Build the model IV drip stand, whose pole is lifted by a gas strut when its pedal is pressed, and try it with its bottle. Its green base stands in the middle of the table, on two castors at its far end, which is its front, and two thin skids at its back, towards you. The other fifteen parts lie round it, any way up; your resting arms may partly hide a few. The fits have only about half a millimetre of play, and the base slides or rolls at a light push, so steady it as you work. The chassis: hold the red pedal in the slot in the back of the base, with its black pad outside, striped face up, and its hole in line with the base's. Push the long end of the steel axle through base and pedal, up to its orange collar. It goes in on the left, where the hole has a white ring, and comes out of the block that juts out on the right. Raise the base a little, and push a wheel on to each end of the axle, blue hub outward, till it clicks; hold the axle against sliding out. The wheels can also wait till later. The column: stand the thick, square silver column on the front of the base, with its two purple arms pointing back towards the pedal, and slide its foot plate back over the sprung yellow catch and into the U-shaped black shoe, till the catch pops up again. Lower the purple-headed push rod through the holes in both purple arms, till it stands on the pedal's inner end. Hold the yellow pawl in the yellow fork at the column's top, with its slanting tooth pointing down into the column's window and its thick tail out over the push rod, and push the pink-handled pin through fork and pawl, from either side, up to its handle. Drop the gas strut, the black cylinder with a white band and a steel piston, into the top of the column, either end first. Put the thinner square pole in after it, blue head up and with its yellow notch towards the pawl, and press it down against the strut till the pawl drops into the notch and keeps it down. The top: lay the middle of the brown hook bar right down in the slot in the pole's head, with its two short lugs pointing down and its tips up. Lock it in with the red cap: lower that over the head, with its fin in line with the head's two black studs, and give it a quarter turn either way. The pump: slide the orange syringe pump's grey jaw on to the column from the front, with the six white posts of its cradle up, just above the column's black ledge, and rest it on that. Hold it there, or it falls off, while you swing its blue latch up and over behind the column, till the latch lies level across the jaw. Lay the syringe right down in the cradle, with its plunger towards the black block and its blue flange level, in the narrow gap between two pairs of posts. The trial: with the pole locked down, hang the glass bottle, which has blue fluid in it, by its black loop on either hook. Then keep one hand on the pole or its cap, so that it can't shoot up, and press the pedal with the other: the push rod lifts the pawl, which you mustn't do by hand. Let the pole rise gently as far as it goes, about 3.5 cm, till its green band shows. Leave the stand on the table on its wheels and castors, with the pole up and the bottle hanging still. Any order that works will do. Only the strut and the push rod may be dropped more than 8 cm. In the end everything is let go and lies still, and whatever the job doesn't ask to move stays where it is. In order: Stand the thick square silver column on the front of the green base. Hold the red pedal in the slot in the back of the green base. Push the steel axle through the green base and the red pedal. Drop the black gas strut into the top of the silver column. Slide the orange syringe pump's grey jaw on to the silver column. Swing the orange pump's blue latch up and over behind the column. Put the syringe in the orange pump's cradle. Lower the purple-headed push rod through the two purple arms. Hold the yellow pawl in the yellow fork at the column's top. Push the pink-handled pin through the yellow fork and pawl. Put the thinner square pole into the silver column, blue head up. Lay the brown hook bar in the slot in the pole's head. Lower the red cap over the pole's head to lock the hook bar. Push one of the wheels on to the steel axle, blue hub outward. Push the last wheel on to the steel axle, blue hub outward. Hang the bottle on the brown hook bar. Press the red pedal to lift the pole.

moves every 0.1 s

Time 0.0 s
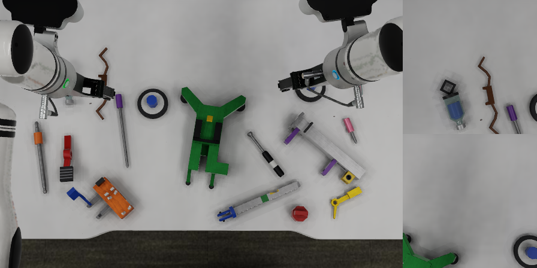C578 R540712316483597517597514519063e571639252 L452713313508598515599494487062e440640249

R509508487499487496467
R517517473497475492467
R523521467496473491480
R523520468497472491500
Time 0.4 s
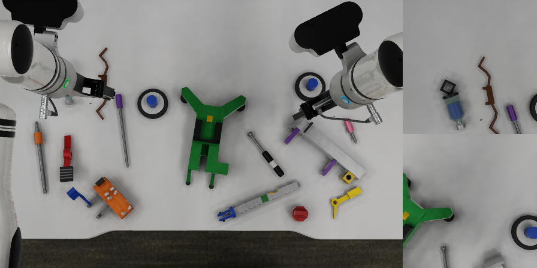C578 R546718305489599509585505552030e574640249 L452713313508598515599494487062e440640249

R523520468497472491500
R522520468496473491500e517503492
R514511481497485495500e513500497
R506502496500497499500
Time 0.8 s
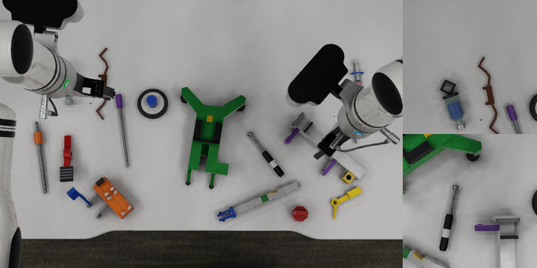C578 R552724295497600502566500575030e579642246 L452713313508598515599494487062e440640249

R501499502
hold
hold
hold
R495512505
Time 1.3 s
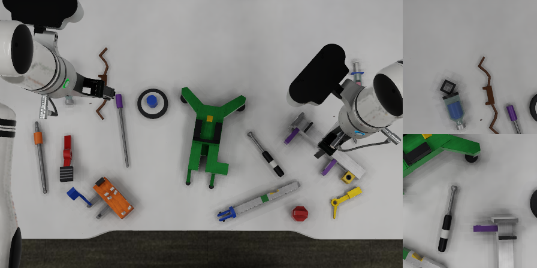C578 R553725296497600503567500575030e579642246 L452713313508598515599494487062e440640249

R489524509
R487524507
R489520506
R494516504
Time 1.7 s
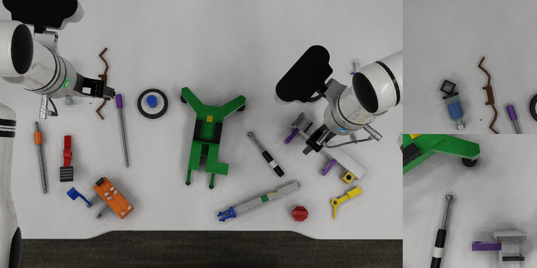C578 R550734299497600503567500575030e573641249 L452713313508598515599494487062e440640249

R495513502
R496512501e496495507
R496511501e496494507
R499507503
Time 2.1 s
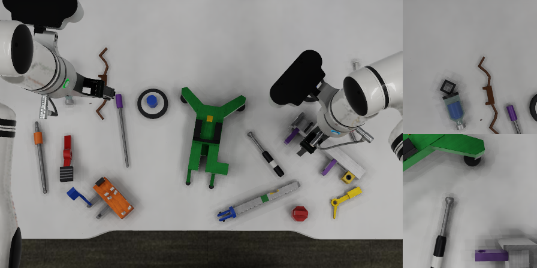C578 R549739299497600503567500575030e572640251 L452713313508598515599494487062e440640249

R499505502
R498502500500499500470
R497500499500499500470
R498500500500500500481
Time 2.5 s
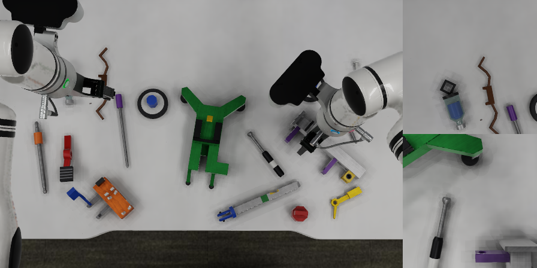C578 R549740299497600503566499575020e571640251 L452713313508598515599494487062e440640249

R498500499500500500481
R498500500500500500480
hold
hold
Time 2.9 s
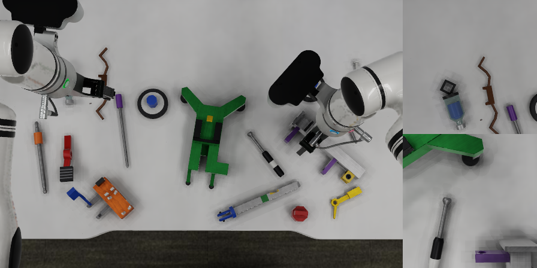C578 R548740299498600503566499575020e571640251 L452713313508598515599494487062e440641248

hold
hold
R498485500499501501490 L521499489508497491468
R497469501499502502490 L542497479516494481468
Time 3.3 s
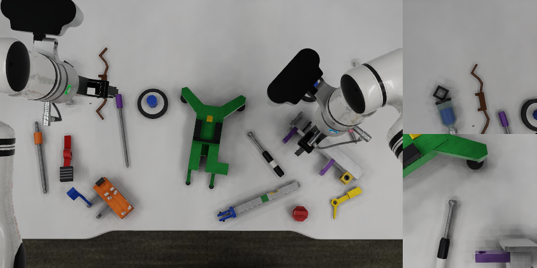C578 R547736299496600502567501574020e572639251 L457712312516596525598487488043e440645241

R488470506498511509490 L553501467516493477480
R479478506496519516490 L552501468517493477500e496524415
R473483507495522519490 L550499470517492476500
R471486507494523520490 L542500469517491477500
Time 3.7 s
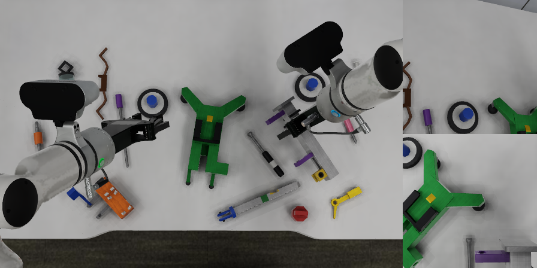C578 R536727302473596500581523554020e575639251 L480710300543576549590457487031e441654208

R470487507494524521490 L542498471517490477500e505490420
R469486508494524521490 L541498471516490477500
R469487507494523521490 L537500473516489478500
R467487506494523521490 L536502472514489477500
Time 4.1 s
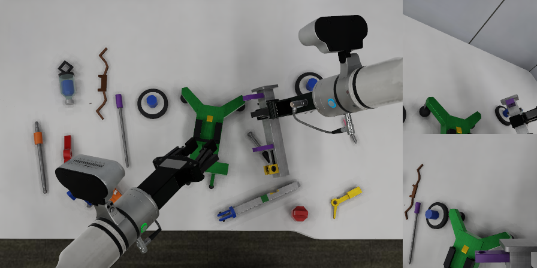C578 R523721305446584507583552521020e576642248 L500707289558546567575437478031e441650185

R467487506494524521490 L518506482508490484500e522494484
R466487506494524521490e501516477 L510503491504490488500e517497490
R481493503496513512490e503509486 L502501498501492492500e508498495
R496498500499503504490 L497502500498496496500
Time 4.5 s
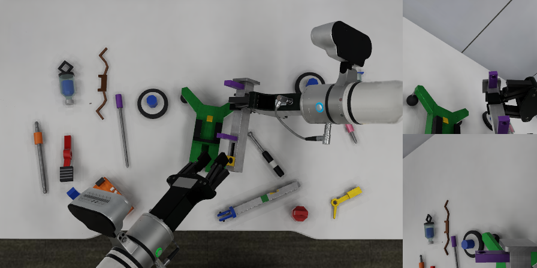C578 R513717307432571518572569498020e575646241 L504709286557535574568429481031e445649182

hold
hold
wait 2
L505503510
L511507519
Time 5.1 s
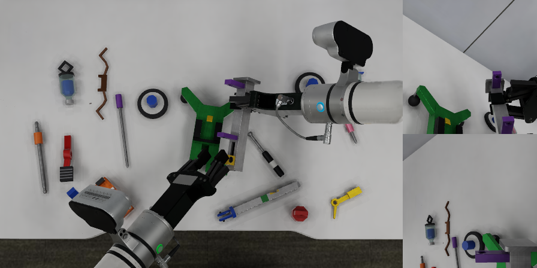C578 R513717307432571518572570498020e575646241 L504710288557536574569430481031e445650184

L513506521
L513504518
L510504515
L509503512499501500500
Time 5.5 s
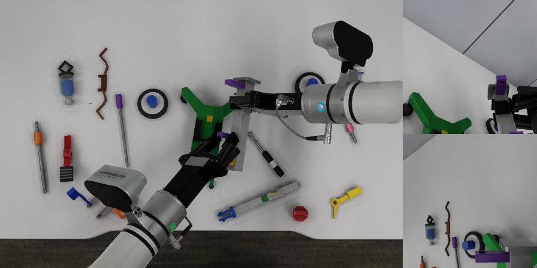C578 R513717307432571518572570498020e575646241 L508712295557536574568429481031e443653192

L506502509
L505502506
L503503505
L504502505
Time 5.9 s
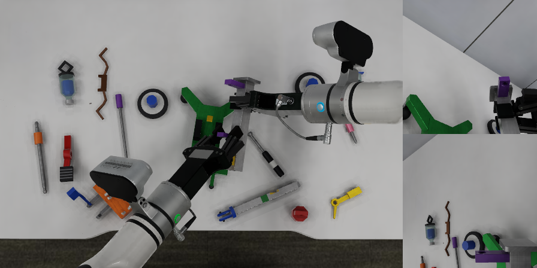C578 R513717307432571518572570498020e575646241 L510713297557536574569430481031e442653196

L505501504
L504501503
L504501503
L504502503
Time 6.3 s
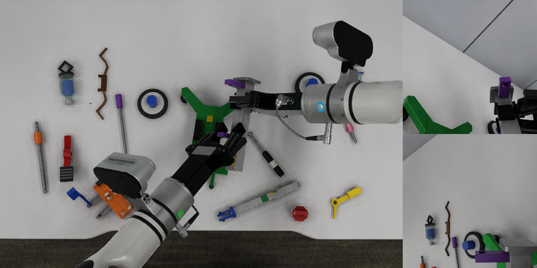C578 R513717307432571518572570498020e575646241 L511714299557536574569430481031e442654199

L505501504
L504501504
L504501503
L504502503
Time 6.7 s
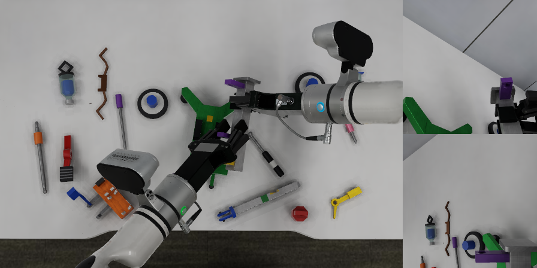C578 R513717307432571518572570498020e575646241 L512714300557536574569430481031e442654201

L505501503
L505501504
L503501502500500499469
R499500498 L501501501500500499469
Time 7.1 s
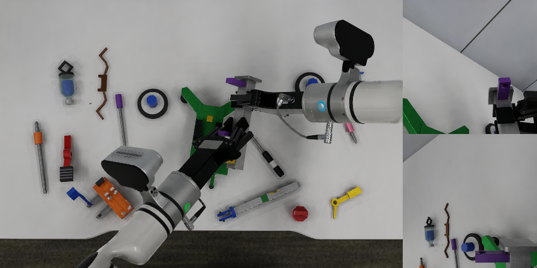C578 R514717308432571519572570498020e576646241 L514714301558535574568429480020e442654203

R499500498 L499502500499499500481
R498500498 L499502500499499501481
R498500498 L499502500499499501481
R499500498 L499502500
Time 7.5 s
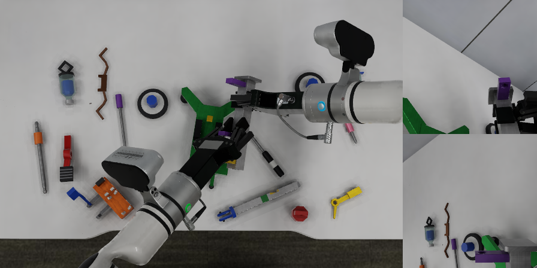C578 R514717308432571519572570498020e576646241 L514714301557536574568429481020e442654203

R499500498 L499502500
R498500498 L499502500
R499500498 L499502500
R499500498 L499502500
R499500498 L499502500
R499500499 L499502500
R499500499 L499502500
R499500499500500500514 L499502501
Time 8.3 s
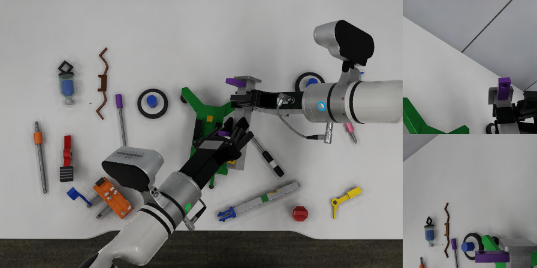C578 R514717308432571518572570498021e576646241 L514714301557536574568429481020e442654203

R499500499500500500514 L499502501
R499500499500500500511 L499502500
R501502501 L502498501
R501501501 L502497501
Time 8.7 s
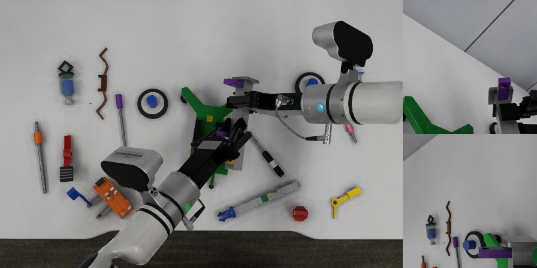C578 R513717307431571518571570498032e576646241 L513715301557537574569430482020e442654203

L502498500
hold
R505497499
R508492498
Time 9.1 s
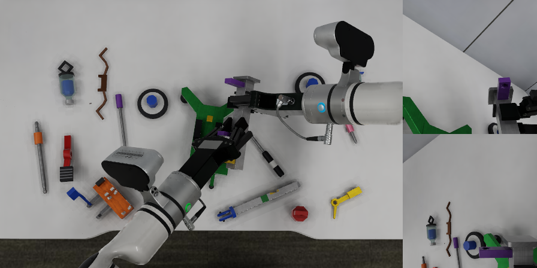C578 R514716307431570518571570498032e576647240 L513715301557536574569430482020e442654203

R513489497
R516487497
R517486497
R516486497e519496497
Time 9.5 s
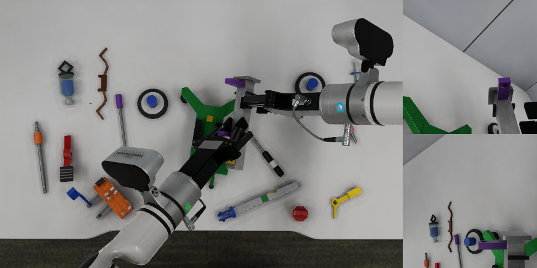C578 R519710306431570518571570498032e580647237 L513715301557536574569430482020e441654202

R503499481501497498467e514503487 L485494501495492491490
R492512465502494497467 L470488502490483481490
R483518456501492498481 L460489503488480479490
R481518456500492498500 L460490502487480480490
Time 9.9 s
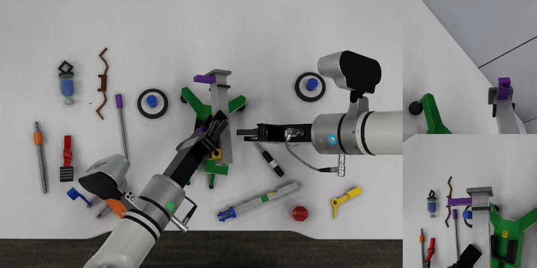C578 R515715292433573513574567506000e582650230 L503710303549534581549413507020e441653196

R476522463501490498500 L460489502487480480490e504494474
R472525470502488497500e494502499 L461489501487479480490e506494475
R474523488501490497500e494496516 L462490502488480482490
R479519505502491498500 L466489502487480478490
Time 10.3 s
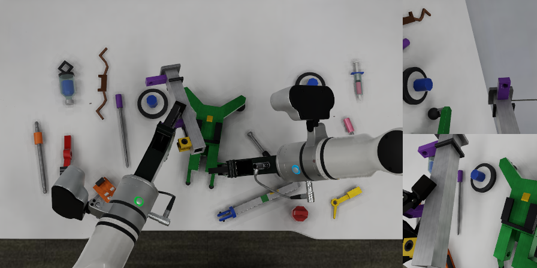C578 R505725282434575504575564519000e578651230 L488704304535537586514407534020e442651187

R482515510502493498500 L471493501487480480490
R481512505501494498500 L477495501487480480490
R489506504501496499500e495492517 L486496502487479478490
R495500502e504494510 L491497503488479480490
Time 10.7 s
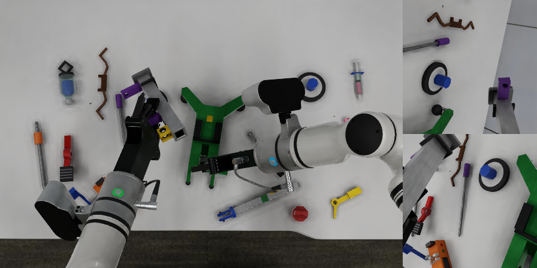C578 R499729284436577500574562526000e574648238 L481703304523545586474418550020e445650185

R503499504 L497499503488480482490
R503500503 L500497506488478481490
L508500506489481483490
L515503505490483484490
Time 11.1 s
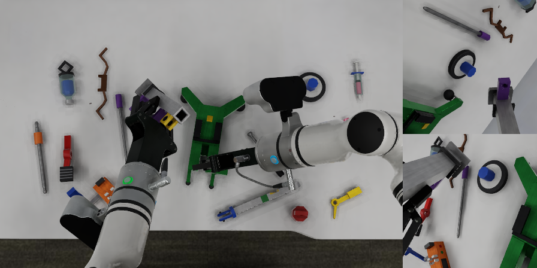C578 R499729285436577500574562525000e575648239 L483704305513556582436441550020e443652192

Re506497504 L510501504495491492490
Re506497504 L503498503e494502512
R501499502 L497500501
L497501500
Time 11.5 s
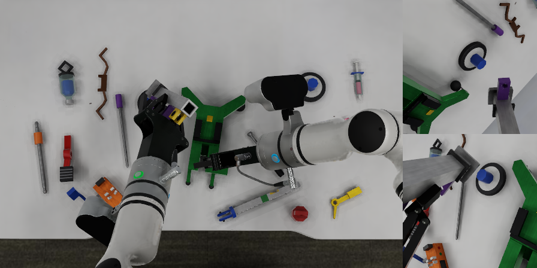C578 R500729285436577501574562526000e576647240 L485703306512557581432445549020e441654198

R499500498 L497501500
R499500498 L497501500
L497501500
L498501500
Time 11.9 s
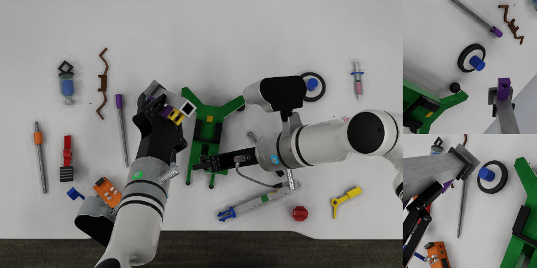C578 R499729285436577500574562526000e576647240 L485704306511558581432445549020e441654198

hold
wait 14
R500500500507493504500
R500499499514486507500
R501500498514486508500
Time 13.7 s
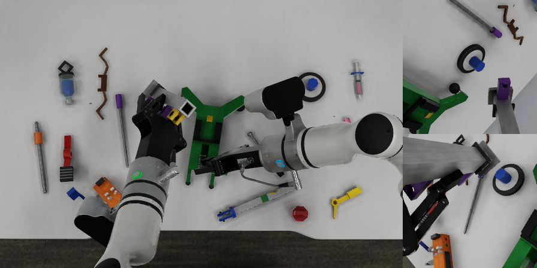C578 R499728285431572502565561545000e576647239 L485704306511558581432445549020e441654198

R501500498514486508500
R500500497514485508500
R498499495514485508500
R497499497507492505500
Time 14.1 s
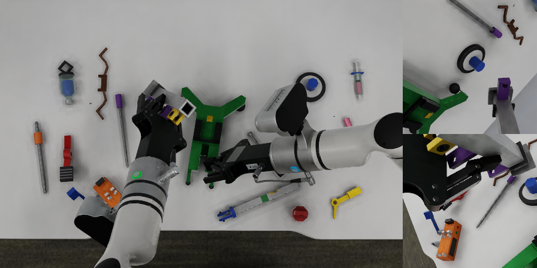C578 R500728284424565501547554570000e576647240 L485704306511558581432445549020e441654198

R498500497
R498499498
R498499498
R499500498
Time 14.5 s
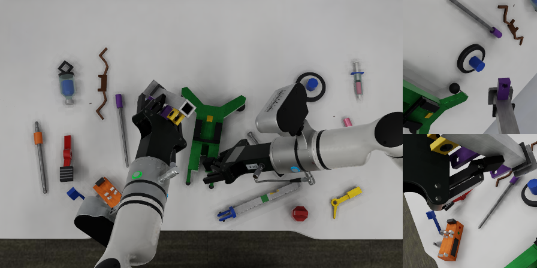C578 R499728284423564501546554570000e575647240 L485704306511558581432445549020e441654198

R499500498
hold
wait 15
R500500499506495500500
R500500499512490500500
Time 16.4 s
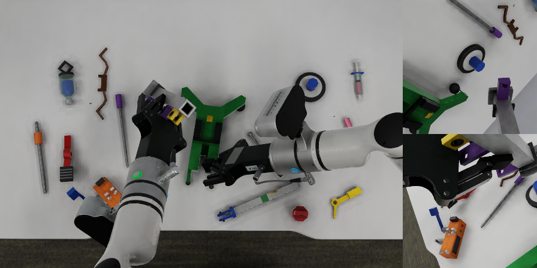C578 R499728284423564500542550576000e575647240 L485704306511558581432445549020e441654198

R500501498513489499500
R501501498513489499500
R501501500508494500500
R502501501
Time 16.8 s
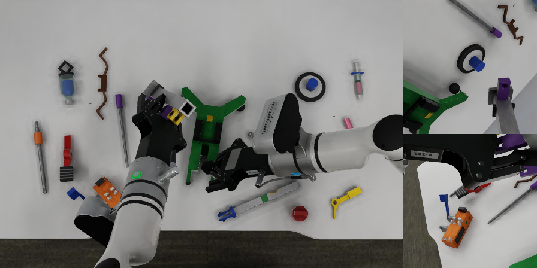C578 R499728283423564500532538587000e576648239 L485704306511558581432445549020e441654198

hold
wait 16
R500500500491508498500
R500501500483517496500
R500501500482519495500
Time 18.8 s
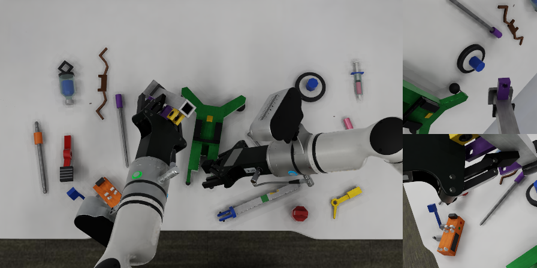C578 R499728283426567502548551572000e577648238 L485704306511558581432445549020e441654198

R501502499481518495500
R501501500482518495500
R501501501482518495500
R500501500482518496500e506495506
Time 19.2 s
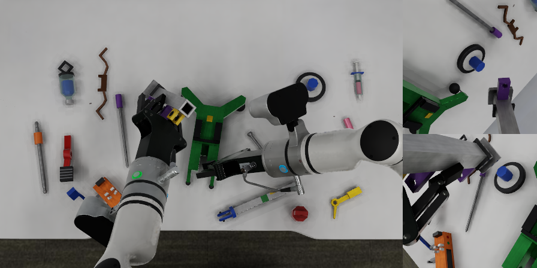C578 R499729283431572502568564537000e578648237 L485704306511558581432445549020e441654198

R500501500482518495500e505494509
R501499502482519495500
R501500502482518495500
R500500499490509497500
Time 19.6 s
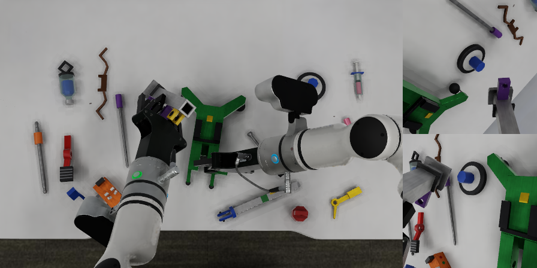C578 R500729283436577500577564500000e578646240 L485704306511558581432445549020e441654198

hold
hold
hold
hold
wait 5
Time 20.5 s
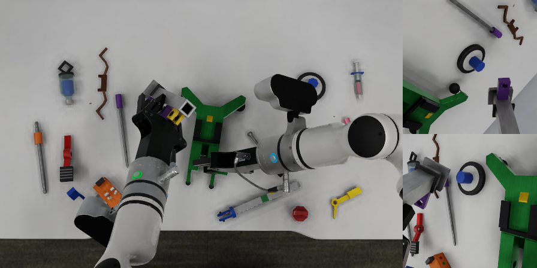C578 R500729283436577500577564499000e578646240 L485704306511558581432445549020e441654198

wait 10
R500500502506495506500
R500499503511489511500
R502501504510491512500
R500500503510490512500
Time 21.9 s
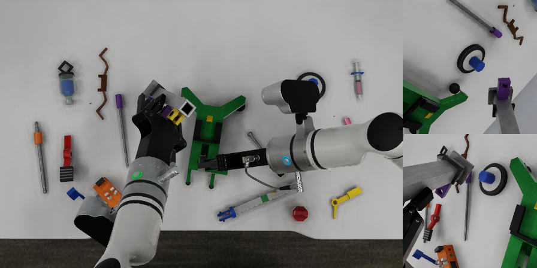C578 R500729285426567501565572523000e577647240 L485704306511558581432445549020e441654198

R499499501505495507500
hold
hold
hold
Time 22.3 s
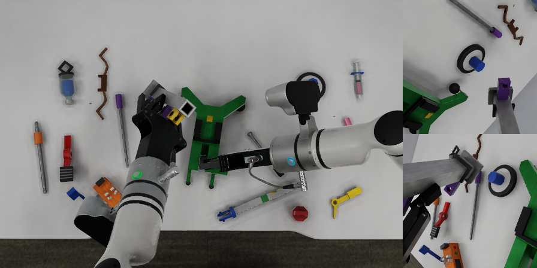C578 R499728285423564500562574526000e575646241 L485704306511558581432445549020e441654198

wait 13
R500500500509492500500
R500500499518484500500
R499499499520483501500
R499499498521483501500
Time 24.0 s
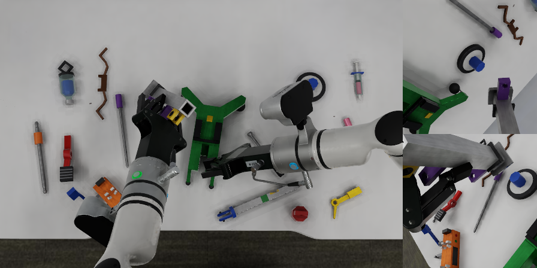C578 R499728284423564500553564556000e575646241 L485704306511558581432445549020e441654198

R500500498521483500500
R500500498521482500500
R500500498521482500500
R500499498520483500500
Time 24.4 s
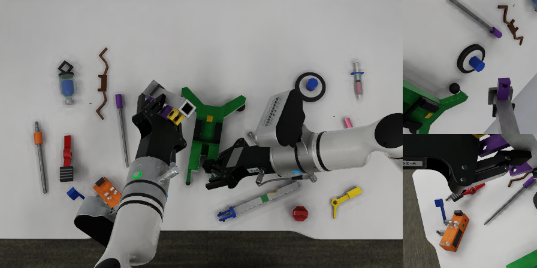C578 R499728283423564500534540585000e576647240 L485704306511558581432445549020e441654198

R501500498521483500500
R501501499521483500500
R502501500511491499500
R501500500502498499500e505498502
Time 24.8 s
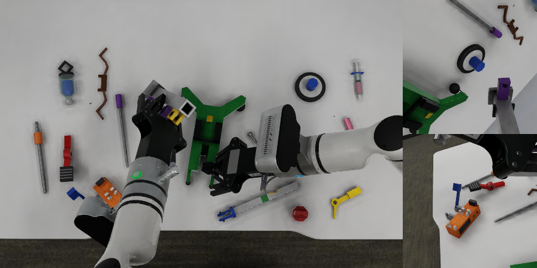C578 R499728282423564500517521596000e576647239 L485704306511558581432445549020e441654198

hold
R502500503
R502500502
hold
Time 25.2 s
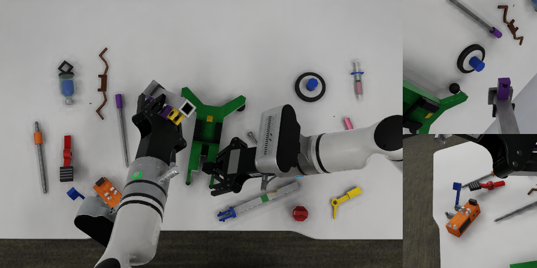C578 R499728283423564500517520596000e577647240 L485704306511558581432445549020e441654198

hold
hold
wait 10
R507497500506502499500 L511494493498502488490
R513494500511504499500 L522489486497503477490
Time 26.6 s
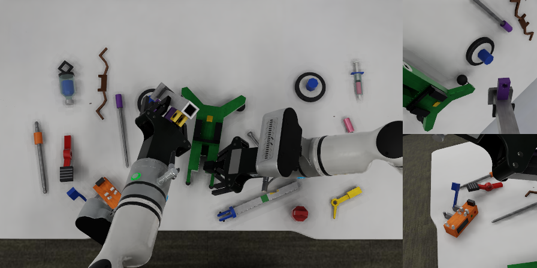C578 R500727283424564505518514597000e581648235 L488702304519557580427454551020e438653198

R525492499516506498530 L524493483496503473490
R532489499520508497530 L523500481496504473490e466491498
R535488498522509497522 L523504482496504473490e470491498
R535489497522509497505 L523509482497505475490
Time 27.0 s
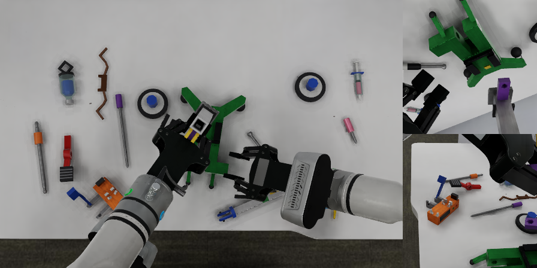C578 R512721283428562532527483595029e590650212 L499702297545549575418490556020e427650196

R535489497522509497500 L524512482496504473490
R534489497521510497500 L524515482496504473490
R533488497520511498500 L524521483496503473490
R532487498520511499500 L526525483497503472490
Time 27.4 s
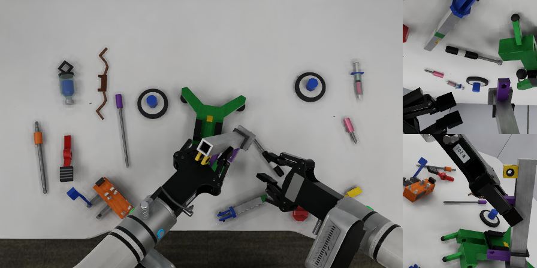C578 R526715283436550559534450580030e588649189 L508710289565532569424525560020e429651196

R519492498510508501500 L518513491499502483490e525509511
R504499498500504503500 L509499499500501494490e513503501
R498499500 L505494501
hold
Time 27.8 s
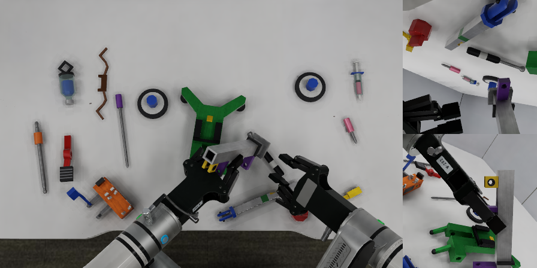C578 R529715282439547564538447575030e583648184 L511712287569526568428533561020e434653199

hold
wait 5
R486502508
R472504515499501501500
R471503517
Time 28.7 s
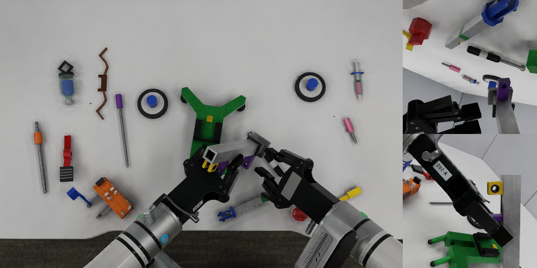C578 R522716285439547564540448576030e581650187 L512712287569526568428533561020e434653199

R479505516
R485506513e501505518
R486505511e504504518
R493505509
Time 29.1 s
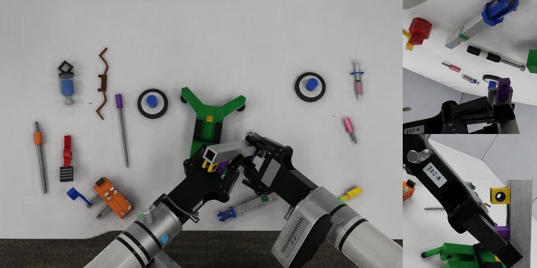C578 R516718290439546564540448576030e580653193 L512712287569526568428533561020e434653199

R496503506
R497500503500500501470
R499500501500500501470
R500500500500500500480
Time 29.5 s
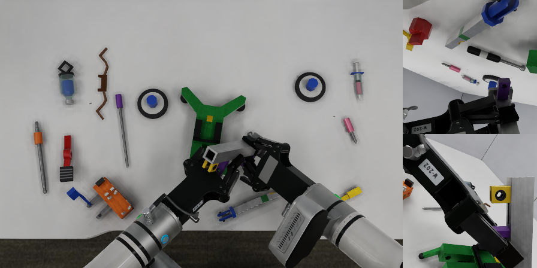C578 R515719291438546564540448576020e579653194 L512712287569526568428533561020e434653199

R500500500500500500481e505499502
R500500500500500500480
hold
hold
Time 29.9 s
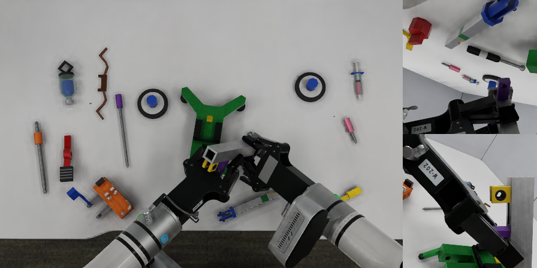C578 R515719291439546564540448576020e580653195 L511712287569526568428533561020e434653199

hold
hold
L500500500500500500514
L500500500500500500514
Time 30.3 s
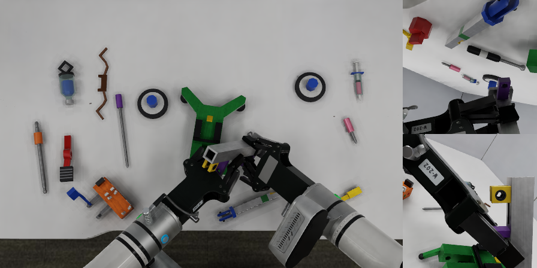C578 R515719291438546564540448576020e581653195 L512712288569526568428533561026e434653199

L500501500500500500512
L499502500
L499502500
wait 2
L495500496
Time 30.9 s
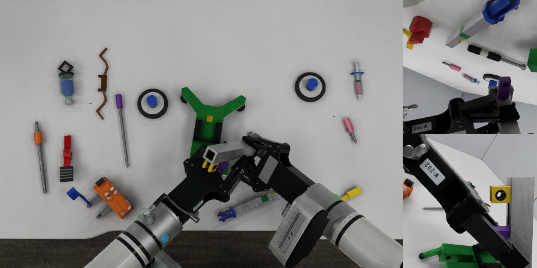C578 R515719291439546564540448576020e581653195 L511711287569525568428533561033e434652198

L492498491
L484496483
L479493478
Re508499504 L476494476
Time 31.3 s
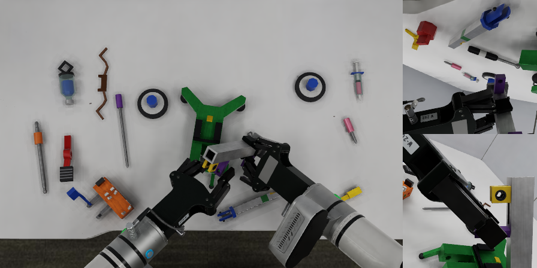C578 R515719291438546564540448576020e582652197 L505709281569525568428533561033e428650193

Re509498505 L477494476
R488490509493493497490 L465490493504509506500
R467480509490487498490 L454485510508518511500
R483476520495486492490e560435646 L467490513507512510500e464487523
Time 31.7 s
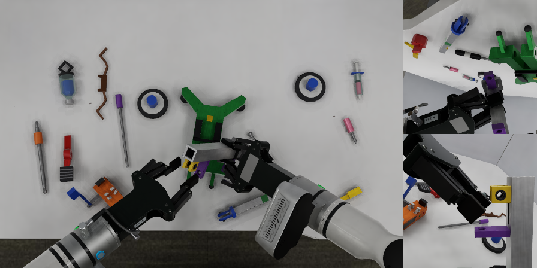C578 R505716290432551552533458584020e595645217 L491704281575527560434524571033e413643197

R494475532494485488490e520415647 L470488513507514510500e470484526
R493476539488485487490e484409625 L463484514509520512500
R479469539486483489490e460416595 L455481525513524516500
R472466536487482490490e449435564 L466480524512526516500
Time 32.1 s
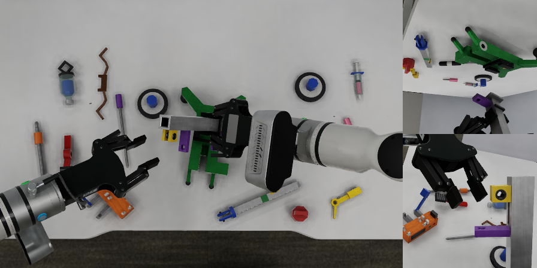C578 R498707300430567525508473596020e594618259 L477698288584534542454504589033e402634213

R484479523495489494490 L483477526513526517500
R496493509499497498490 L495476527513526517500
R503503500 L505476525512526516500
R503500505 L508477527513526516500
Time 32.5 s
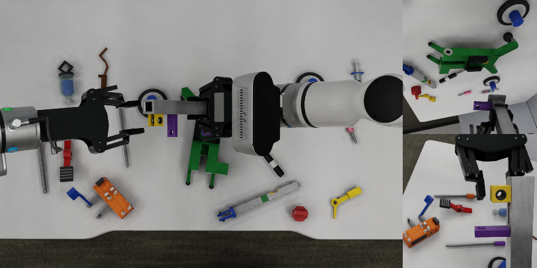C578 R494703303431570517500477597020e587612265 L476689298586549518491480598033e399623236

R504500505 L507486516508516509500
R504501505 L503494506502505503500
R503500504 L499502498
R502500503
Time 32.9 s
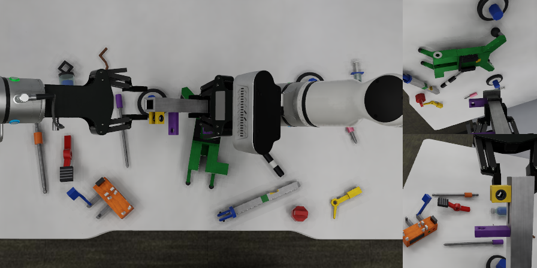C578 R495703304431570518501476597020e587611265 L477686301584552512501476597033e402619244

R501500502
L498501499
hold
hold
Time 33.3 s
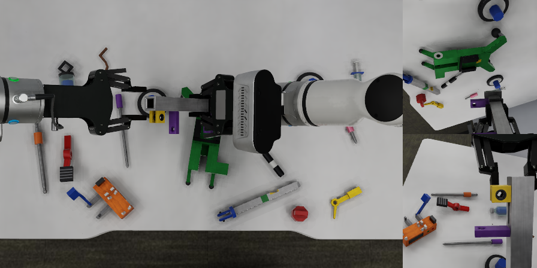C578 R495703304431570518501476597020e587611265 L477687301584552512501476597033e402619244

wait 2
L508506501
L515512503
L518512502500500500500
L516510502
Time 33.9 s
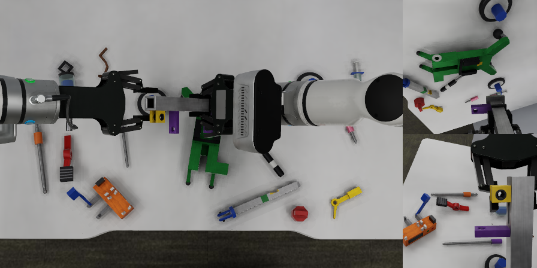C578 R495703304431570518501476597020e587611265 L481691302584553512501476597033e404621246

L513508502
L512507502500499500500
L511507502
L511507501
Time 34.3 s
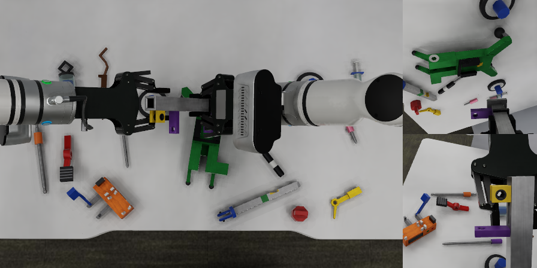C578 R495703304431570518501476597020e587611265 L485694303583553513500476597033e407623246

L511507501
L512506501
L512506501
L511506502
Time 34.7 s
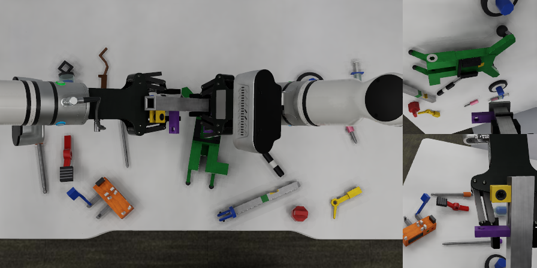C578 R495703304431570518501476597020e587611265 L489696303583553513500476597033e409625248

L509504501
L508503501
L505502500500500500468
L503501500500500500468
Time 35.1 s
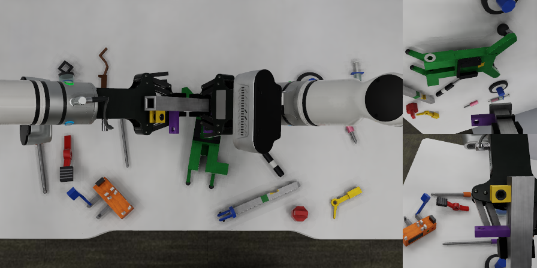C578 R495703304431570518501476597020e587611265 L491697303583554513500476597020e411626248

L502500500500500500481
L502500499500500500481
L502500499500500500481
hold
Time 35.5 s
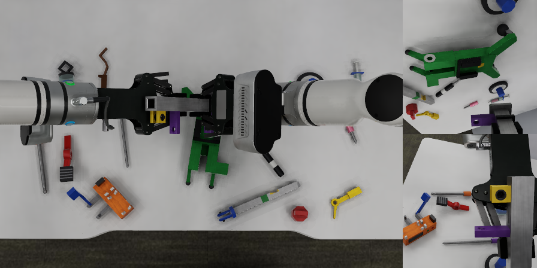C578 R495703304432571518501476597020e587611265 L491698303583554513500476597020e411626248

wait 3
R500499500500501500514
R500499500500501500509
R500499500500500500506
R502501500
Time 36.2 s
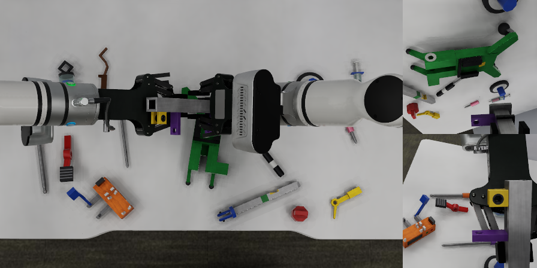C578 R495703304431570519502476597028e587611266 L492698303583554513501476597020e411626248

R502501500
hold
R505497498
R509493497
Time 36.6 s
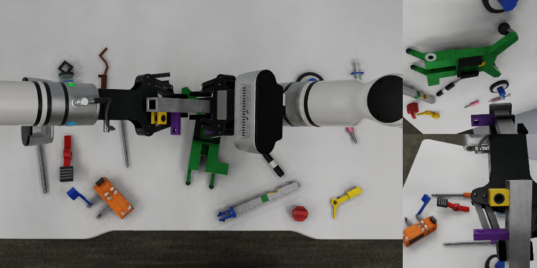C578 R496702303431570518501476597028e588610265 L492698303583554513500476597020e411626248

R513489498
R515487498
R515486498
R515486498
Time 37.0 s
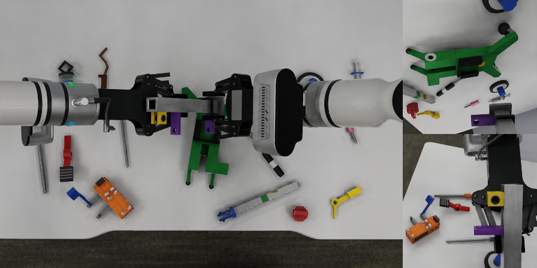C578 R501696302431570518501476597028e592605265 L492698303583554513500476597020e411624249

R508509491506497493472e497489504 L505508505497501511490
R502532484512493486472e478495511 L510516508494502523490
R491537478511485486485 L514513514497505527490
R491520486509494490500 L508505513501505516490
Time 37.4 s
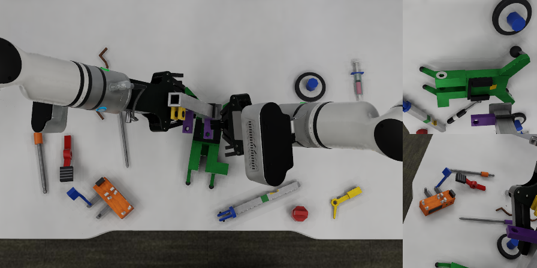C578 R503706297440578519490469595000e588605266 L495704305566575506507486599020e418615260

R494526485514494486500 L510505512500505516490
R495537480519491482500e505578468 L508515508496502521490
R498549484524492478500e492587463 L517509509497505520490
R498551495528494477500e476585461 L512506507498505514490
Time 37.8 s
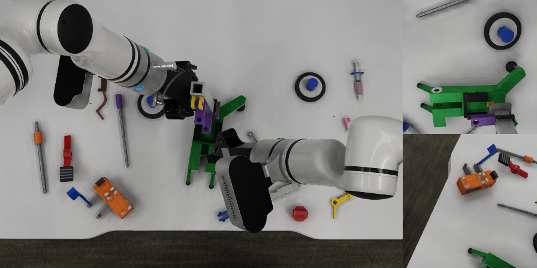C578 R502720286453586521470462588000e586620261 L498709309544590500513493599020e435608269

R493548496528494478500e463576460 L509504503499504509490
R489528495517497487500e471549471 L504505502499502508490
R488507491503499498500 L504505502499501508490
L503503501499501504490e517506499
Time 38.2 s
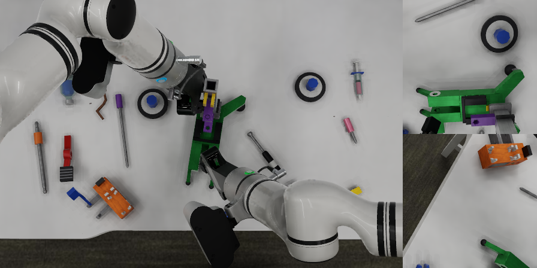C578 R499729285465587535460452578000e578637252 L500710310535594498515497599020e446608271

Le505506498
L497502500
L498501500
hold
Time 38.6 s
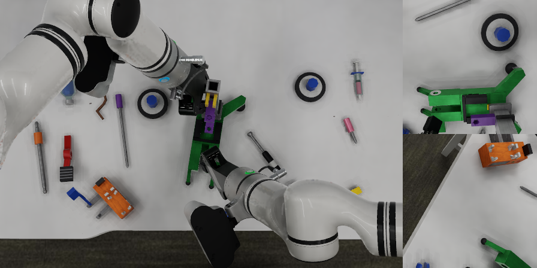C578 R500729285465587536460452578000e578637252 L500711309534594497516497599020e448610270

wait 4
R500505499 L499505501501500501490
R500511499 L499511502
R499510498 L500510500
R499506498e501509490 L501505498
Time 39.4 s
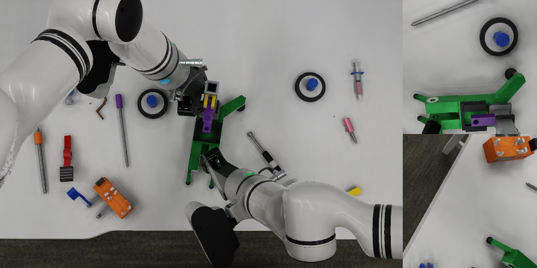C578 R500732285465587536459452578000e577638251 L500714310533594498516496599020e449612270

R499502499e502508490 L501503499
R500502498 L500503500
L500502500
hold
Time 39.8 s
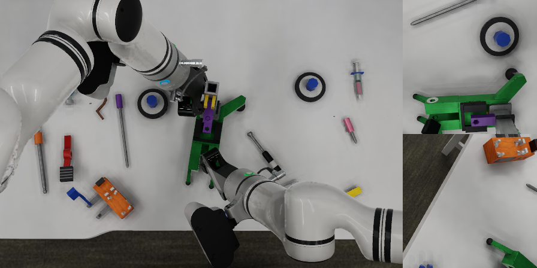C578 R500732285465586536460451578000e578640249 L500714310533594498516496599020e450612269

hold
hold
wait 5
L501500499
L500500496
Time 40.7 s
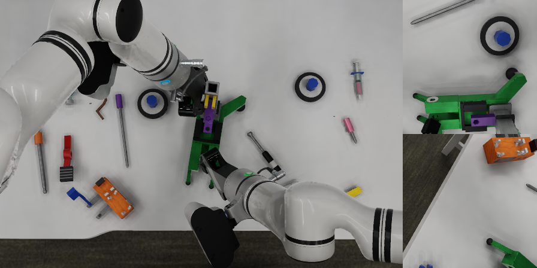C578 R500732285465586536460451578000e578640249 L500714310534594498516496599020e449612270

L499501494
L497501493
L496501493
L496501493
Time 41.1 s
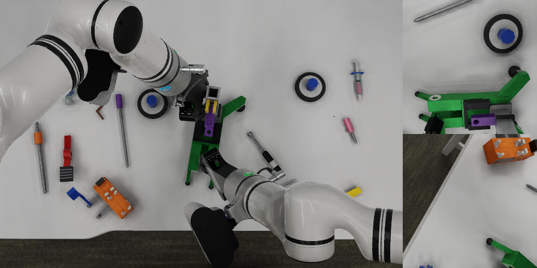C578 R499732285465586536460451578000e578640249 L500714308534594499515495599020e446611270

L497501494
L497501495
L498501496
L498501496
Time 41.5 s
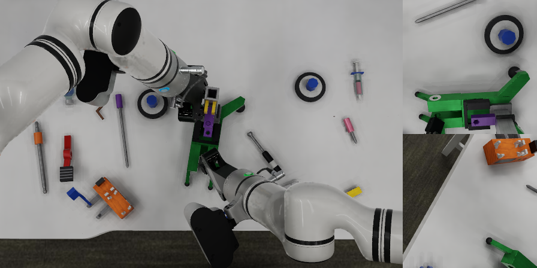C578 R499732285465586536460451578000e578640249 L500714308534594499515496599020e445611270

L498501496
L500501498
L500501498
L500500500
L499500503
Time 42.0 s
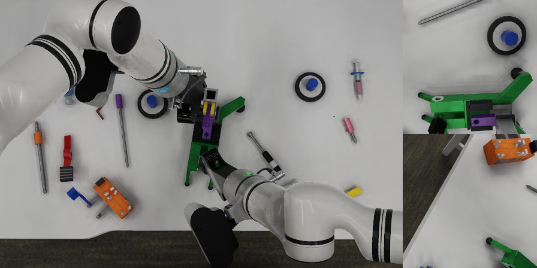C578 R499732285465586536460451578000e578640249 L500714307534594498516497599020e446611270

L500500506500501501490
L500500508
L499500504
L499501500
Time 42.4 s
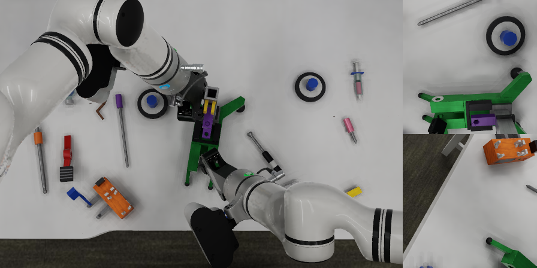C578 R499732285465586536460451578000e578640249 L500714308533594497517497599020e448611270

L498501497
L497501495
L497501496
L498501499
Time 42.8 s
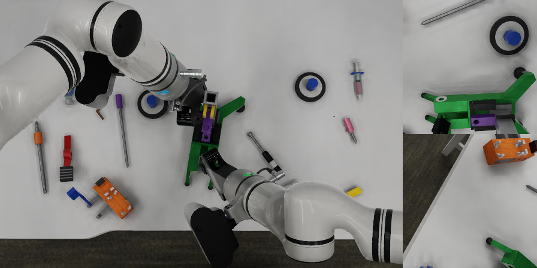C578 R499732285465586536460451578000e578640249 L499714306533594498517497599020e445610270

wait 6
L498501497499500500490
L498501493498500501490
L497501490
L497501489
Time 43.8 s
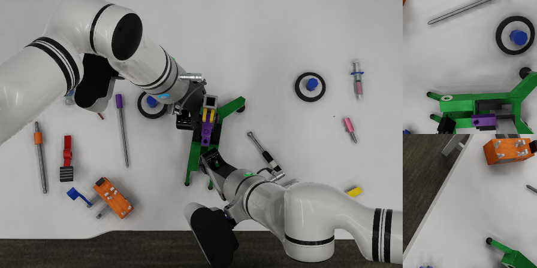C578 R499732285465586536460451578000e578640249 L499714304532595497516498599020e444610270

L497501490
L497501490
L497501490e488504497
L497501490e488506497
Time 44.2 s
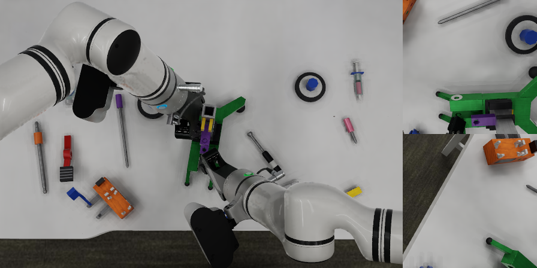C578 R499732285465586536460451578000e578640249 L499714301532595497516498599020e440610270

L497501493
L498501495
L499501499
L500501501500500500490
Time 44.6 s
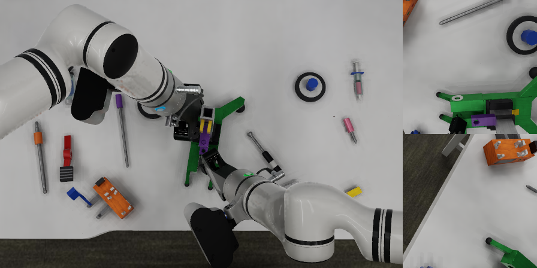C578 R499732285465586536460451578000e578640249 L498714300533594497516498599020e439610269

L500501501
hold
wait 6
R505492496 L499500501
R509483493
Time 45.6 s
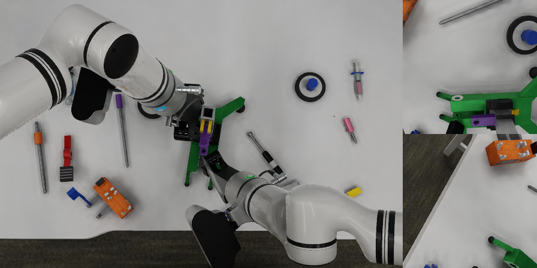C578 R500731283465587535460452578000e579640249 L498714300533594497516498599020e439610269

R511477495501501501500
R513477498500503501500e518497496
R522472505498509502500 L501500501
R530466510495514503500 L504500500501501501490
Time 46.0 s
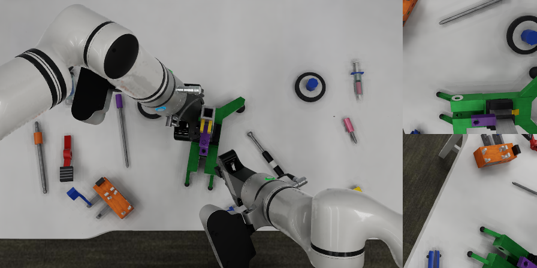C578 R507720282466587536468453583000e587637248 L498714300532595497516497599020e439610270

R537462514495516503500 L510500500
R539459515495517503500 L515500500500502500490
R540459514494517503500 L518500500
R540459515494517503500 L519500499500502499490
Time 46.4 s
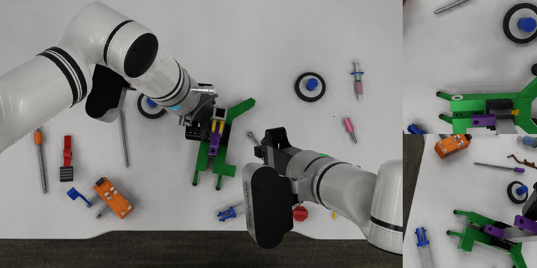C578 R522704287470589536493461592000e599629248 L504714300532595497519497598020e444611270

R540459515494518503500 L517500498
R540458514494518503500 L514500499
R524474509498509501500 L510500500500501500490
R509492504 L507500500
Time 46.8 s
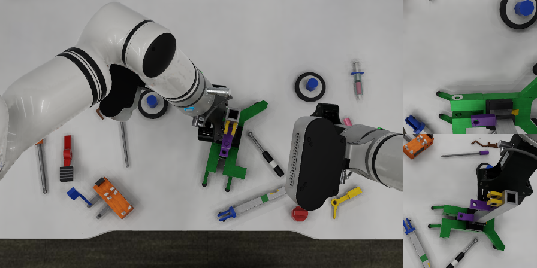C578 R534691291474590535512467594000e607620248 L508714300532595496521497598020e448611270

L504500500
R499498501 L503500500
R499498501 L502500501
R499498501
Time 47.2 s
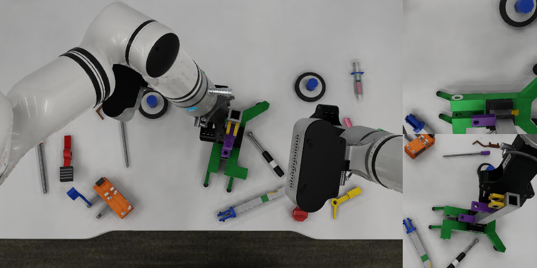C578 R534691291474590535511467594000e607619248 L508714300532595496521497598020e449611270

R500498502
hold
hold
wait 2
L501500501500500499514
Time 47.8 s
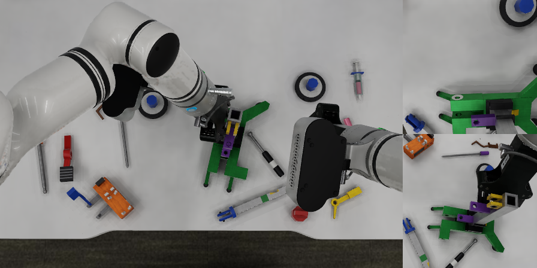C578 R534691292474590536511466593000e607619248 L508714300532595496521497598020e449611270

L501500501500500499506
L499495501
L498489502
L494486504501501500500
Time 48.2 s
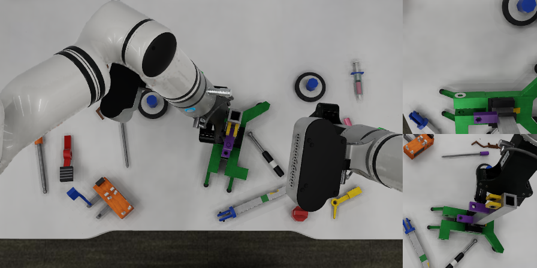C578 R534691292474590536511466593000e607619248 L508712299532595495521498598026e447610270

L493486504
L479492499502509501500
L465499493503518502500
L449506488503523504507
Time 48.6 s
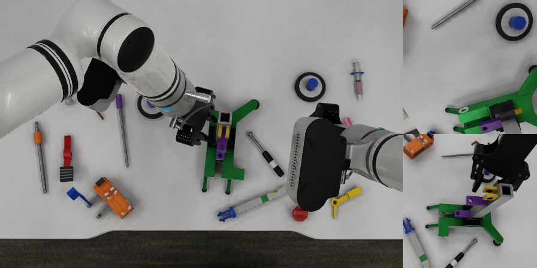C578 R534691292474590536511466593000e607619248 L498711296529595492540496591027e440608270

L443508486504527504507
L440509486504528504500
L440510485503528504500e467505489
L440510485503528505500e468505487
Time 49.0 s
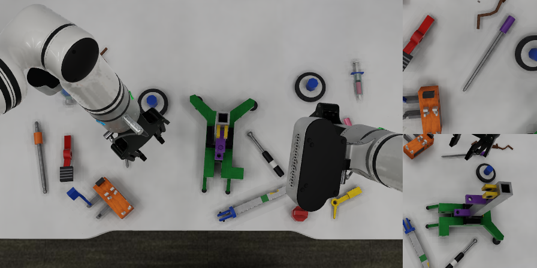C578 R534691292474590536511466593000e607619248 L475715289518597486576495565032e427608267

L440510484504528505500
L441510484504528504500
L440510485504528504500
L440509485504528504500
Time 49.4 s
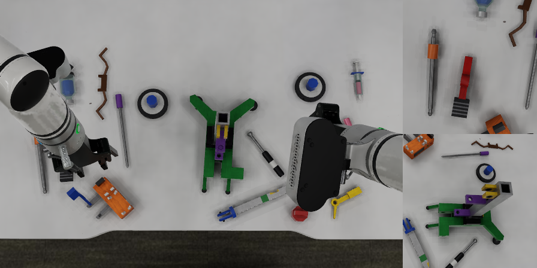C578 R534691292474590536511466593000e607619248 L451719282506599486597498525032e416608262

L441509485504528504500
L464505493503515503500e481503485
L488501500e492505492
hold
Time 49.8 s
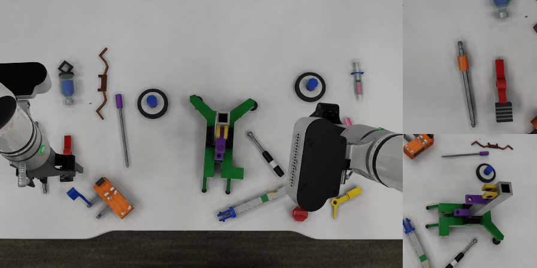C578 R534691292474590536511466593000e607619248 L439721279500599489600501507032e409608257

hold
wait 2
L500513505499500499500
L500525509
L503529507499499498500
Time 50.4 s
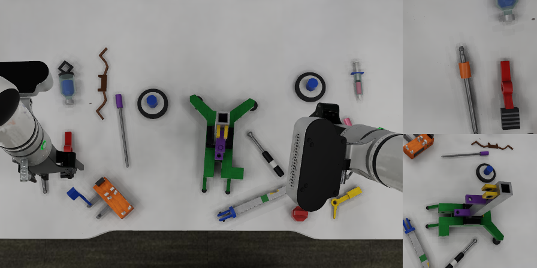C578 R534691292474590536511466593000e607619248 L438727282501599488600500506032e412613258

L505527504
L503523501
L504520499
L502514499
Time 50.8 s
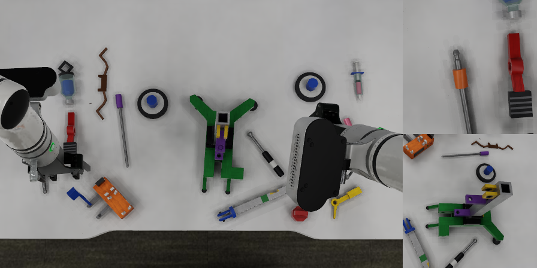C578 R534691292474590536511466593000e607619248 L439736282502599487600499507032e417619257

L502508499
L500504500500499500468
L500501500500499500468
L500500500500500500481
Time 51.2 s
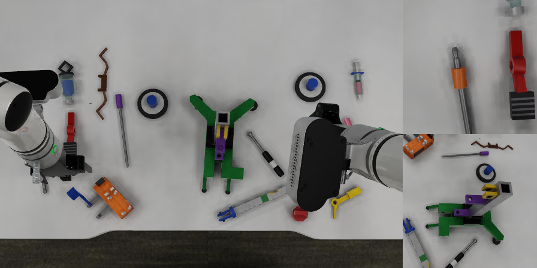C578 R534691292474590536511466593000e607619248 L439738282502599487600499507000e418621257

hold
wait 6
L500500501500500500536
L500500501500500500536
L500490501500500500527
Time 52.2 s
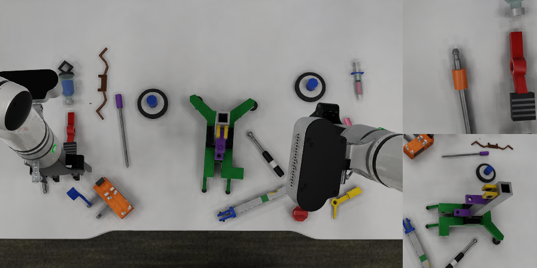C578 R534691292474590536511466593000e607619248 L439737282502599487600499507032e418620257

L500480502500500500508
L497475506
L498475507502500500500
L501472513511500501500
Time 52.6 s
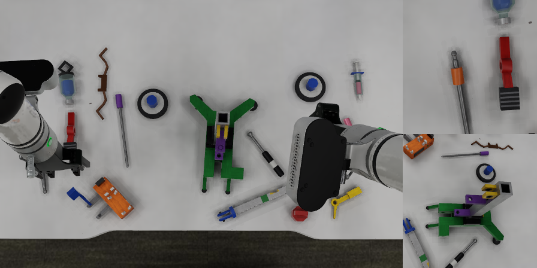C578 R534691292474590536511466593000e607619248 L440728284502599490600499508036e413614258

L501470519518501502500
L499481513512503501500e482486490
L496494505504502501500e492499494
L496501498
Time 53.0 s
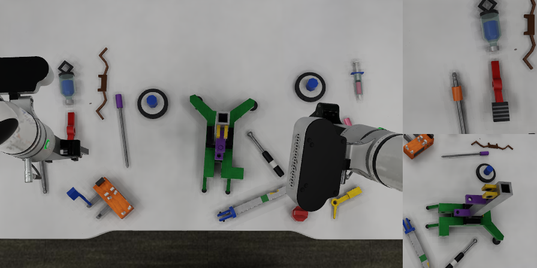C578 R534691292474590536511466593000e607619248 L441722288501600504600499506036e407608256

hold
hold
hold
L498513507
L498526514
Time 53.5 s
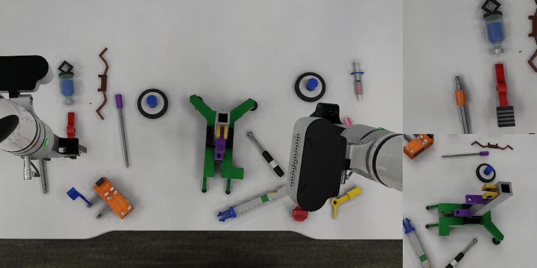C578 R534691292474590536511466593000e607619248 L439725290500600504600500506036e409610256

L502528511499498499500
L504525506
L503522503
L504520502
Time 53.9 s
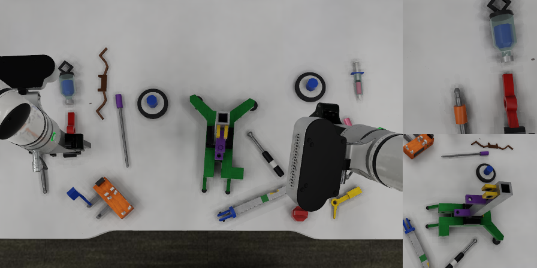C578 R534691292474590536511466593000e607619248 L439735293501600503600499507036e414618257

L504514500
L504508500
L502504500500500500465
L501501500500500500465
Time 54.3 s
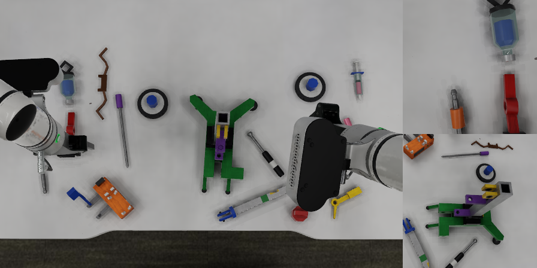C578 R534691292474590536511466593000e607619248 L440738293501600503600499507022e416620257

L501500500500500500478
L501500500500500500479
L501500500500500499479
L501500500500501500479
hold
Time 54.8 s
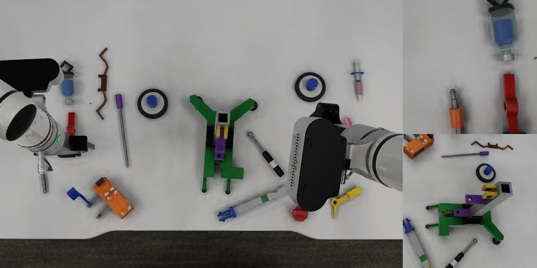C578 R534691292474590536511466593000e607619248 L440738293501600503600499507022e416620257

hold
hold
hold
L503485499500499499490
L505470498500498499490
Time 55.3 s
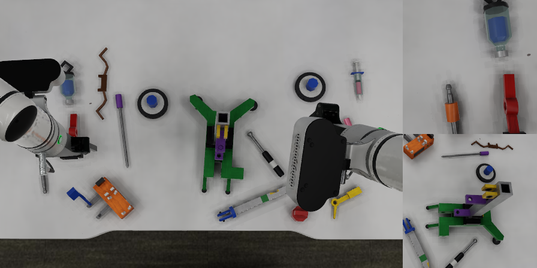C578 R534691292474590536511466593000e607619248 L442734292502600502600498508022e416619257

L516475494501491501490
L531488487501485501490
L547496479500484500490
L553499477500481500490e521519504
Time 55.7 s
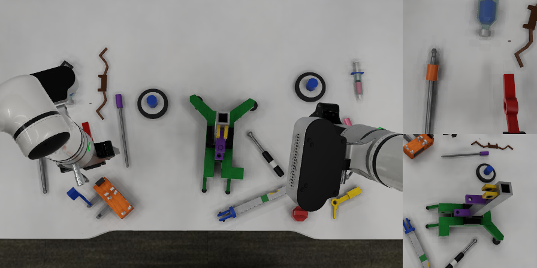C578 R534691292474590536511466593000e607619248 L455729286500600503594499534022e418617259

L556501475500481500490e527525502
L556502472499481500490
L556501473499481500490
L558500475500481499490
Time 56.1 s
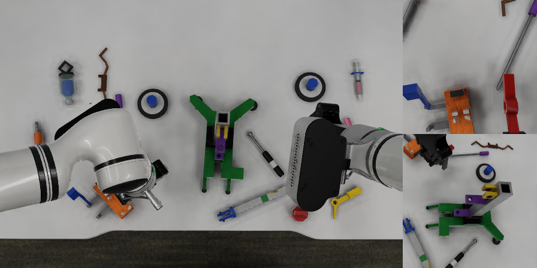C578 R534691292474590536511466593000e607619248 L477729275499600503578499563022e431626260

L557501473500481499490
L557501473500480500490e547523491
L542513480500486500490e539521488
L527526485499493500490
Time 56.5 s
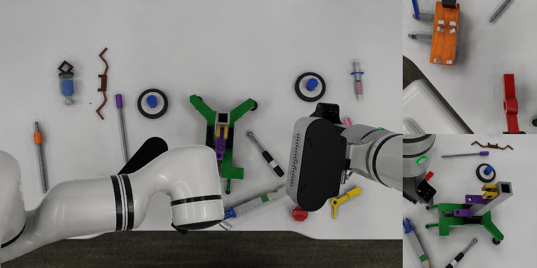C578 R534691292474590536511466593000e607619248 L496733266498600503560499580022e446633257

L510521494500497500490
L505510497
L499504500
hold
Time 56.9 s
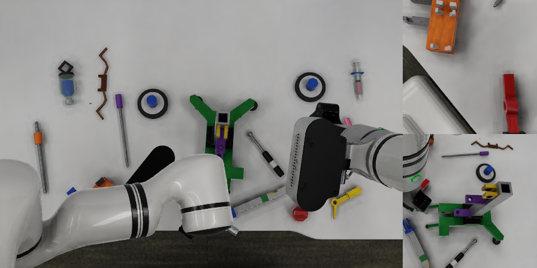C578 R534691292474590536511466593000e607619248 L497737265499600503559499581022e450636255

hold
hold
L500501500500500500514
L500501500500500500513
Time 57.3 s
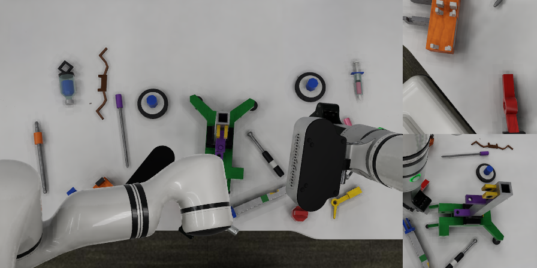C578 R534691292474590536511466593000e607619248 L497737265499600503559499581027e449635255

L500490500500500500511
L500479500
L497475503500497500500e493485513
L493476505500494500500e492485513
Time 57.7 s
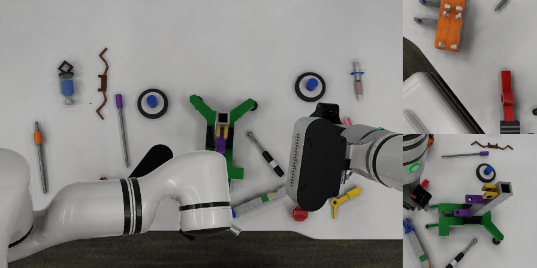C578 R534691292474590536511466593000e607619248 L497730264499600502556499583034e447633258

L480485513501485501491
L469494518502474501491
R487513487495507499500 L462499519502470501494
R474525474490514497500 L462499519502469500500
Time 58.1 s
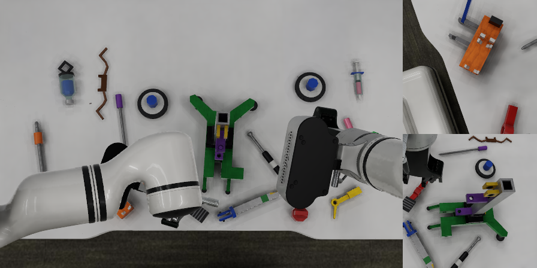C578 R532695289478592533520471594000e602622250 L487727271498600504523497597025e438631258

R463529467489513497532 L461498519501469500500
R462528468490512497532 L461498519501469500500
R463529467489513497523 L461499519502468500500
R463529467489514498505 L461499518502469500500e479506485
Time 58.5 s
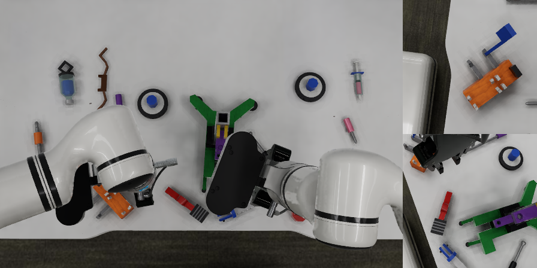C578 R519707277488597522539484591031e580633254 L472726279498600505477495597025e428632254

R464529466489514497500 L461499518501469500500e483506485
R465529465489513497500 L461500517500468501500
R464528465489513497500 L461499517501468501500
R465529466488514497500e455502495 L462499517502469500500
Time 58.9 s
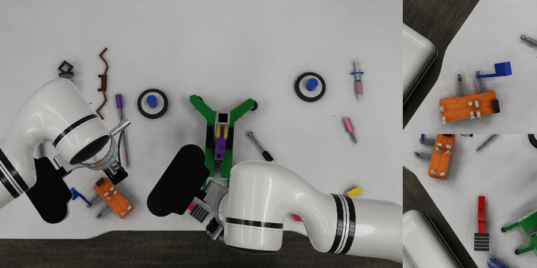C578 R506719264497600508558496581031e562639252 L458725287496600505435493576025e422633250

R477516479493508499500e474494504 L461499517501469500500
R491503493 L461499519501468500500
L463499518501468500500e497502496
L463499517501469500500e499502497
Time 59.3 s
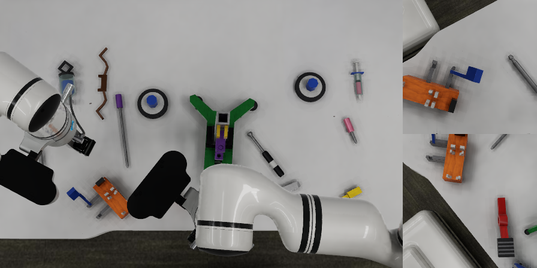C578 R501722260497600504561498579031e556638253 L442725295494600505408493538025e419633248

Re501488512 L464500515501469500500
Re501486514 L465499517501469500500
R501499504 L464497520502469500500
L465497520502469500500
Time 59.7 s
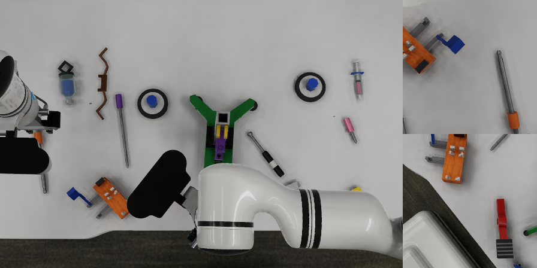C578 R501722261497600505561498579031e556635255 L428725302493600503401493493025e419631250

R501501498 L479498512501482500500
Re500491508 L495498505501496500500
Re500491507 L501499501
R500499502 L500499501
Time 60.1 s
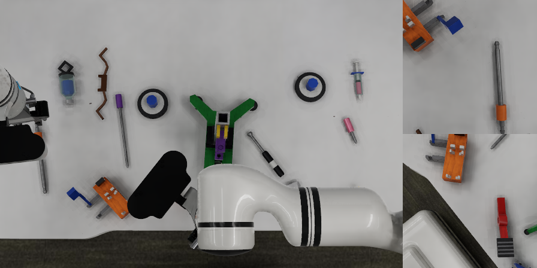C578 R502722261497600504561498579031e556633257 L425725304492600503402493483025e420630251

hold
hold
R494513504500499500505 L499513495
R488526509499499500505 L500527488
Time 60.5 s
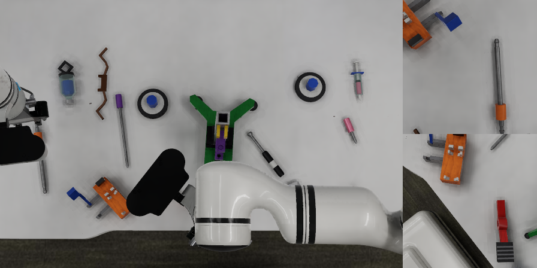C578 R501725262497600504561498579034e555634256 L424727303492600504402493483025e420631251

R489528506 L501532485
R491524502 L501528491
R494520500e488496500 L501521496
R496518500e489494502 L502516498
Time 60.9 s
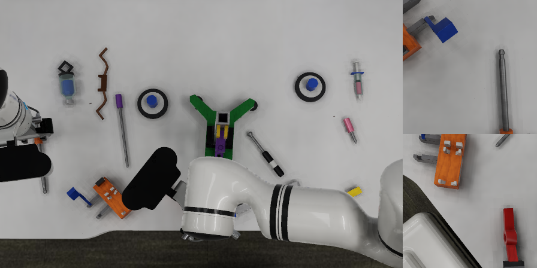C578 R498735264498600503561499579036e550634254 L424738300492600503402493483025e423634249

R497511502 L503510500
R498507500 L503507500
R498503498 L502504500500500500494
R499501498 L502503500500500500494
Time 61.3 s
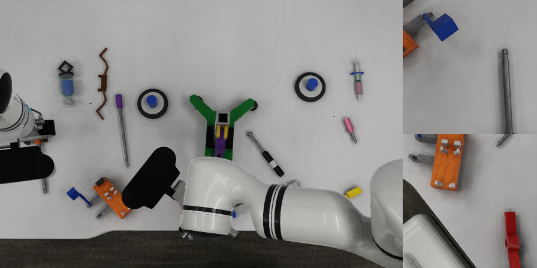C578 R498737264497600504561499579036e548634254 L424740300492600503402493483022e425635250

R499501499500499500464e497494505 L502501500500500500477
R499501499500499500464e497494505 L502501500500500500480
R499499502500500500478 L502501500500501500487
R501500500500501500478 L502500500500501500487
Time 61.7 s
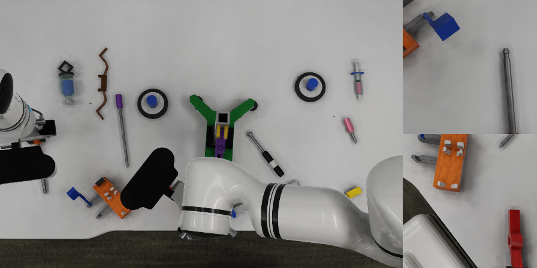C578 R497738264497600503561499580022e547633255 L424740300492600503402492483014e425635250

R501500499500500500478 L501500500500500500487
hold
hold
hold
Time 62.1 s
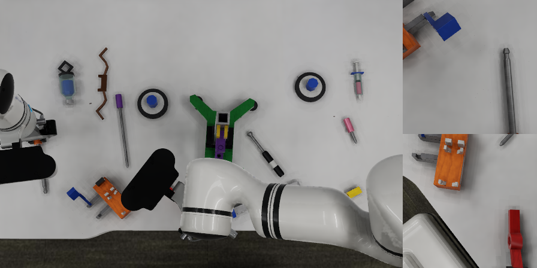C578 R497738264497600503560499580022e548632256 L424740300492600503402492483014e425635250

hold
hold
R500485500500502500490 L501484499500498500490
R501470500500503500490 L501468499500496500490
R504476502502515501490 L497476497500484500490
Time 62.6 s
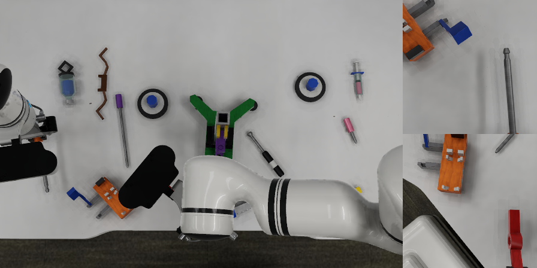C578 R497731264497600504566499575022e550630258 L426733300492600503403493475014e422634248

R508489503504527501490 L497490493500471500490
R509498501504529501490e508501502 L501498491500469500490
R509501500503529502490e506501500 L504500492500469500490
R508500502503529502490 L504501492499469500490
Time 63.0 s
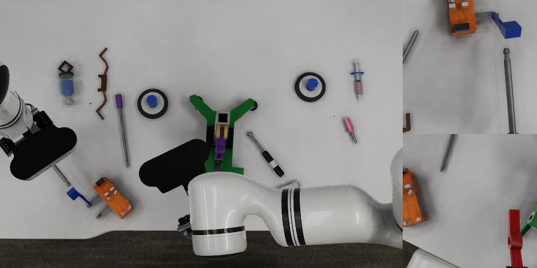C578 R500729265498599510592498538022e553631258 L426732296492600499426493433014e422635247

R509501501503530501490 L504501492499469500490
R507501499503529501490 L504500492500469500490e510507497
R506501497503529502490 L505500492500469500490e509508496
R503501497502516501490 L505502490499469500490
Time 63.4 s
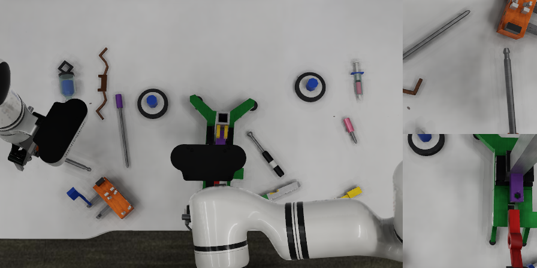C578 R504729265501599516600499497022e554634256 L427732293493600495465493406014e425638247

R501500497e497494505 L505502492499469500490
R499500498e497490508 L503501492500469500490
R499499502 L504500492500469500490
L504501491500469500490
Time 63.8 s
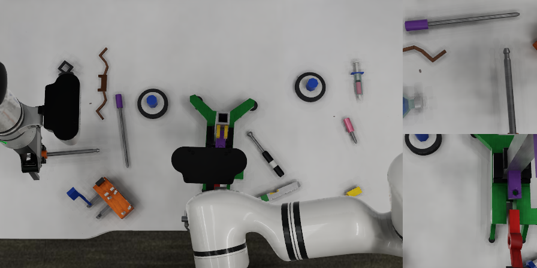C578 R504729265501599516600499496022e553632257 L429732290496600492513493401014e427640245

L504501492500469500490
L504501491500469499490
Re498493505 L504501492500469499490
Re498492506 L503514493500477500490e510507495
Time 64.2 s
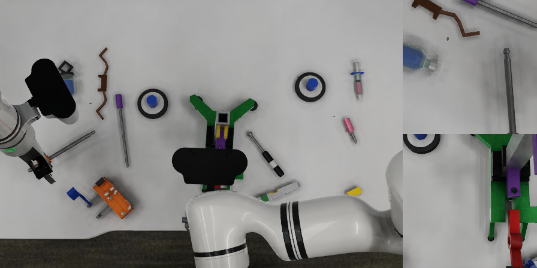C578 R504729264501599515600499496022e552631258 L430733287500600492555493417014e428642243

R499499502 L502526495500486500490e512504500
L503521496499493500490
L501510501
L500503504
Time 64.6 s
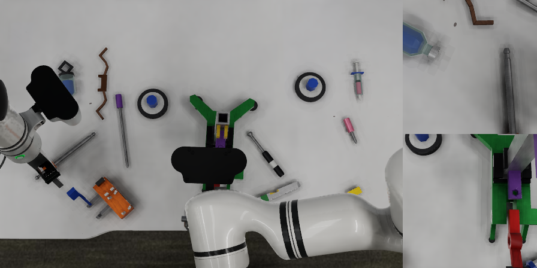C578 R504729265501599516600499496022e552631258 L430740286501600491563492423014e431643243

hold
hold
hold
hold
L500499501500500500514
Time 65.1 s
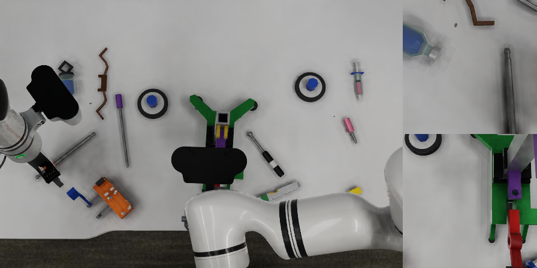C578 R504729265501599516600499496022e552630258 L431740286501600491563492422014e431643243

L500499500500500500514
L500500500500500500511
hold
hold
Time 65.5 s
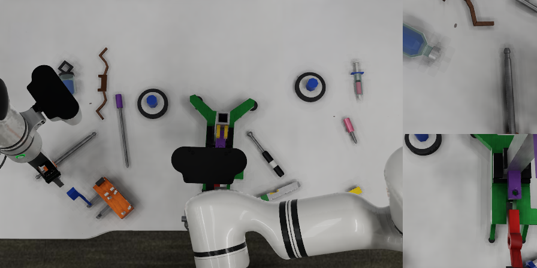C578 R504729265501599516600499496022e552630258 L431740286501600491563492422026e431643243

hold
hold
L499489501
L499479502
L497477501502500498500
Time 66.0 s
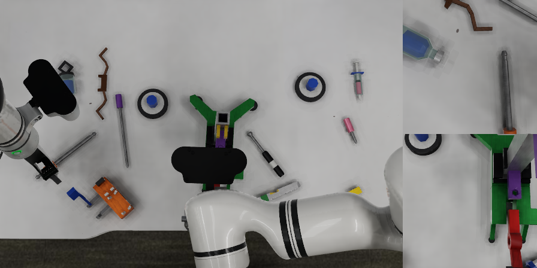C578 R504729265501599516600499496022e552630258 L431735287502600492562493422026e429643241

L497478499503500496500
L489487491511499489500
L485495486519498482500
L477502476519496480500
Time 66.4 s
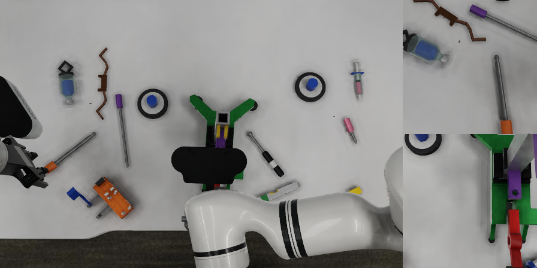C578 R504729265501599516600499496022e552630258 L427729285521597511560496420026e422647226

L480502478520496480500
L480501481520495479500
L481501480520495478500
L487500488511495488500
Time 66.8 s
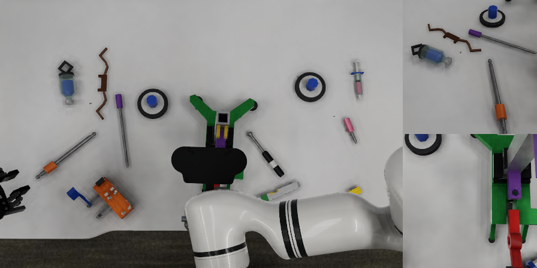C578 R504729265501599516600499496022e552630258 L420729278546580538562501422026e416646210

L495500496501496496500
L501499502
hold
hold
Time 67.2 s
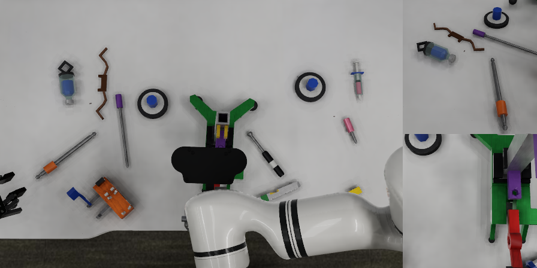C578 R504729265501599516600499496022e552630258 L420729278547579539563500423026e415646211

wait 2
L514509510
L527517521500500501500
L530522521
L523523517
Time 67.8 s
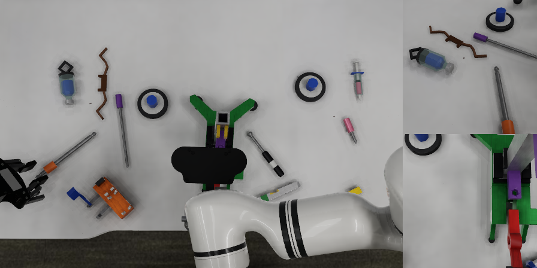C578 R504729265501599516600499496022e552630258 L428736284547579539563501423026e419648214

L513516509
L508508505
L503504502499500500493
L502502501499500500493
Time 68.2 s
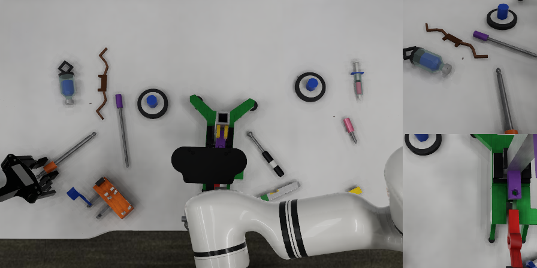C578 R504729265501599516600499496022e552630258 L431739286547580538563500423022e420648218

L501501500500501500476
L500501499500500500480
L499500500500500500488
L500501500500500500488
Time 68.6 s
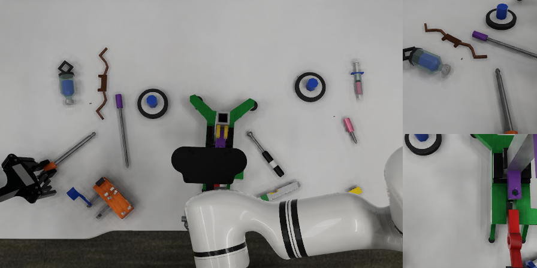C578 R504729265501599516600499496022e552630258 L431739286547580538563500422013e420648218

L500500500500500500488
hold
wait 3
L501486500
L503472500501502500490
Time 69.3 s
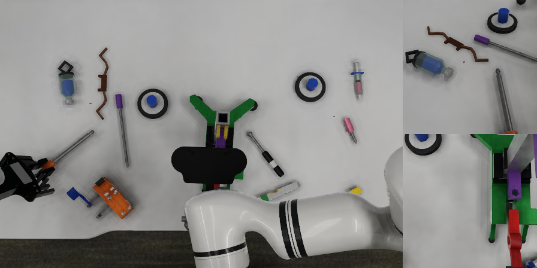C578 R504729265501599516600499496022e552630258 L431735287547580538563500422013e420648217

L516472498504512501490
L527479495505520501490
L535483496507525500490
L537484498508528500490
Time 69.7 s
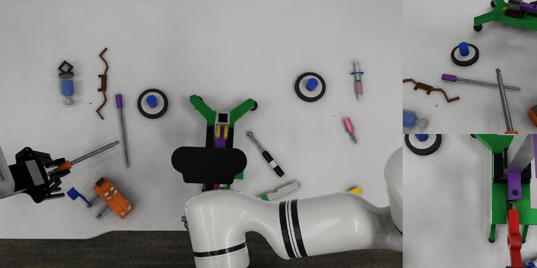C578 R504729265501599516600499496022e552630258 L442727285556577530537508407013e420648216

L539487498508528500490
L541489499509528500490
L545500500507525500490
L549510503506521500490
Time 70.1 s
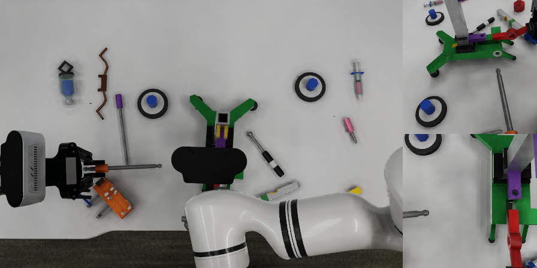C578 R504729265501599516600499496022e552630258 L459726284564575515500520402013e422648224

L542518504503512500490
L532521505501504500490
L523520504
L519517503
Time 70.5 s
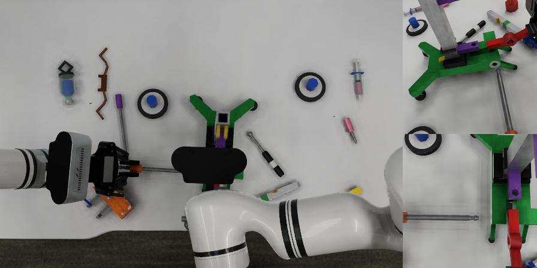C578 R504729265501599516600499496022e552630258 L470734285565575512493522403013e428649229

L511509502
L505502501
hold
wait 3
Le486495501
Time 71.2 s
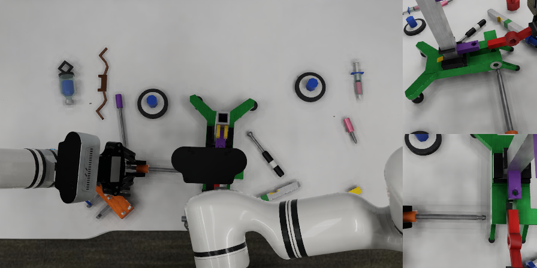C578 R504729265501599516600499496022e552630258 L473735285565575511492522403014e429648231

Le475490502
L494499502
L493499504
L493501504
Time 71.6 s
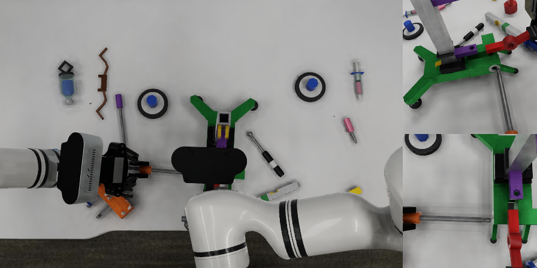C578 R504729265501599516600499496022e552630258 L474735285566574511491522403014e424647231

L495501503
L495501503
L496501502
hold
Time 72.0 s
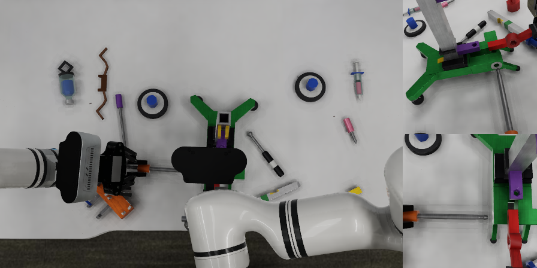C578 R504729265501599516600499496022e552630258 L473735285565575512492522403014e423646231

hold
hold
hold
R502501503502500501490
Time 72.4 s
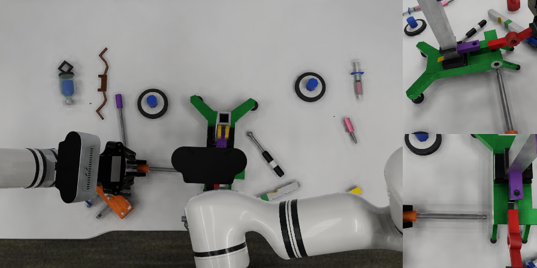C578 R504729265501599516600500496022e552630258 L472735285565575512493522403014e423646231

R503503505503500501490
R503505504503500500490
R501506502
R500507499
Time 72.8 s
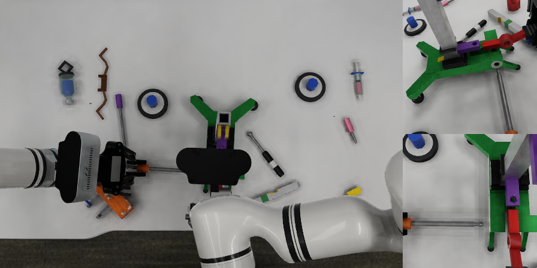C578 R505731267501598520600500496022e553631258 L472735285565575512493522403014e423646231

R499507499
R499504499
R499502498
R499501498
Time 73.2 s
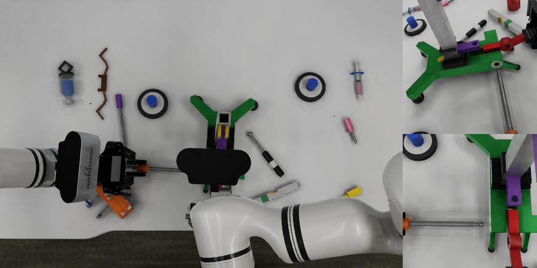C578 R505733267501598520600500496022e553632257 L472735285565575512493522403014e423646231

R499500498
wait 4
R500505500 L503499499500500499490
R500509500 L505498499500499498490
R500507503 L507499498
R500502507 L509499499
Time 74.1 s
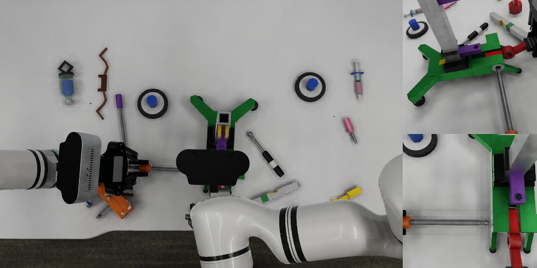C578 R505735267501598519600500496022e552633257 L474735285566574512494522403014e423646230

R500500506 L511500499
R500499504 L511500498
R500499502 L509500498
L506499499
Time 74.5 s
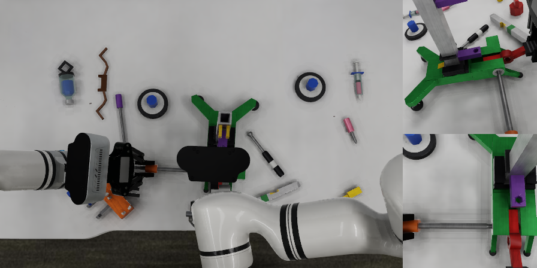C578 R505735268501598519600500496022e552632257 L476735285566574512494522403014e424647229

L504499499
L503499499
L503499499
L503499499
L503499499
L502499500
L502499500
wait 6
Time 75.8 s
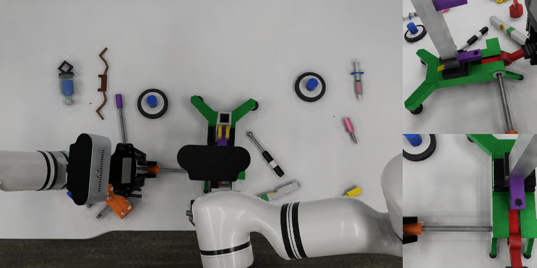C578 R505735268501598520600500496022e552632257 L477735285566574512494522403014e424647229

R500500504
R500500509501500501490
R502502510
R503504508
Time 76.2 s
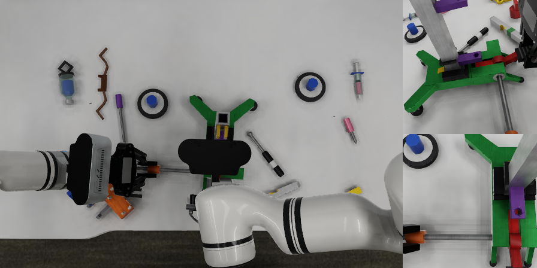C578 R505735271500598520600501496022e553632257 L477735285566574512494522403014e425647229

R503504504
R502502501
R502501499
R502501499
R502501499
R502501499
R502501499
R502501499
hold
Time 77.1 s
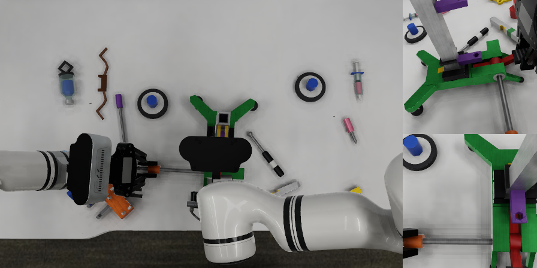C578 R505736272500598520600501496022e553632257 L477735285567574512494522403014e425647229

hold
hold
hold
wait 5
R499500500500501501490 L502500500
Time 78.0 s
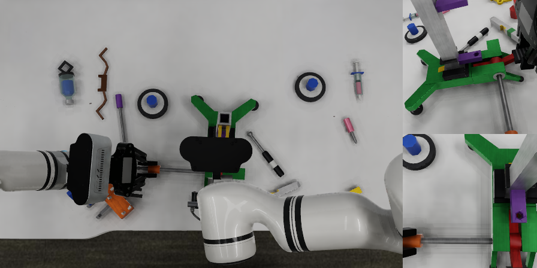C578 R505736272500598520600501496022e553632257 L477735285566574512494522403014e425647229

L505500501500501500490
L506500500
L507500499
L507500499
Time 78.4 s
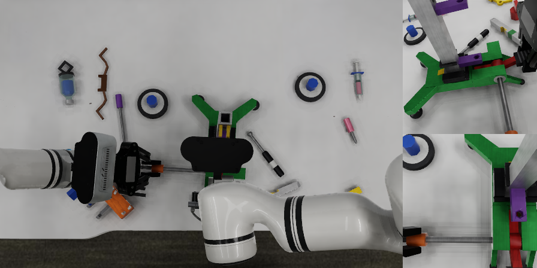C578 R505736272500598520600501495022e553632257 L479735285566574512493522403014e425647230

L507500499
L504500499
L502500499
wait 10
L504500500
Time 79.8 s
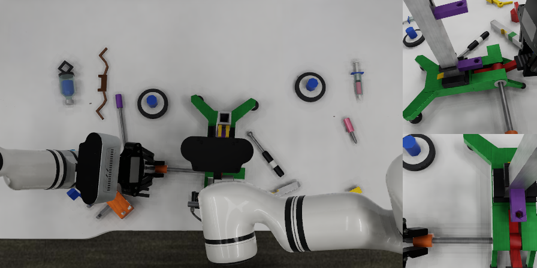C578 R505736272499598520600502495022e554632257 L481735285567574512493522403014e426648229

L508500499
L510500499
L509500499
L509500499
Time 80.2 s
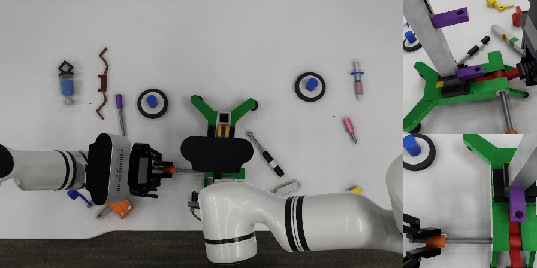C578 R505736272499598520600502495022e554632257 L484735285567574512493522403014e427648228

L509500500
L509500500
L509500500e498499501
L509500499e497498501
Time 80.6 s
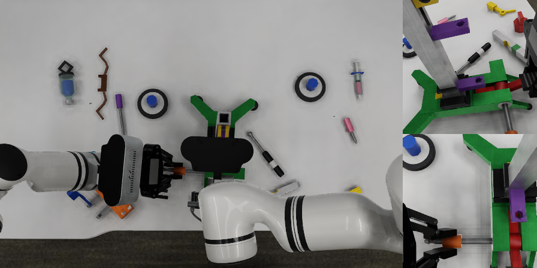C578 R505736272499598520600502495022e554632257 L489735284567573512493522403014e428649228

L506500500
L507500500
L509500500
L510500500
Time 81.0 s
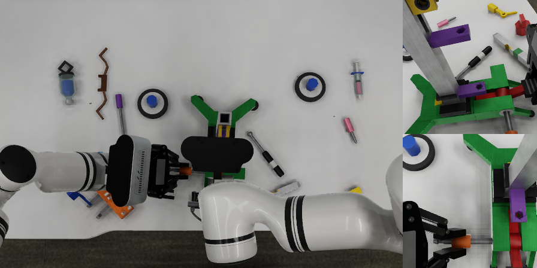C578 R505736272499598520600502495022e554632257 L491735284567574512493522403014e428649228

L510500500
L510500500
L509500500e497498503
L509499500e496497504
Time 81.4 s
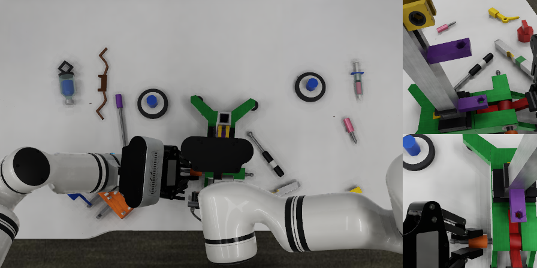C578 R505736272499598520600502495022e554632257 L496735284567574512493522403014e429649228

L506499500
L505500500
L503500500
hold
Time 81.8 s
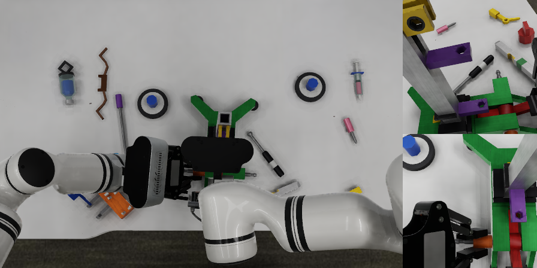C578 R505736272499598520600502495022e553632257 L497735284567574512493522403014e429649229

hold
hold
R499500501500503500490 L502500502500503500490
R499500502500506500490 L502499503500506500490
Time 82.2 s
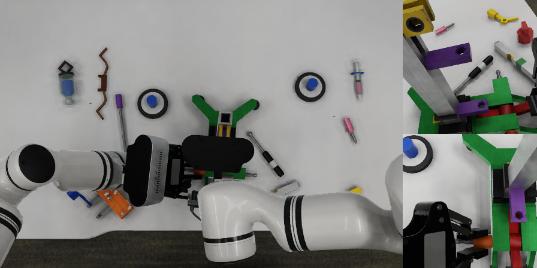C578 R505736272500598520600502492022e553632257 L497735284567574510490522403014e429648231

R499500502500507500490 L503499504500508500490
R499500503500508500490 L503499505500509500490
R498500503500508499490 L503499505499508500490
R499500503501507499490 L503499505499507500490
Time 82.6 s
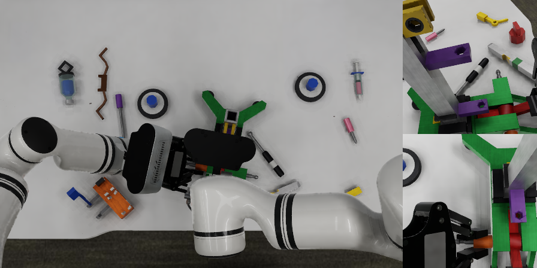C578 R504736273503598520598502480022e551633256 L498735286567574502479522405014e433645240

R500500501501503500490 L502499502500504500490
hold
hold
hold
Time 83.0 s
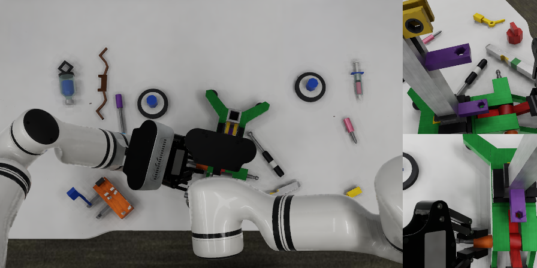C578 R505736273503598521598502479022e550633256 L498735286567574501477522405014e434644242

hold
R499500500500500500514 L500499500499500500514
R499500500500500500510 L500500500499500500511
R500495499500500500508 L497497500500500500509
R501491498 L492496500
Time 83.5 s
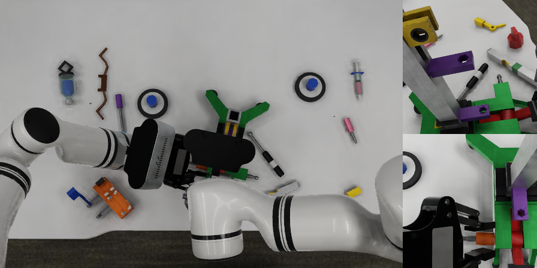C578 R504735273502598521598502479031e551633256 L499733286568573500477522405024e434644242

R502487499 L486492500
R503486499 L482490501
R503483497500503499500e500488509 L476489499500502503500
R504480496500506500500e500486510 L473489497500504504500
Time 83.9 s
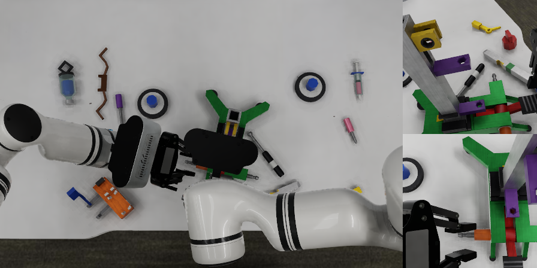C578 R504728271502598520597503476031e551630258 L493728286567574499475521406024e428643241

R507486498499516501490 L462494493500511510514
R512495499499526502490 L453499488500517515514
R514500497499529502494 L446498487501521518509
R513500496498529502500 L442498485501523520500
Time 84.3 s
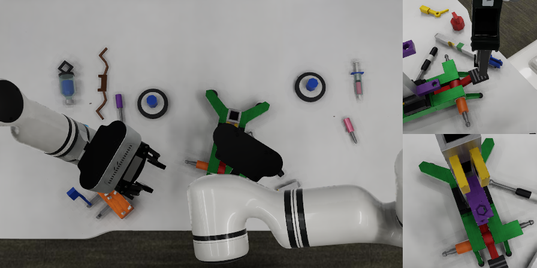C578 R507726270505598518581506442022e553630259 L476727279549586484448514416037e422637245

R512500496498530502500 L440498485501524521500
R513500496498530502500 L441497486501524520500
R513500498498529502500e508500501 L464498494501514512500
R513500500499529503500e509499503 L486499502501503504500
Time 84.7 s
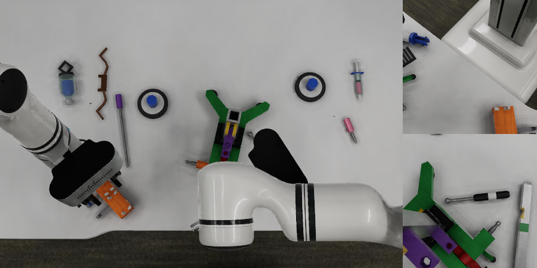C578 R511725269507599512548507412022e556632258 L459726274525594475427501432038e419632249

R513500506499529503500 L496500503
R512500507498530503500 L496500502
R514500511498530502500 L497500502
R514500513498530502500 L496500502
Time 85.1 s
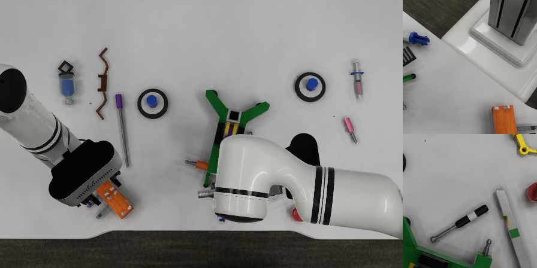C578 R515725273506600508506507400022e560633258 L458726274525594475427501432038e419632249

R515500517498530502500 L497500502
R514501519498530502500 L498501502
R514501521499531502500e507494505
R512500522499530503500e506493506
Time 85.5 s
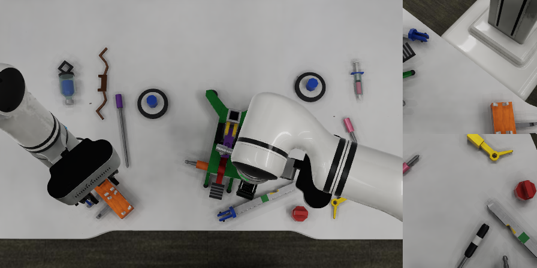C578 R519725281504600503461505408022e563632258 L457726275524594476427501432038e418632249

R512499526499529503500
R512499526498530503500
R512500524498530502500
R512500524499530502500
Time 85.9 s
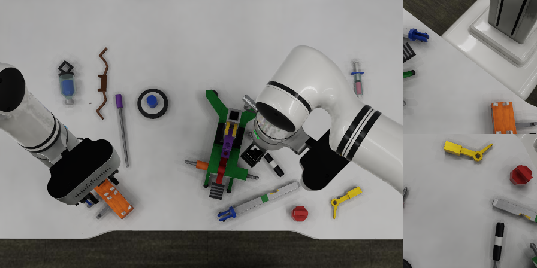C578 R524725292500600500425501434022e564631260 L457726275524594476427501432038e419632249

R507500514499517502500
R503500504499504500500
hold
hold
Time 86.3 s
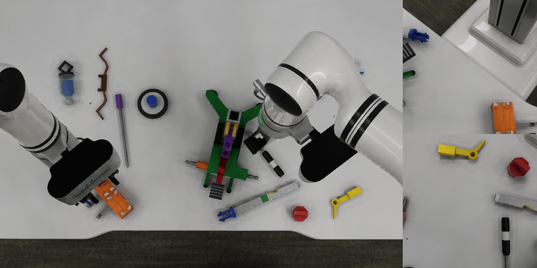C578 R525725294500600500419500441022e564630260 L458726275524594476427501432038e419632249

R500500498
R500500498
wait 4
R505516492 L508510491
R510533485 L516520483
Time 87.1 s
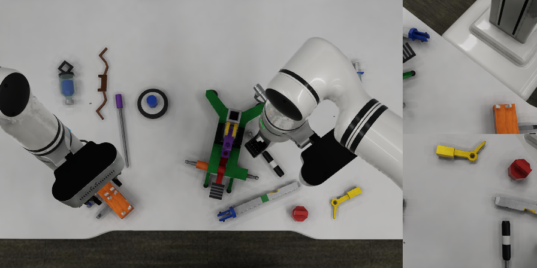C578 R526729292500600500420500441022e564631259 L459729273524594476427501432038e419633248

R508538486 L516522481498500500500
R504534493 L511518487
R500522497 L507517491
R500512498 L507518491
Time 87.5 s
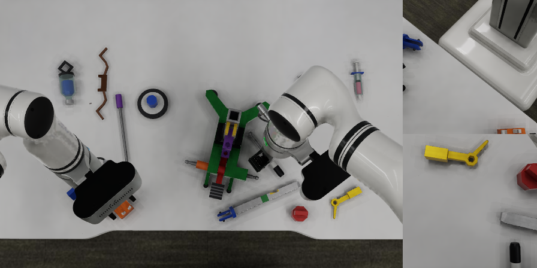C578 R528740289500600499419500441022e562636255 L464736268524594475427501432038e423637246

R499505500501500501493 L504514494
R499502501501500501493 L503508496
R501501501500500500481e502496504 L501504498500500500463
R502500502500500499484e501496504 L500501499500501500463
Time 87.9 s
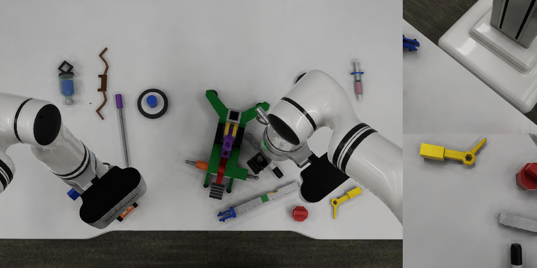C578 R528741289499600499420499440011e562636255 L465739267524594475427501432027e425638245

R501499503501501500489 L499501499500500501474
R501500502501501500489 L499501499500500501474
R502501499500500500489 L499501499500501500474
hold
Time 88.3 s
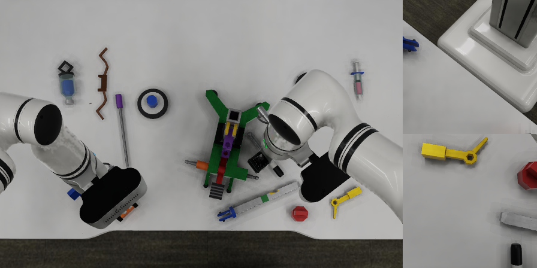C578 R528741289500600500419500441011e562636256 L465739267524594475427501432027e425638245

hold
hold
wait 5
R500495500 L500488499
R500491500 L501475500
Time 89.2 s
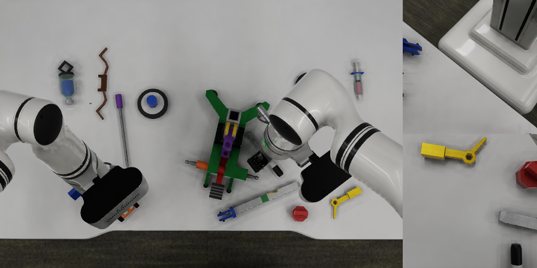C578 R528740289499600500419499441011e563635256 L466736267524594475427501432027e424638246

R501489500 L510478505500496501490
R502489500 L520486509500492501490
R502488500501500500490 L536495513500491500490
R502488500 L545500515500490499490
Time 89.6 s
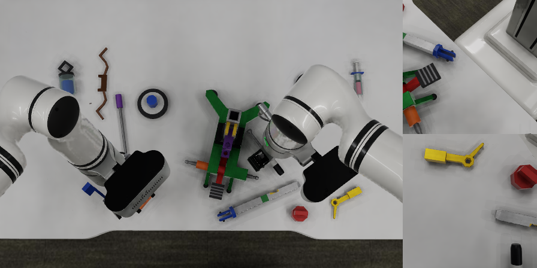C578 R527735289499600501419499441011e567634257 L476732271526594478436499423027e426637248

R502489500502499502490 L533513511501493499490
R501489501504499503490e523496501 L517524505
R503489500505499504490e527497498 L504520500
R501488501506499506490 L504509499
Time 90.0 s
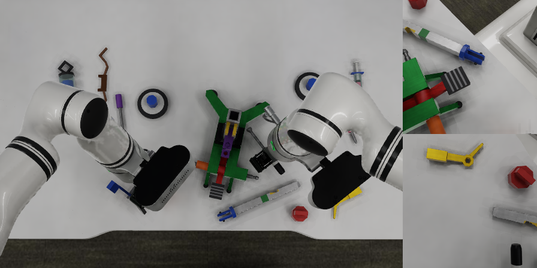C578 R527730289493600507420499440011e576634255 L482738274528594480439500420027e434639249

R502483500510499509490 L501503499
R501478499513498511490
R502474498517498515490
R502471498520498518490
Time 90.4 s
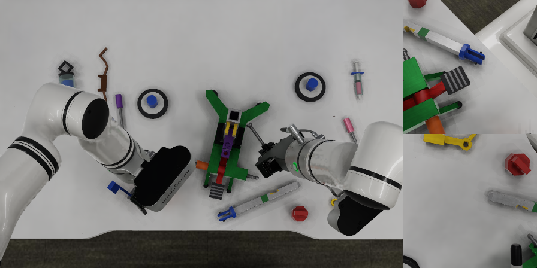C578 R525720289473592528423497437011e594636243 L483739274528594480440500420027e435639249

R504469495522498519490
R503468495522498519490
R502468494522498519490
R502468495522498520490e518498424
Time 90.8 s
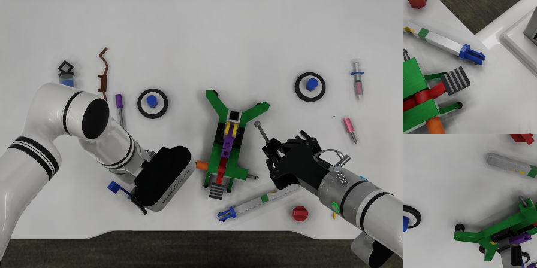C578 R524706288448567553427498432011e609637216 L483739273528594480439501420027e435639249

R502469494521497520490 Le497496504
R503469496522498520490 Le497496504
R500468497522498520490 L498499504
R496467497522498521490
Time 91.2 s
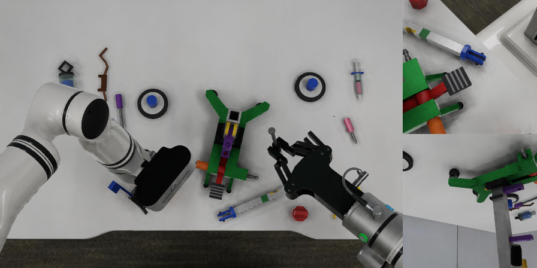C578 R524692286431529567430500428011e608638198 L483739274528594480440501420027e434638250

R485465507522498521490
R476466514521497520490
R471475519513498512490e475522526
R472489520504499504490
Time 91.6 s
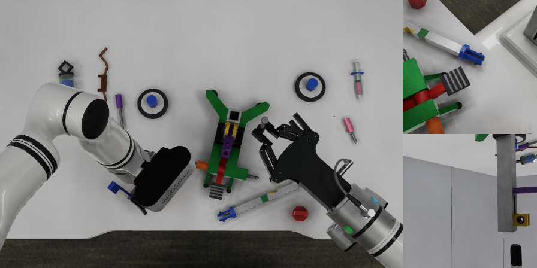C578 R516682292427499568432503427011e599646203 L483739273528594480439500420027e434638250

R475496520
R477498521501500501490
R485498512
R494498504
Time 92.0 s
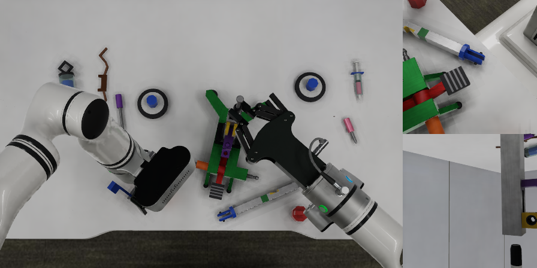C578 R509681298427498568432502427011e594649208 L483739273528594480439500420027e434638250

hold
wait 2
R499504502
R498508503
R498504502
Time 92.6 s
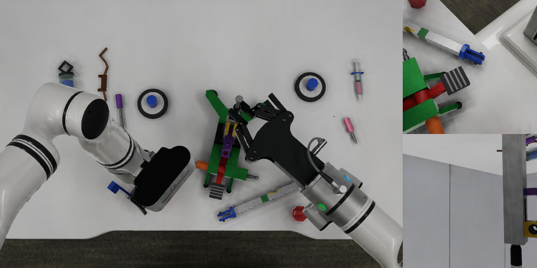C578 R509683298427498568432502427011e593650209 L483739273528594480439500420027e434638250

R498502501
R499504500
R499506500
R499506500
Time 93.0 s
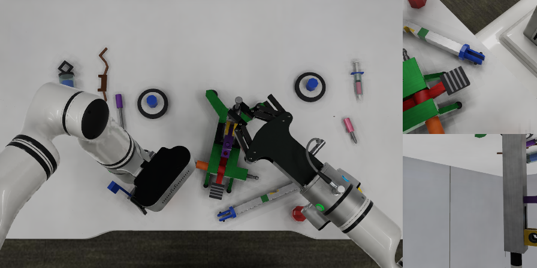C578 R509686299427498568432502427011e592650210 L483739273528594480439500420027e434638250

R498506500
R498506500
R499506501
R499507501
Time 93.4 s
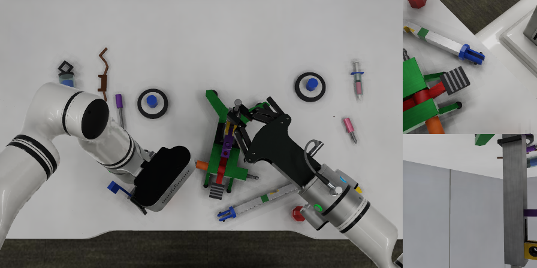C578 R509689299427498568432502427011e590651212 L483739273528594480439500420028e434638250

R499503500
hold
R499498500
hold
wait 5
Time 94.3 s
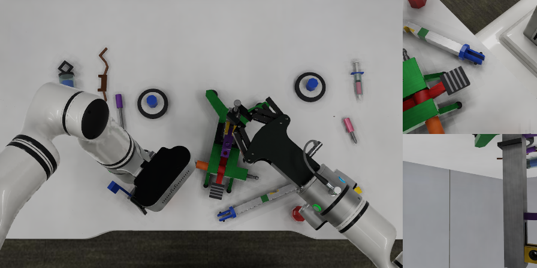C578 R509689299427498568432502427011e589651212 L483739273528594480439500420028e434638250

R499500500500500500514 L500500500500500500514
R499500500500500500509 L500500500500500500513
R508500493500500500507 L498491502500500500511
R516501486 L495482504
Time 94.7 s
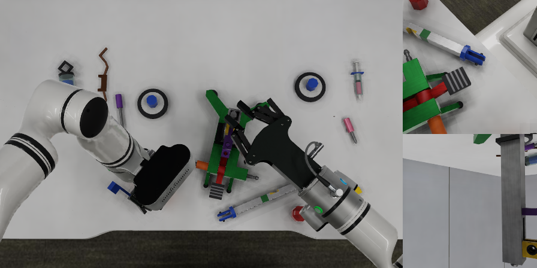C578 R510688297427497568432502427020e590651211 L482736274528594480440500420039e433637251

R521505482502498497500 L493478504
R520506481504496495500 L492479504
R513506489503498496500 L491476505
R506504496 L489472506
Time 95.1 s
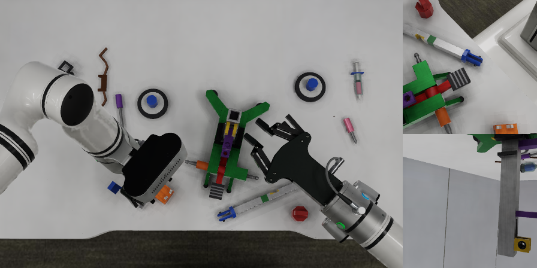C578 R516689292424497565435508425020e594649209 L479727276528594479440500420039e427634252

R501502499 L475475512
R501502499 L462480518
R501502499 L453493522
R501502499 L452504522
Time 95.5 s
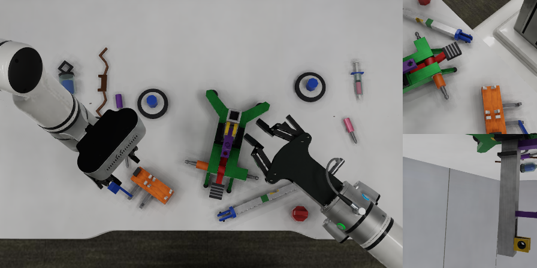C578 R516689292424497565435508425020e594649209 L464721283528594479438501421039e422629254

L472505512
L493501505
L503499501
L502500500
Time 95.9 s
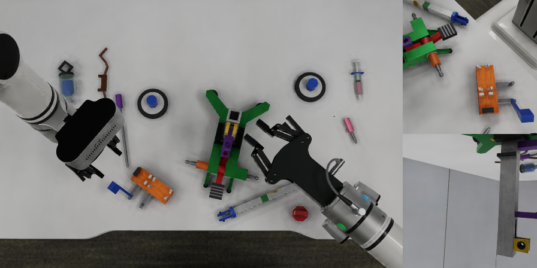C578 R516690291424497565435508425020e594649209 L459722286527594480440500420039e422627255

L502500499
L502500499
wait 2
R501503496509493492500
R502506492518486485500
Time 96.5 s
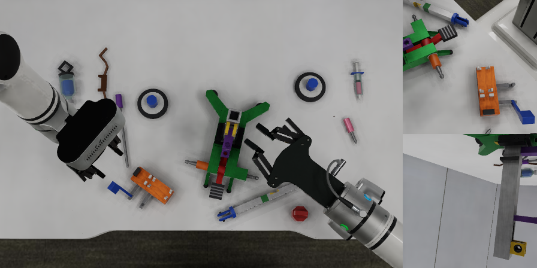C578 R516691290420499560441520422020e595649212 L460722286528594480440500420039e422628255

R503506493522484483500
R502504492523483483500
R502504492522483483500
R502505492522484483500
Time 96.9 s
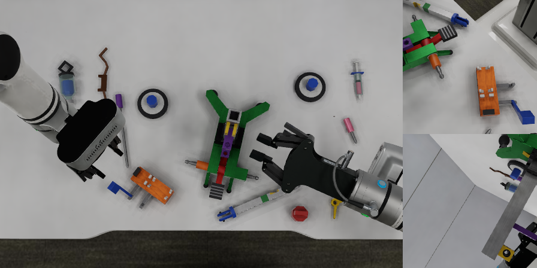C578 R518694286409505540470558424020e597645224 L460722286528594480440500420039e422628255

R502506491522484483500
R503506491521483482500
R502506492521483482500
R502507493522484482500
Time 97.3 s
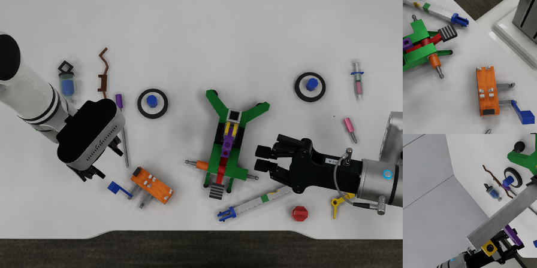C578 R518698282405521521505582443020e602639231 L460722286528594480440500420039e422628255

R499508492522484483517
R497509492522484483517
R494510492522484482510
R492511492522484482500
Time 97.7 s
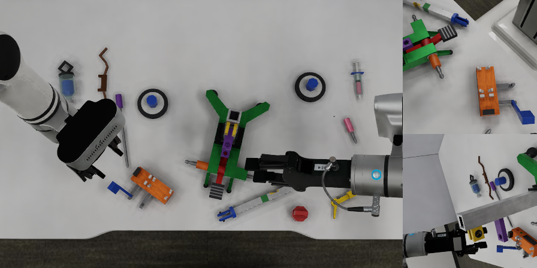C578 R516702278409541509538589476037e607632235 L460722286528594480440500420039e422628255

R489512493522484482500
R486512493522484482500e503477523
R482512493522484483500
R480512495523484483500
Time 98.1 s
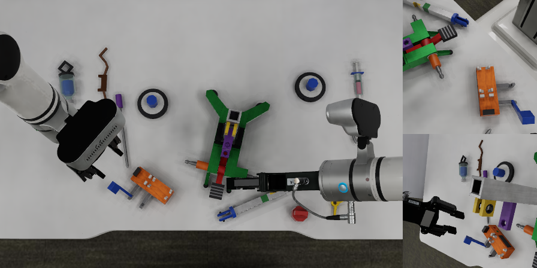C578 R511709273422562505562577514037e607623244 L460722286528594480440500420039e422628255

R477512495523483483500
R475511496524482483500
R474510499521478490500
R479502497512484496500
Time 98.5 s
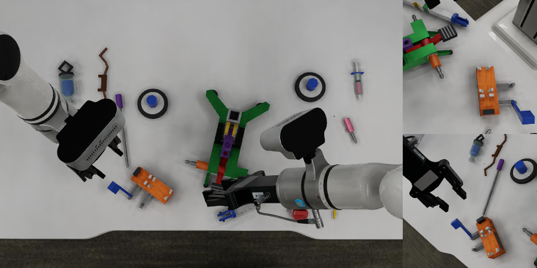C578 R503715272434575506567556549037e595615259 L460722286528594480440500420039e422628255

R491500496507500493500
R488506493515496487500e508562456
R479512491527487481500e493578451
R480521505536488475500e471580455
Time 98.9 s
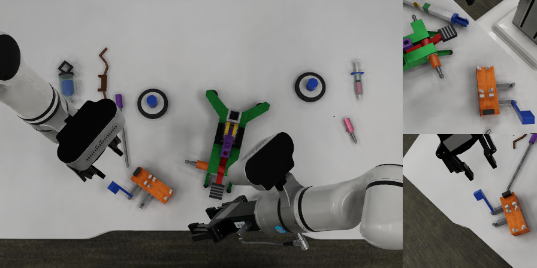C578 R498718259440580498562547562037e593624255 L460722286528594480440500420039e422628255

R478521530544490474500e449571464
R478507540537496483500e456550474
R480493531523501493500e471528484
R488493506506501500500
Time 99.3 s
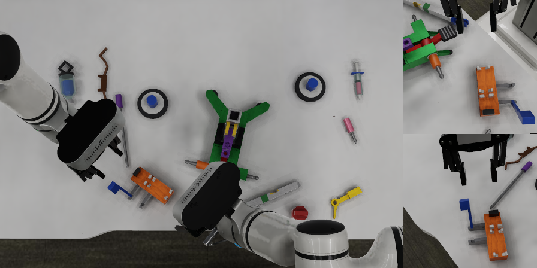C578 R493722268456586525563510577037e582640248 L460722286528594480440500420039e422628255

R498500498
hold
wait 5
R492511502502498499505
R485522505504496497505
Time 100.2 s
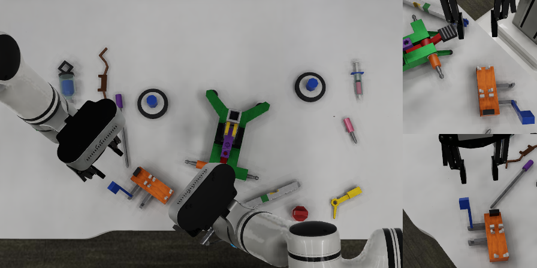C578 R491725269457587526563508577040e579641247 L460722286528594480440500420039e422628255

R481524504504496497500
R480522504504496497500
R484519503503497498500
R486515503502498499500e483507493
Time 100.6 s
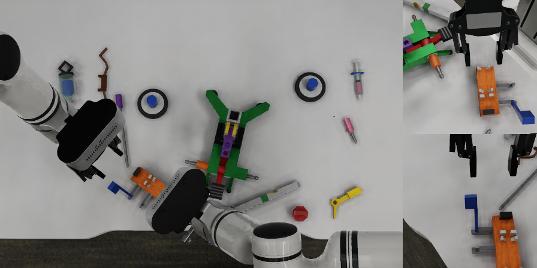C578 R485734271460587529560501580041e569644246 L460722286528594480440500420039e422628255

R489513503
R490513502
R493509502
R495505501
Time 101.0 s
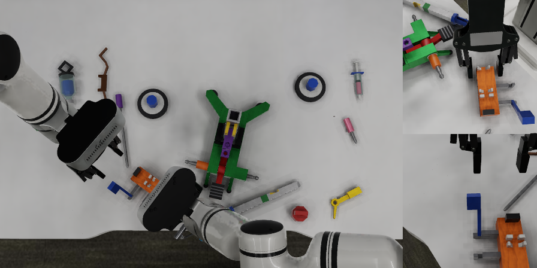C578 R483739272460587529559500580041e565645244 L460722286528594480440500420039e422628255

R497502500500499501460
R498500500500499501460
R500500500500500500472
R501500501500500500473
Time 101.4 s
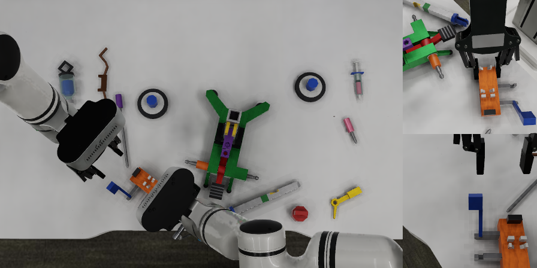C578 R482739272459587528559501581028e565645245 L460722285528594480440500420039e422628255

R501500501500500500473
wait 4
R500485501
R501470502
R503464510501499500490
R507465517501498499490
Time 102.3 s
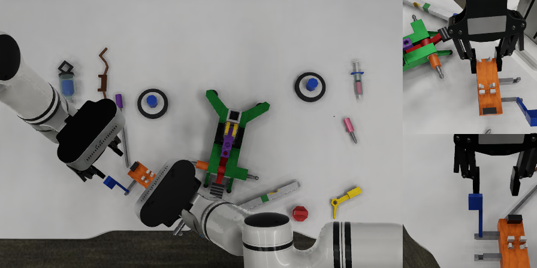C578 R483728274459587528558501581028e568641249 L460722285528594480440500420039e422628255

R511461525501497499490
R513456530501497500490
R515455535501497500490
R515456535501496500490
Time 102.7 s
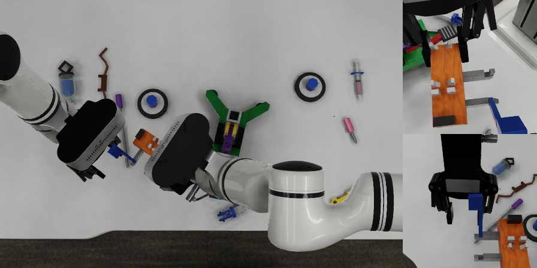C578 R487710286458587526554501584028e575629259 L460722285528594480440500420039e422628255

R518457536501496500490
R521459537501496500490
R526465540501494499490
R530471542501493500490
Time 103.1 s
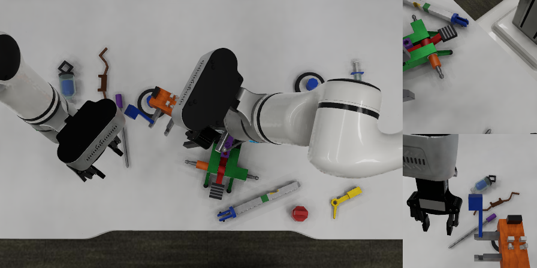C578 R496695300456587522544499590028e583615265 L460722285528594480440500420039e422628255

R536483543500493500490
R541493541500492500490
R538513529499494500490
R534530517499495500490
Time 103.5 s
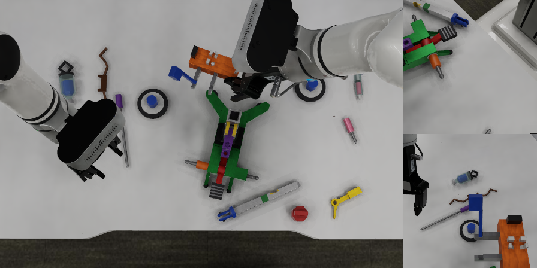C578 R512695315453587518531496595028e589612264 L460722285528594480440500420039e422628255

R526544501498495500490
R520548495498497501490
R514546491498497501490
R511542491498498501490
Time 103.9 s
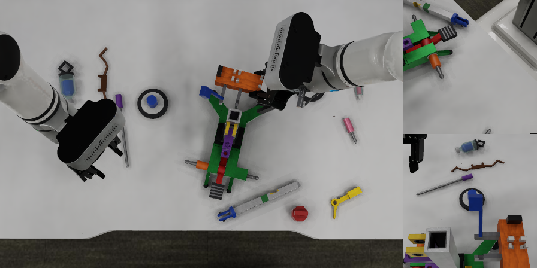C578 R521713314453587514523497597028e588622260 L460722285528594480440500420039e422628255

R506534492
R505529492499499501490
R501515495
R499506497
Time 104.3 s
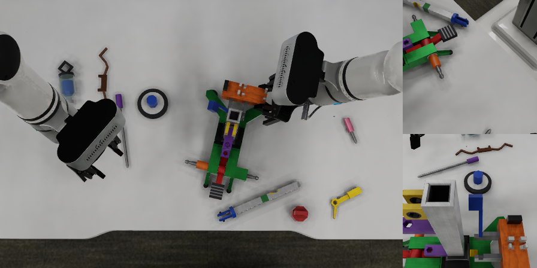C578 R523722312452587513522497598028e585628258 L460722285528594480440500420039e422628255

R497501499
R498501499
R498500499
hold
L500499504511507500461
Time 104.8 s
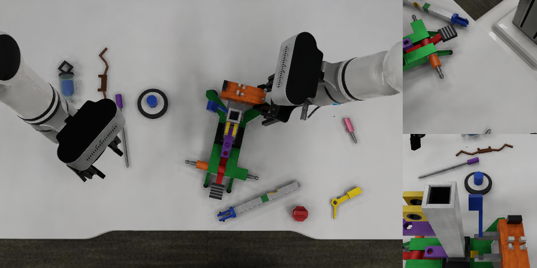C578 R523722312452587513522498598028e585628258 L460722286527594482438503422033e420628253

L500497507522515500461
L495497506526517501475
L493498506526516501495
L496498506526517501500
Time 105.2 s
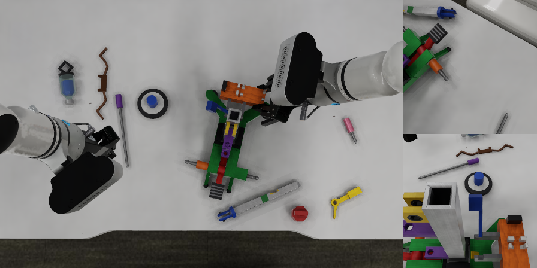C578 R523722312451586513522498598028e585628258 L461721289527596511421528446000e408631239

L497498506526517501500
L502497506525517500500
L505497506525516500500
L511497506526516500500
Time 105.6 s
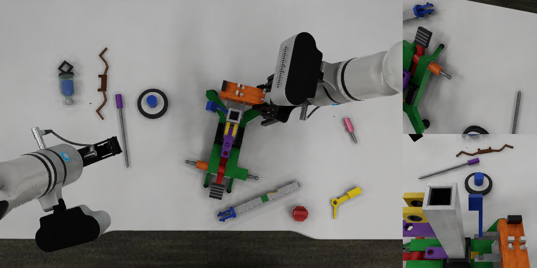C578 R523722312451586513522498598028e585628258 L463719293533586538411542482000e402634223

L515497505526516500500
L522496504525516500500
L525496505525516500500
L530497506525517500500
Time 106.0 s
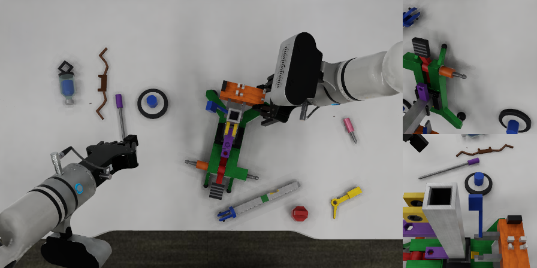C578 R523722312451586513522498598028e585628258 L473717295545568558411541522000e404638211

L533497506526517499500
L537495506526517499500
L539495506525517500500
L541494507526518499500
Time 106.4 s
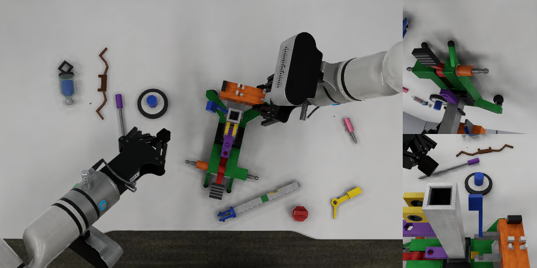C578 R523722312451586513522498598028e585628258 L487716297561544566421526556000e411643212

L541494507526518499500
L526495503515511499500
L513496501504503499500
L502499500
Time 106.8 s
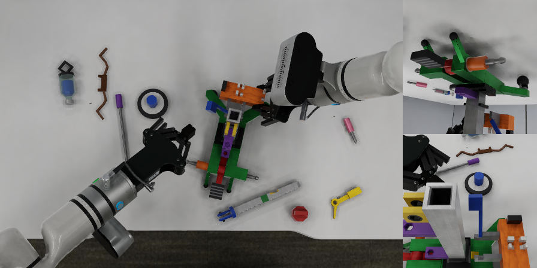C578 R523722312451586513522498598028e585628258 L495715299570532564429515569000e418647217

hold
hold
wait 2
R499499496499500499490
R497498493499499498490
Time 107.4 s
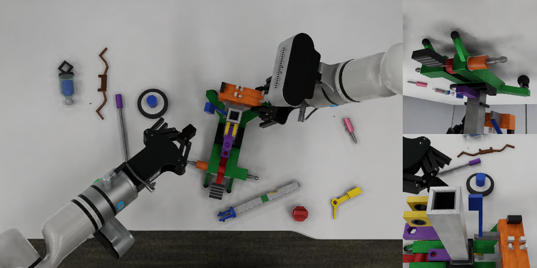C578 R522722310452587512522499597028e585628258 L495715298570532564429515569000e418647217

R499498493
R500499495
R502501497
R502501497
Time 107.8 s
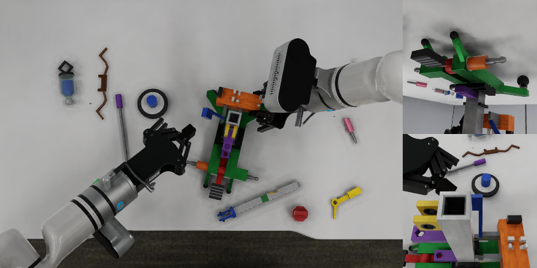C578 R521722309452587512521498598028e586627257 L495715298570532564429515569000e418647217

R501501495
R500501492
R500501494
R501501497
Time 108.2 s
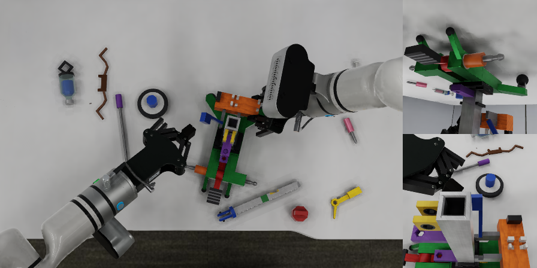C578 R520722307452587512521498598028e587627257 L495715298570532564429515569000e418647217

R502501499
R502501499
R502500499
R502500499
hold
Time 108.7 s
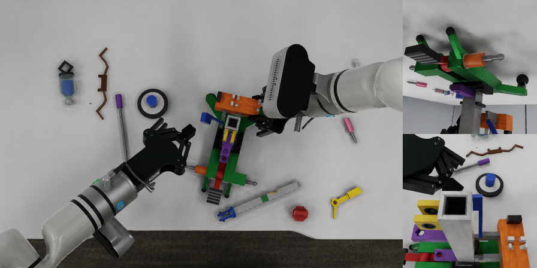C578 R521722307453587512521498598028e588627257 L495715298570532564429515569000e418647217

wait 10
R502500501500502500490
R505500501500503500490
R504500502
R502500503
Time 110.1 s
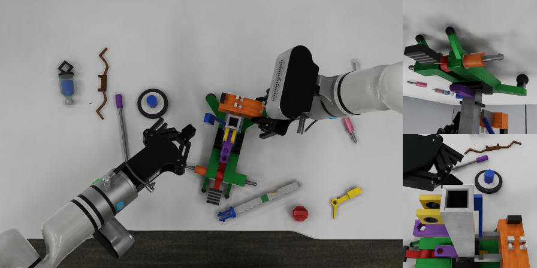C578 R522722306453588512523499597028e589627256 L495715298570532564429515569000e418647217

R499499501
R498499498
R498499498
hold
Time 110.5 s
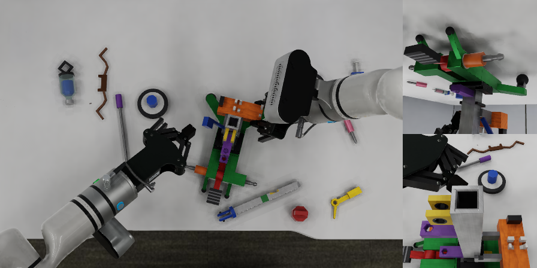C578 R522722305453588512523499597028e590627256 L495715298570532564429515569000e418647217

R499499500
R498500497
R498499499
R499499502
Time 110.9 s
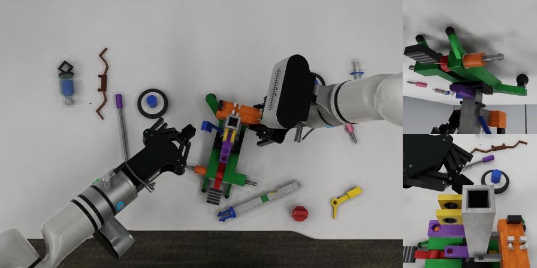C578 R521722303453588512523499597028e590627255 L495715298570532564429515569000e418647217

R500499503
R500499503
R500499503
R500499504
R499499503
R499499502
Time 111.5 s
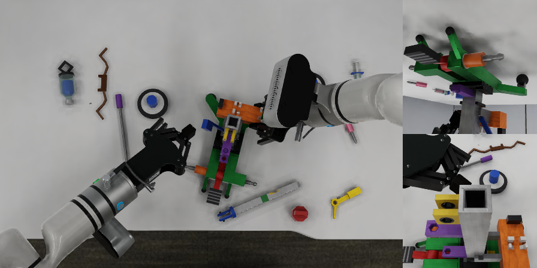C578 R521722304453587513524498597028e591627255 L495715298570532564429515569000e418647217

hold
hold
R498500496
R497500492
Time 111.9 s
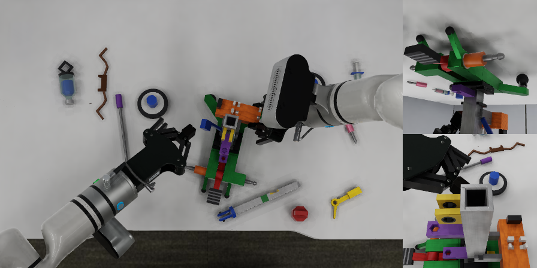C578 R520722303453587513524498597028e591627255 L495715298570532564429515569000e418647217

R498501489
R500502489
R500502489
R500502491
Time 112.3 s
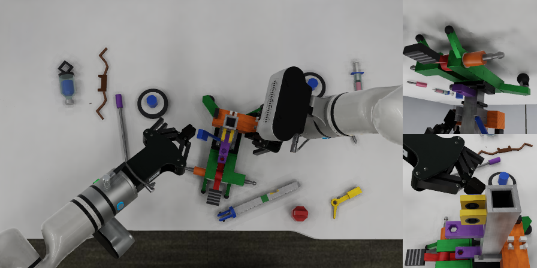C578 R519722299453587513524498597028e593628254 L495715298570532564429515569000e418647217

R501501497
R502501499
R502501499
R502501499
R502502499
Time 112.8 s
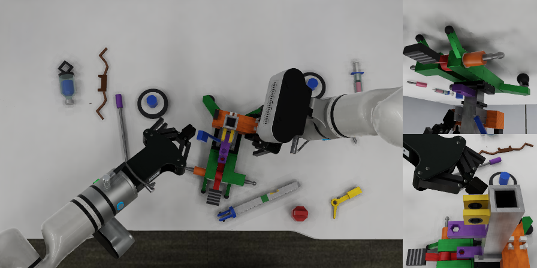C578 R519722299453587513524498597028e593628254 L495715298570532564429515569000e418647217

R501501499
hold
hold
hold
R500502499 L504500495500501500500
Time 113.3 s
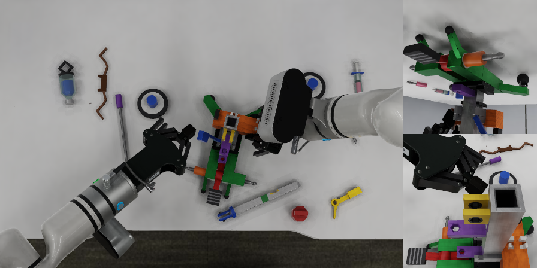C578 R520722299453587513524498597028e593628254 L495715298570532564429515569000e418647216

R499503499 L507499490501502500500
R498503500500499500490 L511499489
R497503500 L514497491
R497501500 L517496493
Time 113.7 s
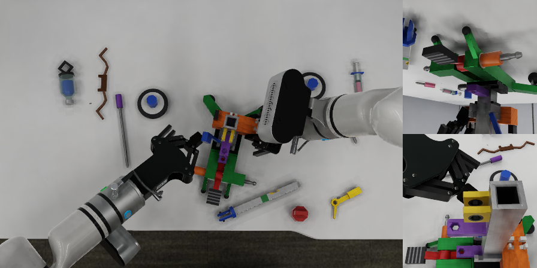C578 R519723299453587513523498597028e592628254 L499714295571532563430514570000e419648214

R498501499 L517497495
L517498496
L517499496
L517500496
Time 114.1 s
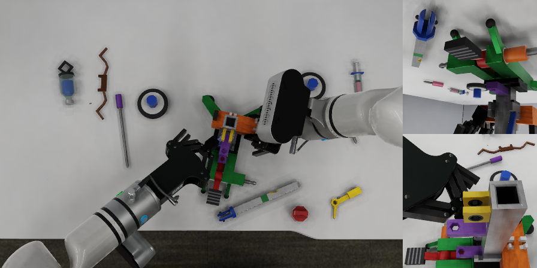C578 R519723299453587513523498597028e592628254 L505714293571532563430514570000e422649212

L518501496
L518502497
L516505497
L515507497
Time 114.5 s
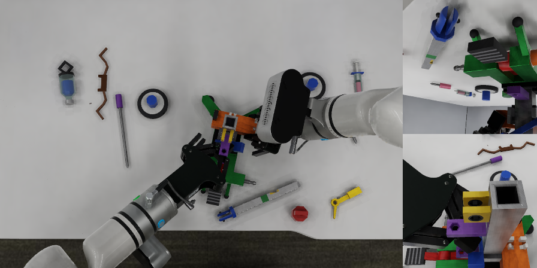C578 R519723299453587513523498597028e592628254 L511716292570532563430514570000e426651211

L515507497
L513506498
L511506499
L507503500
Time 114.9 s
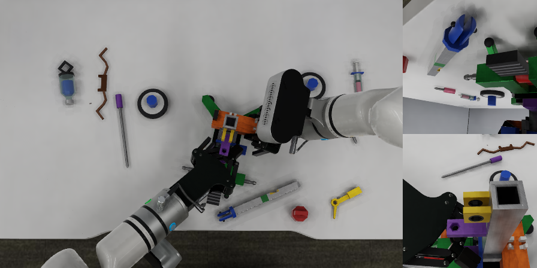C578 R519723300453587513523498597028e592628254 L515718291570531564430514570000e431653212

L505501500
L504501499
L503501498
L502501498
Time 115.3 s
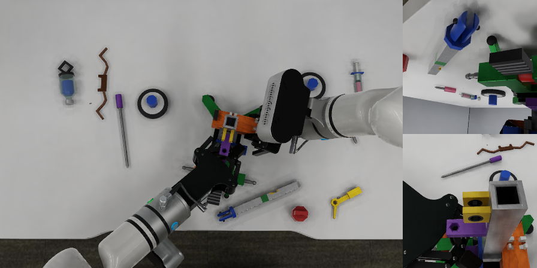C578 R519723300453587513523498597028e592628254 L515718291571531564430515570000e432653212

L501501499
hold
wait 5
R500500499500499500514 L497497500
R500500499500499500509 L493494501500498500500
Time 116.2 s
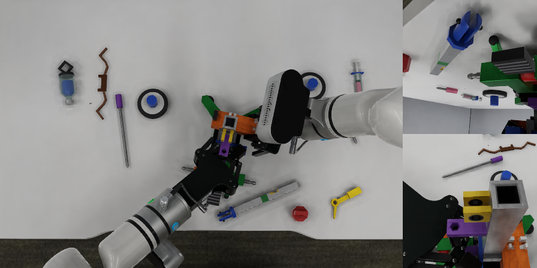C578 R519723299453587512522498597032e592628254 L515718291571532563430515570000e431653211

R502496499499500500507 L486491496
R504490502 L482490490
R507487502 L478491484
R508487502 L476490481
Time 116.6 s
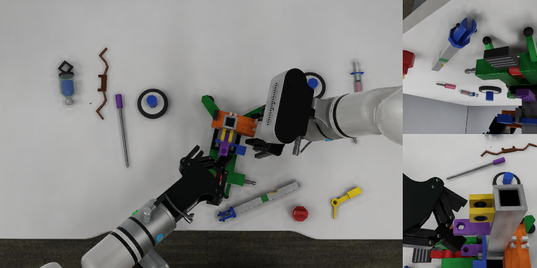C578 R520720298453587511522499597036e594626254 L509714286570531564430515569000e424650205

R513485502501502500500 L469490483496497502500
R516482503501503500500 L463492485493494503500
R526491509500512499485 L460500500485487507515
R533501513499521498485 L458508513478482510515
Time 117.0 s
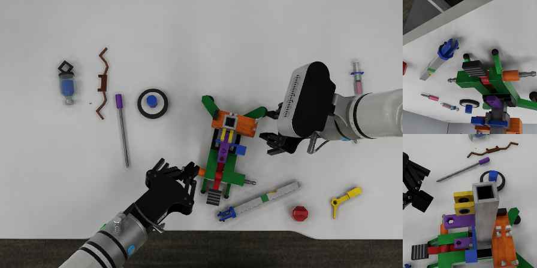C578 R527716299455588516536501593027e600623251 L494714284558548566420519557008e417646196

R539508515499526497491 L463506519476481510512
R540508516498528497500 L466509520475481511500
R541509517498528497500e510498492 L471507522476481510500
R540508517498527497500 L474506523477482509500
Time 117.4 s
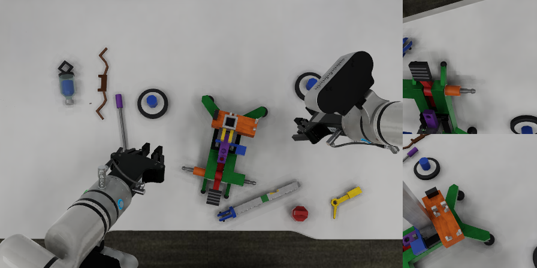C578 R543720304468590528572504570022e605623247 L477720292528579555404518523015e426650202

R540508517499527496500 L475505524477482510500
R540508516498528496500 L477505525477483510500
R538509513497528497500 L478505525477484510500e514485589
R538509514497528497500 L478505526477484510500e512469591
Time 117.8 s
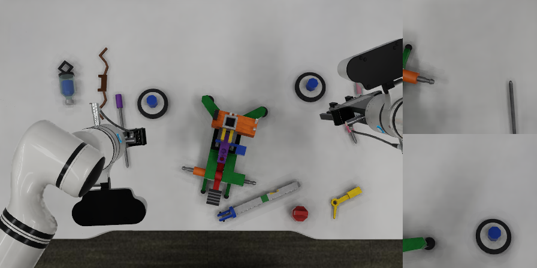C578 R560724310486593534594502533022e604626245 L464725299503597526401505490015e435650230

R539510514497528497500 L484498522489492507500
R538510514497528497500 L499494513
R521505509499515498500 L502499502
R504500504 L501499502e496497504
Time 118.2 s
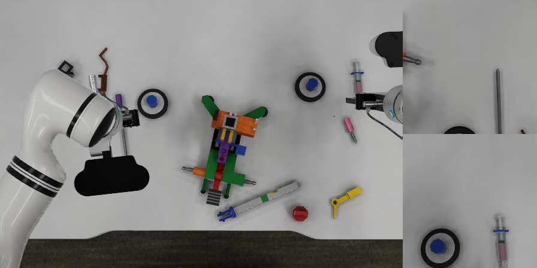C578 R572727313499594533600500504022e601629246 L462724303497598520401500486015e437645242

R498498503 L502499502e496497504
R499498503 L501498504
R500498503 L501499502
hold
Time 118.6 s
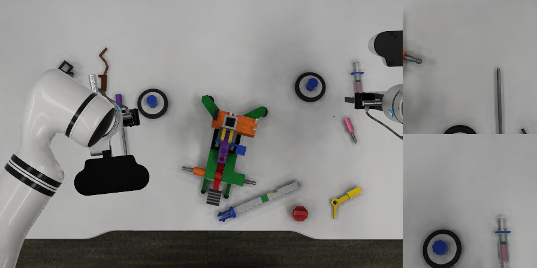C578 R571727314499594533600500504022e601629246 L462724304498598521401501486015e436645242

hold
hold
hold
R500511513 L502518495499500500505
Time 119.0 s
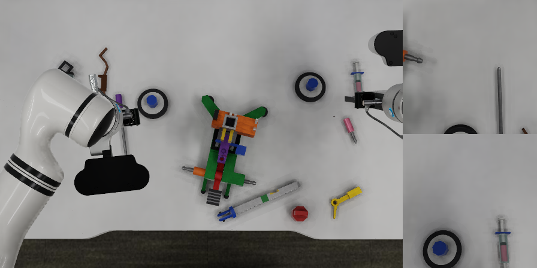C578 R572728315499594534600499504022e600629247 L462725304498598521401501486016e436645242

R499523526501501501500 L503535489499500500505
R495524522 L503539489
R493521513 L502535496e503498504
R495517508 L501522501e498495508
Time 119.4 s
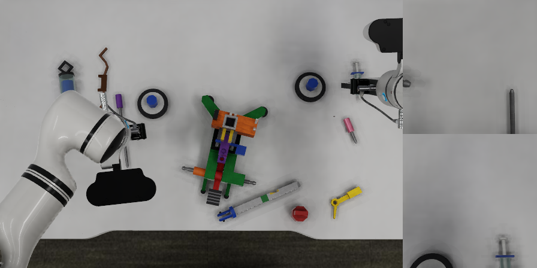C578 R572736323499594535600500503022e591632251 L463739301498598520401501486019e438646241

R495513506 L498509503
R495509503 L498503502500500500491
R496508502 L500503499500500500491
R497506500499500500493 L500502500500500500494
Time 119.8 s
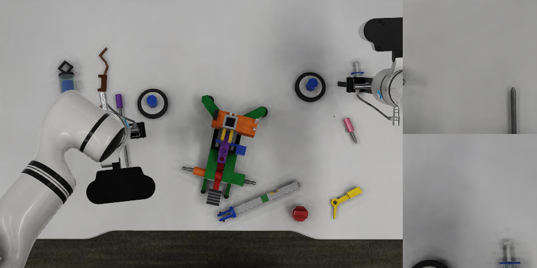C578 R572740325499594534600500503021e586633253 L463741302498598521401501486011e437645242

R497503500499500500493 Le495495506
R497501499500500500480 L501501499500500500490e494495506
R498501499500500500484 L499500500500500500490
R499501498500499500489
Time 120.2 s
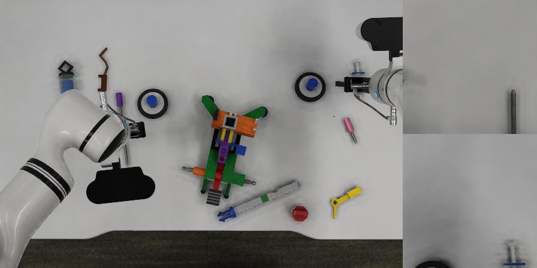C578 R571740325499594534600500503011e585633253 L463741302498598521401501486004e436644243

R500501499500500500490 L500501498
R500501499500500500489
hold
hold
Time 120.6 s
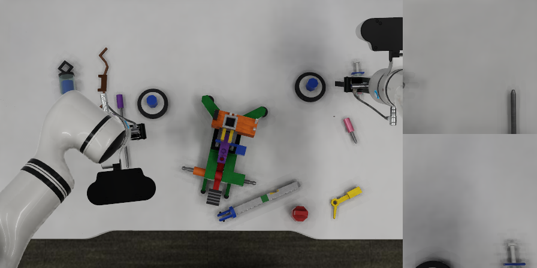C578 R571740325499594535600500503011e585633253 L463741302498598520401501486004e436644244

hold
hold
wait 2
R499485498500499500490 L501486501
R497469497500498500490 L502472501501500499497
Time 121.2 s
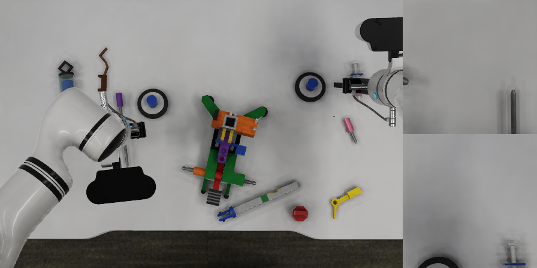C578 R569737324498594534600501504011e588632253 L464737302498598521401501486004e434643243

R487466495501487499490 L508471510504502491497
R476472489501478499490 L513477516506504484497
R464476482501473500490 L518480523509505479497
R459476480501470500490 L523482526511507475497e475496488
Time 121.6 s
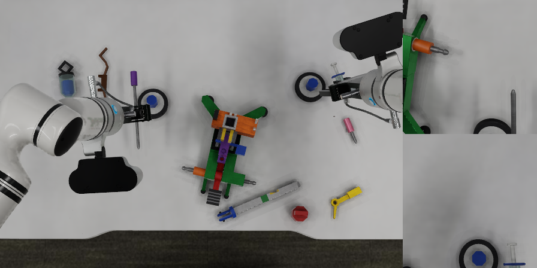C578 R557725318487594533593500537011e596627252 L472727309525592529404527497004e426642240

R456476478501468500490 L523483527511506474497e481496492
R455474480501468500490 L520483528510504474497
R454474480501468501490 L523483528509505473497
R453475481501468501490 L525483527509505473497
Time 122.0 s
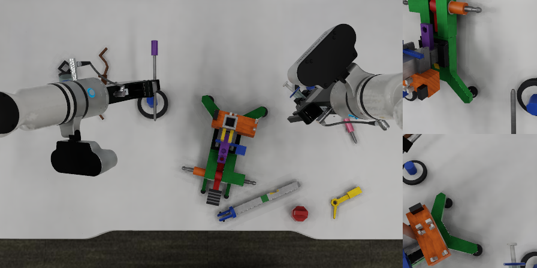C578 R538716309473593524565499576011e597622255 L480721321559572537420558515004e424641241

R453477480501469500490 L521488516504501482497
R451477480501468500490 L515494503499499491497
R459492485500476501490 L507498499
R468506492500486501490 L503500499
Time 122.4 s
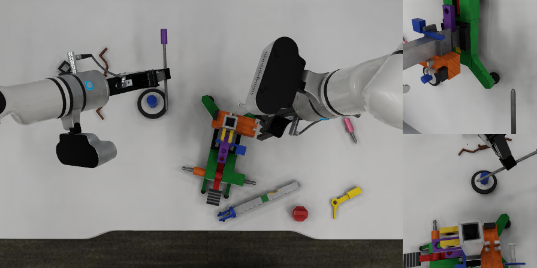C578 R521711303466593513531498595011e590619261 L484719323566564538427566516004e428641245

R477511494500491500490 L503500499
R478507495500492501490 L503500499
R488503498500495500490 L502499500
R494500499
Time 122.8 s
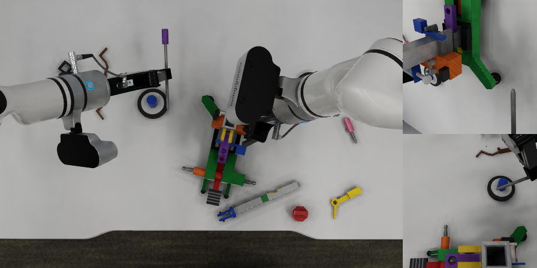C578 R515714301465593510523498597011e585621262 L484718323567564538427567516004e428641245

R498499499
hold
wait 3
R499504500500501500490
R499508500500502499490
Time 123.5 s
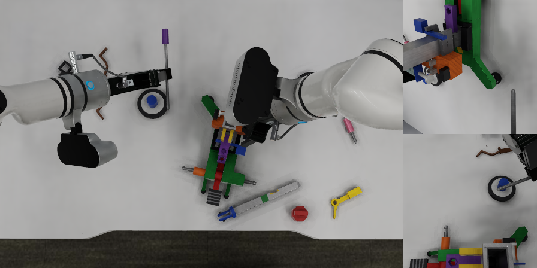C578 R515715301465593510523498597011e584621262 L485718323567564538427567516004e428641245

R499508499
R499506500
R499504501
R500502500
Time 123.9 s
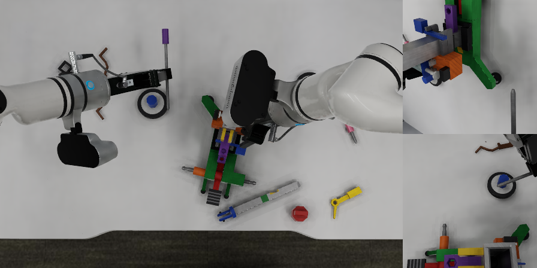C578 R515717301466594510524498597011e583622262 L485718323567564538427567516004e428641245

hold
hold
R499503500
R499506500
R500504499
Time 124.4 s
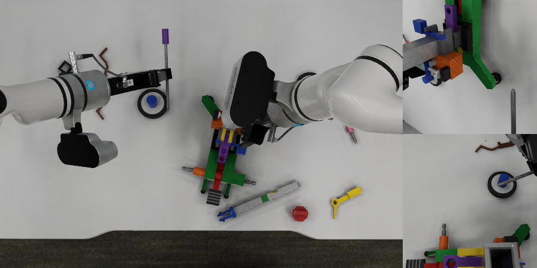C578 R515718301466593510524498597011e583623262 L485718323567564538427567516004e428641245

hold
hold
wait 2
R500500500500500500514 L509481486498505498497
R500500500500500500508 L518462472496511496497
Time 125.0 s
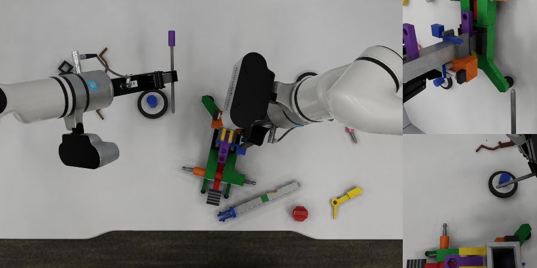C578 R515718301466593510524498597016e583623262 L489713319571563533430570517004e426640244

R501496500500500500505 L518458465496514497497
R503492500 L516461463495514497497
R507485499 L519463461494516496497
R508480499501499500500 L521465460494516495497
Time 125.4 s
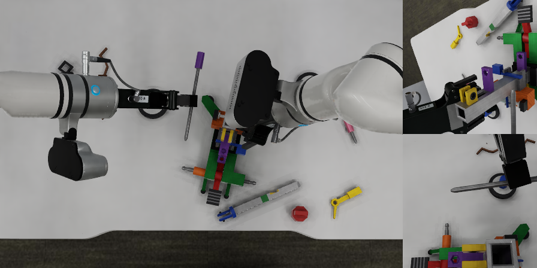C578 R516714300465593510523498597019e586621261 L497696303579560511440576525004e420638243

R510478499506496501500 L525466458494517495497
R512477499509494502500 L526468456493517495497
R513479499516488504500 L528475455492518494497
R513480500522484506500 L529481452492519493497
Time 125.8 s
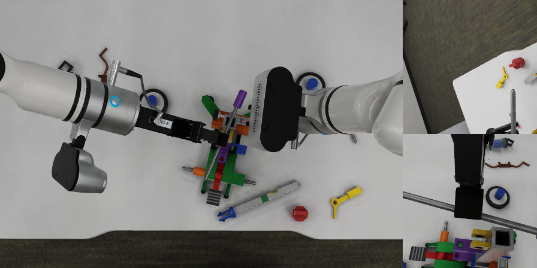C578 R519704300459588522510480598019e598617257 L508685284584552484454583530004e422635247

R515482497524483506500 L518490471495511496497
R515481498525483506500 L506497491499504499497
R514482498524483507500
R514482498523483507500
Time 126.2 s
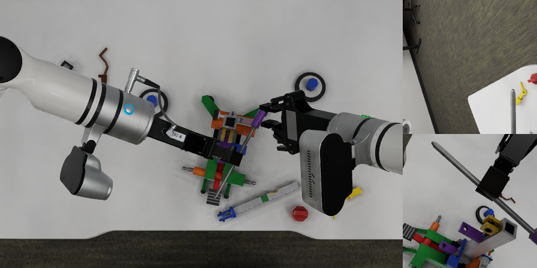C578 R523696298442572538487446583019e613615244 L511683280584550477458585531004e425635249

R515481498523484507500
R514479499524484507500
R515478502525484507500
R512476503526483507500
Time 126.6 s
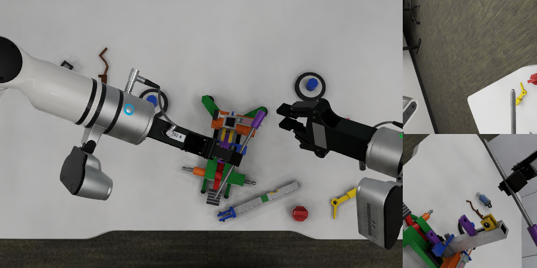C578 R528689297426551543476420555019e618606241 L511683280584550477458585531004e425635249

R510476501526482507500
R509478499525481506500
R509480497524481506500
R508480496524481507500e493527496
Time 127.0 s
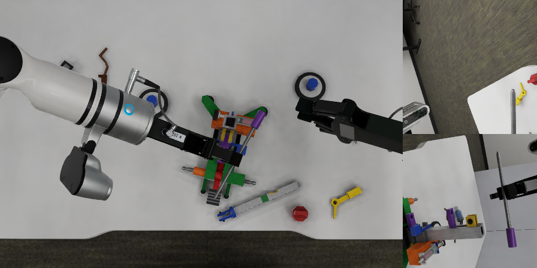C578 R532679297411529536475404514019e617608242 L511683279584550477458585531004e425635249

R504489497514489505500e496521495
R501501496503498501500
R498501498
hold
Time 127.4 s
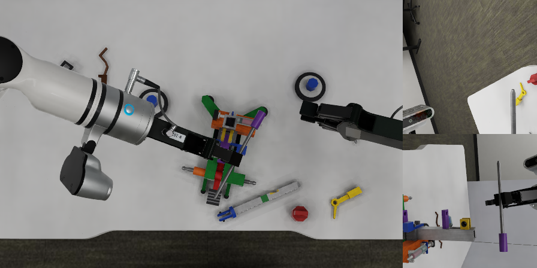C578 R532678295409524532476403506019e616613240 L511683279584550477458585531004e425635249

R501500502
R501500502
hold
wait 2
R482505497500500500506
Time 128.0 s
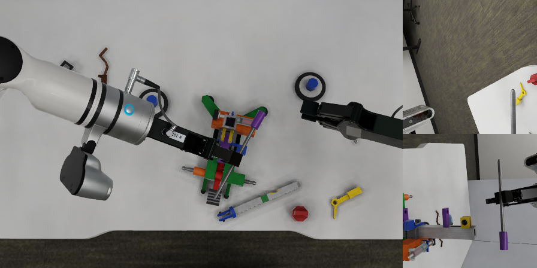C578 R532678296409525533476403506020e616614240 L511683279584550477457585531004e425635249

R464509494500500500506
R459509495
R465508502e490520500
R477505504e493516498
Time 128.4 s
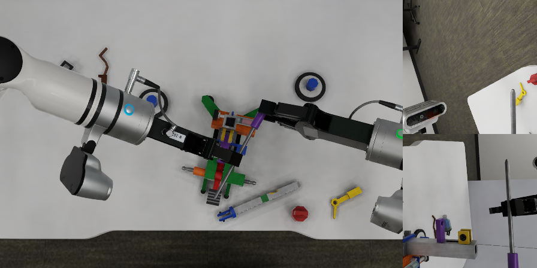C578 R518681296409524533476403506024e613619241 L511683279584550477457585531004e425635249

R488504499
R496503499500501500476
R498500499500500500476
R499500498499500501487
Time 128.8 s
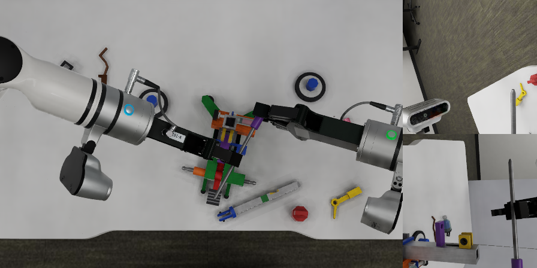C578 R517682296409525534476403506011e612621241 L511683279583550477458585531004e424635249

R499500499499500501490
R499500499500500500490
R499500499500500500490
hold
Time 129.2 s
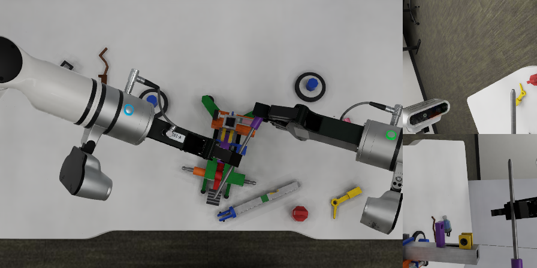C578 R516682296409525534476403506011e612621241 L511683279583550477457585531004e424635249

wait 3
L501499500500499500515
L501499500500499500515
L500500500500500500512
hold
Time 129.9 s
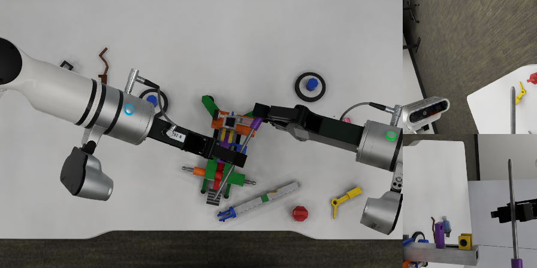C578 R516682296409524534476403506011e612621241 L511683280584550478457585531018e424635249

hold
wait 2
L495497501
L490494502
L485491505
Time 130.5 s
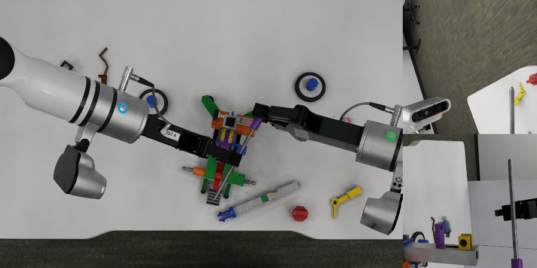C578 R516682296409524534476403506011e612621241 L508681280583550477457585531018e423634249

L483490505
L482490506
L483490506
R498496495512500494490 L470494504
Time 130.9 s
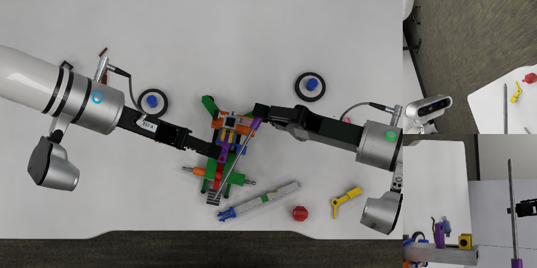C578 R516682296409525535474403502011e613621239 L501677282584550477458585531018e420632250

R497493491523500488490 L457498501
R499493488525500486490 L469501501
R501494489525501485490 L490501501
R500493489525501485490
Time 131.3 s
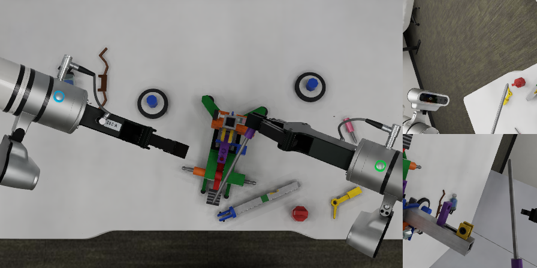C578 R514678292415528544455418465011e617623227 L492677282583550477457585531018e416629249

R499494489526501486490e504512465
R498494488526501487490e499516463
R497493489523502488490
R496492489524501487490
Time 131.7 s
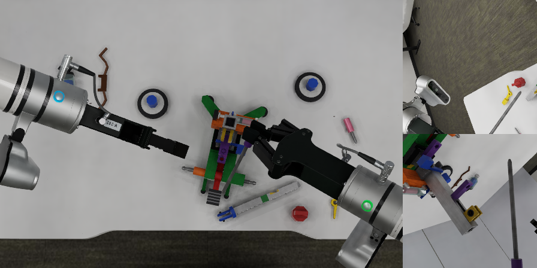C578 R513674288421526555440450438011e616630211 L491677282583550477457585531018e416629249

R496492489526501487490
R495492491526501487490
R494492492526501487490
R484494503521501490490
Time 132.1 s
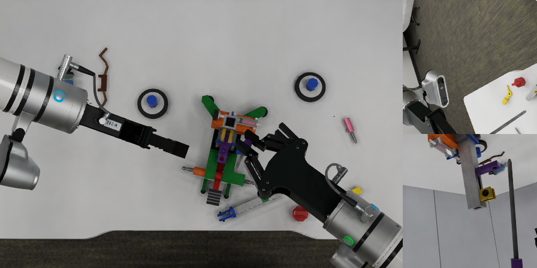C578 R510671285426519564434491426011e609637197 L492677282583550477457585531018e416629249

R475498514516501493490
R482499511508501497490
R493499504
hold
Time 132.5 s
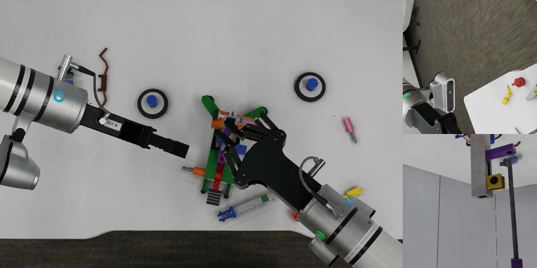C578 R504671288427515567433502426011e602643196 L492677282583550477457585531018e416629249

hold
hold
R502504500500500499490
R502507500500500498490
R501508500
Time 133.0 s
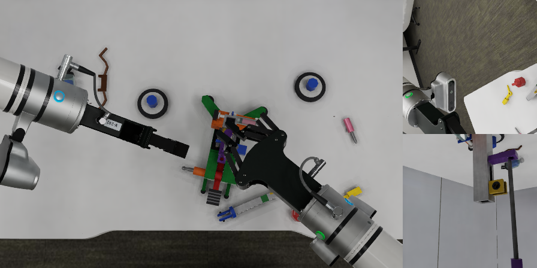C578 R505672288427516567433503426011e602643196 L492677282583550477457585531018e416629249

R500507499
R500507499
R500507500
R500505500
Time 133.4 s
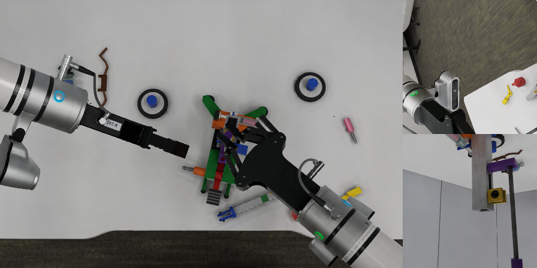C578 R505675288428517567433503426011e601644197 L492677282583550477457585531018e416629249

R500504500e503499507
R499502500e504498507
hold
hold
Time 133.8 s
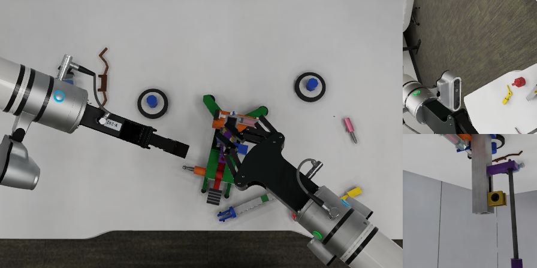C578 R505676288428517567432503426011e602644198 L492677282583550477457585531018e416629249

hold
hold
R500509500
R501518500
R500522500
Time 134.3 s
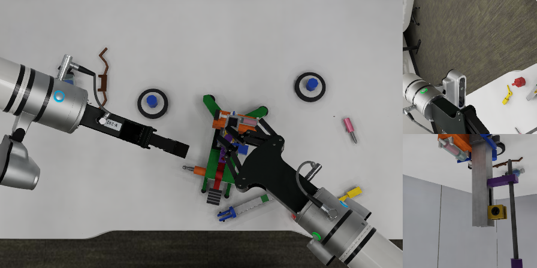C578 R505681288427517567433503426011e601644199 L492677282583550477457585531018e416629249

R499520501
R499520501e497504513
R499520501e497503514
R500520502
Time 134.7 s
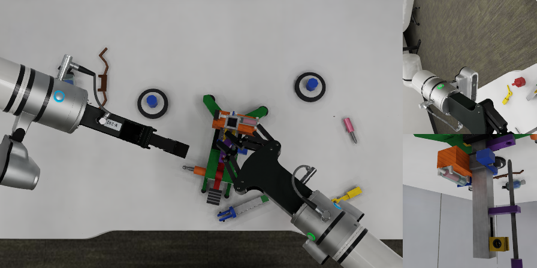C578 R505689288427517567433503426011e600646203 L492677282583550477457585531018e416629249

R499520501
R499511501
R498503501
hold
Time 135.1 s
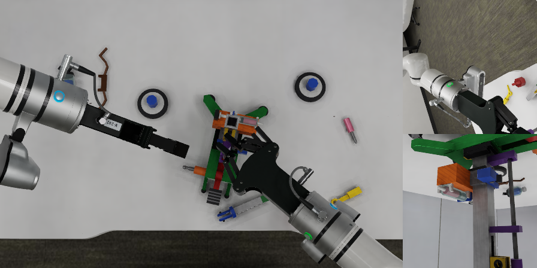C578 R505694288427517567433503426011e598647205 L492677282583550477457585531018e416630249

hold
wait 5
R500500500500500500514 L490509497491491501500
R500500500500500500510 L480518493482483503500
R504499496500500500507 L474523490478480504500
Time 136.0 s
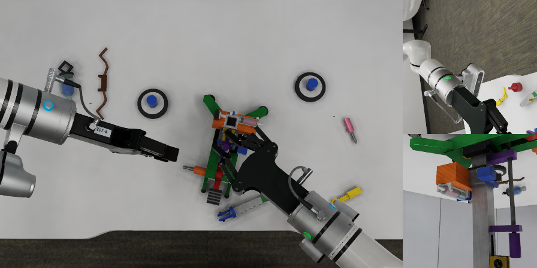C578 R505693288427517567433503426020e598647205 L487682281585549482452587508018e413632244

R509498492 L474523491479479505500
R516499487 L474523491479480505500
R519499485499500498500 L473524491479480505500
R521504483498497492500 L473524491478479505500
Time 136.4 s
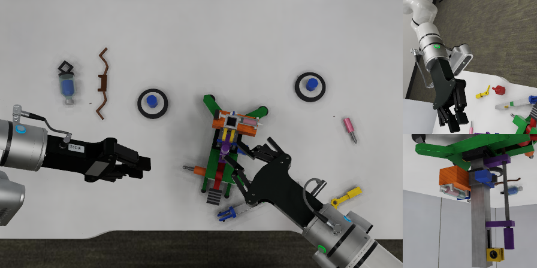C578 R510692283427518566434504425020e603643202 L477691278586551493450579465018e408635233

R522508482498495488500 L474524490479480505500
R524515480498493481500 L474524490479480505500
R524519479497490476500 L474523490479480505500
R526520480496489473500e526472506 L473523490479480505500
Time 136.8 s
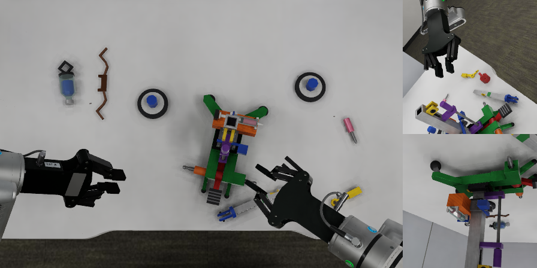C578 R518698275428541556446518418020e612634201 L467700274583556501462559429018e405636224

R527520480496489471500 L473523490479480505500
R526519480495489472500 L473524490479480505500
R526519482496488472500 L473524490479480505500
R526519486497488472500 L474524490479480505500
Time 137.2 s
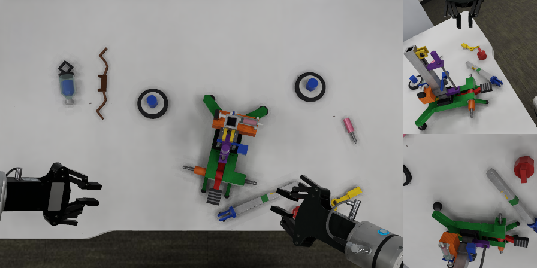C578 R528706267443571541470529409020e617628206 L457710271578563507484530406018e403635219

R526518489497488472500e496506525 L474523490479480505500
R525517494497488472500 L473523490479480505500
R521516495496489473500 L473523490479480505500
R520515500497488473500 L484514493488489503500
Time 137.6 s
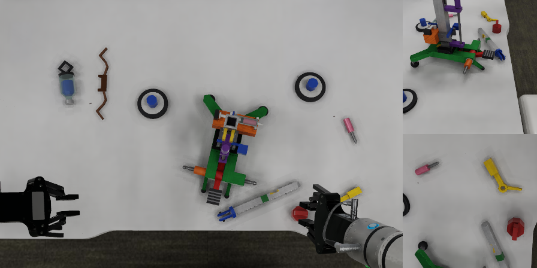C578 R539714263471591528498529404020e612632221 L447718267571570509511501401018e402635217

R520515503498487474500 L494504497497498501500
R521516507497487474500
R521516509497488473500
R520515511497488473500
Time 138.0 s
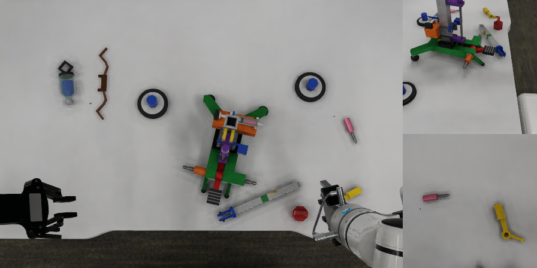C578 R549721265504598521525519405020e598636241 L446719267571570508512500401018e402635217

R519515510496488473500
R520515511497488473500
R519515510497488473500
R509508506498493485500
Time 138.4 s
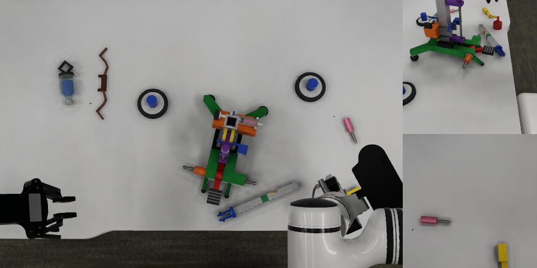C578 R558727269536591519544501410020e579638251 L446719267571570508512500401018e401635217

R499501502500498496500
hold
hold
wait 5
R513511507500501500506
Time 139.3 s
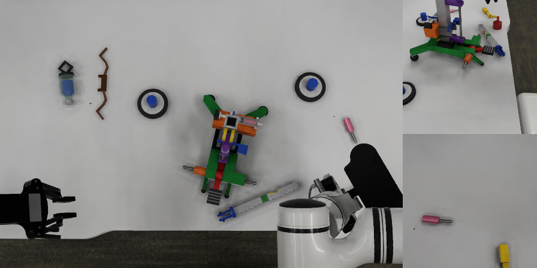C578 R558728270537591519545500411021e577638251 L446719267571570508512500401018e401635217

R526523513500501500506
R528527512
R520527509
R510518504
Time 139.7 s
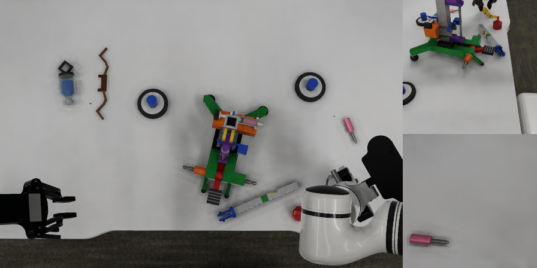C578 R567738274538590519544500410025e581639249 L446719267571570508512500401018e401635217

R505509501
R500505499499500501490
R499503499499500501490e501505493
R499502499499500500478e501505493
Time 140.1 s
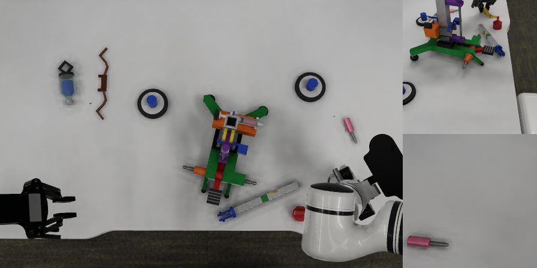C578 R568740275538591519545500411014e582640248 L446719267571570508512500401018e401635217

R500501498500500500483
R500501498500500500489
R500501498500500500489
R500501499500500500489
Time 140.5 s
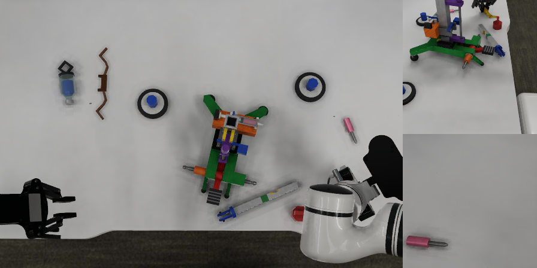C578 R568740275538591519545500411012e582640247 L446719267571570508512500401018e401635217

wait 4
R499485498499499500490
R498470497498498500490
R489468495494490500490
R480474489489483499490
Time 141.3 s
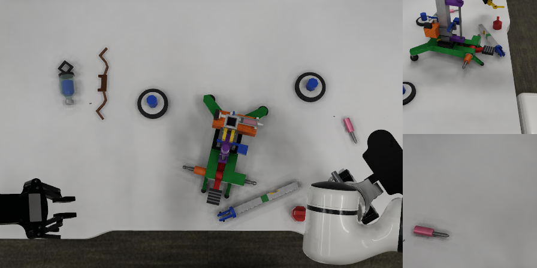C578 R564730271536592515554493416012e583637251 L446719267571570508512500401018e401635217

R471477485485478500490
R467478483483475500490
R464478483484475500490
R464478483484474500490
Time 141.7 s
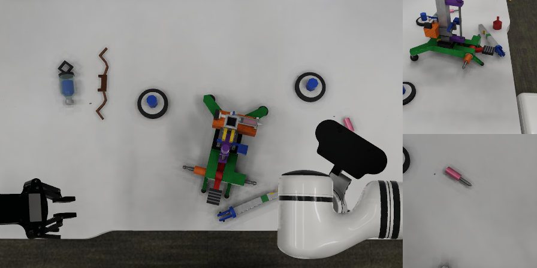C578 R551721264533594504579475444012e575631258 L446719267571570508512500401018e401635217

R463477487485473502490e472479519
R463477492486473503490e474476519
R462475499488472505490
R461475502489473507490
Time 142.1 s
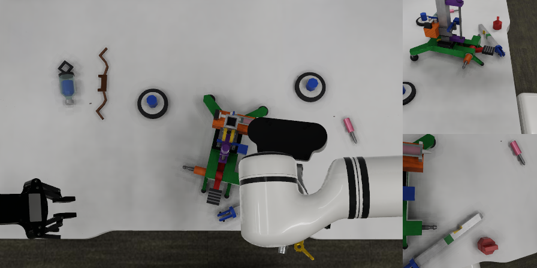C578 R536712261527596497595473487012e566623264 L446719267571570508512500401018e401635217

R461474508491473509490
R461473513492474511490
R462474518493475513490
R462474521494475514490e497473510
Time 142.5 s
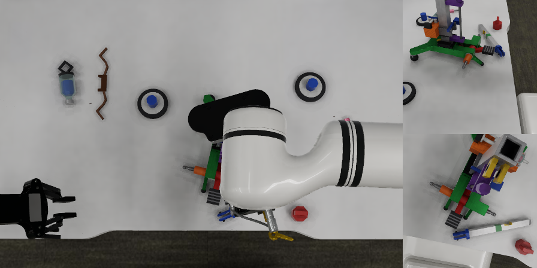C578 R520701265512599492595491530012e562616268 L446719267571570508512500401018e401635217

R463479520495475514490e496477508
R463482520497475514490
R465493514499474514490
R466501511500474514490
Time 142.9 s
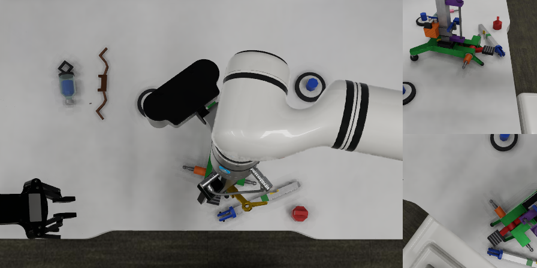C578 R505696273495599489575510566012e560611269 L446719267571570508512500401018e401635217

R468513504502474513490
R469521500504474513490
R472532494506474513490
R473540493508475514490
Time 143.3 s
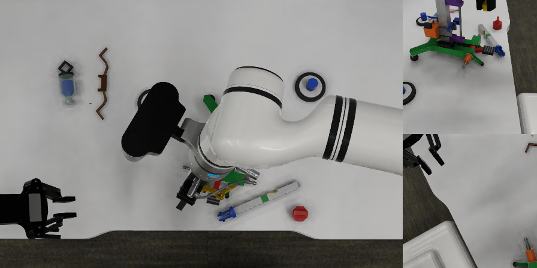C578 R493707273480598493540515590012e560617267 L446719267571570508512500401018e401635217

R474545488508475514490e505524489
R474546487509475514490e502523488
R474545489509475514490
R474546488509476514490
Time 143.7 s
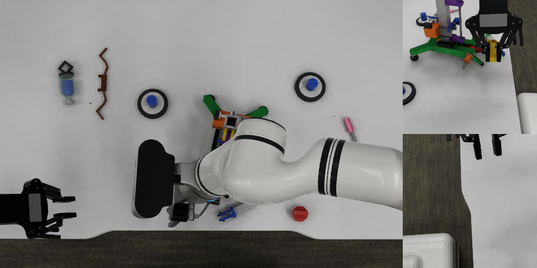C578 R483726270464593496499504600012e561628261 L446719267571570508512500401018e401635217

R482544490506486509490
R490541492502494505490
R494525495500498502490e486509490
R497511496e491501498
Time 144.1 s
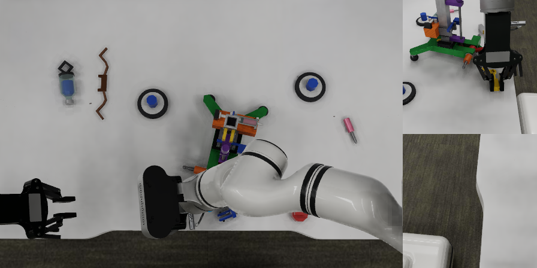C578 R480739267459591495489500599012e556635255 L446719267571570508512500401018e401635217

R495501500
hold
hold
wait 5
R500500500500499501514 L522513501
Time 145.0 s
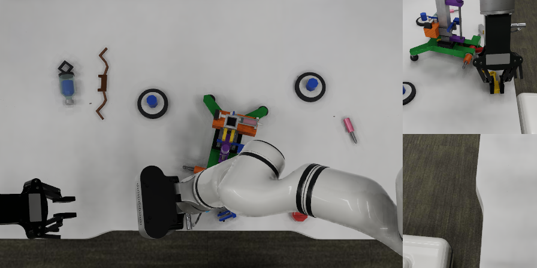C578 R479740267458591495488500599013e556635255 L447720267570570508512500401018e403636217

R500500500500499501513 L544525501
R503496500499501500510 L558529500501502499500
R504492501 L556529502
R509487502 L535517502
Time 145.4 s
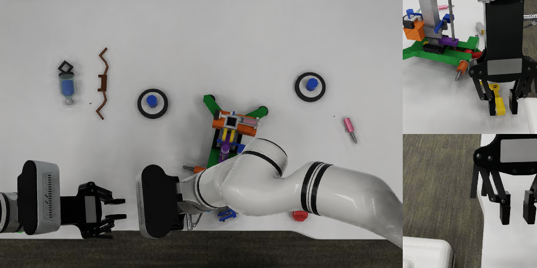C578 R479737267458590494489501599023e558634256 L466731267571570507510500401018e410642217

R511483503 L514504501
R516482502503495499500
R520482501504492498500
R530483499505486497500
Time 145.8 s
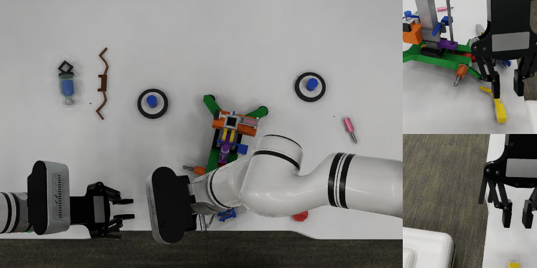C578 R485730266459591494481498598023e565629261 L468731267571570508510500401018e412643217

R537484499507480496500
R545486500509476494500
R548486503510474494500
R550488510510473494500
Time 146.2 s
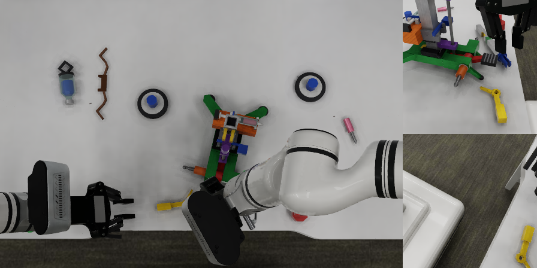C578 R503724265469595492447489584023e575620265 L468731267571570508510500401018e412643217

R549490515510473493500
R548493520510474493500e522485501
R548494522510473494500e524489498
R550496524509474494500
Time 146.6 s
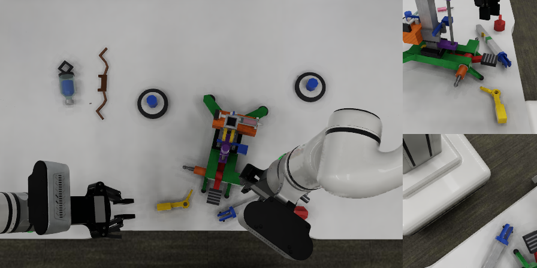C578 R522721273480598496416485553023e583613266 L468731267571570508510500401018e412643217

R550496525509474494500
R549497529509475494500
R547498531509475494500e522494493
R545500535509476494500e521499491
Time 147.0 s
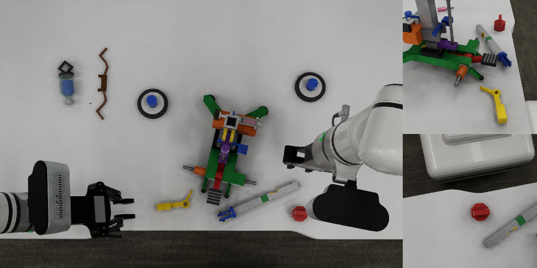C578 R540720285488599504402488513023e591609264 L468731267571570508510501401018e412643217

R546503534509477494500
R543505538508479495500
R539506541507480495500
R536507542507482496500
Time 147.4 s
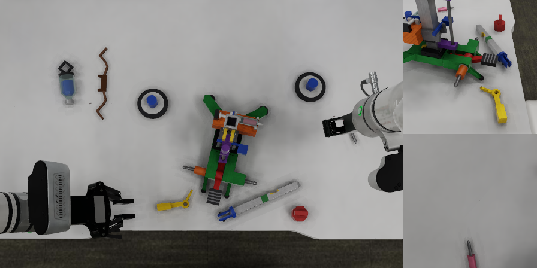C578 R557722301493599513402496479023e595609262 L468731267571570508510501401018e412643217

R535507541507482496500e505513493
R520505523504491498500e503511495
R507504502
R499502496
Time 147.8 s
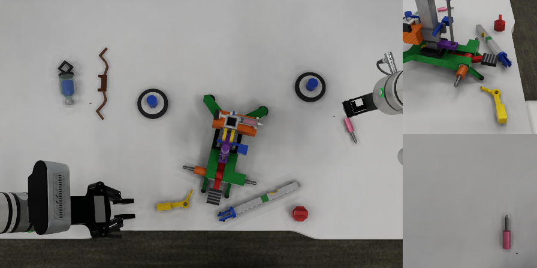C578 R564723309495598517405500468023e596611261 L468731267571570508510501401018e412643217

R500501498
hold
hold
hold
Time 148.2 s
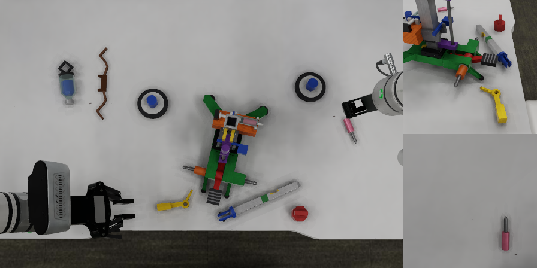C578 R564723309494598517405500467023e596611261 L468731267571570508510501401018e412643217

hold
hold
hold
R501515496 L517506502499499500508
R502530491 L535512504499498500508
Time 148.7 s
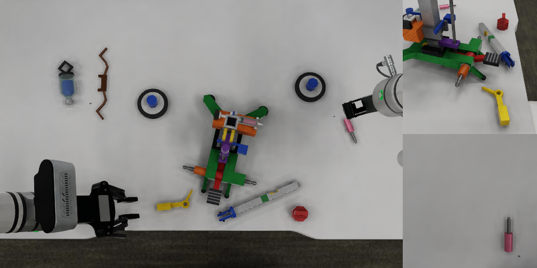C578 R565727308495598518405501467023e595613260 L472733268570571508512499401023e414644218

R500534489498499500500 L539515504500500500505
R497530494 L531517504
R496523498 L517513502
R495518498 L510506500
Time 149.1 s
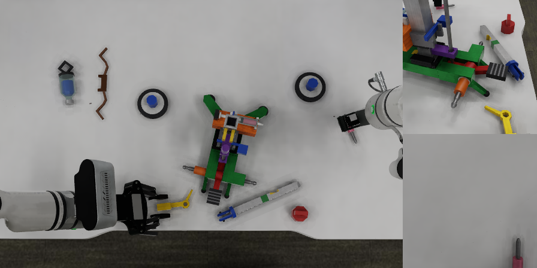C578 R565738307495599516406500466023e591621259 L482739269570571508512500401026e420648220

R496511500 L503503501500500500491
R496507499 L501502500500500500491
R497504500500500500491 L500501500500500500494
R498503499500500500491
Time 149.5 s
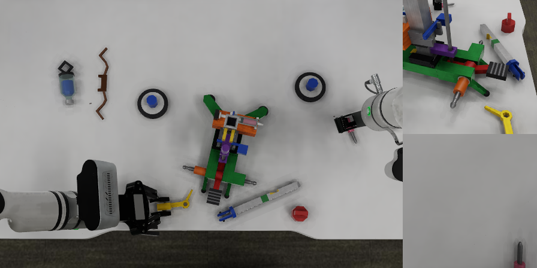C578 R565741307495599516406500467018e589624258 L483739269570571508512500401017e421648220

R498501500500500500480e500505497 L500500501500500500483
R499501499500500500484 L500500501500500500483
R499502497499500500489 L500500500500500500490
R499501498499500500490 L500500500500500500490
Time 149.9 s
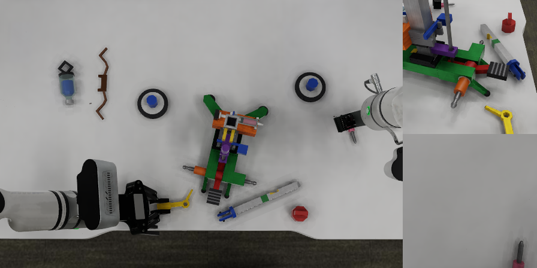C578 R565741307495599516406500467011e589625258 L483739269570571508512500401012e421648220

R499501498500500500490 L500500500500500500490
R499501498
R499501498
R499501498
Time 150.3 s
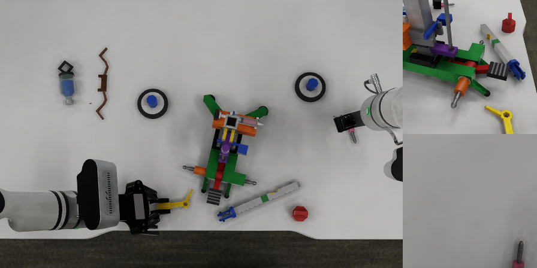C578 R565741307495598517406501467011e590624258 L483739269570571508512500401012e420648220

R499501498
R499501498
R499501498
R499501498
R499501498
R498486498 L501485500500500499490
R497471498499502501490 L501470500499499498490
R493467499501513500490 L500467500493494492490
R488471497502523499490 L502471500486489487490
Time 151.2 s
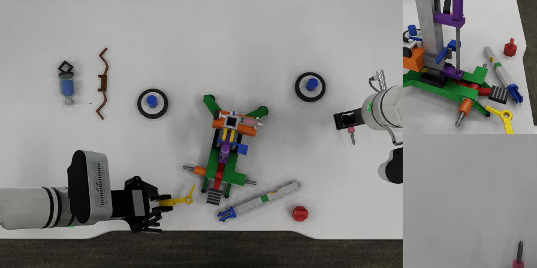C578 R562731304496599516401499483011e593618260 L485728269576565508519490402012e417647218

R480477493501524499490 L506474502483486483490
R480479494501527499490 L508475503482485481490
R477480493501527499490 L510475502481484481490
R475481492501527500490 L511474503482485481490
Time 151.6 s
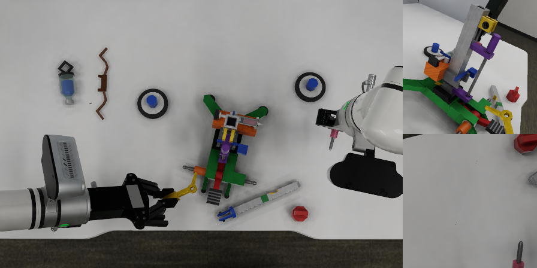C578 R554723300504599516404500527011e589615263 L488718271588546512533459415012e419647219

R475481492502528500490 L510475502482485480490
R475481492502528500490 L510476502482484480490
R474480492501527500490 L511475503482484480490
R475480492501528500490 L510475502482485480490
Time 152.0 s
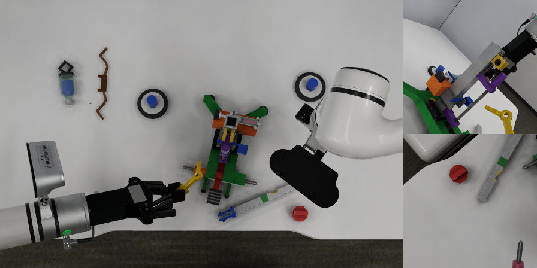C578 R545716296511598514425499566011e581614266 L491707272594525524534429439012e422649216

R475481491501528500490 L510475502482485480490
R476482491501528500490e471491508 L510475502482484481490
R476481491501529500490e471489508 L510475503482484481490
R475480492501529500490 L509476503482484481490
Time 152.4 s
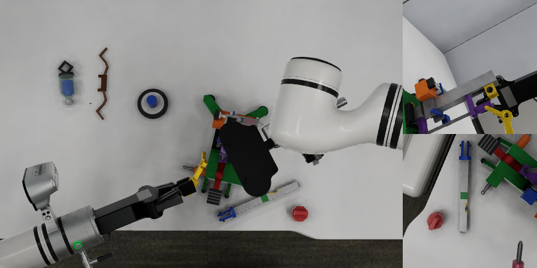C578 R536709292517598508462499593011e570611269 L495697274591508541522407469012e428652205

R475481491500528500490 L510476504482483481490
R476481490500528500490 L512476505482483481490
R476481490501529500490 L514483509488488486490e512498476
R476482490501529500490 L516489512494493492490e504498491
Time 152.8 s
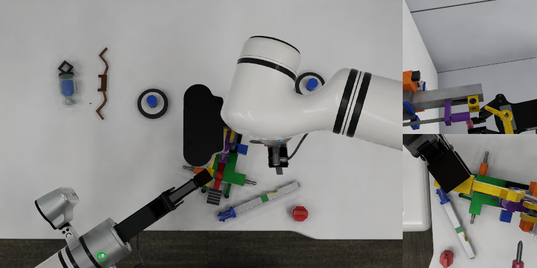C578 R527701288519598501506498600011e561609270 L501689277582498557503400492012e435652193

R485489494500516500490 L513493513495495495490
R494496498e495494501 L514493513495495495490
Re500496501 L510496507497497497490
R498498503 L504499501e497499500
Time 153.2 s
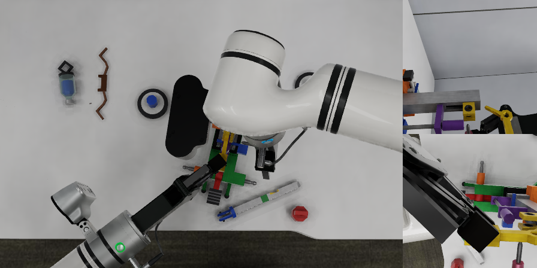C578 R524700286519598498514499599011e557608270 L506687281579497561498400498012e438652192

R499499503 L500500499e494499501
R499499503
hold
hold
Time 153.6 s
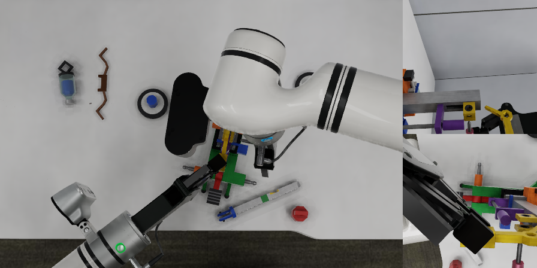C578 R524699287519598499514498599011e557608270 L506687281579498561499400498012e437652192

hold
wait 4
L500506501501502501490
L500511501501503501490
L500509502
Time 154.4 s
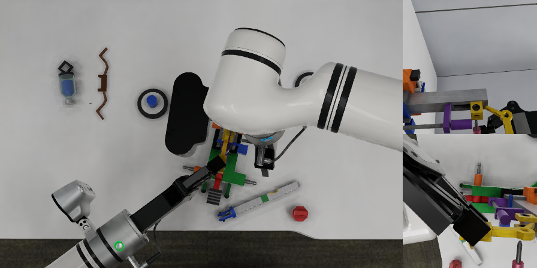C578 R524699287519598499515498599011e557608270 L505689280581498559500400497012e436652195

L501505501
L501503501e492500506
L501505501e490499506
L498505501
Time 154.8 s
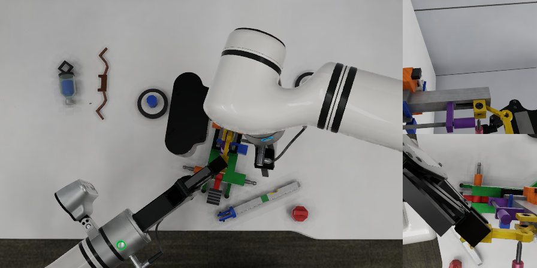C578 R524699287519598499515498599011e557608270 L506690281581497559499400496012e434652198

L498504501
L498504500
L498504500
L498504501
L499504501
L499504501
L499504501
L499501500
L499499500
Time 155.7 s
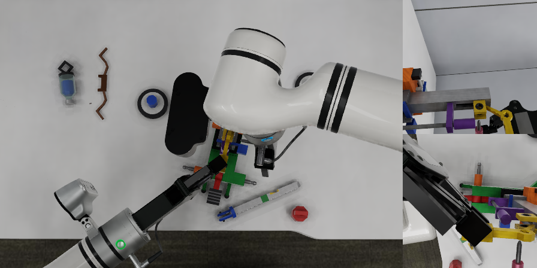C578 R524699287519598499514498599011e557608270 L506691281581498559499400497012e433652198

L498499500
L500494499
L501496499
L501499500e494499504
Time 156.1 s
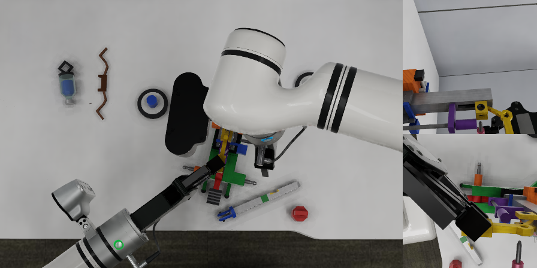C578 R524699287519598499514498599011e557608270 L505691281581499559500400498012e433652197

L501501500e493500507
L500502501
hold
L502497500
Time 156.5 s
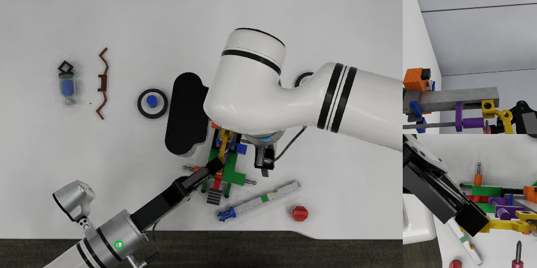C578 R524699287519598499514498599010e557608270 L505693281581499559501400498012e431652199

L502495501
L502495501
L502495501
L502495501
L501496500
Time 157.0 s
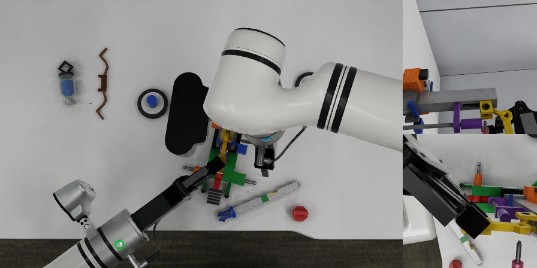C578 R524699287519598499514498599010e557608270 L505692281581499559500400498012e431652199

L501497500
hold
hold
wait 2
L500505500
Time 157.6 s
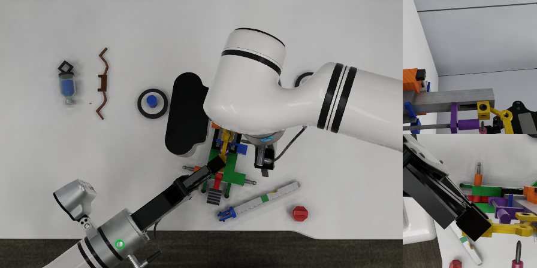C578 R524699287519598499514498599010e557608270 L505692281581498559500400497012e432652199

L500510500
L501512501
L502511501
L502510503
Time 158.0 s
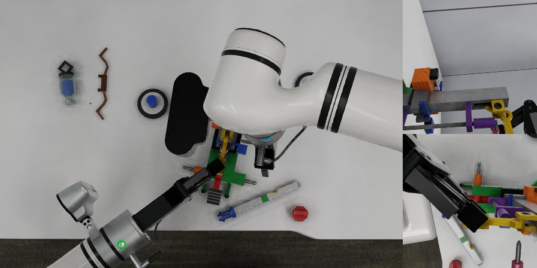C578 R524699287519598499514498599010e557608270 L505696281581498559500400497012e434653204

L502508505
L502504506
L503502507
L502501504
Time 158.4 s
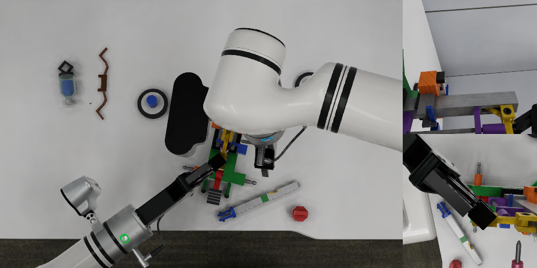C578 R524699287519598499514498599010e557608270 L506698283581498559500400497012e435654208

hold
Le495499502
Le495499502
L497502501
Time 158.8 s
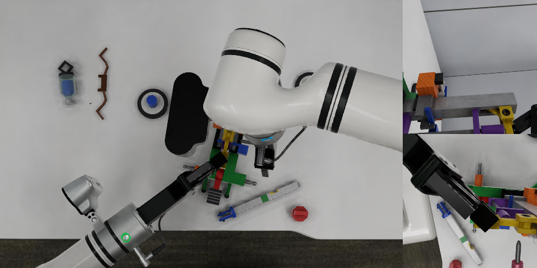C578 R524699287519598499514498599010e557608270 L506698283581498559499400497012e435654209

hold
hold
hold
hold
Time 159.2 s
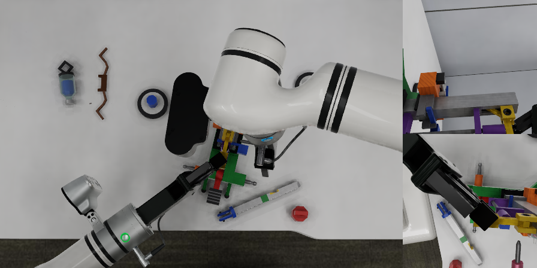C578 R524699287519598499514498599010e557608270 L506698283581498559499400497012e435654209

hold
hold
R498499501501501500490
R496499502501503501490 L500500501500500499490
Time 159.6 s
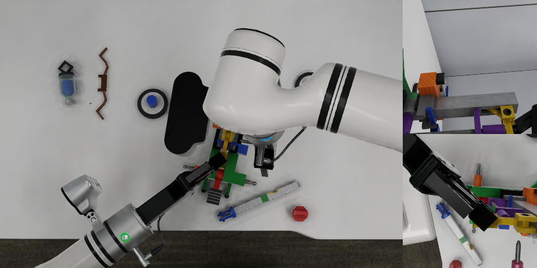C578 R524699287519598499516498599010e557608270 L506698283581498559499400497012e435654209

R494499502501503501490
R494499502500504501490
R493499502
R493499502
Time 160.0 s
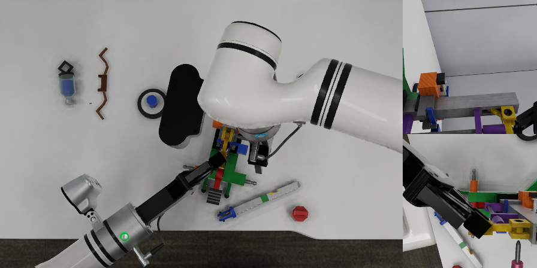C578 R522699288518598498520498598010e555608270 L506698284581497559499400497012e435654210

R492500501
R492500501
R494500501
R497500500
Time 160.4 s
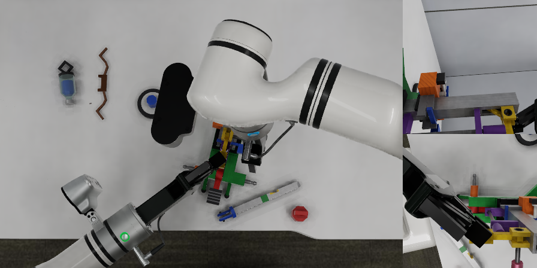C578 R520699288518598498520498598010e553608269 L506698284581497559499400497012e435654210

hold
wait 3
R496499501
R494499502
R492500502
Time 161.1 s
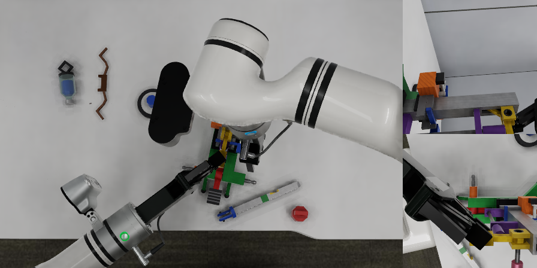C578 R519699288518598498520498598010e552607269 L506698284581497559498400497012e435654210

R491500501
R491500501
R492500501
R495499500
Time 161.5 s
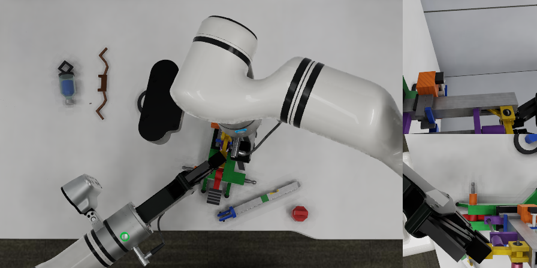C578 R516699289518598499520498598010e549607268 L506698284581497559498400497012e435654210

R498499500
hold
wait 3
R497500500500498500490
R496500501
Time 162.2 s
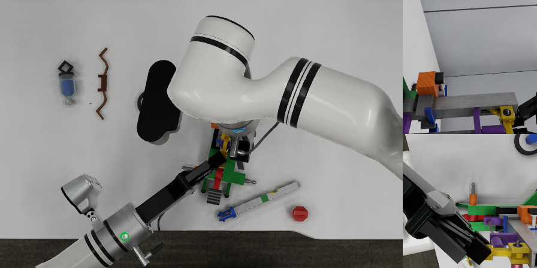C578 R516699289518598499519498598010e548607268 L506698284581497559498400497012e435654210

R497500501
R498500500
hold
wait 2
R498500500500499500514 L500501499500500500514
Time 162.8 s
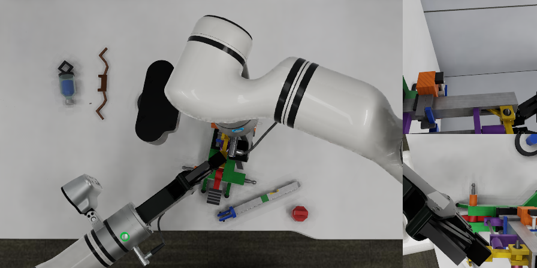C578 R515699289518598499518498598011e547607268 L506698284581497559498400497012e435654210

R499500500500499500510 L500501499500500500510
R498490500500500500508 L496500497500500500508
R499480500 L492498495
R499477498501499500500 L487499492
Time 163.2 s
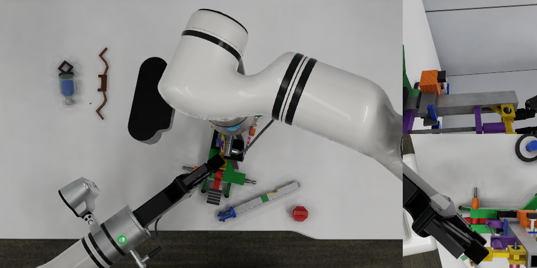C578 R513694289517599499518498598020e548605269 L505698282581497559499400497021e434654209

R500480494501497500500 L486500491
R505498476499491502500 L482500488
R509514461499487504500 L480500486
R513527454498483505500 L476499483499500501500
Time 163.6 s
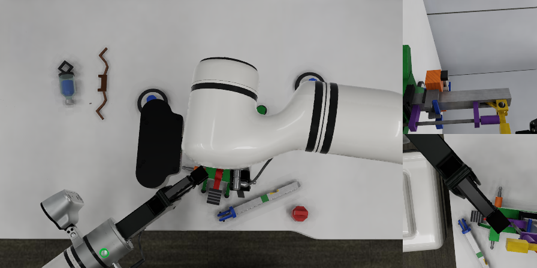C578 R514695277512599501503499600020e556606270 L498698277581497559499400497021e430652205

R512532457498481506500e532515500 L474496481
R513543472498481507500e529517497 L469486476498500506500
R512551487498480508500 L468475472497501509500
R512555501498482507500 L466470470497500512500
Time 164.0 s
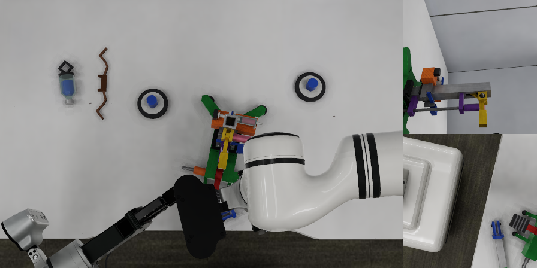C578 R518713267501600500472500596020e567614268 L488690268582505558506400500021e418643189

R510556507498483506500 L468469471496500513500
R507534507499492503500 L471466471495501514500
R504511501 L472467471495501514500e467436467
L482482481497501509500
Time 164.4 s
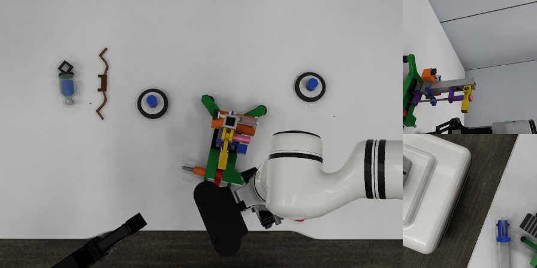C578 R520724269497600499462500593020e571620266 L478677258580522556523403505021e405623174

R502501500 L492497492498500503500
R502501500 L498500499
R502501500
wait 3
R494515497500499500506
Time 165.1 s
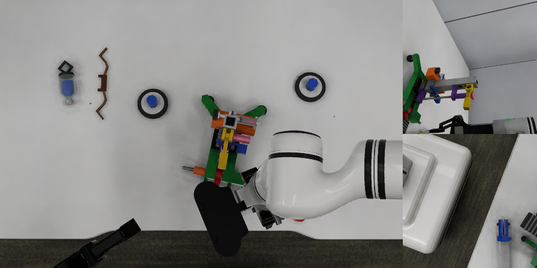C578 R520726269497600499462500593021e570621265 L476676257579524556525403506021e404620172

R487530493500499500506
R486531492
R490525494
R495519497
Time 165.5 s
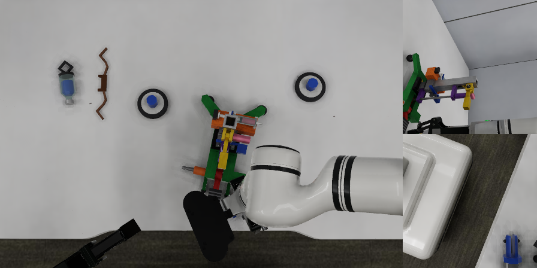C578 R516737267497600499461500592025e565628262 L476676257579524556525403506021e404620172

R496515497
R497510499
R498507499e499510493
R499504500500500500491e501509493
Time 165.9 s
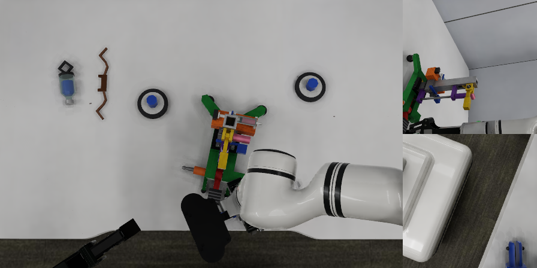C578 R515741267497600499461500592024e563631259 L476676257579524556525403506021e404620172

R500503498500501500491
R500501500500500500478
R499500500500500500482
R499500500500500500489
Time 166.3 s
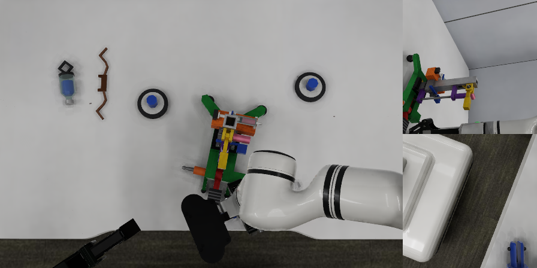C578 R515741266497600499461500592012e564632259 L476676257579524556525403506021e404620173

R499500500500500500489
R499500500500500500489
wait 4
R500485500 L511503505
R500471500 L523505509
R503464505501499501490 L519501507
R507464507501498502490 L507498504
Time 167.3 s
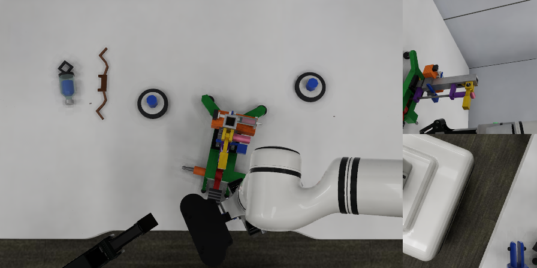C578 R515730266496600498460500592012e568626262 L482678259579524556525403507021e405623174

R510457509500497503490
R513450510500497504490
R512447511501496504490
R511447511501495504490e525457511
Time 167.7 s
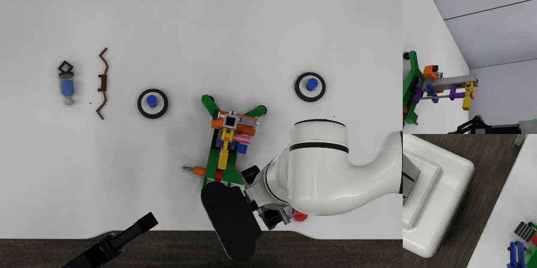C578 R519710268490599497455498589012e578615266 L482677259579524556525403506021e405623174

R497448512500495506490e515457511
R486449514500495507490
R470459512500495507490
R461469509500495506490
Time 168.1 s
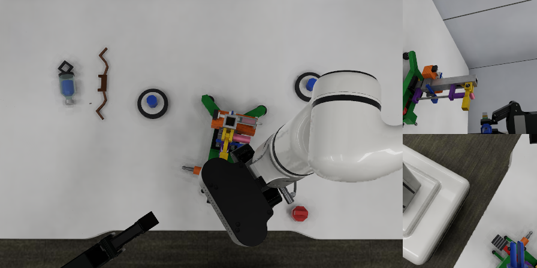C578 R511692272481598495449494586012e579603270 L482677259579524556525403506021e405623174

R452475507500494506490
R450478506500494506490
R470487503500497503490
R490496499e492494501
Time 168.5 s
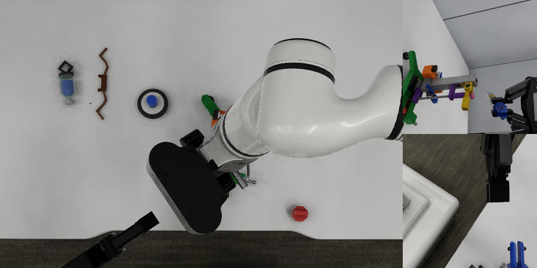C578 R496685274475597494444491582012e569601272 L482677259579524556525403506021e405623174

hold
R499499502
R500499502
R500499502
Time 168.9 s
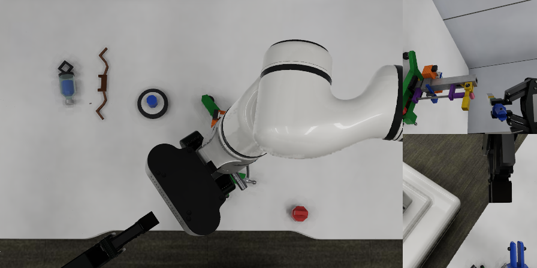C578 R496685274475597494444491582012e568600272 L482677259579524556525403506021e405624174

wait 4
L504503509500500499506
L509505518500500499506
L512505523
L512504523500500499500
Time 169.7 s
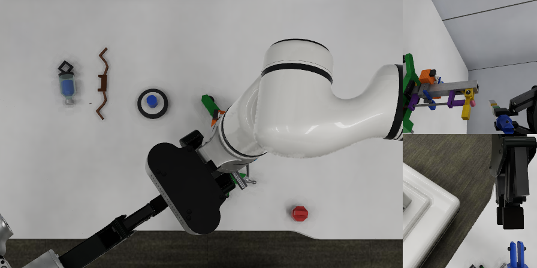C578 R496685274475597494444491582012e568600272 L486679266580523556524403507027e405628179

L511504517
L510504511
L510503508
L509503508
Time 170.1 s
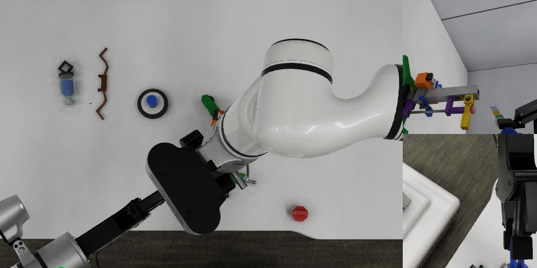C578 R496685274475597494444491582012e568600272 L490680271580523556523403507027e405632184

L508503506
L506502504
L502502502500500501474
L500501501500500500474
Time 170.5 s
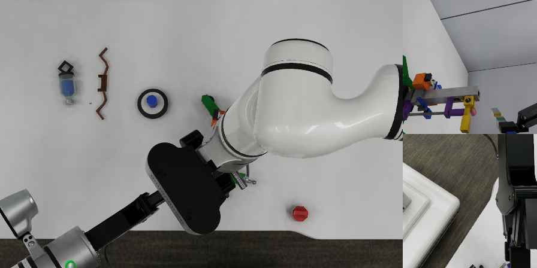C578 R496685274475597494444491582012e568600272 L492681272580523556523403507014e406633185

L500500500500500500486
L499500500500500500488
L499500500500500500488
L499500500500500500488
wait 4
R500500500500500500514
R500500500500500500514
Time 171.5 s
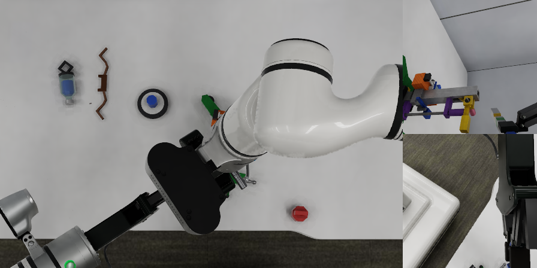C578 R496685274475597494444491582018e569599272 L492681272580523556523403507013e406633185

R502494500500500500511
R503488500
R504483501
R505482501
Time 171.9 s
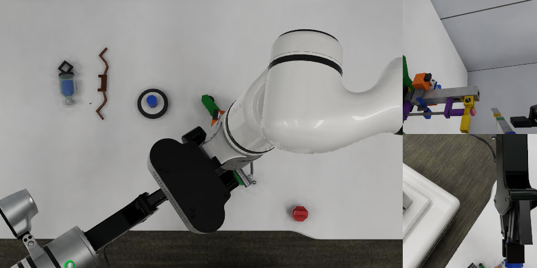C578 R497680275475597494444491582025e570597272 L492681272580523556523403507013e406633186

R506481502
R506480502
R528485502499508500500 L503494499508510503490
R549490503497516500500 L505488498516521505490
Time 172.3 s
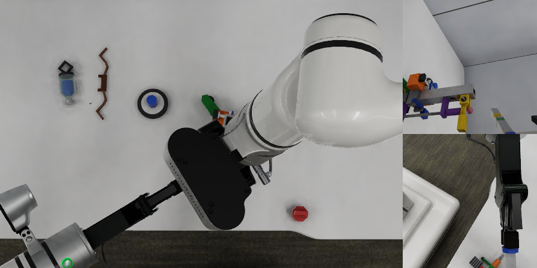C578 R504673275474596494451492587025e578592270 L493679272584521550526403497013e404633190

R561494505497520500500 L506485498520525506490
R560493505497521500500 L507484497520525506490
R560493504497521500500e557483471 L507484496520525505490
R560493505498521500500e553481465 L507485497520525505490
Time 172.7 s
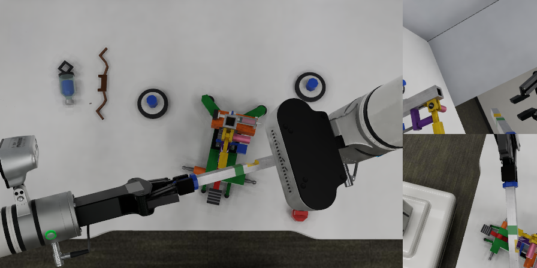C578 R528670276472596498478495597025e600588261 L495673271596517523525412460013e400633208

R561493505498521500500 L507485497520525506490
R561494504497521500500 L507484497520525506490
R538497502498513500500 L506485497520525506490
R513500500499504500500 L506485498520525506490
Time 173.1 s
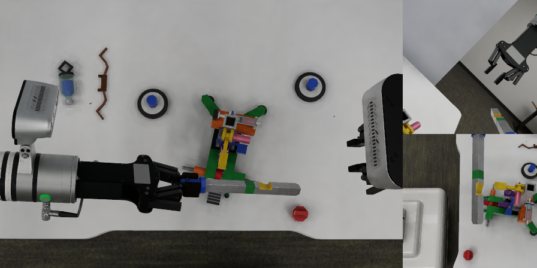C578 R546668277473596502499498600025e614583248 L497667269597522494511430430013e400629228

L506485498520525506490
L506485498520525506490
L505486500520524506490
L505487501521524506490
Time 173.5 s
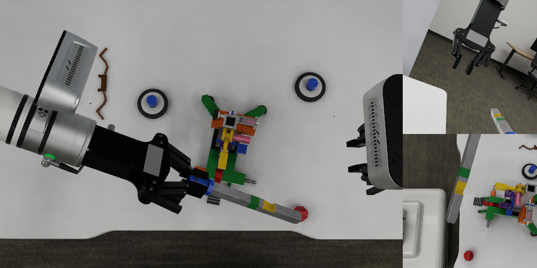C578 R546668277472596502499498600025e614583248 L499662268588535469488453413013e406621247

L505489503521525506490
L506490505520525506490
L507492506519525506490
L507494507520525506490
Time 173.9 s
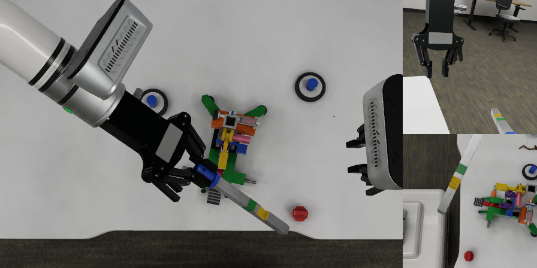C578 R546668277472596501499498600025e614584248 L501658271571553453458478412013e419610262

L507496510520525506490
L506497512520525506490
L507498513519524506490
L507499514519524506490
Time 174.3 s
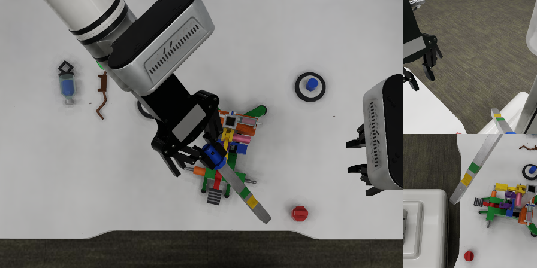C578 R546668277472596501499498600025e614584248 L502657276549572451430498428013e436598271

L507500515520524507490
L507501515520524507490
L506501515520524506490
L506500516520524506490
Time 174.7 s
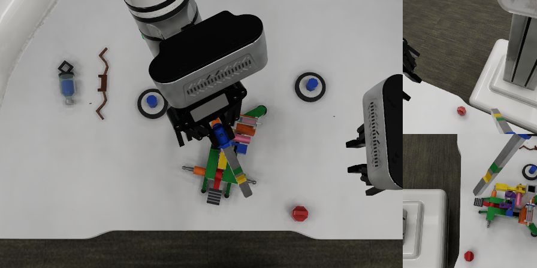C578 R546668277472596501499498600025e614584248 L504658283526588461410508458013e452589273

L506500517520524506490
L507501517520524507490
L506501517520524507490
L506500517520524506490
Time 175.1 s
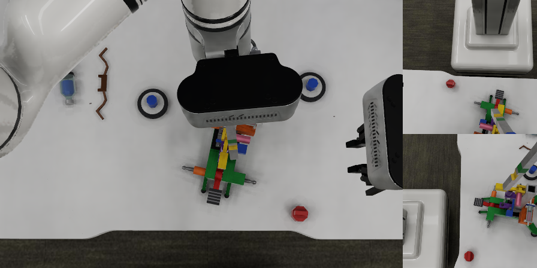C578 R546668277472596501499498600025e614584248 L507658290508598482400507494013e460582271

L506500518520524505490
L505499519521524505490
L503499512513514503490
L501499504504504501490e501503500
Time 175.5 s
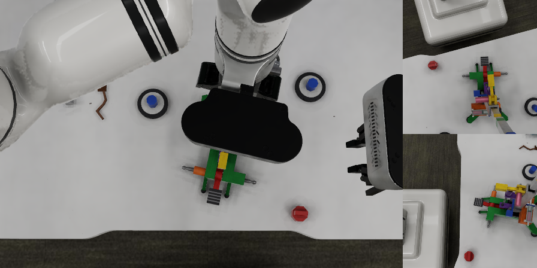C578 R546668277472596501499498600025e614584248 L509658295501600503402501521013e460579271

L499500502e502505501
L499502500
hold
hold
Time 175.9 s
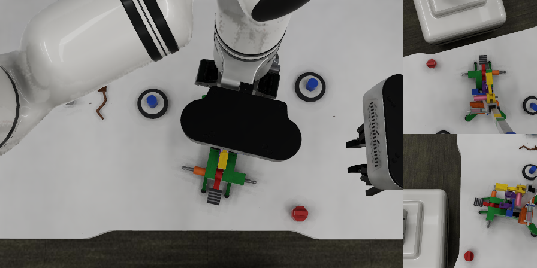C578 R546668277472596501499498600025e614584248 L508658295501600503402500521013e460580271

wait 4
L501504499
L502507499
L501509499
L499508500
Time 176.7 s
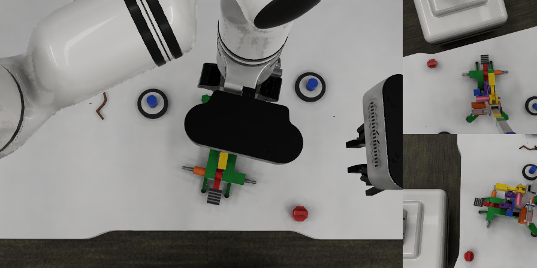C578 R546668277472596501499498600025e614584248 L509660295501600503402500521013e461582271

L499507500
L499506500
L500504500
L500502500
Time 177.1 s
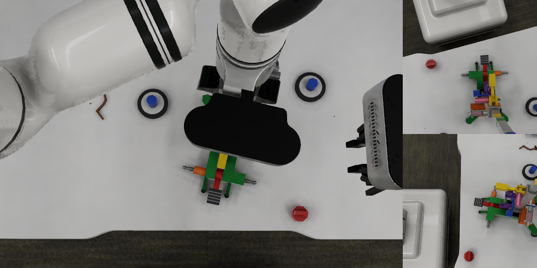C578 R546668277472596501499498600025e614584248 L509662295501600503402500521013e460583271

hold
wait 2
L499505500
L500509500
L500510500
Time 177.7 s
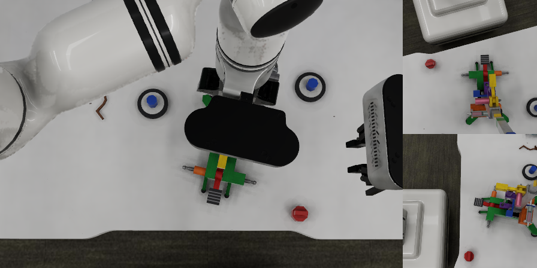C578 R546668277472596501499498600025e614584248 L509664295501600503402500521013e460584271

L500509500
L500510500
L500510500
L500509500
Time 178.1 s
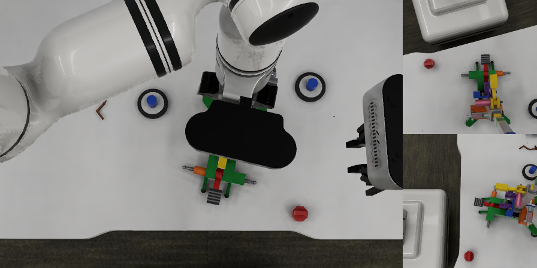C578 R546668277472596501499498600025e614584248 L509668295501600503402500521013e460586272

L500509500
L500510500
L500509500
L499507500
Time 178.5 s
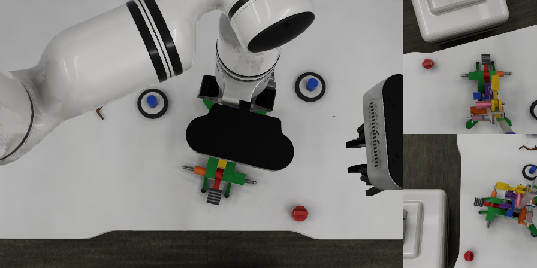C578 R546668277472596501499498600025e614584248 L509671295501600503402500521013e460588272

L499507500
L500509500
L500511500
L500511500
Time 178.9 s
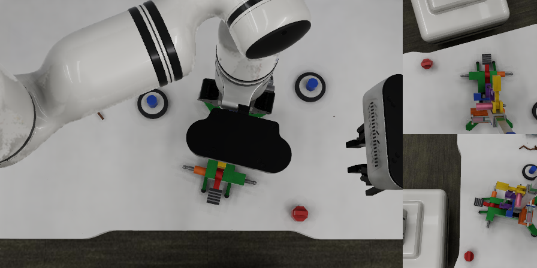C578 R546668277472596501499498600025e614584248 L509675295501600503402500521013e460590272

L499511500
L499511500
L499511500
L499511500
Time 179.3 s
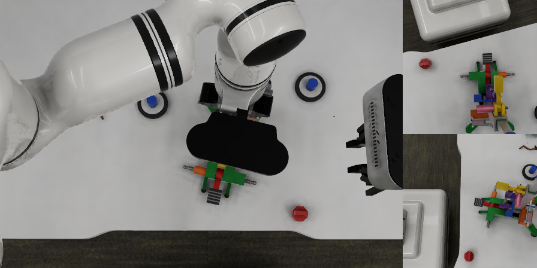C578 R546668277472596501499498600025e614584248 L509679295501600503402500521013e460592272

L499511500
L499511500
L499507500
L499503500
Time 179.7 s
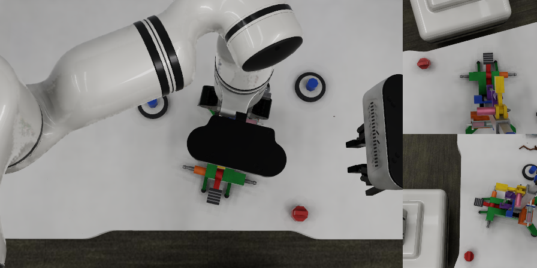C578 R546668277472596501499498600025e614584248 L509682296501600503402500521013e460594272

hold
hold
L500499500499501501490
L501496500499502501490
L501496499
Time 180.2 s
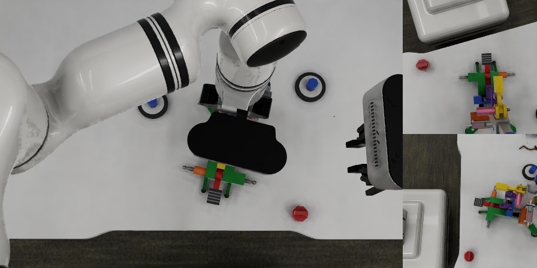C578 R546668277472596501499498600025e614584248 L509681296500600503403500522013e461594272

L501498499
hold
hold
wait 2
L501499500500500500514
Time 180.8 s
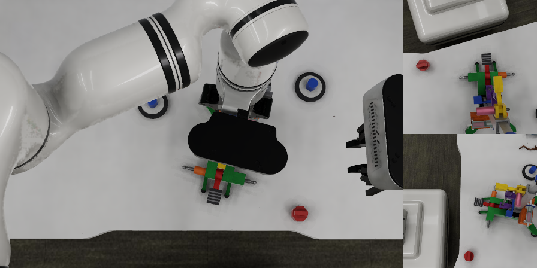C578 R546668277472596501499498600025e614584248 L509681296500600503403499523014e462593271

L500499500500500500510
L500494500500500500507
L500489500
L500485501
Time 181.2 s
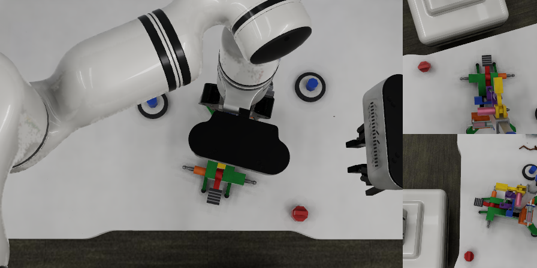C578 R546668277472596501499498600025e614584248 L509678295500600502403500523022e461592272

L499484502
L495483503500499498500
L491483504499498496500
R479500503509493503489 L480495508496495492500
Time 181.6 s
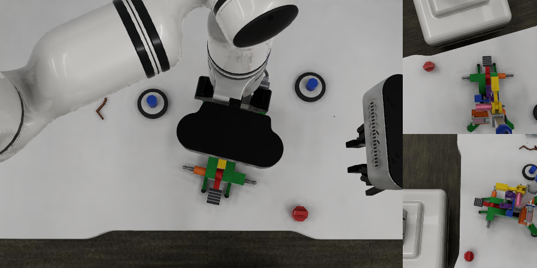C578 R544668278471596503498496600023e613584249 L507672295505600500402505521022e456590272

R457501507517485505489 L472507510494494489500
R445501506520480507493 L460519513494491488500
R445501507520480507500 L455524514494490487500
R446501506520480507500 L452530514496490490500
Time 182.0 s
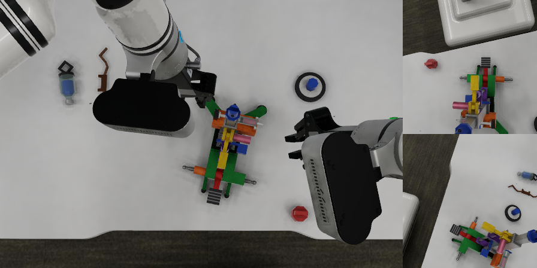C578 R524669282461589521474467591014e609590254 L493680300522597493403523511022e435597271

R445501505520480507500 L454533512498490492500
R444501505520481507500 L457536510501491495500
R444501505520481507500e476526516 L458538510503491497500
R444501504519480507500e476526513 L460540509504493500500
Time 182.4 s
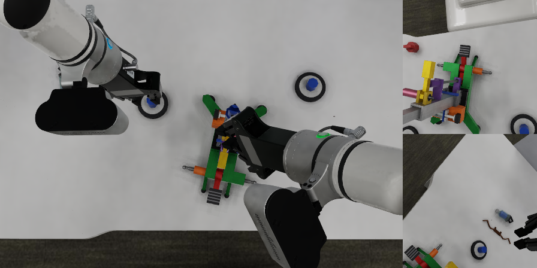C578 R502669285446577533456440567014e601600260 L476694305530595498405530501022e421607265

R444499505520480507500 L460541510505494502500
R467500502511489504500 L463540513508495504500
R489501497502497502500 L464541515509495505500
L469539521512497508500
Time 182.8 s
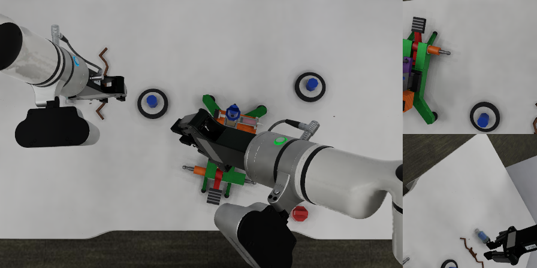C578 R491669286437569535451430552014e596607262 L461711311523597512403524497022e416614260

L471538527515498512500
L481531534519501516500
L486527540521503519500e523523501
L498513525513505511500e518517500
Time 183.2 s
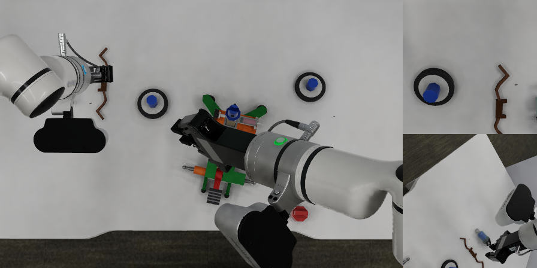C578 R491669286437569535451430552014e596607262 L453723325503593536400503500022e420620259

L504505505503503503500
hold
hold
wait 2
L499510500
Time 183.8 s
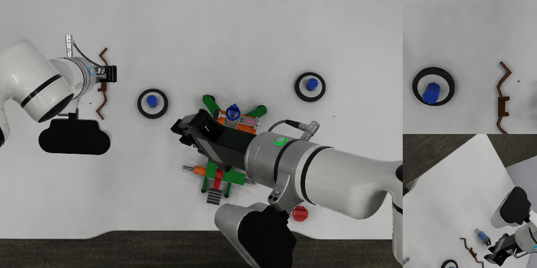C578 R491669286437569535451430552014e596607262 L453724326502593538400501502022e422622259

L499519499
L501524497500500501500
L501524497
L502520498
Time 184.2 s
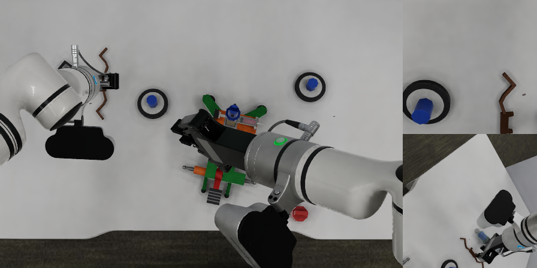C578 R491669286437569535451430552014e596607262 L453733326500593538400500502022e427627258

L501516501
L502513502
L503511504
L503508504
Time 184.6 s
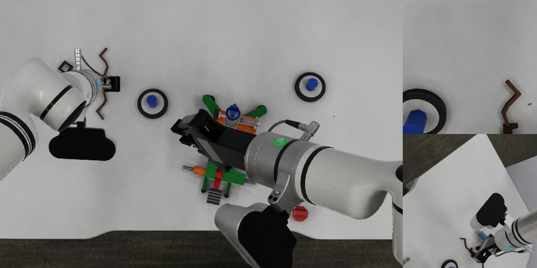C578 R491669286437569535451430552014e596607262 L452738327500593537400499502022e432630258

L502506503
L502505503
L502505503
L503503502501499499492
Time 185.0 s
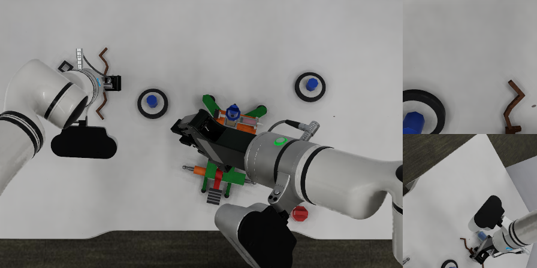C578 R491669286437569535451430552014e596607262 L453740328501593538400500502021e435631258

L500500500500500500500
L500500500500500500504
L502499501500499499507
L500499502
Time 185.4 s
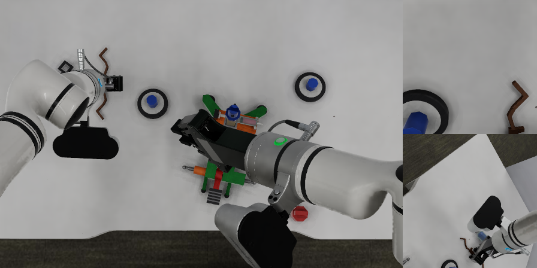C578 R491669286437569535451430552014e596607262 L453740327501593537400500502022e435631258

hold
hold
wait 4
L500500500500500500491
L500500500500500500491
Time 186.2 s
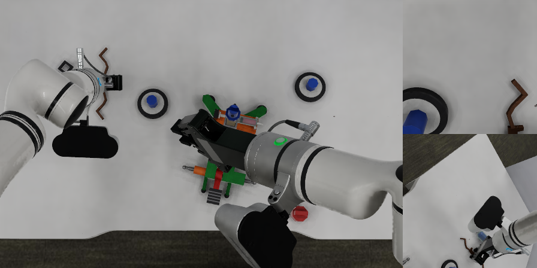C578 R491669286437569535451430552014e596607262 L453740328501593538400500501017e435631258

L500500500500500500494
hold
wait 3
L501500500
L501500500500500500487
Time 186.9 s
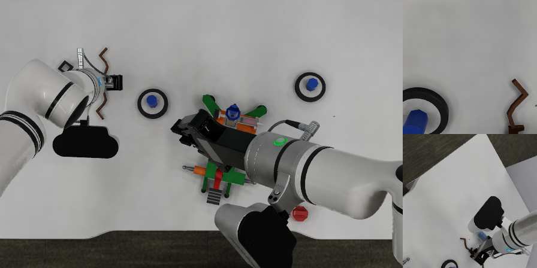C578 R491669286437569535451430552014e596607262 L453740328501593538400500502011e435631258

L500501500500500500487
L499501500500500500492
L500500499500500500492
L500500499500500500492
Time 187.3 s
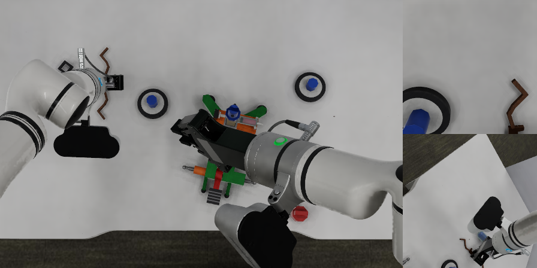C578 R491669286437569535451430552014e596607262 L454740328501593538400501501009e435631258

hold
L497500500
L498500500
hold
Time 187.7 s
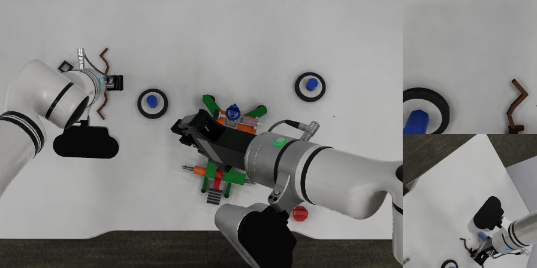C578 R491669286437569535451430552014e596607262 L453740328501593538400501502009e435631258

hold
hold
L499500500500500501514
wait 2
L502500500500500499491
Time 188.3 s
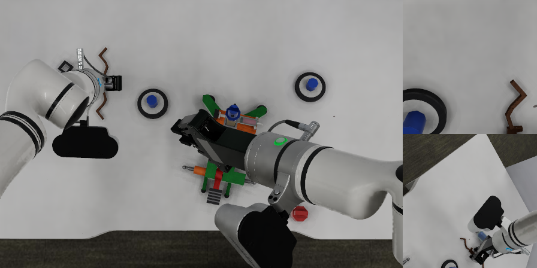C578 R491669286437569535451430552014e596607262 L453740327500593538400500502020e435631258

L502500500500500499490
L501500501501500500493
hold
hold
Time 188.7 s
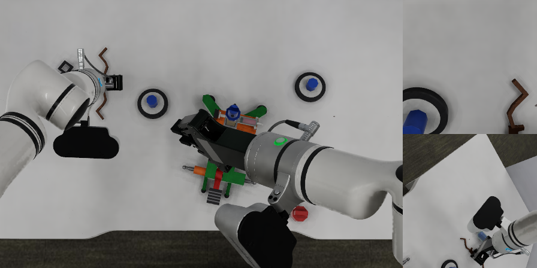C578 R491669286437569535451430552014e596607262 L453740328500592538400500502011e435631257

hold
hold
hold
L500501500
hold
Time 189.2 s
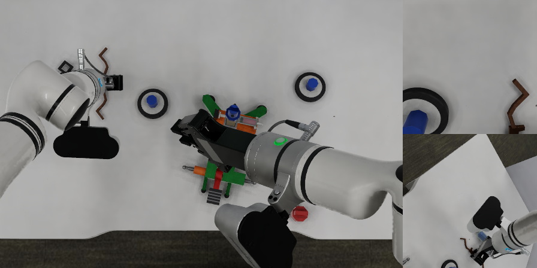C578 R491669286437569535451430552014e596607262 L453740328501592538400500502011e435631257

L500502499
L500501499500500500489
L500501500500500500489
L500500500499500500492
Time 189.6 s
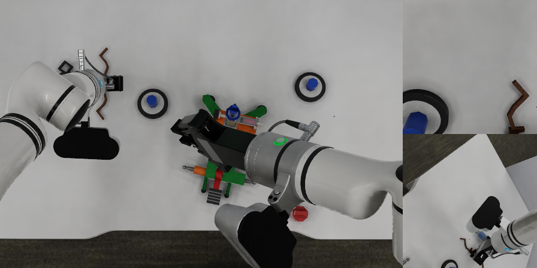C578 R491669286437569535451430552014e596607262 L453740328501592538400500502009e435631257

L500500500499500500492
L500500499500500500492
hold
hold
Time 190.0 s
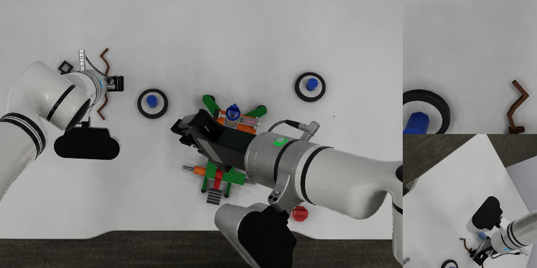C578 R491669286437569535451430552014e596607262 L454740327501592538400500502009e435631257

hold
hold
R498523490498497502500 L499485499
R495546481496493504500 L500471498499500499492
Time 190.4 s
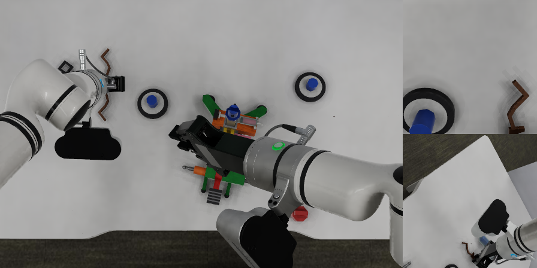C578 R490675284435569532450429550014e597611260 L455737326502593537400501502009e431629257

R496558476493492505500 L501467489498505495492
R494555477493492507500 L503471477496507492492
R497532487496496504500 L506473463493509488492
R499508497 L510472457491511485492
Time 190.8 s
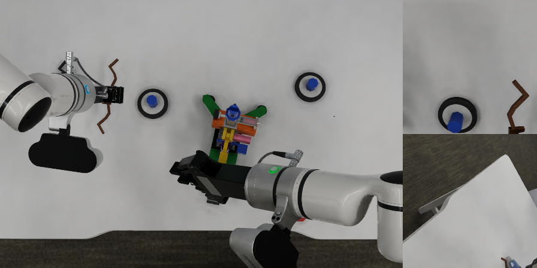C578 R489693276428566521450430551014e599620255 L459725315520594528402516515009e415622254

R498497501 L509473453490511484492
R499499500 L511473453491511483492
L512473452490510483492
L512474451489510484492
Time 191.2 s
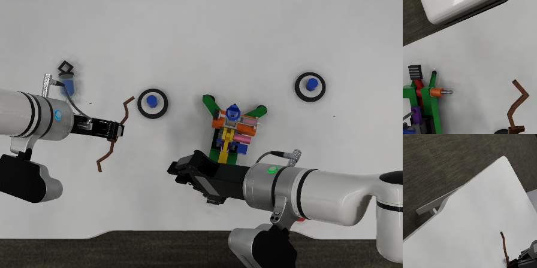C578 R488692276428566521450429551014e599620255 L465713295546589509414541529009e403619246

L513474451490511484492
L515473451490512484492
L514473451489512484492
L514473452489512484492
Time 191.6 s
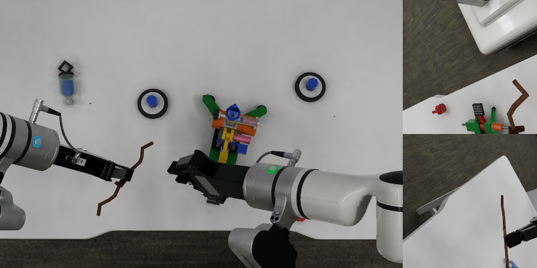C578 R489692276428566521450430551014e599620255 L471702275565575487433564536009e400619241

L509485471493506490492
L504496490498501497492e500505495
hold
L500501498
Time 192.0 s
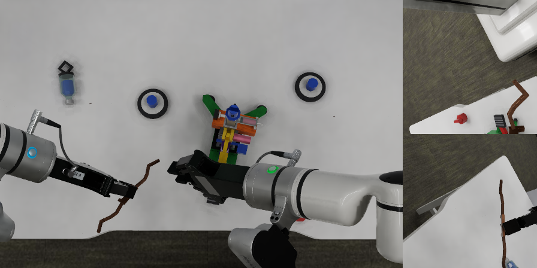C578 R489692276428566521450430551014e598621255 L472699271568571482438569536009e400621239

hold
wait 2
R487508497
R474515494499500501500
R472516493
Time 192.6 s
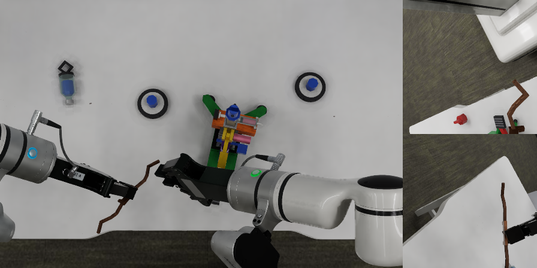C578 R482696276428566521451429551014e594625255 L472700271568571482437569536009e400621239

R476515496
R481514499
R484512499
R489508500
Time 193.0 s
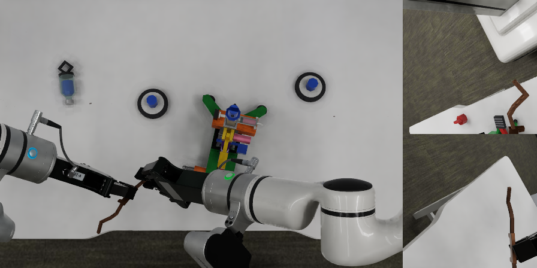C578 R476701276428566521451430552014e587631255 L472699271568571482437569536009e400621239

R493504500
R497502500500500501486
R499501499500500501486e500503497
R500500499500500500495
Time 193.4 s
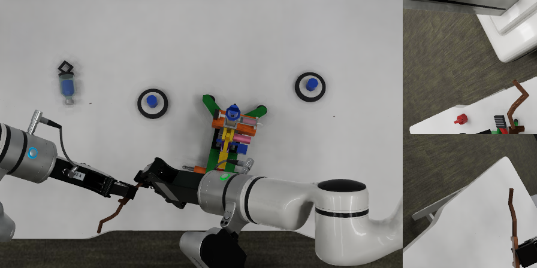C578 R474702276427565521452429552004e586632254 L472699271568571482438569536009e400621239

hold
hold
hold
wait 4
L500500500500500500514
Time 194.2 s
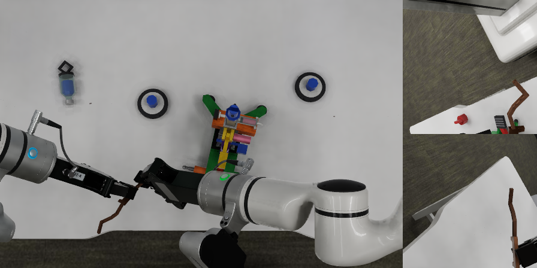C578 R474702275427566521451430552004e586632254 L473699271568571482438569536010e400621239

L500500500500500500510
L496496501500500500507
L492491502
L488487504
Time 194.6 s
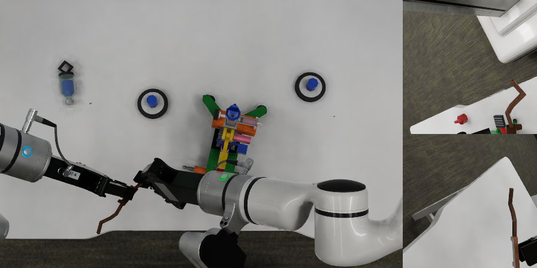C578 R474702275427565521451429552004e586632254 L470697271568571482438569536018e399620239

L486485504
L486484504
L486484505
R515488507493510496497 L500483525504492499500
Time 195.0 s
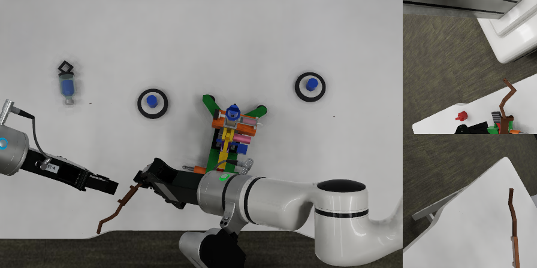C578 R475701276429567522453431555004e586631255 L466692274569571484437569535018e397616239

R531475514486521491497 L515481545507484499500
R539469517484524489497 L522480552510482498500
R541471516484523488497 L521481552510483498500
R540471516485522488497 L520481551510482498500
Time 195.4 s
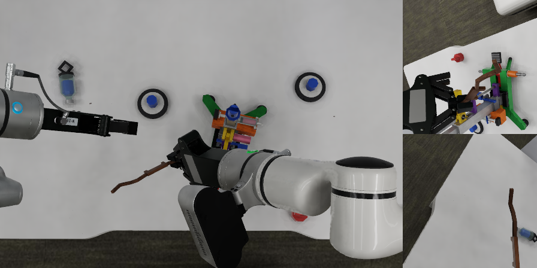C578 R490689282447581525469454583004e587622260 L474684295571570511430567525018e396615238

R540471516485522489497 L521480552510482498500
R540470516484523489497 L521480552510483498500
R540470518484524488497 L522480552511483499500e508503511
R539471518484524488497 L516486530507491499500e506504507
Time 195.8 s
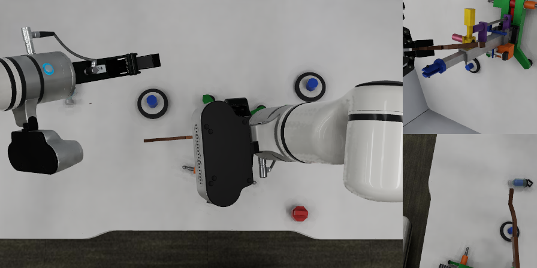C578 R505676288468593518496480598004e584608267 L482677315566565537427567514018e397615240

R538472517484524489497e492458510 L508493508504500500500
R527487514489517492497e493473506
R516501512494511494497
R511509506495508496497
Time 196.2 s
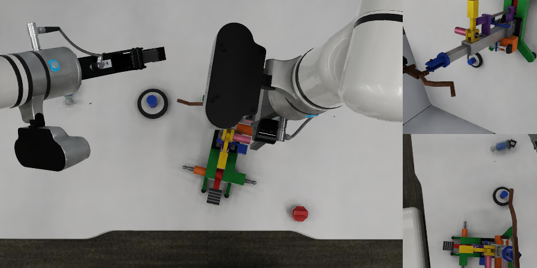C578 R515673293481598510517494598004e581599270 L483677316566564538427566515018e398615241

R507508504495507497497
R505505502497504498497
R502502500
hold
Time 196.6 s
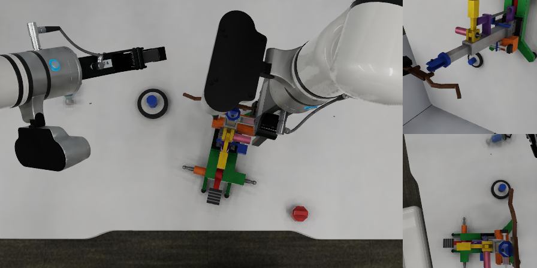C578 R517674294483598507522497598004e580599270 L483677316566564538427566516018e398615241

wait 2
R500504498
R500508498499502500497
R500508499
R500507501
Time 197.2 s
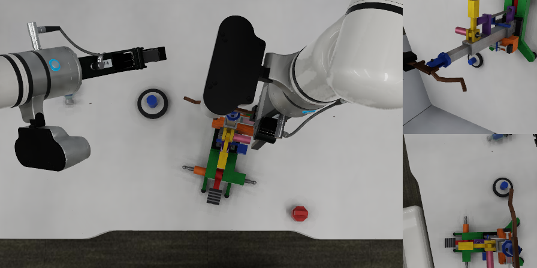C578 R516677293483598507523498597004e580600270 L483676316566564538427566516018e398615241

R500504501
R501503500
R501502500
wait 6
R501498500
R501496500
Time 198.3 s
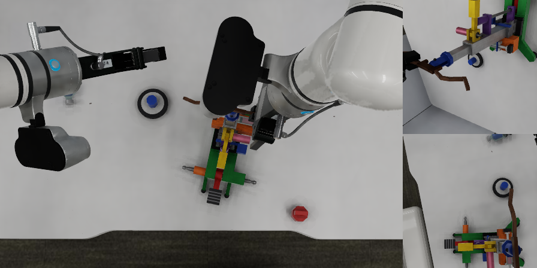C578 R516677293483598506523498597004e580601270 L483676316566564538427566516018e398615241

R500496501
R498496502499499499497
R498500502
R498503501
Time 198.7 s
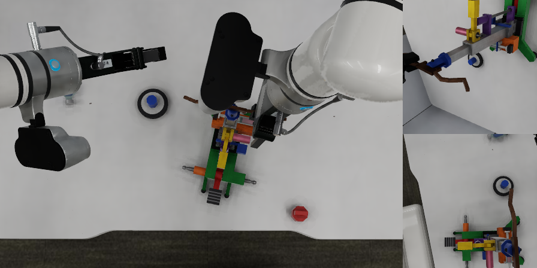C578 R517677293484599505523498597004e579600270 L483676316566564538427566516018e398615241

R499502500
hold
R498499501
R498499501
R498498500
R498498500
R499499501
R499499501
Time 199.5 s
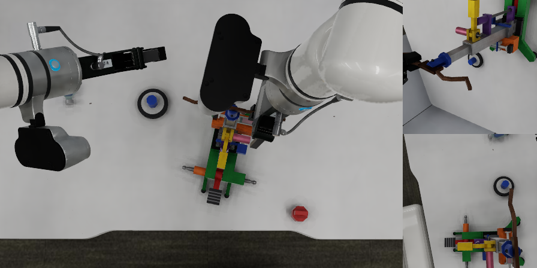C578 R516678293484599505523498597004e579601270 L483676316566564538427566516018e398615241

hold
hold
R500504500
R500507499
R501510499
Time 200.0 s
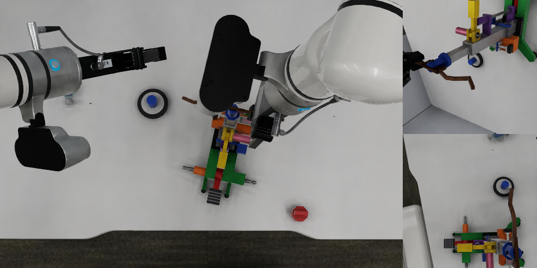C578 R516679294484598506523498597004e579601270 L483676316566564538427566516018e398615241

R501510499
R501508499
R500507499
R500506499
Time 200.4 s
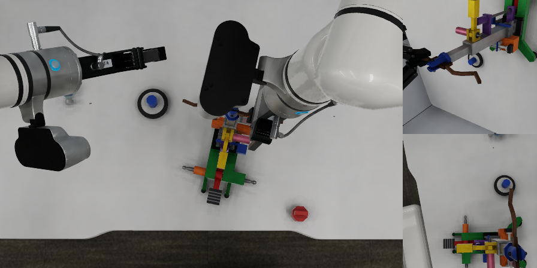C578 R516682293484598506523498597004e579603270 L483676316566564538427566516018e398615241

R501506500
R501504500
R501502499
R501502499
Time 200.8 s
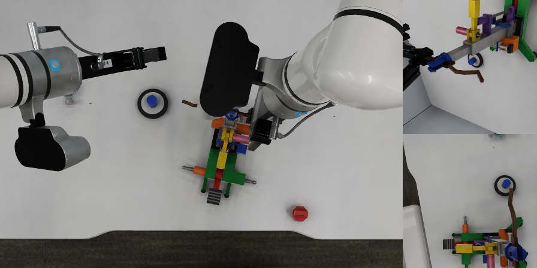C578 R516683294483598506523498597004e579603270 L483676316566564538427566516018e398615241

R501502499
R501502499
R501502499
R501501499
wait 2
R501501500500500500514
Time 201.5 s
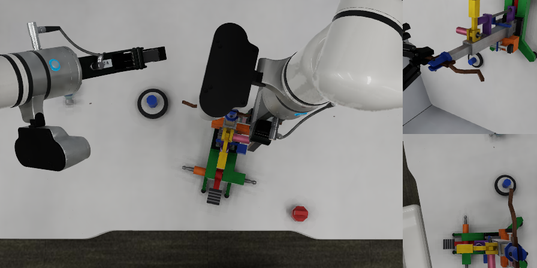C578 R516683293484598505523498597005e579604270 L483676316566564538427566516018e398615241

R501501500500500500509
R501495500500500500505
R500490500
R501486501
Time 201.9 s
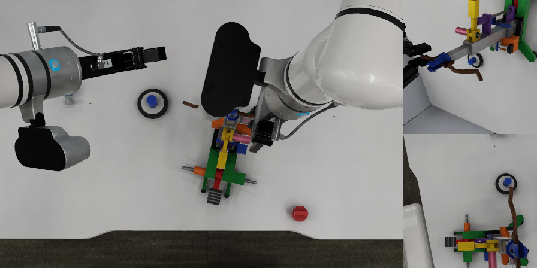C578 R517681293484599505523499597012e579603270 L483676316566564538427566516018e398615241

R502484500
R504481498
R505480497
R511496484501499499500
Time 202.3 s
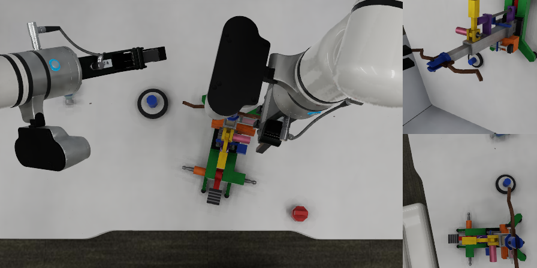C578 R518675290484599505523499597012e582600270 L483676316566564538427566516018e398615241

R516512471500498497500
R521522461499497496504
R522523460500497497505e519506493
R523528462499496497500e519508492
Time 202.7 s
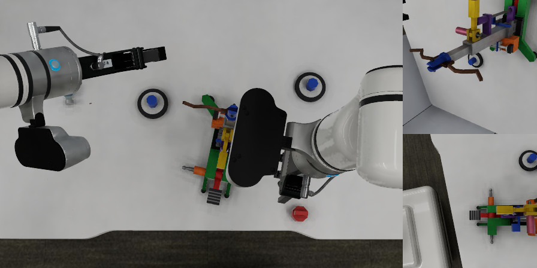C578 R527685274489599503519499598016e588603267 L483676316566564538427566516018e398615241

R523531467499496497500
R524536474499497497500
R523541478499496497500
R522545488499497497500
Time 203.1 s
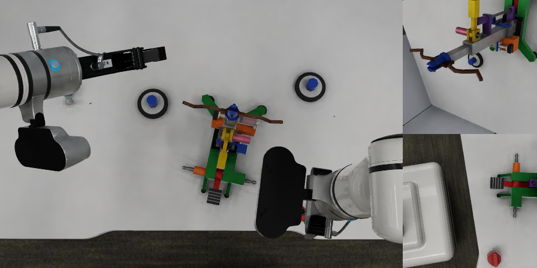C578 R537701264495600502513499599016e593611262 L483676316566564538427566516018e398615241

R520547494499497497500e506517491
R521548499499498496500e504514492
R521547501499497497500
R511527501
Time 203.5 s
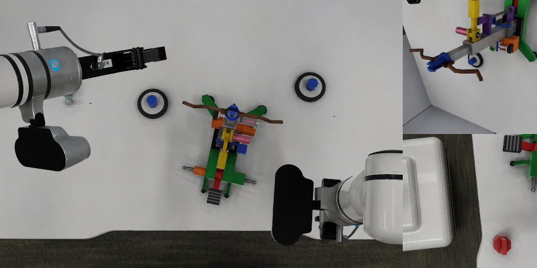C578 R546719263501600500509500600016e595617259 L483676316566564538427566516018e398615241

R502508499
R496500501
R498499501
R498499501
R498499501
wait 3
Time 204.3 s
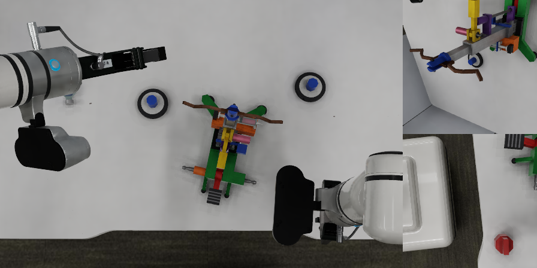C578 R546720263500600500509500600016e595619258 L483676316566564538427566516018e398615241

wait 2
R495510501
R489519502
R486524500
R485524499
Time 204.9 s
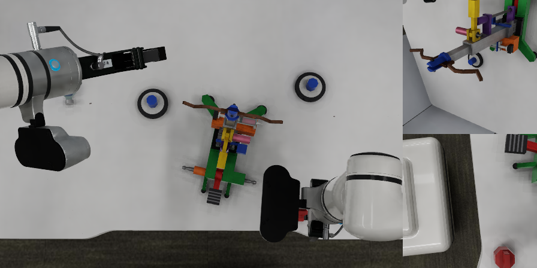C578 R542727265500600500509500600016e591623258 L483676316566564538427566516018e398615241

R491520499
R497515498
R501514498
R500514498e498514490
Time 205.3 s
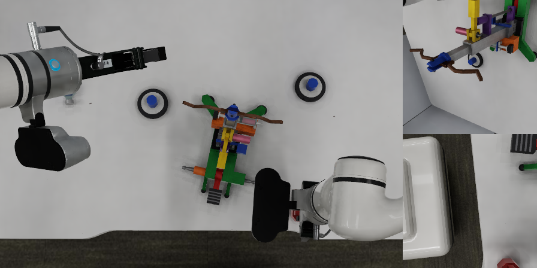C578 R541733265500600500509500600016e588627257 L483676316566564538427566516018e398615241

R500511498e499514490
R501508497
R501504498500500499483
R500502499500500500483
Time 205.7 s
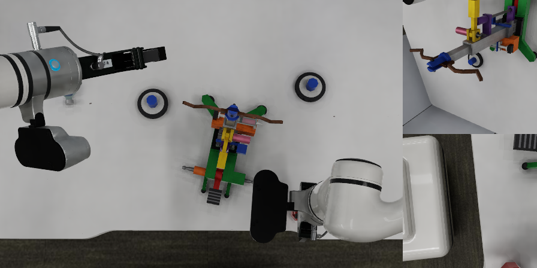C578 R541736265500600500509500600007e588630255 L483676316566564538427566516018e398615241

R501501499500500500493
R501501499500500500494
R501501499499501500494
R501501499499501500494
hold
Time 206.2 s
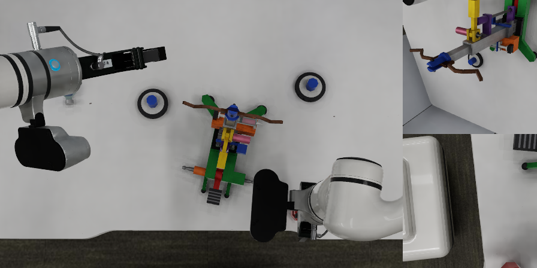C578 R541736265500600500509500600006e588630255 L483676316566564538427566516018e398615241

hold
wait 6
R500486499 L480501499
R500471499500501500494 L460501499
R496463507501508499494 L468503500
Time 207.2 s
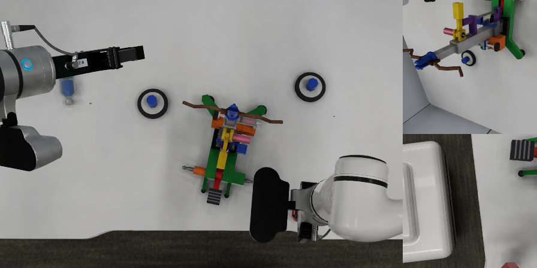C578 R539728264499600500513500599006e589627257 L474676316566564538427566517018e396615238

R494463511501515499494 L490502499
R486458516501521500494
R485453518500527499494
R482451520500528499494e483472520
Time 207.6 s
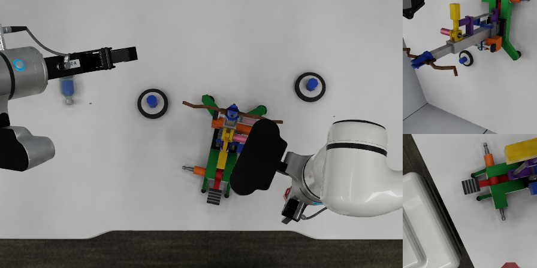C578 R533710271499600500547500588006e585620262 L473677316566564538427566516018e395615237

R482451518501528499494e482469520
R481450521502528500494
R482450520501527500494
R483451520500528499494
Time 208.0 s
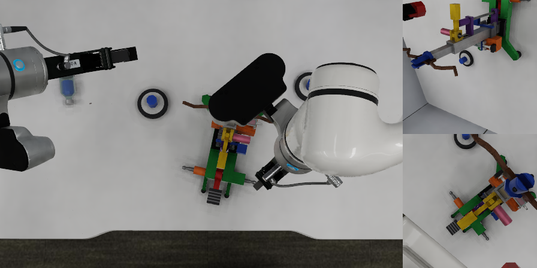C578 R525690279499600501580500560006e577609269 L473676316566564538427566516018e395615237

R481450520501528499494
R481450520501528499494e475462509
R481450519501528500494e475459506
R480450521501530500494
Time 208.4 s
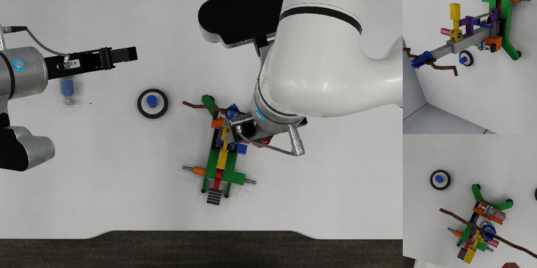C578 R517669287500600501598500520006e567595272 L473676316566564538427566516018e395615237

R480451521501530500494
R480465520501529500494
R479478519501528500494
R488505510500516499494
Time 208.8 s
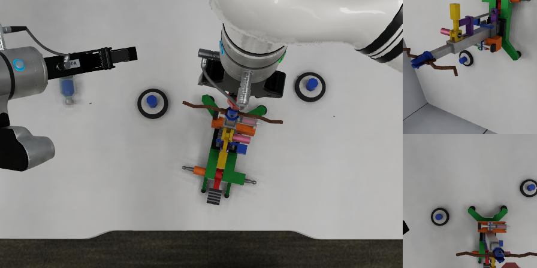C578 R509657295500600503598501480006e556586271 L473677316566564538427566516018e395615237

R496525503500504499494
R501531499
R501527499
R501516499
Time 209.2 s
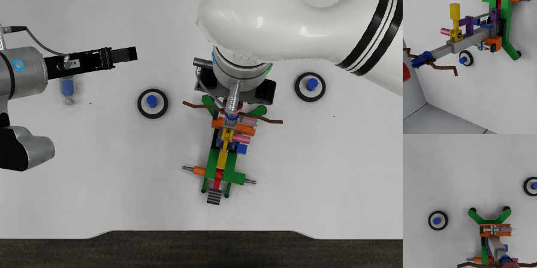C578 R508667295501600503598500478006e555591272 L473677316566564538427566516018e395615237

R501506499e501498500
Re500495500
R500499501
hold
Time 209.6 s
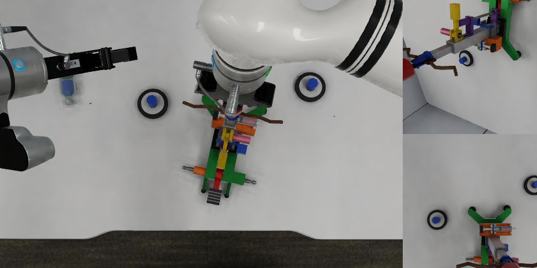C578 R508668295501600502598500478006e555591272 L473677316566564538427566516018e395615237

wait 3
R501503500
R502506500
R501508500
R500508500
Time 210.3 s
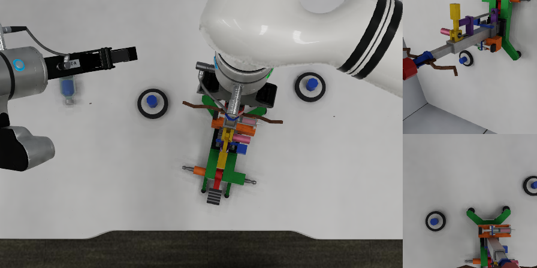C578 R509670295501600503598500478006e556592272 L473677316566564538427566516018e395615237

R499508499
R500508499
R500508500
R500508500
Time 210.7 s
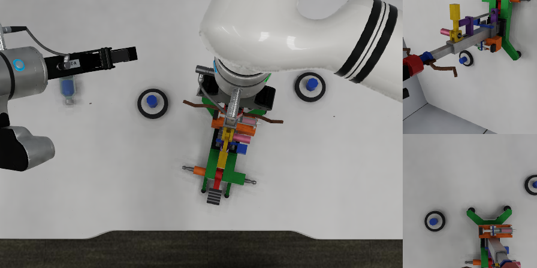C578 R509673295501600503598500478006e556593272 L473677316566564538427566516018e395615237

R500505500
R500502500
R499501500
hold
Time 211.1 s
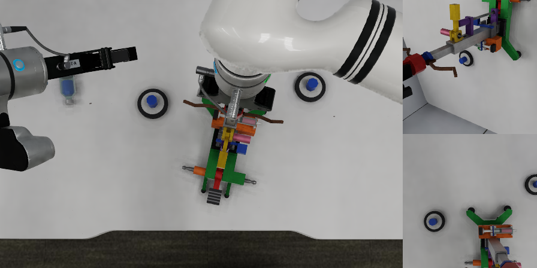C578 R509674295501600502598500478006e556594272 L473677316566564538427566516018e395615237

R500501500500487500494
R500501501501474499494
R501500501500471499494
R501500501500470500494
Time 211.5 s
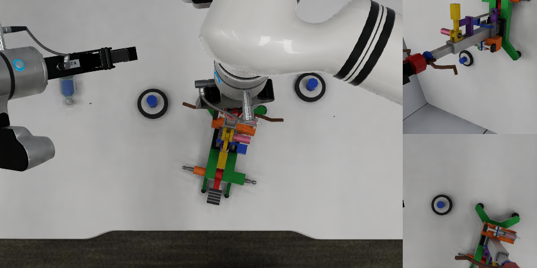C578 R509674295501600503599499516006e556594272 L473677316566564538427566516018e395615237

R501500501500471500494
R501500500500471499494
R500500500500471499494
R500500501500470500494
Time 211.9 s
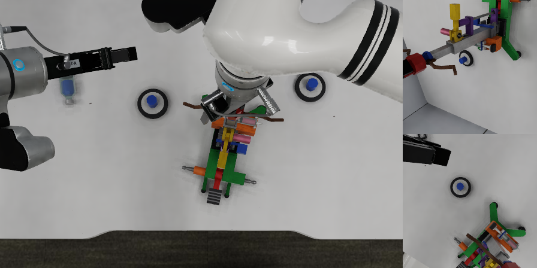C578 R509674295500600503581498558006e557593272 L473677316566564538427566516018e395615237

R500500501500470500494
R501500500500471499494e502493500
R500500500500471499494e502492500
R500499501500471500494
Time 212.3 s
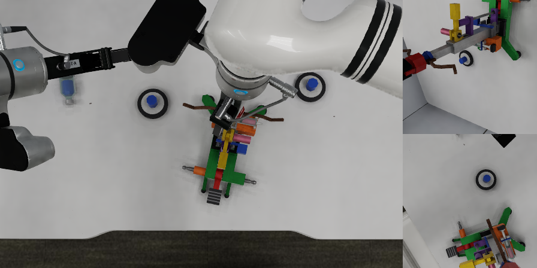C578 R509674295500600502547498588006e557592272 L473677316566564538427566516018e395615237

R500500501500471500494
R500500501500471500494
R500500501500484500494
hold
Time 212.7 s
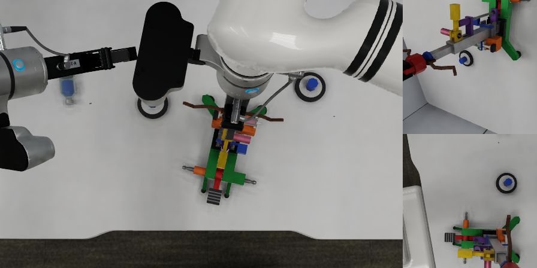C578 R509674295499600502517498599006e558591272 L473677316566564538427566516018e395615237

hold
hold
R501500501500500500514 L503517490489493497500
R501500500500500500510 L507535479478485494500
R500496500500500500507 L510542474476484494507
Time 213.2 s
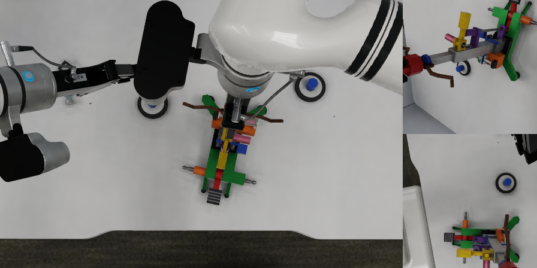C578 R509674296499600502517498599016e558591272 L474686310564569534430571490019e396617237

R500492499 L511539476477484494507
R500485499500501500500 L510540476476484494505
R501481499 L511540477476484494500
R502480501499505501500 L512539477475483493500
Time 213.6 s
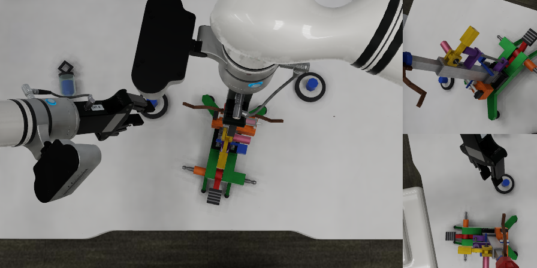C578 R509668295499600502519498598016e558588272 L477703300563574524444564448025e400622238

R503481502497508502500 L513539476475483493500
R508489504494518505500 L513540474475484493500
R511497505491527507500 L513540474475484493500
R514502507490530507500 L513540474475483493500
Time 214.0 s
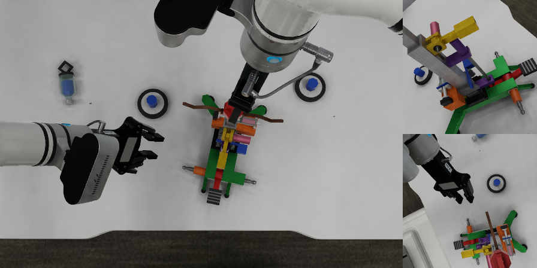C578 R512664297490599494547510588016e563588272 L480720291565575513467543416025e406630239

R513503506490530507500 L514540473475483493500e528528498
R513504506489530507500 L511523483485490495500
R513505506489530508500 L508507492495498498500
R512506506490531508500 L503500500
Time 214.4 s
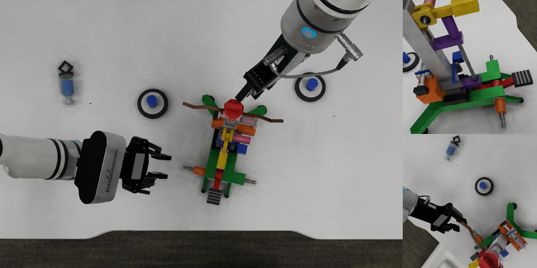C578 R517666299475596487578528556016e573592272 L483728285567574507479528406025e413636238

R513508507490530507500
R513510507490529508512
R513512506490530508512e534511491
R514514506490530507507e534511488
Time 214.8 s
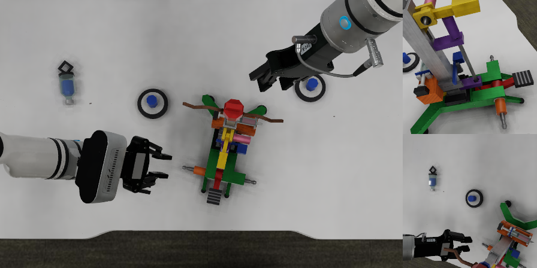C578 R522670302459590488590542512027e586598268 L483728285567574507479528406025e413636238

R514514507490530507500
R513516507490530508500
R514517506490530508500
R514517506490530508500
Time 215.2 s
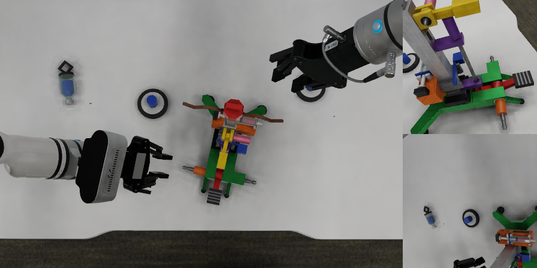C578 R527677305446584497579550466027e598604261 L483728285567574507479528406025e413636238

R513517506490530508500
R513517506490530507500
R514517506491529507500
R514517506491529507500
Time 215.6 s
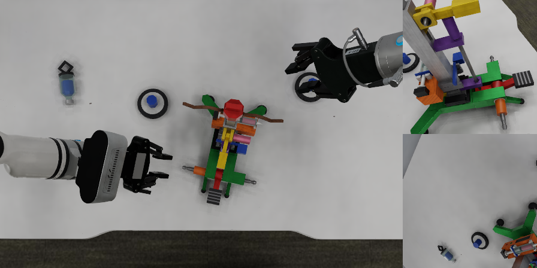C578 R532684308438578512550550429027e607611252 L483728285567574507479528406025e413636238

R514517506490530507500
R514518506491530507500
R514520506491529507500
R514522505491529507500e511504483
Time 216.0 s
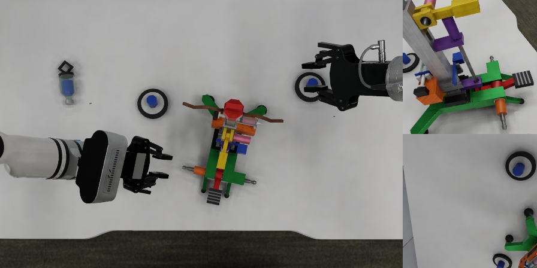C578 R538692311439574528507541409027e613615243 L483728285567574507479528406025e413636238

R513522506491529508500e509501487
R513522507491529507500
R513524508491530507500
R511525507492528507500
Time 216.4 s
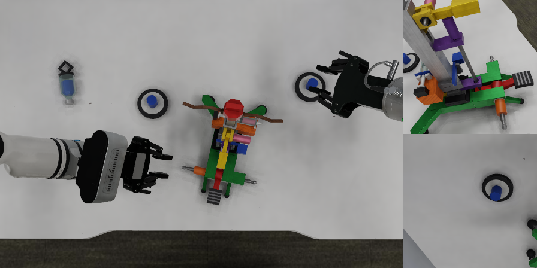C578 R544702314448573544460524412027e615616240 L483728285567574507479528406025e413636238

R511525508493526506500
R503513506497514503500
R502516505496515504500
R508527505491526507500
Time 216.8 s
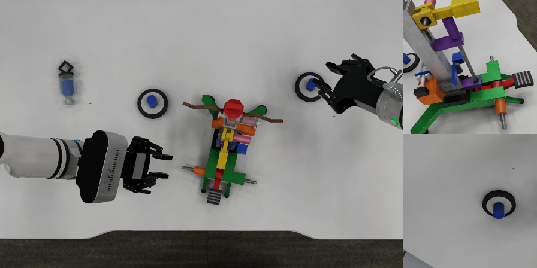C578 R548709318457573553432512428027e613622238 L483728285567574507479528406025e413636238

R512538500489528506500
R509537500489528507500
R502523498494516504500
R496509496498504501500
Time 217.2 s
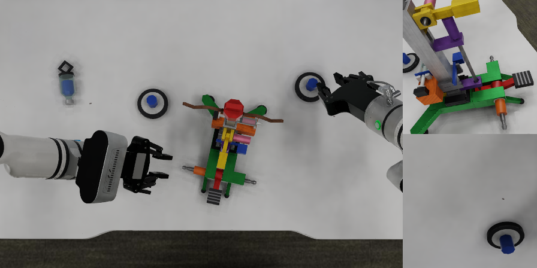C578 R552721318469577556413501451027e605637230 L483728285567574507479528406025e413636238

R498500499
hold
hold
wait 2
R497510502 L510504499
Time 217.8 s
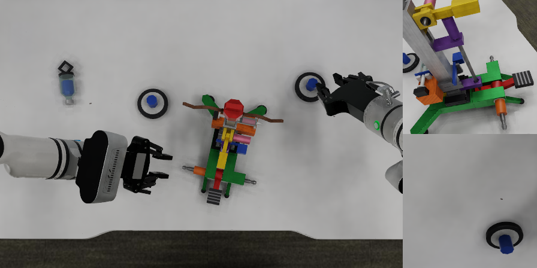C578 R552721318469577556413500451027e604638230 L484728285567574507479528406025e413636239

R496520503 L520508499
R494524504 L526508499
R493523505 L525508499
R493518506 L519509500
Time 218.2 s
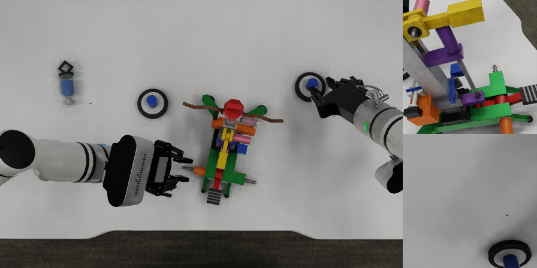C578 R551731320469577556413500451027e600640233 L493732284567574507479528406025e418639240

R493512506500499501500 L512509501
R493508507e493497514 L509509502
R495506508 L510508503
R495505507 L509506502
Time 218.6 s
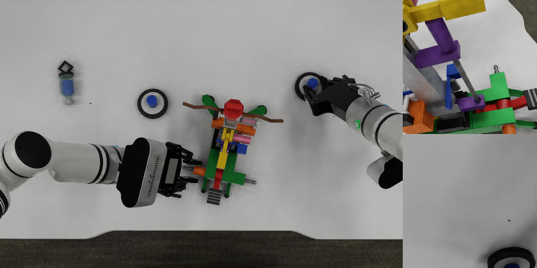C578 R549735322468577555413500451027e596640238 L496736284567574506478528406025e423641241

R496504506 L507504502
R496504505 L504502502
R496503505 L502500502
R497501503500500500473 L501499502501499499476
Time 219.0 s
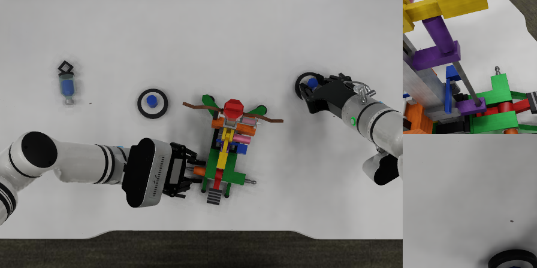C578 R548736323468577555413500451023e594639241 L497737284567574507478528406019e425642241

R499499502500500500473 L500499502501499499476
R499500501500500500482 L500499501500499500487
R499500501501500500482 L500499501500499500487
R500500501501499500482 L500499501500500500487
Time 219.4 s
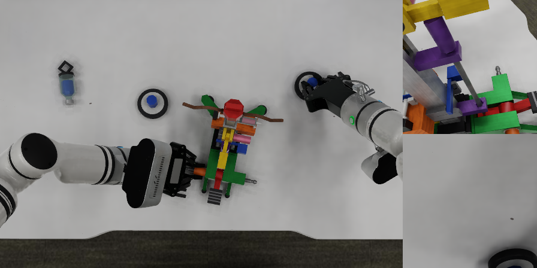C578 R547736324468577556413500450019e594639241 L498737284567574507479528406014e425642241

hold
R502499501
hold
hold
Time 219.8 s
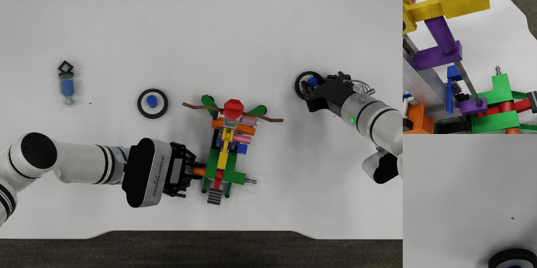C578 R548736324468577556413500450019e594639241 L498737284567574507479528406014e425642241

hold
hold
hold
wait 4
R500485499499501501490
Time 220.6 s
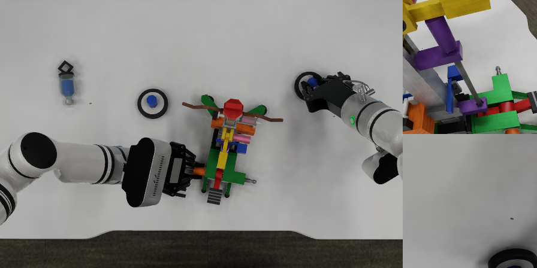C578 R547735324467577555413499451019e595639241 L497737284567574507479528406014e425642241

R499470498498503501490
R499479490491510505490
R497496479483517510490
R494503476480520513490
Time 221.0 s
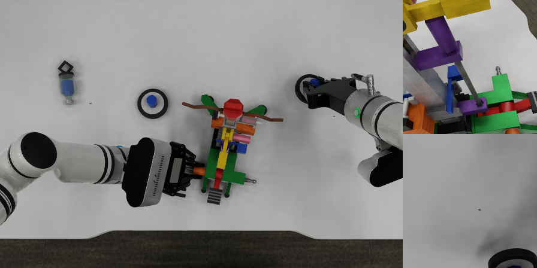C578 R546728319468581549407482469019e597640237 L497737284567574507479528406014e425642241

R490503477481520513490
R490504477481520513490
R490504477481520513490
R491504477481521513490
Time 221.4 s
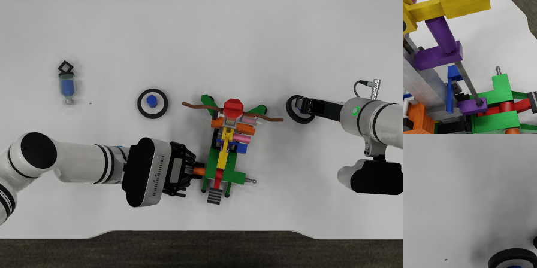C578 R543729311465586536409460506019e596641236 L497737285567574507479528406014e425642241

R491505477481520513490
R490505477480520513490
R491504477480521513490
R489503477481520514490
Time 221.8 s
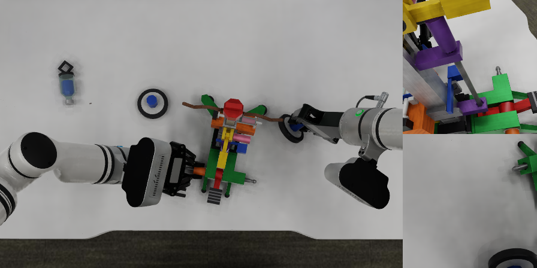C578 R539731302457587524426451545019e594642236 L497737285567574507479528406014e425642241

R490504477481521514490
R491505476480521513490
R490504477480520513490
R490504477480521514490 L500499500
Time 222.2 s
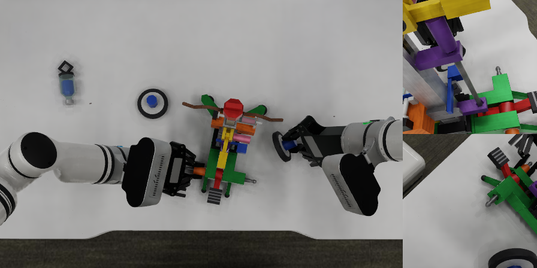C578 R536732294446583515454456577019e593644233 L498736285567574507479528406014e425642241

R490503477481521514490 L500498500499500499490
R491504476481521513490e501505489 L499498500498500499490
R490503477480521513490e500505488 L500497500497500499490
R493503478481521513490 L502497500497500499490
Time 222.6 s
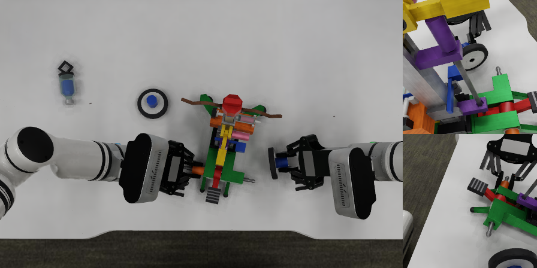C578 R532733286435575513489474596019e592646228 L497736285568573505479526406014e425641242

R491503477481521514490 L503497500
R490504476480521514490 L503498500
R489503478480521514490 L502499500
R492501486489512509490
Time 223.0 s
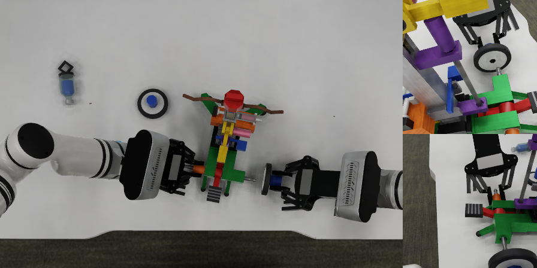C578 R529734278426565515519500598019e591649223 L497735285568573504479525405014e426641243

R496500493497503503490
R498499499 L502499499
hold
hold
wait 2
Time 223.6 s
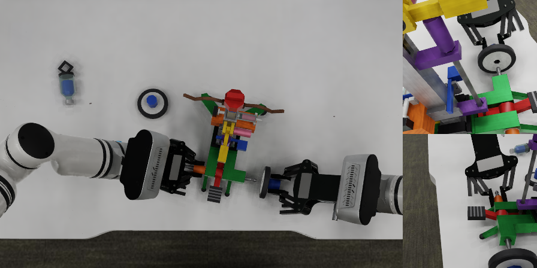C578 R529734277425564515521501598019e590650222 L497735285568573504480525405014e426641243

hold
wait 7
R497501501
R494501502499500501490
R492501502
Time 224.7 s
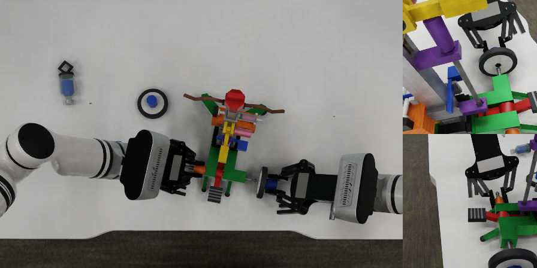C578 R527735277424564514521502598019e589650222 L498735285568573504480525405014e426641243

R491500502
R492500502
R492499502
R492500502
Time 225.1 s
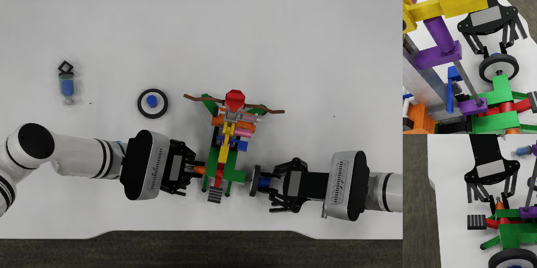C578 R524735278424564514521503598019e588650223 L498735285568573504480525405014e426641243

R492500502
R492500502
R491499502
R493499502
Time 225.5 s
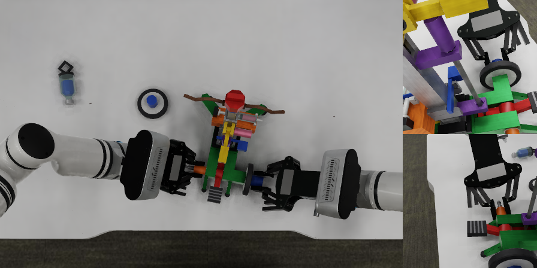C578 R521735278424564514521503598019e587651223 L498735285568573504480525405014e426641243

R497500501e504498503
R498499500e504498502
R499498501
R499498501
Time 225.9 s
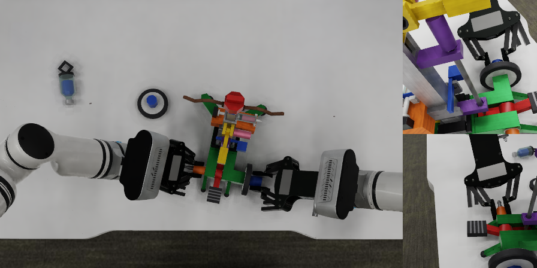C578 R521735278425564514521503598019e588650224 L497735285568573504480524405014e426641243

R499498501
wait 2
R500499500
R501499500
R503499500
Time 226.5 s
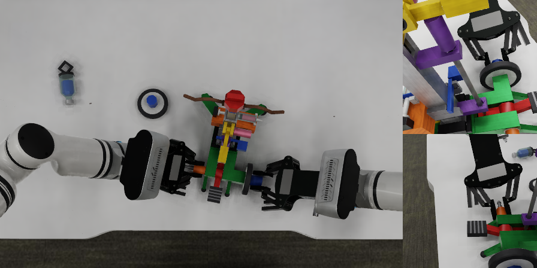C578 R521735278424564514521502598019e588650224 L498735285568573504480525405014e426641243

R504500499
R503500499
R502501499
R502501499
R502501499
R502501499
R502501500
R502501500
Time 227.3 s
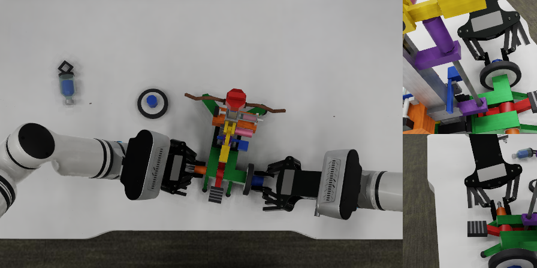C578 R522734278424563514521503598019e588650224 L498735285568573504480525405014e426641243

hold
hold
hold
hold
hold
hold
hold
R502500500
R503500499
R502500500
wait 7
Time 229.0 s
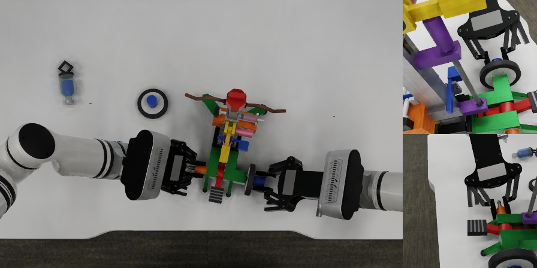C578 R522734278424564514520503598019e588650224 L498735285568573504480525405014e426641243

hold
hold
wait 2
R498500500
R496500501
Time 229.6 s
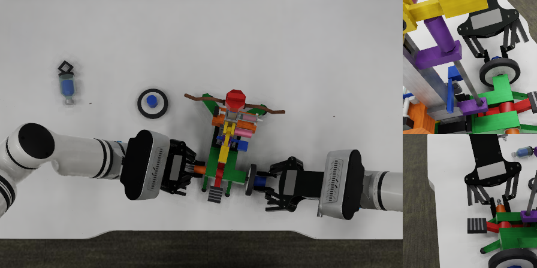C578 R523735278424564514521502598019e588650224 L498735285568573504480525405014e426641243

R494500501500500502490
R493499501500500503490
R494498500 L502499499499500499514
R495498500500500502490 L502499498499500499512
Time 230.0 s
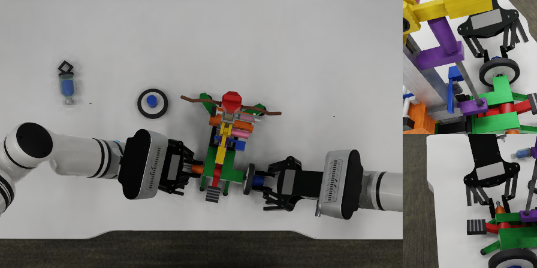C578 R522735278423562515521503598019e587650225 L497735285568573504480524405019e426641243

R496498500501500504490 L500496499499500500509
R495497499501499506490 L494494500
R495497499500500506490 L488491500
R495496499500500506490 L484490500
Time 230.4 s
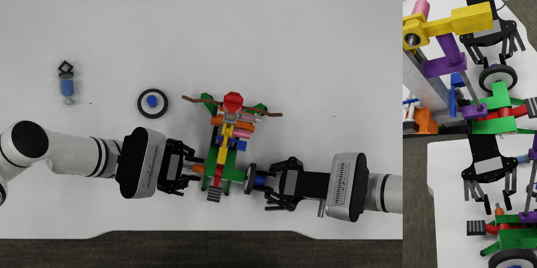C578 R522735279420558516521502598019e585650228 L496731284569573503480523405024e422639243

R495496499500500504490 L482486500
R494496499 L482483500
R494497499 L485478502503502503500
R495497499e501498504 L489473504505504505500
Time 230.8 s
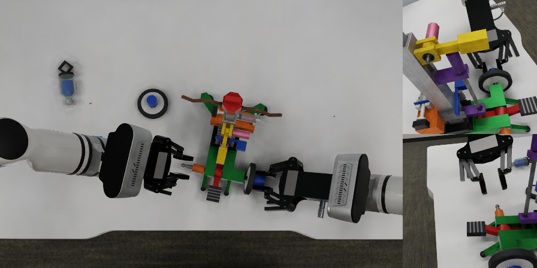C578 R522735278419556516521503598019e585650229 L492723284567574503478524406024e414634242

R495497499 L488481511513509512500
R499497502 L485492516519513519500
R499498501 L487496518522515520500
R499498499 L488497521523517520500
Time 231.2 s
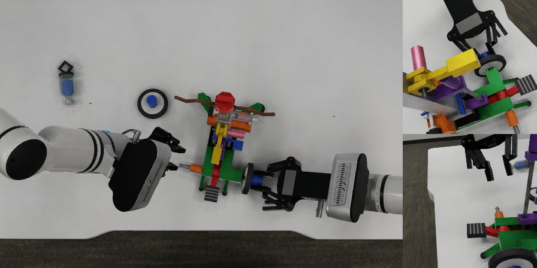C578 R521735278419556516521502598019e585649229 L487720288549586513455537419024e410623249

L489499520522517520500
L490499521521517519500
L491501518521517520500
L492502516520516520500
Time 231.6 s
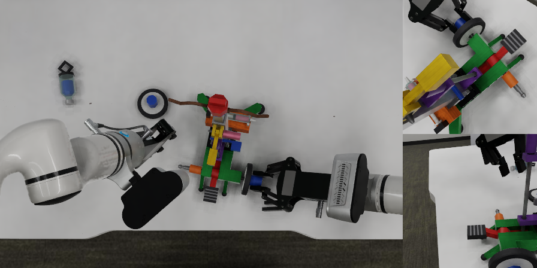C578 R521734278418555516521503598019e585649229 L483720295529591531428542445024e414622253

L493502514520516519500
L492501515520515519500e516521495
L493502514520514519500
L493503513519514519500
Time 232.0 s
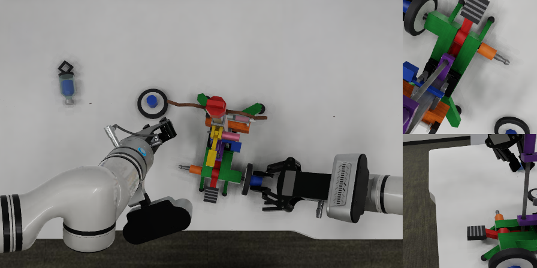C578 R521734278418556516521503598019e585649229 L480720301513584552408531474024e420630252

L493502513519514519500
L492501516520514520500e514525482
L492502515520515520500e511527476
L491504511519513519500
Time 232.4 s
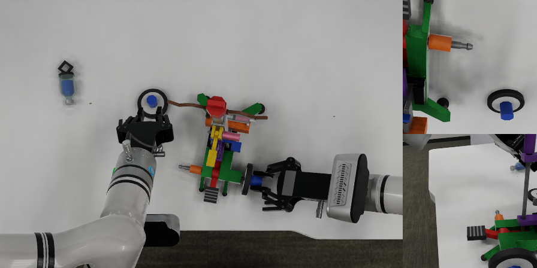C578 R521734278418556516521503598019e585649229 L476721308505568573400507501024e425638246

L494503506510507511500
L499500503503502503500e501505493
L499499502e498503495
L498501500
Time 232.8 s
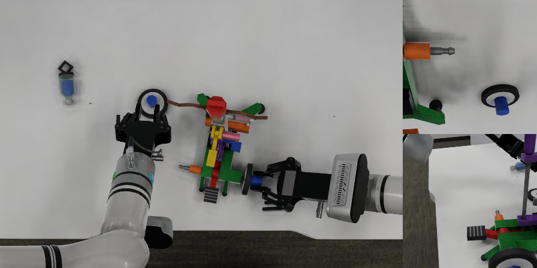C578 R521734278418556516521503598019e585649229 L476721308505564577400501506024e427641243

hold
hold
hold
hold
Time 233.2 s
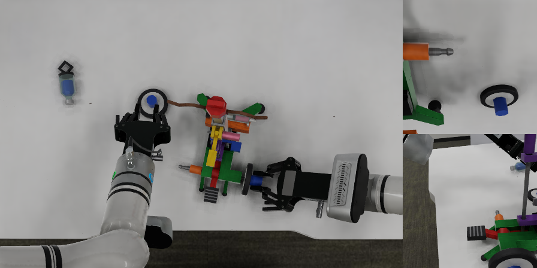C578 R521734278418556516521503598019e585649230 L476721309505564577400501505024e427641243

hold
R500500500501500503490
R499499500501500506490
R496498499499500504490
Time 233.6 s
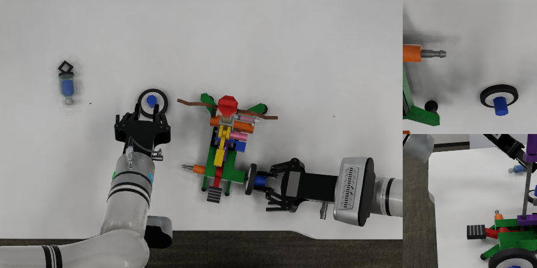C578 R522735278417553517521502598019e582648235 L476721309505564577400500506024e427641243

R494496500e491496513
R495497500
R496498499e497499505
R497498498
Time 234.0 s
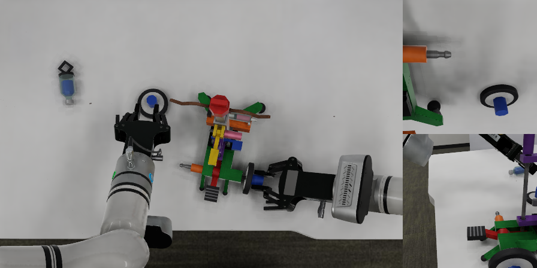C578 R521734279416552517521502598019e581647237 L475721309505564577400500505024e427641243

R498498499
R499499499e497499504
hold
hold
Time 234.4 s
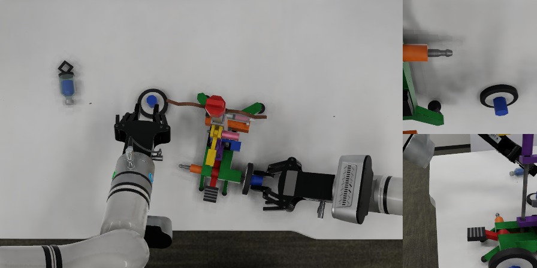C578 R521734278416552517521503598019e581648236 L475721309504564577400500505024e427641243

hold
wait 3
R500500500504500499490 L501514506
R500499500508500499490 L501528512
R503501500511501498490 L502526512
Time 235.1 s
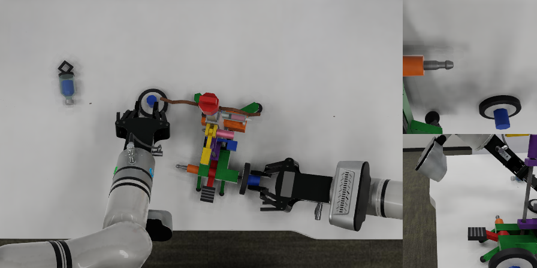C578 R520733278416551520520494598019e583650230 L475728312504564577400500505024e430643242

R504502500511501498490 L504518510e510512486
R503501500511501499490 L503512509e507512484
R502501501511501499490 L500513505
R501500501510502499490 L502510506
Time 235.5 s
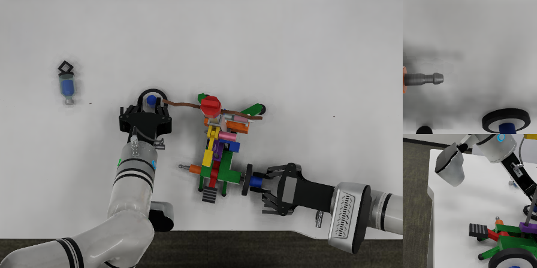C578 R521733278417548528519478595019e584652223 L475734316504564577400500505024e434646239

R501499501509502500490 L502507507
R501498502508502501490 L503505506
R500498501507502501490 L502504506e505504495
R499498501505501501490 L502501504500500500476e503504494
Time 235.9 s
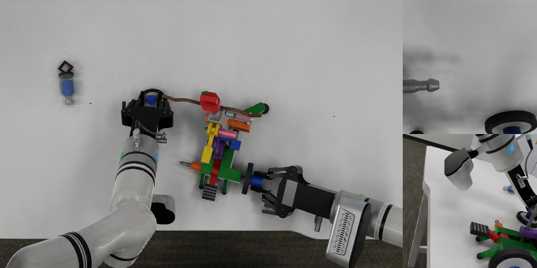C578 R521733278418544535521466592019e583653219 L476735318504563577400500505021e436647238

R500498500502501502490e501499504 L501502499499500500476
R500498501 L501501498499500500483
R502499502 L501501498499500499483
R502500502 L500501499500500499483
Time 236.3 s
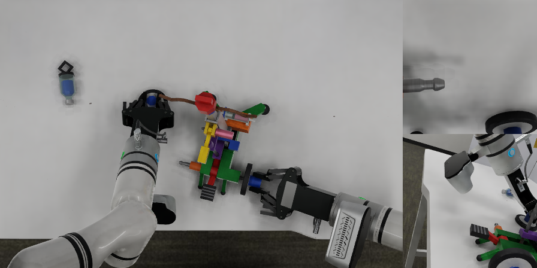C578 R520732278417543536522466591018e583653220 L476736318504564577400500505018e436647238

R502500502
R502500502
hold
hold
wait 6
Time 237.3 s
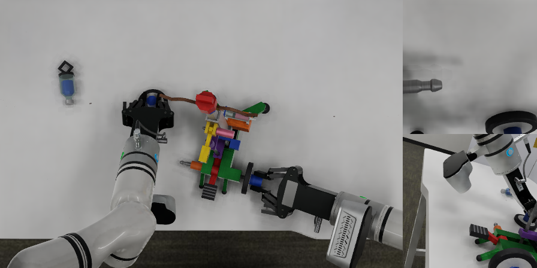C578 R521732279417543536522465591018e583653220 L476736318505564577400501506018e436647238

R500502500 L500486498499499499490
R500503499500500499490 L500471497498498498490
R499504499 L498476496491492490490
R500505498500499498490 L496491490484487484490
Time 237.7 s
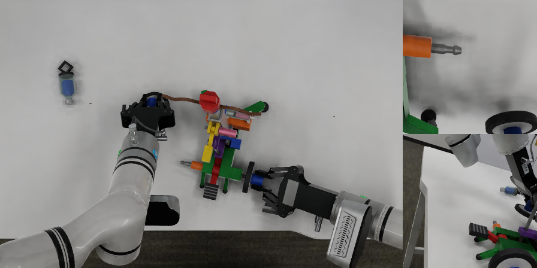C578 R521733279418543537522465591018e583653221 L477729315506571570401510498018e429644240

R499505497 L499498488483486482490
R499504497 L501501488483486482490
R500505497 L501502488482486482490
R499504498 L501501488482486482490
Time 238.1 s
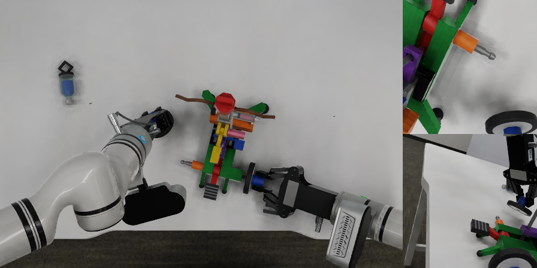C578 R522734279418544536521464591018e582652222 L478731308514586549409532472018e423639243

R498503498 L501501489483486482490
R498503498e503500495 L501501489483486482490
R499502497499500499514e504500494 L500502490483486483490
R501502498499500498507e504501493 L500501492485487484490
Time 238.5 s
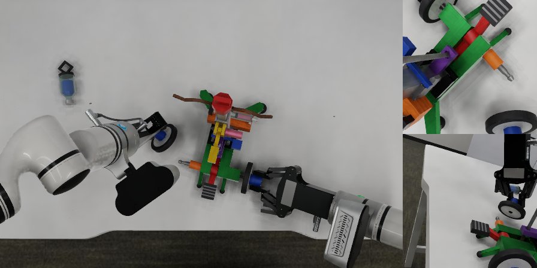C578 R521733279418544536522465591023e583652222 L479732302530591530427542446018e418634246

R502503498 L500501493487489487490
R503506496 L499501494488490488490
R500503498498500495500 L500500494489490489490
R500502499497500491500e517499471 L500501494489490489490
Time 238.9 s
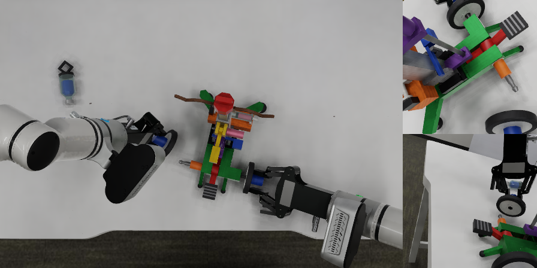C578 R520735279420548535520467592025e585652218 L479733298542589519443542430018e416633246

R503501499499500488500 L500503491488491489490
R504502498499500488500 L503503489487489488490
R504501499499500491500 L504503487486490487490
R503500499499500493500 L504503487486490486490
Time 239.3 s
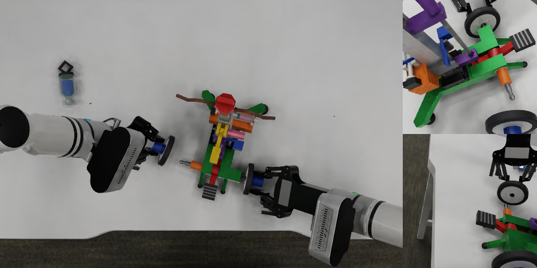C578 R521735278427560533515468593025e591651212 L479734295555583510460537416018e419636244

R501499500500500496500 L505503488487490488490
R500498500 L506502489489492489490
R500498500501500500475 L505501491491494491490
R499498499500500500475 L505501492491495492490
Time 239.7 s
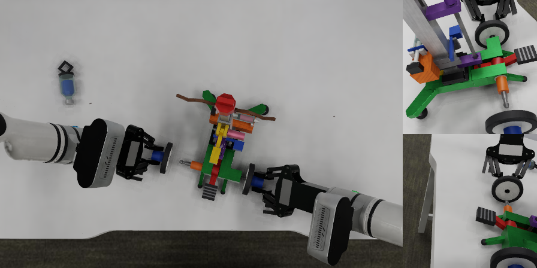C578 R522736278429562533514467593019e592650212 L479735291565576505475528407018e425638246

R499498499500501500482 L505499496495498495490
R499498499501500500482 L506498498e504501502
R498498500500500501482 L504498500
R498498500 L502500498
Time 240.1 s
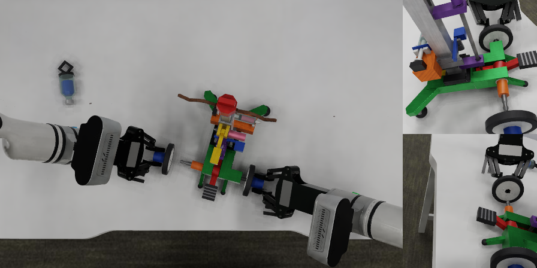C578 R522735278429562533514467593019e592650211 L480735290567574504477526406018e428638248

R499498501 L502499499e497501497
R499499501 L502499499
hold
hold
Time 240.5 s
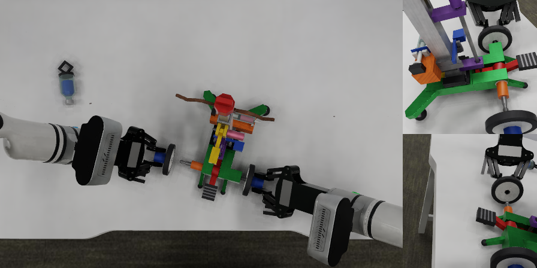C578 R522735278429562533514467593019e592650211 L480735290567574504477526406018e429638248

hold
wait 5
L503501500
L507502500500501500490
L508502501
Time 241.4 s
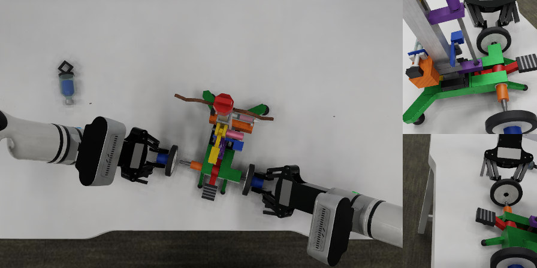C578 R522735278429562533514467593019e592650211 L482735290567574503476526406018e430638248

L508500502501501501490e503501501
R498500500 L505500502e500501499
R497499500 L500501500e503499502
R496499501500500499490 L500501500e504499504
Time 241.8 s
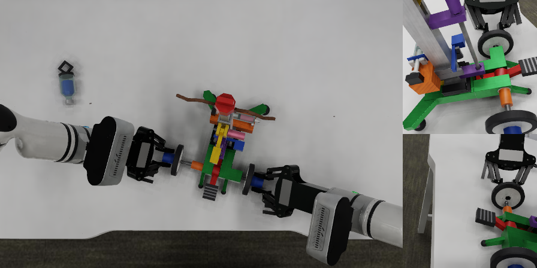C578 R521735278429562533515467593019e592650211 L484736290567575503475526407018e430639248

R494499501 Le505499504
R495499501 Le505499504
R495499501500500499490 L502499500e504499503
R495499501 L502500499e504499503
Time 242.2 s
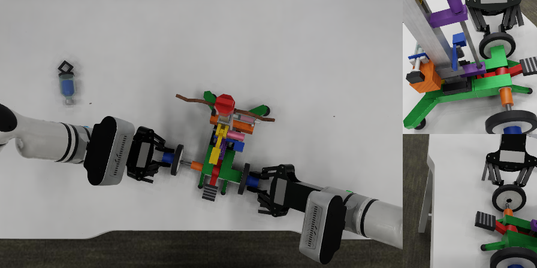C578 R520735279430563533514467593019e592650212 L484736290566575503475526407018e430639248

R496499501 Le504499503
R497499501 Le505499503
R497499500 L502499500e505499503
R497499500 L502499500e505499504
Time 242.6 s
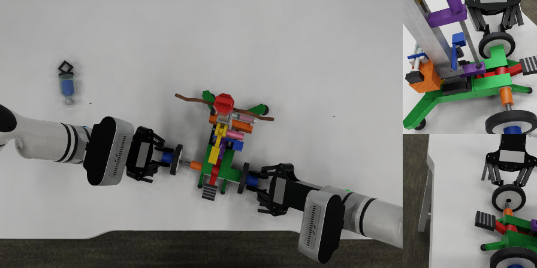C578 R520735279430563533514467593019e592650212 L484736290566575504475526407018e430639248

R497499500 L502499499
R497499500 L502499499
R498499500 L502499499e504499503
R498499500 L502499499e505499504
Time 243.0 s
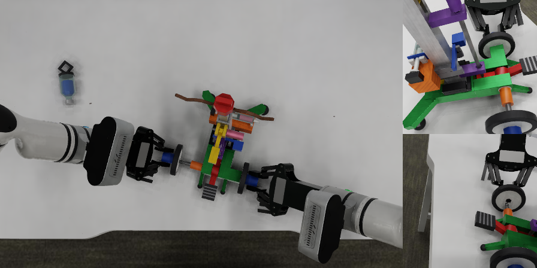C578 R520735279430563533514467593019e592650212 L484736290566575504475526407018e430639248

R497499500 L502499499e505499504
R498499499 L501499500e507498505
R499499499 L500500500e509498507
R500499499501499502490 L500500500e509497507
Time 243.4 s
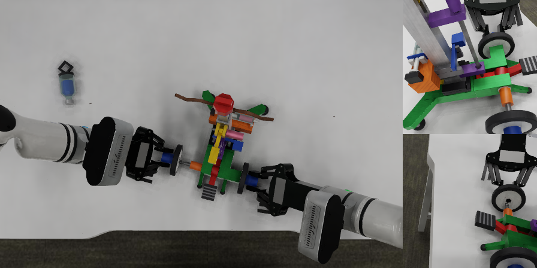C578 R520735279430563533513466593019e592650212 L484736290566575503475526407018e430638248

R500499499501500504490 L499500501e508497506
R499500499500501506490 L498500501e507498506
R499500499501500507490 L498500501e506498505
R499500499500500507490 L498501501e505498504
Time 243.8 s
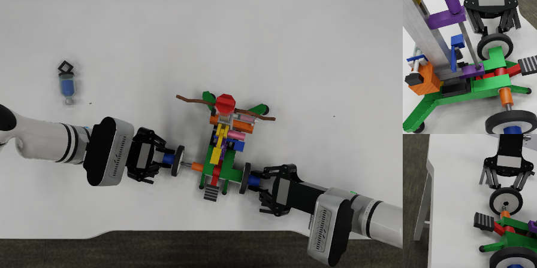C578 R520735279425557534516465592018e589652213 L484736290567574503475526407018e431638249

R498500498500501506490 L497501502e506498505
R498500498500500505490 L497501502e506498505
R499500498500500505490 L497501502e506498504
R499500499500500504490 L498501501e506498504
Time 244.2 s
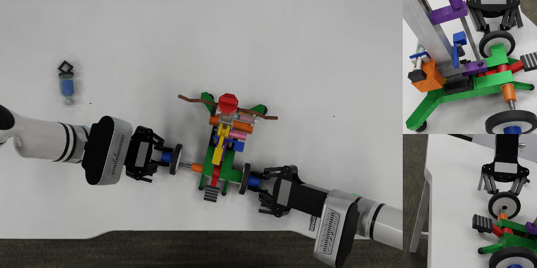C578 R520735279422551535518465592018e586652215 L484736290567574503475526407018e431638249

R499500499500500503490 L500500499
Le505499504
L497501501e506498505
L498501501e507498505
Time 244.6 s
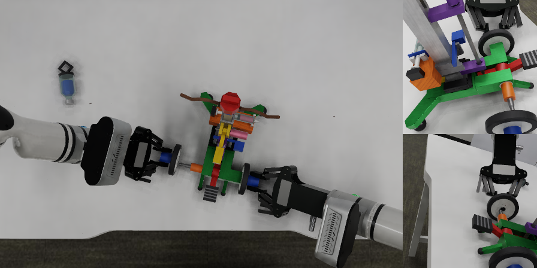C578 R520735279421550535519465592018e585653217 L483736291566575504475527407018e430638249

L502499500e506499504
L502499499e505499503
Le506499503
L498501501e506499504
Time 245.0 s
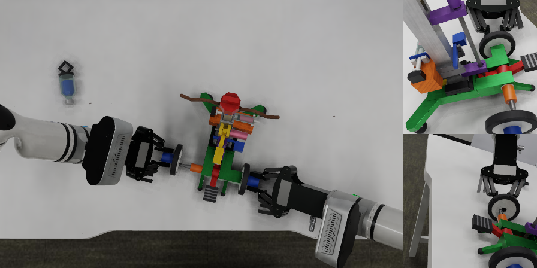C578 R520735279421549535519465592018e585653217 L483736290567575504475526407018e430638249

Le506498505
L502499499e505499504
Le505499503
L498501501e506499504
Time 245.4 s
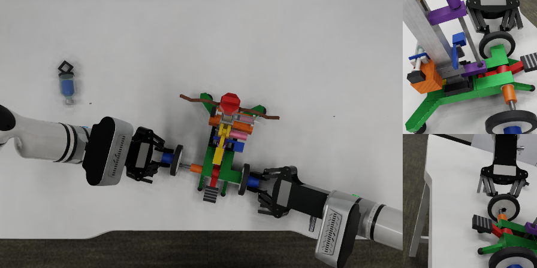C578 R520735279420549535519465592018e585653217 L483736290567575503475526407018e430638249

Le507498505
L502500499
hold
Le504499503
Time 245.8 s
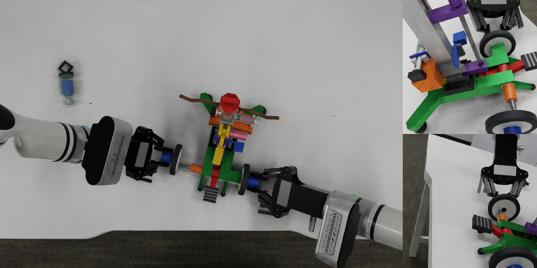C578 R520735279420549535519465592018e585653217 L483736290567575503475526407018e431638249

Le505499503
Le505499503
Le505499503
Le504499503
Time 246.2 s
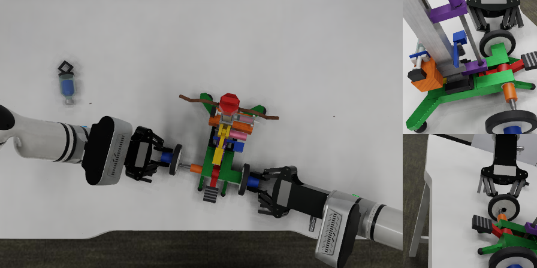C578 R520735279420549535519465592018e585653217 L483736290567575503475526407018e431638249

Le504499503
Le504499503
Le504499503
L500500498500499499490e497501497
R500499500 L500500496500498499490e491504491
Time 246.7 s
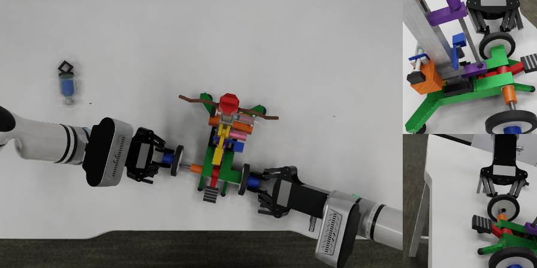C578 R520735279420549535519465592018e585653217 L484736290567574504476526407018e430639248

L497501496499497500490
L497501495500497500490
L497501497
L497501498
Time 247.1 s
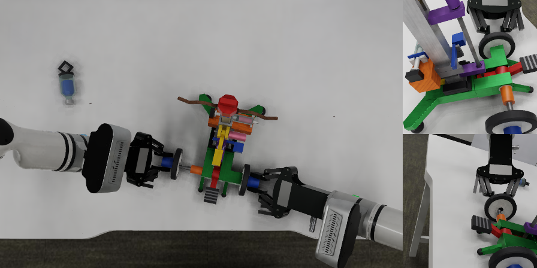C578 R520735279420550535519465592018e585653217 L483736288567574506479526406018e426640244

L498501501
hold
hold
hold
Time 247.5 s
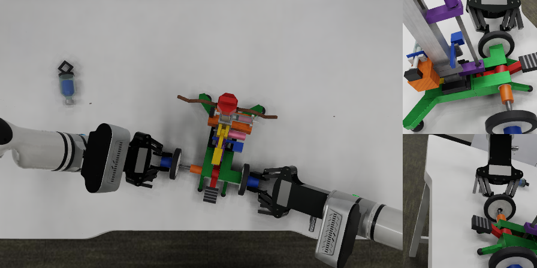C578 R520735279420549535519465592018e585653217 L483736289567574506479526406018e426640244

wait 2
L499500499
L499500498
L498500497
L499500499
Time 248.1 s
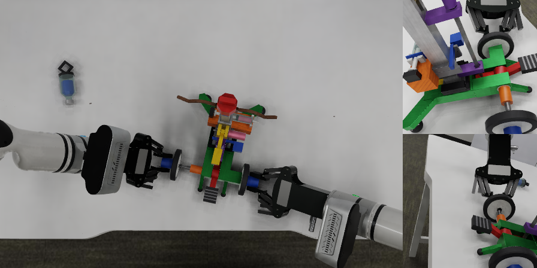C578 R520735279420549535519465592018e585653217 L483736288567574506479526406018e425640243

L500500499
L501500499
L501500499
L501500499
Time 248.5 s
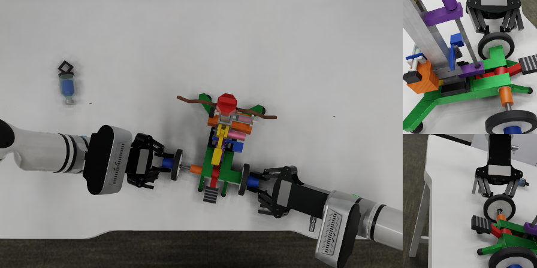C578 R520735279420549535519465592018e585653217 L484736288567574506480526406018e425640243

L502500499
L502500498
L503500498
L503500498
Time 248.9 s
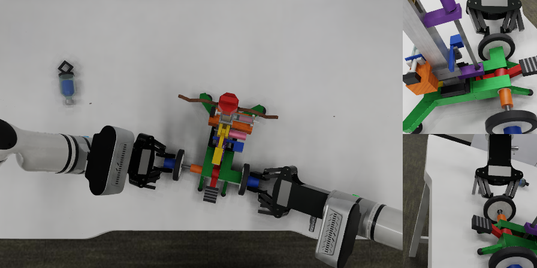C578 R520735279420549535519465592018e585653217 L484736288567574506480527406018e425641243

L503500498
Re505498502 L502500498
Re507498501 L503500498
R502500502500500499490 L503500498
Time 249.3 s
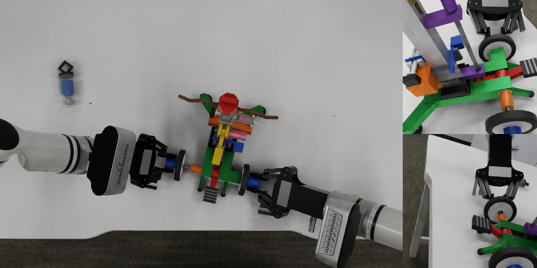C578 R520735279421550535519465592018e586652217 L485736288567574506480527406018e425641242

L504500498
R500500499500500498490 L504500498
L504500497
R500501499499500498490 L504500497
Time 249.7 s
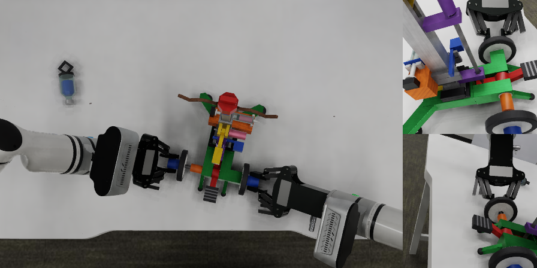C578 R520735279421551535518465592018e587652216 L486736288567574506480527406018e425641242

R500501500499500497490 L503500498
R499500500500500497490 L504500498
R500500500500500497490 L504500497
L504500497
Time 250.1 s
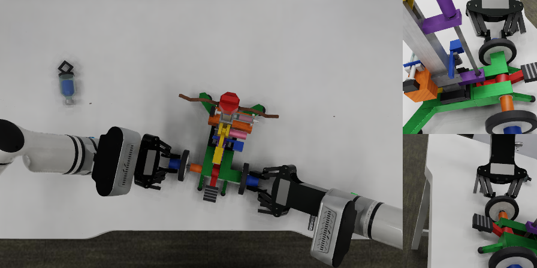C578 R520735279423554535517465592018e589651215 L487736288567574507480527406018e425641242

R500501499500500497490 L504500497
R499501499499500497490 L505500497
R499501499499500497490 L506500497
R500500500500500500490 L500500500500500500490
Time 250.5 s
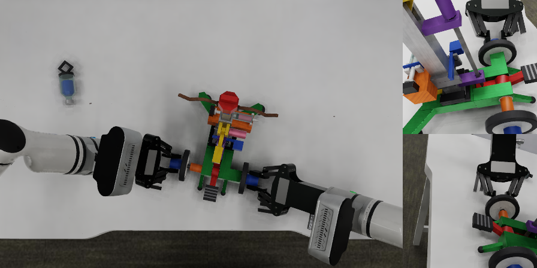C578 R520735279424556534516466592018e590651214 L487736288567574507480527406018e425641242

hold
hold
hold
hold
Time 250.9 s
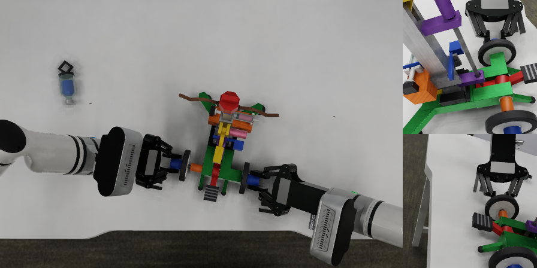C578 R520735279424555534517466592018e590651215 L487736288567574507480527406018e425641242

hold
hold
hold
hold
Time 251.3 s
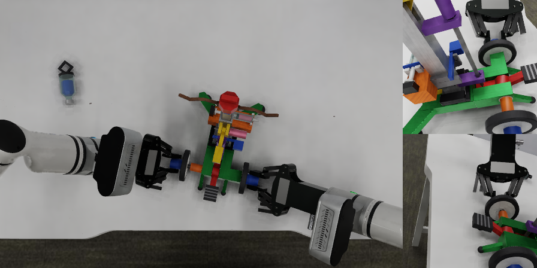C578 R520735279424555534517466592018e590651214 L487736288567574507480527406018e425641242

R499500500 L501500500
R498500500500500502490 L503500499
L504500499
L505500499
L505500499
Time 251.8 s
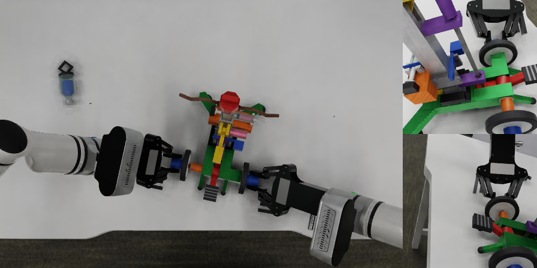C578 R520735279423554535518466592018e589651215 L487736288567574507480526406018e425641242

L506500498
L506500498
L504500498
L503500498
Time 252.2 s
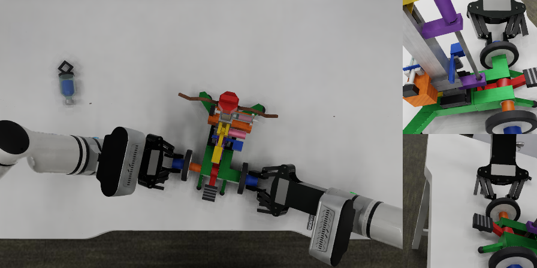C578 R519735279423554534517466592018e589651215 L488736288566574507480527406018e425641242

L504500498
L503500498
L503500498
L503500498
L503500498
L502499499500500500514
L500499500
R500500500500500500514 L500499500500501500508
R501500500500500499510
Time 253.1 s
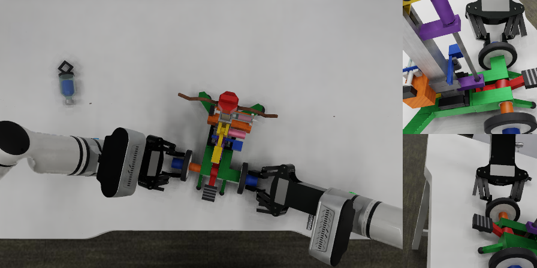C578 R519735279423554534517466592023e589651215 L488736287566575506480526406029e424641241

R501500500500500499507
R504503500
R503503500
R502502500
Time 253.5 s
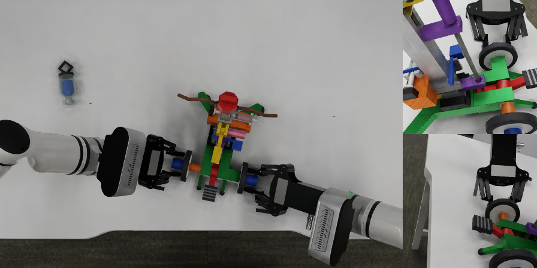C578 R519735279423554534517466592027e589651215 L488736287566574506480526406029e424641242

R505498499 L496496501
R508495497 L492492501
R512494495 L488490500
R513492494 L487490500
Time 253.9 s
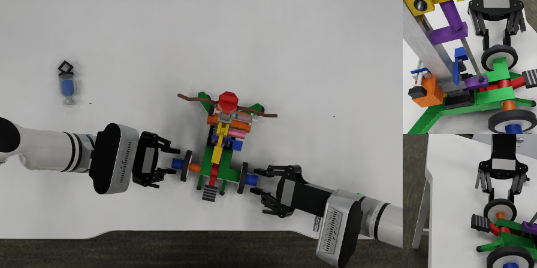C578 R522733278423554535517466592027e592650212 L486732288567574507480527406029e421639241

R514490493 L483490502502503504500
R515489493 L480489504504505506500
R511480495 L474492510509510512500
R506470497 L470496514512514517500
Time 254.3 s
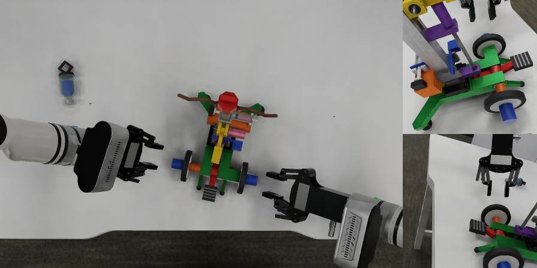C578 R526725276423554534518467593027e598647208 L477729290558581506467531411029e414634242

R504480499 L470495518515516519500
R504496499 L470495518515516520500
R502502499 L469495518515517521500
L470494520515518520500
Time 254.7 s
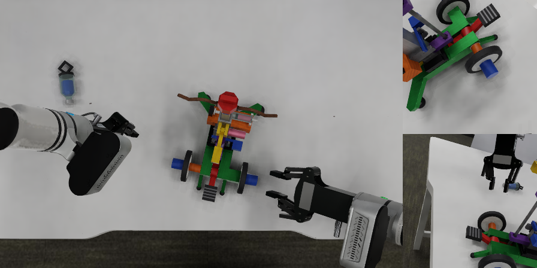C578 R527722276423554534517466592027e602645207 L465728297535593513438534429029e410626247

L470493520515518520500
L470494519515517520500
L471494518515517520500
L472494518515517520500
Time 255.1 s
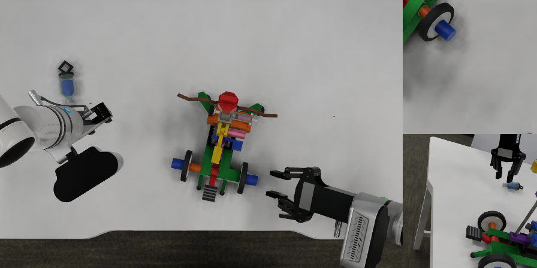C578 R527722276423554534517466592027e602645207 L453726304513595528415525453029e408621249

L472494517514518520500
L472494517514517520500
L471495517514516520500
L472496515514517520500
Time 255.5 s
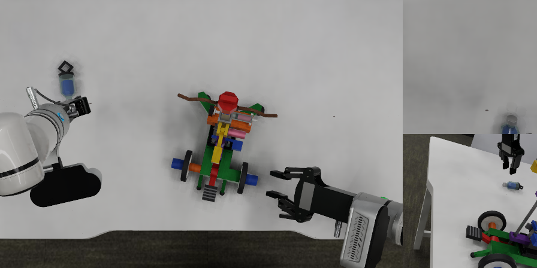C578 R527722276423554534517466592027e602645207 L441723312495588547402505479029e408622249

L486499507508510511500
L498501500501503502500
L503501498
Le500503497
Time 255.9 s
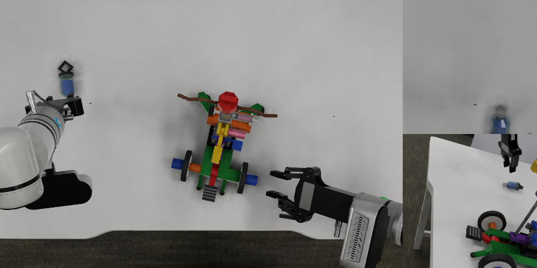C578 R527722276423554534517466592027e602645207 L438723313493586551401500485029e407623247

Le500504496
L501501498
hold
hold
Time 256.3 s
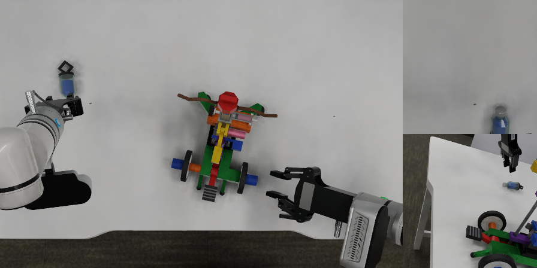C578 R527722276423554534517466592027e602645207 L438723313493586551401500485029e407623246

hold
hold
hold
hold
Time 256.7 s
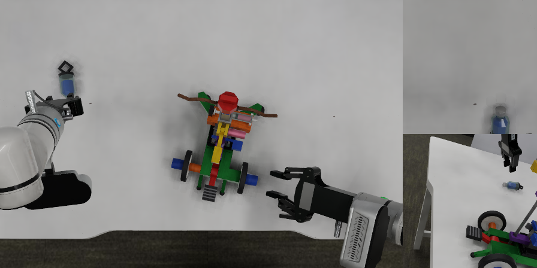C578 R527722276423554534517466592027e602645207 L438723313493586551401500485029e408624246

L501518501
L501535503501499501500
L502534503
L504526505
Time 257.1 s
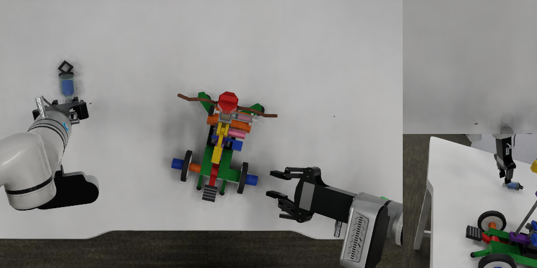C578 R527722276423554534517466592027e602645207 L438734315491585551401499484029e413630246

L501517507
L501513506
L501509505
L501506504
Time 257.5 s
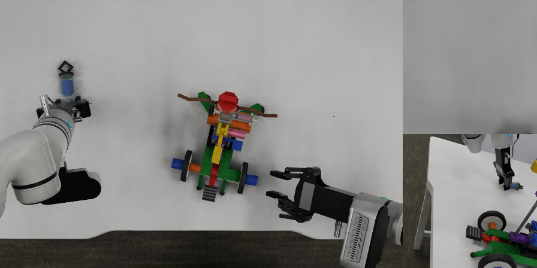C578 R527722276423554534517466592027e602645207 L438739317491585551401499484029e416633246

L501503503500501500491
L501502501500501500491
L500501501500500500475
L500500501500500500479
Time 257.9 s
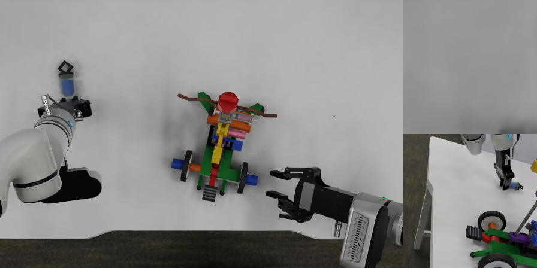C578 R527722276423554534517466592027e602645207 L438740317492586551401500484014e417633246

L500500501500500500487
L500500501500500500487
L500500500500500500487
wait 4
R491484496495503510500 L501485499501501500490
R483469491489506520500 L501470499501502499490
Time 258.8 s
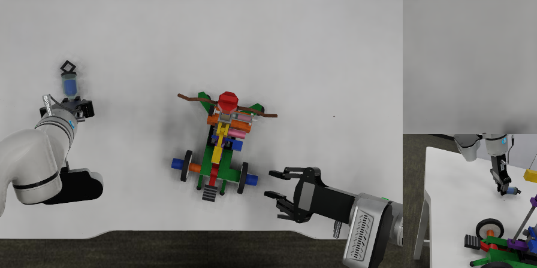C578 R525718275420549534523472593027e601645206 L440736316493585551401501486015e414632245

R479463488487507524509 L505467495505507497490
R480463489488507524509 L511470488510512495490
R480463489488507523506 L522473478513518492490
R480463489487507523500 L526473474515521491490
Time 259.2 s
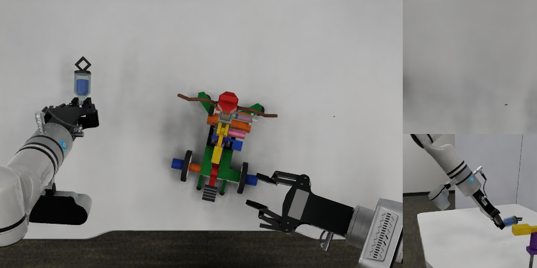C578 R517703271410526536538500593036e598647201 L449723311514576564401511509015e403629233

R480462489488507524500 L528474471516522491490
R479462489488507524500 L529475470516522490490
R479462489487507524500 L530476468516522490490
R480461489488507524500e486503482 L532477466515523490490
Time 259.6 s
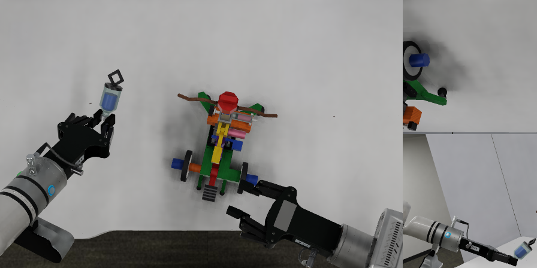C578 R509687266410501543542530586036e592649194 L462710301547554570412517545015e401635206

R488477493493504514500e493501490 L535479465514523489490
R497493499498501504500 L537476467514522488490
L538473469514522487490
L536471472515522487490
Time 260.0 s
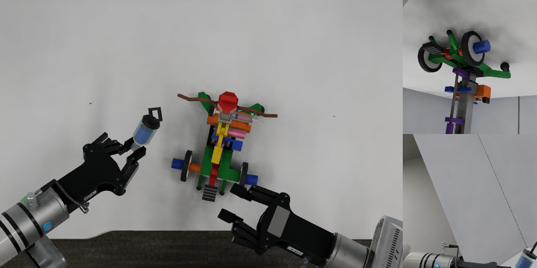C578 R507684265411496545541537584036e590649192 L476700287576530558436515575015e411642198

L535470475516523488490
L537469475516523488490
L536468475516523488490
L536468474516524488490
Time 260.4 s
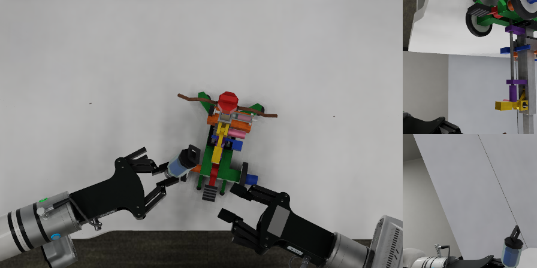C578 R507683265411496545541537584036e590649192 L491688275594506533467503594015e414646210

L522480486509514493490
L508492498502504497490
hold
hold
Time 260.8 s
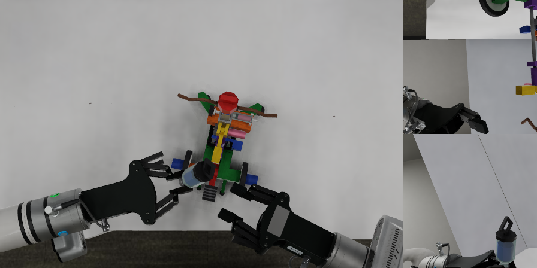C578 R507683265411496545541537584036e590649193 L494685273597500525475500597015e416646216

hold
hold
R487491510
R474483520
R469484519
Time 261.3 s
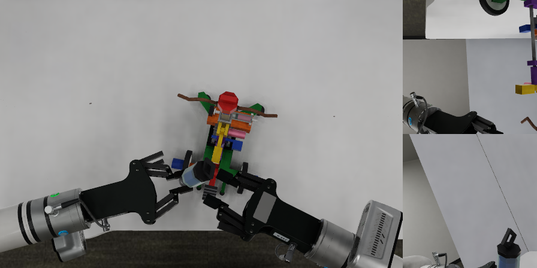C578 R500680271411496546541537583036e589650194 L494685273597500525475500597015e416646216

R472492515
R481497508
R489498504
R496500501500500499464e504499503
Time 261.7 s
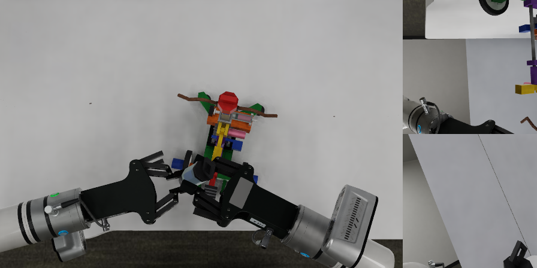C578 R494678274411496546541537583031e587651197 L494685273597500525475500597015e416646216

R498500499500500499464e505498502
R501501499500500499475
R501501499500500500475
R501501499500500500475
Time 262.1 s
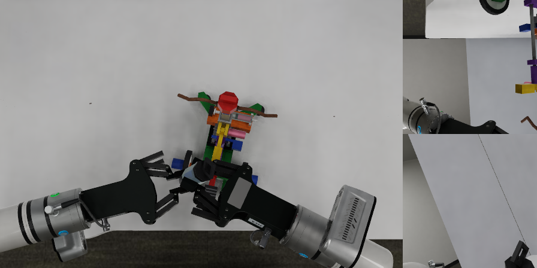C578 R494678274411496546541537583026e588651197 L494685273597500525475500597015e416646216

hold
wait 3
L500500500500500500514
L500500500500500500514
L494500499500500500512
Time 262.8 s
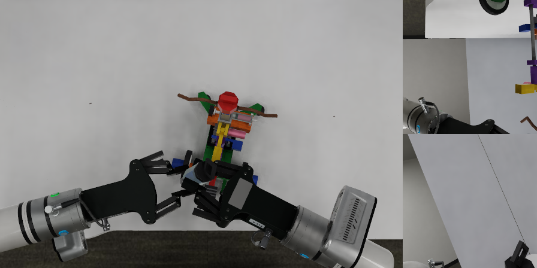C578 R494678274411496546541537583026e588651197 L494685273597500525475500597026e416646217

L488500497
L483501495
L481500494
L480500494
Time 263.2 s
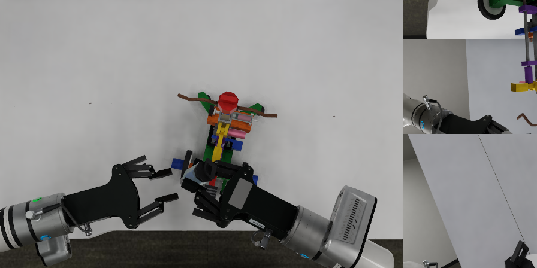C578 R494678274411496546541537583026e588651196 L487685272597500526474500597028e415645218

L480500494
R521502503501507492490e518489484 L495512496508508508473
R543505506501514484490e528478466 L509523499516516517473
R556510508500517481490 L516526501518520519485
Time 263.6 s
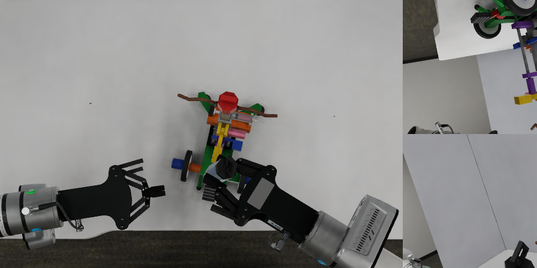C578 R504679276418507556556529578026e594646189 L487691270599511513489483598000e414643226

R556511506501517480490 L514528501519520520500
R556510508501517480490 L515529501519520520500
R555511510500517480490 L514528501519520520500
R543515521501516482490 L514528501519520520500
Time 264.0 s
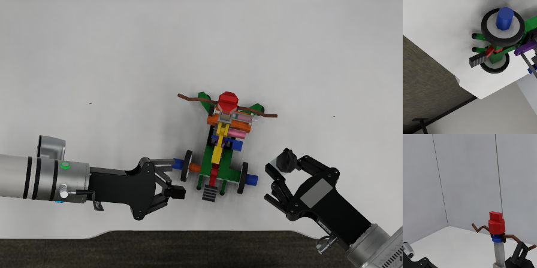C578 R526683280438527574578508562026e597638177 L493704271592538492525458587000e414638236

R531518531501515484490 L513528502519519519500
R504517539501509491490 L513528502519519519500
R481514542501503498490 L513528502519520520500
R483506526 L514527503520520520500
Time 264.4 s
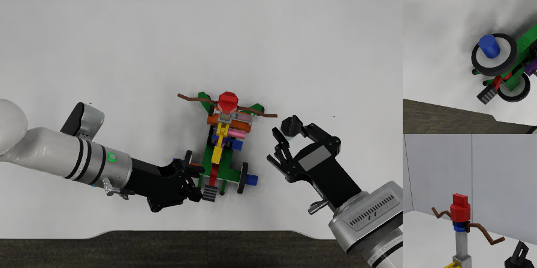C578 R527690294450533580584499553026e594643183 L498716271573566483560450563000e417634245

R493500509 L514527504520520519500
L514526503520520519500
L516526503520521519500
L512513502512514510500
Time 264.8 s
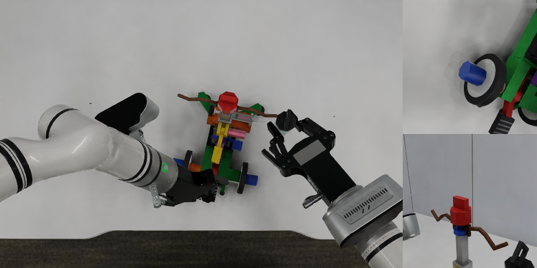C578 R526690295450532580585499553026e593645185 L503727272549586487584457532000e424629255

L507501502505505502500
hold
hold
L498502499
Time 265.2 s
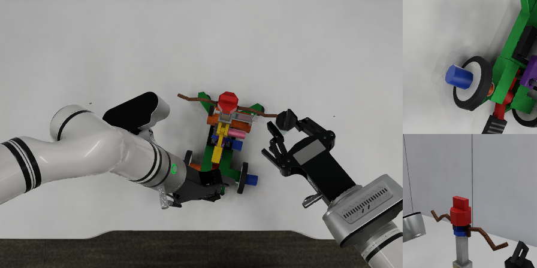C578 R526690295450532580585499553026e593645185 L504727272548587488585456529000e426629256

L498502499
hold
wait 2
R496499501499499500490
R493499501
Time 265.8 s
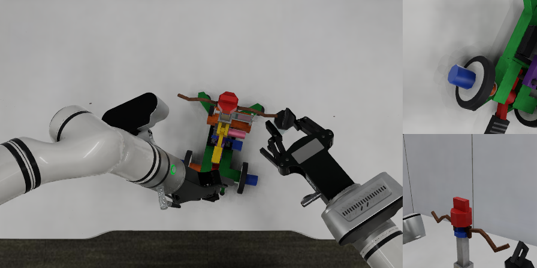C578 R525690295449533580584500554026e594645186 L504727272548587488585457529000e426629256

R492499501
R492501501
R490501502
R491502502
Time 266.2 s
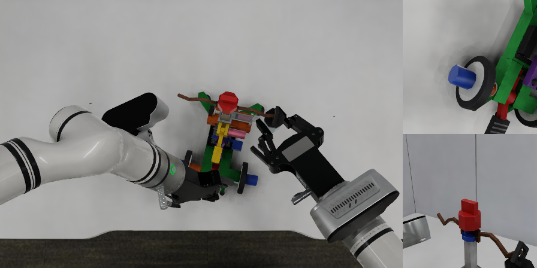C578 R522690296449533580584500554026e593646188 L504727272548587488585457529000e426629256

R492504502
R492505501
R494506501
R495506500
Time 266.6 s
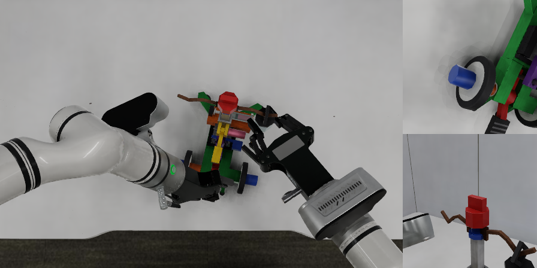C578 R519692297449533579584499554026e590648188 L504727272548587488585457529000e426629256

R498504500
hold
hold
hold
R501501499500500500514
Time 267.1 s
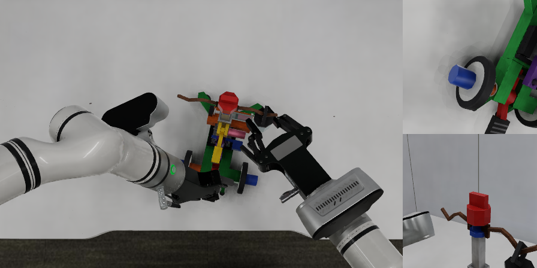C578 R519693297449533580584500554026e589648188 L504727272548587488585457529000e426629256

R500501500499500500513
R500501500499500500511
hold
hold
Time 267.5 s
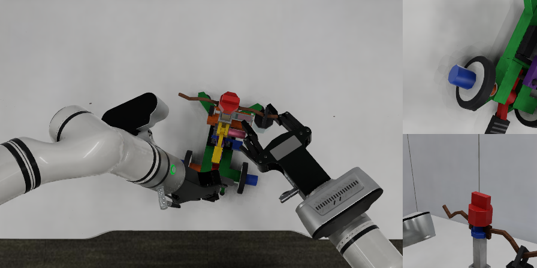C578 R519693297449533579584500554038e590648188 L504727272548587488585457529000e426629256

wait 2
R506496492
R512493483
R516492481497500498500
R518492484494500497500
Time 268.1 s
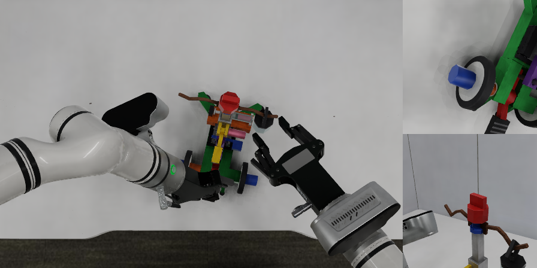C578 R523690291449536578584501554038e596643187 L504727272548587488585457529000e426629256

R516492495492499495500
R513495503490499494500
R514493509487498493462
R517492511484497492462
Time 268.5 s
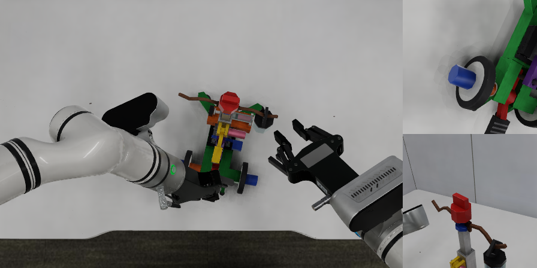C578 R529688291452553569584506554014e613631208 L504727272548587488585457529000e426629256

R518475513480497489476
R518460513476497487500
R498452514481496489500
R484451517484498490500e467411569
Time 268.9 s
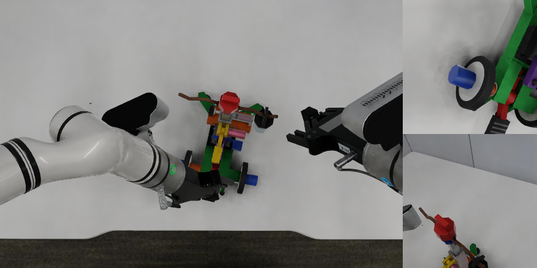C578 R532676295459578547584512553000e616600244 L504727272548587488585457529000e426629256

R464459517488497492500
R455472514488498494500
R451486505486498494500
R450494498485498494500
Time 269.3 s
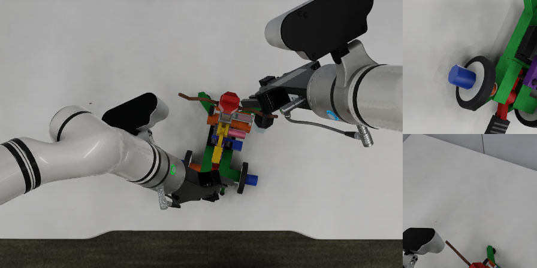C578 R516666301466589530584514552000e596584263 L504727272548587488585457529000e426629256

R457500493486498495500
R464502491488498495500
R481502494493499497500
R492501496
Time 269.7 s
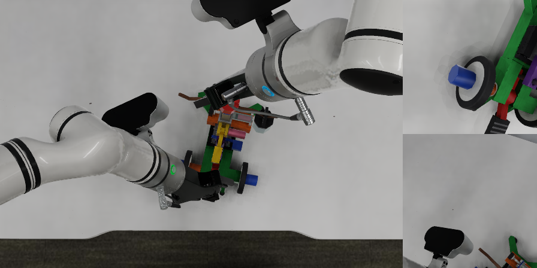C578 R505666299470594518584517551000e580584270 L504727272548587488585457529000e426629256

R500502498
hold
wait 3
R501503500 L500503500
R502506500 L500506499499501499500
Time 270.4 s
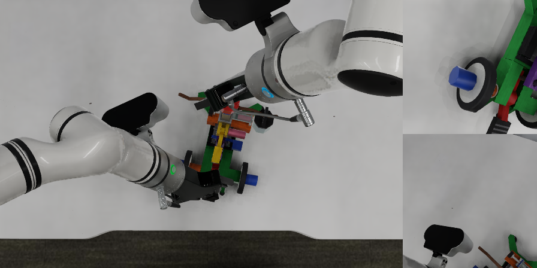C578 R505667299471594517584517551000e580584270 L504728272548587488586456528000e426629256

R502509499 L500507498
R501509499 L500506498
R500508499 L501503499
R499507500
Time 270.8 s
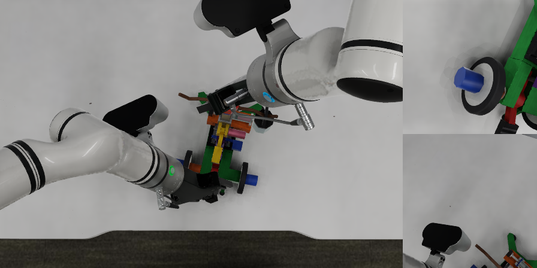C578 R505670298471594517584517551000e581586270 L504730272548586487586456528000e427631255

R499505500
R500502500
R501502500
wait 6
L500504500
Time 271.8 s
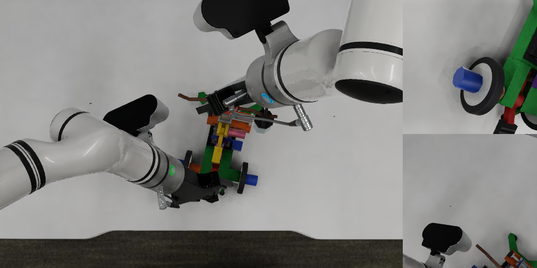C578 R505671299470594517584517551000e581587270 L504730272549586487585456528000e427631255

L500508500
L500510499
L500510499
L501506500
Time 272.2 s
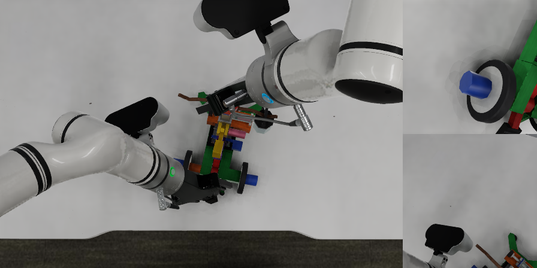C578 R505671299470594517584517551000e581587270 L504734272549586487586456528000e429633254

L501502500
hold
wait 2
R500497500
R500495500
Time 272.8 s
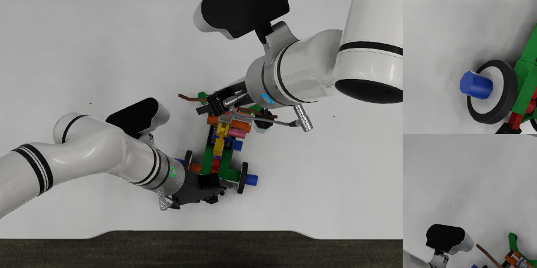C578 R505671298470594517584517551000e581587270 L504734272549586487585456528000e429633254

R500493500
R500492501
R500492501
R500492501
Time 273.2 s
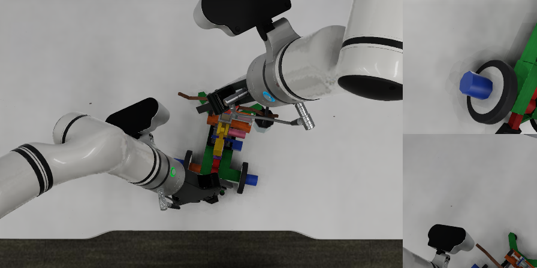C578 R505669298470594517584517551000e581585270 L504734272549586487585456528000e429633254

R500492501
R500492501
R500492501
R500491502
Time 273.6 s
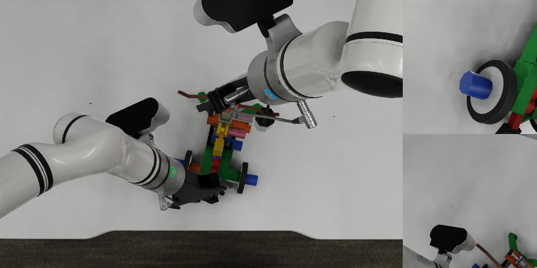C578 R505667298470594517584517551000e581584270 L504734272549586487585456528000e429633254

R500491502
R500492501
R500492501
R499492501
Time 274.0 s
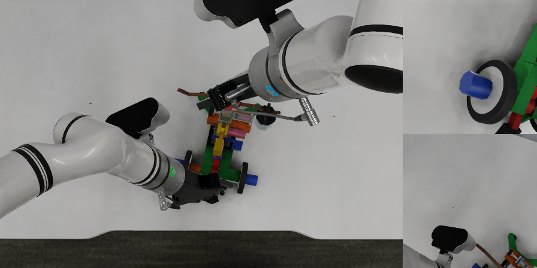C578 R505664298471594517584517551000e581583269 L504734272549586487585456528000e429633254

R499492501
R500492501
R500491501
R500491502
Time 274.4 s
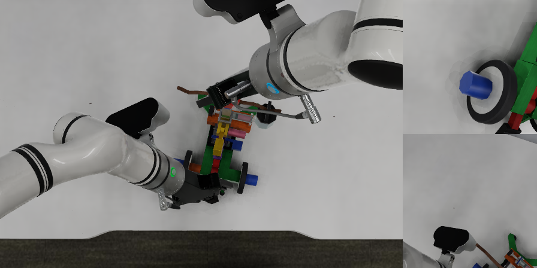C578 R505662298471594517584517551000e581581269 L504734272549586487585456528000e429633254

R500491502 L500496500
R499491501 L500492500
R499490501 L499490502
R499490501 L498490502
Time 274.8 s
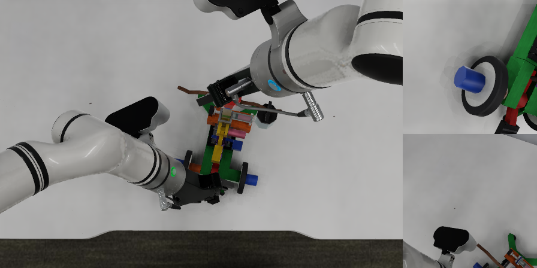C578 R506659298471594516584517551000e581580269 L504731271549586487585456529000e428631255

R499493502 L498495502
R499496502 L498499502
R499497501
R499497501
R499497501
R499497501
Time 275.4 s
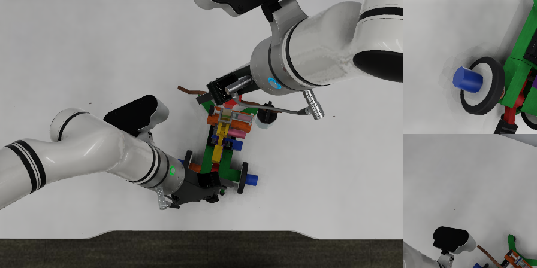C578 R505659298471594517584517551000e581580269 L504730272549586487585456528000e427631255

R500498501
hold
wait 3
R504495500 L499492500
R509490500 L499484500
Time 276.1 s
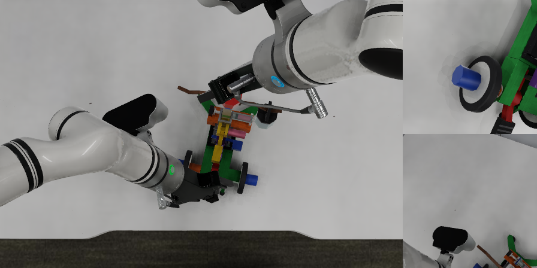C578 R506657298470594517584517551000e583579268 L504728272549586487585456529000e425629255

R527493501500500500530 L488482500
R543498501500500500530 L478484500
R553501502500502499522 L465483500500499501530
R553501502500502500505 L460479500500499501530
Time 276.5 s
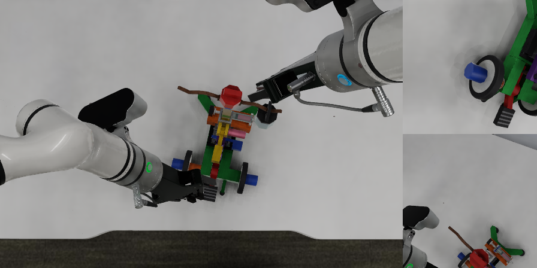C578 R522655298470594517583517552029e594578263 L495720271549586487585456528016e417623255

R532501502 L456478501500499501523
R511501502 L456477501500500500505
L473487500
L490497500
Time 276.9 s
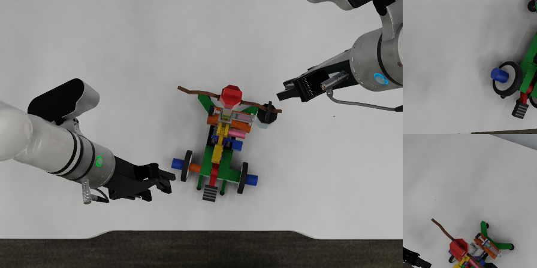C578 R528656298471594517584517551030e600578260 L481713272548587487586456528030e407616251

L501500498
hold
hold
hold
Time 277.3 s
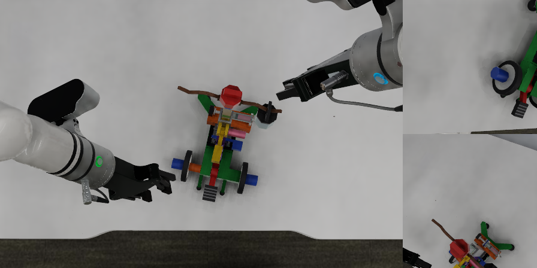C578 R528656298470594517584517551030e600578260 L481713272548586487586456528030e407616251

hold
hold
hold
hold
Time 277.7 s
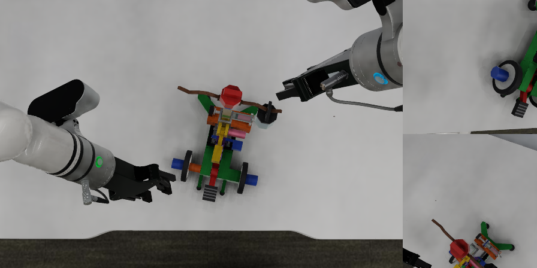C578 R528656298470594517584517551030e600578260 L481713272549586487585456528030e406616251

hold
hold
hold
hold
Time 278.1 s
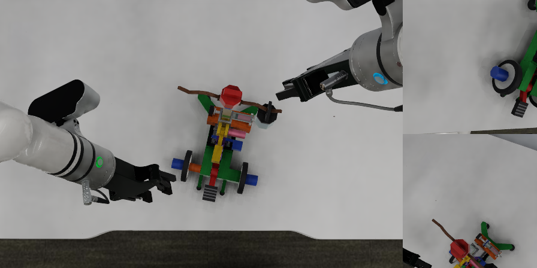C578 R528656298470594517584517551030e600578260 L481713272549586487585456528030e407616251

done
